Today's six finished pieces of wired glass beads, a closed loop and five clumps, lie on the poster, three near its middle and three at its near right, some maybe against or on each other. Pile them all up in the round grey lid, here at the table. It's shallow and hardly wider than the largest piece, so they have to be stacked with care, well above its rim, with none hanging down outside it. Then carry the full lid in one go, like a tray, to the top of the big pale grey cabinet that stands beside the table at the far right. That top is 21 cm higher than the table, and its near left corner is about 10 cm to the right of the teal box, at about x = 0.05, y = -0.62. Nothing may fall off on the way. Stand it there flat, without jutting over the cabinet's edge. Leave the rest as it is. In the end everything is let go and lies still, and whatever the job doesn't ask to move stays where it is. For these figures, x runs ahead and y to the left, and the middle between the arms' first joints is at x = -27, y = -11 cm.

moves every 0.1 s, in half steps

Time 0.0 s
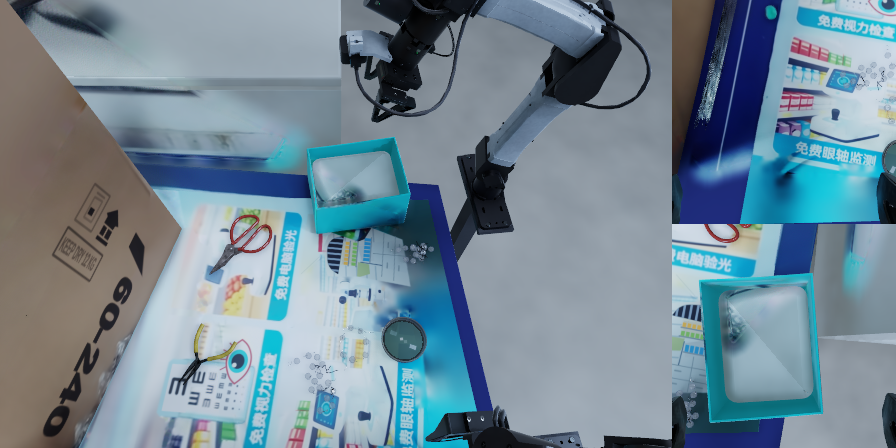C562 R512655397457590495490501599098 L524650245449586496492499600098

R500512478500498500460
R498522458502494500460
R498534434504484498460
R495532426506476499468
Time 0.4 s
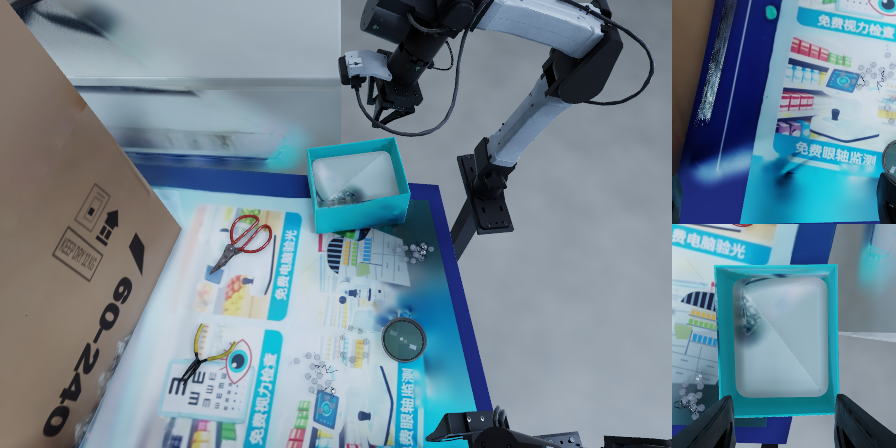C562 R513660390462592493483500598043 L524650245449586496492499600098

R491522441506480501476
R491522441508476501492
R490526437510470501500
R489526447508474499500
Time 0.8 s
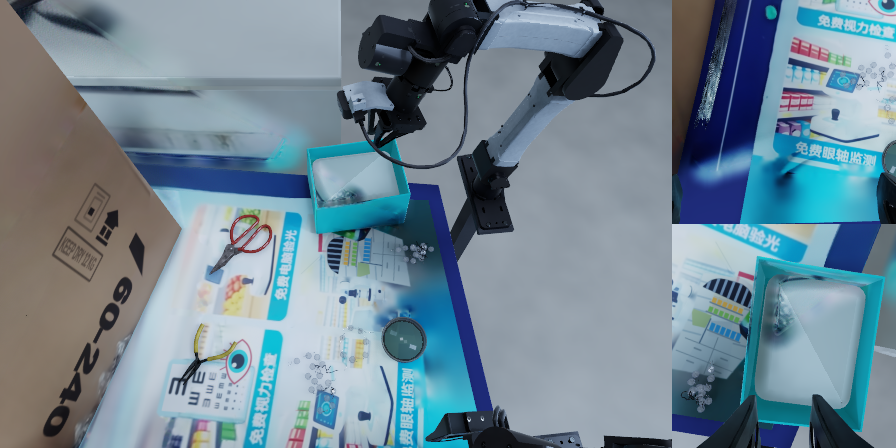C562 R513664379465593491468497595027 L524650245449586496492499600098

R489532443508470497500
R486534439510466497500
R489530445510470497500
R490534439510466497500
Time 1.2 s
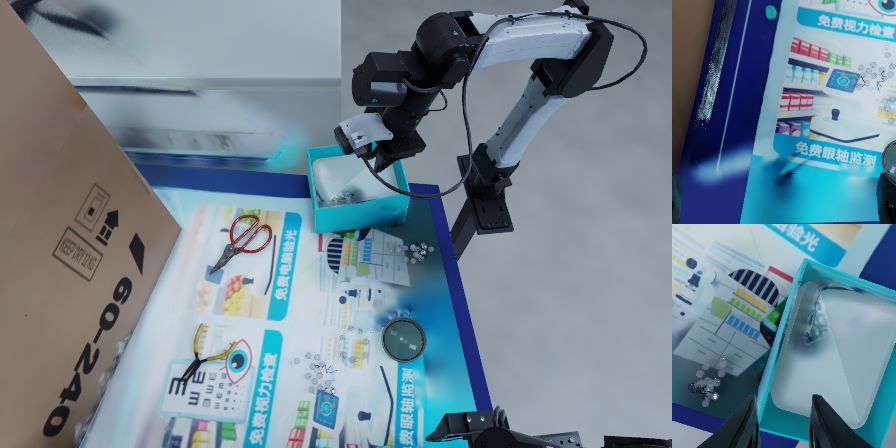C562 R513669370470595489453495588027 L524650245449586496492499600098

R490536437510464497500
R493530444508468497500
R491534441510466495500
R492536434510462495500
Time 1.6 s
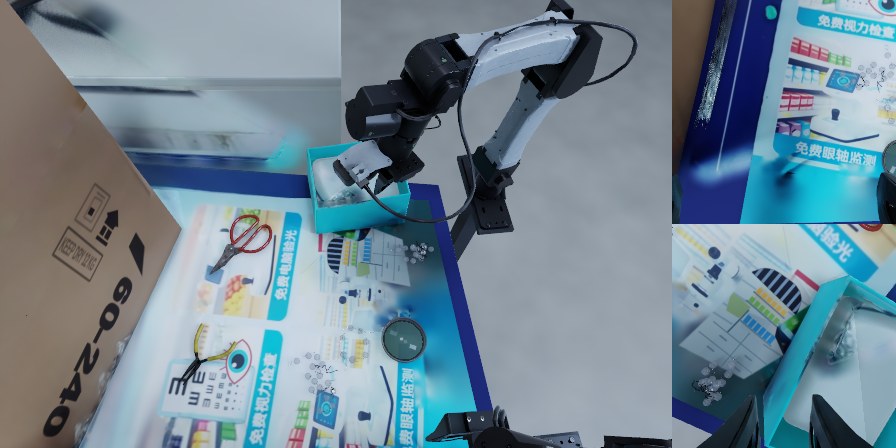C562 R512674361475596489439493579027 L524650245449586496492499600098

R493530442508468497500
R492530436508464497500
R490528433508462497500
R491522441506466497500
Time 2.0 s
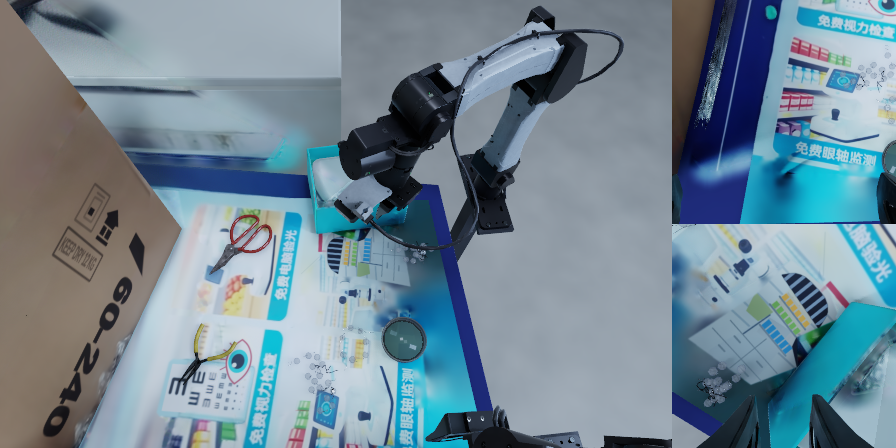C562 R512680352482598490425492566027 L524650245449586496492499600098

R490526433506464497500
R492526430506462497500
R492520438504466500500
R494528434506462497500
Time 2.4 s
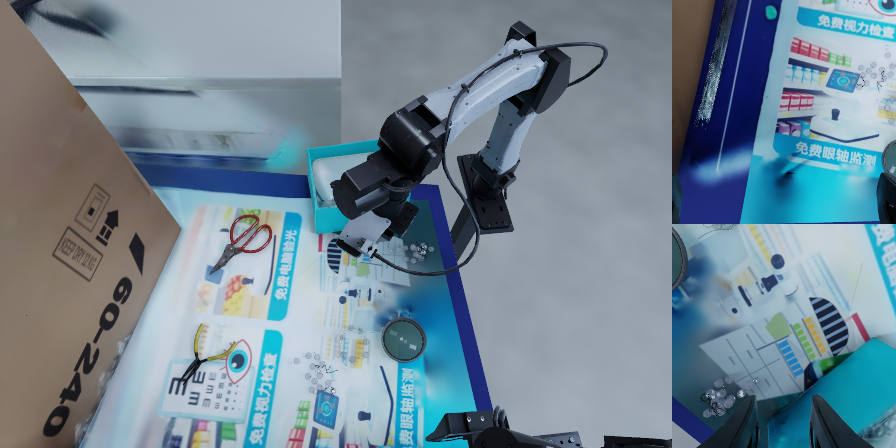C562 R512685343486599492415493552027 L524650245449586496492499600098

R494534432508460495500
R493526440506466497500
R496536438506462495500
R498540438507460493500
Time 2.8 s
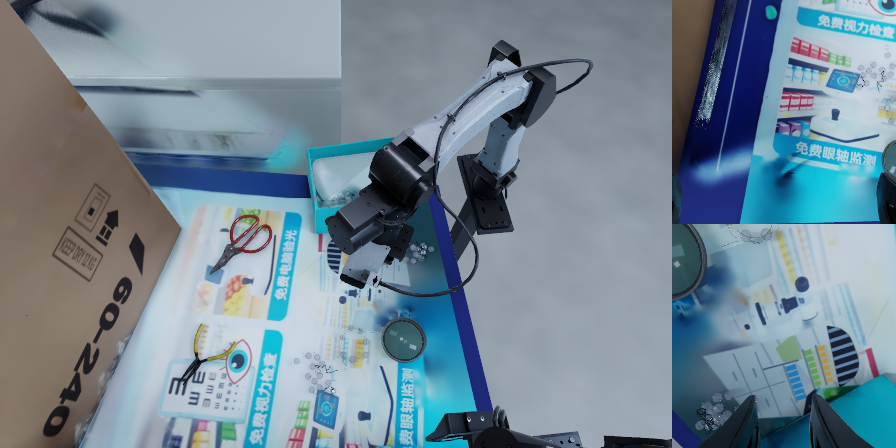C562 R511691334491599494407494536027 L524650245449586496492499600098

R497530444506466495500
R500538438505462493500
R505544439507458491500
R501536450505464493500
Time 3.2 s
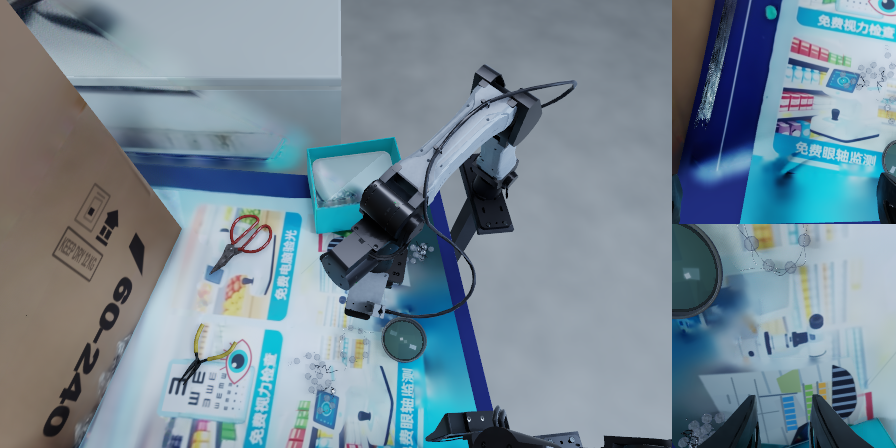C562 R510697325494600496402495519027 L524650245449586496492499600098

R505546445507462491500
R509552445509460489500
R506542451507464491500
R510548455507470491500
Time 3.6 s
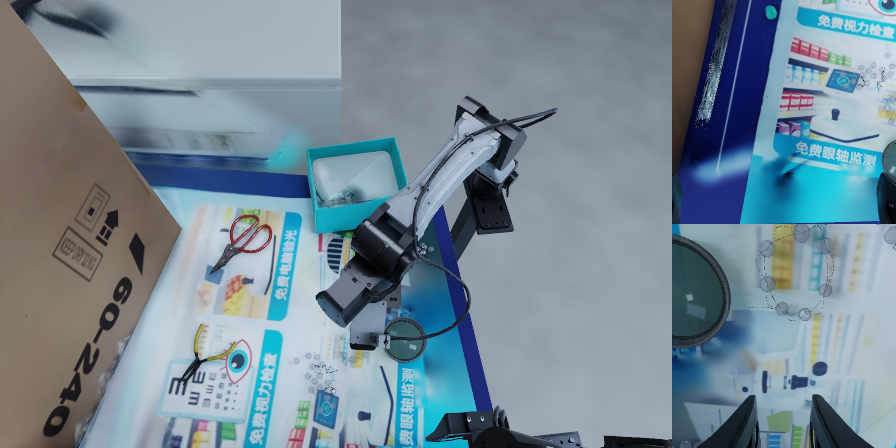C562 R509704318497600498400497504027 L524650245449586496492499600098

R513546463505476491500
R508542459503482494500
R509540463503484494500
R507532469503486494500
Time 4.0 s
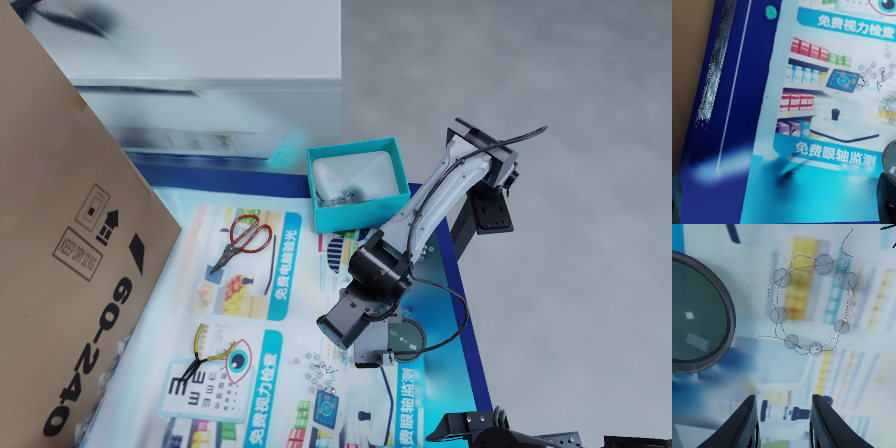C562 R509711313499600502400500494027 L524650245449586496492499600098

R506526473502490496500
R506522477500494496500
R508520481500496496500
R508520479
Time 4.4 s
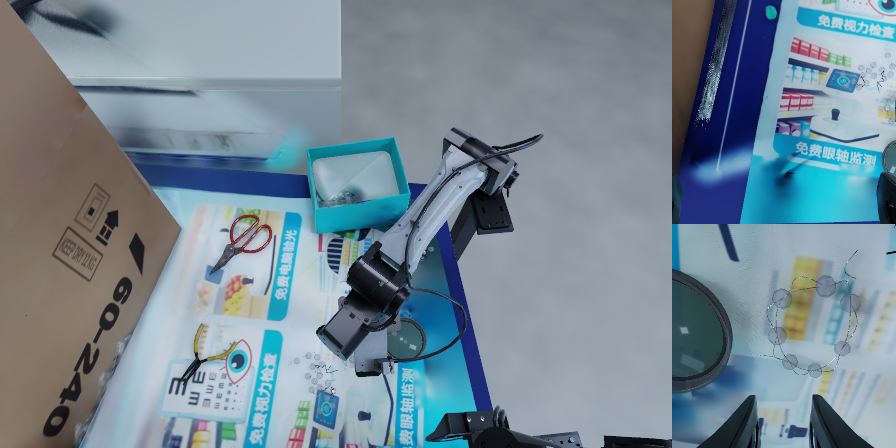C562 R509713310500600502400500492027 L524650245449586496492499600098

R508522479
R508522477
R510520481
R509516483
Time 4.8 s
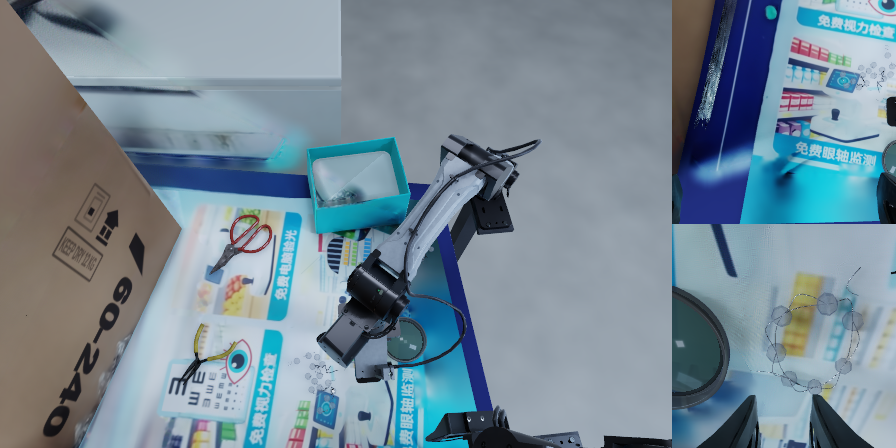C562 R509716308500600502400500491027 L524650245449586496492499600098

R509512489
R509508491
R509508491
R509508493
R509508493
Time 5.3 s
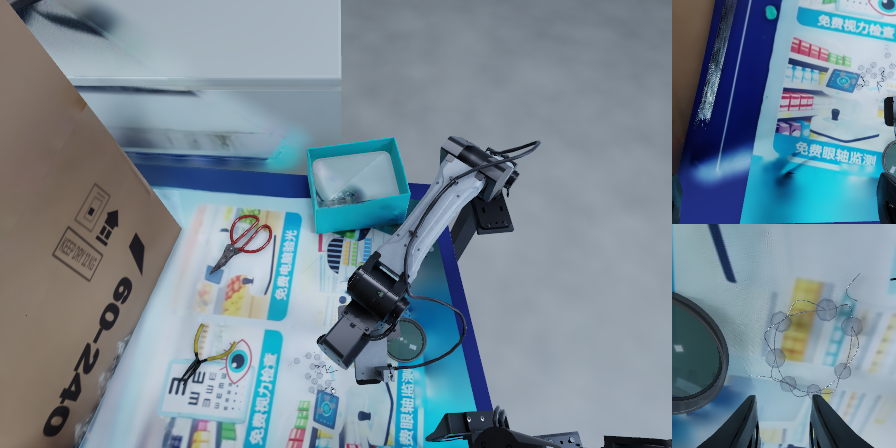C562 R509716308499600501400500491027 L524650245449586496492499600098

R509508493
R508506495
R506502497
hold
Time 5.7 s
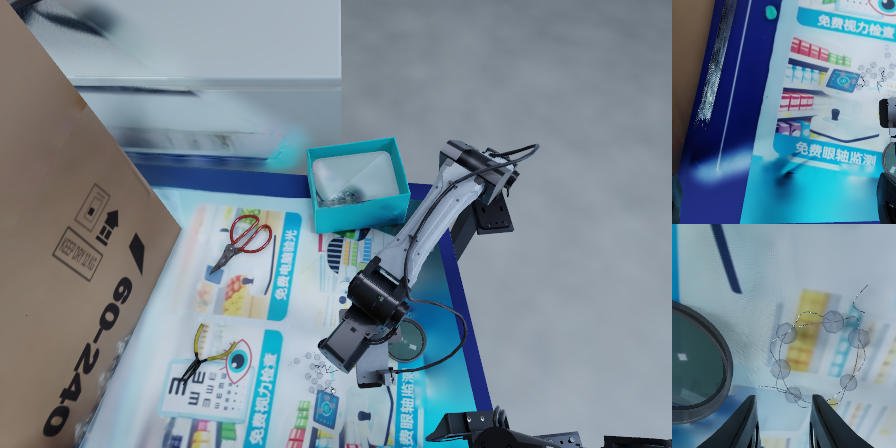C562 R510717306501600501400501491027 L524650245449586496492499600098

hold
hold
R500514504
R503528506
R503536508
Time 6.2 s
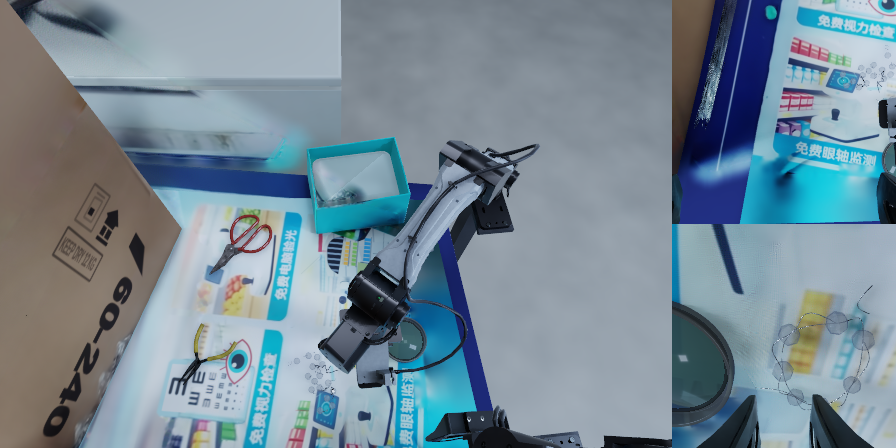C562 R510719307501600502400502491027 L524650245449586496492499600098

R503538508
R498530502
R498528500
R498528502
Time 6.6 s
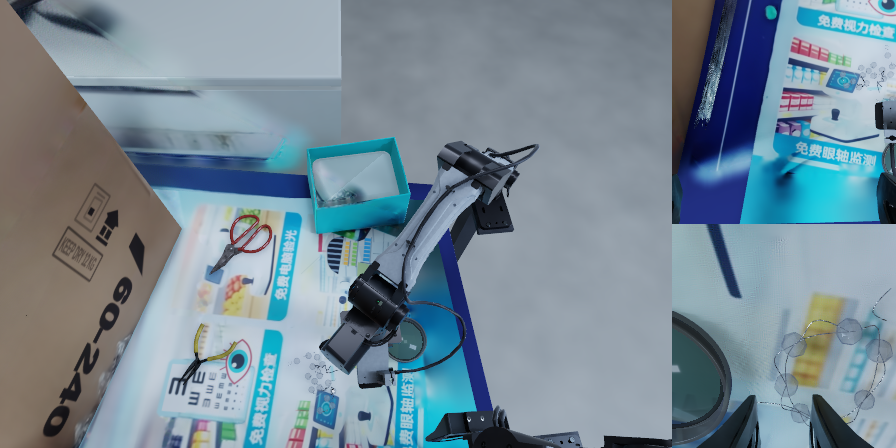C562 R510722307501600501400501491027 L524650245449586496492499600098

R500530504
R500530504
R500530504
R501524506
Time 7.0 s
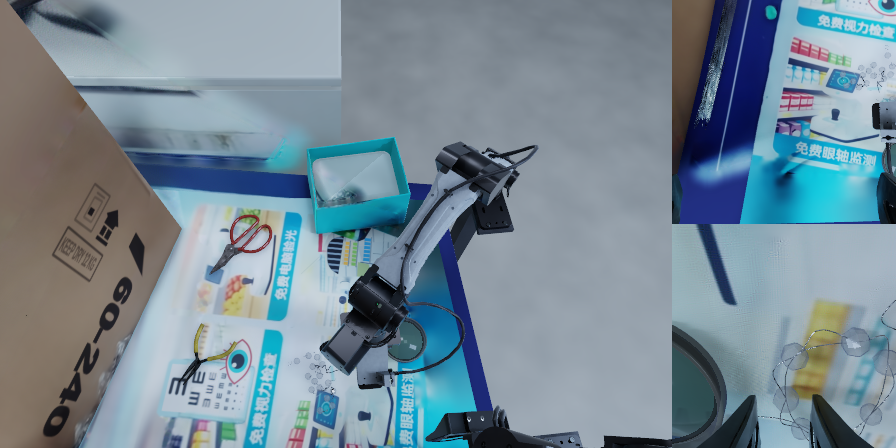C562 R510725307501600501400501491027 L524650245449586496492499600098

R501518506
R501514506
R501512506
R503512506
R503512508
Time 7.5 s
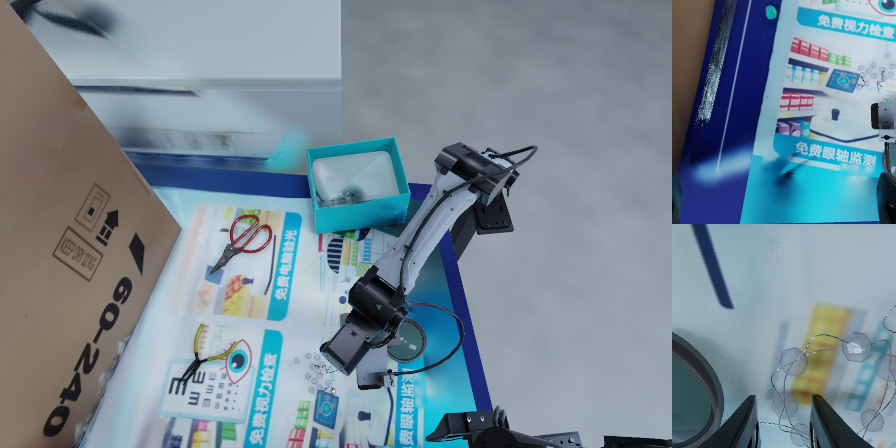C562 R510726307501600501400501491027 L524650245449586496492499600098

R503512506
R500508504
hold
hold
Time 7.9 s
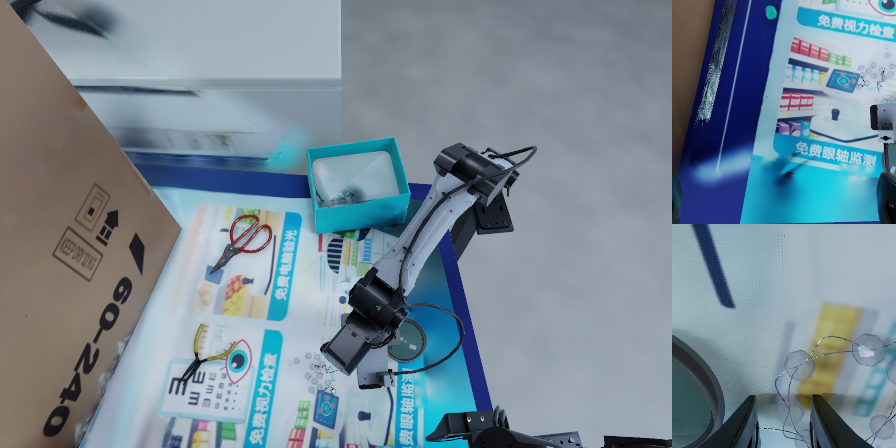C562 R511727307501600501400501491027 L524650245449586496492499600098

hold
hold
R498500502502500500494
R500500502502500500494
R500500502502500500488
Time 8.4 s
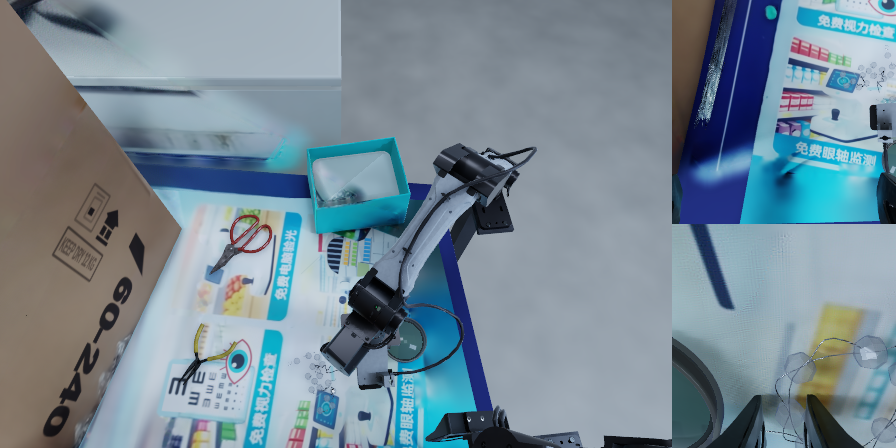C562 R511727307501600502400502491020 L524650245449586496492499600098

R498496500500500500488
R498496498500500502490
R498496498500500502492
R498496498500500502493
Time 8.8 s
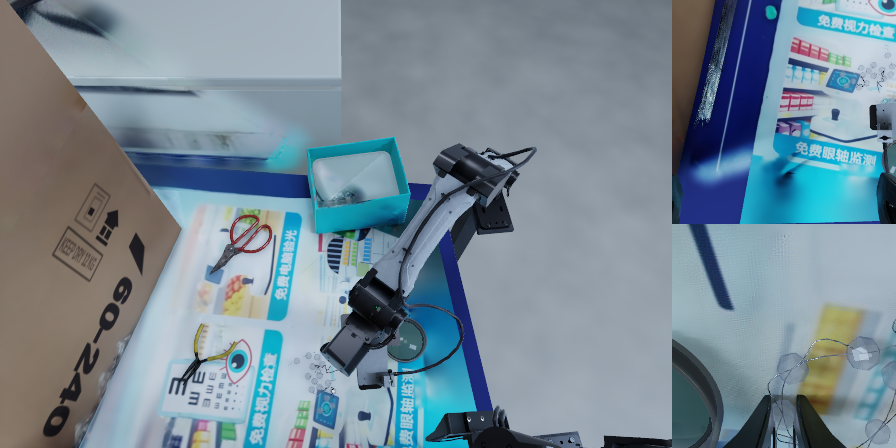C562 R511727307501600502400502491012 L524650245449586496492499600098

R498496500500500502495
R496496500500500500504
R498480500
R498462500
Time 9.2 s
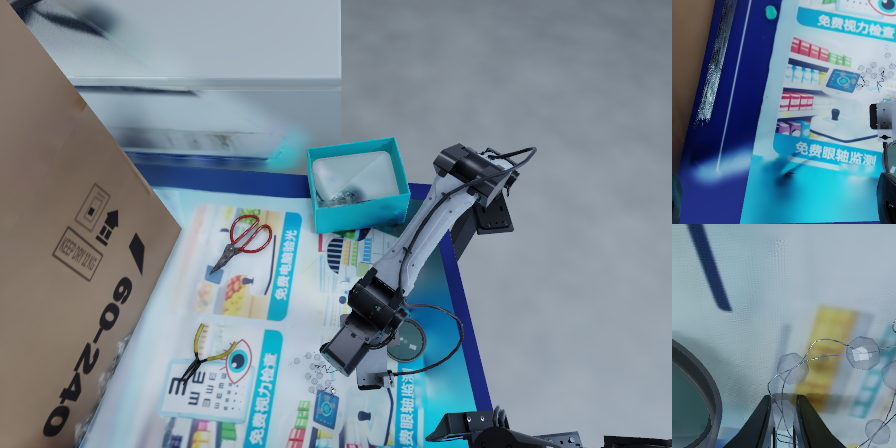C562 R510726307501600501400501491012 L524650245449586496492499600098

R504438502500496500500
R509418505502492500500
R537420515502480502500
R564426520502470502500
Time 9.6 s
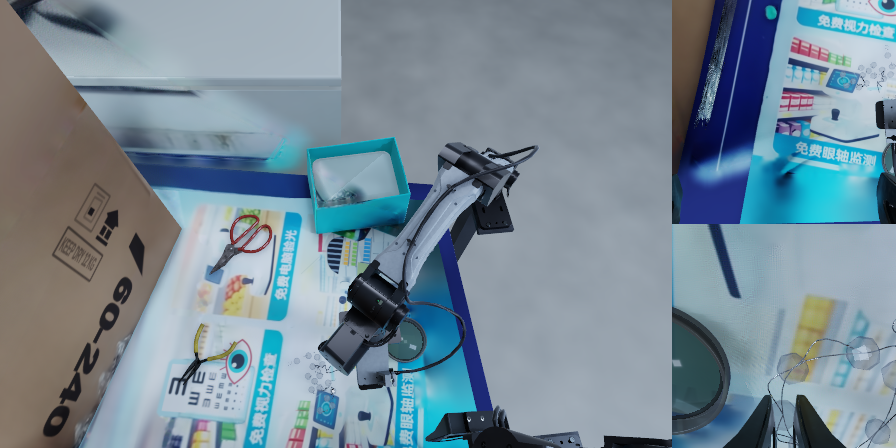C562 R511719307501600502401501487012 L524650245449586496492499600098

R576440521502468502500
R578462515500466504500
R568484514498470504500
R558500515498474504500
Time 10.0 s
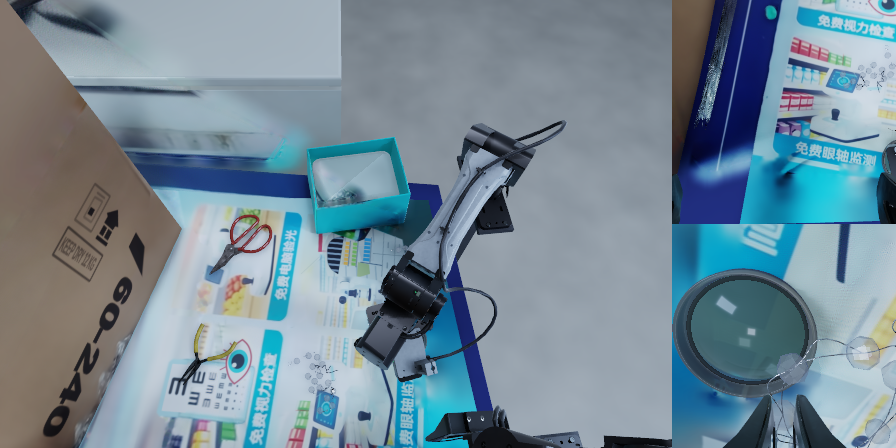C562 R524715310502600505404503472012 L524650245449586496492499600098

R545500506497476506500
R524490496493484507500
R519486492491488507500
R516486495491490507500
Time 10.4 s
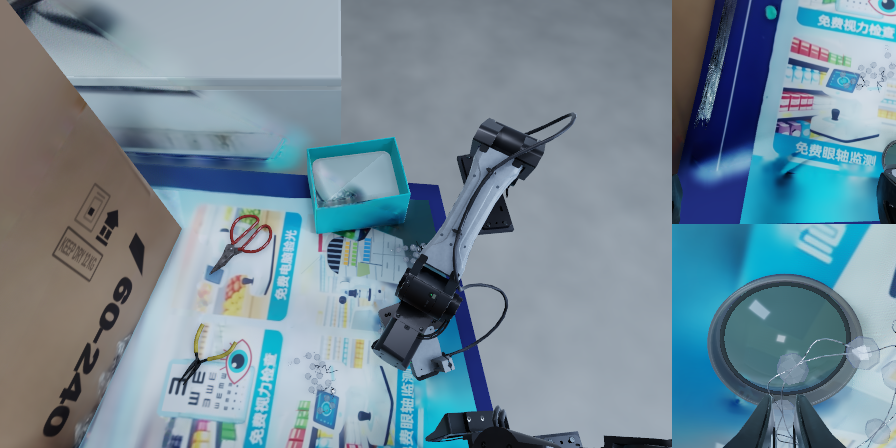C562 R528718311501600505406502465012 L524650245449586496492499600098

R520490500493492507500
R522490500495492507500
R520490498492492505500
R518488496492492505500
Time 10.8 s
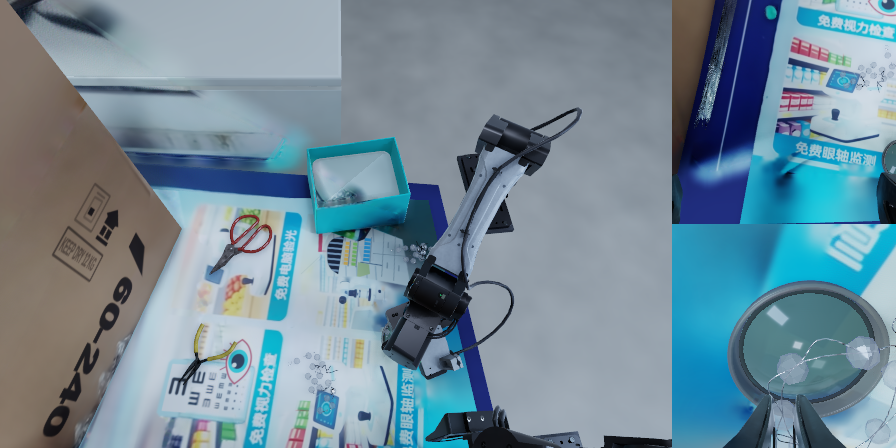C562 R531719312500600506407502463012 L524650245449586496492499600098

R516488499492494505500
R514486497492494505500
R510484497494496505500
R506482497494496505500
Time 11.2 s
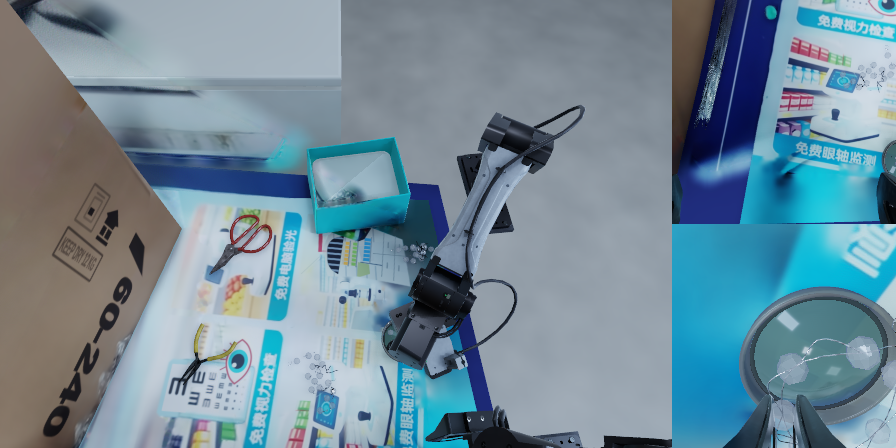C562 R533720312499600505408501461012 L524650245449586496492499600098

R504482498494496505500
R504482498494498505500
R504482498494498503500
R504482498494498503500
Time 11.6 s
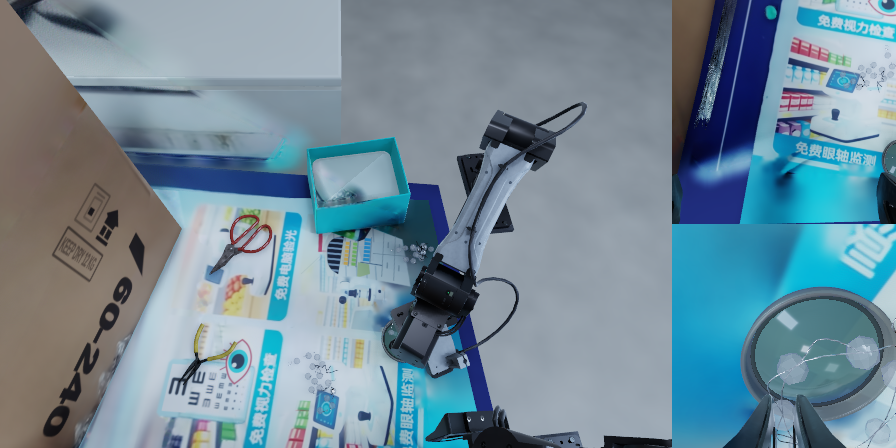C562 R533718311498600504408500461012 L524650245449586496492499600098

R502490500
hold
R502504502
hold
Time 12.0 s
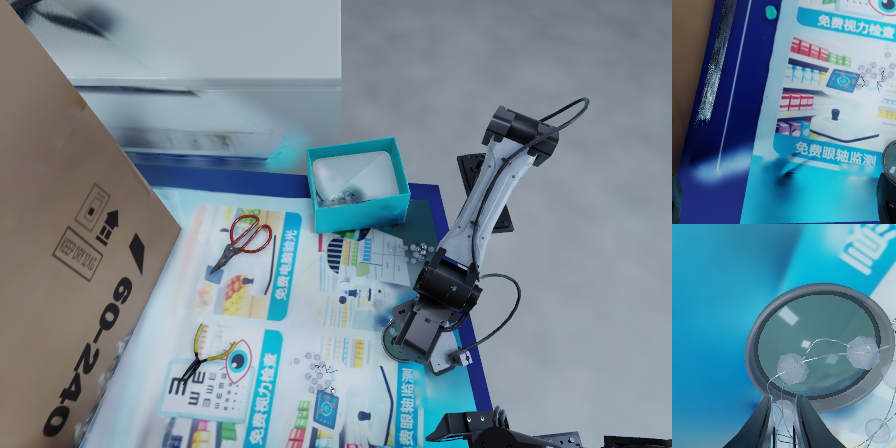C562 R533717312498600503408499460012 L524650245449586496492499600098

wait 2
R504514498502500498500
R506524497504500498500
R506524497
R504532500506500495500
R502538502506502495500
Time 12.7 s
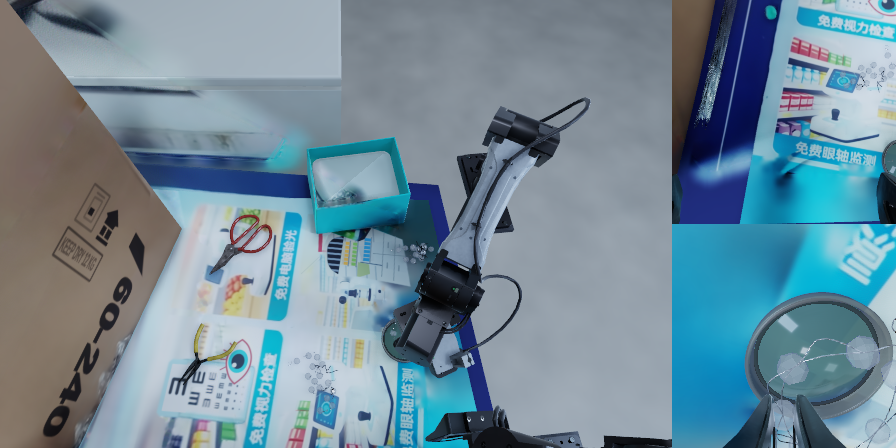C562 R533718311497600502409498459012 L524650245449586496492499600098

R502542504506502495500
R504538504506502495500
R502534502506502495500
R502534500
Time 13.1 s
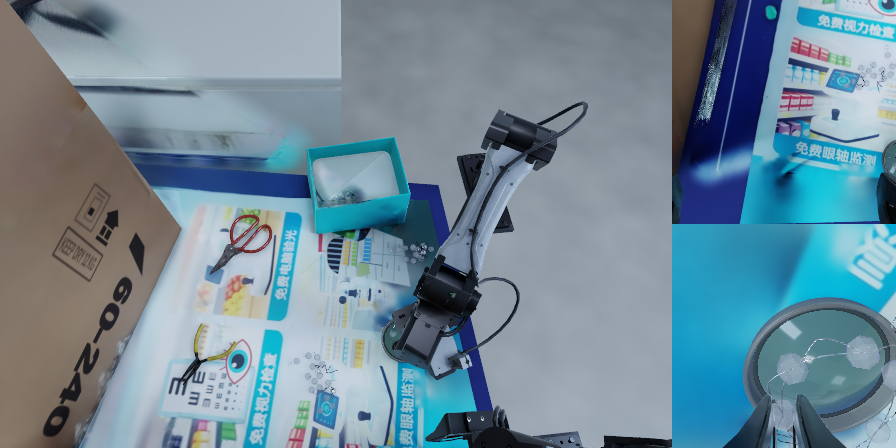C562 R534721311498600503409499459012 L524650245449586496492499600098

R502532502
R502530504
R504528504
R504528504
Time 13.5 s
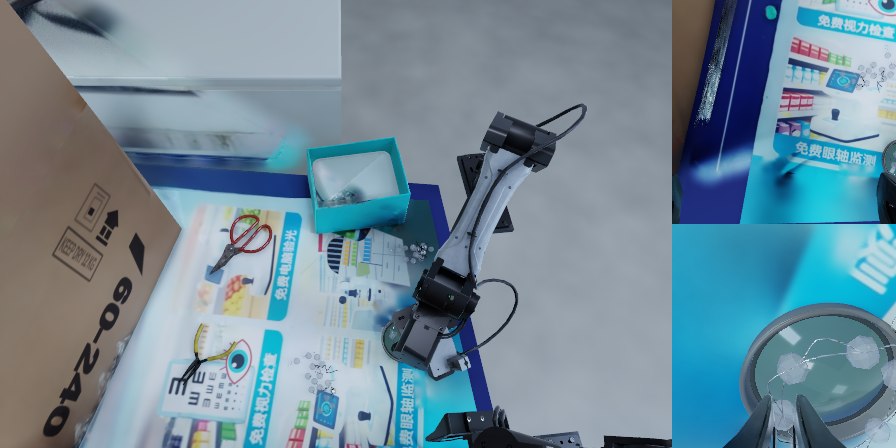C562 R533722311498600503409499459012 L524650245449586496492499600098

R504528504
R505526506506502495500
R505524506506502495500
R505524506506502495500
R505522506504502496500
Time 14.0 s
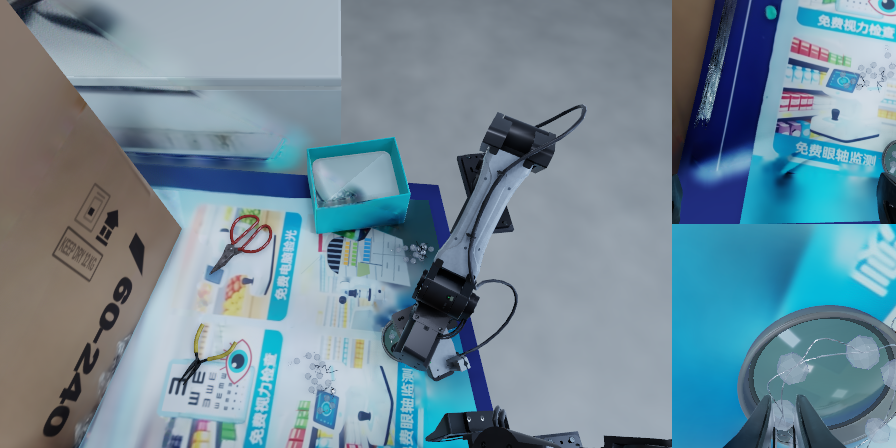C562 R533723310498600503409499459012 L524650245449586496492499600098

R505522506506502495500
R505520506
R502512502
hold
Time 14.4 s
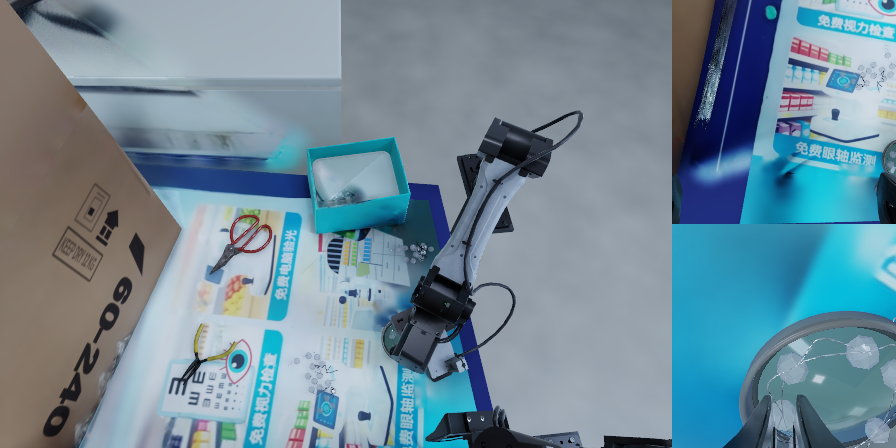C562 R534726311499600505409502459012 L524650245449586496492499600098

R500496496
R498494496
R498494496
R498496496
R498496496
R498494496
R498496496
R498496498
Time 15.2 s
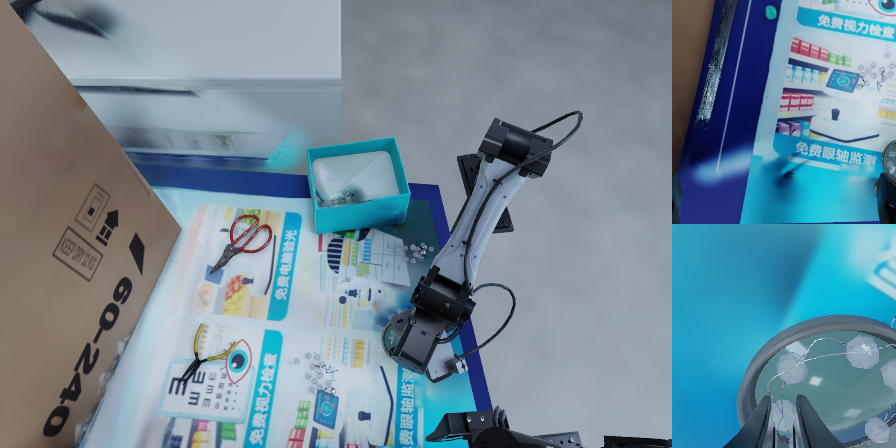C562 R534726311499600505408501460012 L524650245449586496492499600098

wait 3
R500500502
R500502502
R500502502500500500514
R500502502500500500507
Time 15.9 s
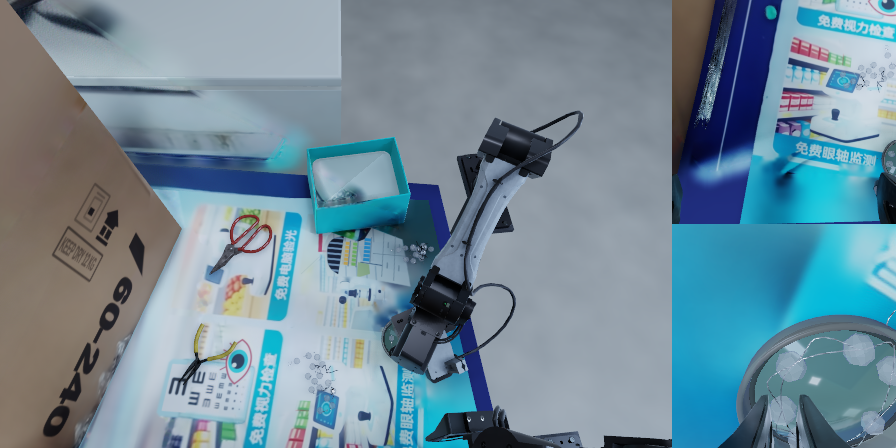C562 R534726311499600505408501460019 L524650245449586496492499600098

hold
hold
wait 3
R500486502
R500472502
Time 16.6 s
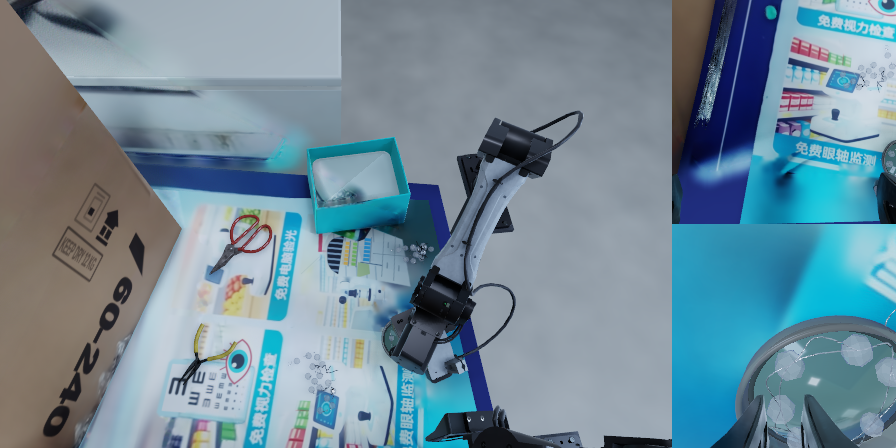C562 R534726311499600505408501460020 L524650245449586496492499600098

R482450496496500500500
R463430489492502499500
R438436480484504495521
R422456481477508492521
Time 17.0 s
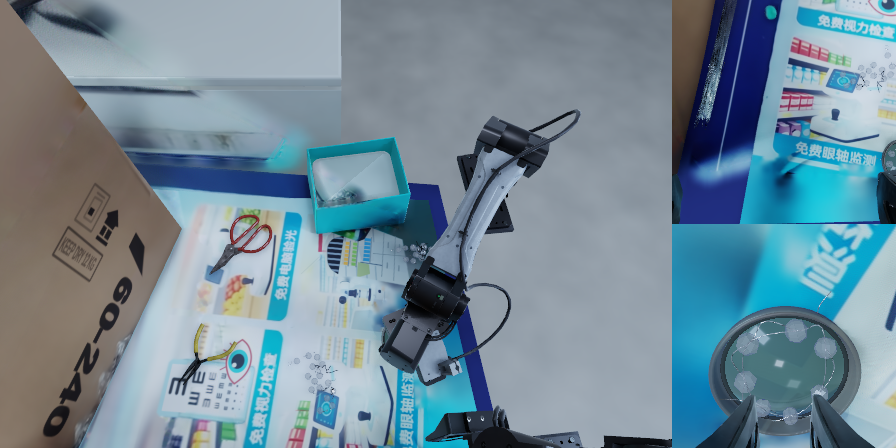C562 R527718307499600498407498462034 L524650245449586496492499600098

R424480487479508488513
R428500484479506486500
R429510474476504484500
R431508472474502484500
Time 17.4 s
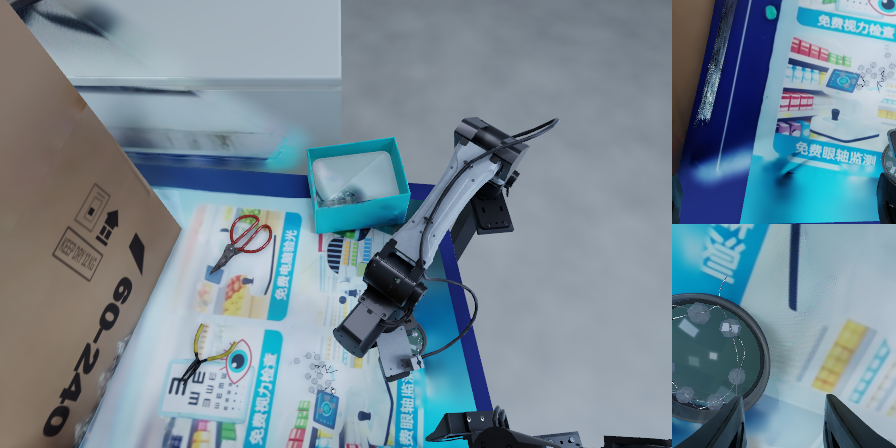C562 R514716305504599486405499469040 L524650245449586496492499600098

R427504469471504487500
R423500467469504487500
R426500465469504489500
R430500464471502489500
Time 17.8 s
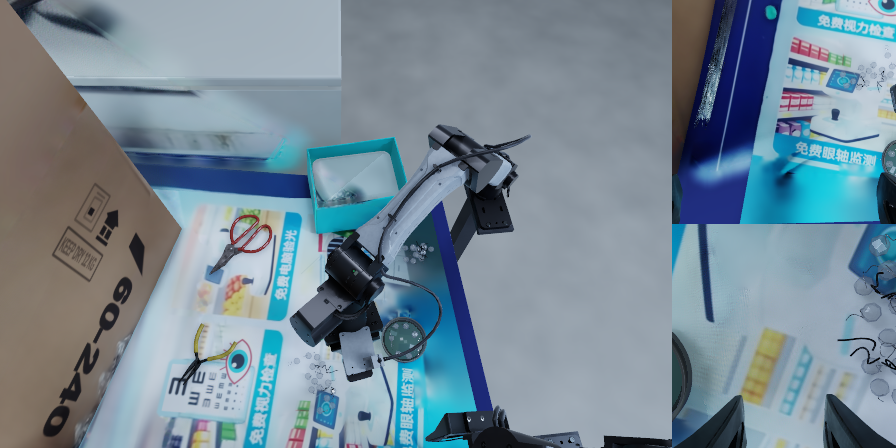C562 R501716301507596472403500474041 L524650245449586496492499600098

R443502469475502488500
R453502474479500490500
R466504481483500489500
R479506488487500491500
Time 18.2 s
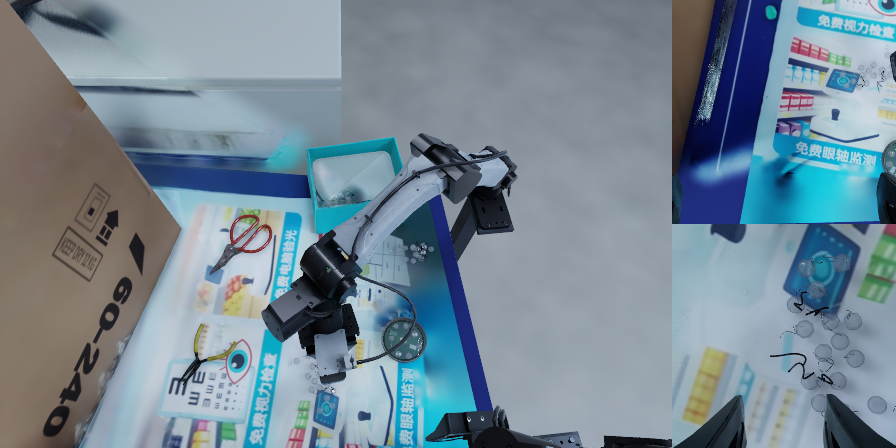C562 R492716297509592461403499476041 L524650245449586496492499600098

R483506489491500491500
R485506493495498492500
R481506492495498494500
R484508497497498494500
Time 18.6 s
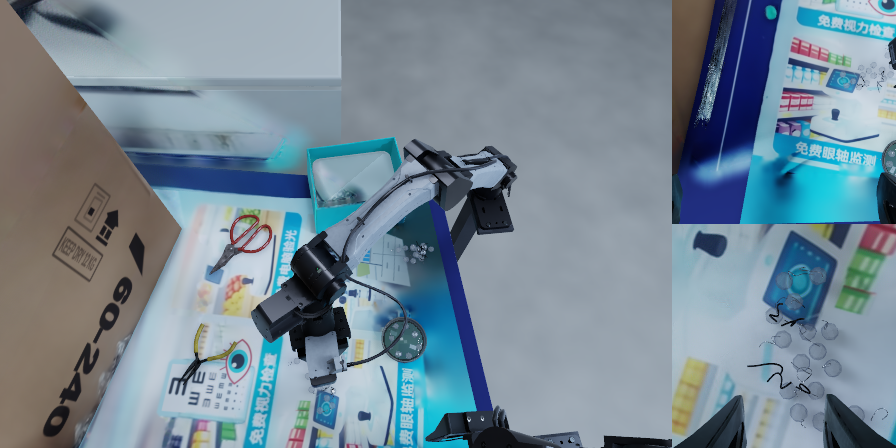C562 R489715295510590458403500477041 L524650245449586496492499600098

R486510499499498494500
R486510499
R492510501
R498512504499500494500
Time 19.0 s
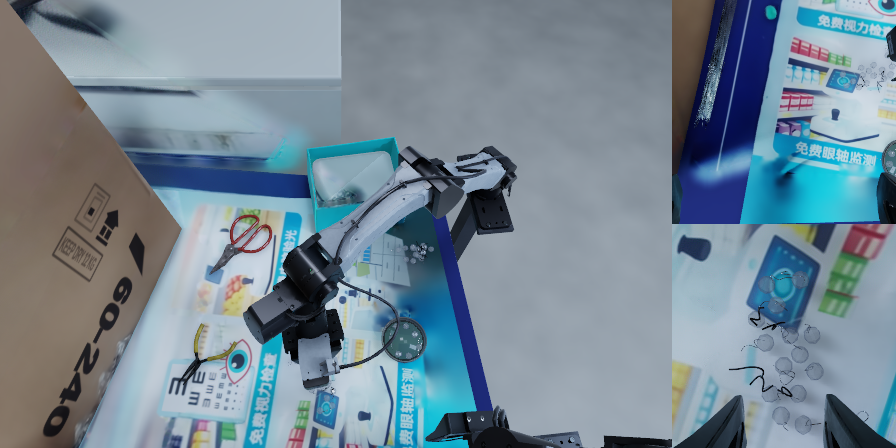C562 R487715294510590458403500477041 L524650245449586496492499600098

R503512508501500494500
R503512506
R503512506
R501512506
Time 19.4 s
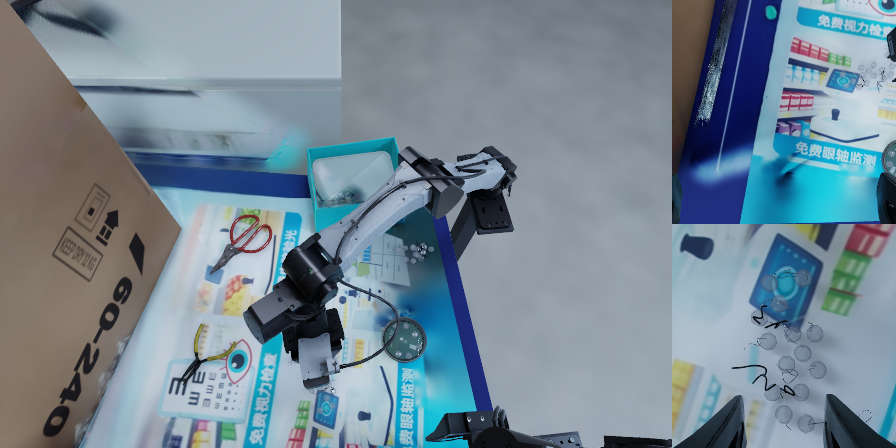C562 R487715294510590458403500477041 L524650245449586496492499600098

R500512504
R500510504
R500506500
hold
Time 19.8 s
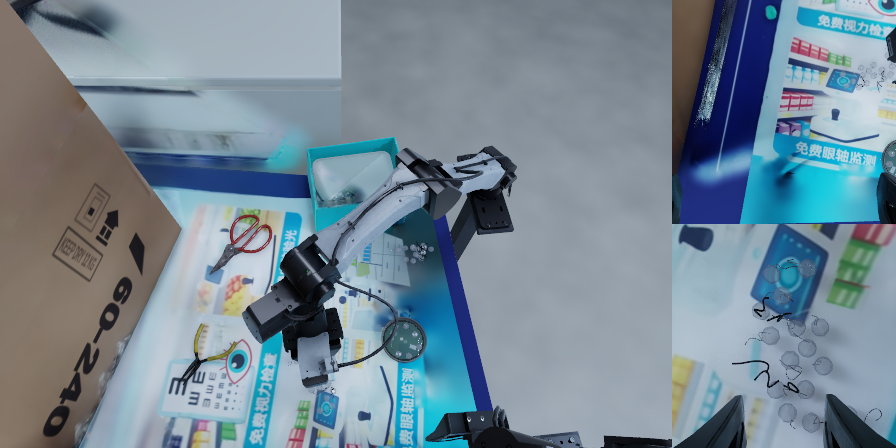C562 R487717295512590459403503477041 L524650245449586496492499600098

R500496498
R500494498
R500496498
R500496498
R500496498
R500496498
R500496498
R500496498
R500496498
R496514498
R494526499
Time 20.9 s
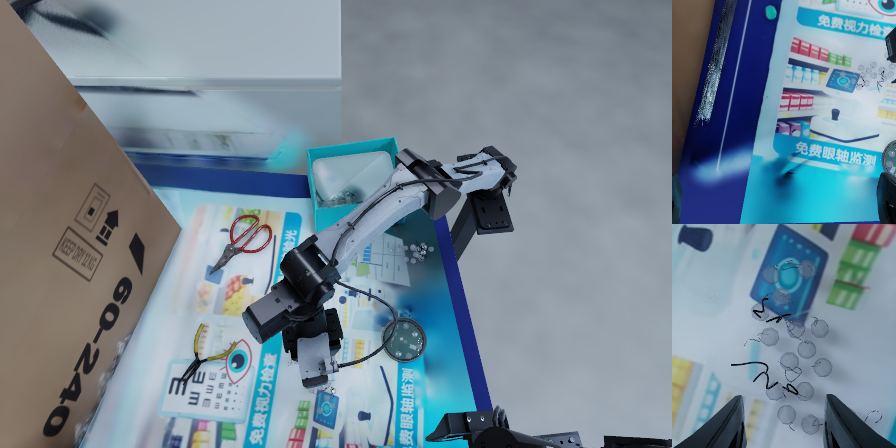C562 R487718295512590459403503477041 L524650245449586496492499600098

R494536501498498502500
R494534501
R494530501
R490520497
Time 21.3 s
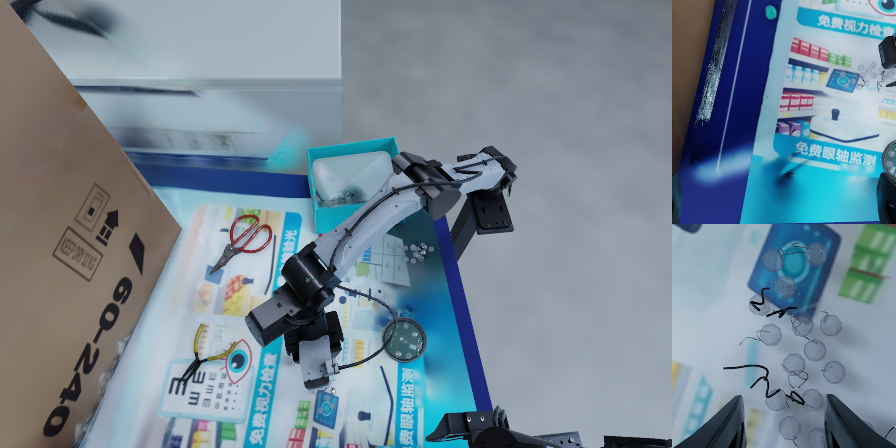C562 R487723295513590459403503476041 L524650245449586496492499600098

R490518497
R492520501
R496526502
R496526504
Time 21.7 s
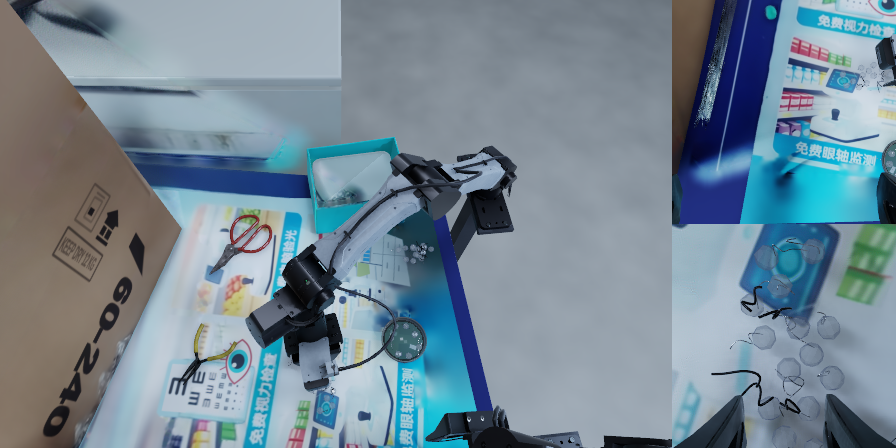C562 R487725295512590458403502476041 L524650245449586496492499600098

R494518503
R494512503
R496510502
R498512504
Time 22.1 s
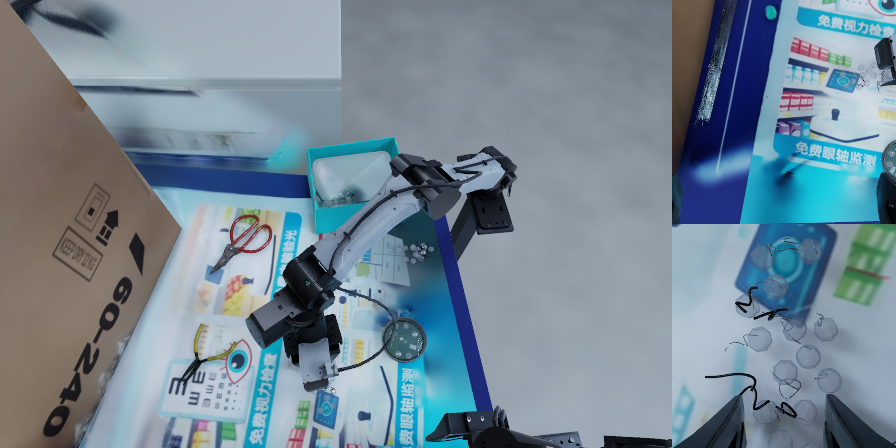C562 R486726295511590458403501475041 L524650245449586496492499600098

R498512504
R498512504
R498510504
R498510504
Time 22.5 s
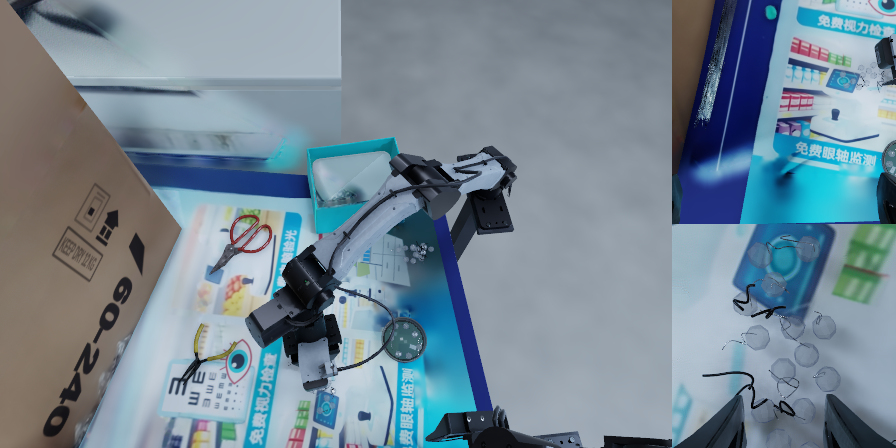C562 R486726295511590457403501476041 L524650245449586496492499600098

R500510504
R502510502
R502508502
R502506500
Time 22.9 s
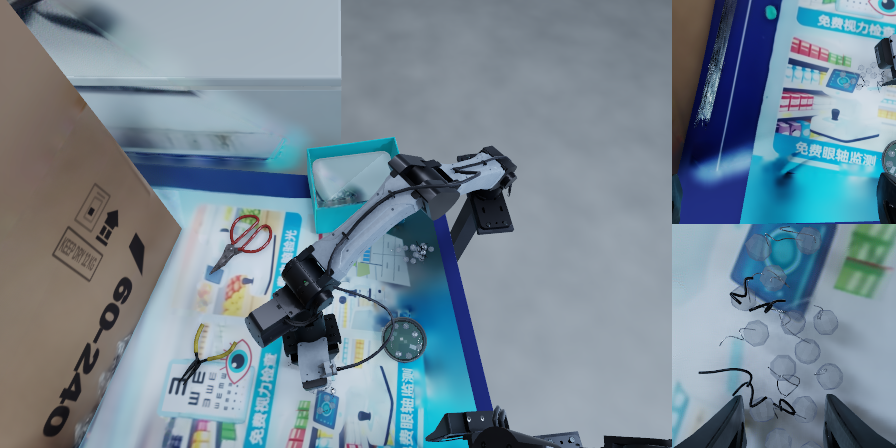C562 R486727295512590458403501476041 L524650245449586496492499600098

hold
hold
hold
R500498500500500500494
R500498500500500500494
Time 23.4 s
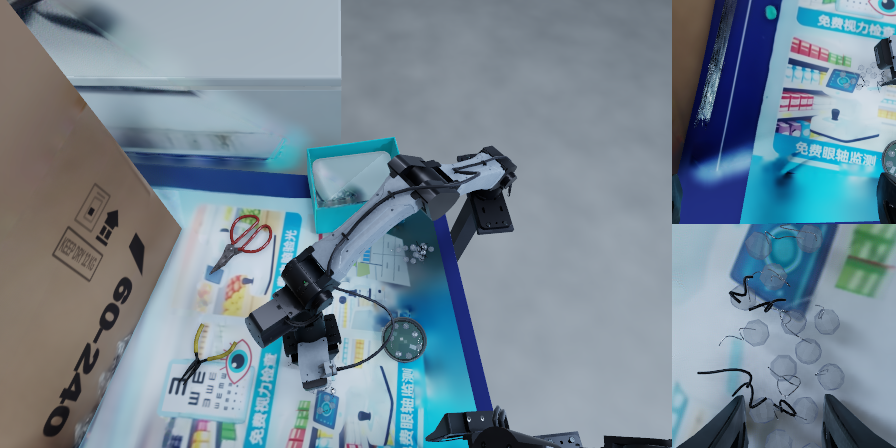C562 R486727295512590458403501476037 L524650245449586496492499600098

R502498500500500500488
R502498500500500500488
R500498500500500500488
R500498500500500500488
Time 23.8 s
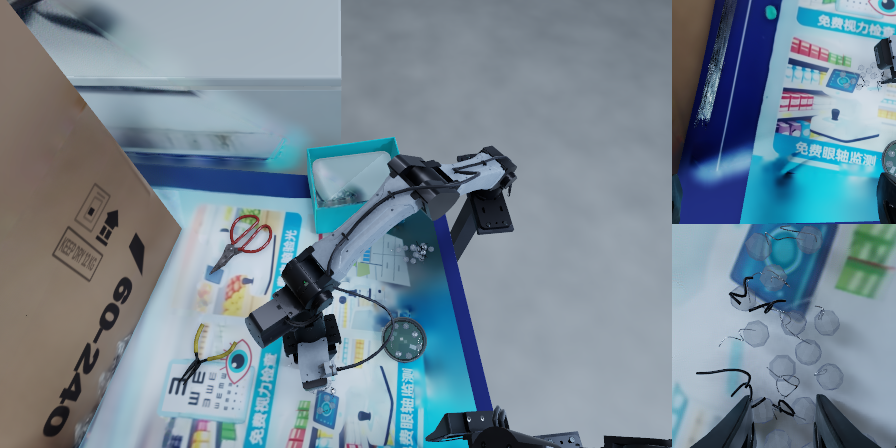C562 R486727295512590458403501476031 L524650245449586496492499600098

R500498500500500500494
R500498500500500500494
R500480500500500500494
R500460500502500500504
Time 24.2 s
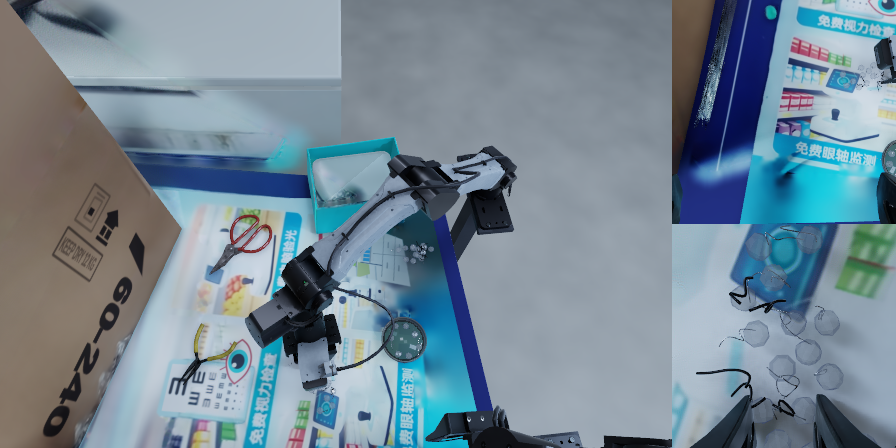C562 R486727295512590458403502476031 L524650245449586496492499600098

R508426501500506500500
R514400503498512500500
R545410510496524500500
R568410514494536503500
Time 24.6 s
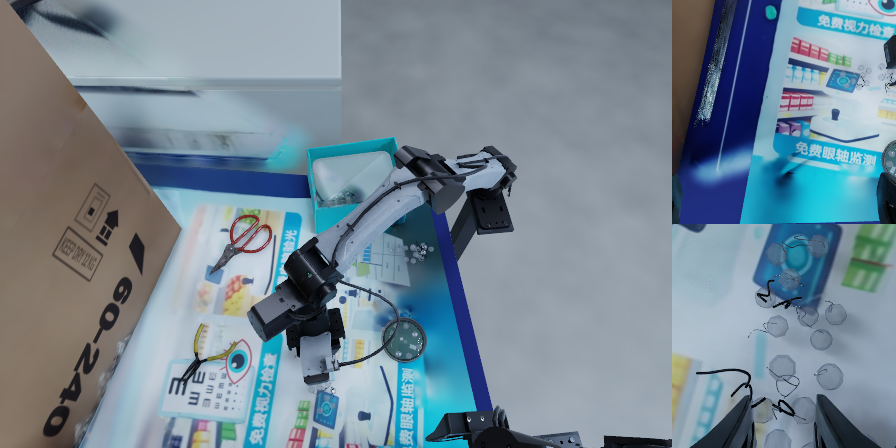C562 R491722299514590459402507482031 L524650245449586496492499600098

R561418507491536509500
R549428486486538517500
R542446480484542520500
R539464490487542515500
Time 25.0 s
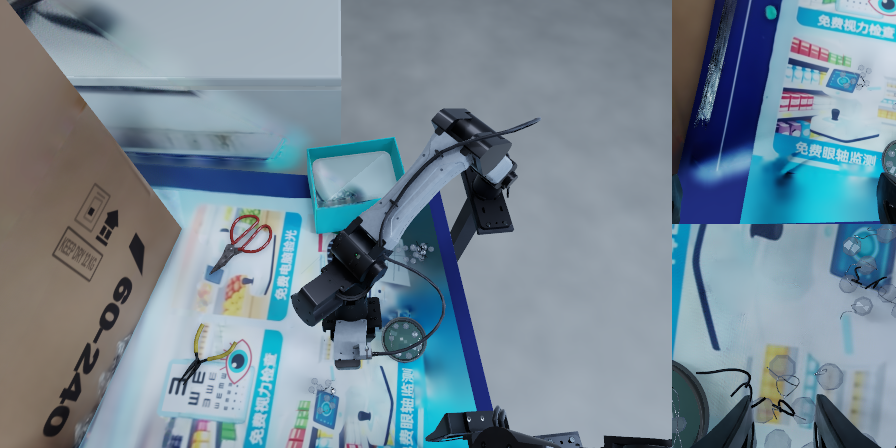C562 R506717302508590457400508498031 L524650245449586496492499600098

R539464488486544517500
R537458487484548520500
R533458487484544520500
R533458485482544520500
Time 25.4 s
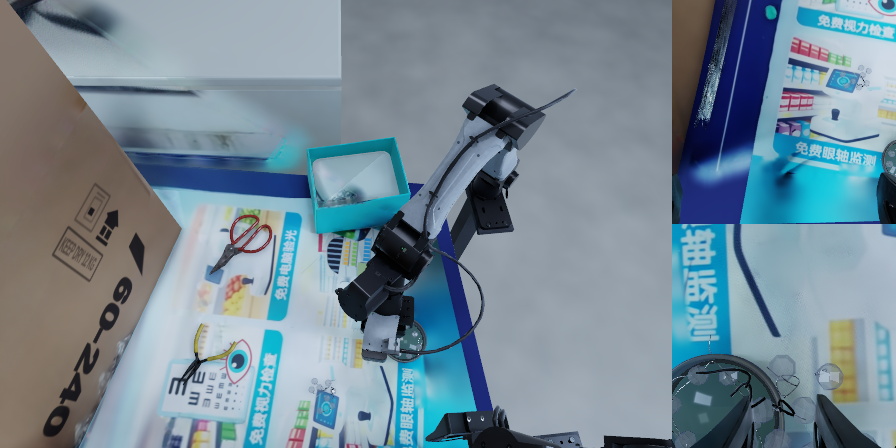C562 R518718304498590456401506515031 L524650245449586496492499600098

R525460484482544520500
R523466490484542518500
R513464487483536516500
R503462484483530516500
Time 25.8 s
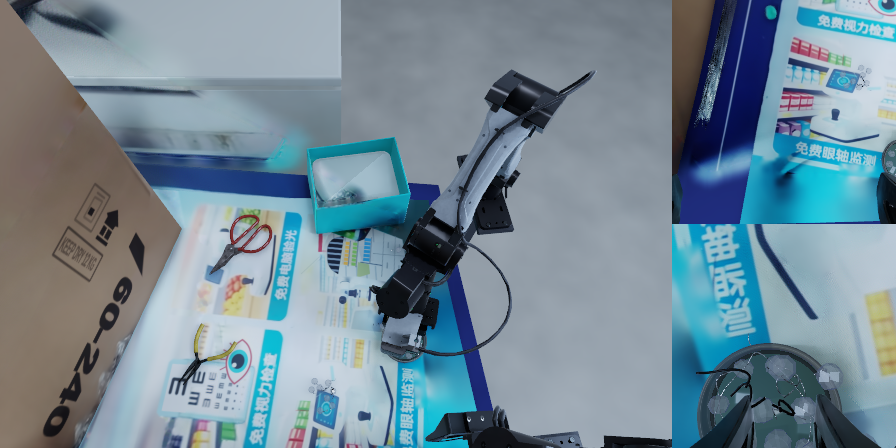C562 R526718305490589456405504530031 L524650245449586496492499600098

R499462484485524515500
R501464484487518515500
R501464486487514515500
R499464486487512513500
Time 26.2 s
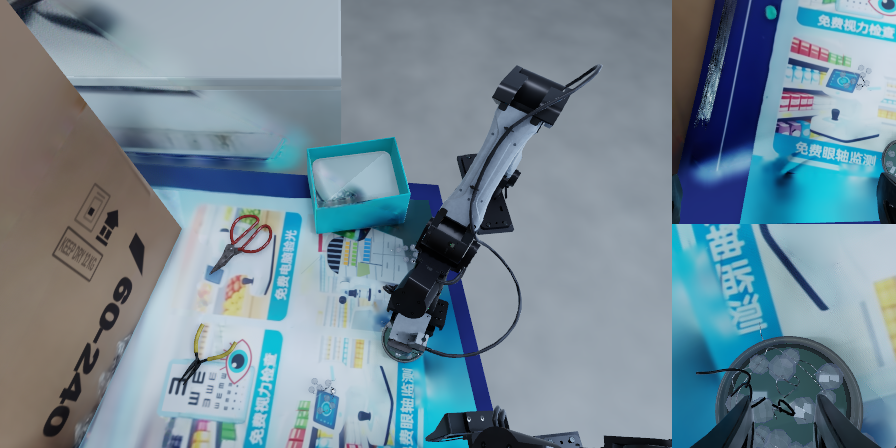C562 R529719305486588456407503536031 L524650245449586496492499600098

R497464488487510513500
R499464486487510513500
R501464486489510513500
R497464484489508513500
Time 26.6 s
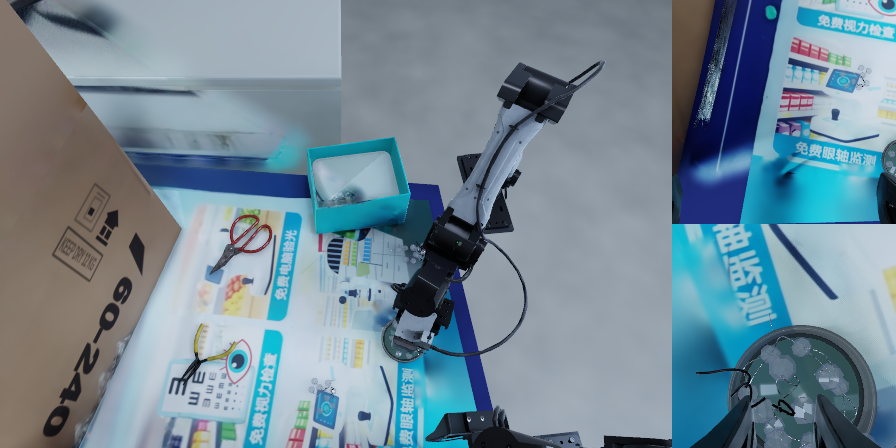C562 R532719306485588456408503538031 L524650245449586496492499600098

R488464483489506513500
R485464485489506513500
R485464485489506513500
R485464485489506513500
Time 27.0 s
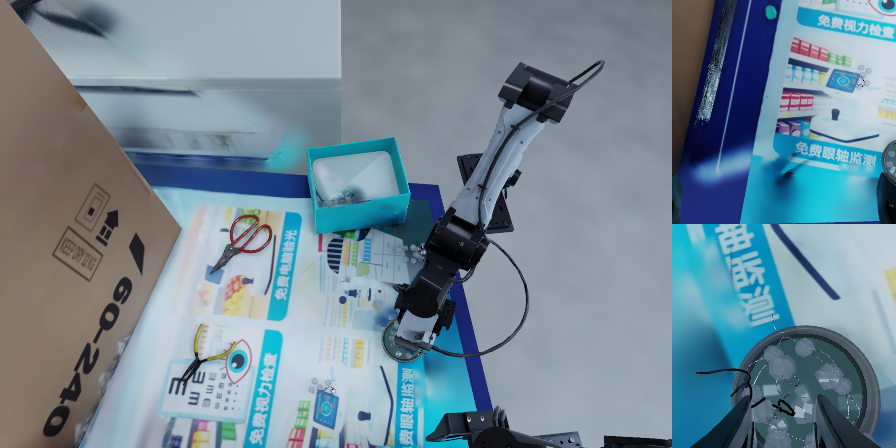C562 R532719305484588456408503539031 L524650245449586496492499600098

R485464485489506513500
R487468485489504511500
R491480489493502507500
R496494496
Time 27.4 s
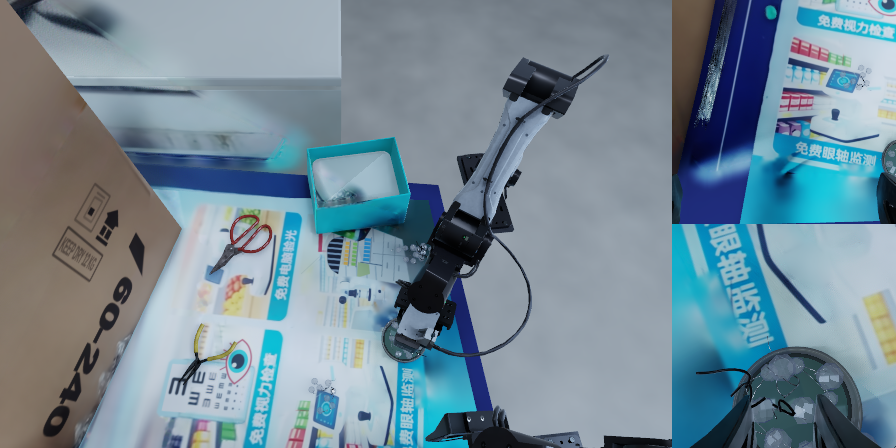C562 R530714303479585451408500540031 L524650245449586496492499600098

hold
hold
hold
R502514500
R504526500498502498500
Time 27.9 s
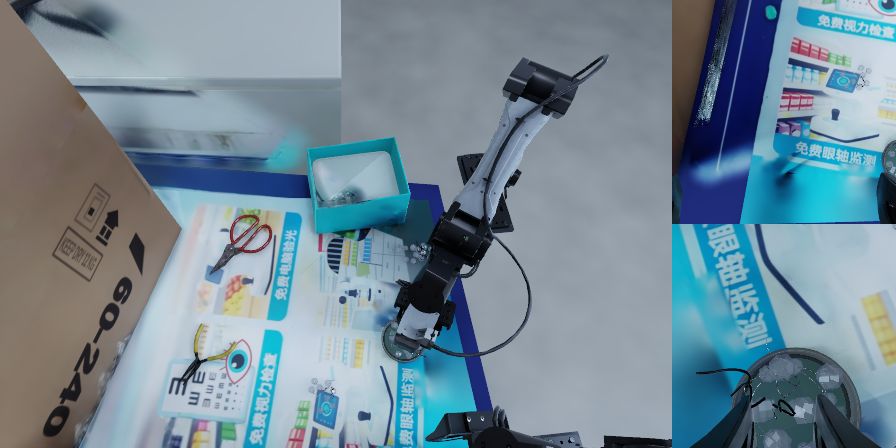C562 R530715304478584451409500541031 L524650245449586496492499600098

R504526500
R502528498
R499526494
R497530494
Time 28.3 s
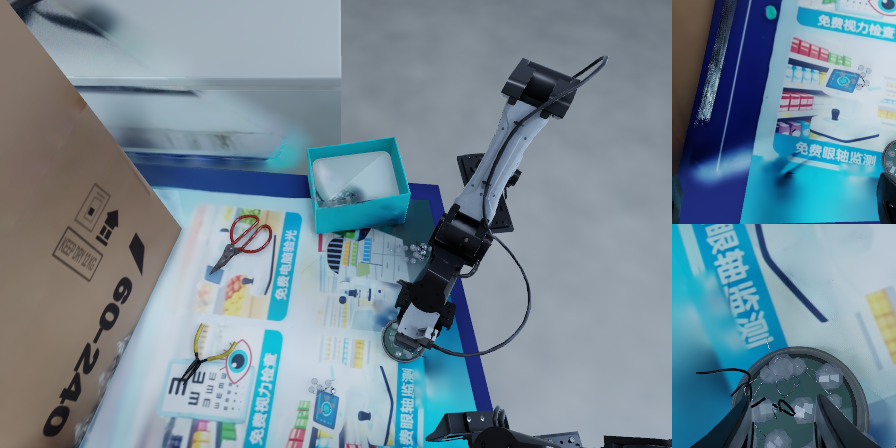C562 R530717303478583450409500541031 L524650245449586496492499600098

R500532498
R500532500
R500532500
R500528500
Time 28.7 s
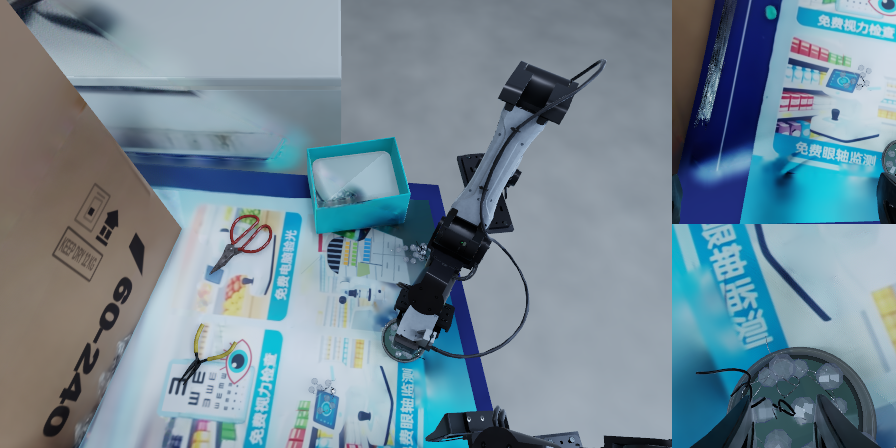C562 R530719303478583449409501541031 L524650245449586496492499600098

R502528500
R502524500
R502524500
R502524502
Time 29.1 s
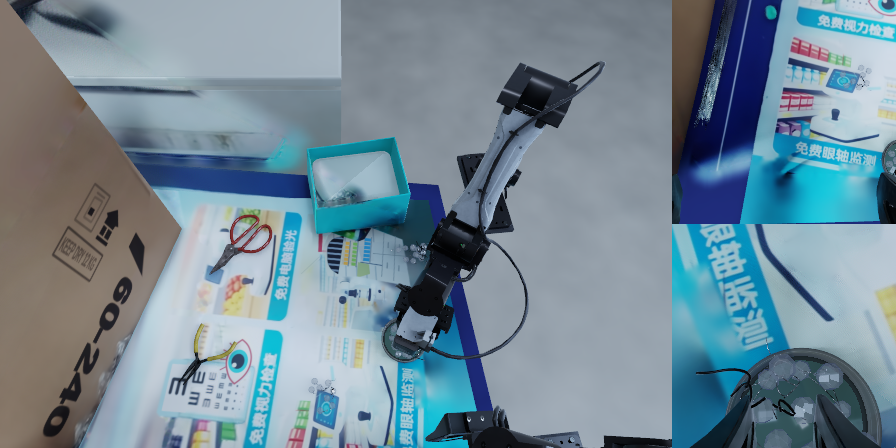C562 R530720303477583449409501541031 L524650245449586496492499600098

R502524502
R502522504
R502520504
R502520504
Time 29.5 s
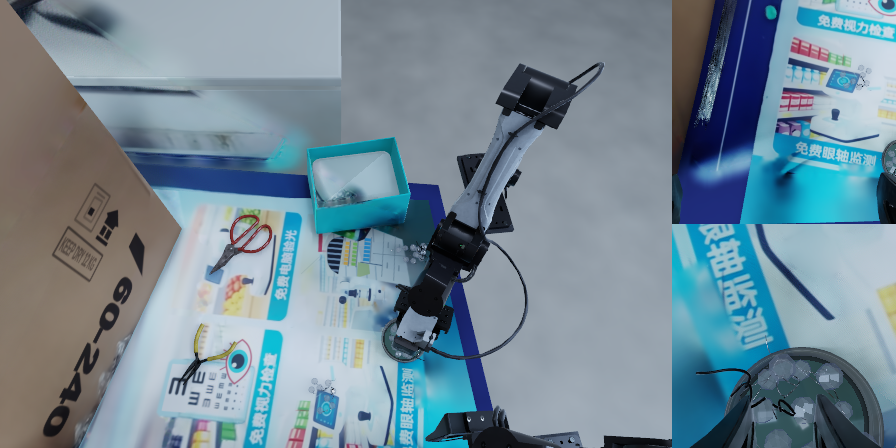C562 R530721303477583449409501541031 L524650245449586496492499600098

R502520502
R502516502
R500510502
hold
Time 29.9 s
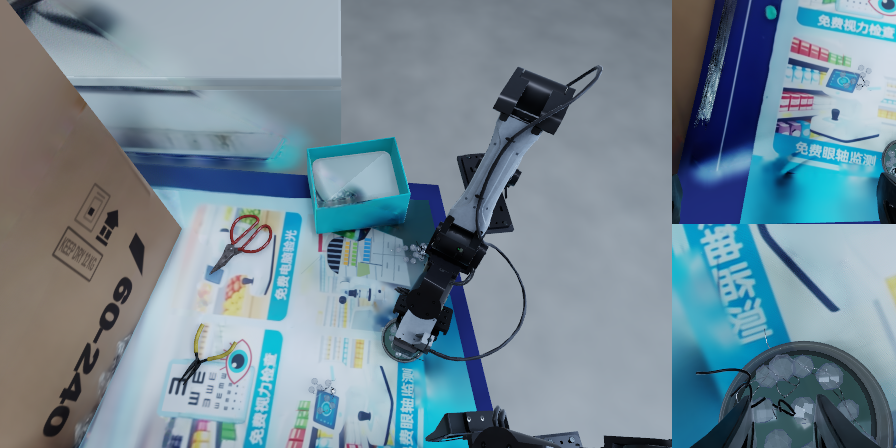C562 R531723303478584451409501541031 L524650245449586496492499600098

hold
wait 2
R498502500
R498502500498500500514
R498502500498500500507
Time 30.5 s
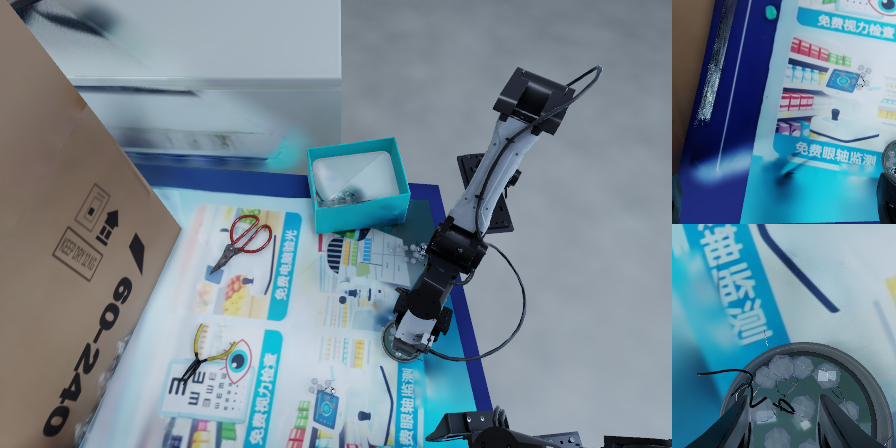C562 R530723303478584450409501541038 L524650245449586496492499600098

hold
hold
hold
hold
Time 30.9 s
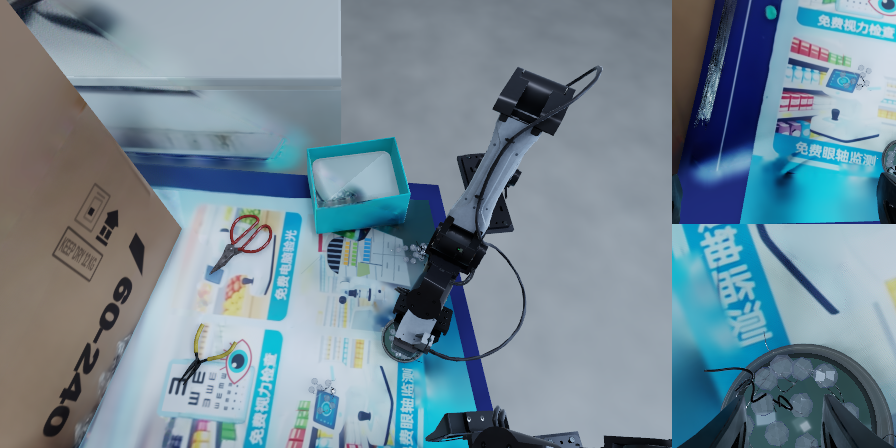C562 R530724303478584450409501541039 L524650245449586496492499600098

hold
R502484500
R500466498
R477454486502506498500
R451440472502512498500
R445440469500514500500
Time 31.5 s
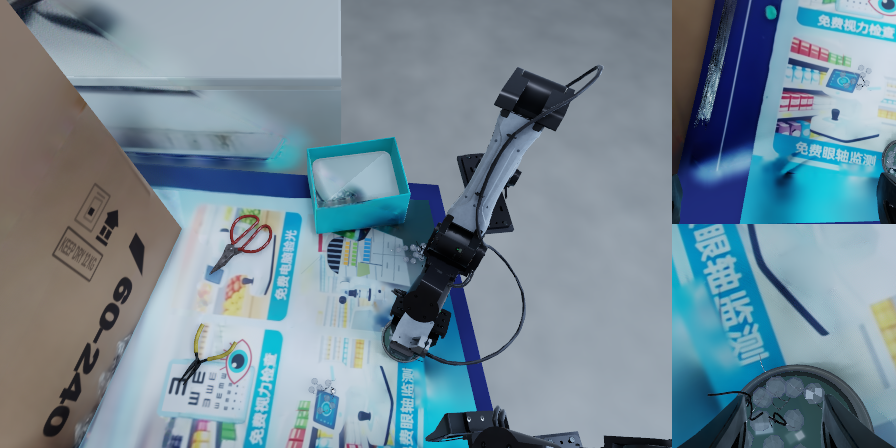C562 R527717299477583449410501543039 L524650245449586496492499600098

R435470474506522497540
R434504486513528491540
R424514481515534489526
R416506480513538491505
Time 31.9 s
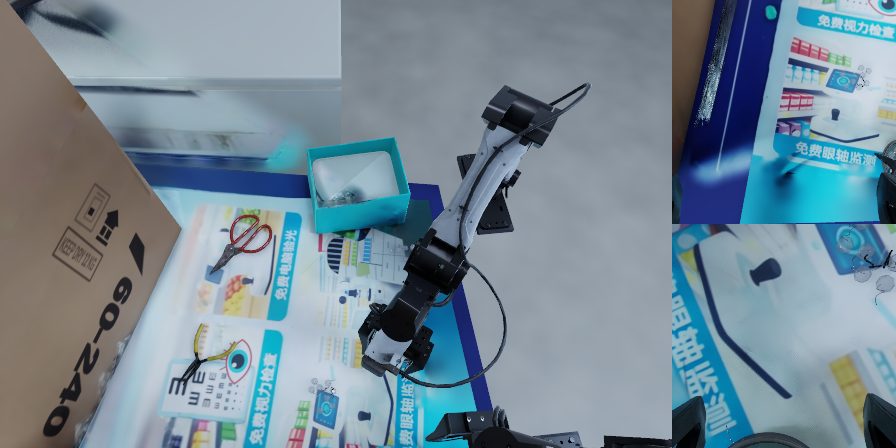C562 R518716294474585453414502551079 L524650245449586496492499600098

R416496478513540493500
R416494478513540493500
R422498481513538491500
R431504492513536491500
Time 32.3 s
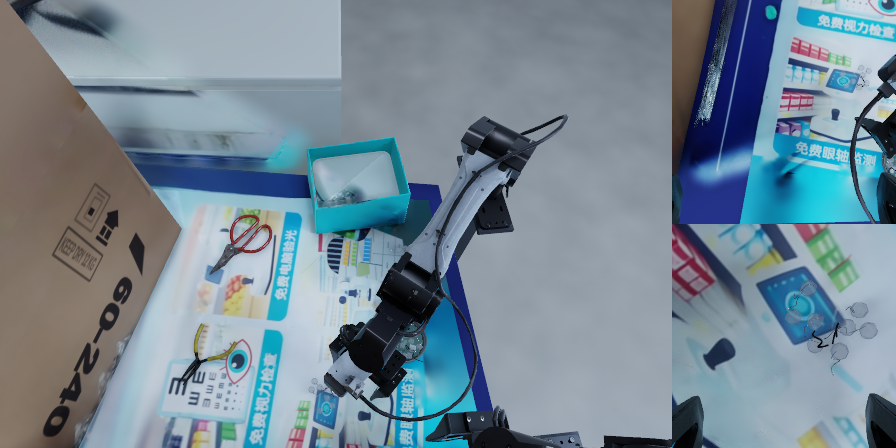C562 R502715285468586461425503566081 L524650245449586496492499600098

R444506501515532491500
R456506506515528493500
R467504509513522493500
R475502512512518495500
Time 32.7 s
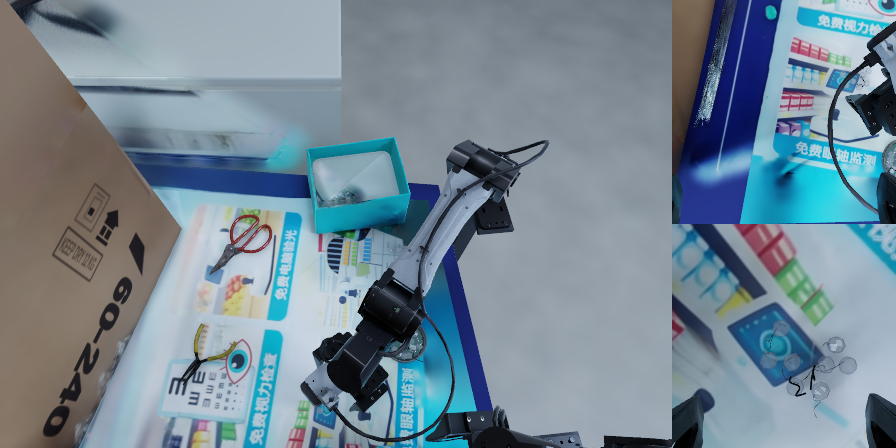C562 R496716282467588467433502574081 L524650245449586496492499600098

R477502514510514495500
R477502512508510497500
R477502510508508497500
R477502508508508497500
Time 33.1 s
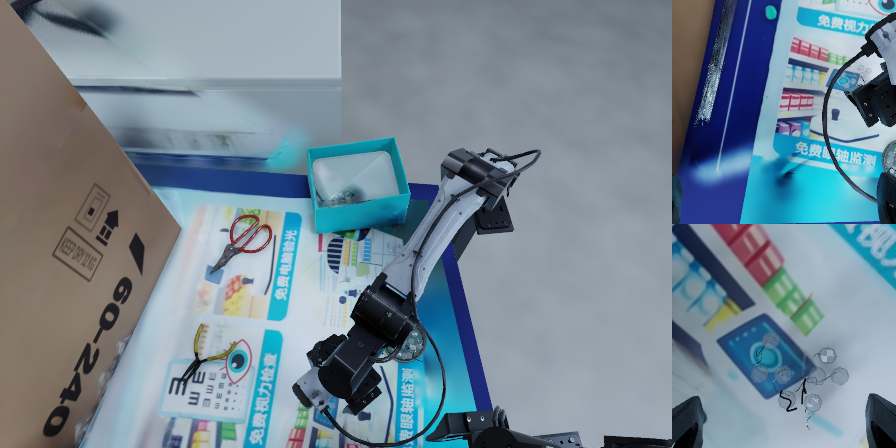C562 R493716281467589469435502576081 L524650245449586496492499600098

R476500506506508499500
R481500508506506499500
R487500511506506499500
R489498513506506499500
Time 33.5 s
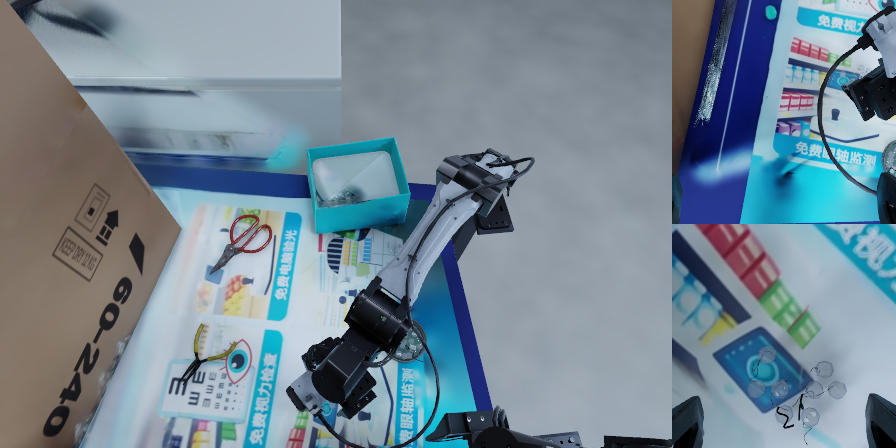C562 R491717280467589470436502577081 L524650245449586496492499600098

R491498513506506499500
R491498513506504499500
R491498513504504500500
R491500513504504500500
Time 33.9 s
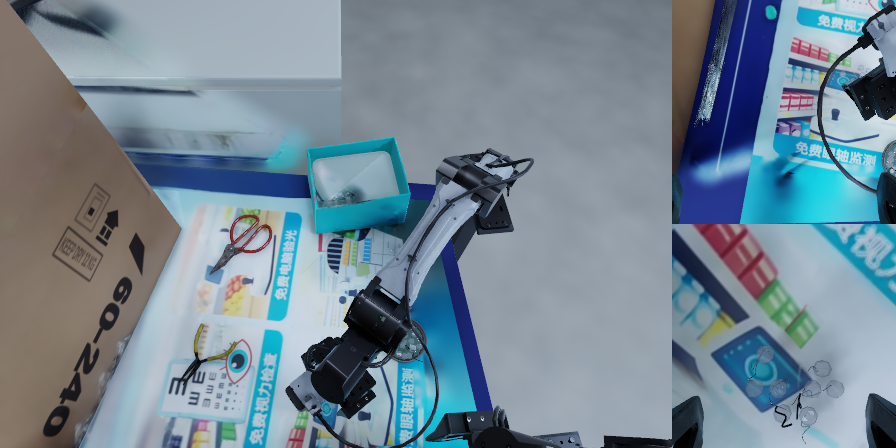C562 R491716280467590471437501577081 L524650245449586496492499600098

R493500511504504500500
R495498507
hold
hold
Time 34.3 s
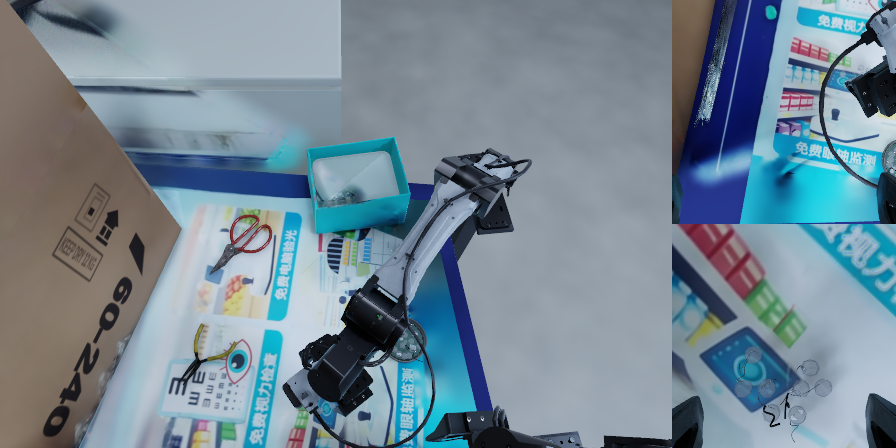C562 R490716282466590473438500578081 L524650245449586496492499600098

hold
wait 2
R500518498
R500532496
R500544496
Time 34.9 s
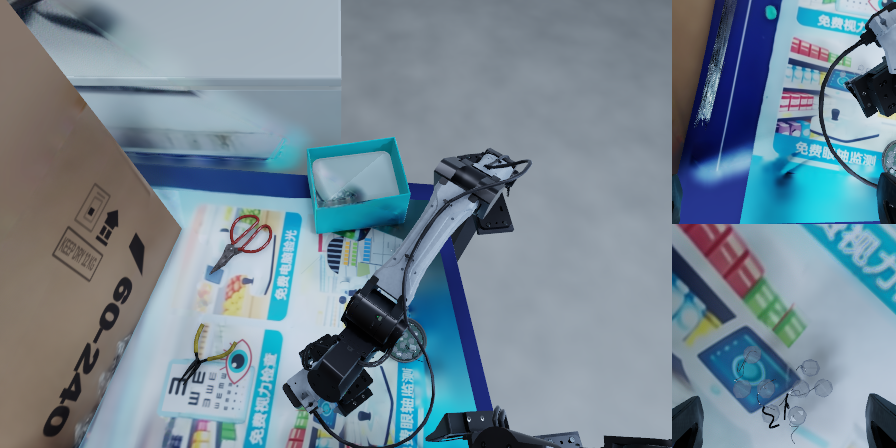C562 R490717282466590473438500578081 L524650245449586496492499600098

R502546498
R502542498
R500530496
R497524492
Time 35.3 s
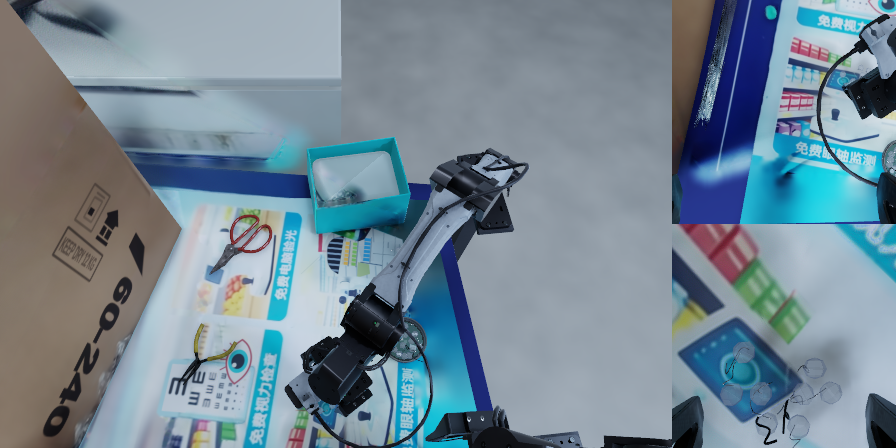C562 R490723282467591474438500578082 L524650245449586496492499600098

R497524492
R499528494
R502530498
R502524498
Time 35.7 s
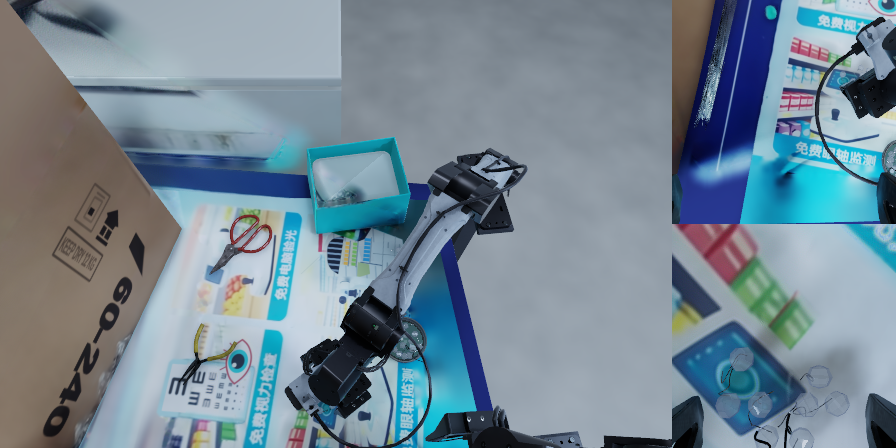C562 R490726282467591474438500578082 L524650245449586496492499600098

R502516498
R500510496
R502508496
R502508498
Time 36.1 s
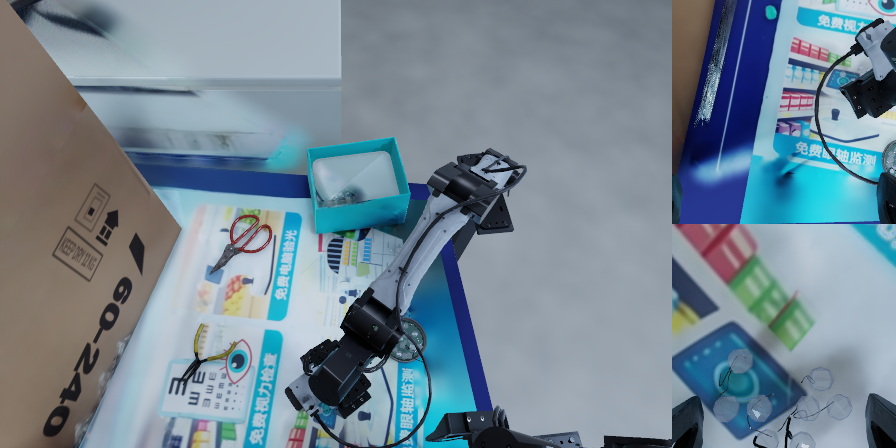C562 R490726282467590473438500578082 L524650245449586496492499600098

R502508498
R502508498
R502506498
hold
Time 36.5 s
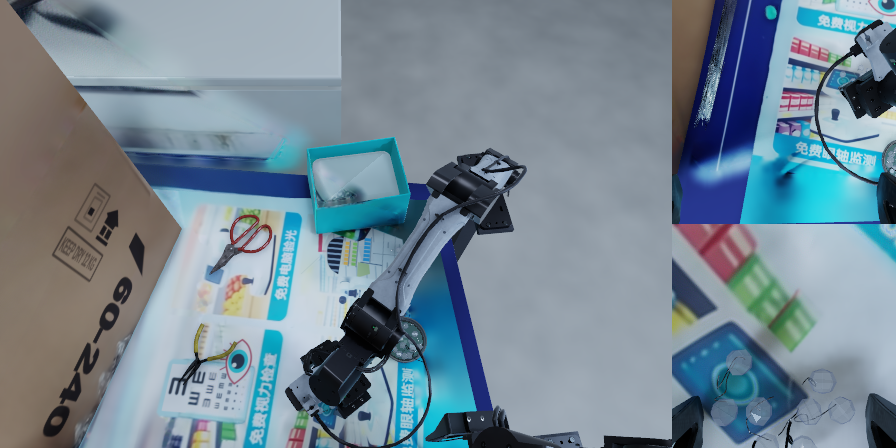C562 R490727282466590473438500578082 L524650245449586496492499600098

hold
hold
hold
R502502502500502500494
R502500502500502500494
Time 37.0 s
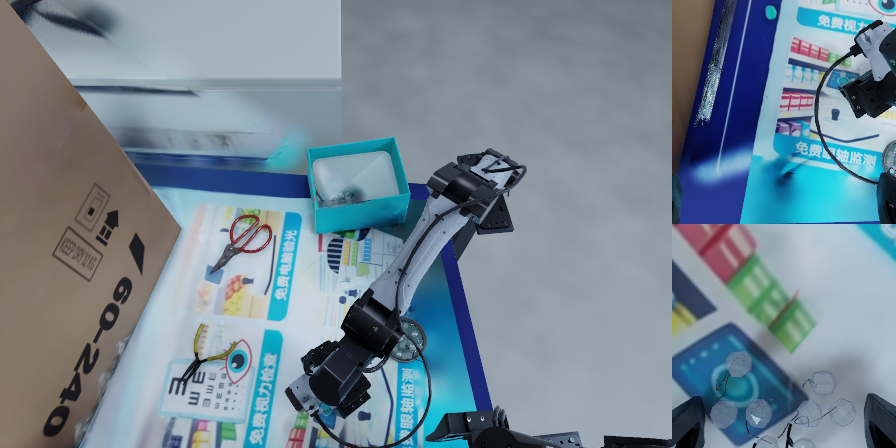C562 R489727281466590473438500579078 L524650245449586496492499600098

R500500502500502500488
R500500502502500500488
R500500502502500500488
R502500502502500500488
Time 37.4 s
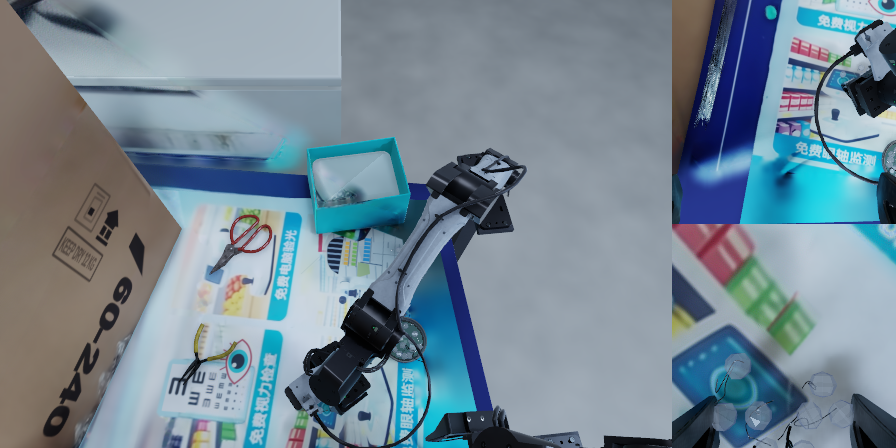C562 R489728281466590473439500579066 L524650245449586496492499600098

R502500502502500500488
R500500502502500500488
R500500504502500500494
R500500502502500500494
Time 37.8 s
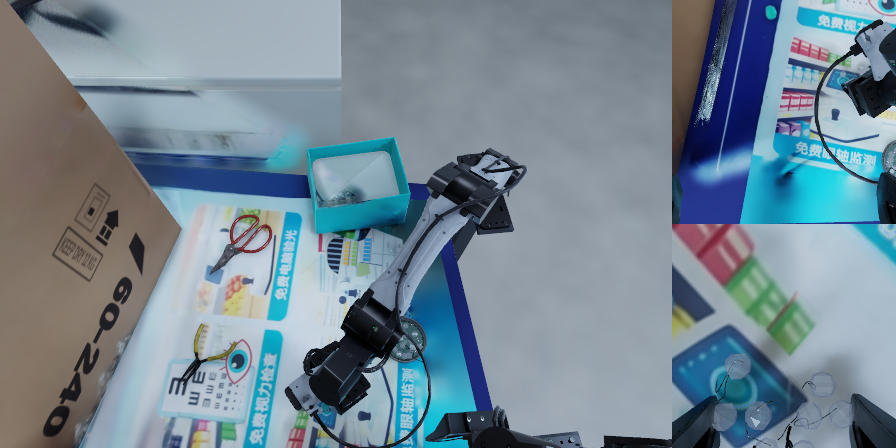C562 R489728281466590473439500579065 L524650245449586496492499600098

R500480502502500500494
R500462502502500500504
R506430503500494500500
R510402503496488500500
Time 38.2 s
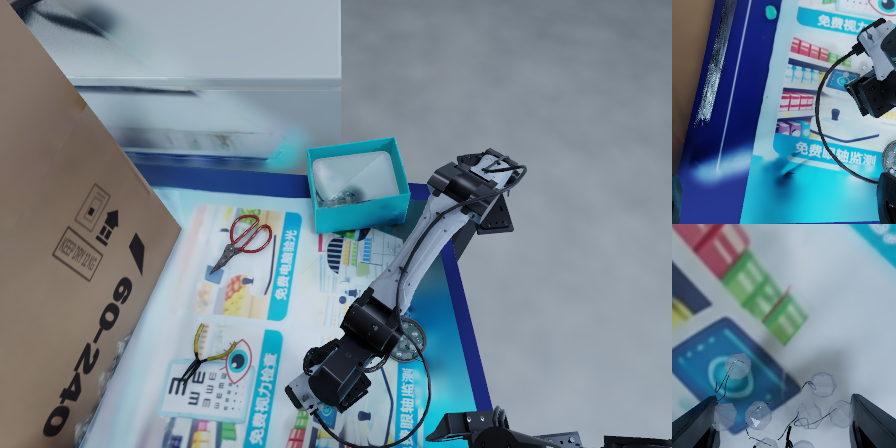C562 R490726283467591476439499579065 L524650245449586496492499600098

R534400515494474503500
R552394523488460505500
R548404516484464505500
R549422512481458508500
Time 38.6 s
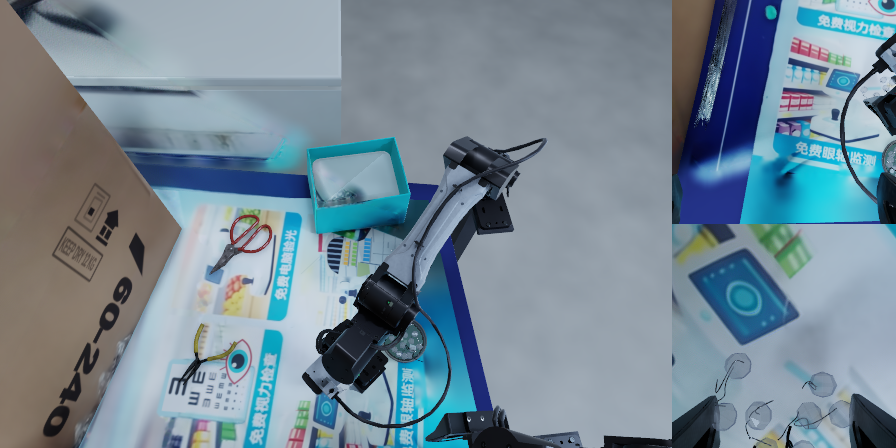C562 R498718290472592474429498570065 L524650245449586496492499600098

R551444507479454508500
R547462510484460505500
R547454508481458508500
R547446506477454510500
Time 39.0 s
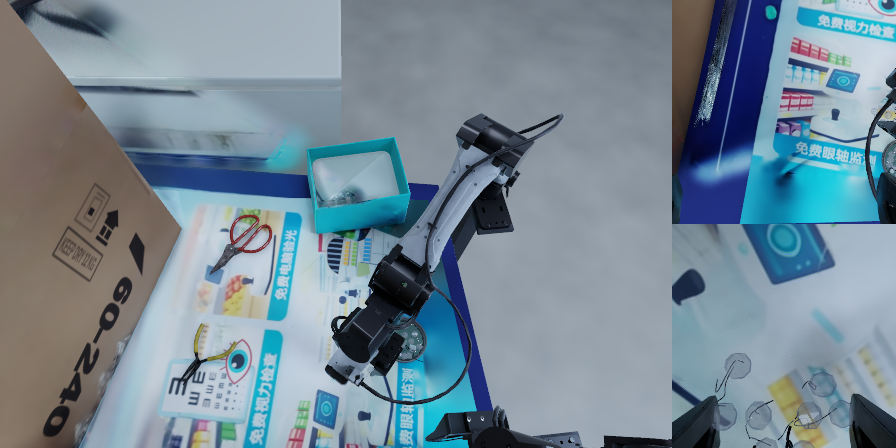C562 R507718296479593470417500556065 L524650245449586496492499600098

R543446506477460508500
R547448508477456508500
R549452508475454508500
R545460508479460508500
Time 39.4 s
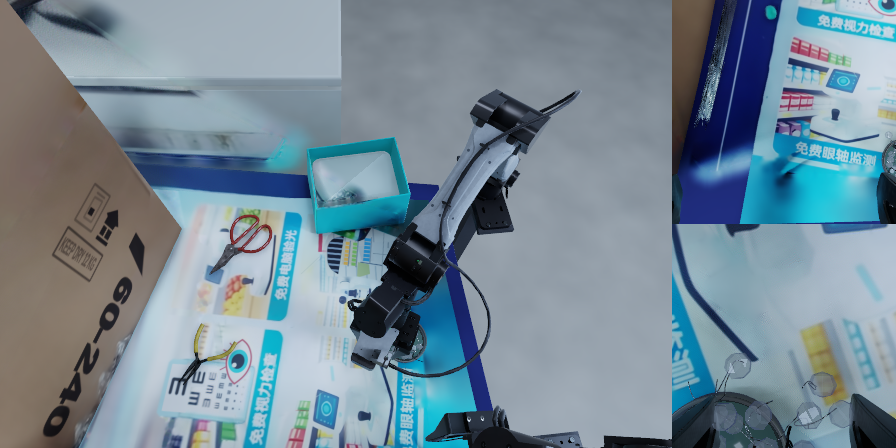C562 R516717302486592464408501540065 L524650245449586496492499600098

R547462508478460506500
R540462500479462508500
R543466506478462506500
R532464499480468506500
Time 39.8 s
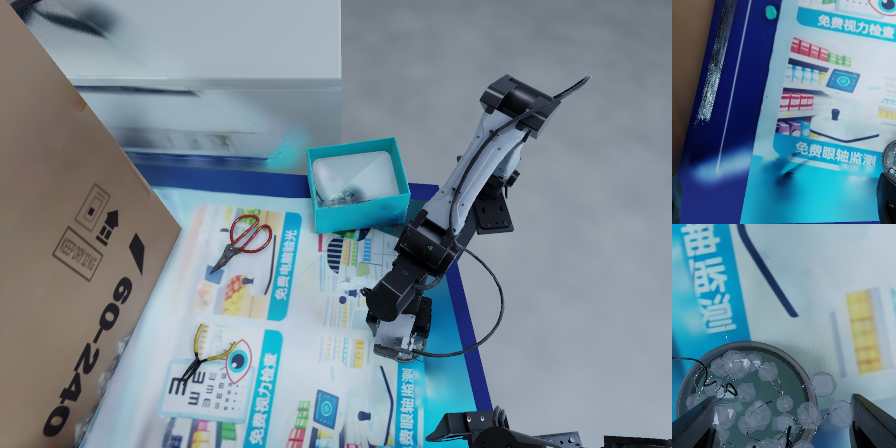C562 R523718306492591460403502525065 L524650245449586496492499600098

R526464496480476506500
R522464494480482506500
R522468496482486506500
R519466492482488504500
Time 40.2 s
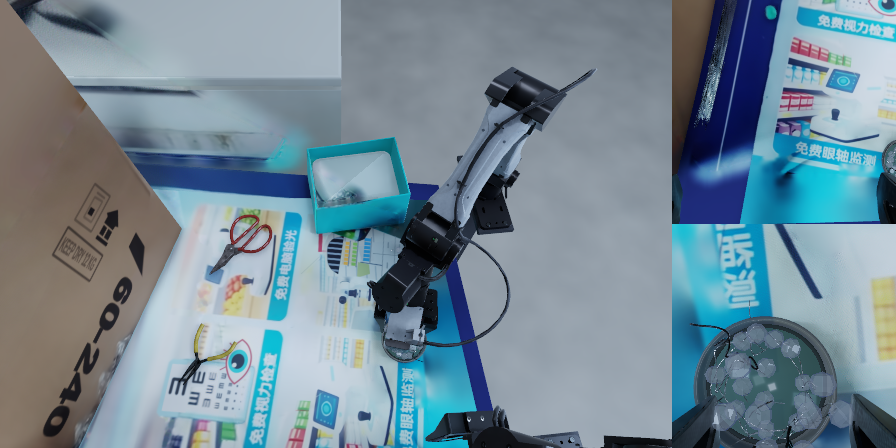C562 R527718309494591459402502519065 L524650245449586496492499600098

R517466488482488504500
R519468490482488504500
R519468490482488504500
R519468490482490504500
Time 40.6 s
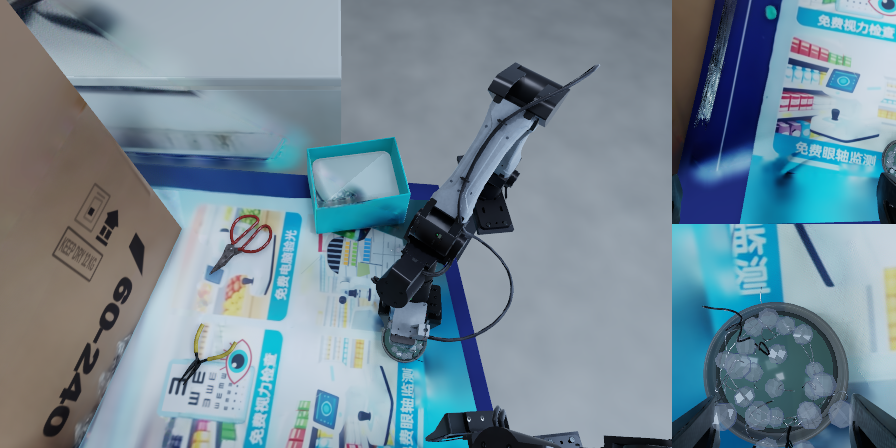C562 R529718311495591458402502517065 L524650245449586496492499600098

R511466485482492504500
R509466483484492503500
R506466479484492503500
R506466481484492503500
R506466481484492503500
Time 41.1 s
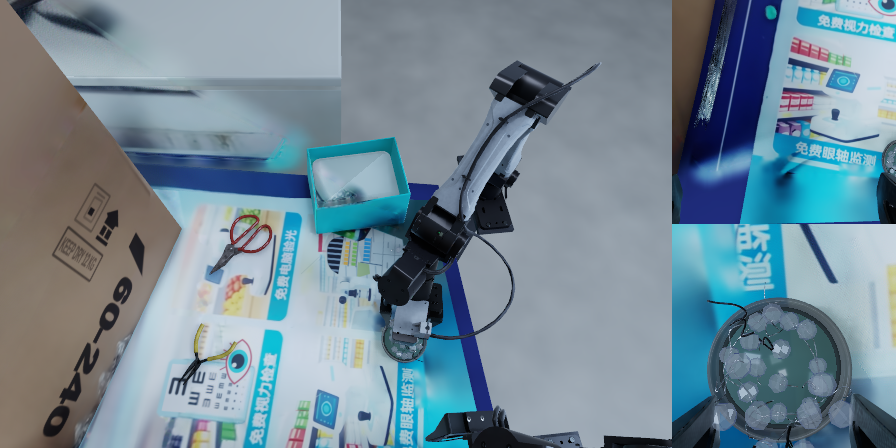C562 R529718311495590457401502517065 L524650245449586496492499600098

R506466479484492503500
R504470482486494503500
R505482488490496501500
R505496493
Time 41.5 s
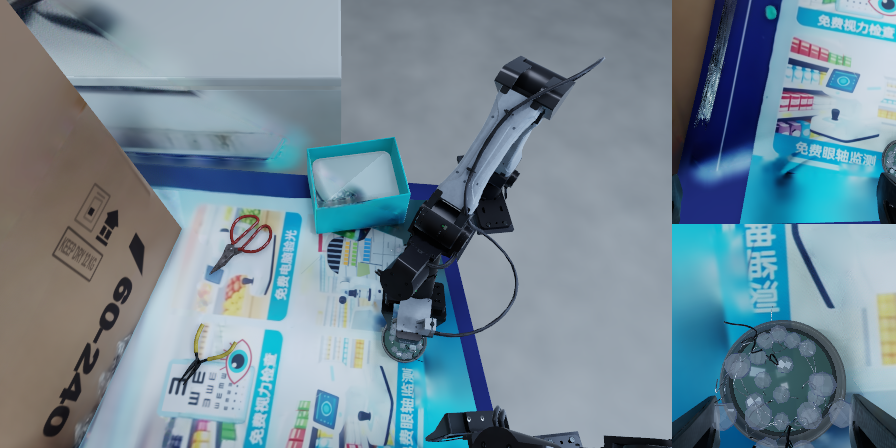C562 R529714309494587451401501514065 L524650245449586496492499600098

R504502498
hold
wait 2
R496514496
R489524491
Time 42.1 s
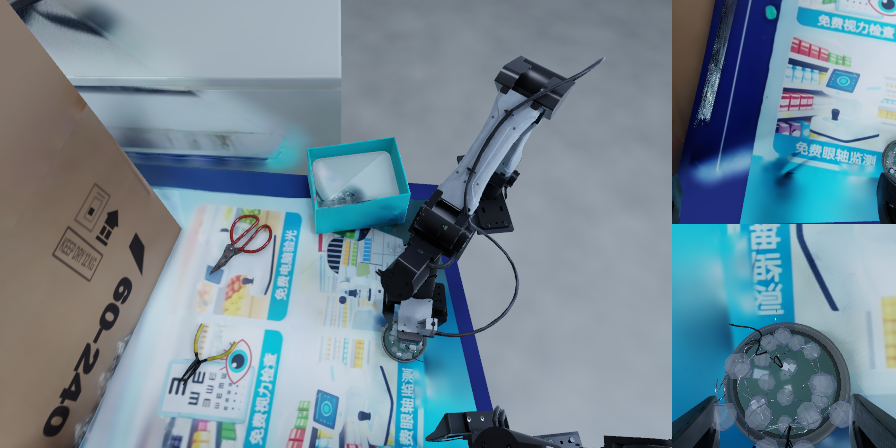C562 R529714308495587450401502513065 L524650245449586496492499600098

R489524491
R491536493
R493536495
R494536497504500498500
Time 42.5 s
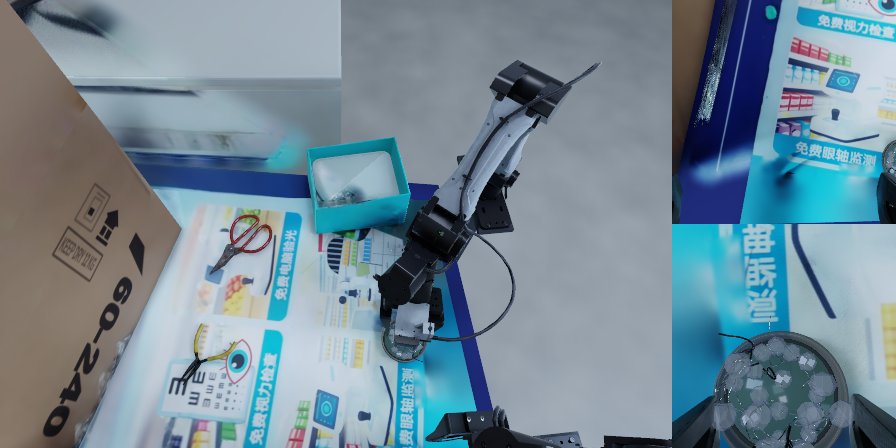C562 R528716307494586450401501513065 L524650245449586496492499600098

R496534498
R498534500
R498534502
R500532504
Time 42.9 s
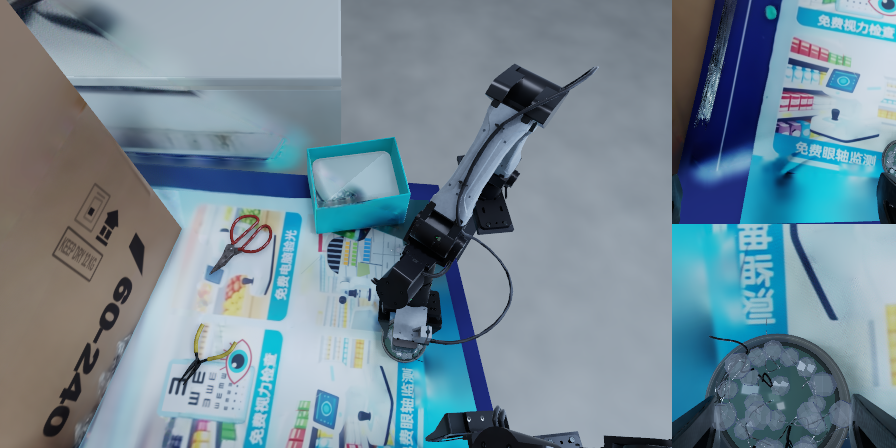C562 R528719306495587450401501513065 L524650245449586496492499600098

R500530504
R500528504
R500526502
R500526504
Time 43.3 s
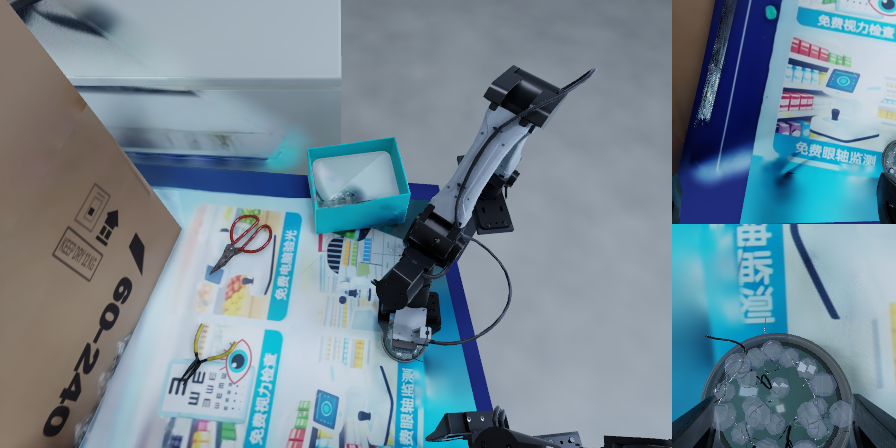C562 R528720306494586450401501513065 L524650245449586496492499600098

R500526504506502495500
R501524506506502495500
R501522506506502495500
R500520504
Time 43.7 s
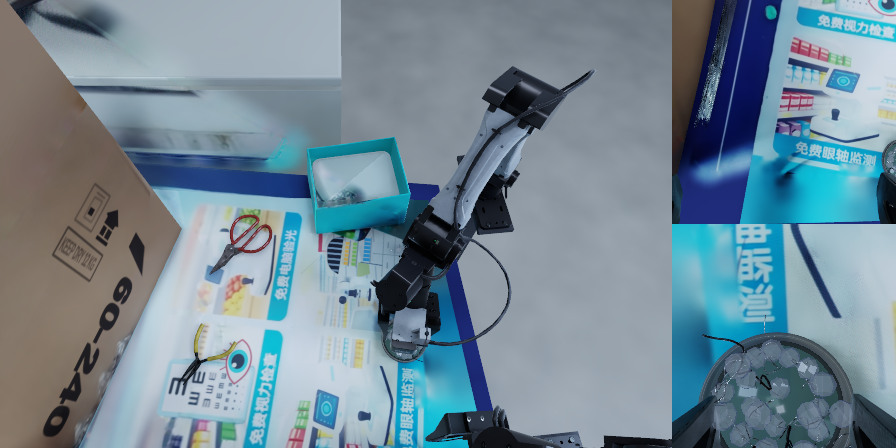C562 R528721306495587450401501513065 L524650245449586496492499600098

R500520504
R501520506
R500514504
R500506502
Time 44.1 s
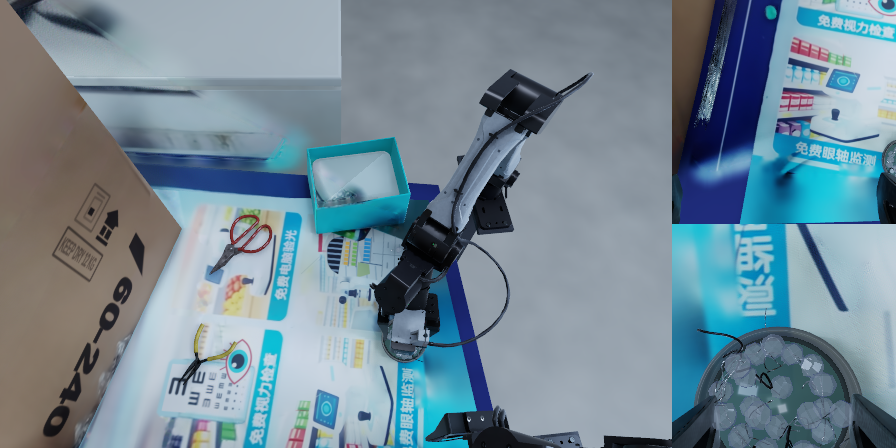C562 R528723307496588452401503513065 L524650245449586496492499600098

R498502502
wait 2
R498502500
R498504502
R498502500500500500514
R498500500500500502507
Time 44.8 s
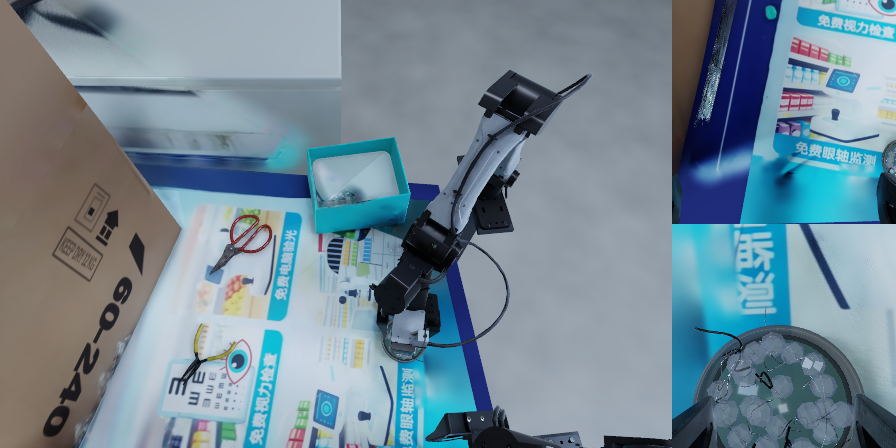C562 R528724307496588452401503513072 L524650245449586496492499600098

hold
hold
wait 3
R498484500
R498468502
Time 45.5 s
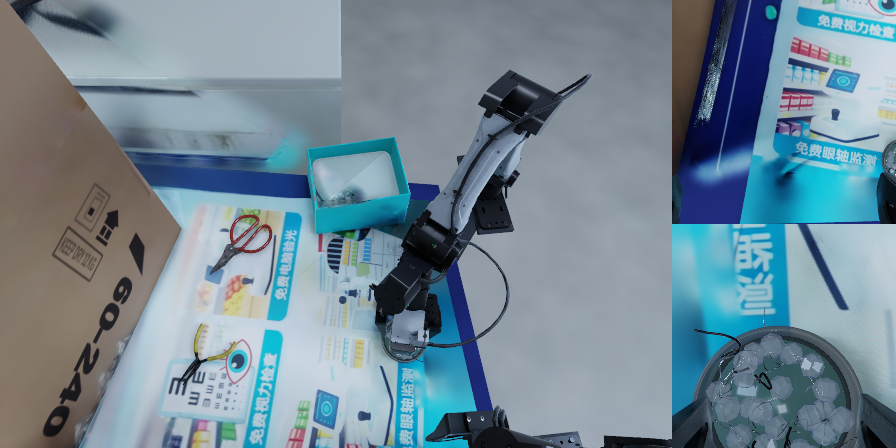C562 R528723307496588452401503513073 L524650245449586496492499600098

R504448524502496502500
R508426545504490502500
R512430569508480503494
R514448587512472503494
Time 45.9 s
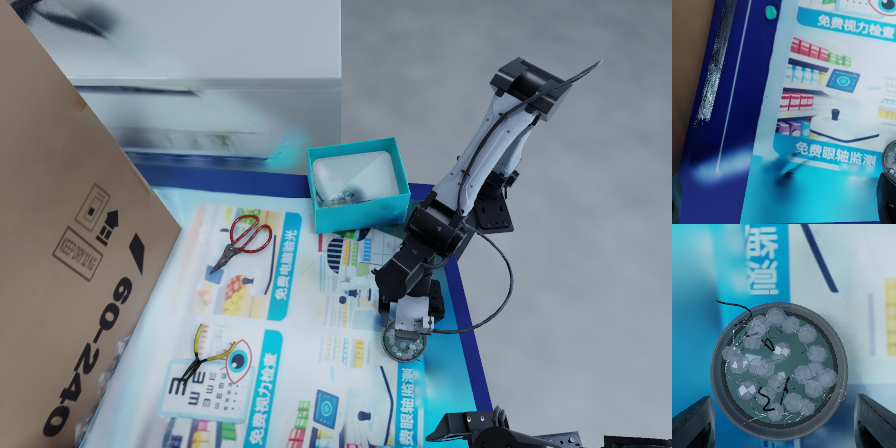C562 R528716313496589454400500510069 L524650245449586496492499600098

R522474586516468501488
R532490591518464498488
R541494597520460498488
R541494595518462496488
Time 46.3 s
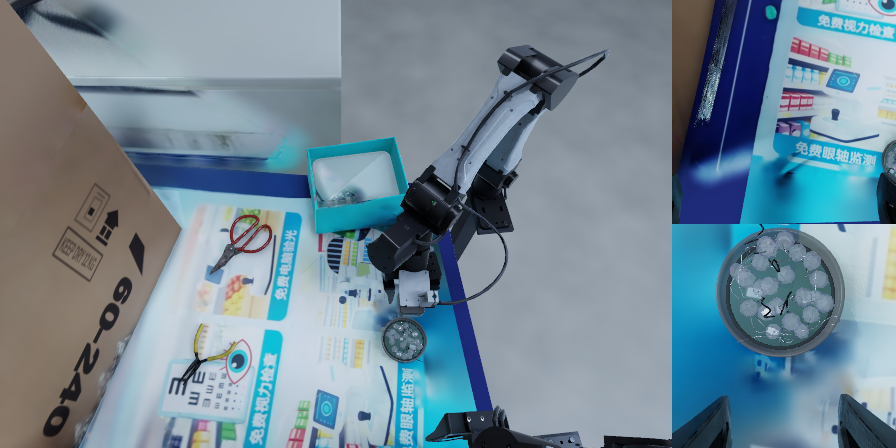C562 R529714325499592461400498496052 L524650245449586496492499600098

R539490597518460496488
R541490599520460496488
R543494593518462496488
R542494591518464496488
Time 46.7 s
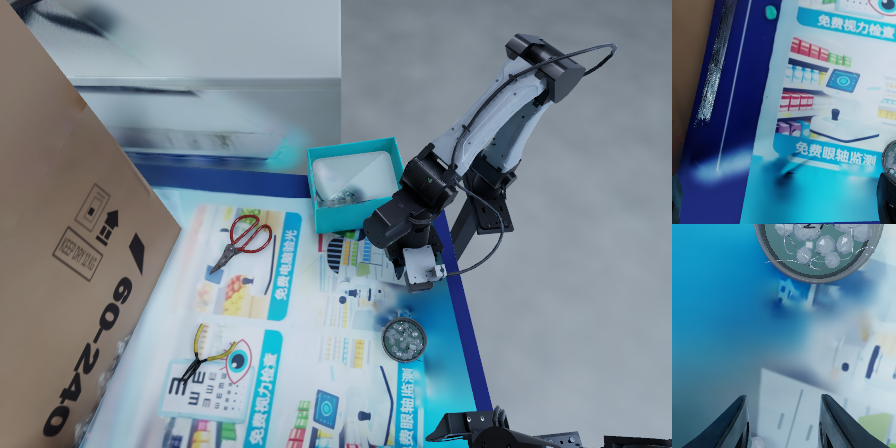C562 R531712338504595468402497480034 L524650245449586496492499600098

R540496585518466496488
R535496577518470496490
R532496567516474497494
R531496555514480495500
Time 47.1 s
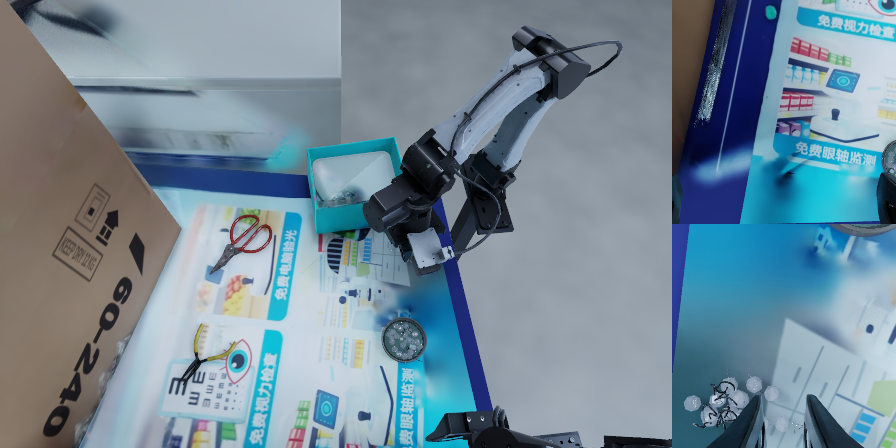C562 R533712347506596474405497468022 L524650245449586496492499600098

R529496550510484495500
R528496544507490493500
R526496542507492493500
R526496538505494493500
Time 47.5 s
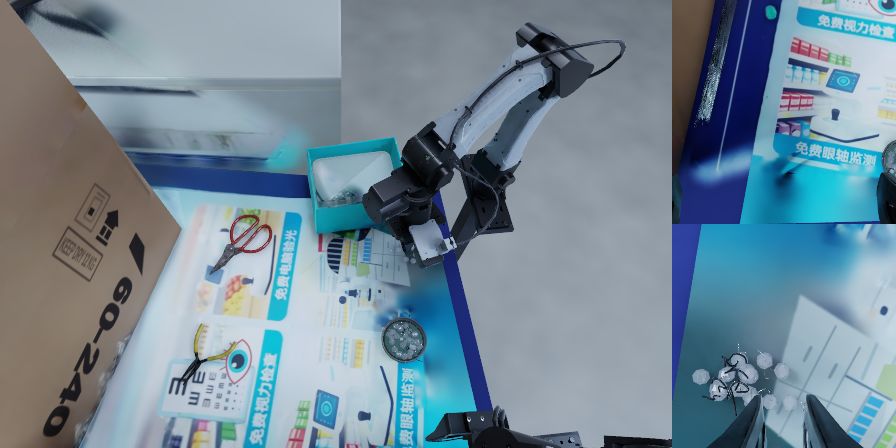C562 R533712351506597476407498464022 L524650245449586496492499600098

R525496536505494493500
R527496536505494493500
R525496532505496493500
R524496526505496493500
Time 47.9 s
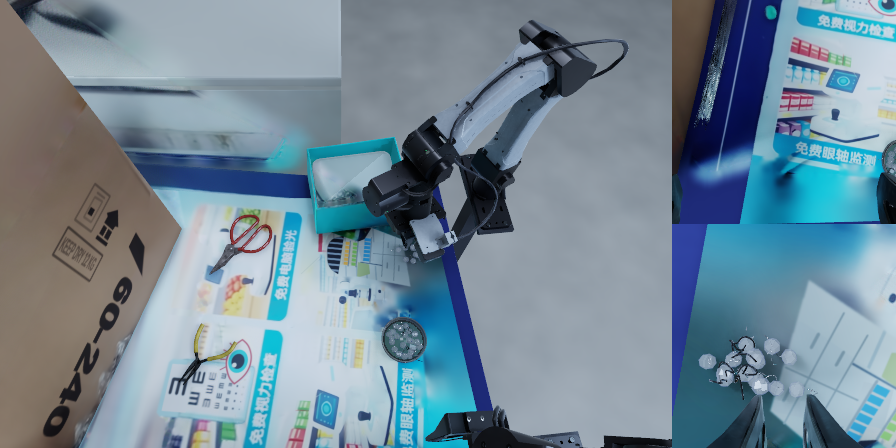C562 R534712354506597477407497463022 L524650245449586496492499600098

R524496520505498493500
R524496518503498494500
R524496516503498494500
R524498516503498494500
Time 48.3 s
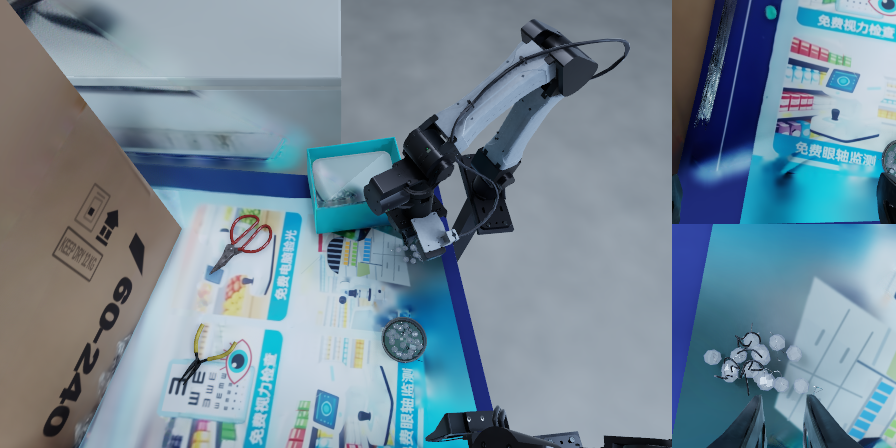C562 R535711355507597478407498462022 L524650245449586496492499600098

R519498514503498494500
R513500509503500494500
R507500505
hold
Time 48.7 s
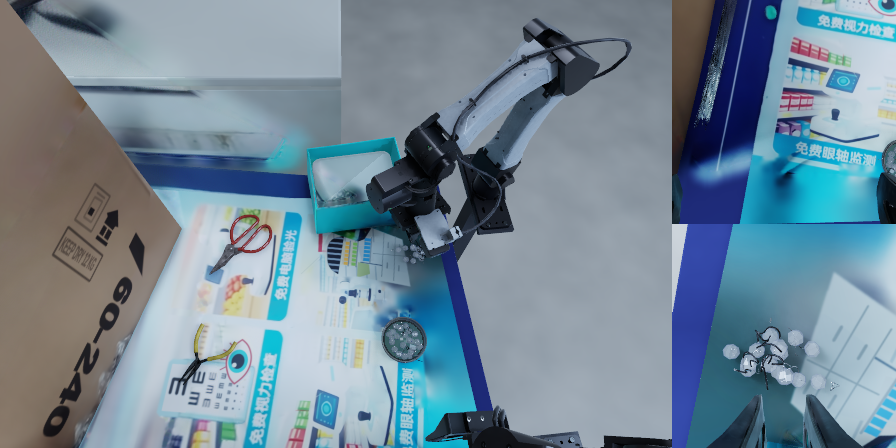C562 R537711356510597479408501462022 L524650245449586496492499600098

hold
hold
R496500498
R496500498
R498500498
R498500496
R498500496
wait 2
R496518498
R496532498
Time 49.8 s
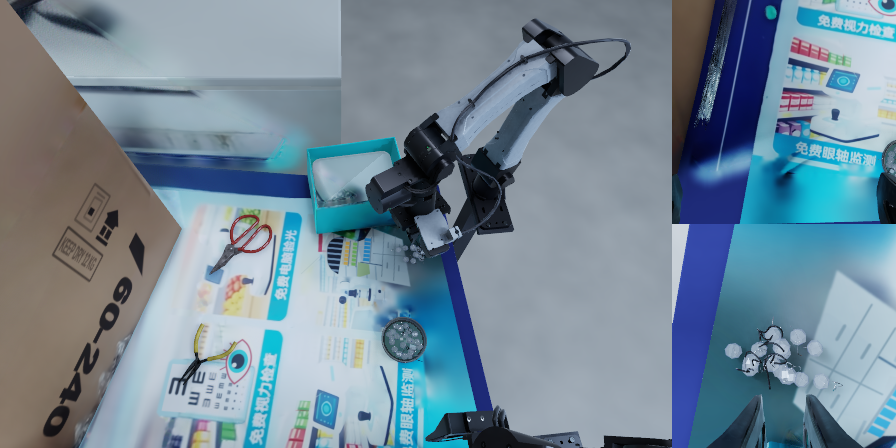C562 R537712356510597480408502462022 L524650245449586496492499600098

R496544500
R498542500
R496536500
R494528499
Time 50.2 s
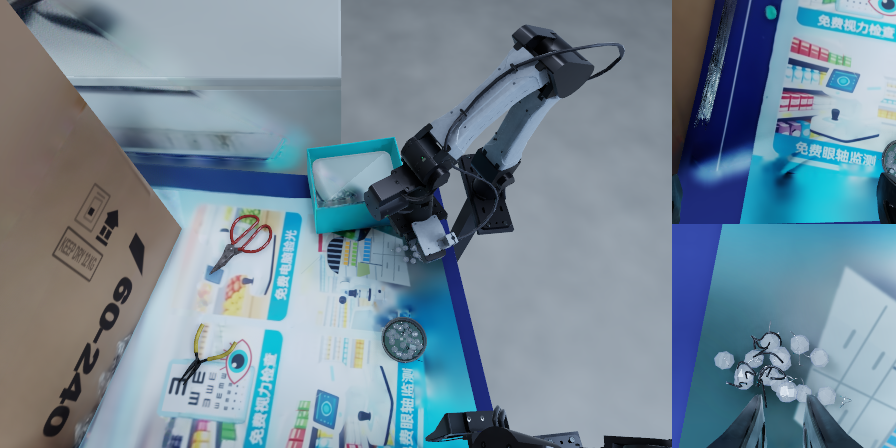C562 R537717356511597480408503462022 L524650245449586496492499600098

R496526500
R498526500
R498526500
R500526502
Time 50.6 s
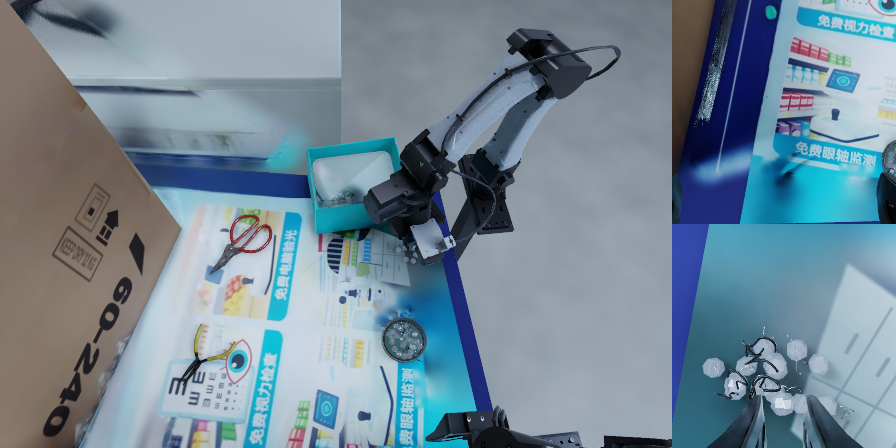C562 R536721356510597480408502462022 L524650245449586496492499600098

R500522502
R500516502
R500510502
R500508502
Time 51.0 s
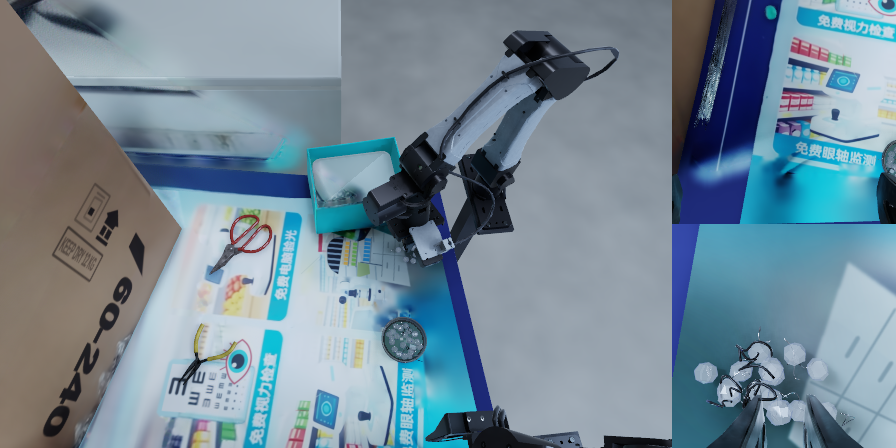C562 R536722356510597479408501462022 L524650245449586496492499600098

R502508504
R504508504
R504506504
R502504502
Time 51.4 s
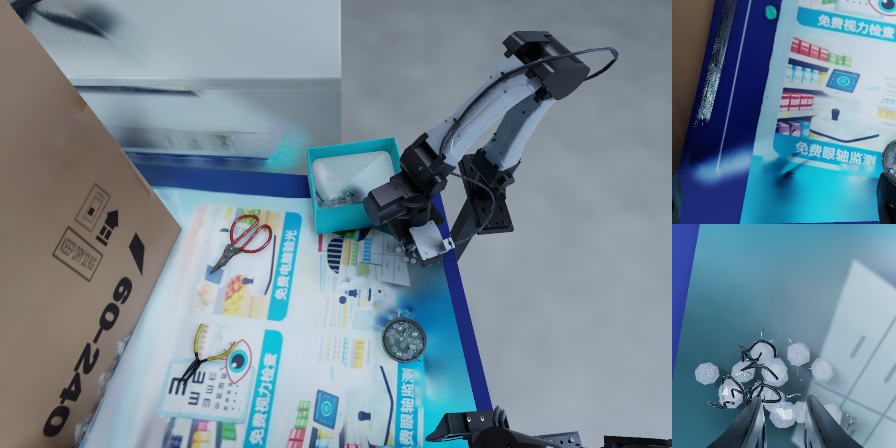C562 R536723356510597479408501462022 L524650245449586496492499600098

hold
hold
hold
hold
R502500500500500500494
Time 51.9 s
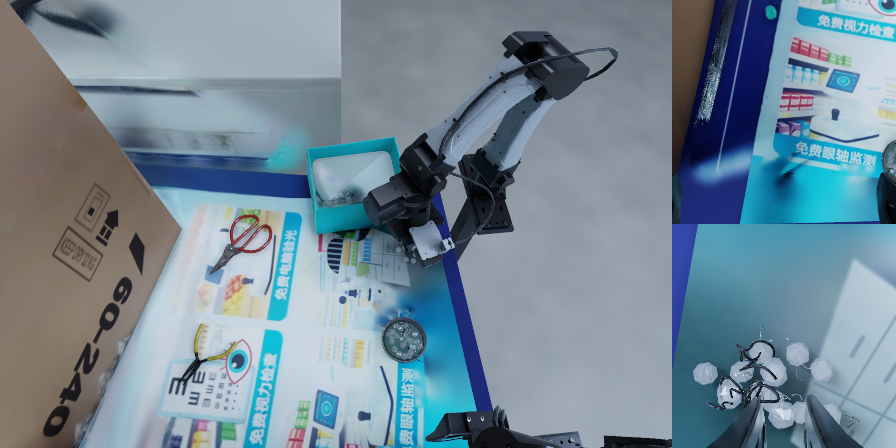C562 R536723356510597479408501462020 L524650245449586496492499600098

R502500500500500500494
R500500500500500500489
R500498500500500500491
R500498500500500500493
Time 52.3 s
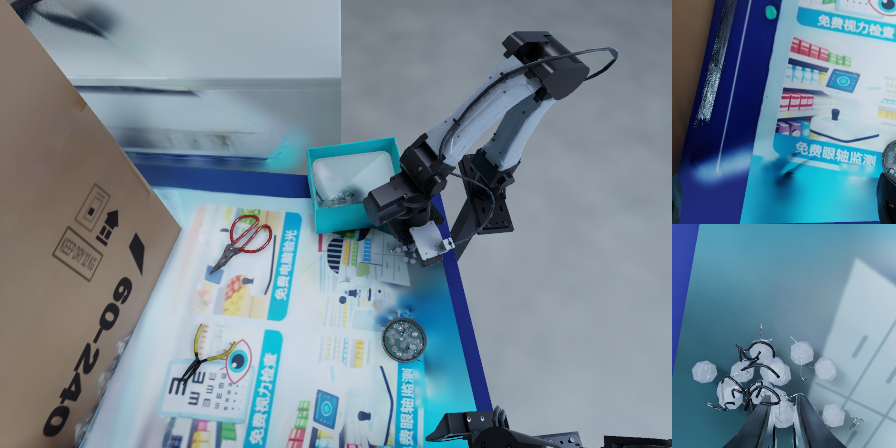C562 R536723356510597479408501462013 L524650245449586496492499600098

R500498500500500500495
R500498500500500500495
R500480500500500500504
R500462500
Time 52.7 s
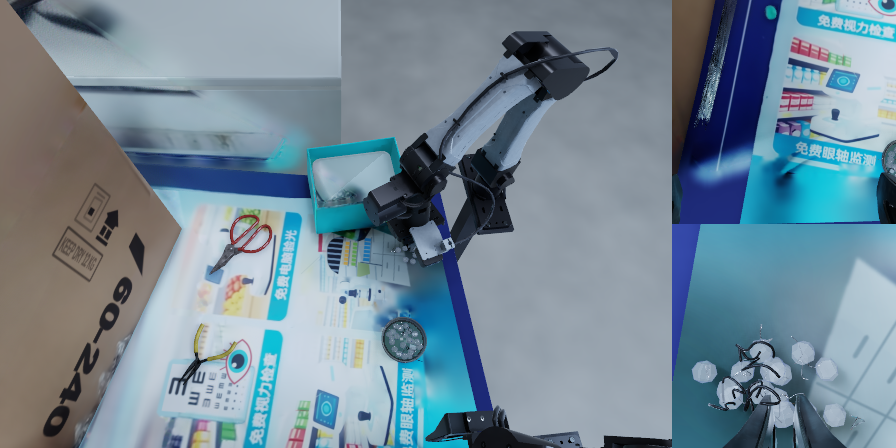C562 R537723357511597480408502462013 L524650245449586496492499600098

R498436496498506500500
R495414490496512502500
R497420484494528503500
R502436482494540499500
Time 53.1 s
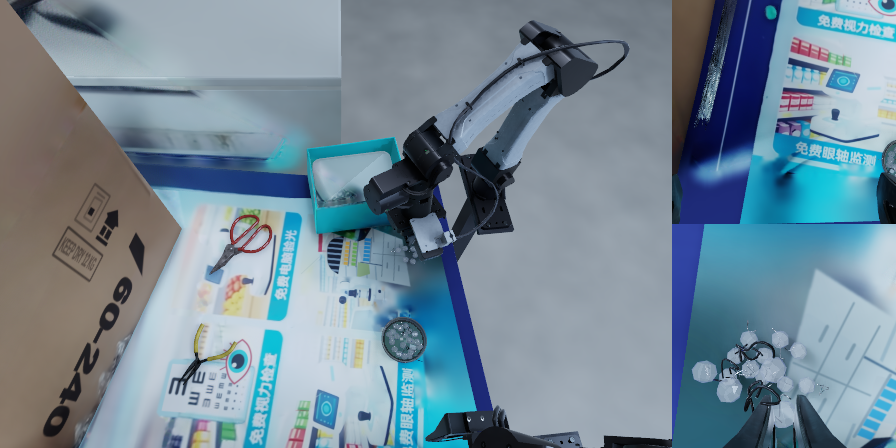C562 R534713355506597477406498466013 L524650245449586496492499600098

R506458475493550495500
R503468464491554493500
R496472454489556495500
R489474449488558499500
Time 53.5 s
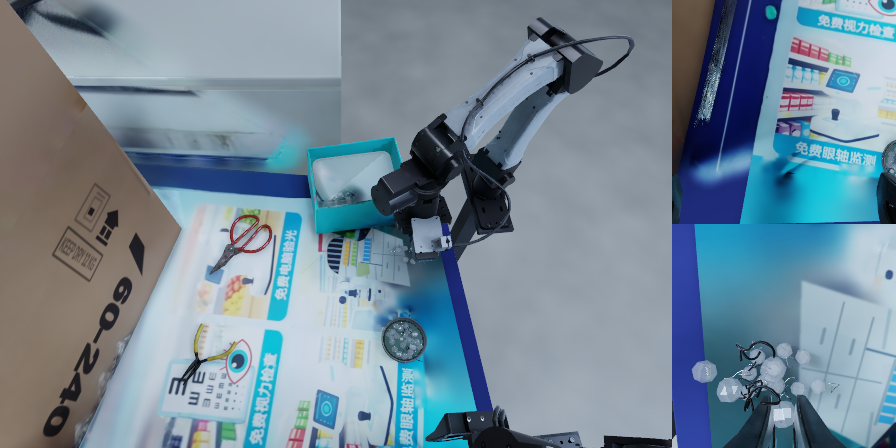C562 R537710352505597475400503492013 L524650245449586496492499600098

R485476445486560503500
R479478442486560505500
R475480444487562507500
R473484448489562507500
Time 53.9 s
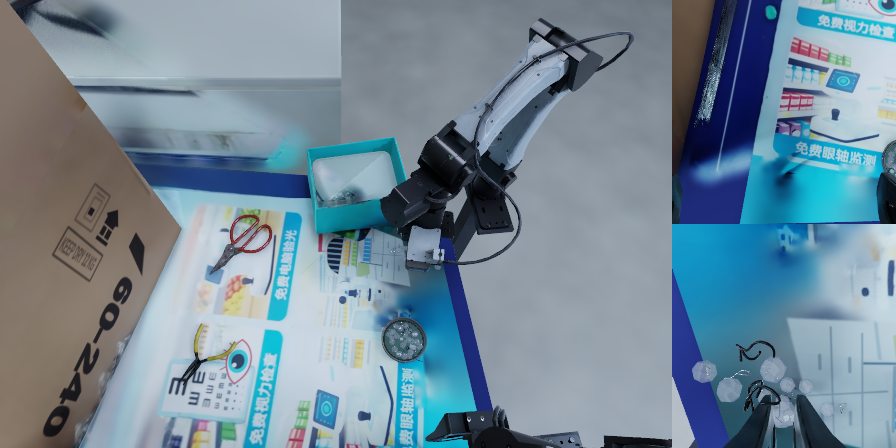C562 R537709345498596472402503517013 L524650245449586496492499600098

R473486448487564507500
R473488450487564507500
R473488450487564507500
R471490450489564507500
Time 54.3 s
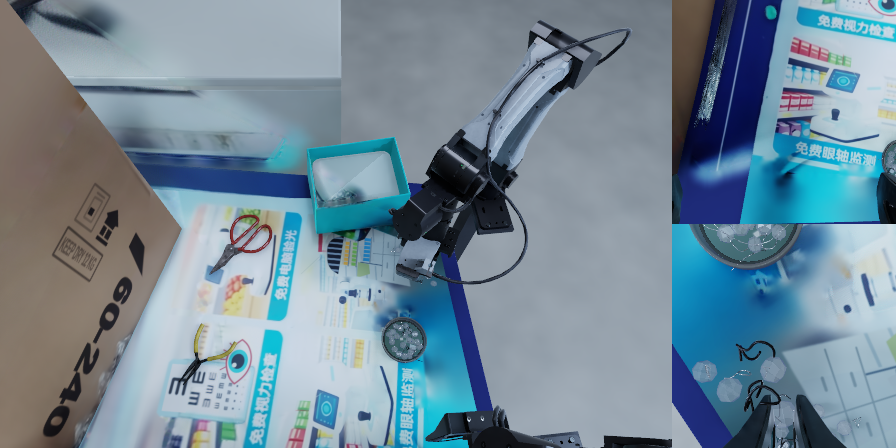C562 R536708338489595470410503543013 L524650245449586496492499600098

R471492448488564505500
R471492448488564505500
R467486445485564509500
R464480439483564512500
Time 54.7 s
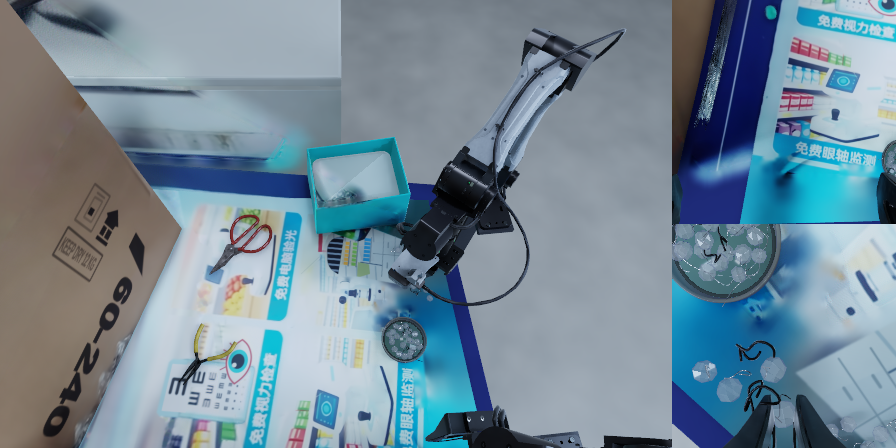C562 R536710333483595473425505566013 L524650245449586496492499600098

R462478437483564514500
R462478437483564512500
R462478439483564512500
R463478441483564512500
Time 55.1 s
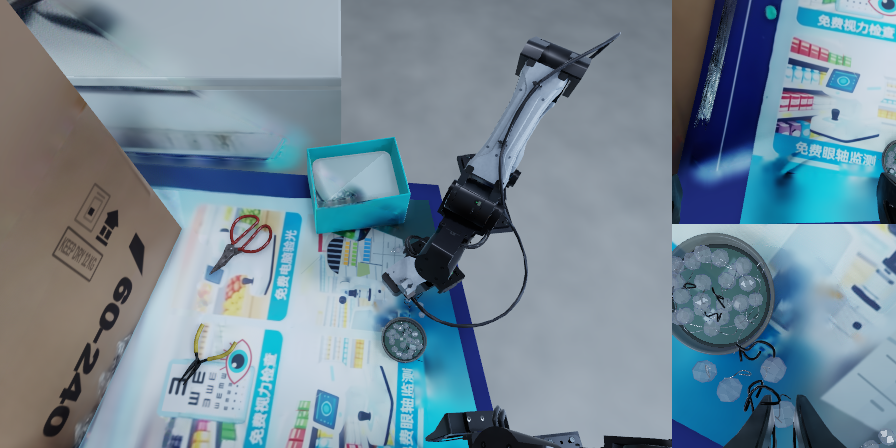C562 R534711325475594477445506583013 L524650245449586496492499600098

R465480441483564514500
R467482443483562514500
R472482454485548513500
R472480460485536513500
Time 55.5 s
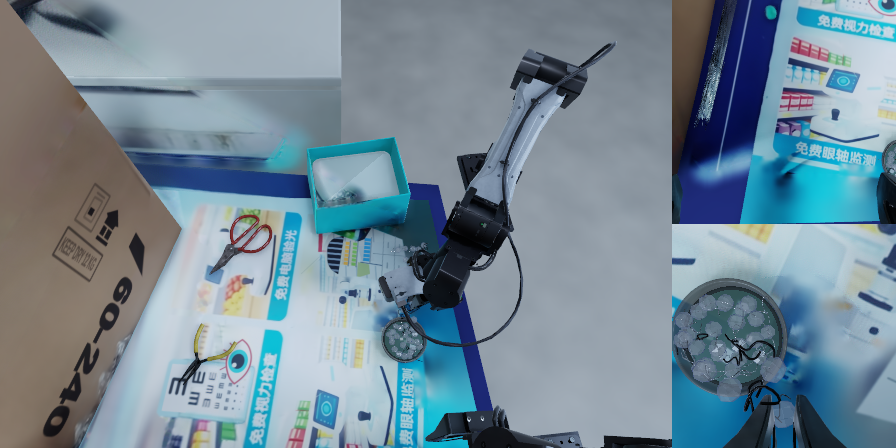C562 R532712319469593481467508594013 L524650245449586496492499600098

R473478464487526513500
R474480460489520511500
R478482458491514511500
R480482460491512511500
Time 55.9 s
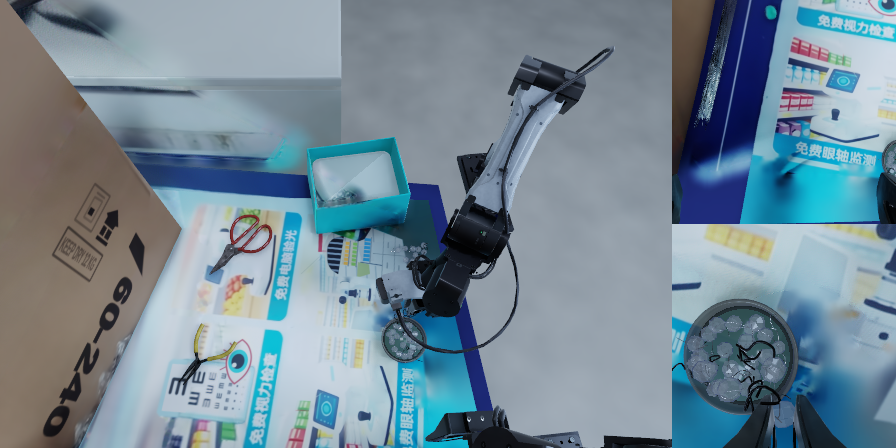C562 R530711316467593482474510596013 L524650245449586496492499600098

R483484463493512511500
R483484465493512511500
R483484471495510511500
R486484479495506511500
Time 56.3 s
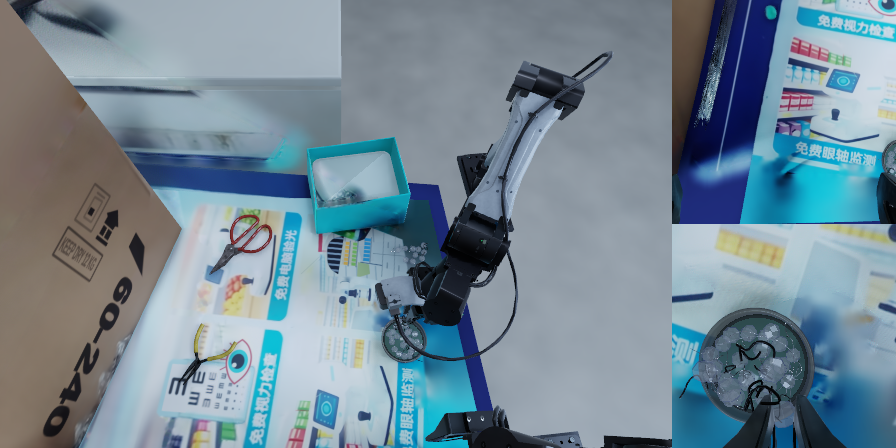C562 R530712313466592482478511597013 L524650245449586496492499600098

R486482483495504511500
R489482485495504511500
R489484485497504510500
R489484485497504510500
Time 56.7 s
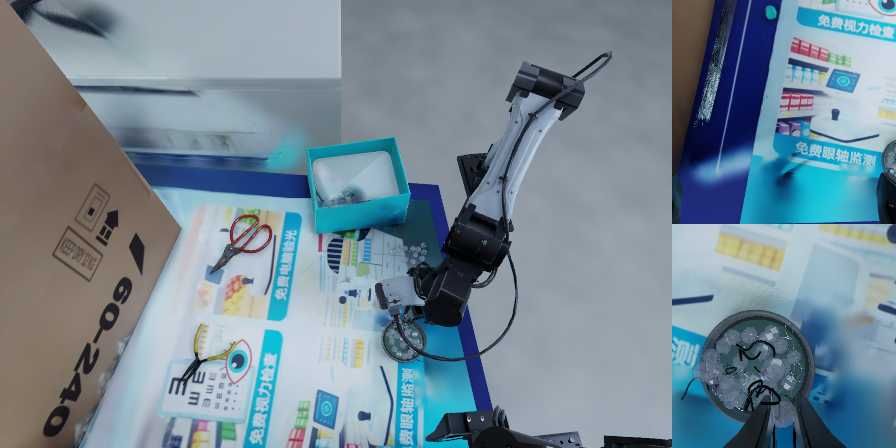C562 R529711313465592482478511597013 L524650245449586496492499600098

R489484485495502511500
R491490491497502506500
R493496495
R495496494
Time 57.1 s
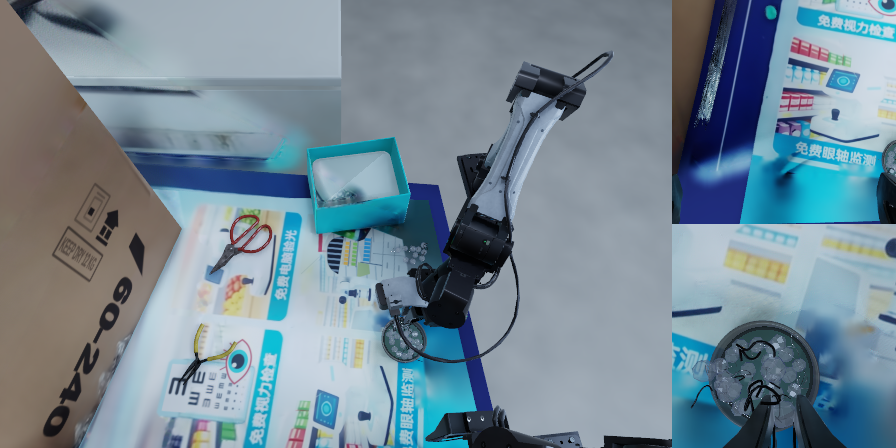C562 R528710312462591482479511597013 L524650245449586496492499600098

R497498494
R498498496
hold
hold
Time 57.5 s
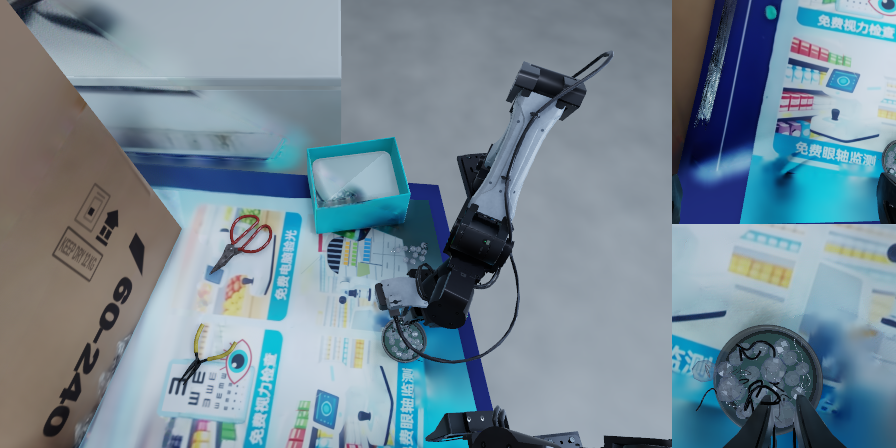C562 R528709311461590481479512597013 L524650245449586496492499600098

hold
R508506495496512496500
R513510489491524493500
R519512486485538491500
R521512486483546489500
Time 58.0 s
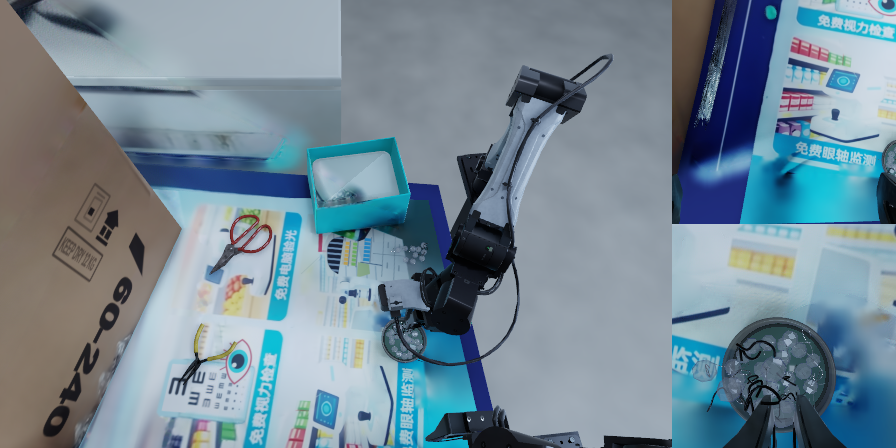C562 R530711309462591481490516598013 L524650245449586496492499600098

R517512488481552488500
R515512489481556488500
R513516493481556488500
R514520497481556488500
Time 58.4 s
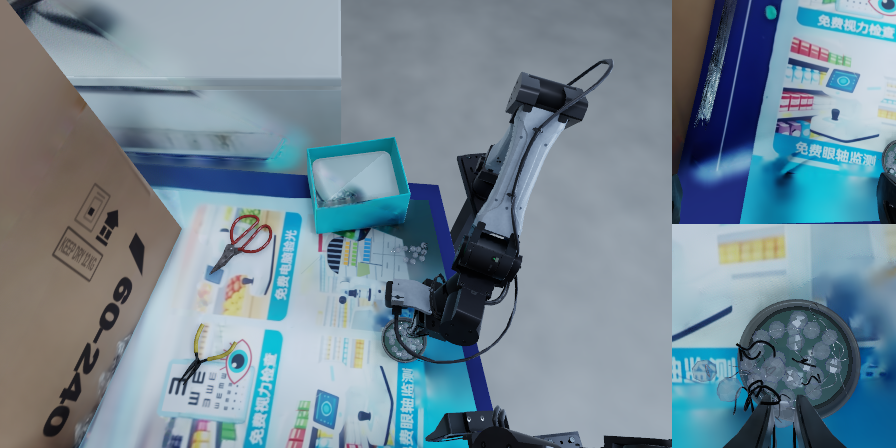C562 R532713306463591482515525596013 L524650245449586496492499600098

R510524501485546489500
R504528504489536493500
R505528506493524495500
R505530510498516496500
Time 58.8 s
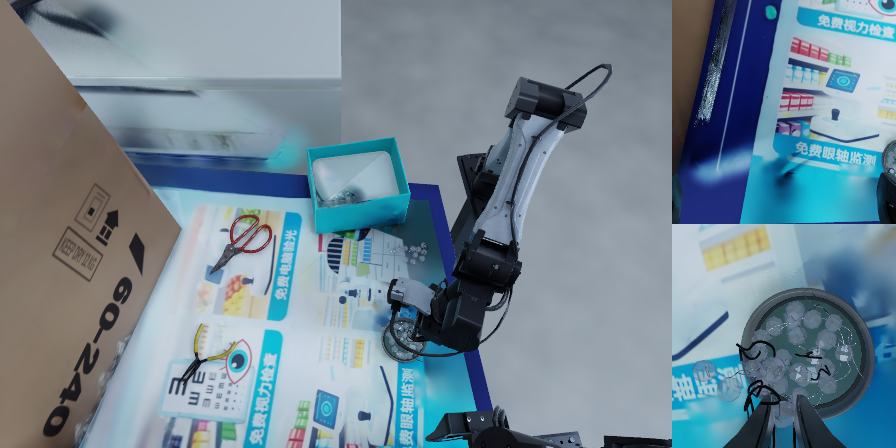C562 R533715304463591481532532589013 L524650245449586496492499600098

R505532514502508498500
R505534516504504498500
R505528516506502497500
R505524516
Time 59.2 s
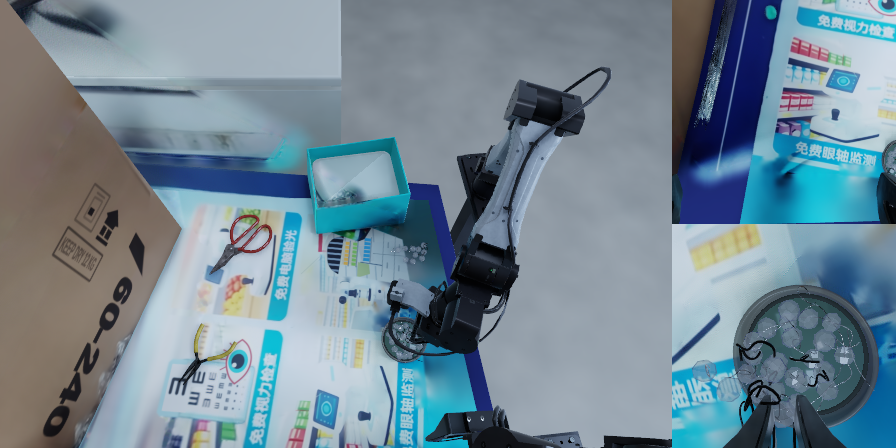C562 R533718304463591481534532588013 L524650245449586496492499600098

R505520516
R505520516
R508522517506500499500
R508522519506500497500
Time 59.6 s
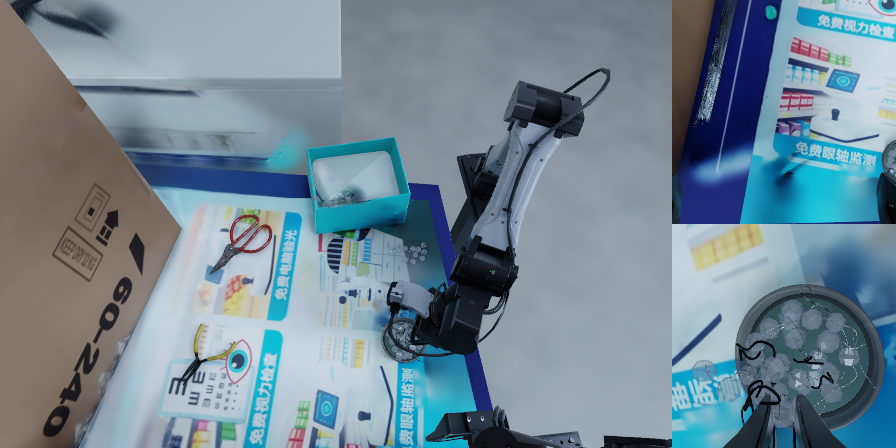C562 R532718304463591481534533588013 L524650245449586496492499600098

R508520519508500497500
R508516517506500497500
R505516516506500497500
R505514516506500499500
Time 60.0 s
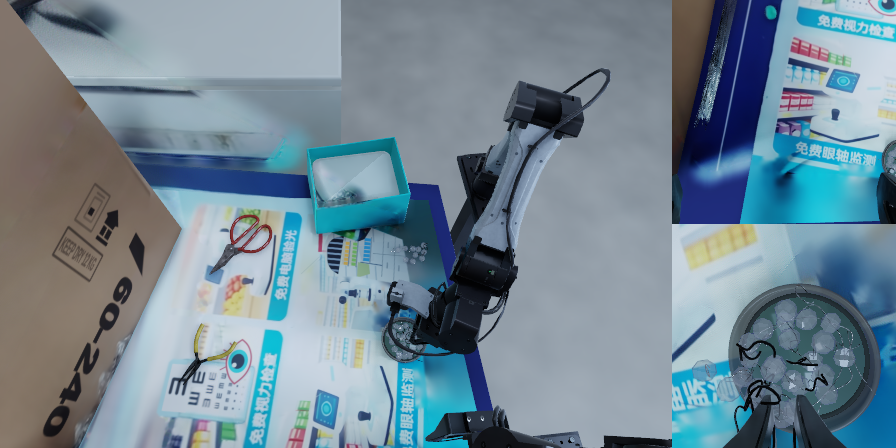C562 R533719305463591481534532588013 L524650245449586496492499600098

R505512516506500499500
R505510512
R503504506
hold
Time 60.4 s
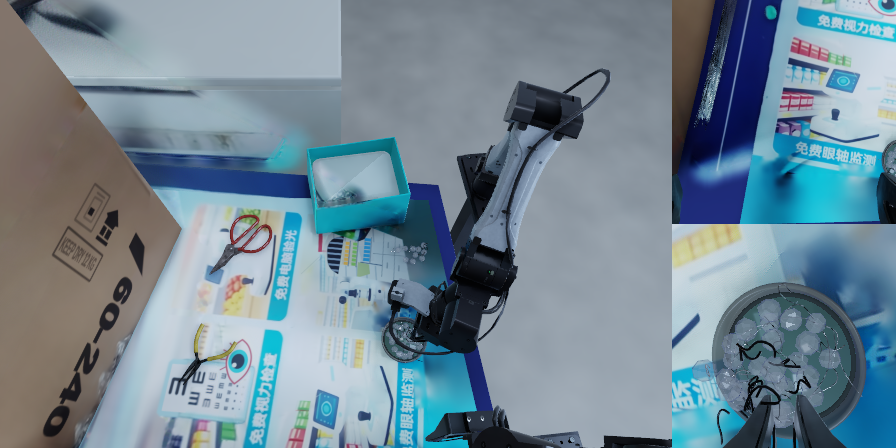C562 R533721306463591483534531589013 L524650245449586496492499600098

hold
hold
R500502502
R500504502
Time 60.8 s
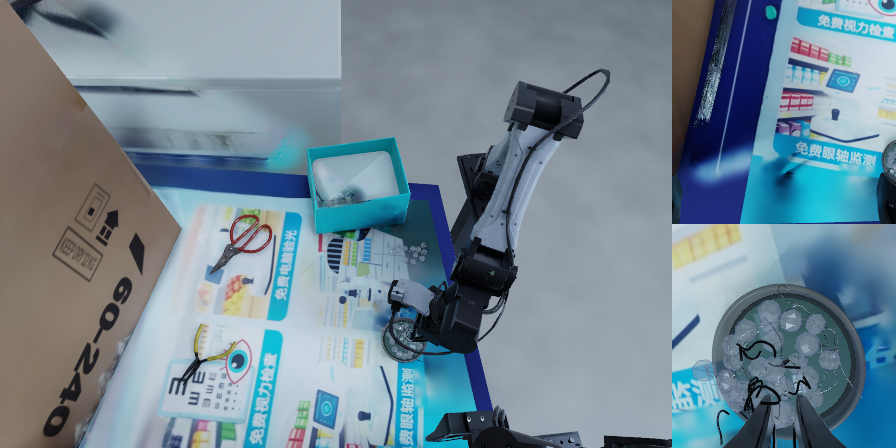C562 R533721306463591483534531589013 L524650245449586496492499600098

R500504502500500498514
R500502502500500498507
hold
hold
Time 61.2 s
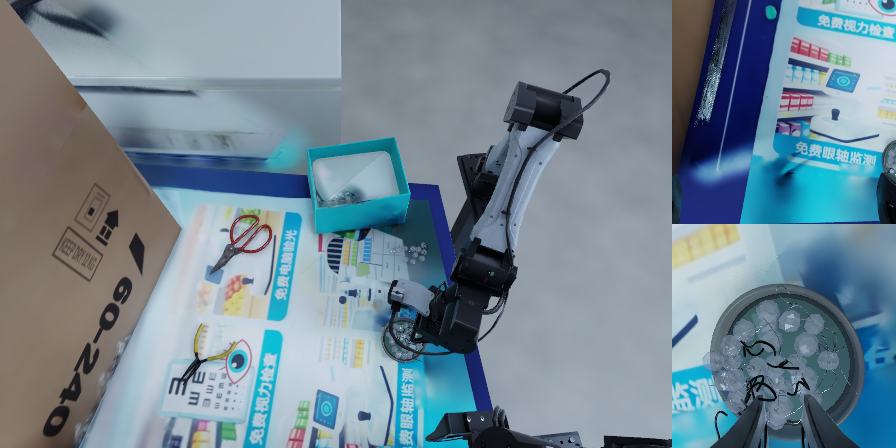C562 R533721306463591483534530589020 L524650245449586496492499600098

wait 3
R500482502
R502466502
R509456527502496498500
R511444549504494498500
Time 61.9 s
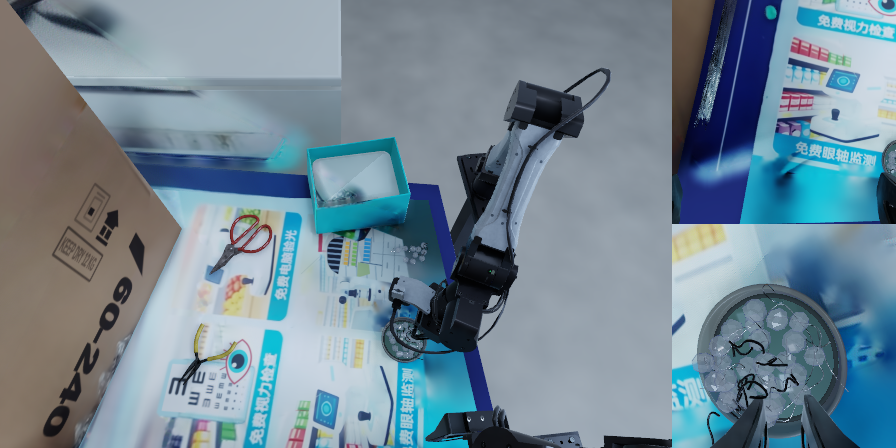C562 R534721308464592486535528590020 L524650245449586496492499600098

R511442553502492498500
R513460571508486495539
R516482583513482493539
R521494597519478490522
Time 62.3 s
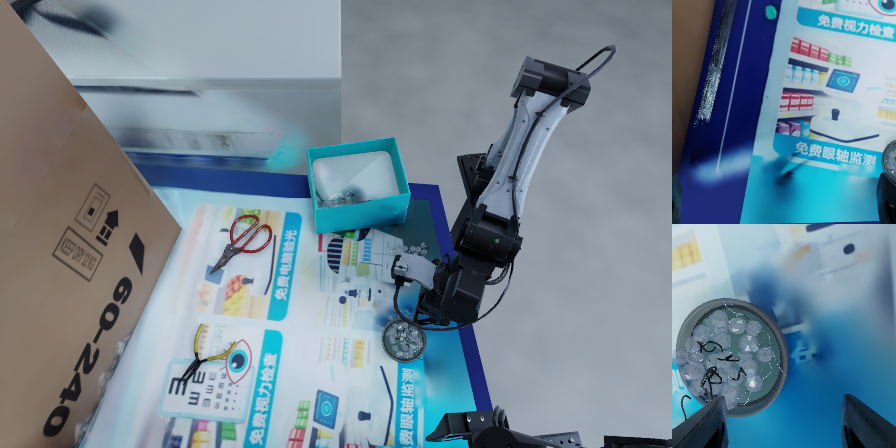C562 R536715319466593487531524592058 L524650245449586496492499600098

R516492571513480493500
R516488567513478493500
R518488571513476493500
R520490587515474493500
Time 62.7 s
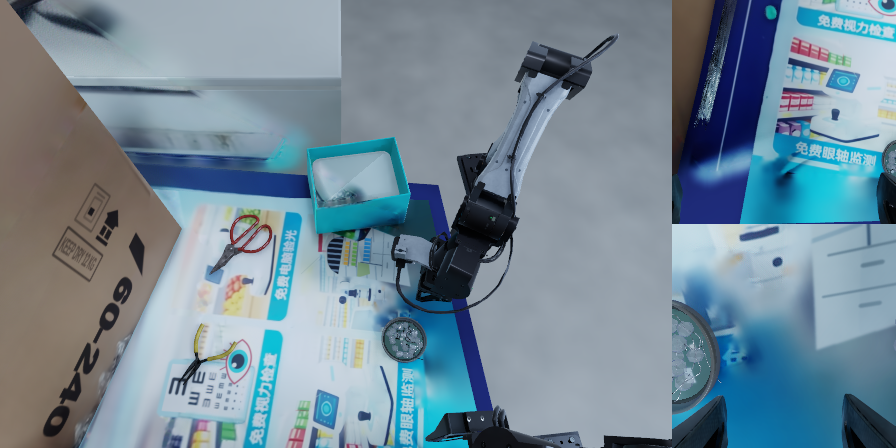C562 R538715331470595492523515596058 L524650245449586496492499600098

R516490569511480493500
R516492563511480493500
R517496559511480493500
R518498563511480493500
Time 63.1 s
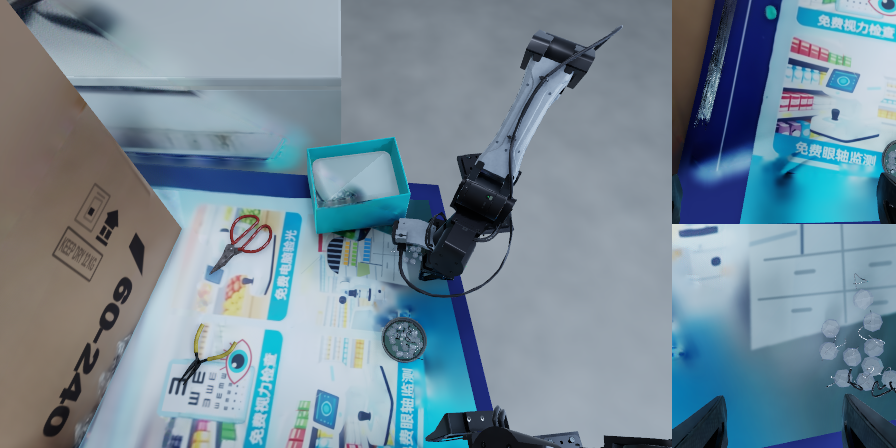C562 R540715342474596496516508598058 L524650245449586496492499600098

R517494557510482495500
R512492541508484495500
R511498533506488495500
R509500527504490496500
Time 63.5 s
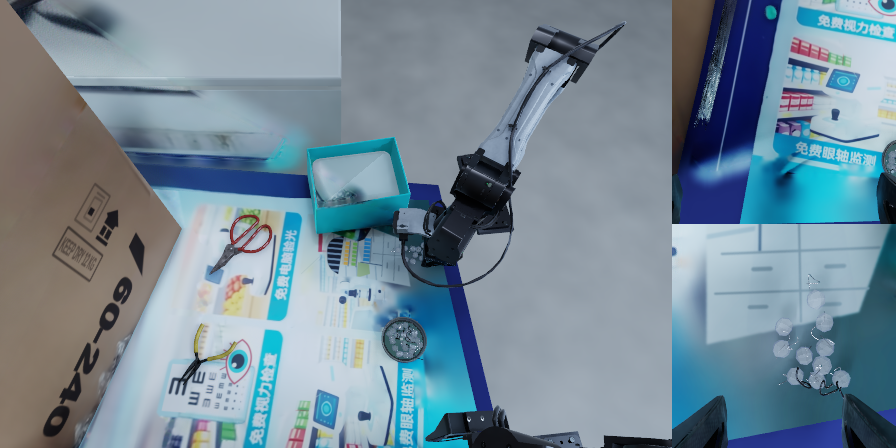C562 R542715349476597499511504599058 L524650245449586496492499600098

R508502525502492498500
R508498521500494498500
R506498518
R505498516
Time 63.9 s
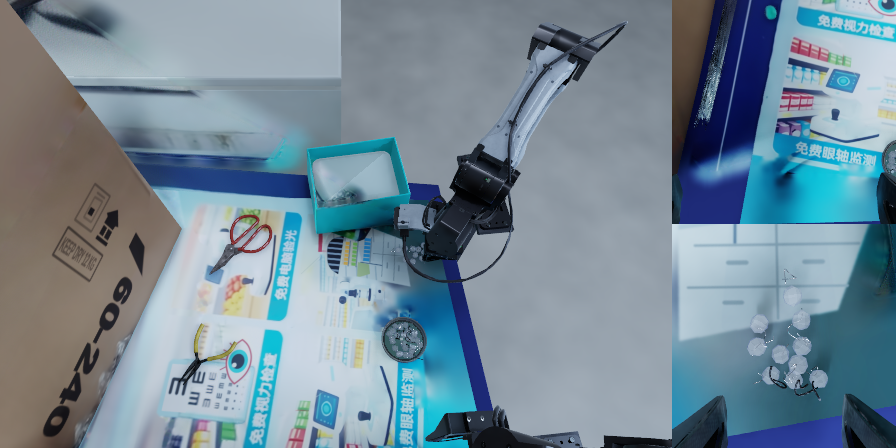C562 R543716352476597500509502600058 L524650245449586496492499600098

R505498516
R503496510
R500494504
R500492500
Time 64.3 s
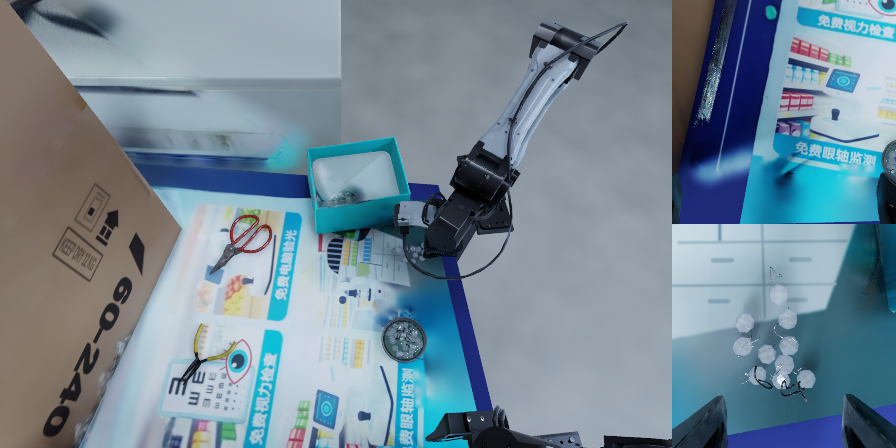C562 R543717354477597501509501600058 L524650245449586496492499600098

R502492500
R502492500
R502492500
R502494500
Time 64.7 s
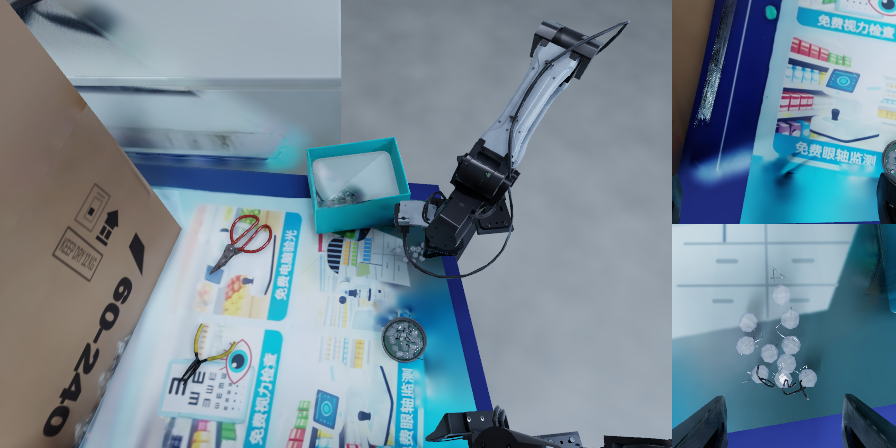C562 R543716354476597499508503600058 L524650245449586496492499600098

hold
hold
hold
hold
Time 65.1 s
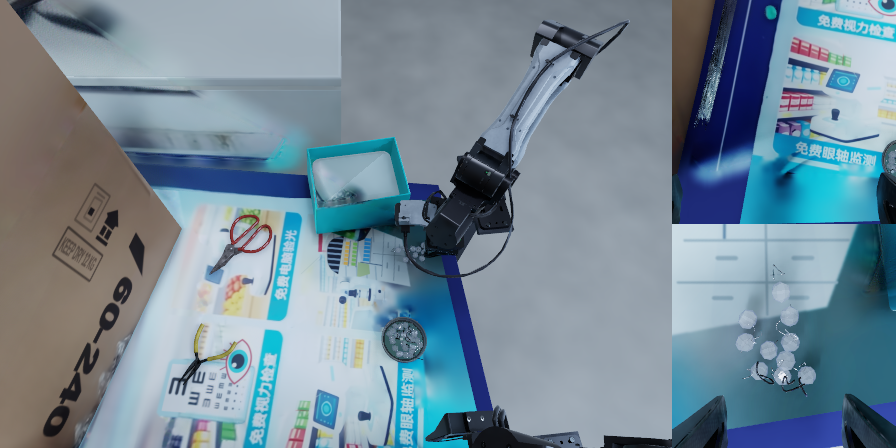C562 R543716354477597499508503600058 L524650245449586496492499600098

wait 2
R498516498500498500500
R498530496500496500500
R495540494
R493538491500496502500
R491530487
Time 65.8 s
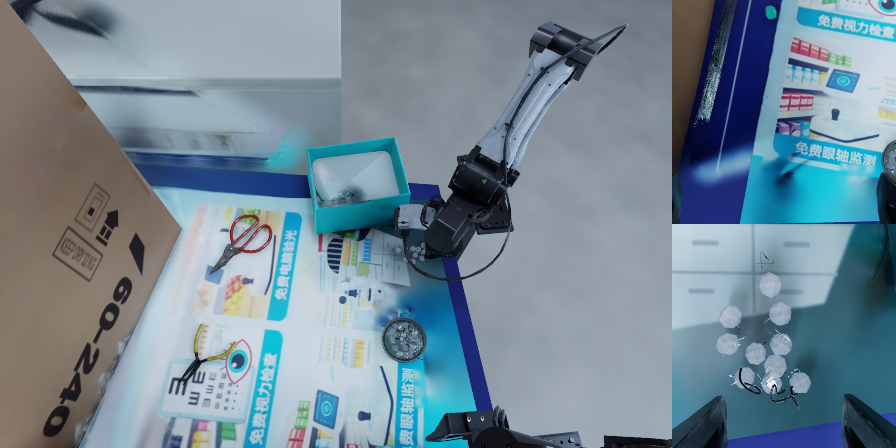C562 R544721355479598501506501600058 L524650245449586496492499600098

R489524487
R491522487
R491522489
R493522491
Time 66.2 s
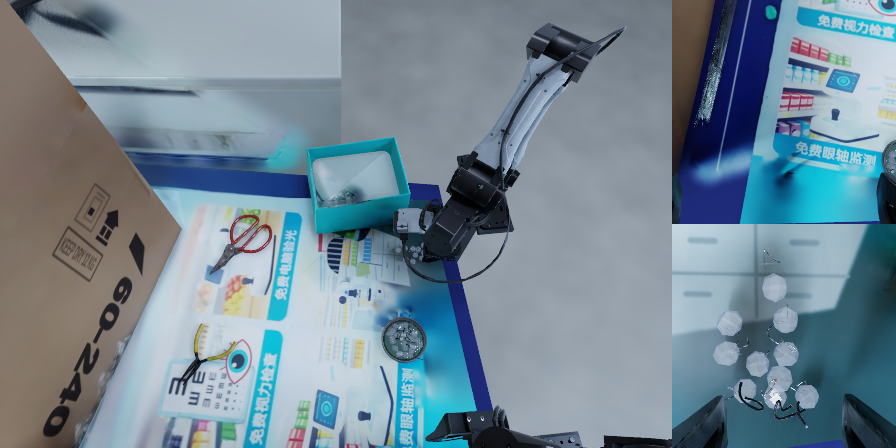C562 R544724355478598500506502600058 L524650245449586496492499600098

R493522491
R493516491
R493510491
R493506491
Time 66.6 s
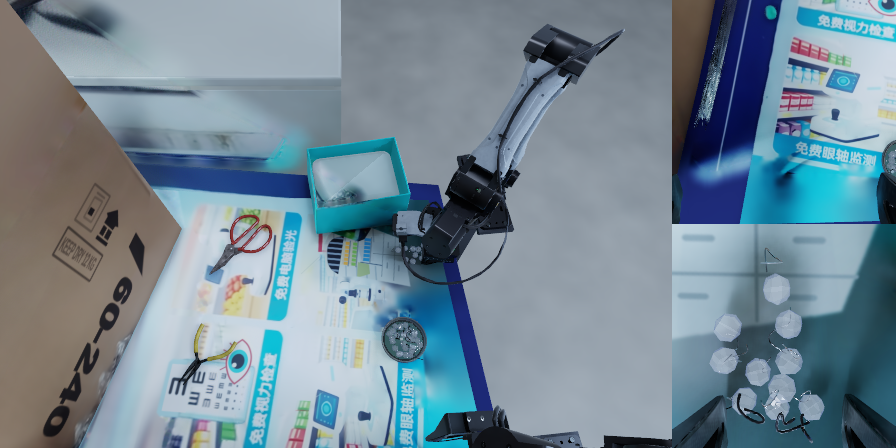C562 R544726354478597499506502600058 L524650245449586496492499600098

R495504492
R495506494
R498504496
R498504498
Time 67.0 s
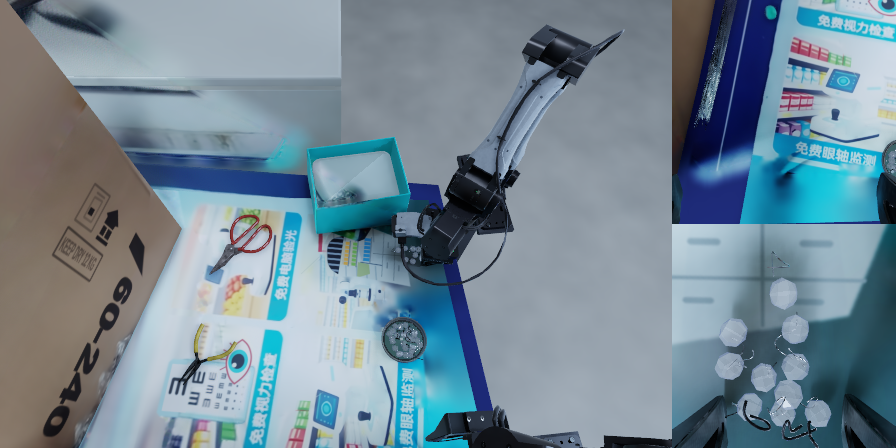C562 R543727354477597499506502600058 L524650245449586496492499600098

hold
hold
hold
hold
R500500502502500500494
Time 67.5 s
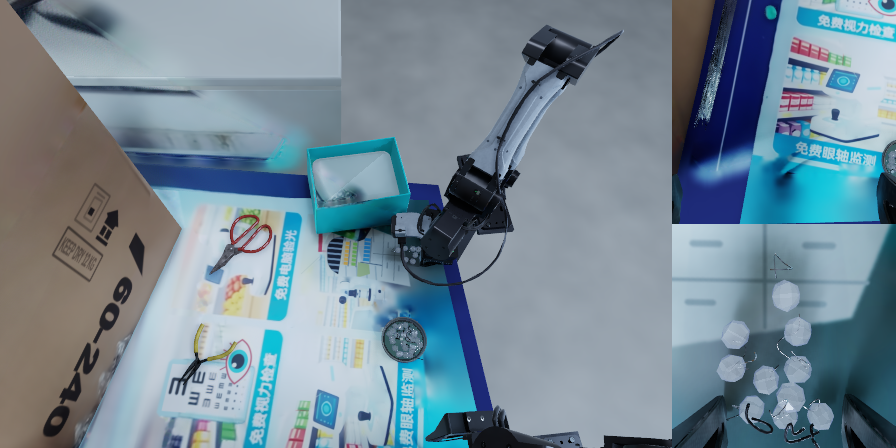C562 R543727354477597499506503600057 L524650245449586496492499600098

R500500502502500500494
R500498502500500500488
R500498500500500500488
R500498500500500500488
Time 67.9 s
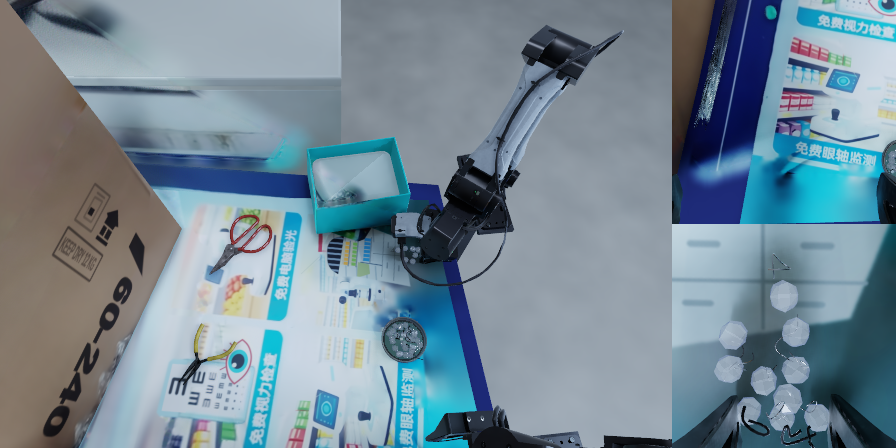C562 R543727354477597499506502600045 L524650245449586496492499600098

R500498500500500500488
R500498500500500500494
R500498500500500500494
R500480500500500500494
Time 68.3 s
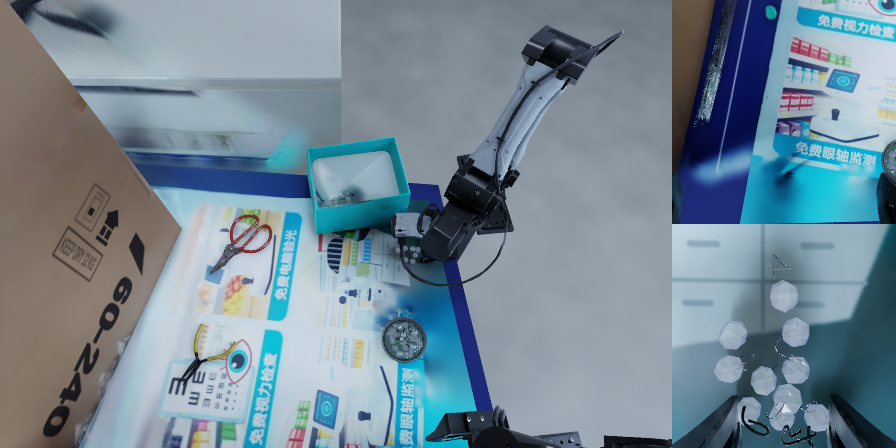C562 R543727354477597499506502600044 L524650245449586496492499600098

R500462500500500500504
R497430492500500498500
R493404485
R488416461497496492500
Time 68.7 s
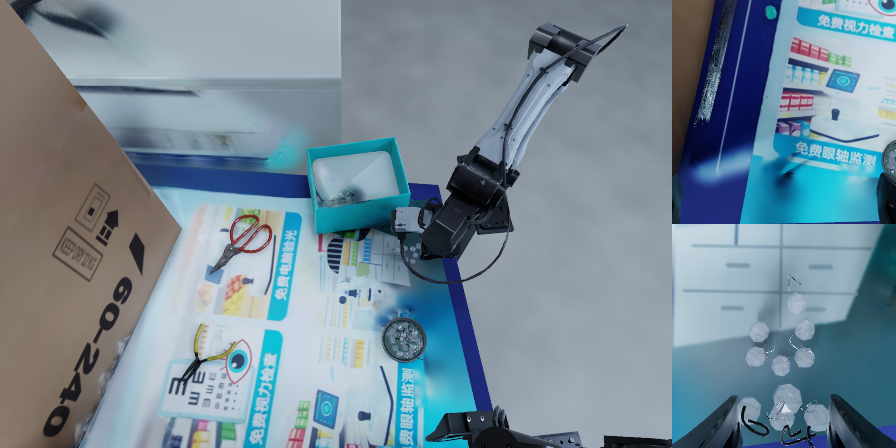C562 R541717351476597498506504600044 L524650245449586496492499600098

R489442447501496486500
R492468438502494480500
R493486428502492478500
R493490422498494478500
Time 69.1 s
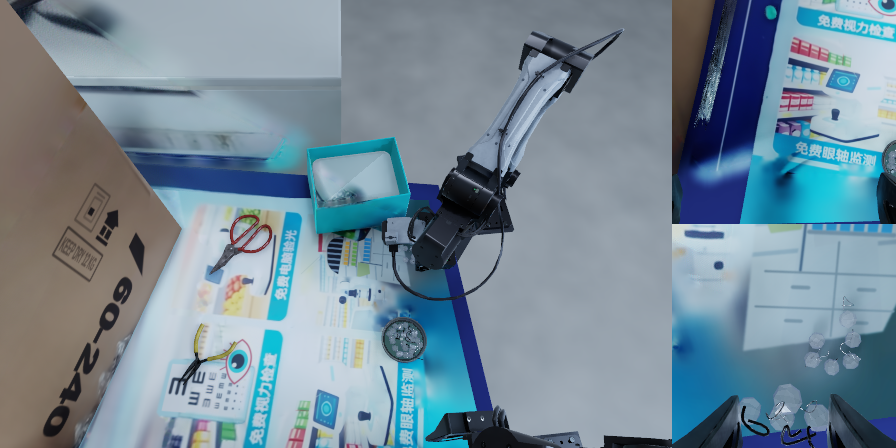C562 R537711341482598498504502600044 L524650245449586496492499600098

R490490415496494480500
R488492411496494480500
R488494409496494478500
R488496411496494478500
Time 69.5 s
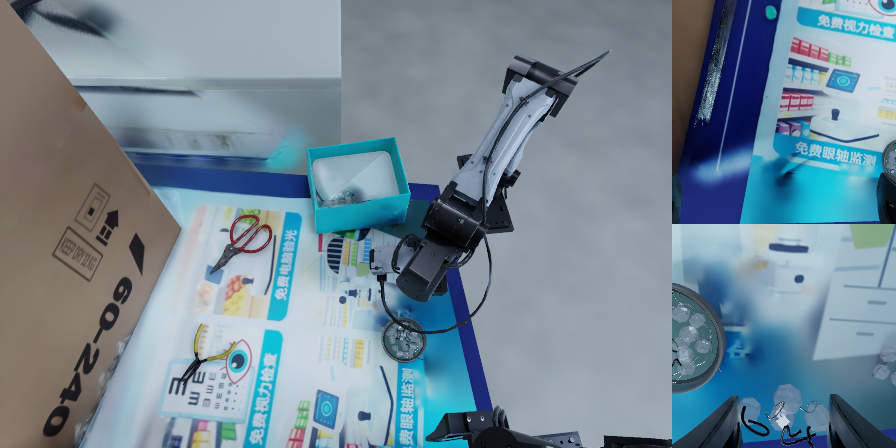C562 R532710327489599497501503600044 L524650245449586496492499600098

R490500415496494478500
R495504424498494480500
R500506436498494480500
R503506447498494482500
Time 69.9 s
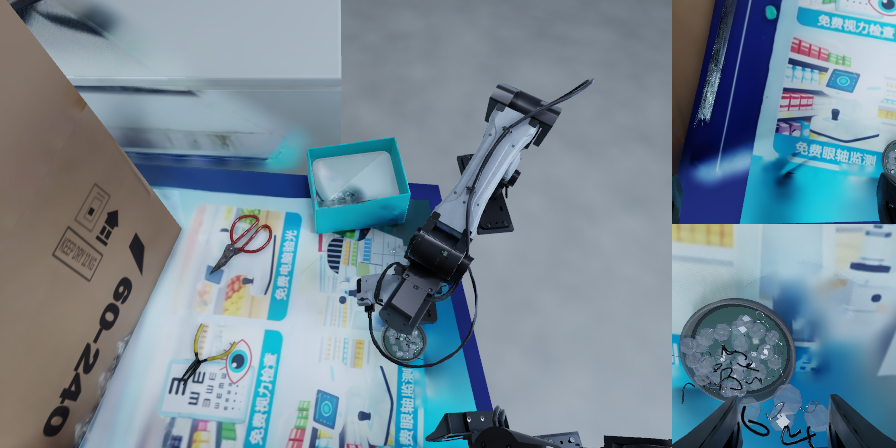C562 R528710315495600495500505600044 L524650245449586496492499600098

R509504467499496486500
R509502471499496488500
R508504473499498490500
R505504469499498490500
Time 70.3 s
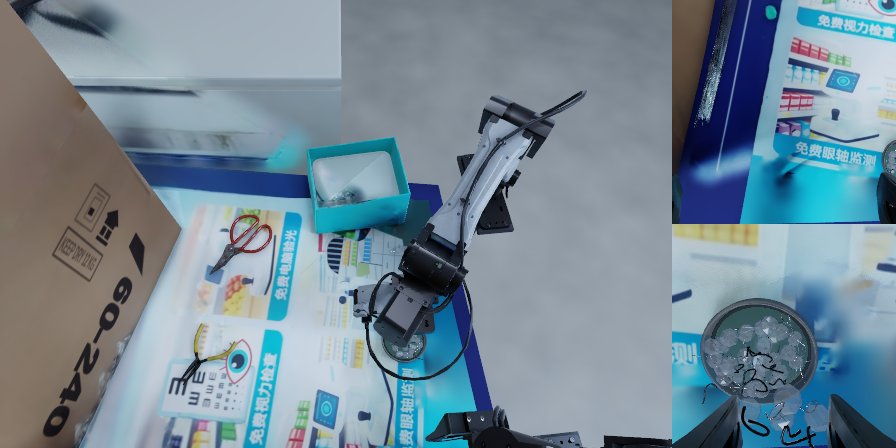C562 R527710311498600495499505600044 L524650245449586496492499600098

R506506473499498492500
R506506475499498492500
R506504477499498492500
R506504475499498492500
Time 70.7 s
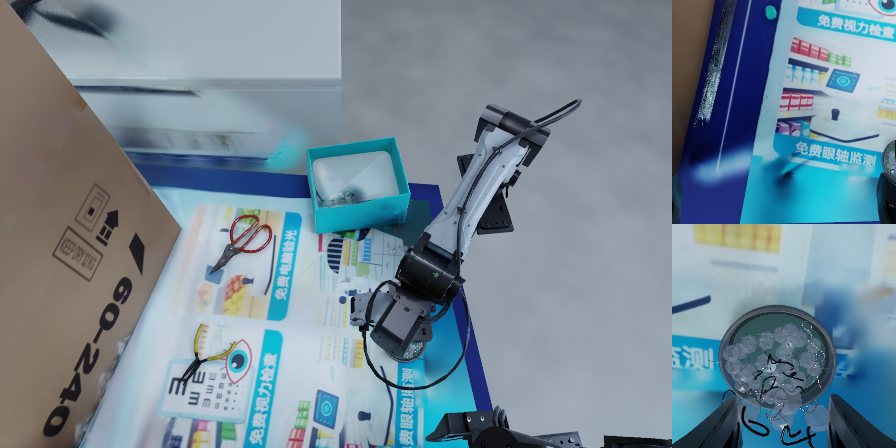C562 R526711307498600495498505600044 L524650245449586496492499600098

R506506477499500492500
R509506483499500492500
R511506489499500492500
R511504493499500494500
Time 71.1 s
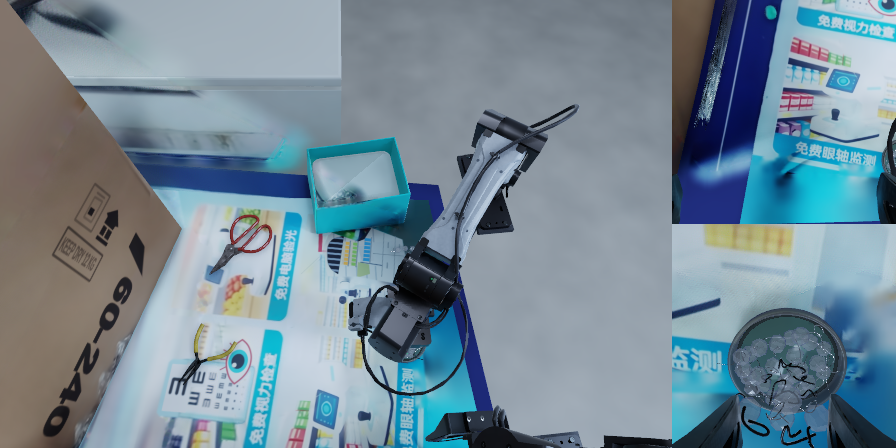C562 R526711306499600495498505600044 L524650245449586496492499600098

R511504493499500494500
R509504493499500494500
R509504493499500494500
R507502493
R505502493
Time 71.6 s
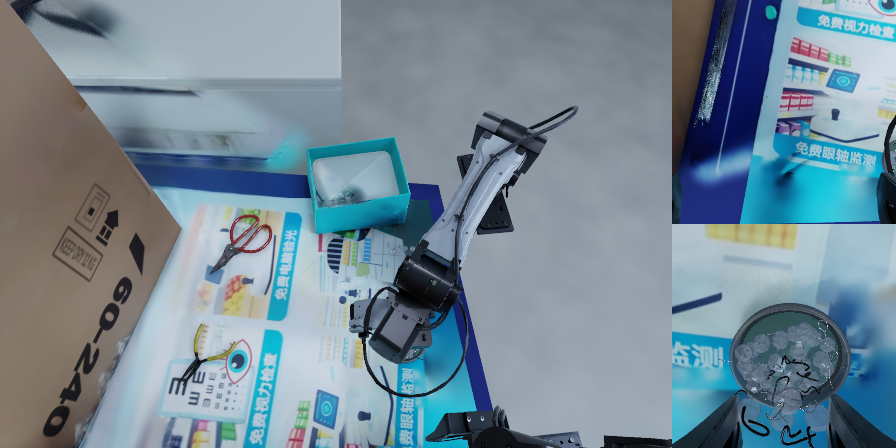C562 R527711305501600495498505600044 L524650245449586496492499600098

R504500498
hold
hold
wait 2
R502506500498512500500
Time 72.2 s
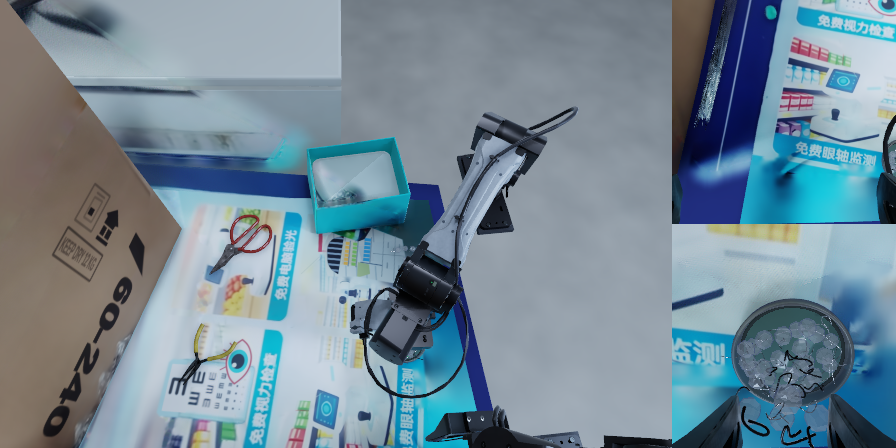C562 R528711305502600495498505600044 L524650245449586496492499600098

R506512501496524500500
R508520501494534501500
R510522501492542501500
R506514495488536503500
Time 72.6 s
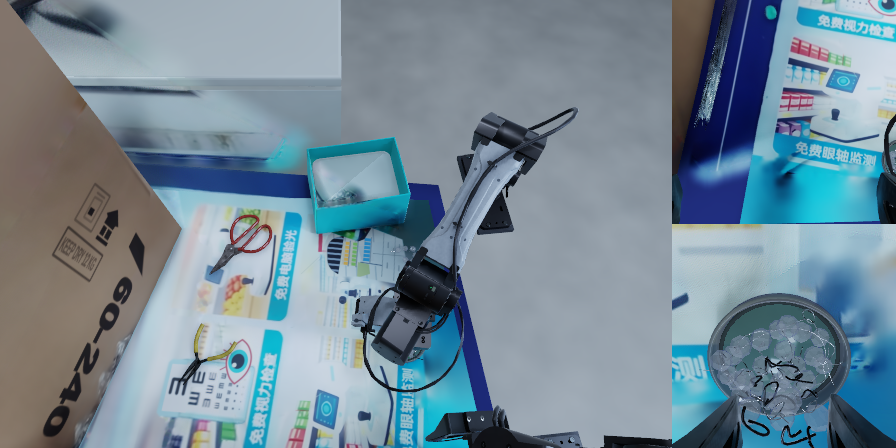C562 R530717307504600497514503599044 L524650245449586496492499600098

R499504490486530505500
R495494486487520507500
R493490487487512507500
R495494490489506507500
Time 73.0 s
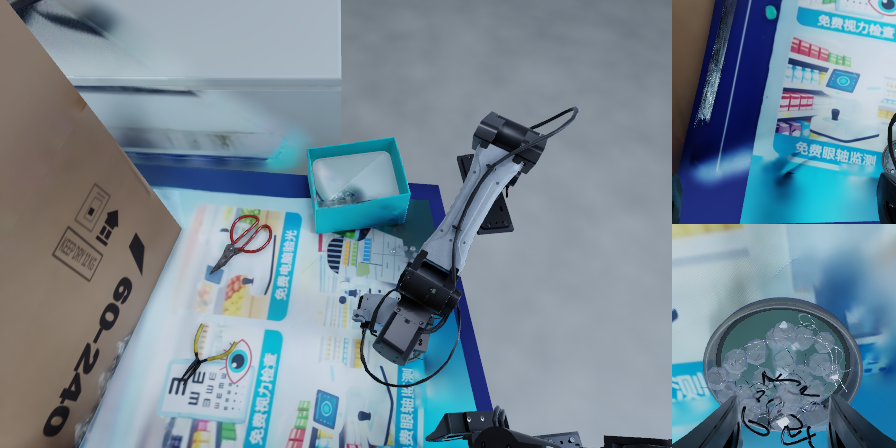C562 R530720306502600494523505597044 L524650245449586496492499600098

R497494494491504507500
R497492494493502507500
R495490494493500507500
R496490496494500505500
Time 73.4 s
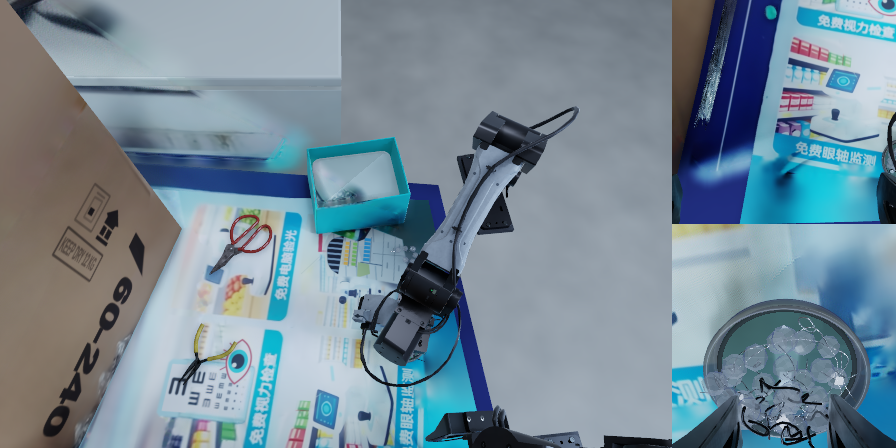C562 R530721306502600493525506597044 L524650245449586496492499600098

R496492498494500505500
R498492498494500505500
R498492498494500505500
R498492498494500505500
R496492498494500505500
R496492498494500505500
R498492498496500504500
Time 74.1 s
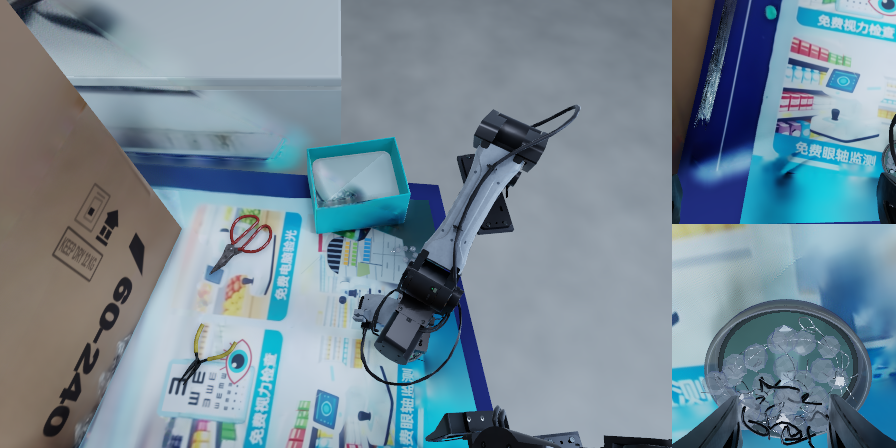C562 R530721306501600492525508597044 L524650245449586496492499600098

R498492498
R496492498
R498492500
R498494500
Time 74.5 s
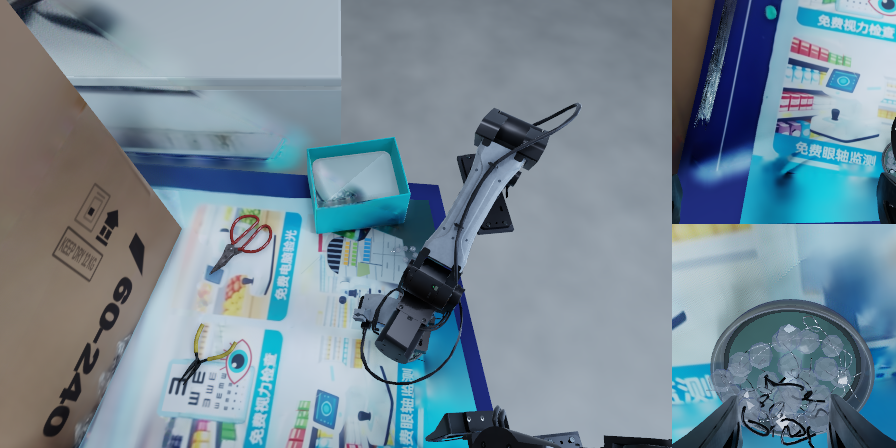C562 R529720305500600490525509597044 L524650245449586496492499600098

hold
hold
hold
hold
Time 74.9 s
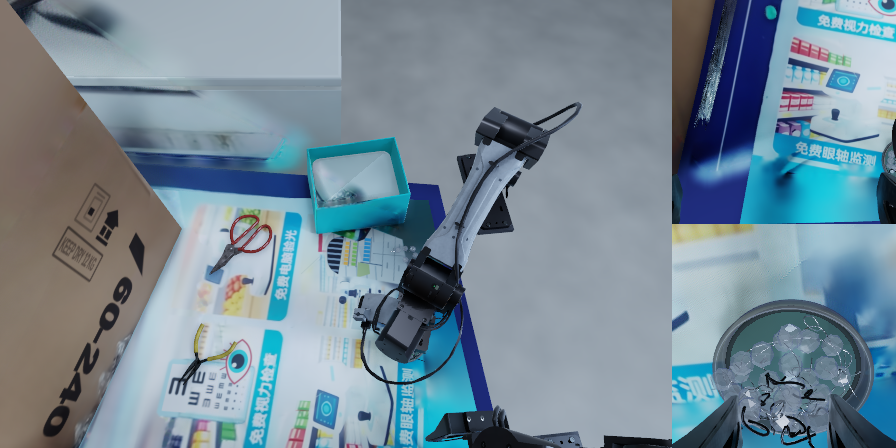C562 R529720305500600490524509597044 L524650245449586496492499600098

R500502502
hold
R500504502500500500514
R500502502500500500513
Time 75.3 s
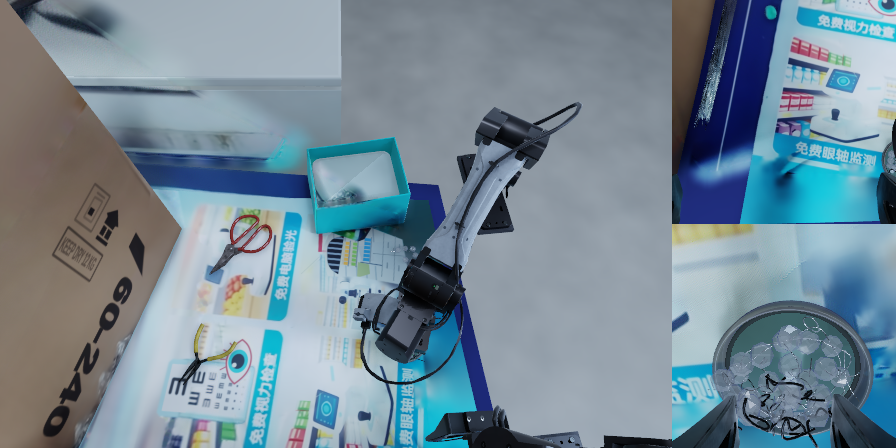C562 R529720305499600491524509597052 L524650245449586496492499600098

R500502502500500500509
R500504502
R502504502
R500502500
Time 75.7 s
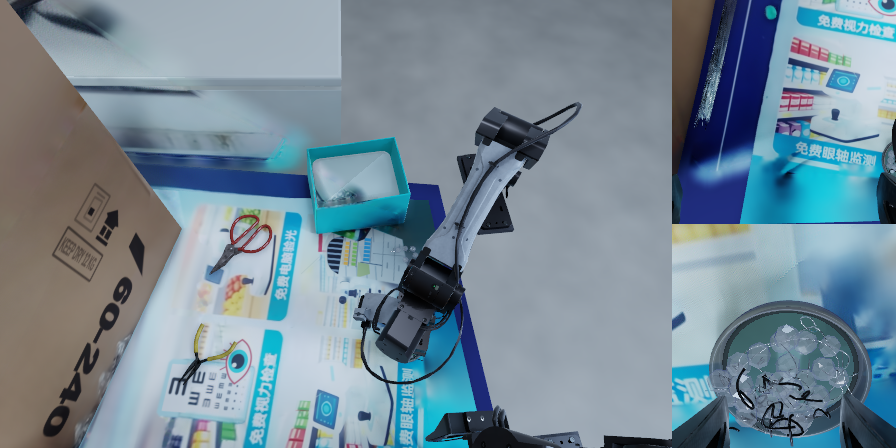C562 R529720306500600491524509597056 L524650245449586496492499600098

R500484500
R498466498
R501450516500492500500
R501438532500484500500
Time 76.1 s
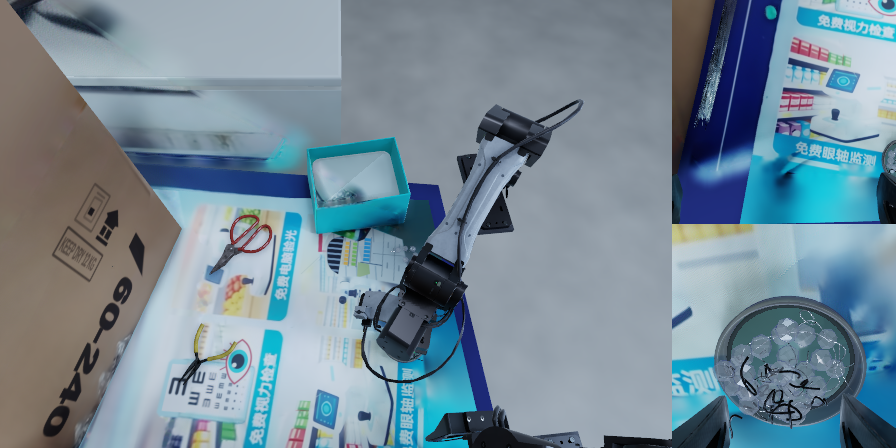C562 R530717306499600490523510597056 L524650245449586496492499600098

R502452546500468500500
R505472552504456500500
R505496560508448499509
R507510560510444497509
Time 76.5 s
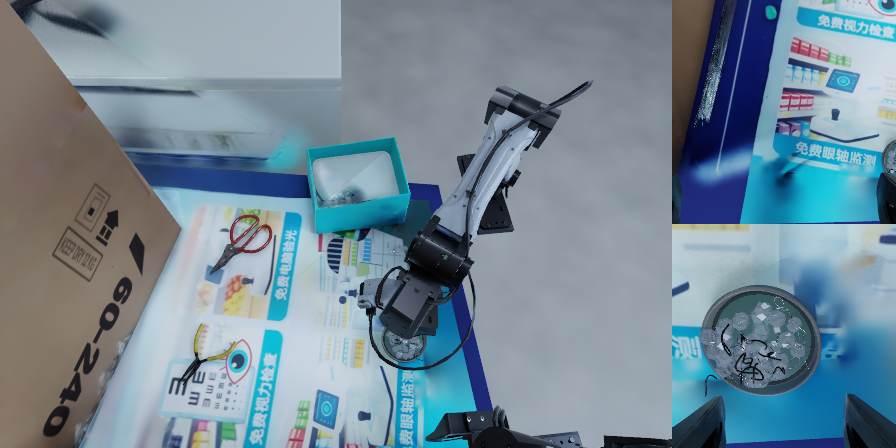C562 R531711313499600490504510599062 L524650245449586496492499600098

R507508556508442497505
R503502552504442500500
R502500548502440500500
R504500548504440500500
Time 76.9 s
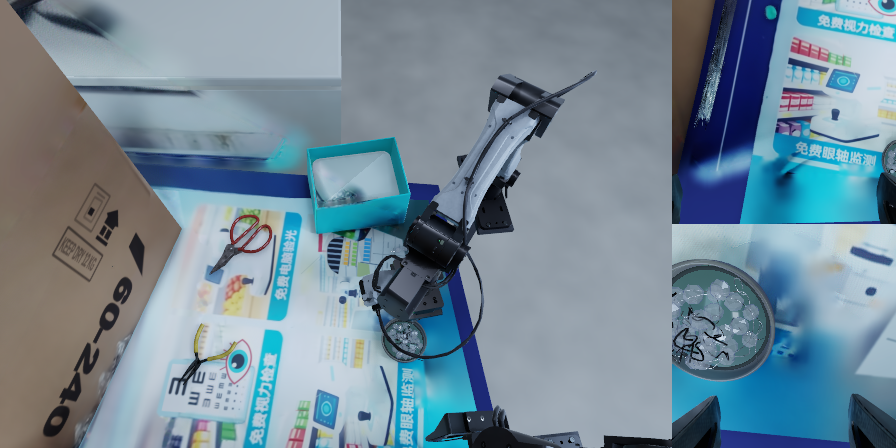C562 R532712321501600493478507597064 L524650245449586496492499600098

R502502546504440500500
R502502546504440500500
R503502550504440500500
R503502550504440500500
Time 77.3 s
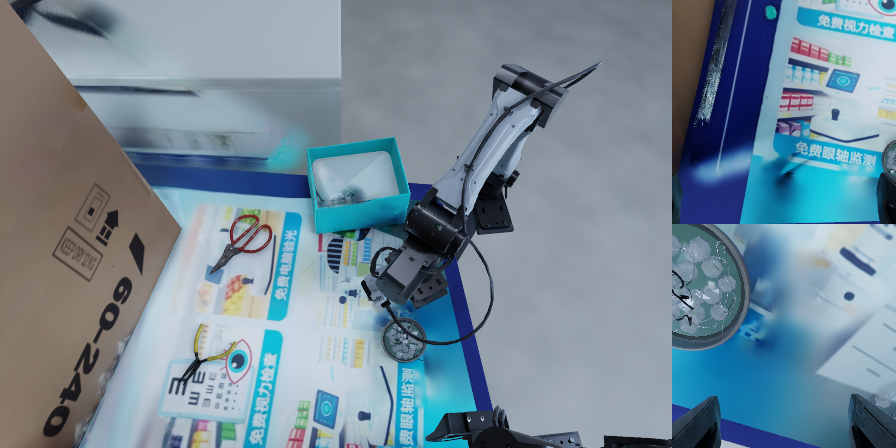C562 R533711328501600495452505588064 L524650245449586496492499600098

R503502550504440500500
R503502550504440500500
R505504550504440500500
R505502550504440498500
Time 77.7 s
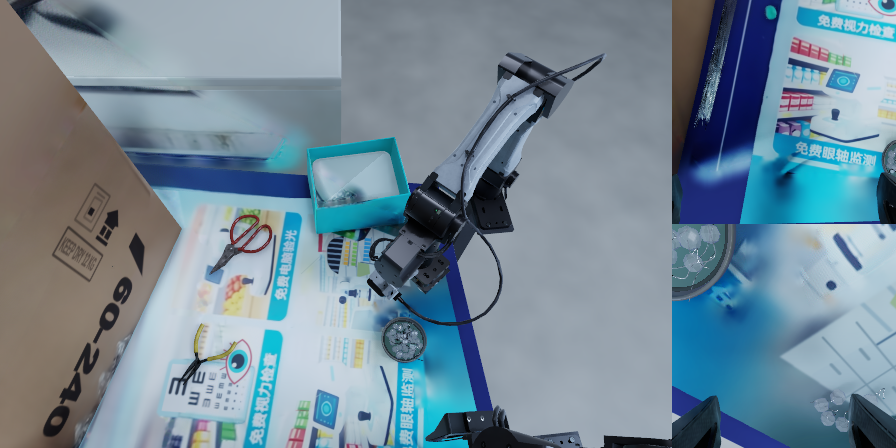C562 R533711336501600496430503571064 L524650245449586496492499600098

R504504548504438498500
R504504548506438497500
R507506550506438497500
R507506550504440498500
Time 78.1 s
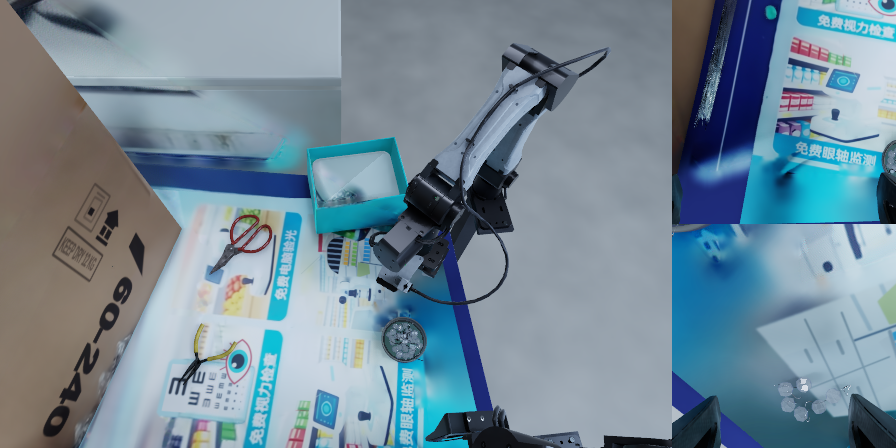C562 R533712343501600498413501549064 L524650245449586496492499600098

R507510550504442498500
R506512544504446498500
R505512534504454498500
R504514526502468498500
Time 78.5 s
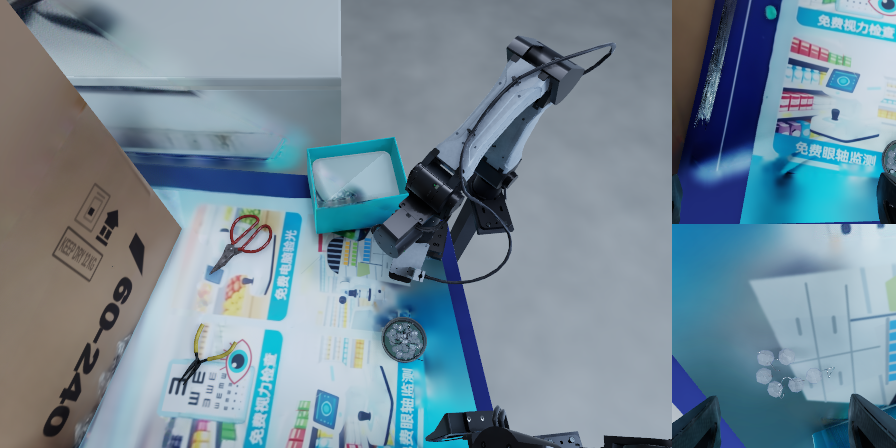C562 R534712349500600501404500529064 L524650245449586496492499600098

R502514522500478498500
R500514518498486496500
R497512516498490496500
R499512514498490496500
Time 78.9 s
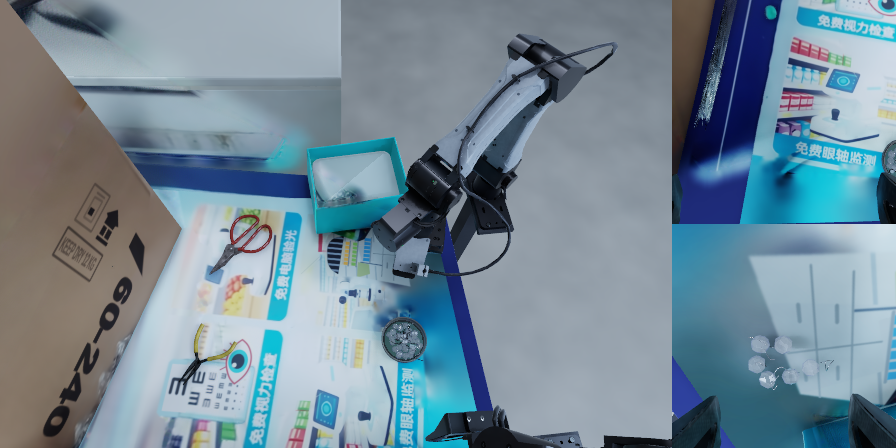C562 R534714353500600502402500521064 L524650245449586496492499600098

R501514516498492496500
R501512512498494496500
R501508506
R500504502
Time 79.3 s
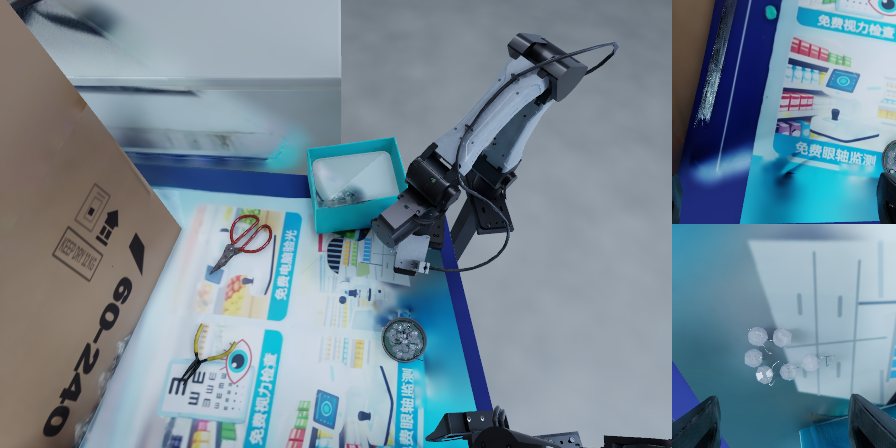C562 R534715355500600502402500518064 L524650245449586496492499600098

hold
R502504502
R502504502
R502504500
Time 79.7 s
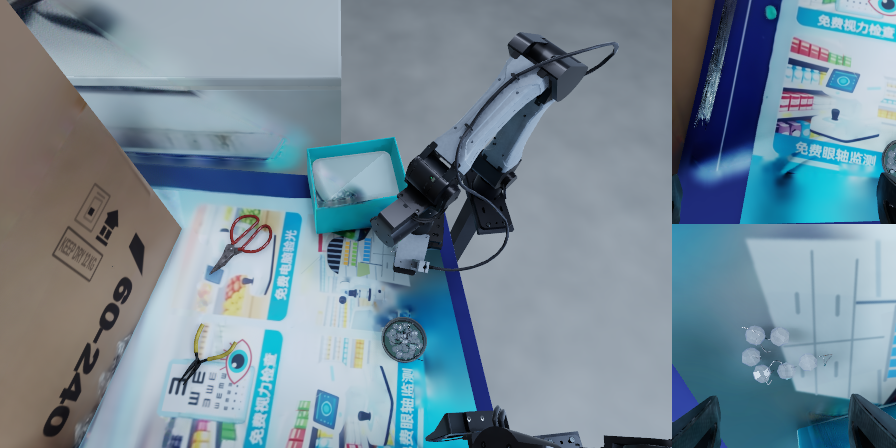C562 R534715355500600502402500518064 L524650245449586496492499600098

R504504498
R504504498
R504504498
R502504500
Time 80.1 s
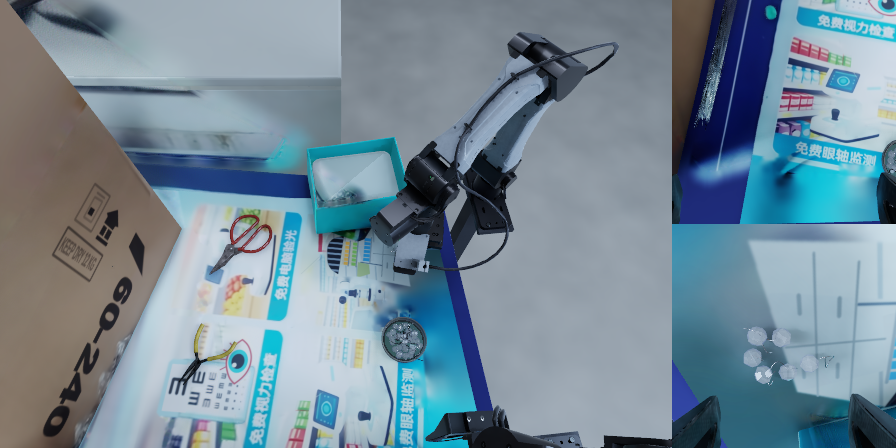C562 R534715355501600501402501517064 L524650245449586496492499600098

R502504500
hold
hold
hold
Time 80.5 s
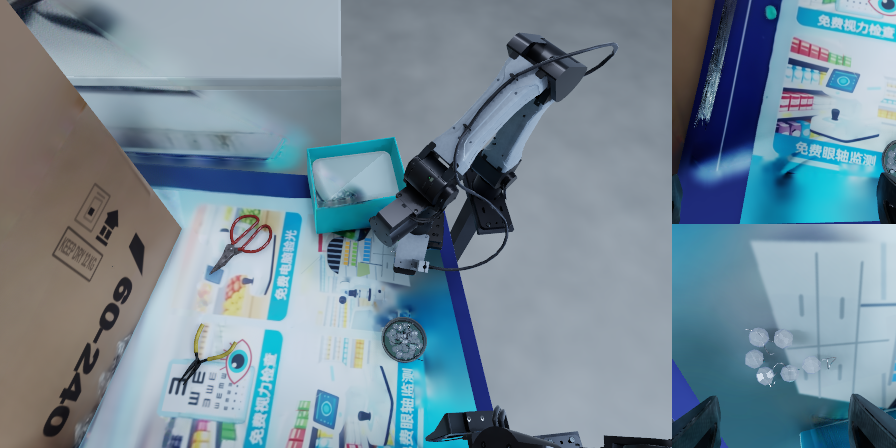C562 R534716355502600501402501517064 L524650245449586496492499600098

hold
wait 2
R500518500500508502500
R500532502502516502500
R500540502502522500500
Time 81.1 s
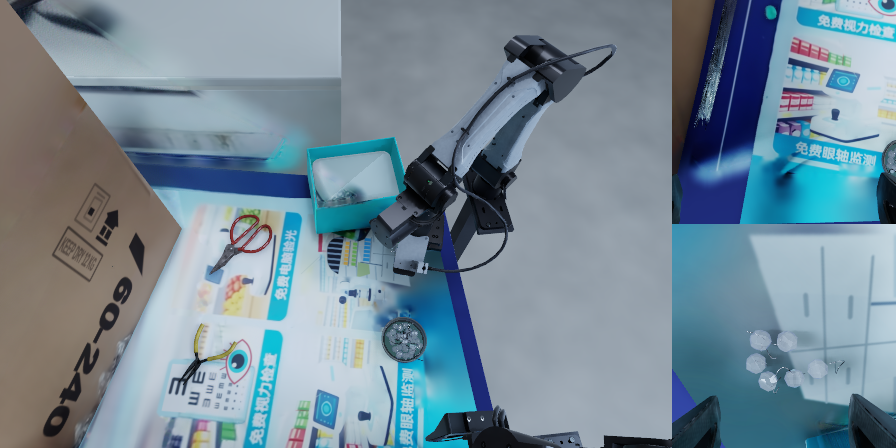C562 R535718355502600501402502519064 L524650245449586496492499600098

R496532498500522502500
R491524495498516504500
R491520495499512506500
R491518495498508504500
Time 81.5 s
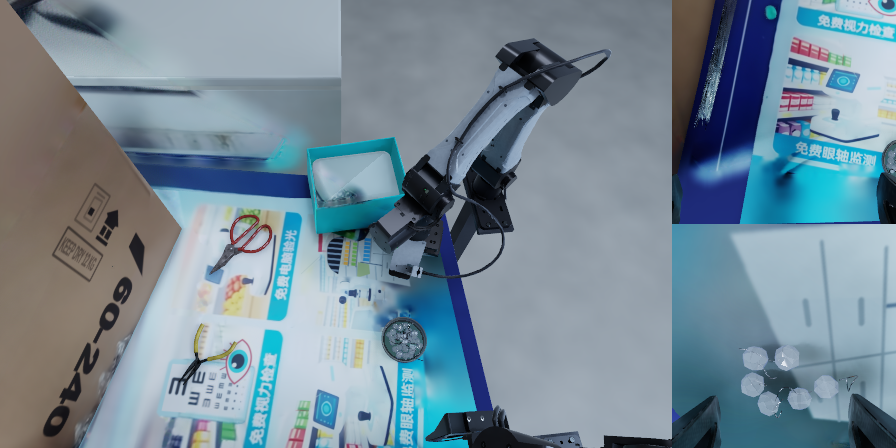C562 R535724356503600502404502527064 L524650245449586496492499600098

R494518497498506504500
R494518497
R494518497
R494512497
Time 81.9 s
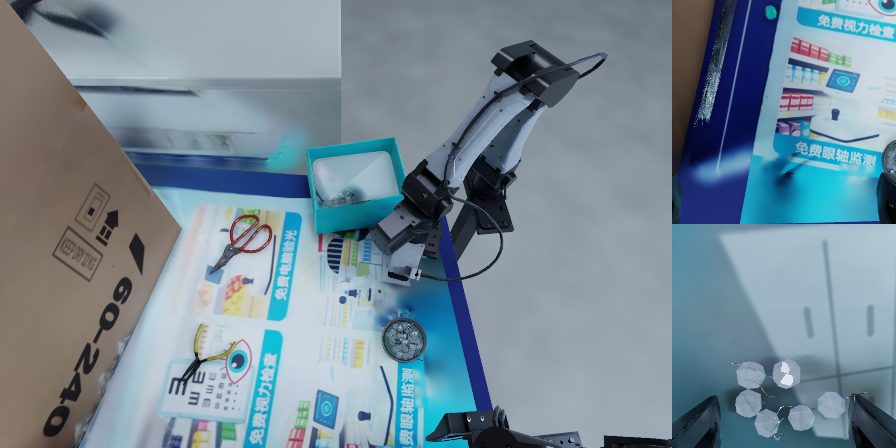C562 R535727356503600502404502528064 L524650245449586496492499600098

R494506497
R494502497
R496500498
hold
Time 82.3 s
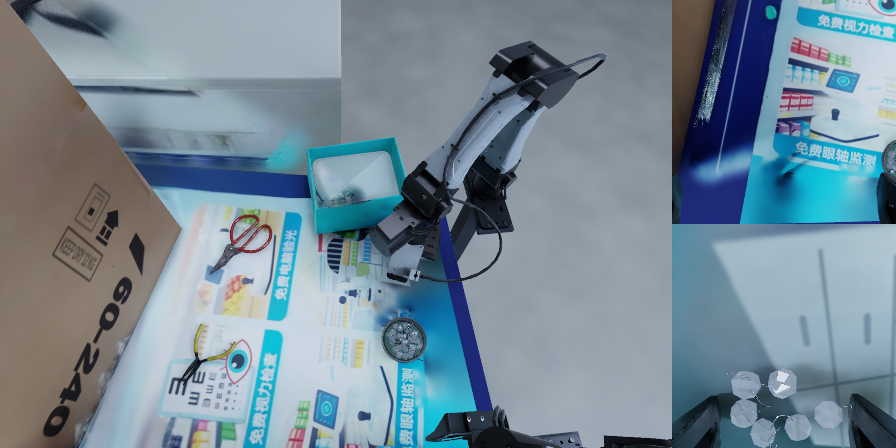C562 R535727355502600501404501528064 L524650245449586496492499600098

hold
hold
R498500500502502502494
R500500500502502500494
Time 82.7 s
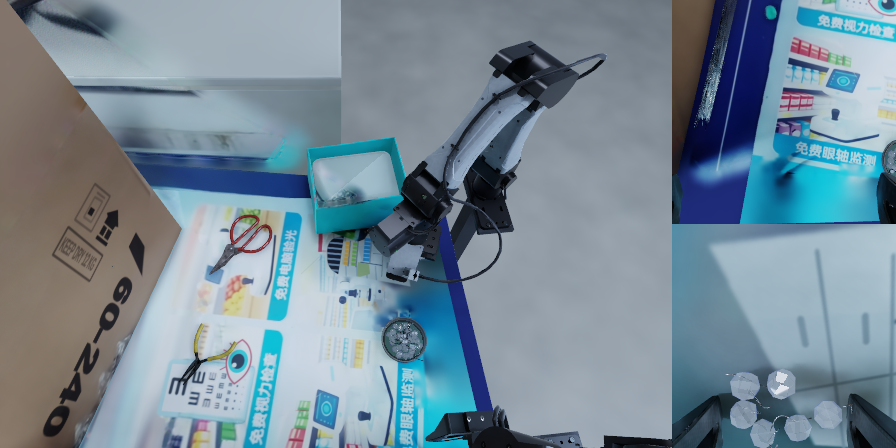C562 R535727355502600501404501530061 L524650245449586496492499600098

R500500500502500500488
R498500500500500500488
R498498500500500502488
R498498500500498502488
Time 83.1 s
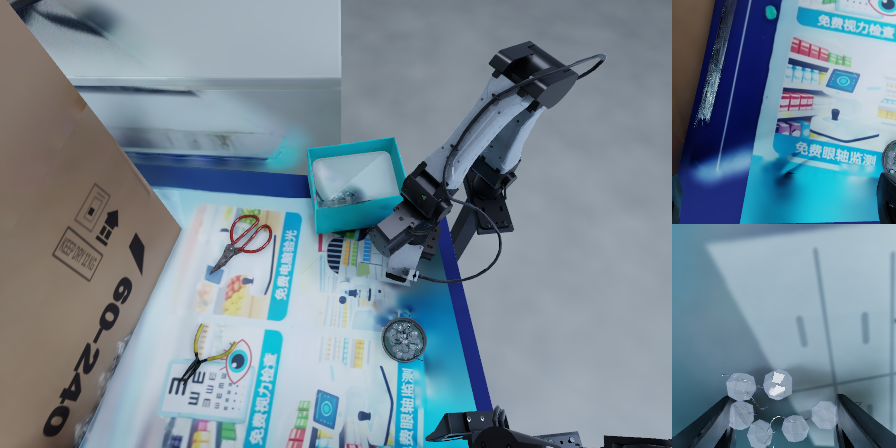C562 R535727355502600501405501530050 L524650245449586496492499600098

R500498500500498500488
R498498500500500500494
R500498500500500500494
R498482500500500502494
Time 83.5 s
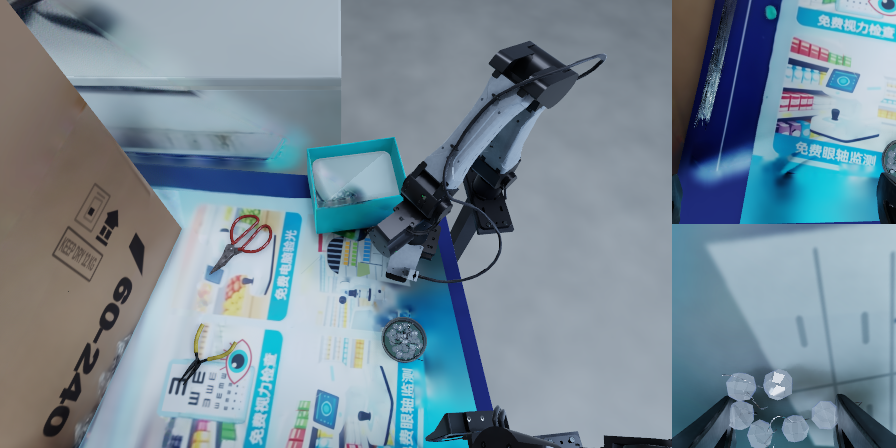C562 R535727355502600501405501530050 L524650245449586496492499600098

R498464500500498502504
R495432494500500502500
R495406488
R495408462500506504500
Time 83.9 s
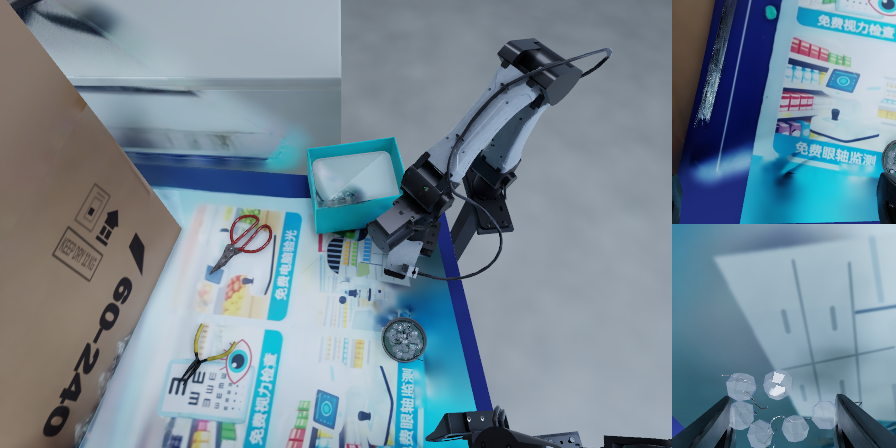C562 R532719353499600501405499530050 L524650245449586496492499600098

R503426445504510502500
R511450441506512497500
R508472437508516495500
R504482433510520497500
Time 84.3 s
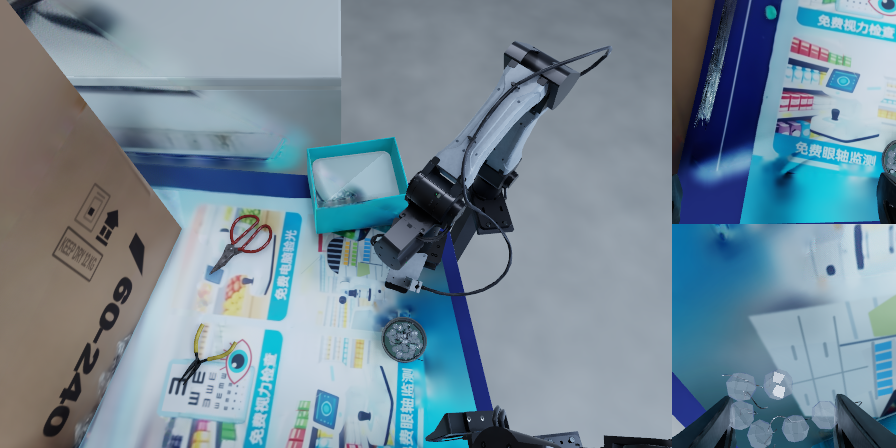C562 R532711343498600500405498532050 L524650245449586496492499600098

R501486426508520499500
R497486420506520501500
R497488420506520501500
R495488420506520501500
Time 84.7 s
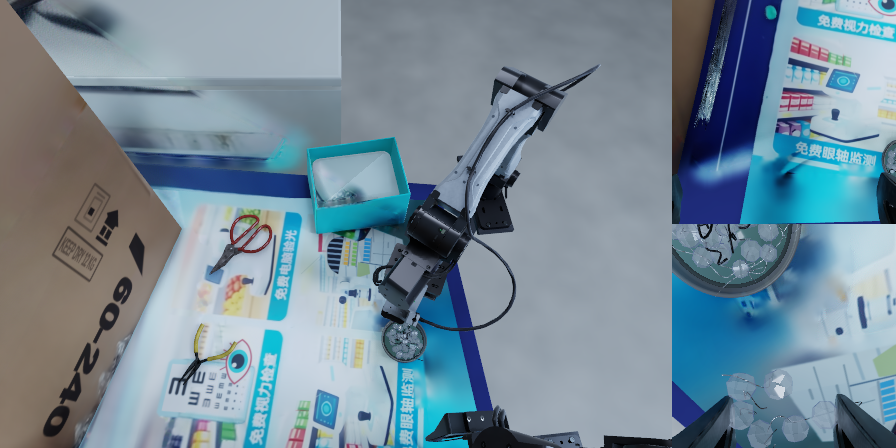C562 R530709328497600504408496540050 L524650245449586496492499600098

R497494424506520501500
R498498434506518501500
R499502448508516501500
R500502458508514501500
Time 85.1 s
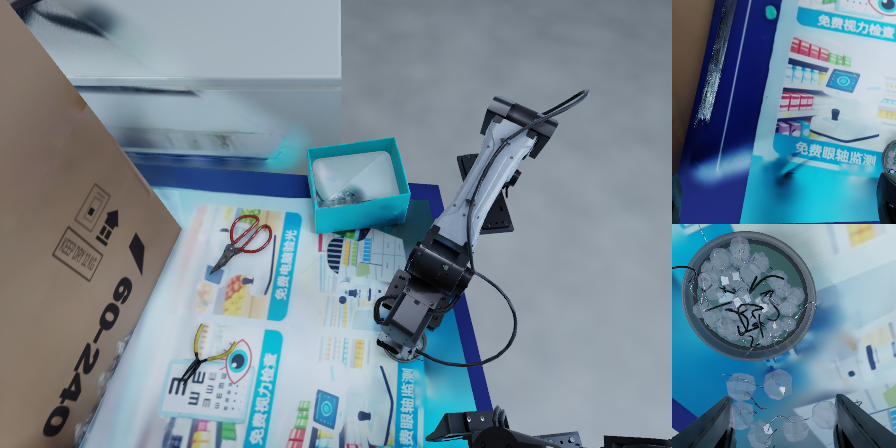C562 R529710316496600505411494546050 L524650245449586496492499600098

R502500474506510499500
R504498480504508500500
R502498482504506500500
R502500480
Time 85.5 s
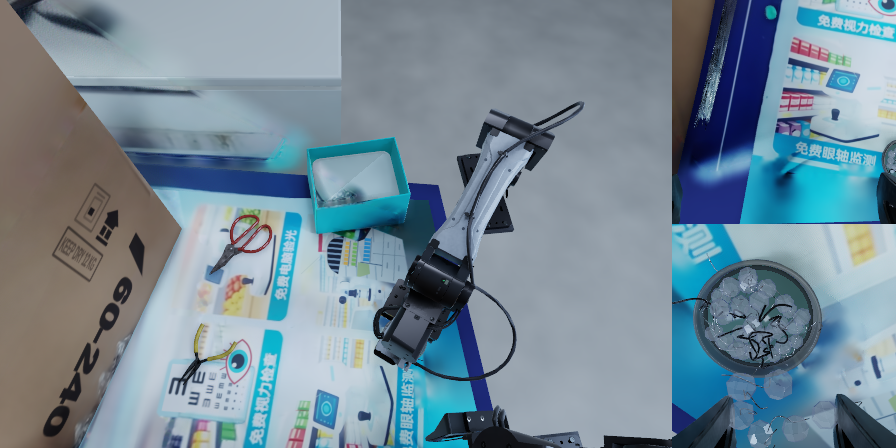C562 R529710312496600506413493549050 L524650245449586496492499600098

R502502478
R504502482
R502502482
R502500482
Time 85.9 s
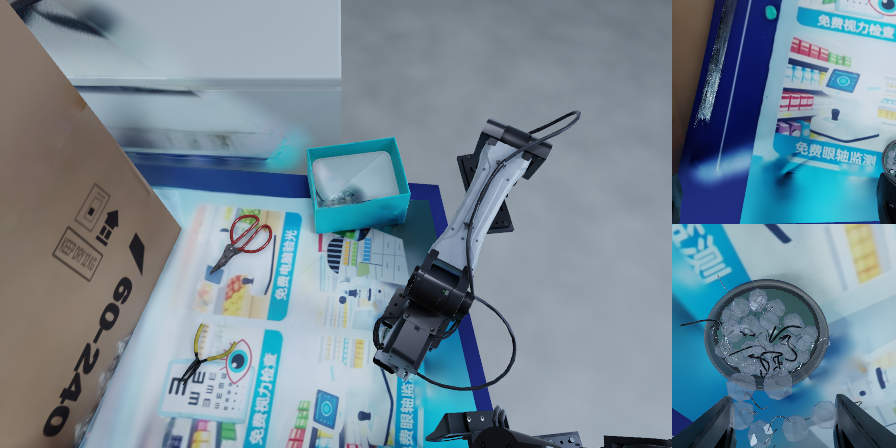C562 R528710309496600507413493550050 L524650245449586496492499600098

R503500486
R505500491
R506500495
R504500498
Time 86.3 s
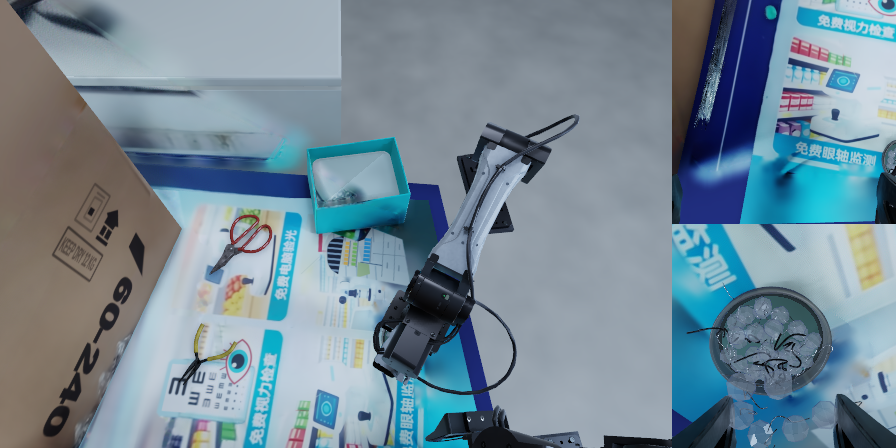C562 R528710307496600507414493550050 L524650245449586496492499600098

R504500498
R504500496
R504500498
hold
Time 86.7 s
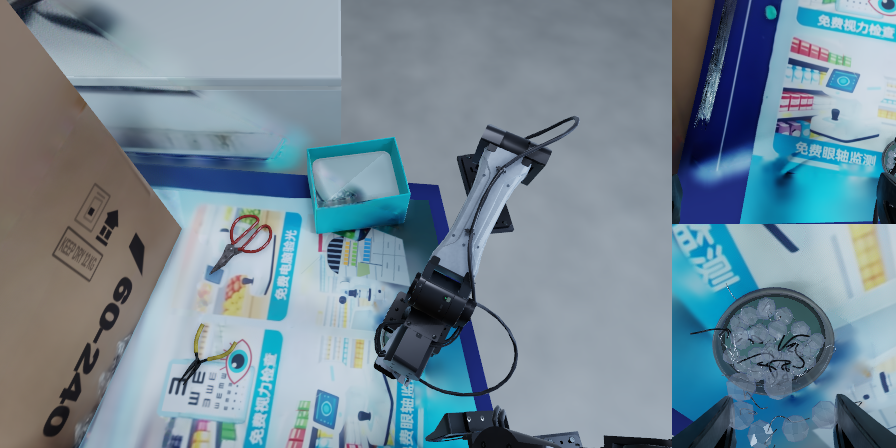C562 R529710307496600508413493550050 L524650245449586496492499600098

hold
hold
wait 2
R500512500500502504500
R502524500503502506500
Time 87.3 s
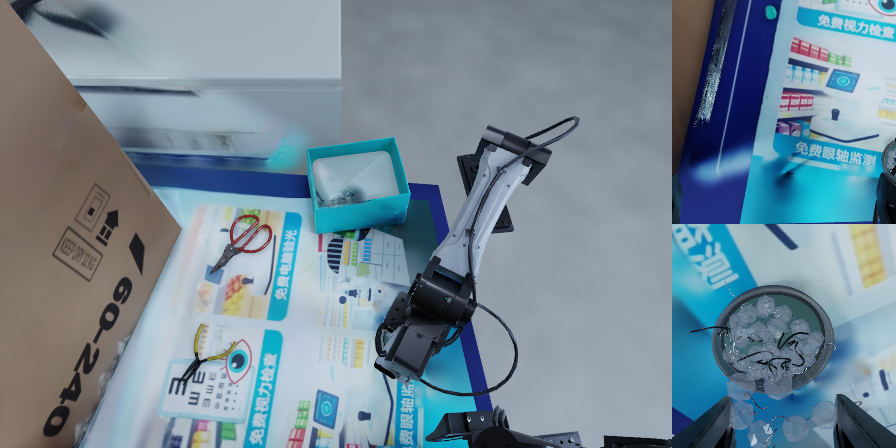C562 R529710307496600509414492550050 L524650245449586496492499600098

R502524500
R504530502
R500530500
R500530502500502502500
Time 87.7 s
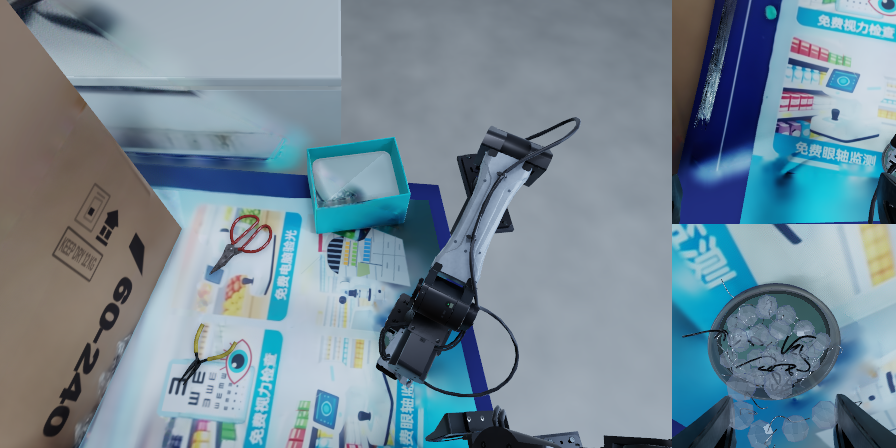C562 R530713308495599510414490550050 L524650245449586496492499600098

R500524500
R500524500
R500524500
R502522500
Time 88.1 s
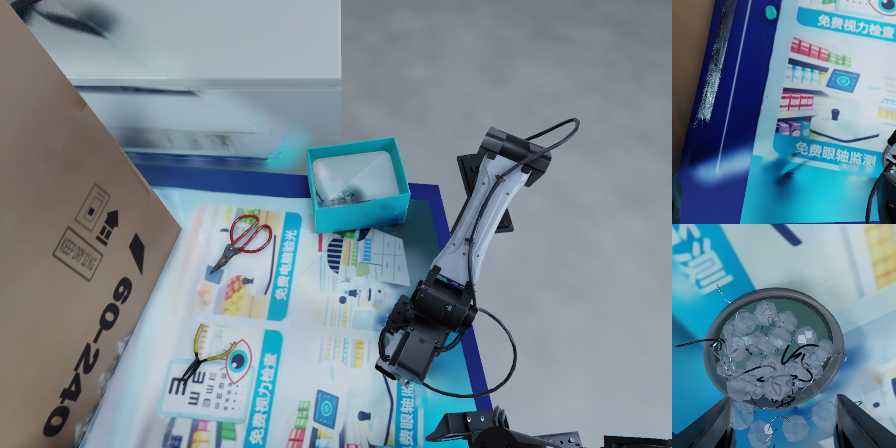C562 R530715308494599510414490551050 L524650245449586496492499600098

R502520500
R502518500
R502518502
R500518502
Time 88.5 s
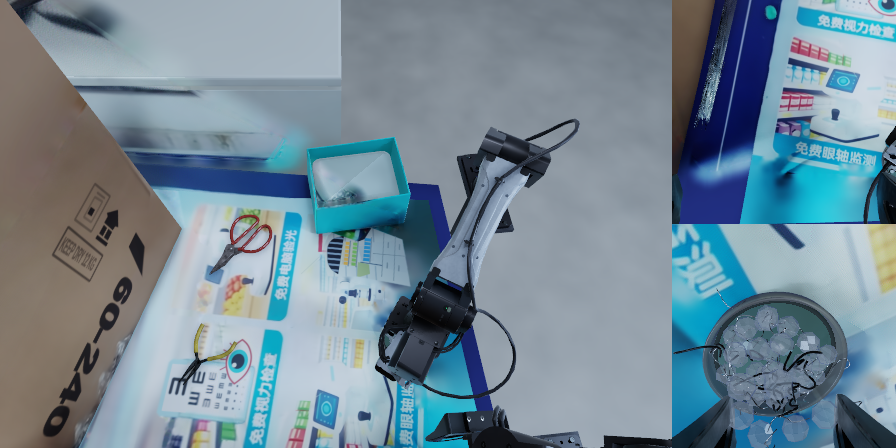C562 R530717307494599510414490551050 L524650245449586496492499600098

R502518502
R502516502
R502514502
R502512502
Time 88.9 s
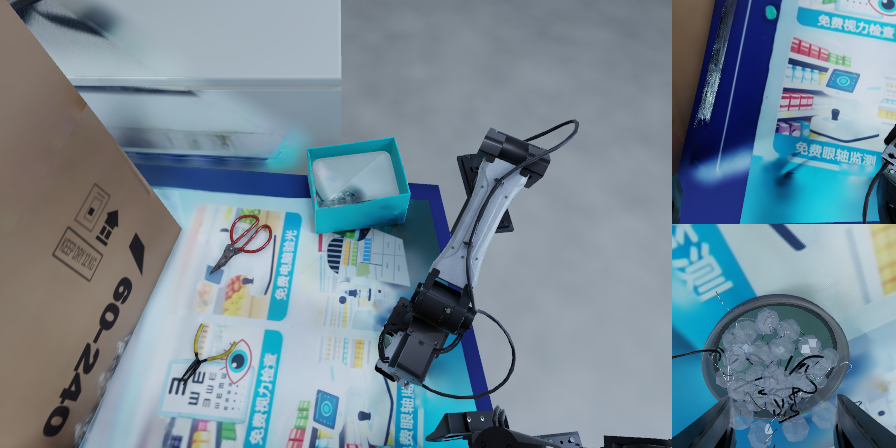C562 R530717307494599510414490551050 L524650245449586496492499600098

R502512504
R502510502
R500506500
hold
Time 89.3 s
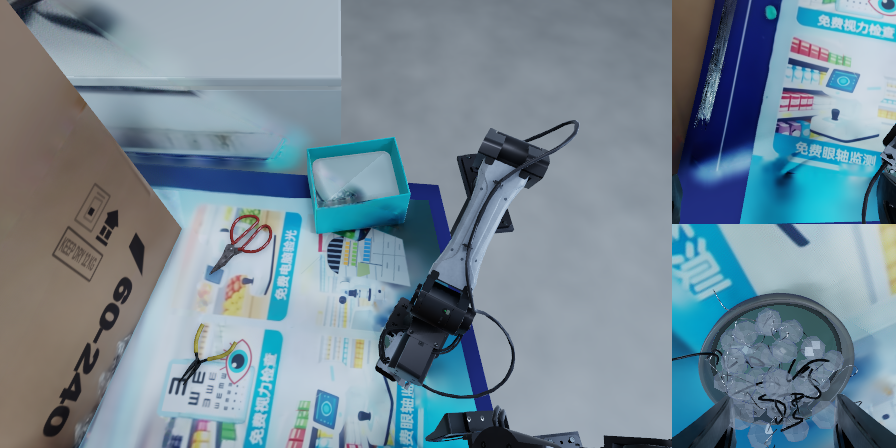C562 R530719308494599510414490551050 L524650245449586496492499600098

hold
hold
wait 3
R500502502
R500502502502500500514
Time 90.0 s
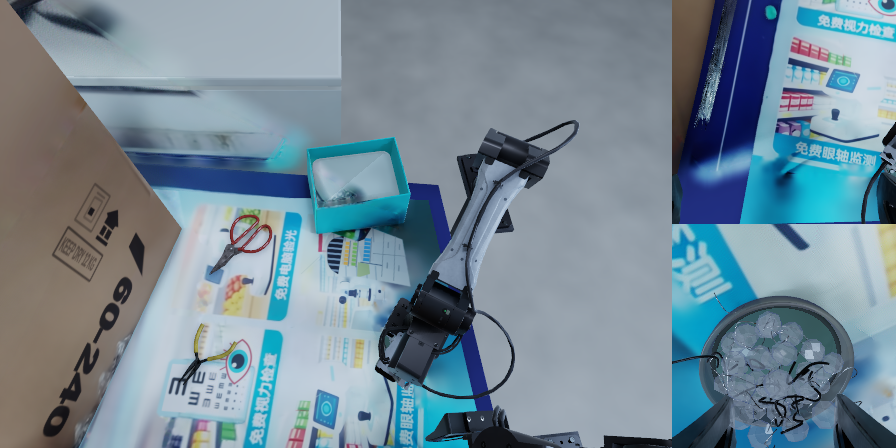C562 R530719307494599510414490551050 L524650245449586496492499600098

R500502502500500500513
R500502502500500500509
hold
hold
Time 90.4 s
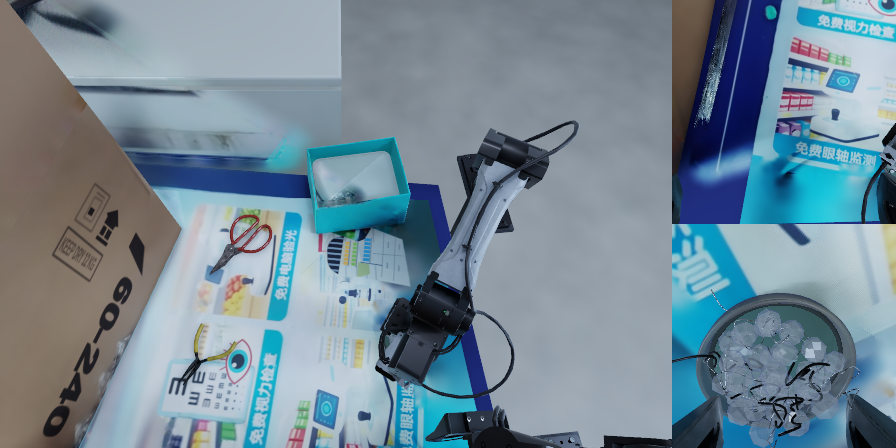C562 R530719308494599511414490551062 L524650245449586496492499600098

hold
R500482498
R500468498
R500456496490500505536
R497444494481500508536
R500442498469498513520
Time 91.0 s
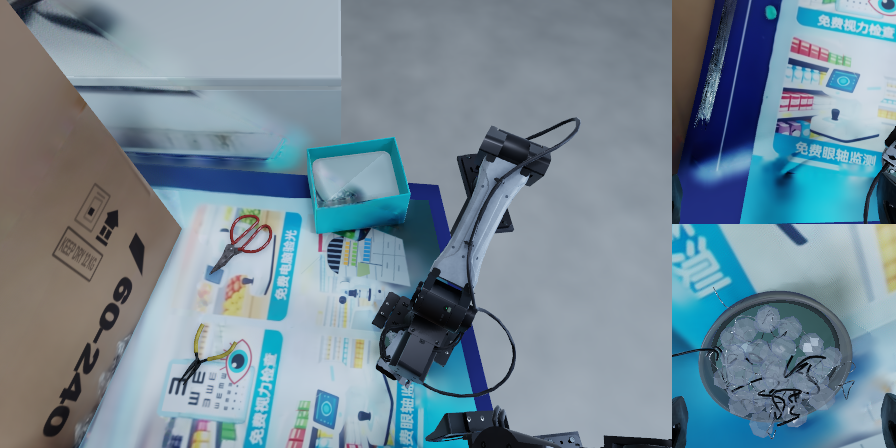C562 R530717309493599509415490551097 L524650245449586496492499600098

R500438498457498516500
R500446496447498519500
R497456490442496519500
R495468484442496519500
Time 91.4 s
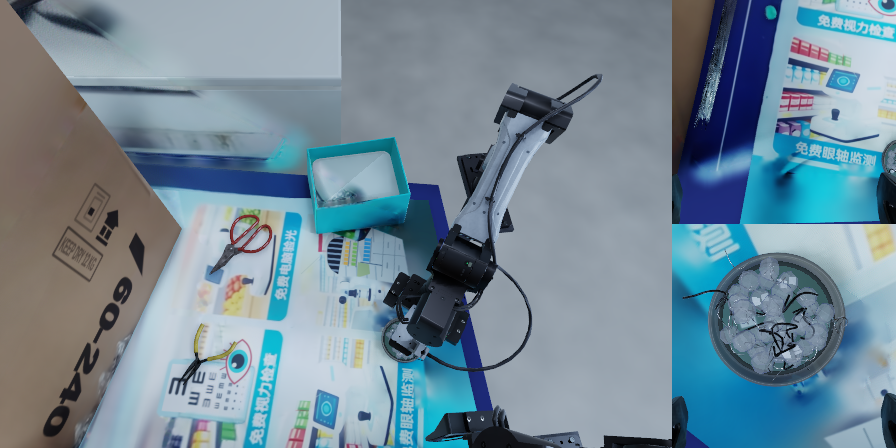C562 R534714314486599492415492552097 L524650245449586496492499600098

R488470479444496519500
R484470473449496517500
R483466471453496516500
R486466473457496516500
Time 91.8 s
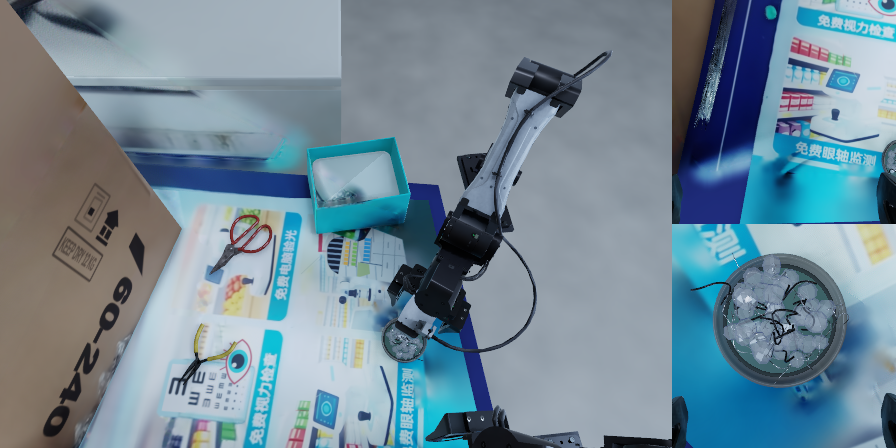C562 R535714315481595475415496552097 L524650245449586496492499600098

R490466479457496516500
R488466481463496513500
R486464477471498511500
R481462472477498508500
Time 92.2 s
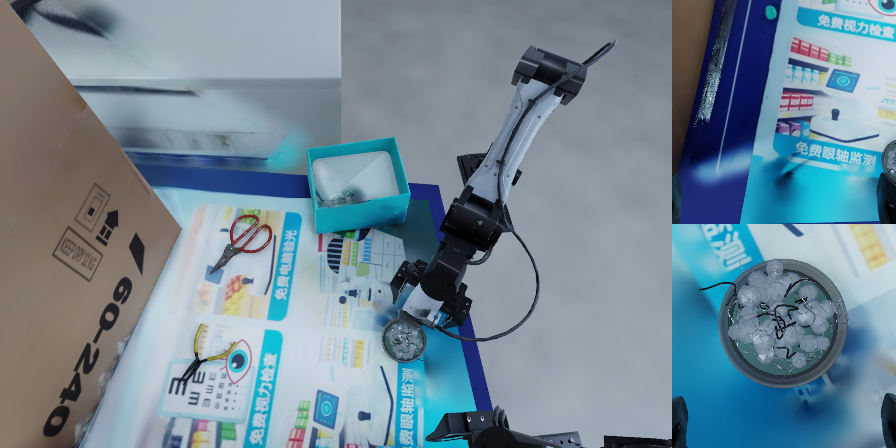C562 R535714316477591466414498552097 L524650245449586496492499600098

R484466475480498506500
R488470481484498505500
R488470483486498505500
R491474485488498505500
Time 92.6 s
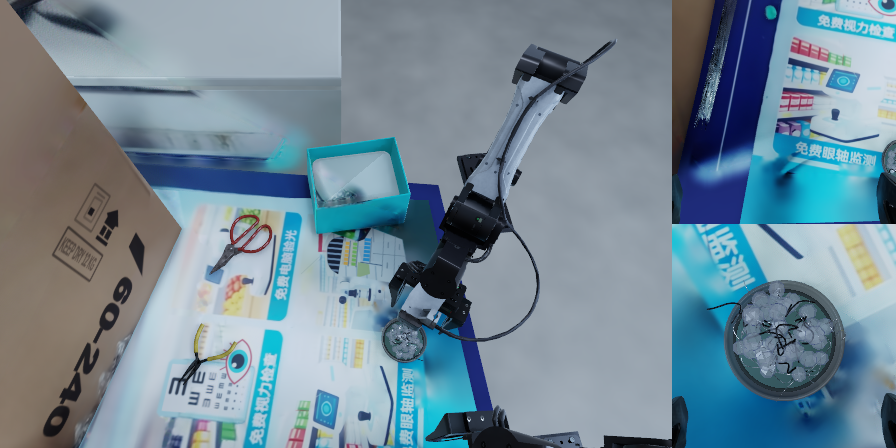C562 R534712314476589461414499551097 L524650245449586496492499600098

R493482491492498503500
R495490494
R498496496
hold
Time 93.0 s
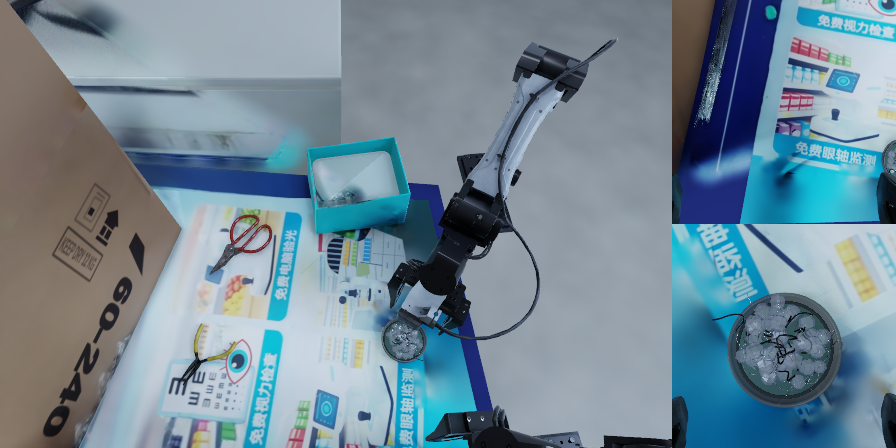C562 R533711313476588459414500551097 L524650245449586496492499600098

hold
R500514498
R498530498
R498546498
R500562504
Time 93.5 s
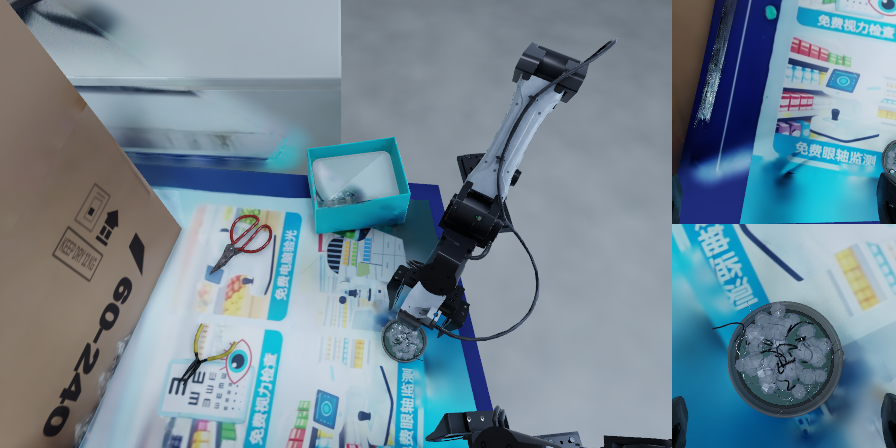C562 R533712312475586457414500551097 L524650245449586496492499600098

R502572504
R500572504
R496566498
R493560493
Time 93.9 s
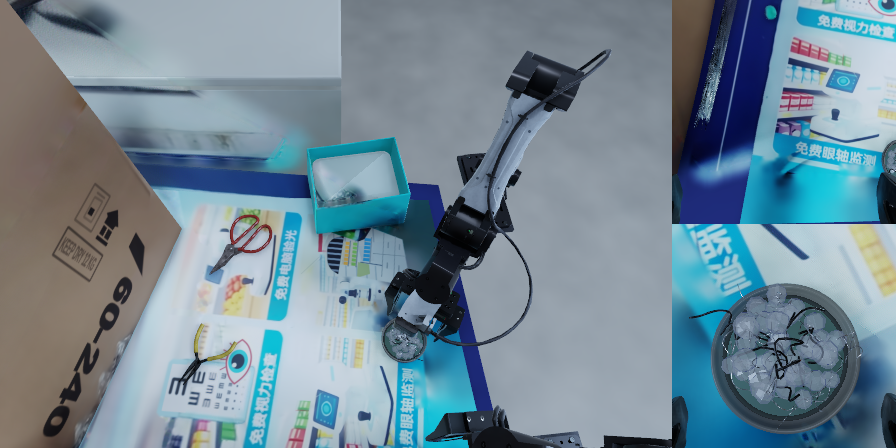C562 R533721312475587458414500551097 L524650245449586496492499600098

R495546494
R493536491
R493528489
R491526487
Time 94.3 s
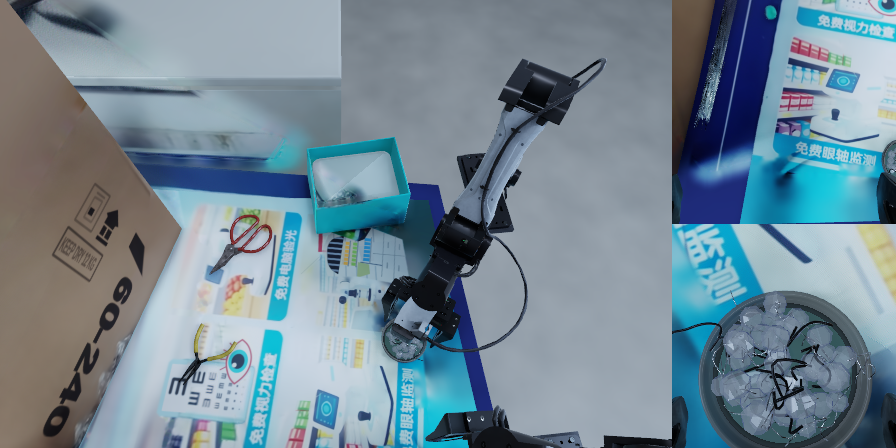C562 R531724310475587458414500551097 L524650245449586496492499600098

R491520485
R488514481
R488514483
R491516485
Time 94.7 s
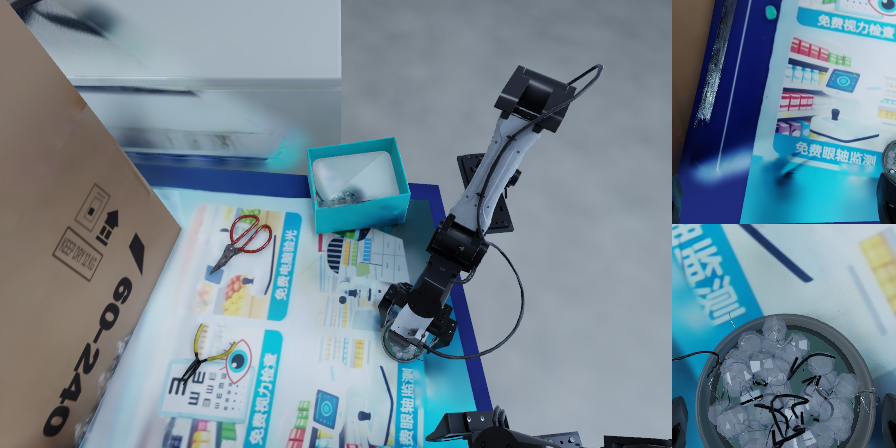C562 R530725307475587457414500551097 L524650245449586496492499600098

R493518491
R497516494
R500516500
R500516502
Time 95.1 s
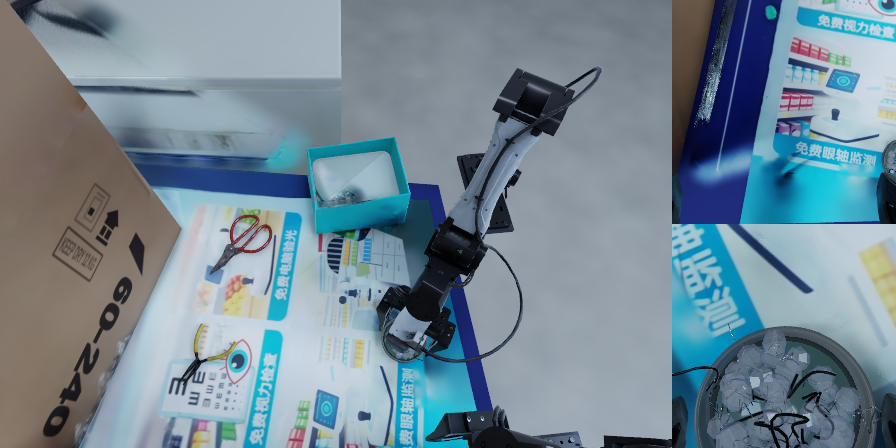C562 R529725306475587457414500551097 L524650245449586496492499600098

R500516502
R500516502
R500514502
R500510502
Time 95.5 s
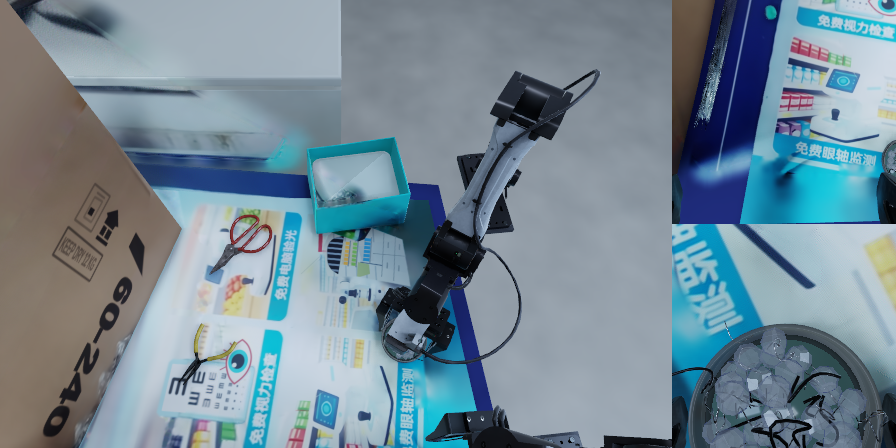C562 R529726306475587458414500551097 L524650245449586496492499600098

R500504500
hold
hold
hold
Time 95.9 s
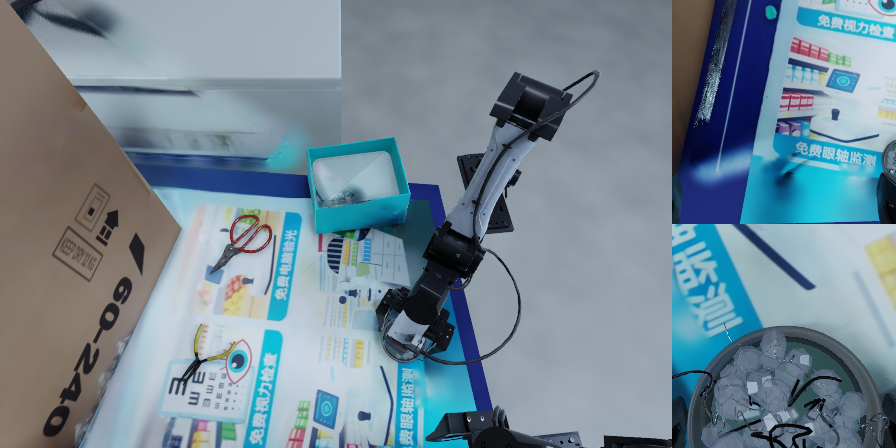C562 R529726306476587458414500551097 L524650245449586496492499600098

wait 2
R502502502500502500492
R502502502500502500492
R502502502500500500484
R502502502500500500484
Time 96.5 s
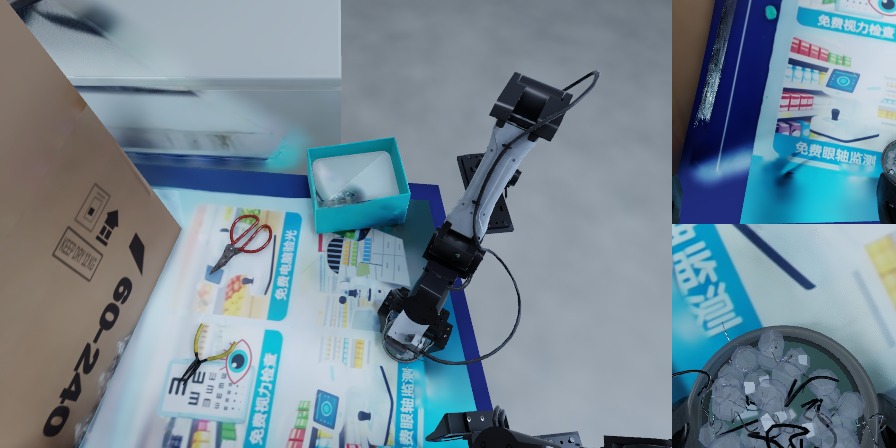C562 R529727306476588458414500551089 L524650245449586496492499600098

R502502502500500500484
R502502502500500500492
R500502502500500500492
R500488502500500500492
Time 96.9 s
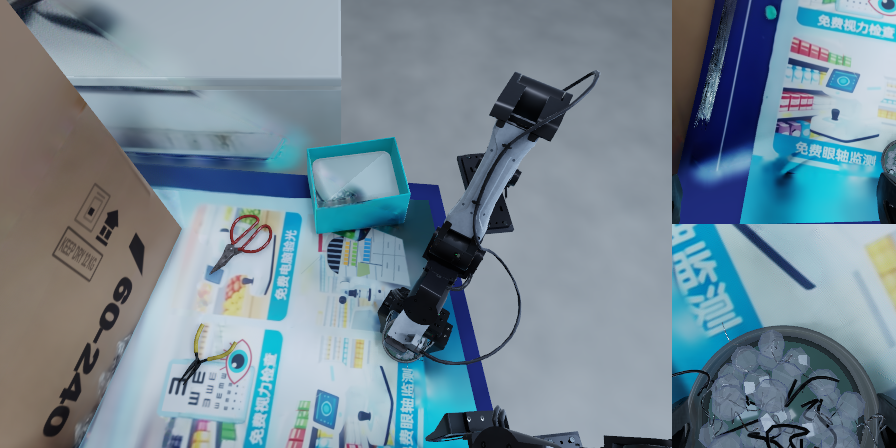C562 R529727306476588458414500551089 L524650245449586496492499600098

R500474502
R501454506
R499436510
R488414521498504500490
R477400532496506502490
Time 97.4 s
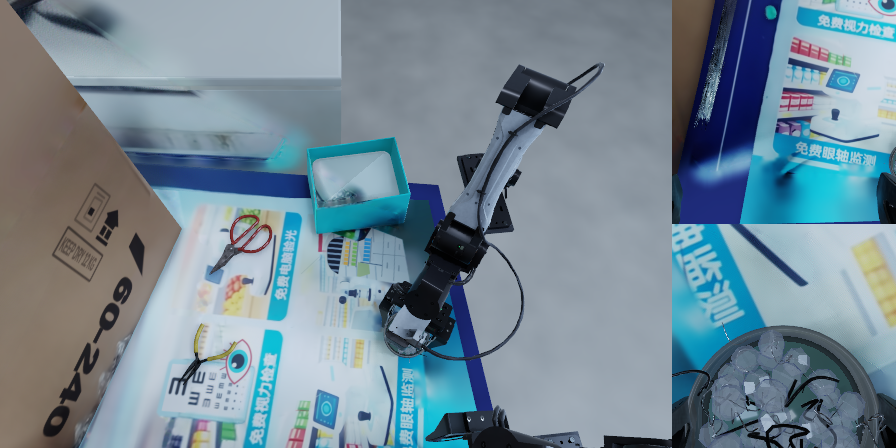C562 R529722307476588460414500551089 L524650245449586496492499600098

R467398555496512502490
R466400571498518500490
R466404587500526500490
R465402596502532498490
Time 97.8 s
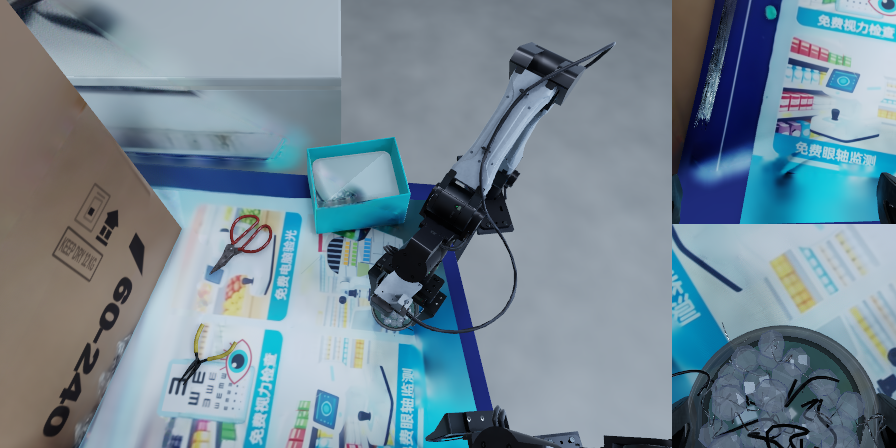C562 R522707319470587461421500562089 L524650245449586496492499600098

R461404602502538498490
R460406608502542498490
R458410612502544498490
R460412616502544498490
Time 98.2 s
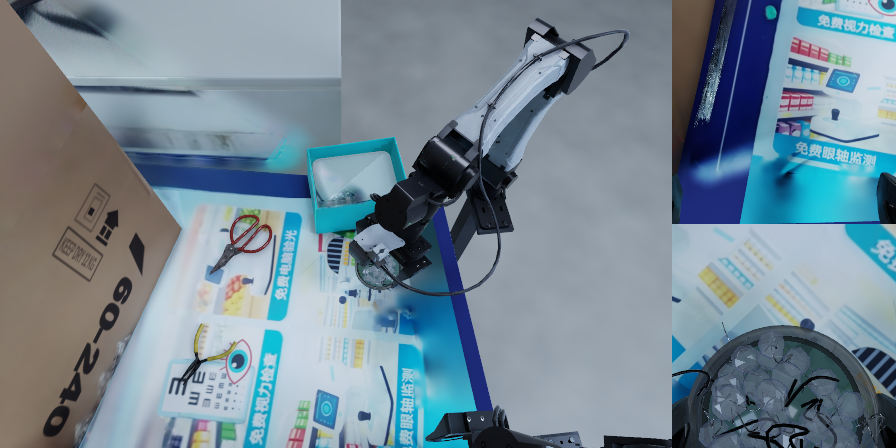C562 R513693334463587468437501578089 L524650245449586496492499600098

R462414616502544500490
R465416618502544500490
R472426607502538500490
R479434596502534500490
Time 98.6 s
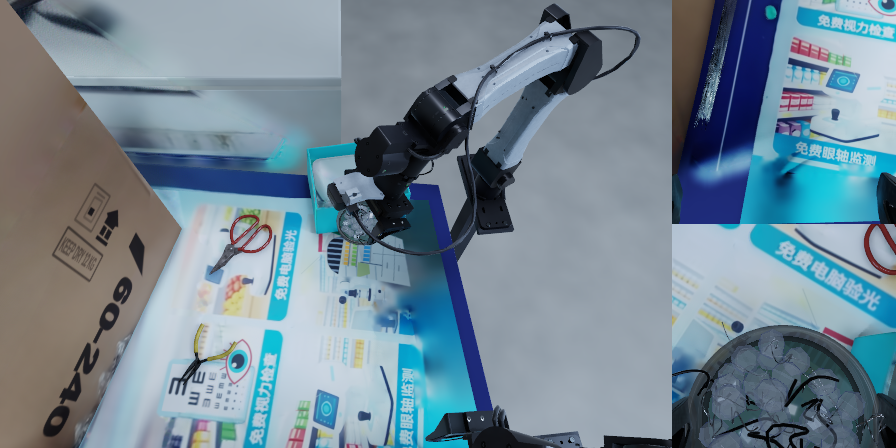C562 R505683351456587478457501590089 L524650245449586496492499600098

R484442588502530500490
R486446584502528500490
R484446586502528500490
R482446586502528502490
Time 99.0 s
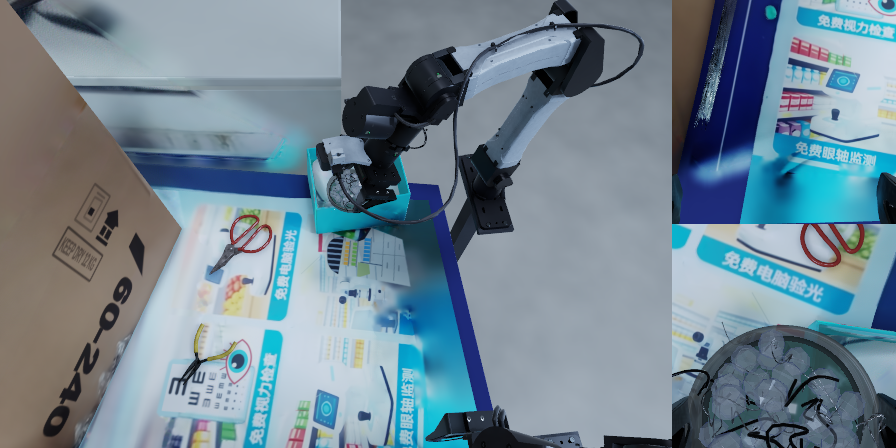C562 R501676364454587485472501596089 L524650245449586496492499600098

R482452588502528500490
R484460588502528500490
R484468588502528498490
R486472586502528498490
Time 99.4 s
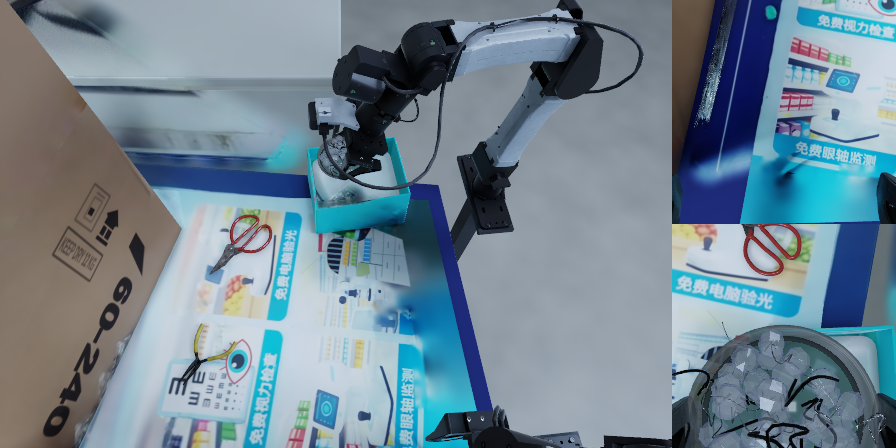C562 R497671378452587494489501599089 L524650245449586496492499600098

R484472586502526498490
R484472586502526500490
R486474588502526500490
R488478587502526500490
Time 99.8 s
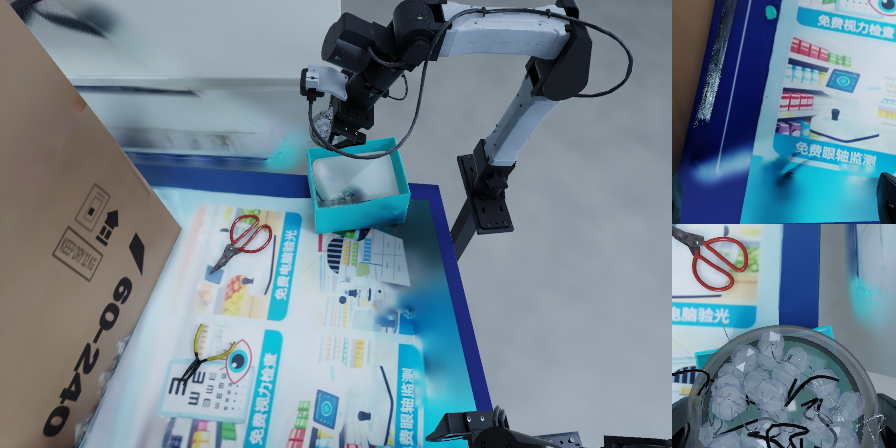C562 R493668392452588502505501600088 L524650245449586496492499600098

R488480587502526500490
R488482587502526500490
R486484588502526500490
R486484588502526500490
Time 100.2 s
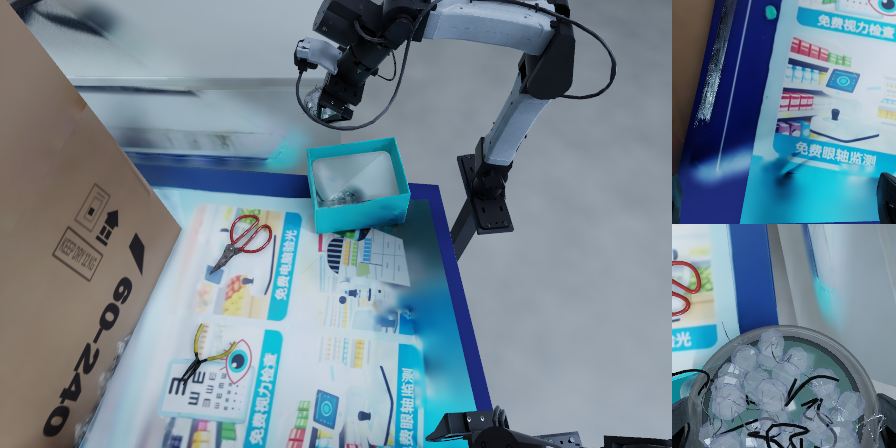C562 R490667405453588508519501598088 L524650245449586496492499600098

R486484590502526502490
R486484590502528502490
R486484590502528502490
R484486590502528502490
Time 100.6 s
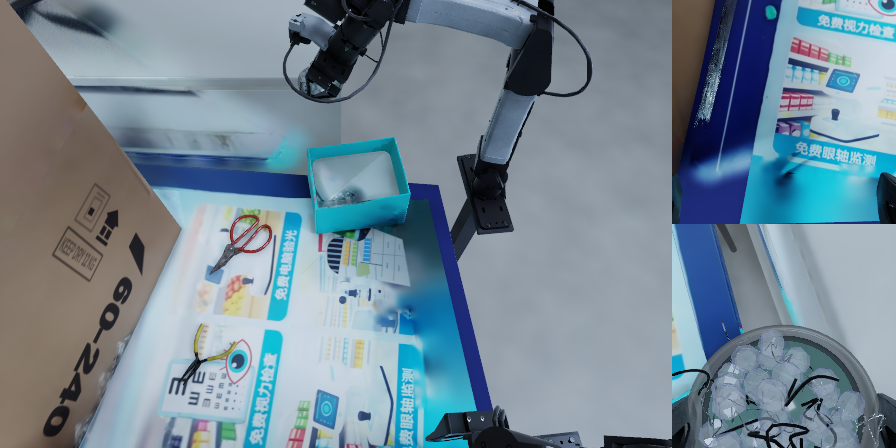C562 R486666421455588516535501594088 L524650245449586496492499600098

R484490592502526500490
R486492588502524500490
R486494586502520500490
R485496580502516500490
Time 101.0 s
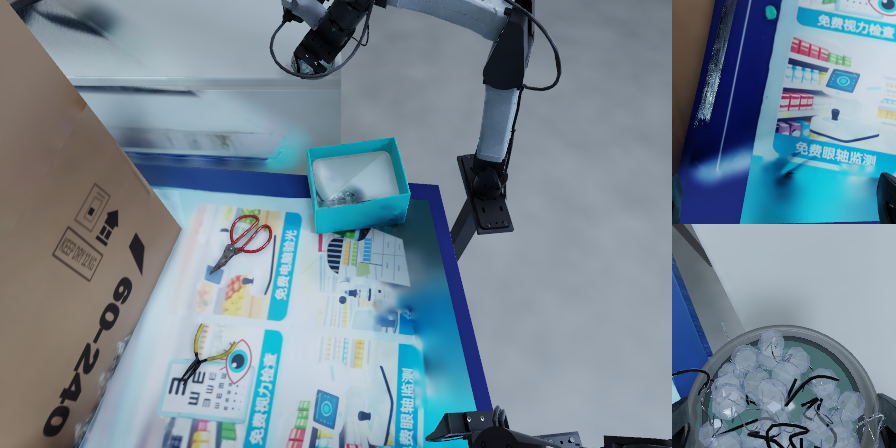C562 R482667435457588522547501589088 L524650245449586496492499600098

R488496567502512500490
R489498557
R492498545
R493496539
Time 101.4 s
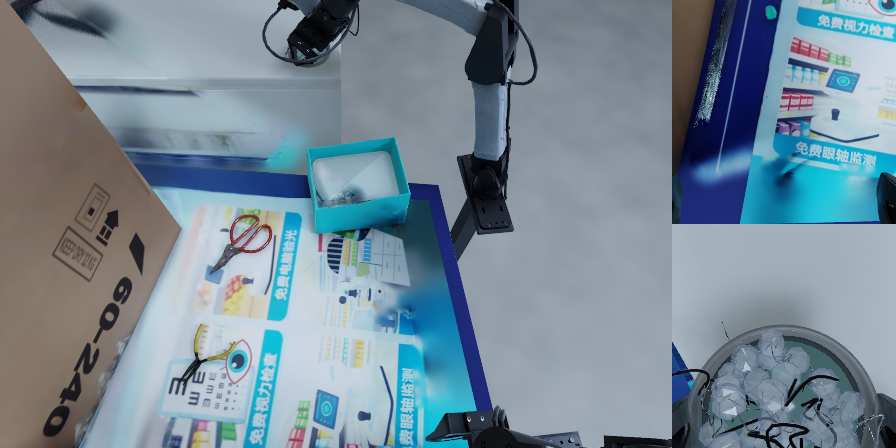C562 R480669445459588524552500586088 L524650245449586496492499600098

R493496533
R498494520
R497494514
R497492512
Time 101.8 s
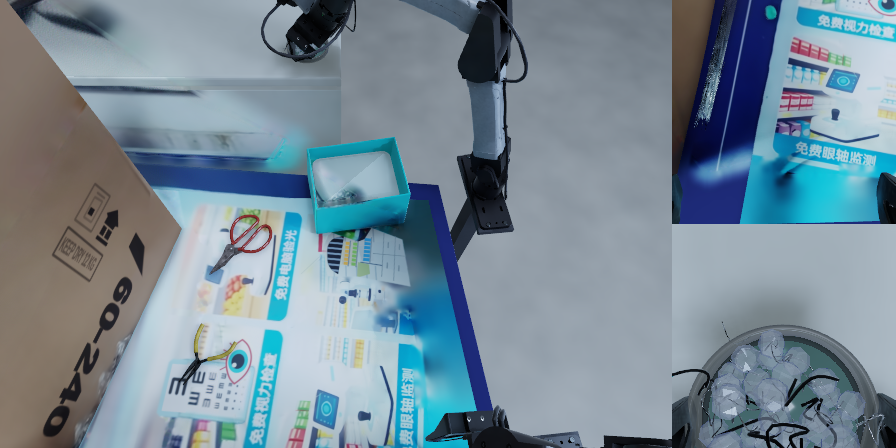C562 R479670448459588525552500585088 L524650245449586496492499600098

R493492517
R496494518
R496496518
R497494516
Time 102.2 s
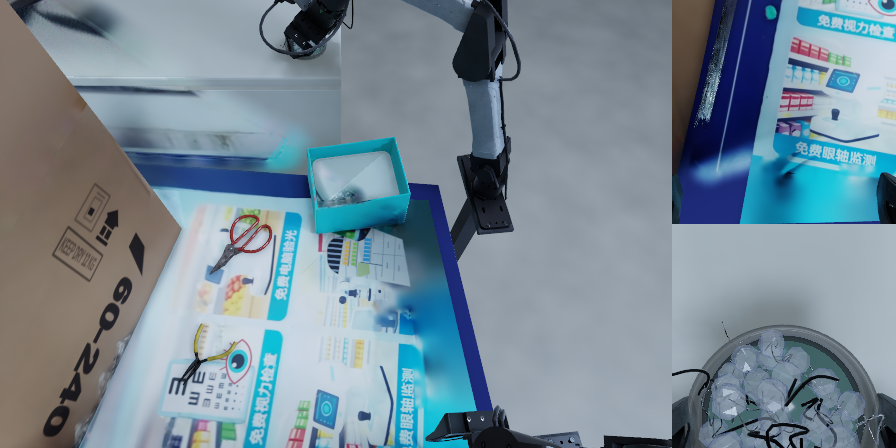C562 R478670451459588525552500585088 L524650245449586496492499600098

R499492510
R500490504
R502490500
R502490500
R502490500
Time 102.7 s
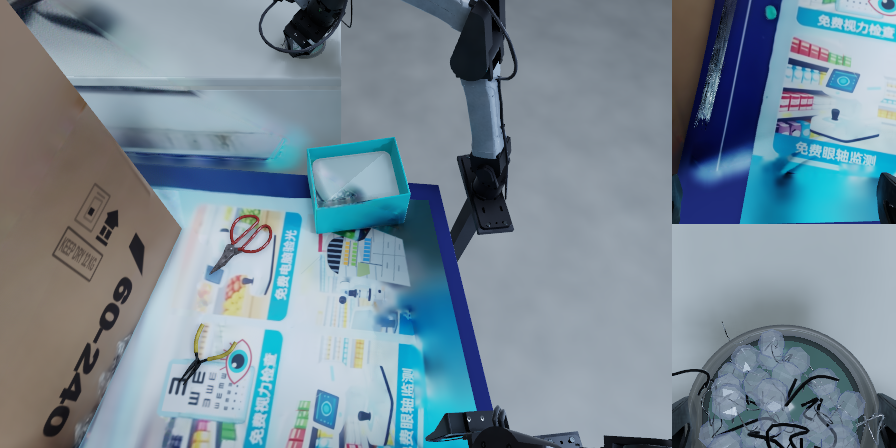C562 R478670452459588525552500586088 L524650245449586496492499600098

R502490500
R502492502
R502496502
hold
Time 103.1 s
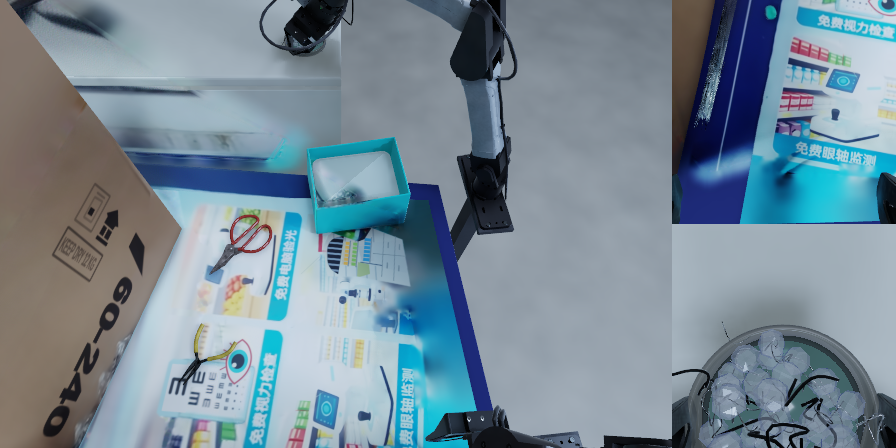C562 R478669452459588524551500586088 L524650245449586496492499600098

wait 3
R498506500
R498514500
R498520500
R498526500
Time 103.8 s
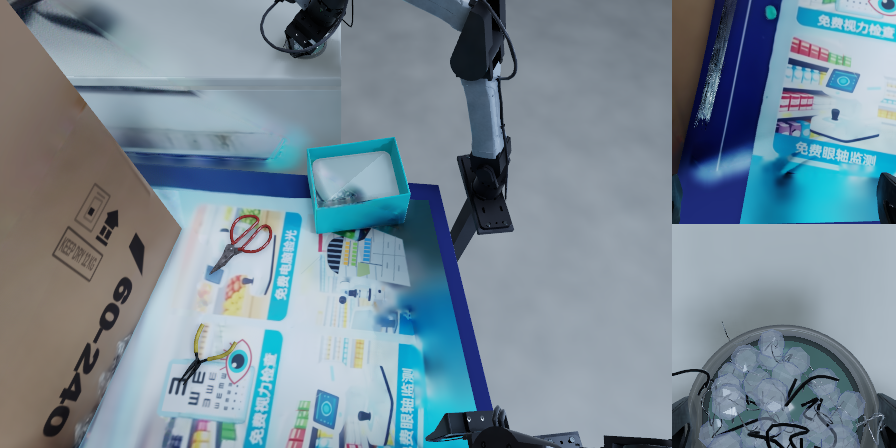C562 R478672452460589523550500586088 L524650245449586496492499600098

R498518500
R496510502
R494506503503500508490
R498502500503500506490
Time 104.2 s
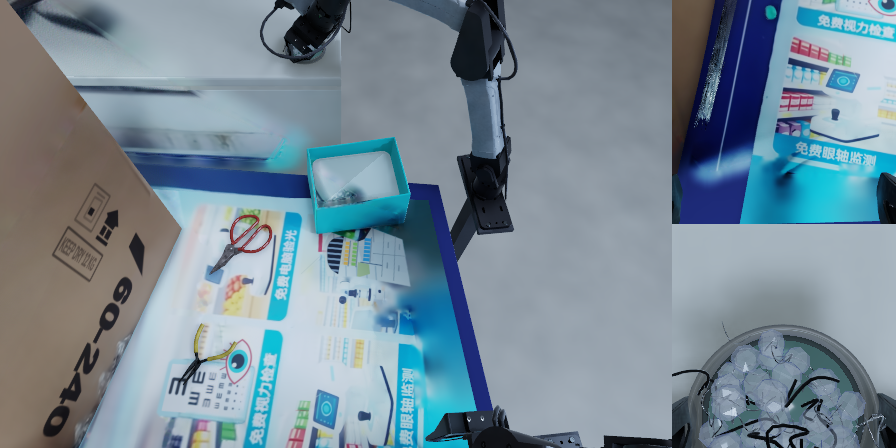C562 R478674452459588524550500586088 L524650245449586496492499600098

R502504498
R504508498
R504508498
R504508498
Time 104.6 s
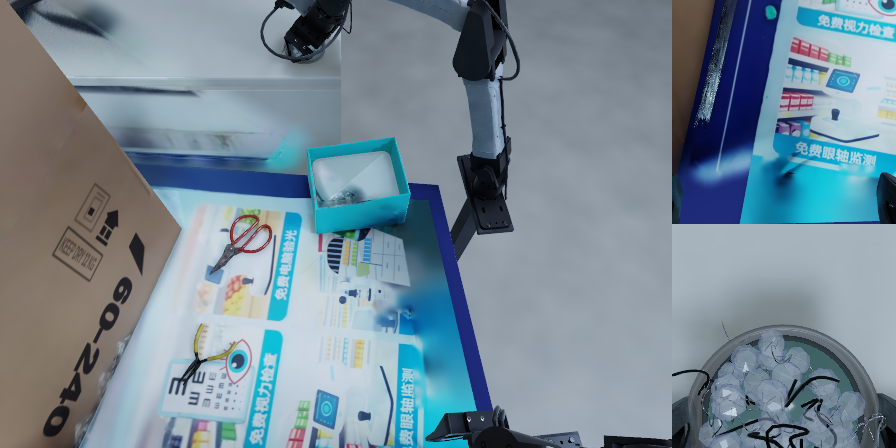C562 R477674452459588524550500587088 L524650245449586496492499600098

R504508498
R504508498
R504508498
R504508498
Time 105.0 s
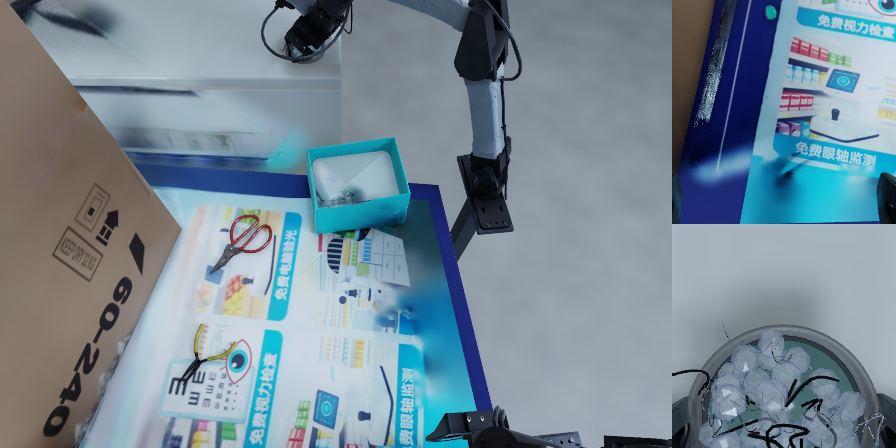C562 R477674452458587525550500587088 L524650245449586496492499600098

R504508498
R504508498
R504508498
R504508498
R504508496
R504508498
R504508498
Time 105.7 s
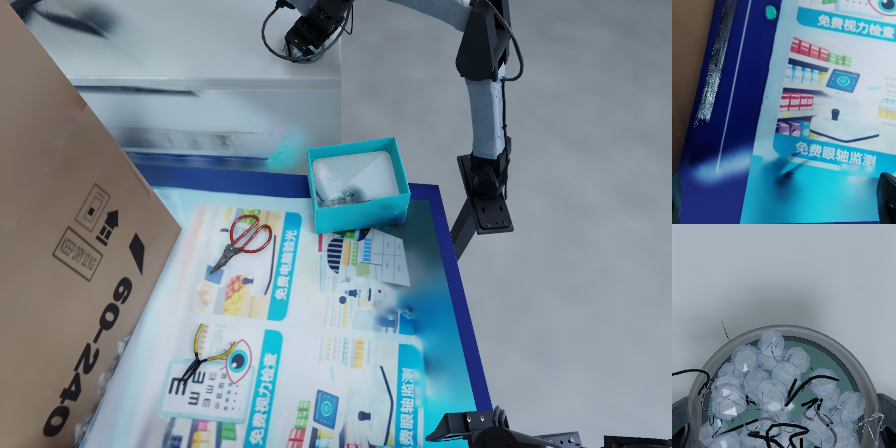C562 R477674452457587525550500587088 L524650245449586496492499600098

R504504498498500498514
R504498498498500498510
R506482495498500498508
R506462497
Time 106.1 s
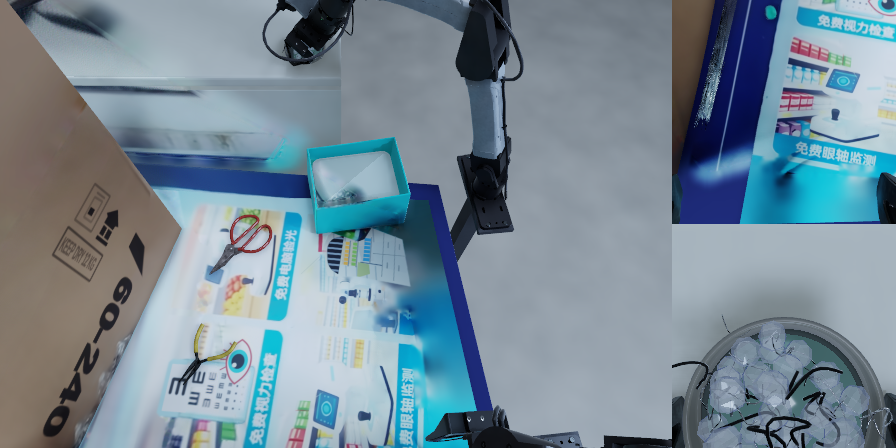C562 R478675452459588523550501587097 L524650245449586496492499600098

R513442493
R517424492
R535414483
R550412473
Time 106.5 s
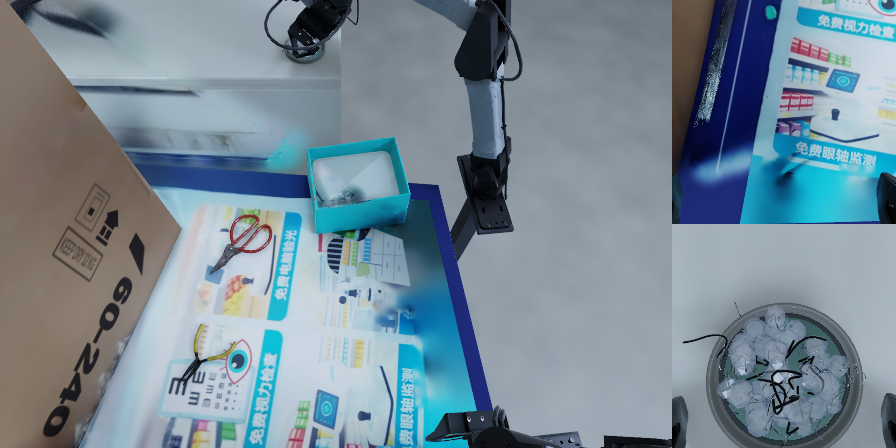C562 R481669450460589522550501587097 L524650245449586496492499600098

R557414467
R559406466507502507500
R540414478507502511500
R523434488507502511500
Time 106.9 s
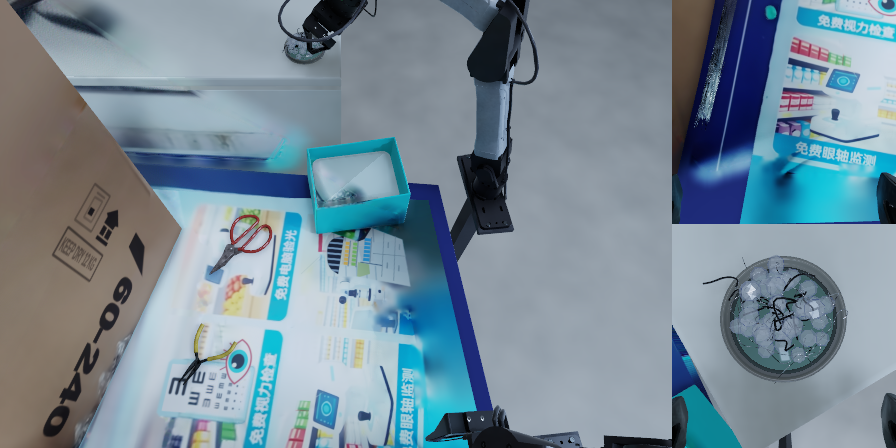C562 R489661445461590521550501587097 L524650245449586496492499600098

R508452497507502509500
R502464500507502507500
R500462502507502509500
R498462502507502509500
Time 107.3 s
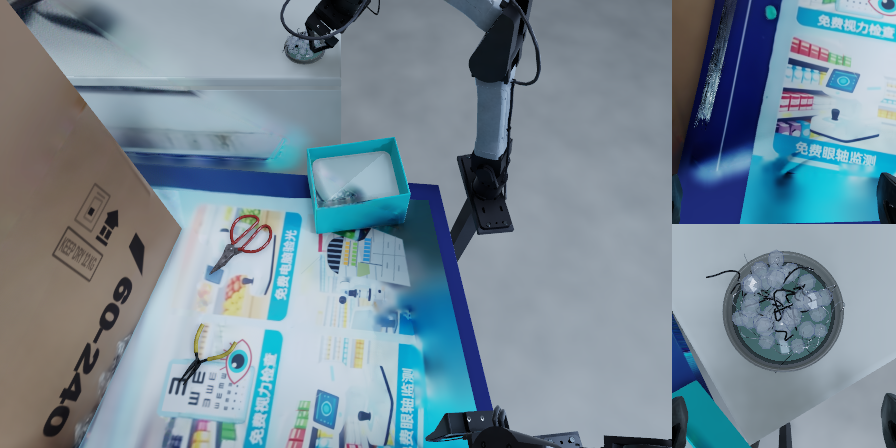C562 R490660445461590521550501587097 L524650245449586496492499600098

R496466502507500509500
R500474502507500507500
R502486500
R500490500
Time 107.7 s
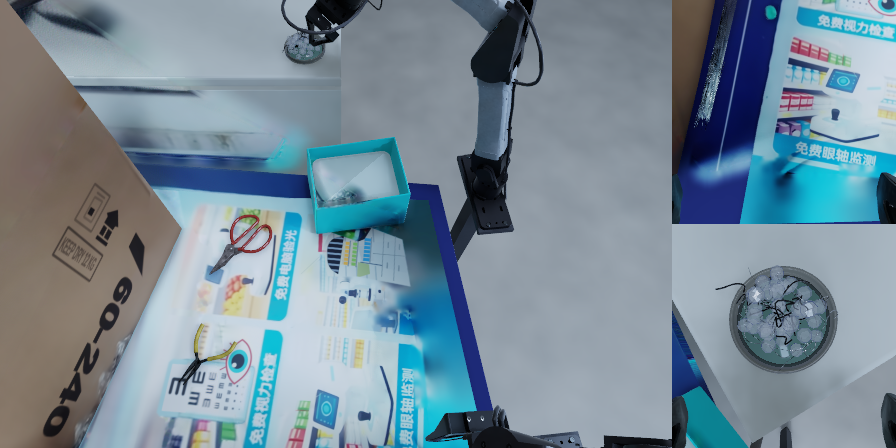C562 R490656445458588523550501587097 L524650245449586496492499600098

hold
R496502502
R496504504
R496504504
R496504502
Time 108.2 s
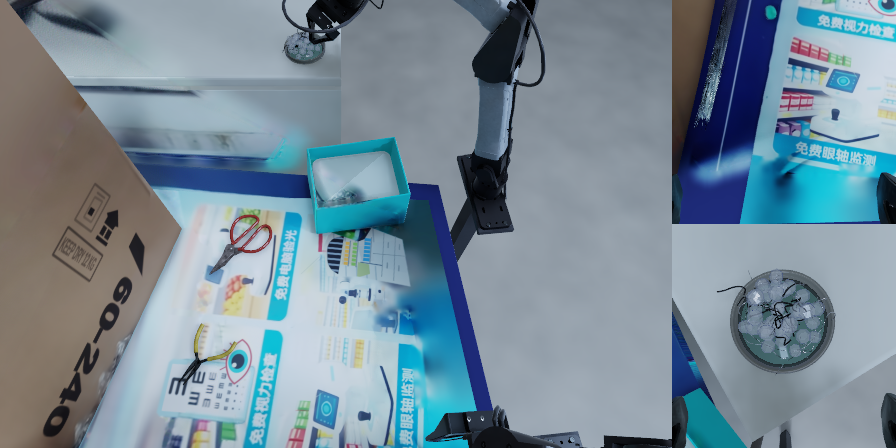C562 R490655445458587524550501587097 L524650245449586496492499600098

R498506500
R498506500
R500504500
hold
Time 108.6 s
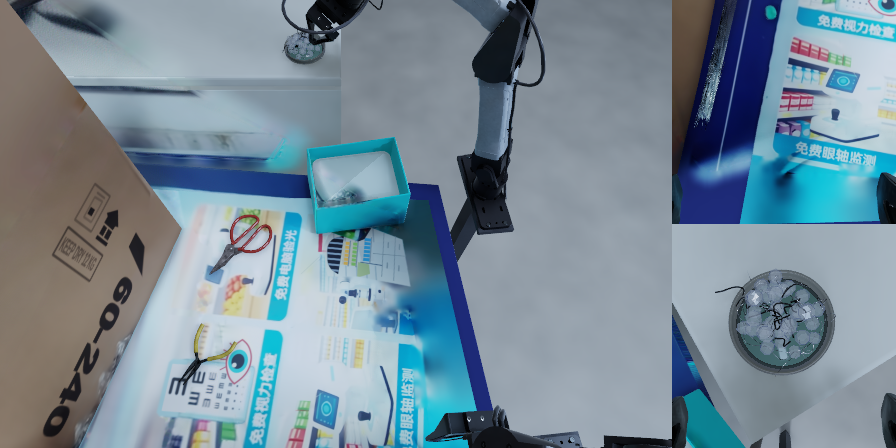C562 R490656445458587524550501586097 L524650245449586496492499600098

hold
hold
hold
hold
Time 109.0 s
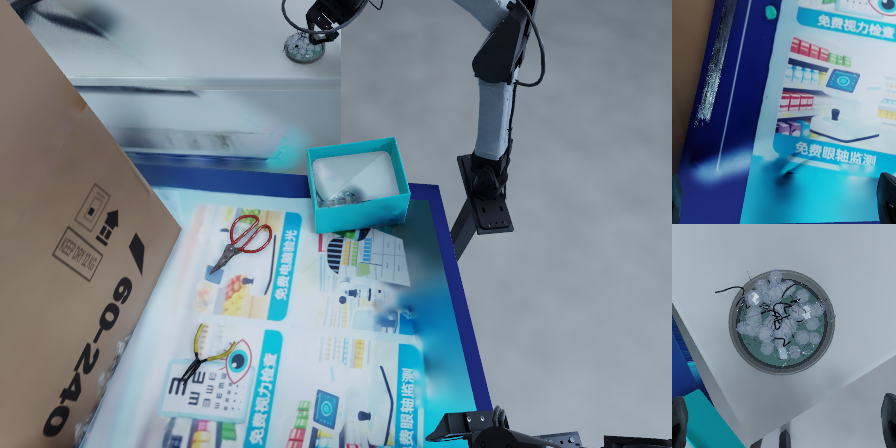C562 R490656445458587524550501586097 L524650245449586496492499600098

hold
hold
hold
hold
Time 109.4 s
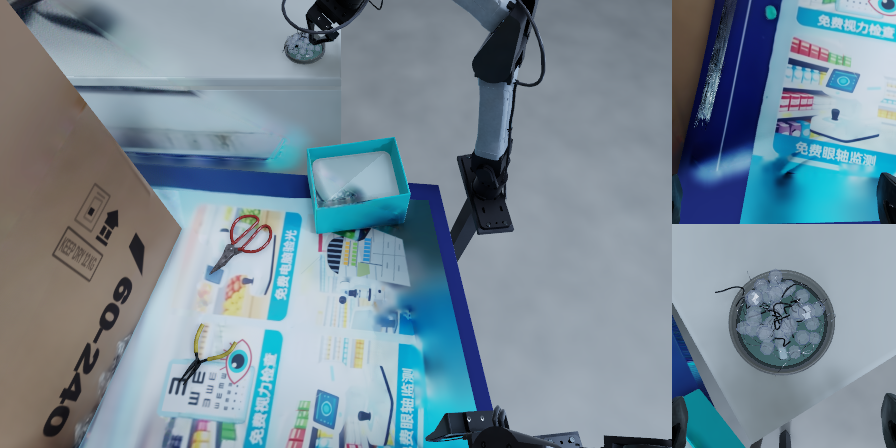C562 R490656445458587524550501586097 L524650245449586496492499600098

hold
hold
hold
hold
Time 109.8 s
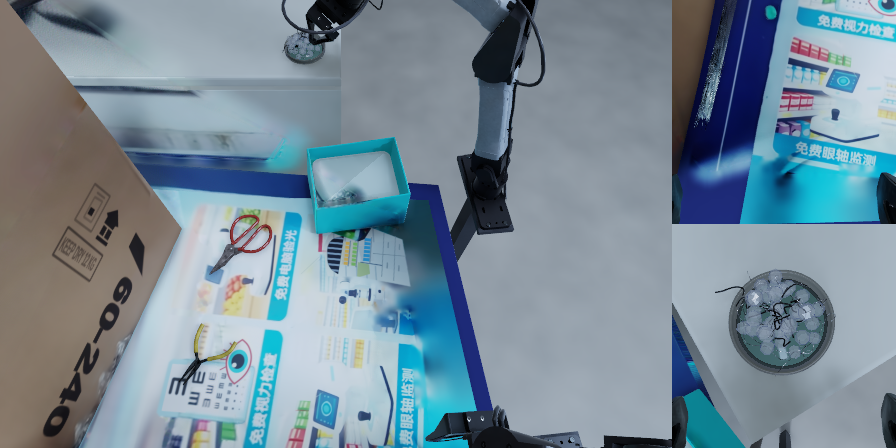C562 R490656445458587524550501586097 L524650245449586496492499600098

done
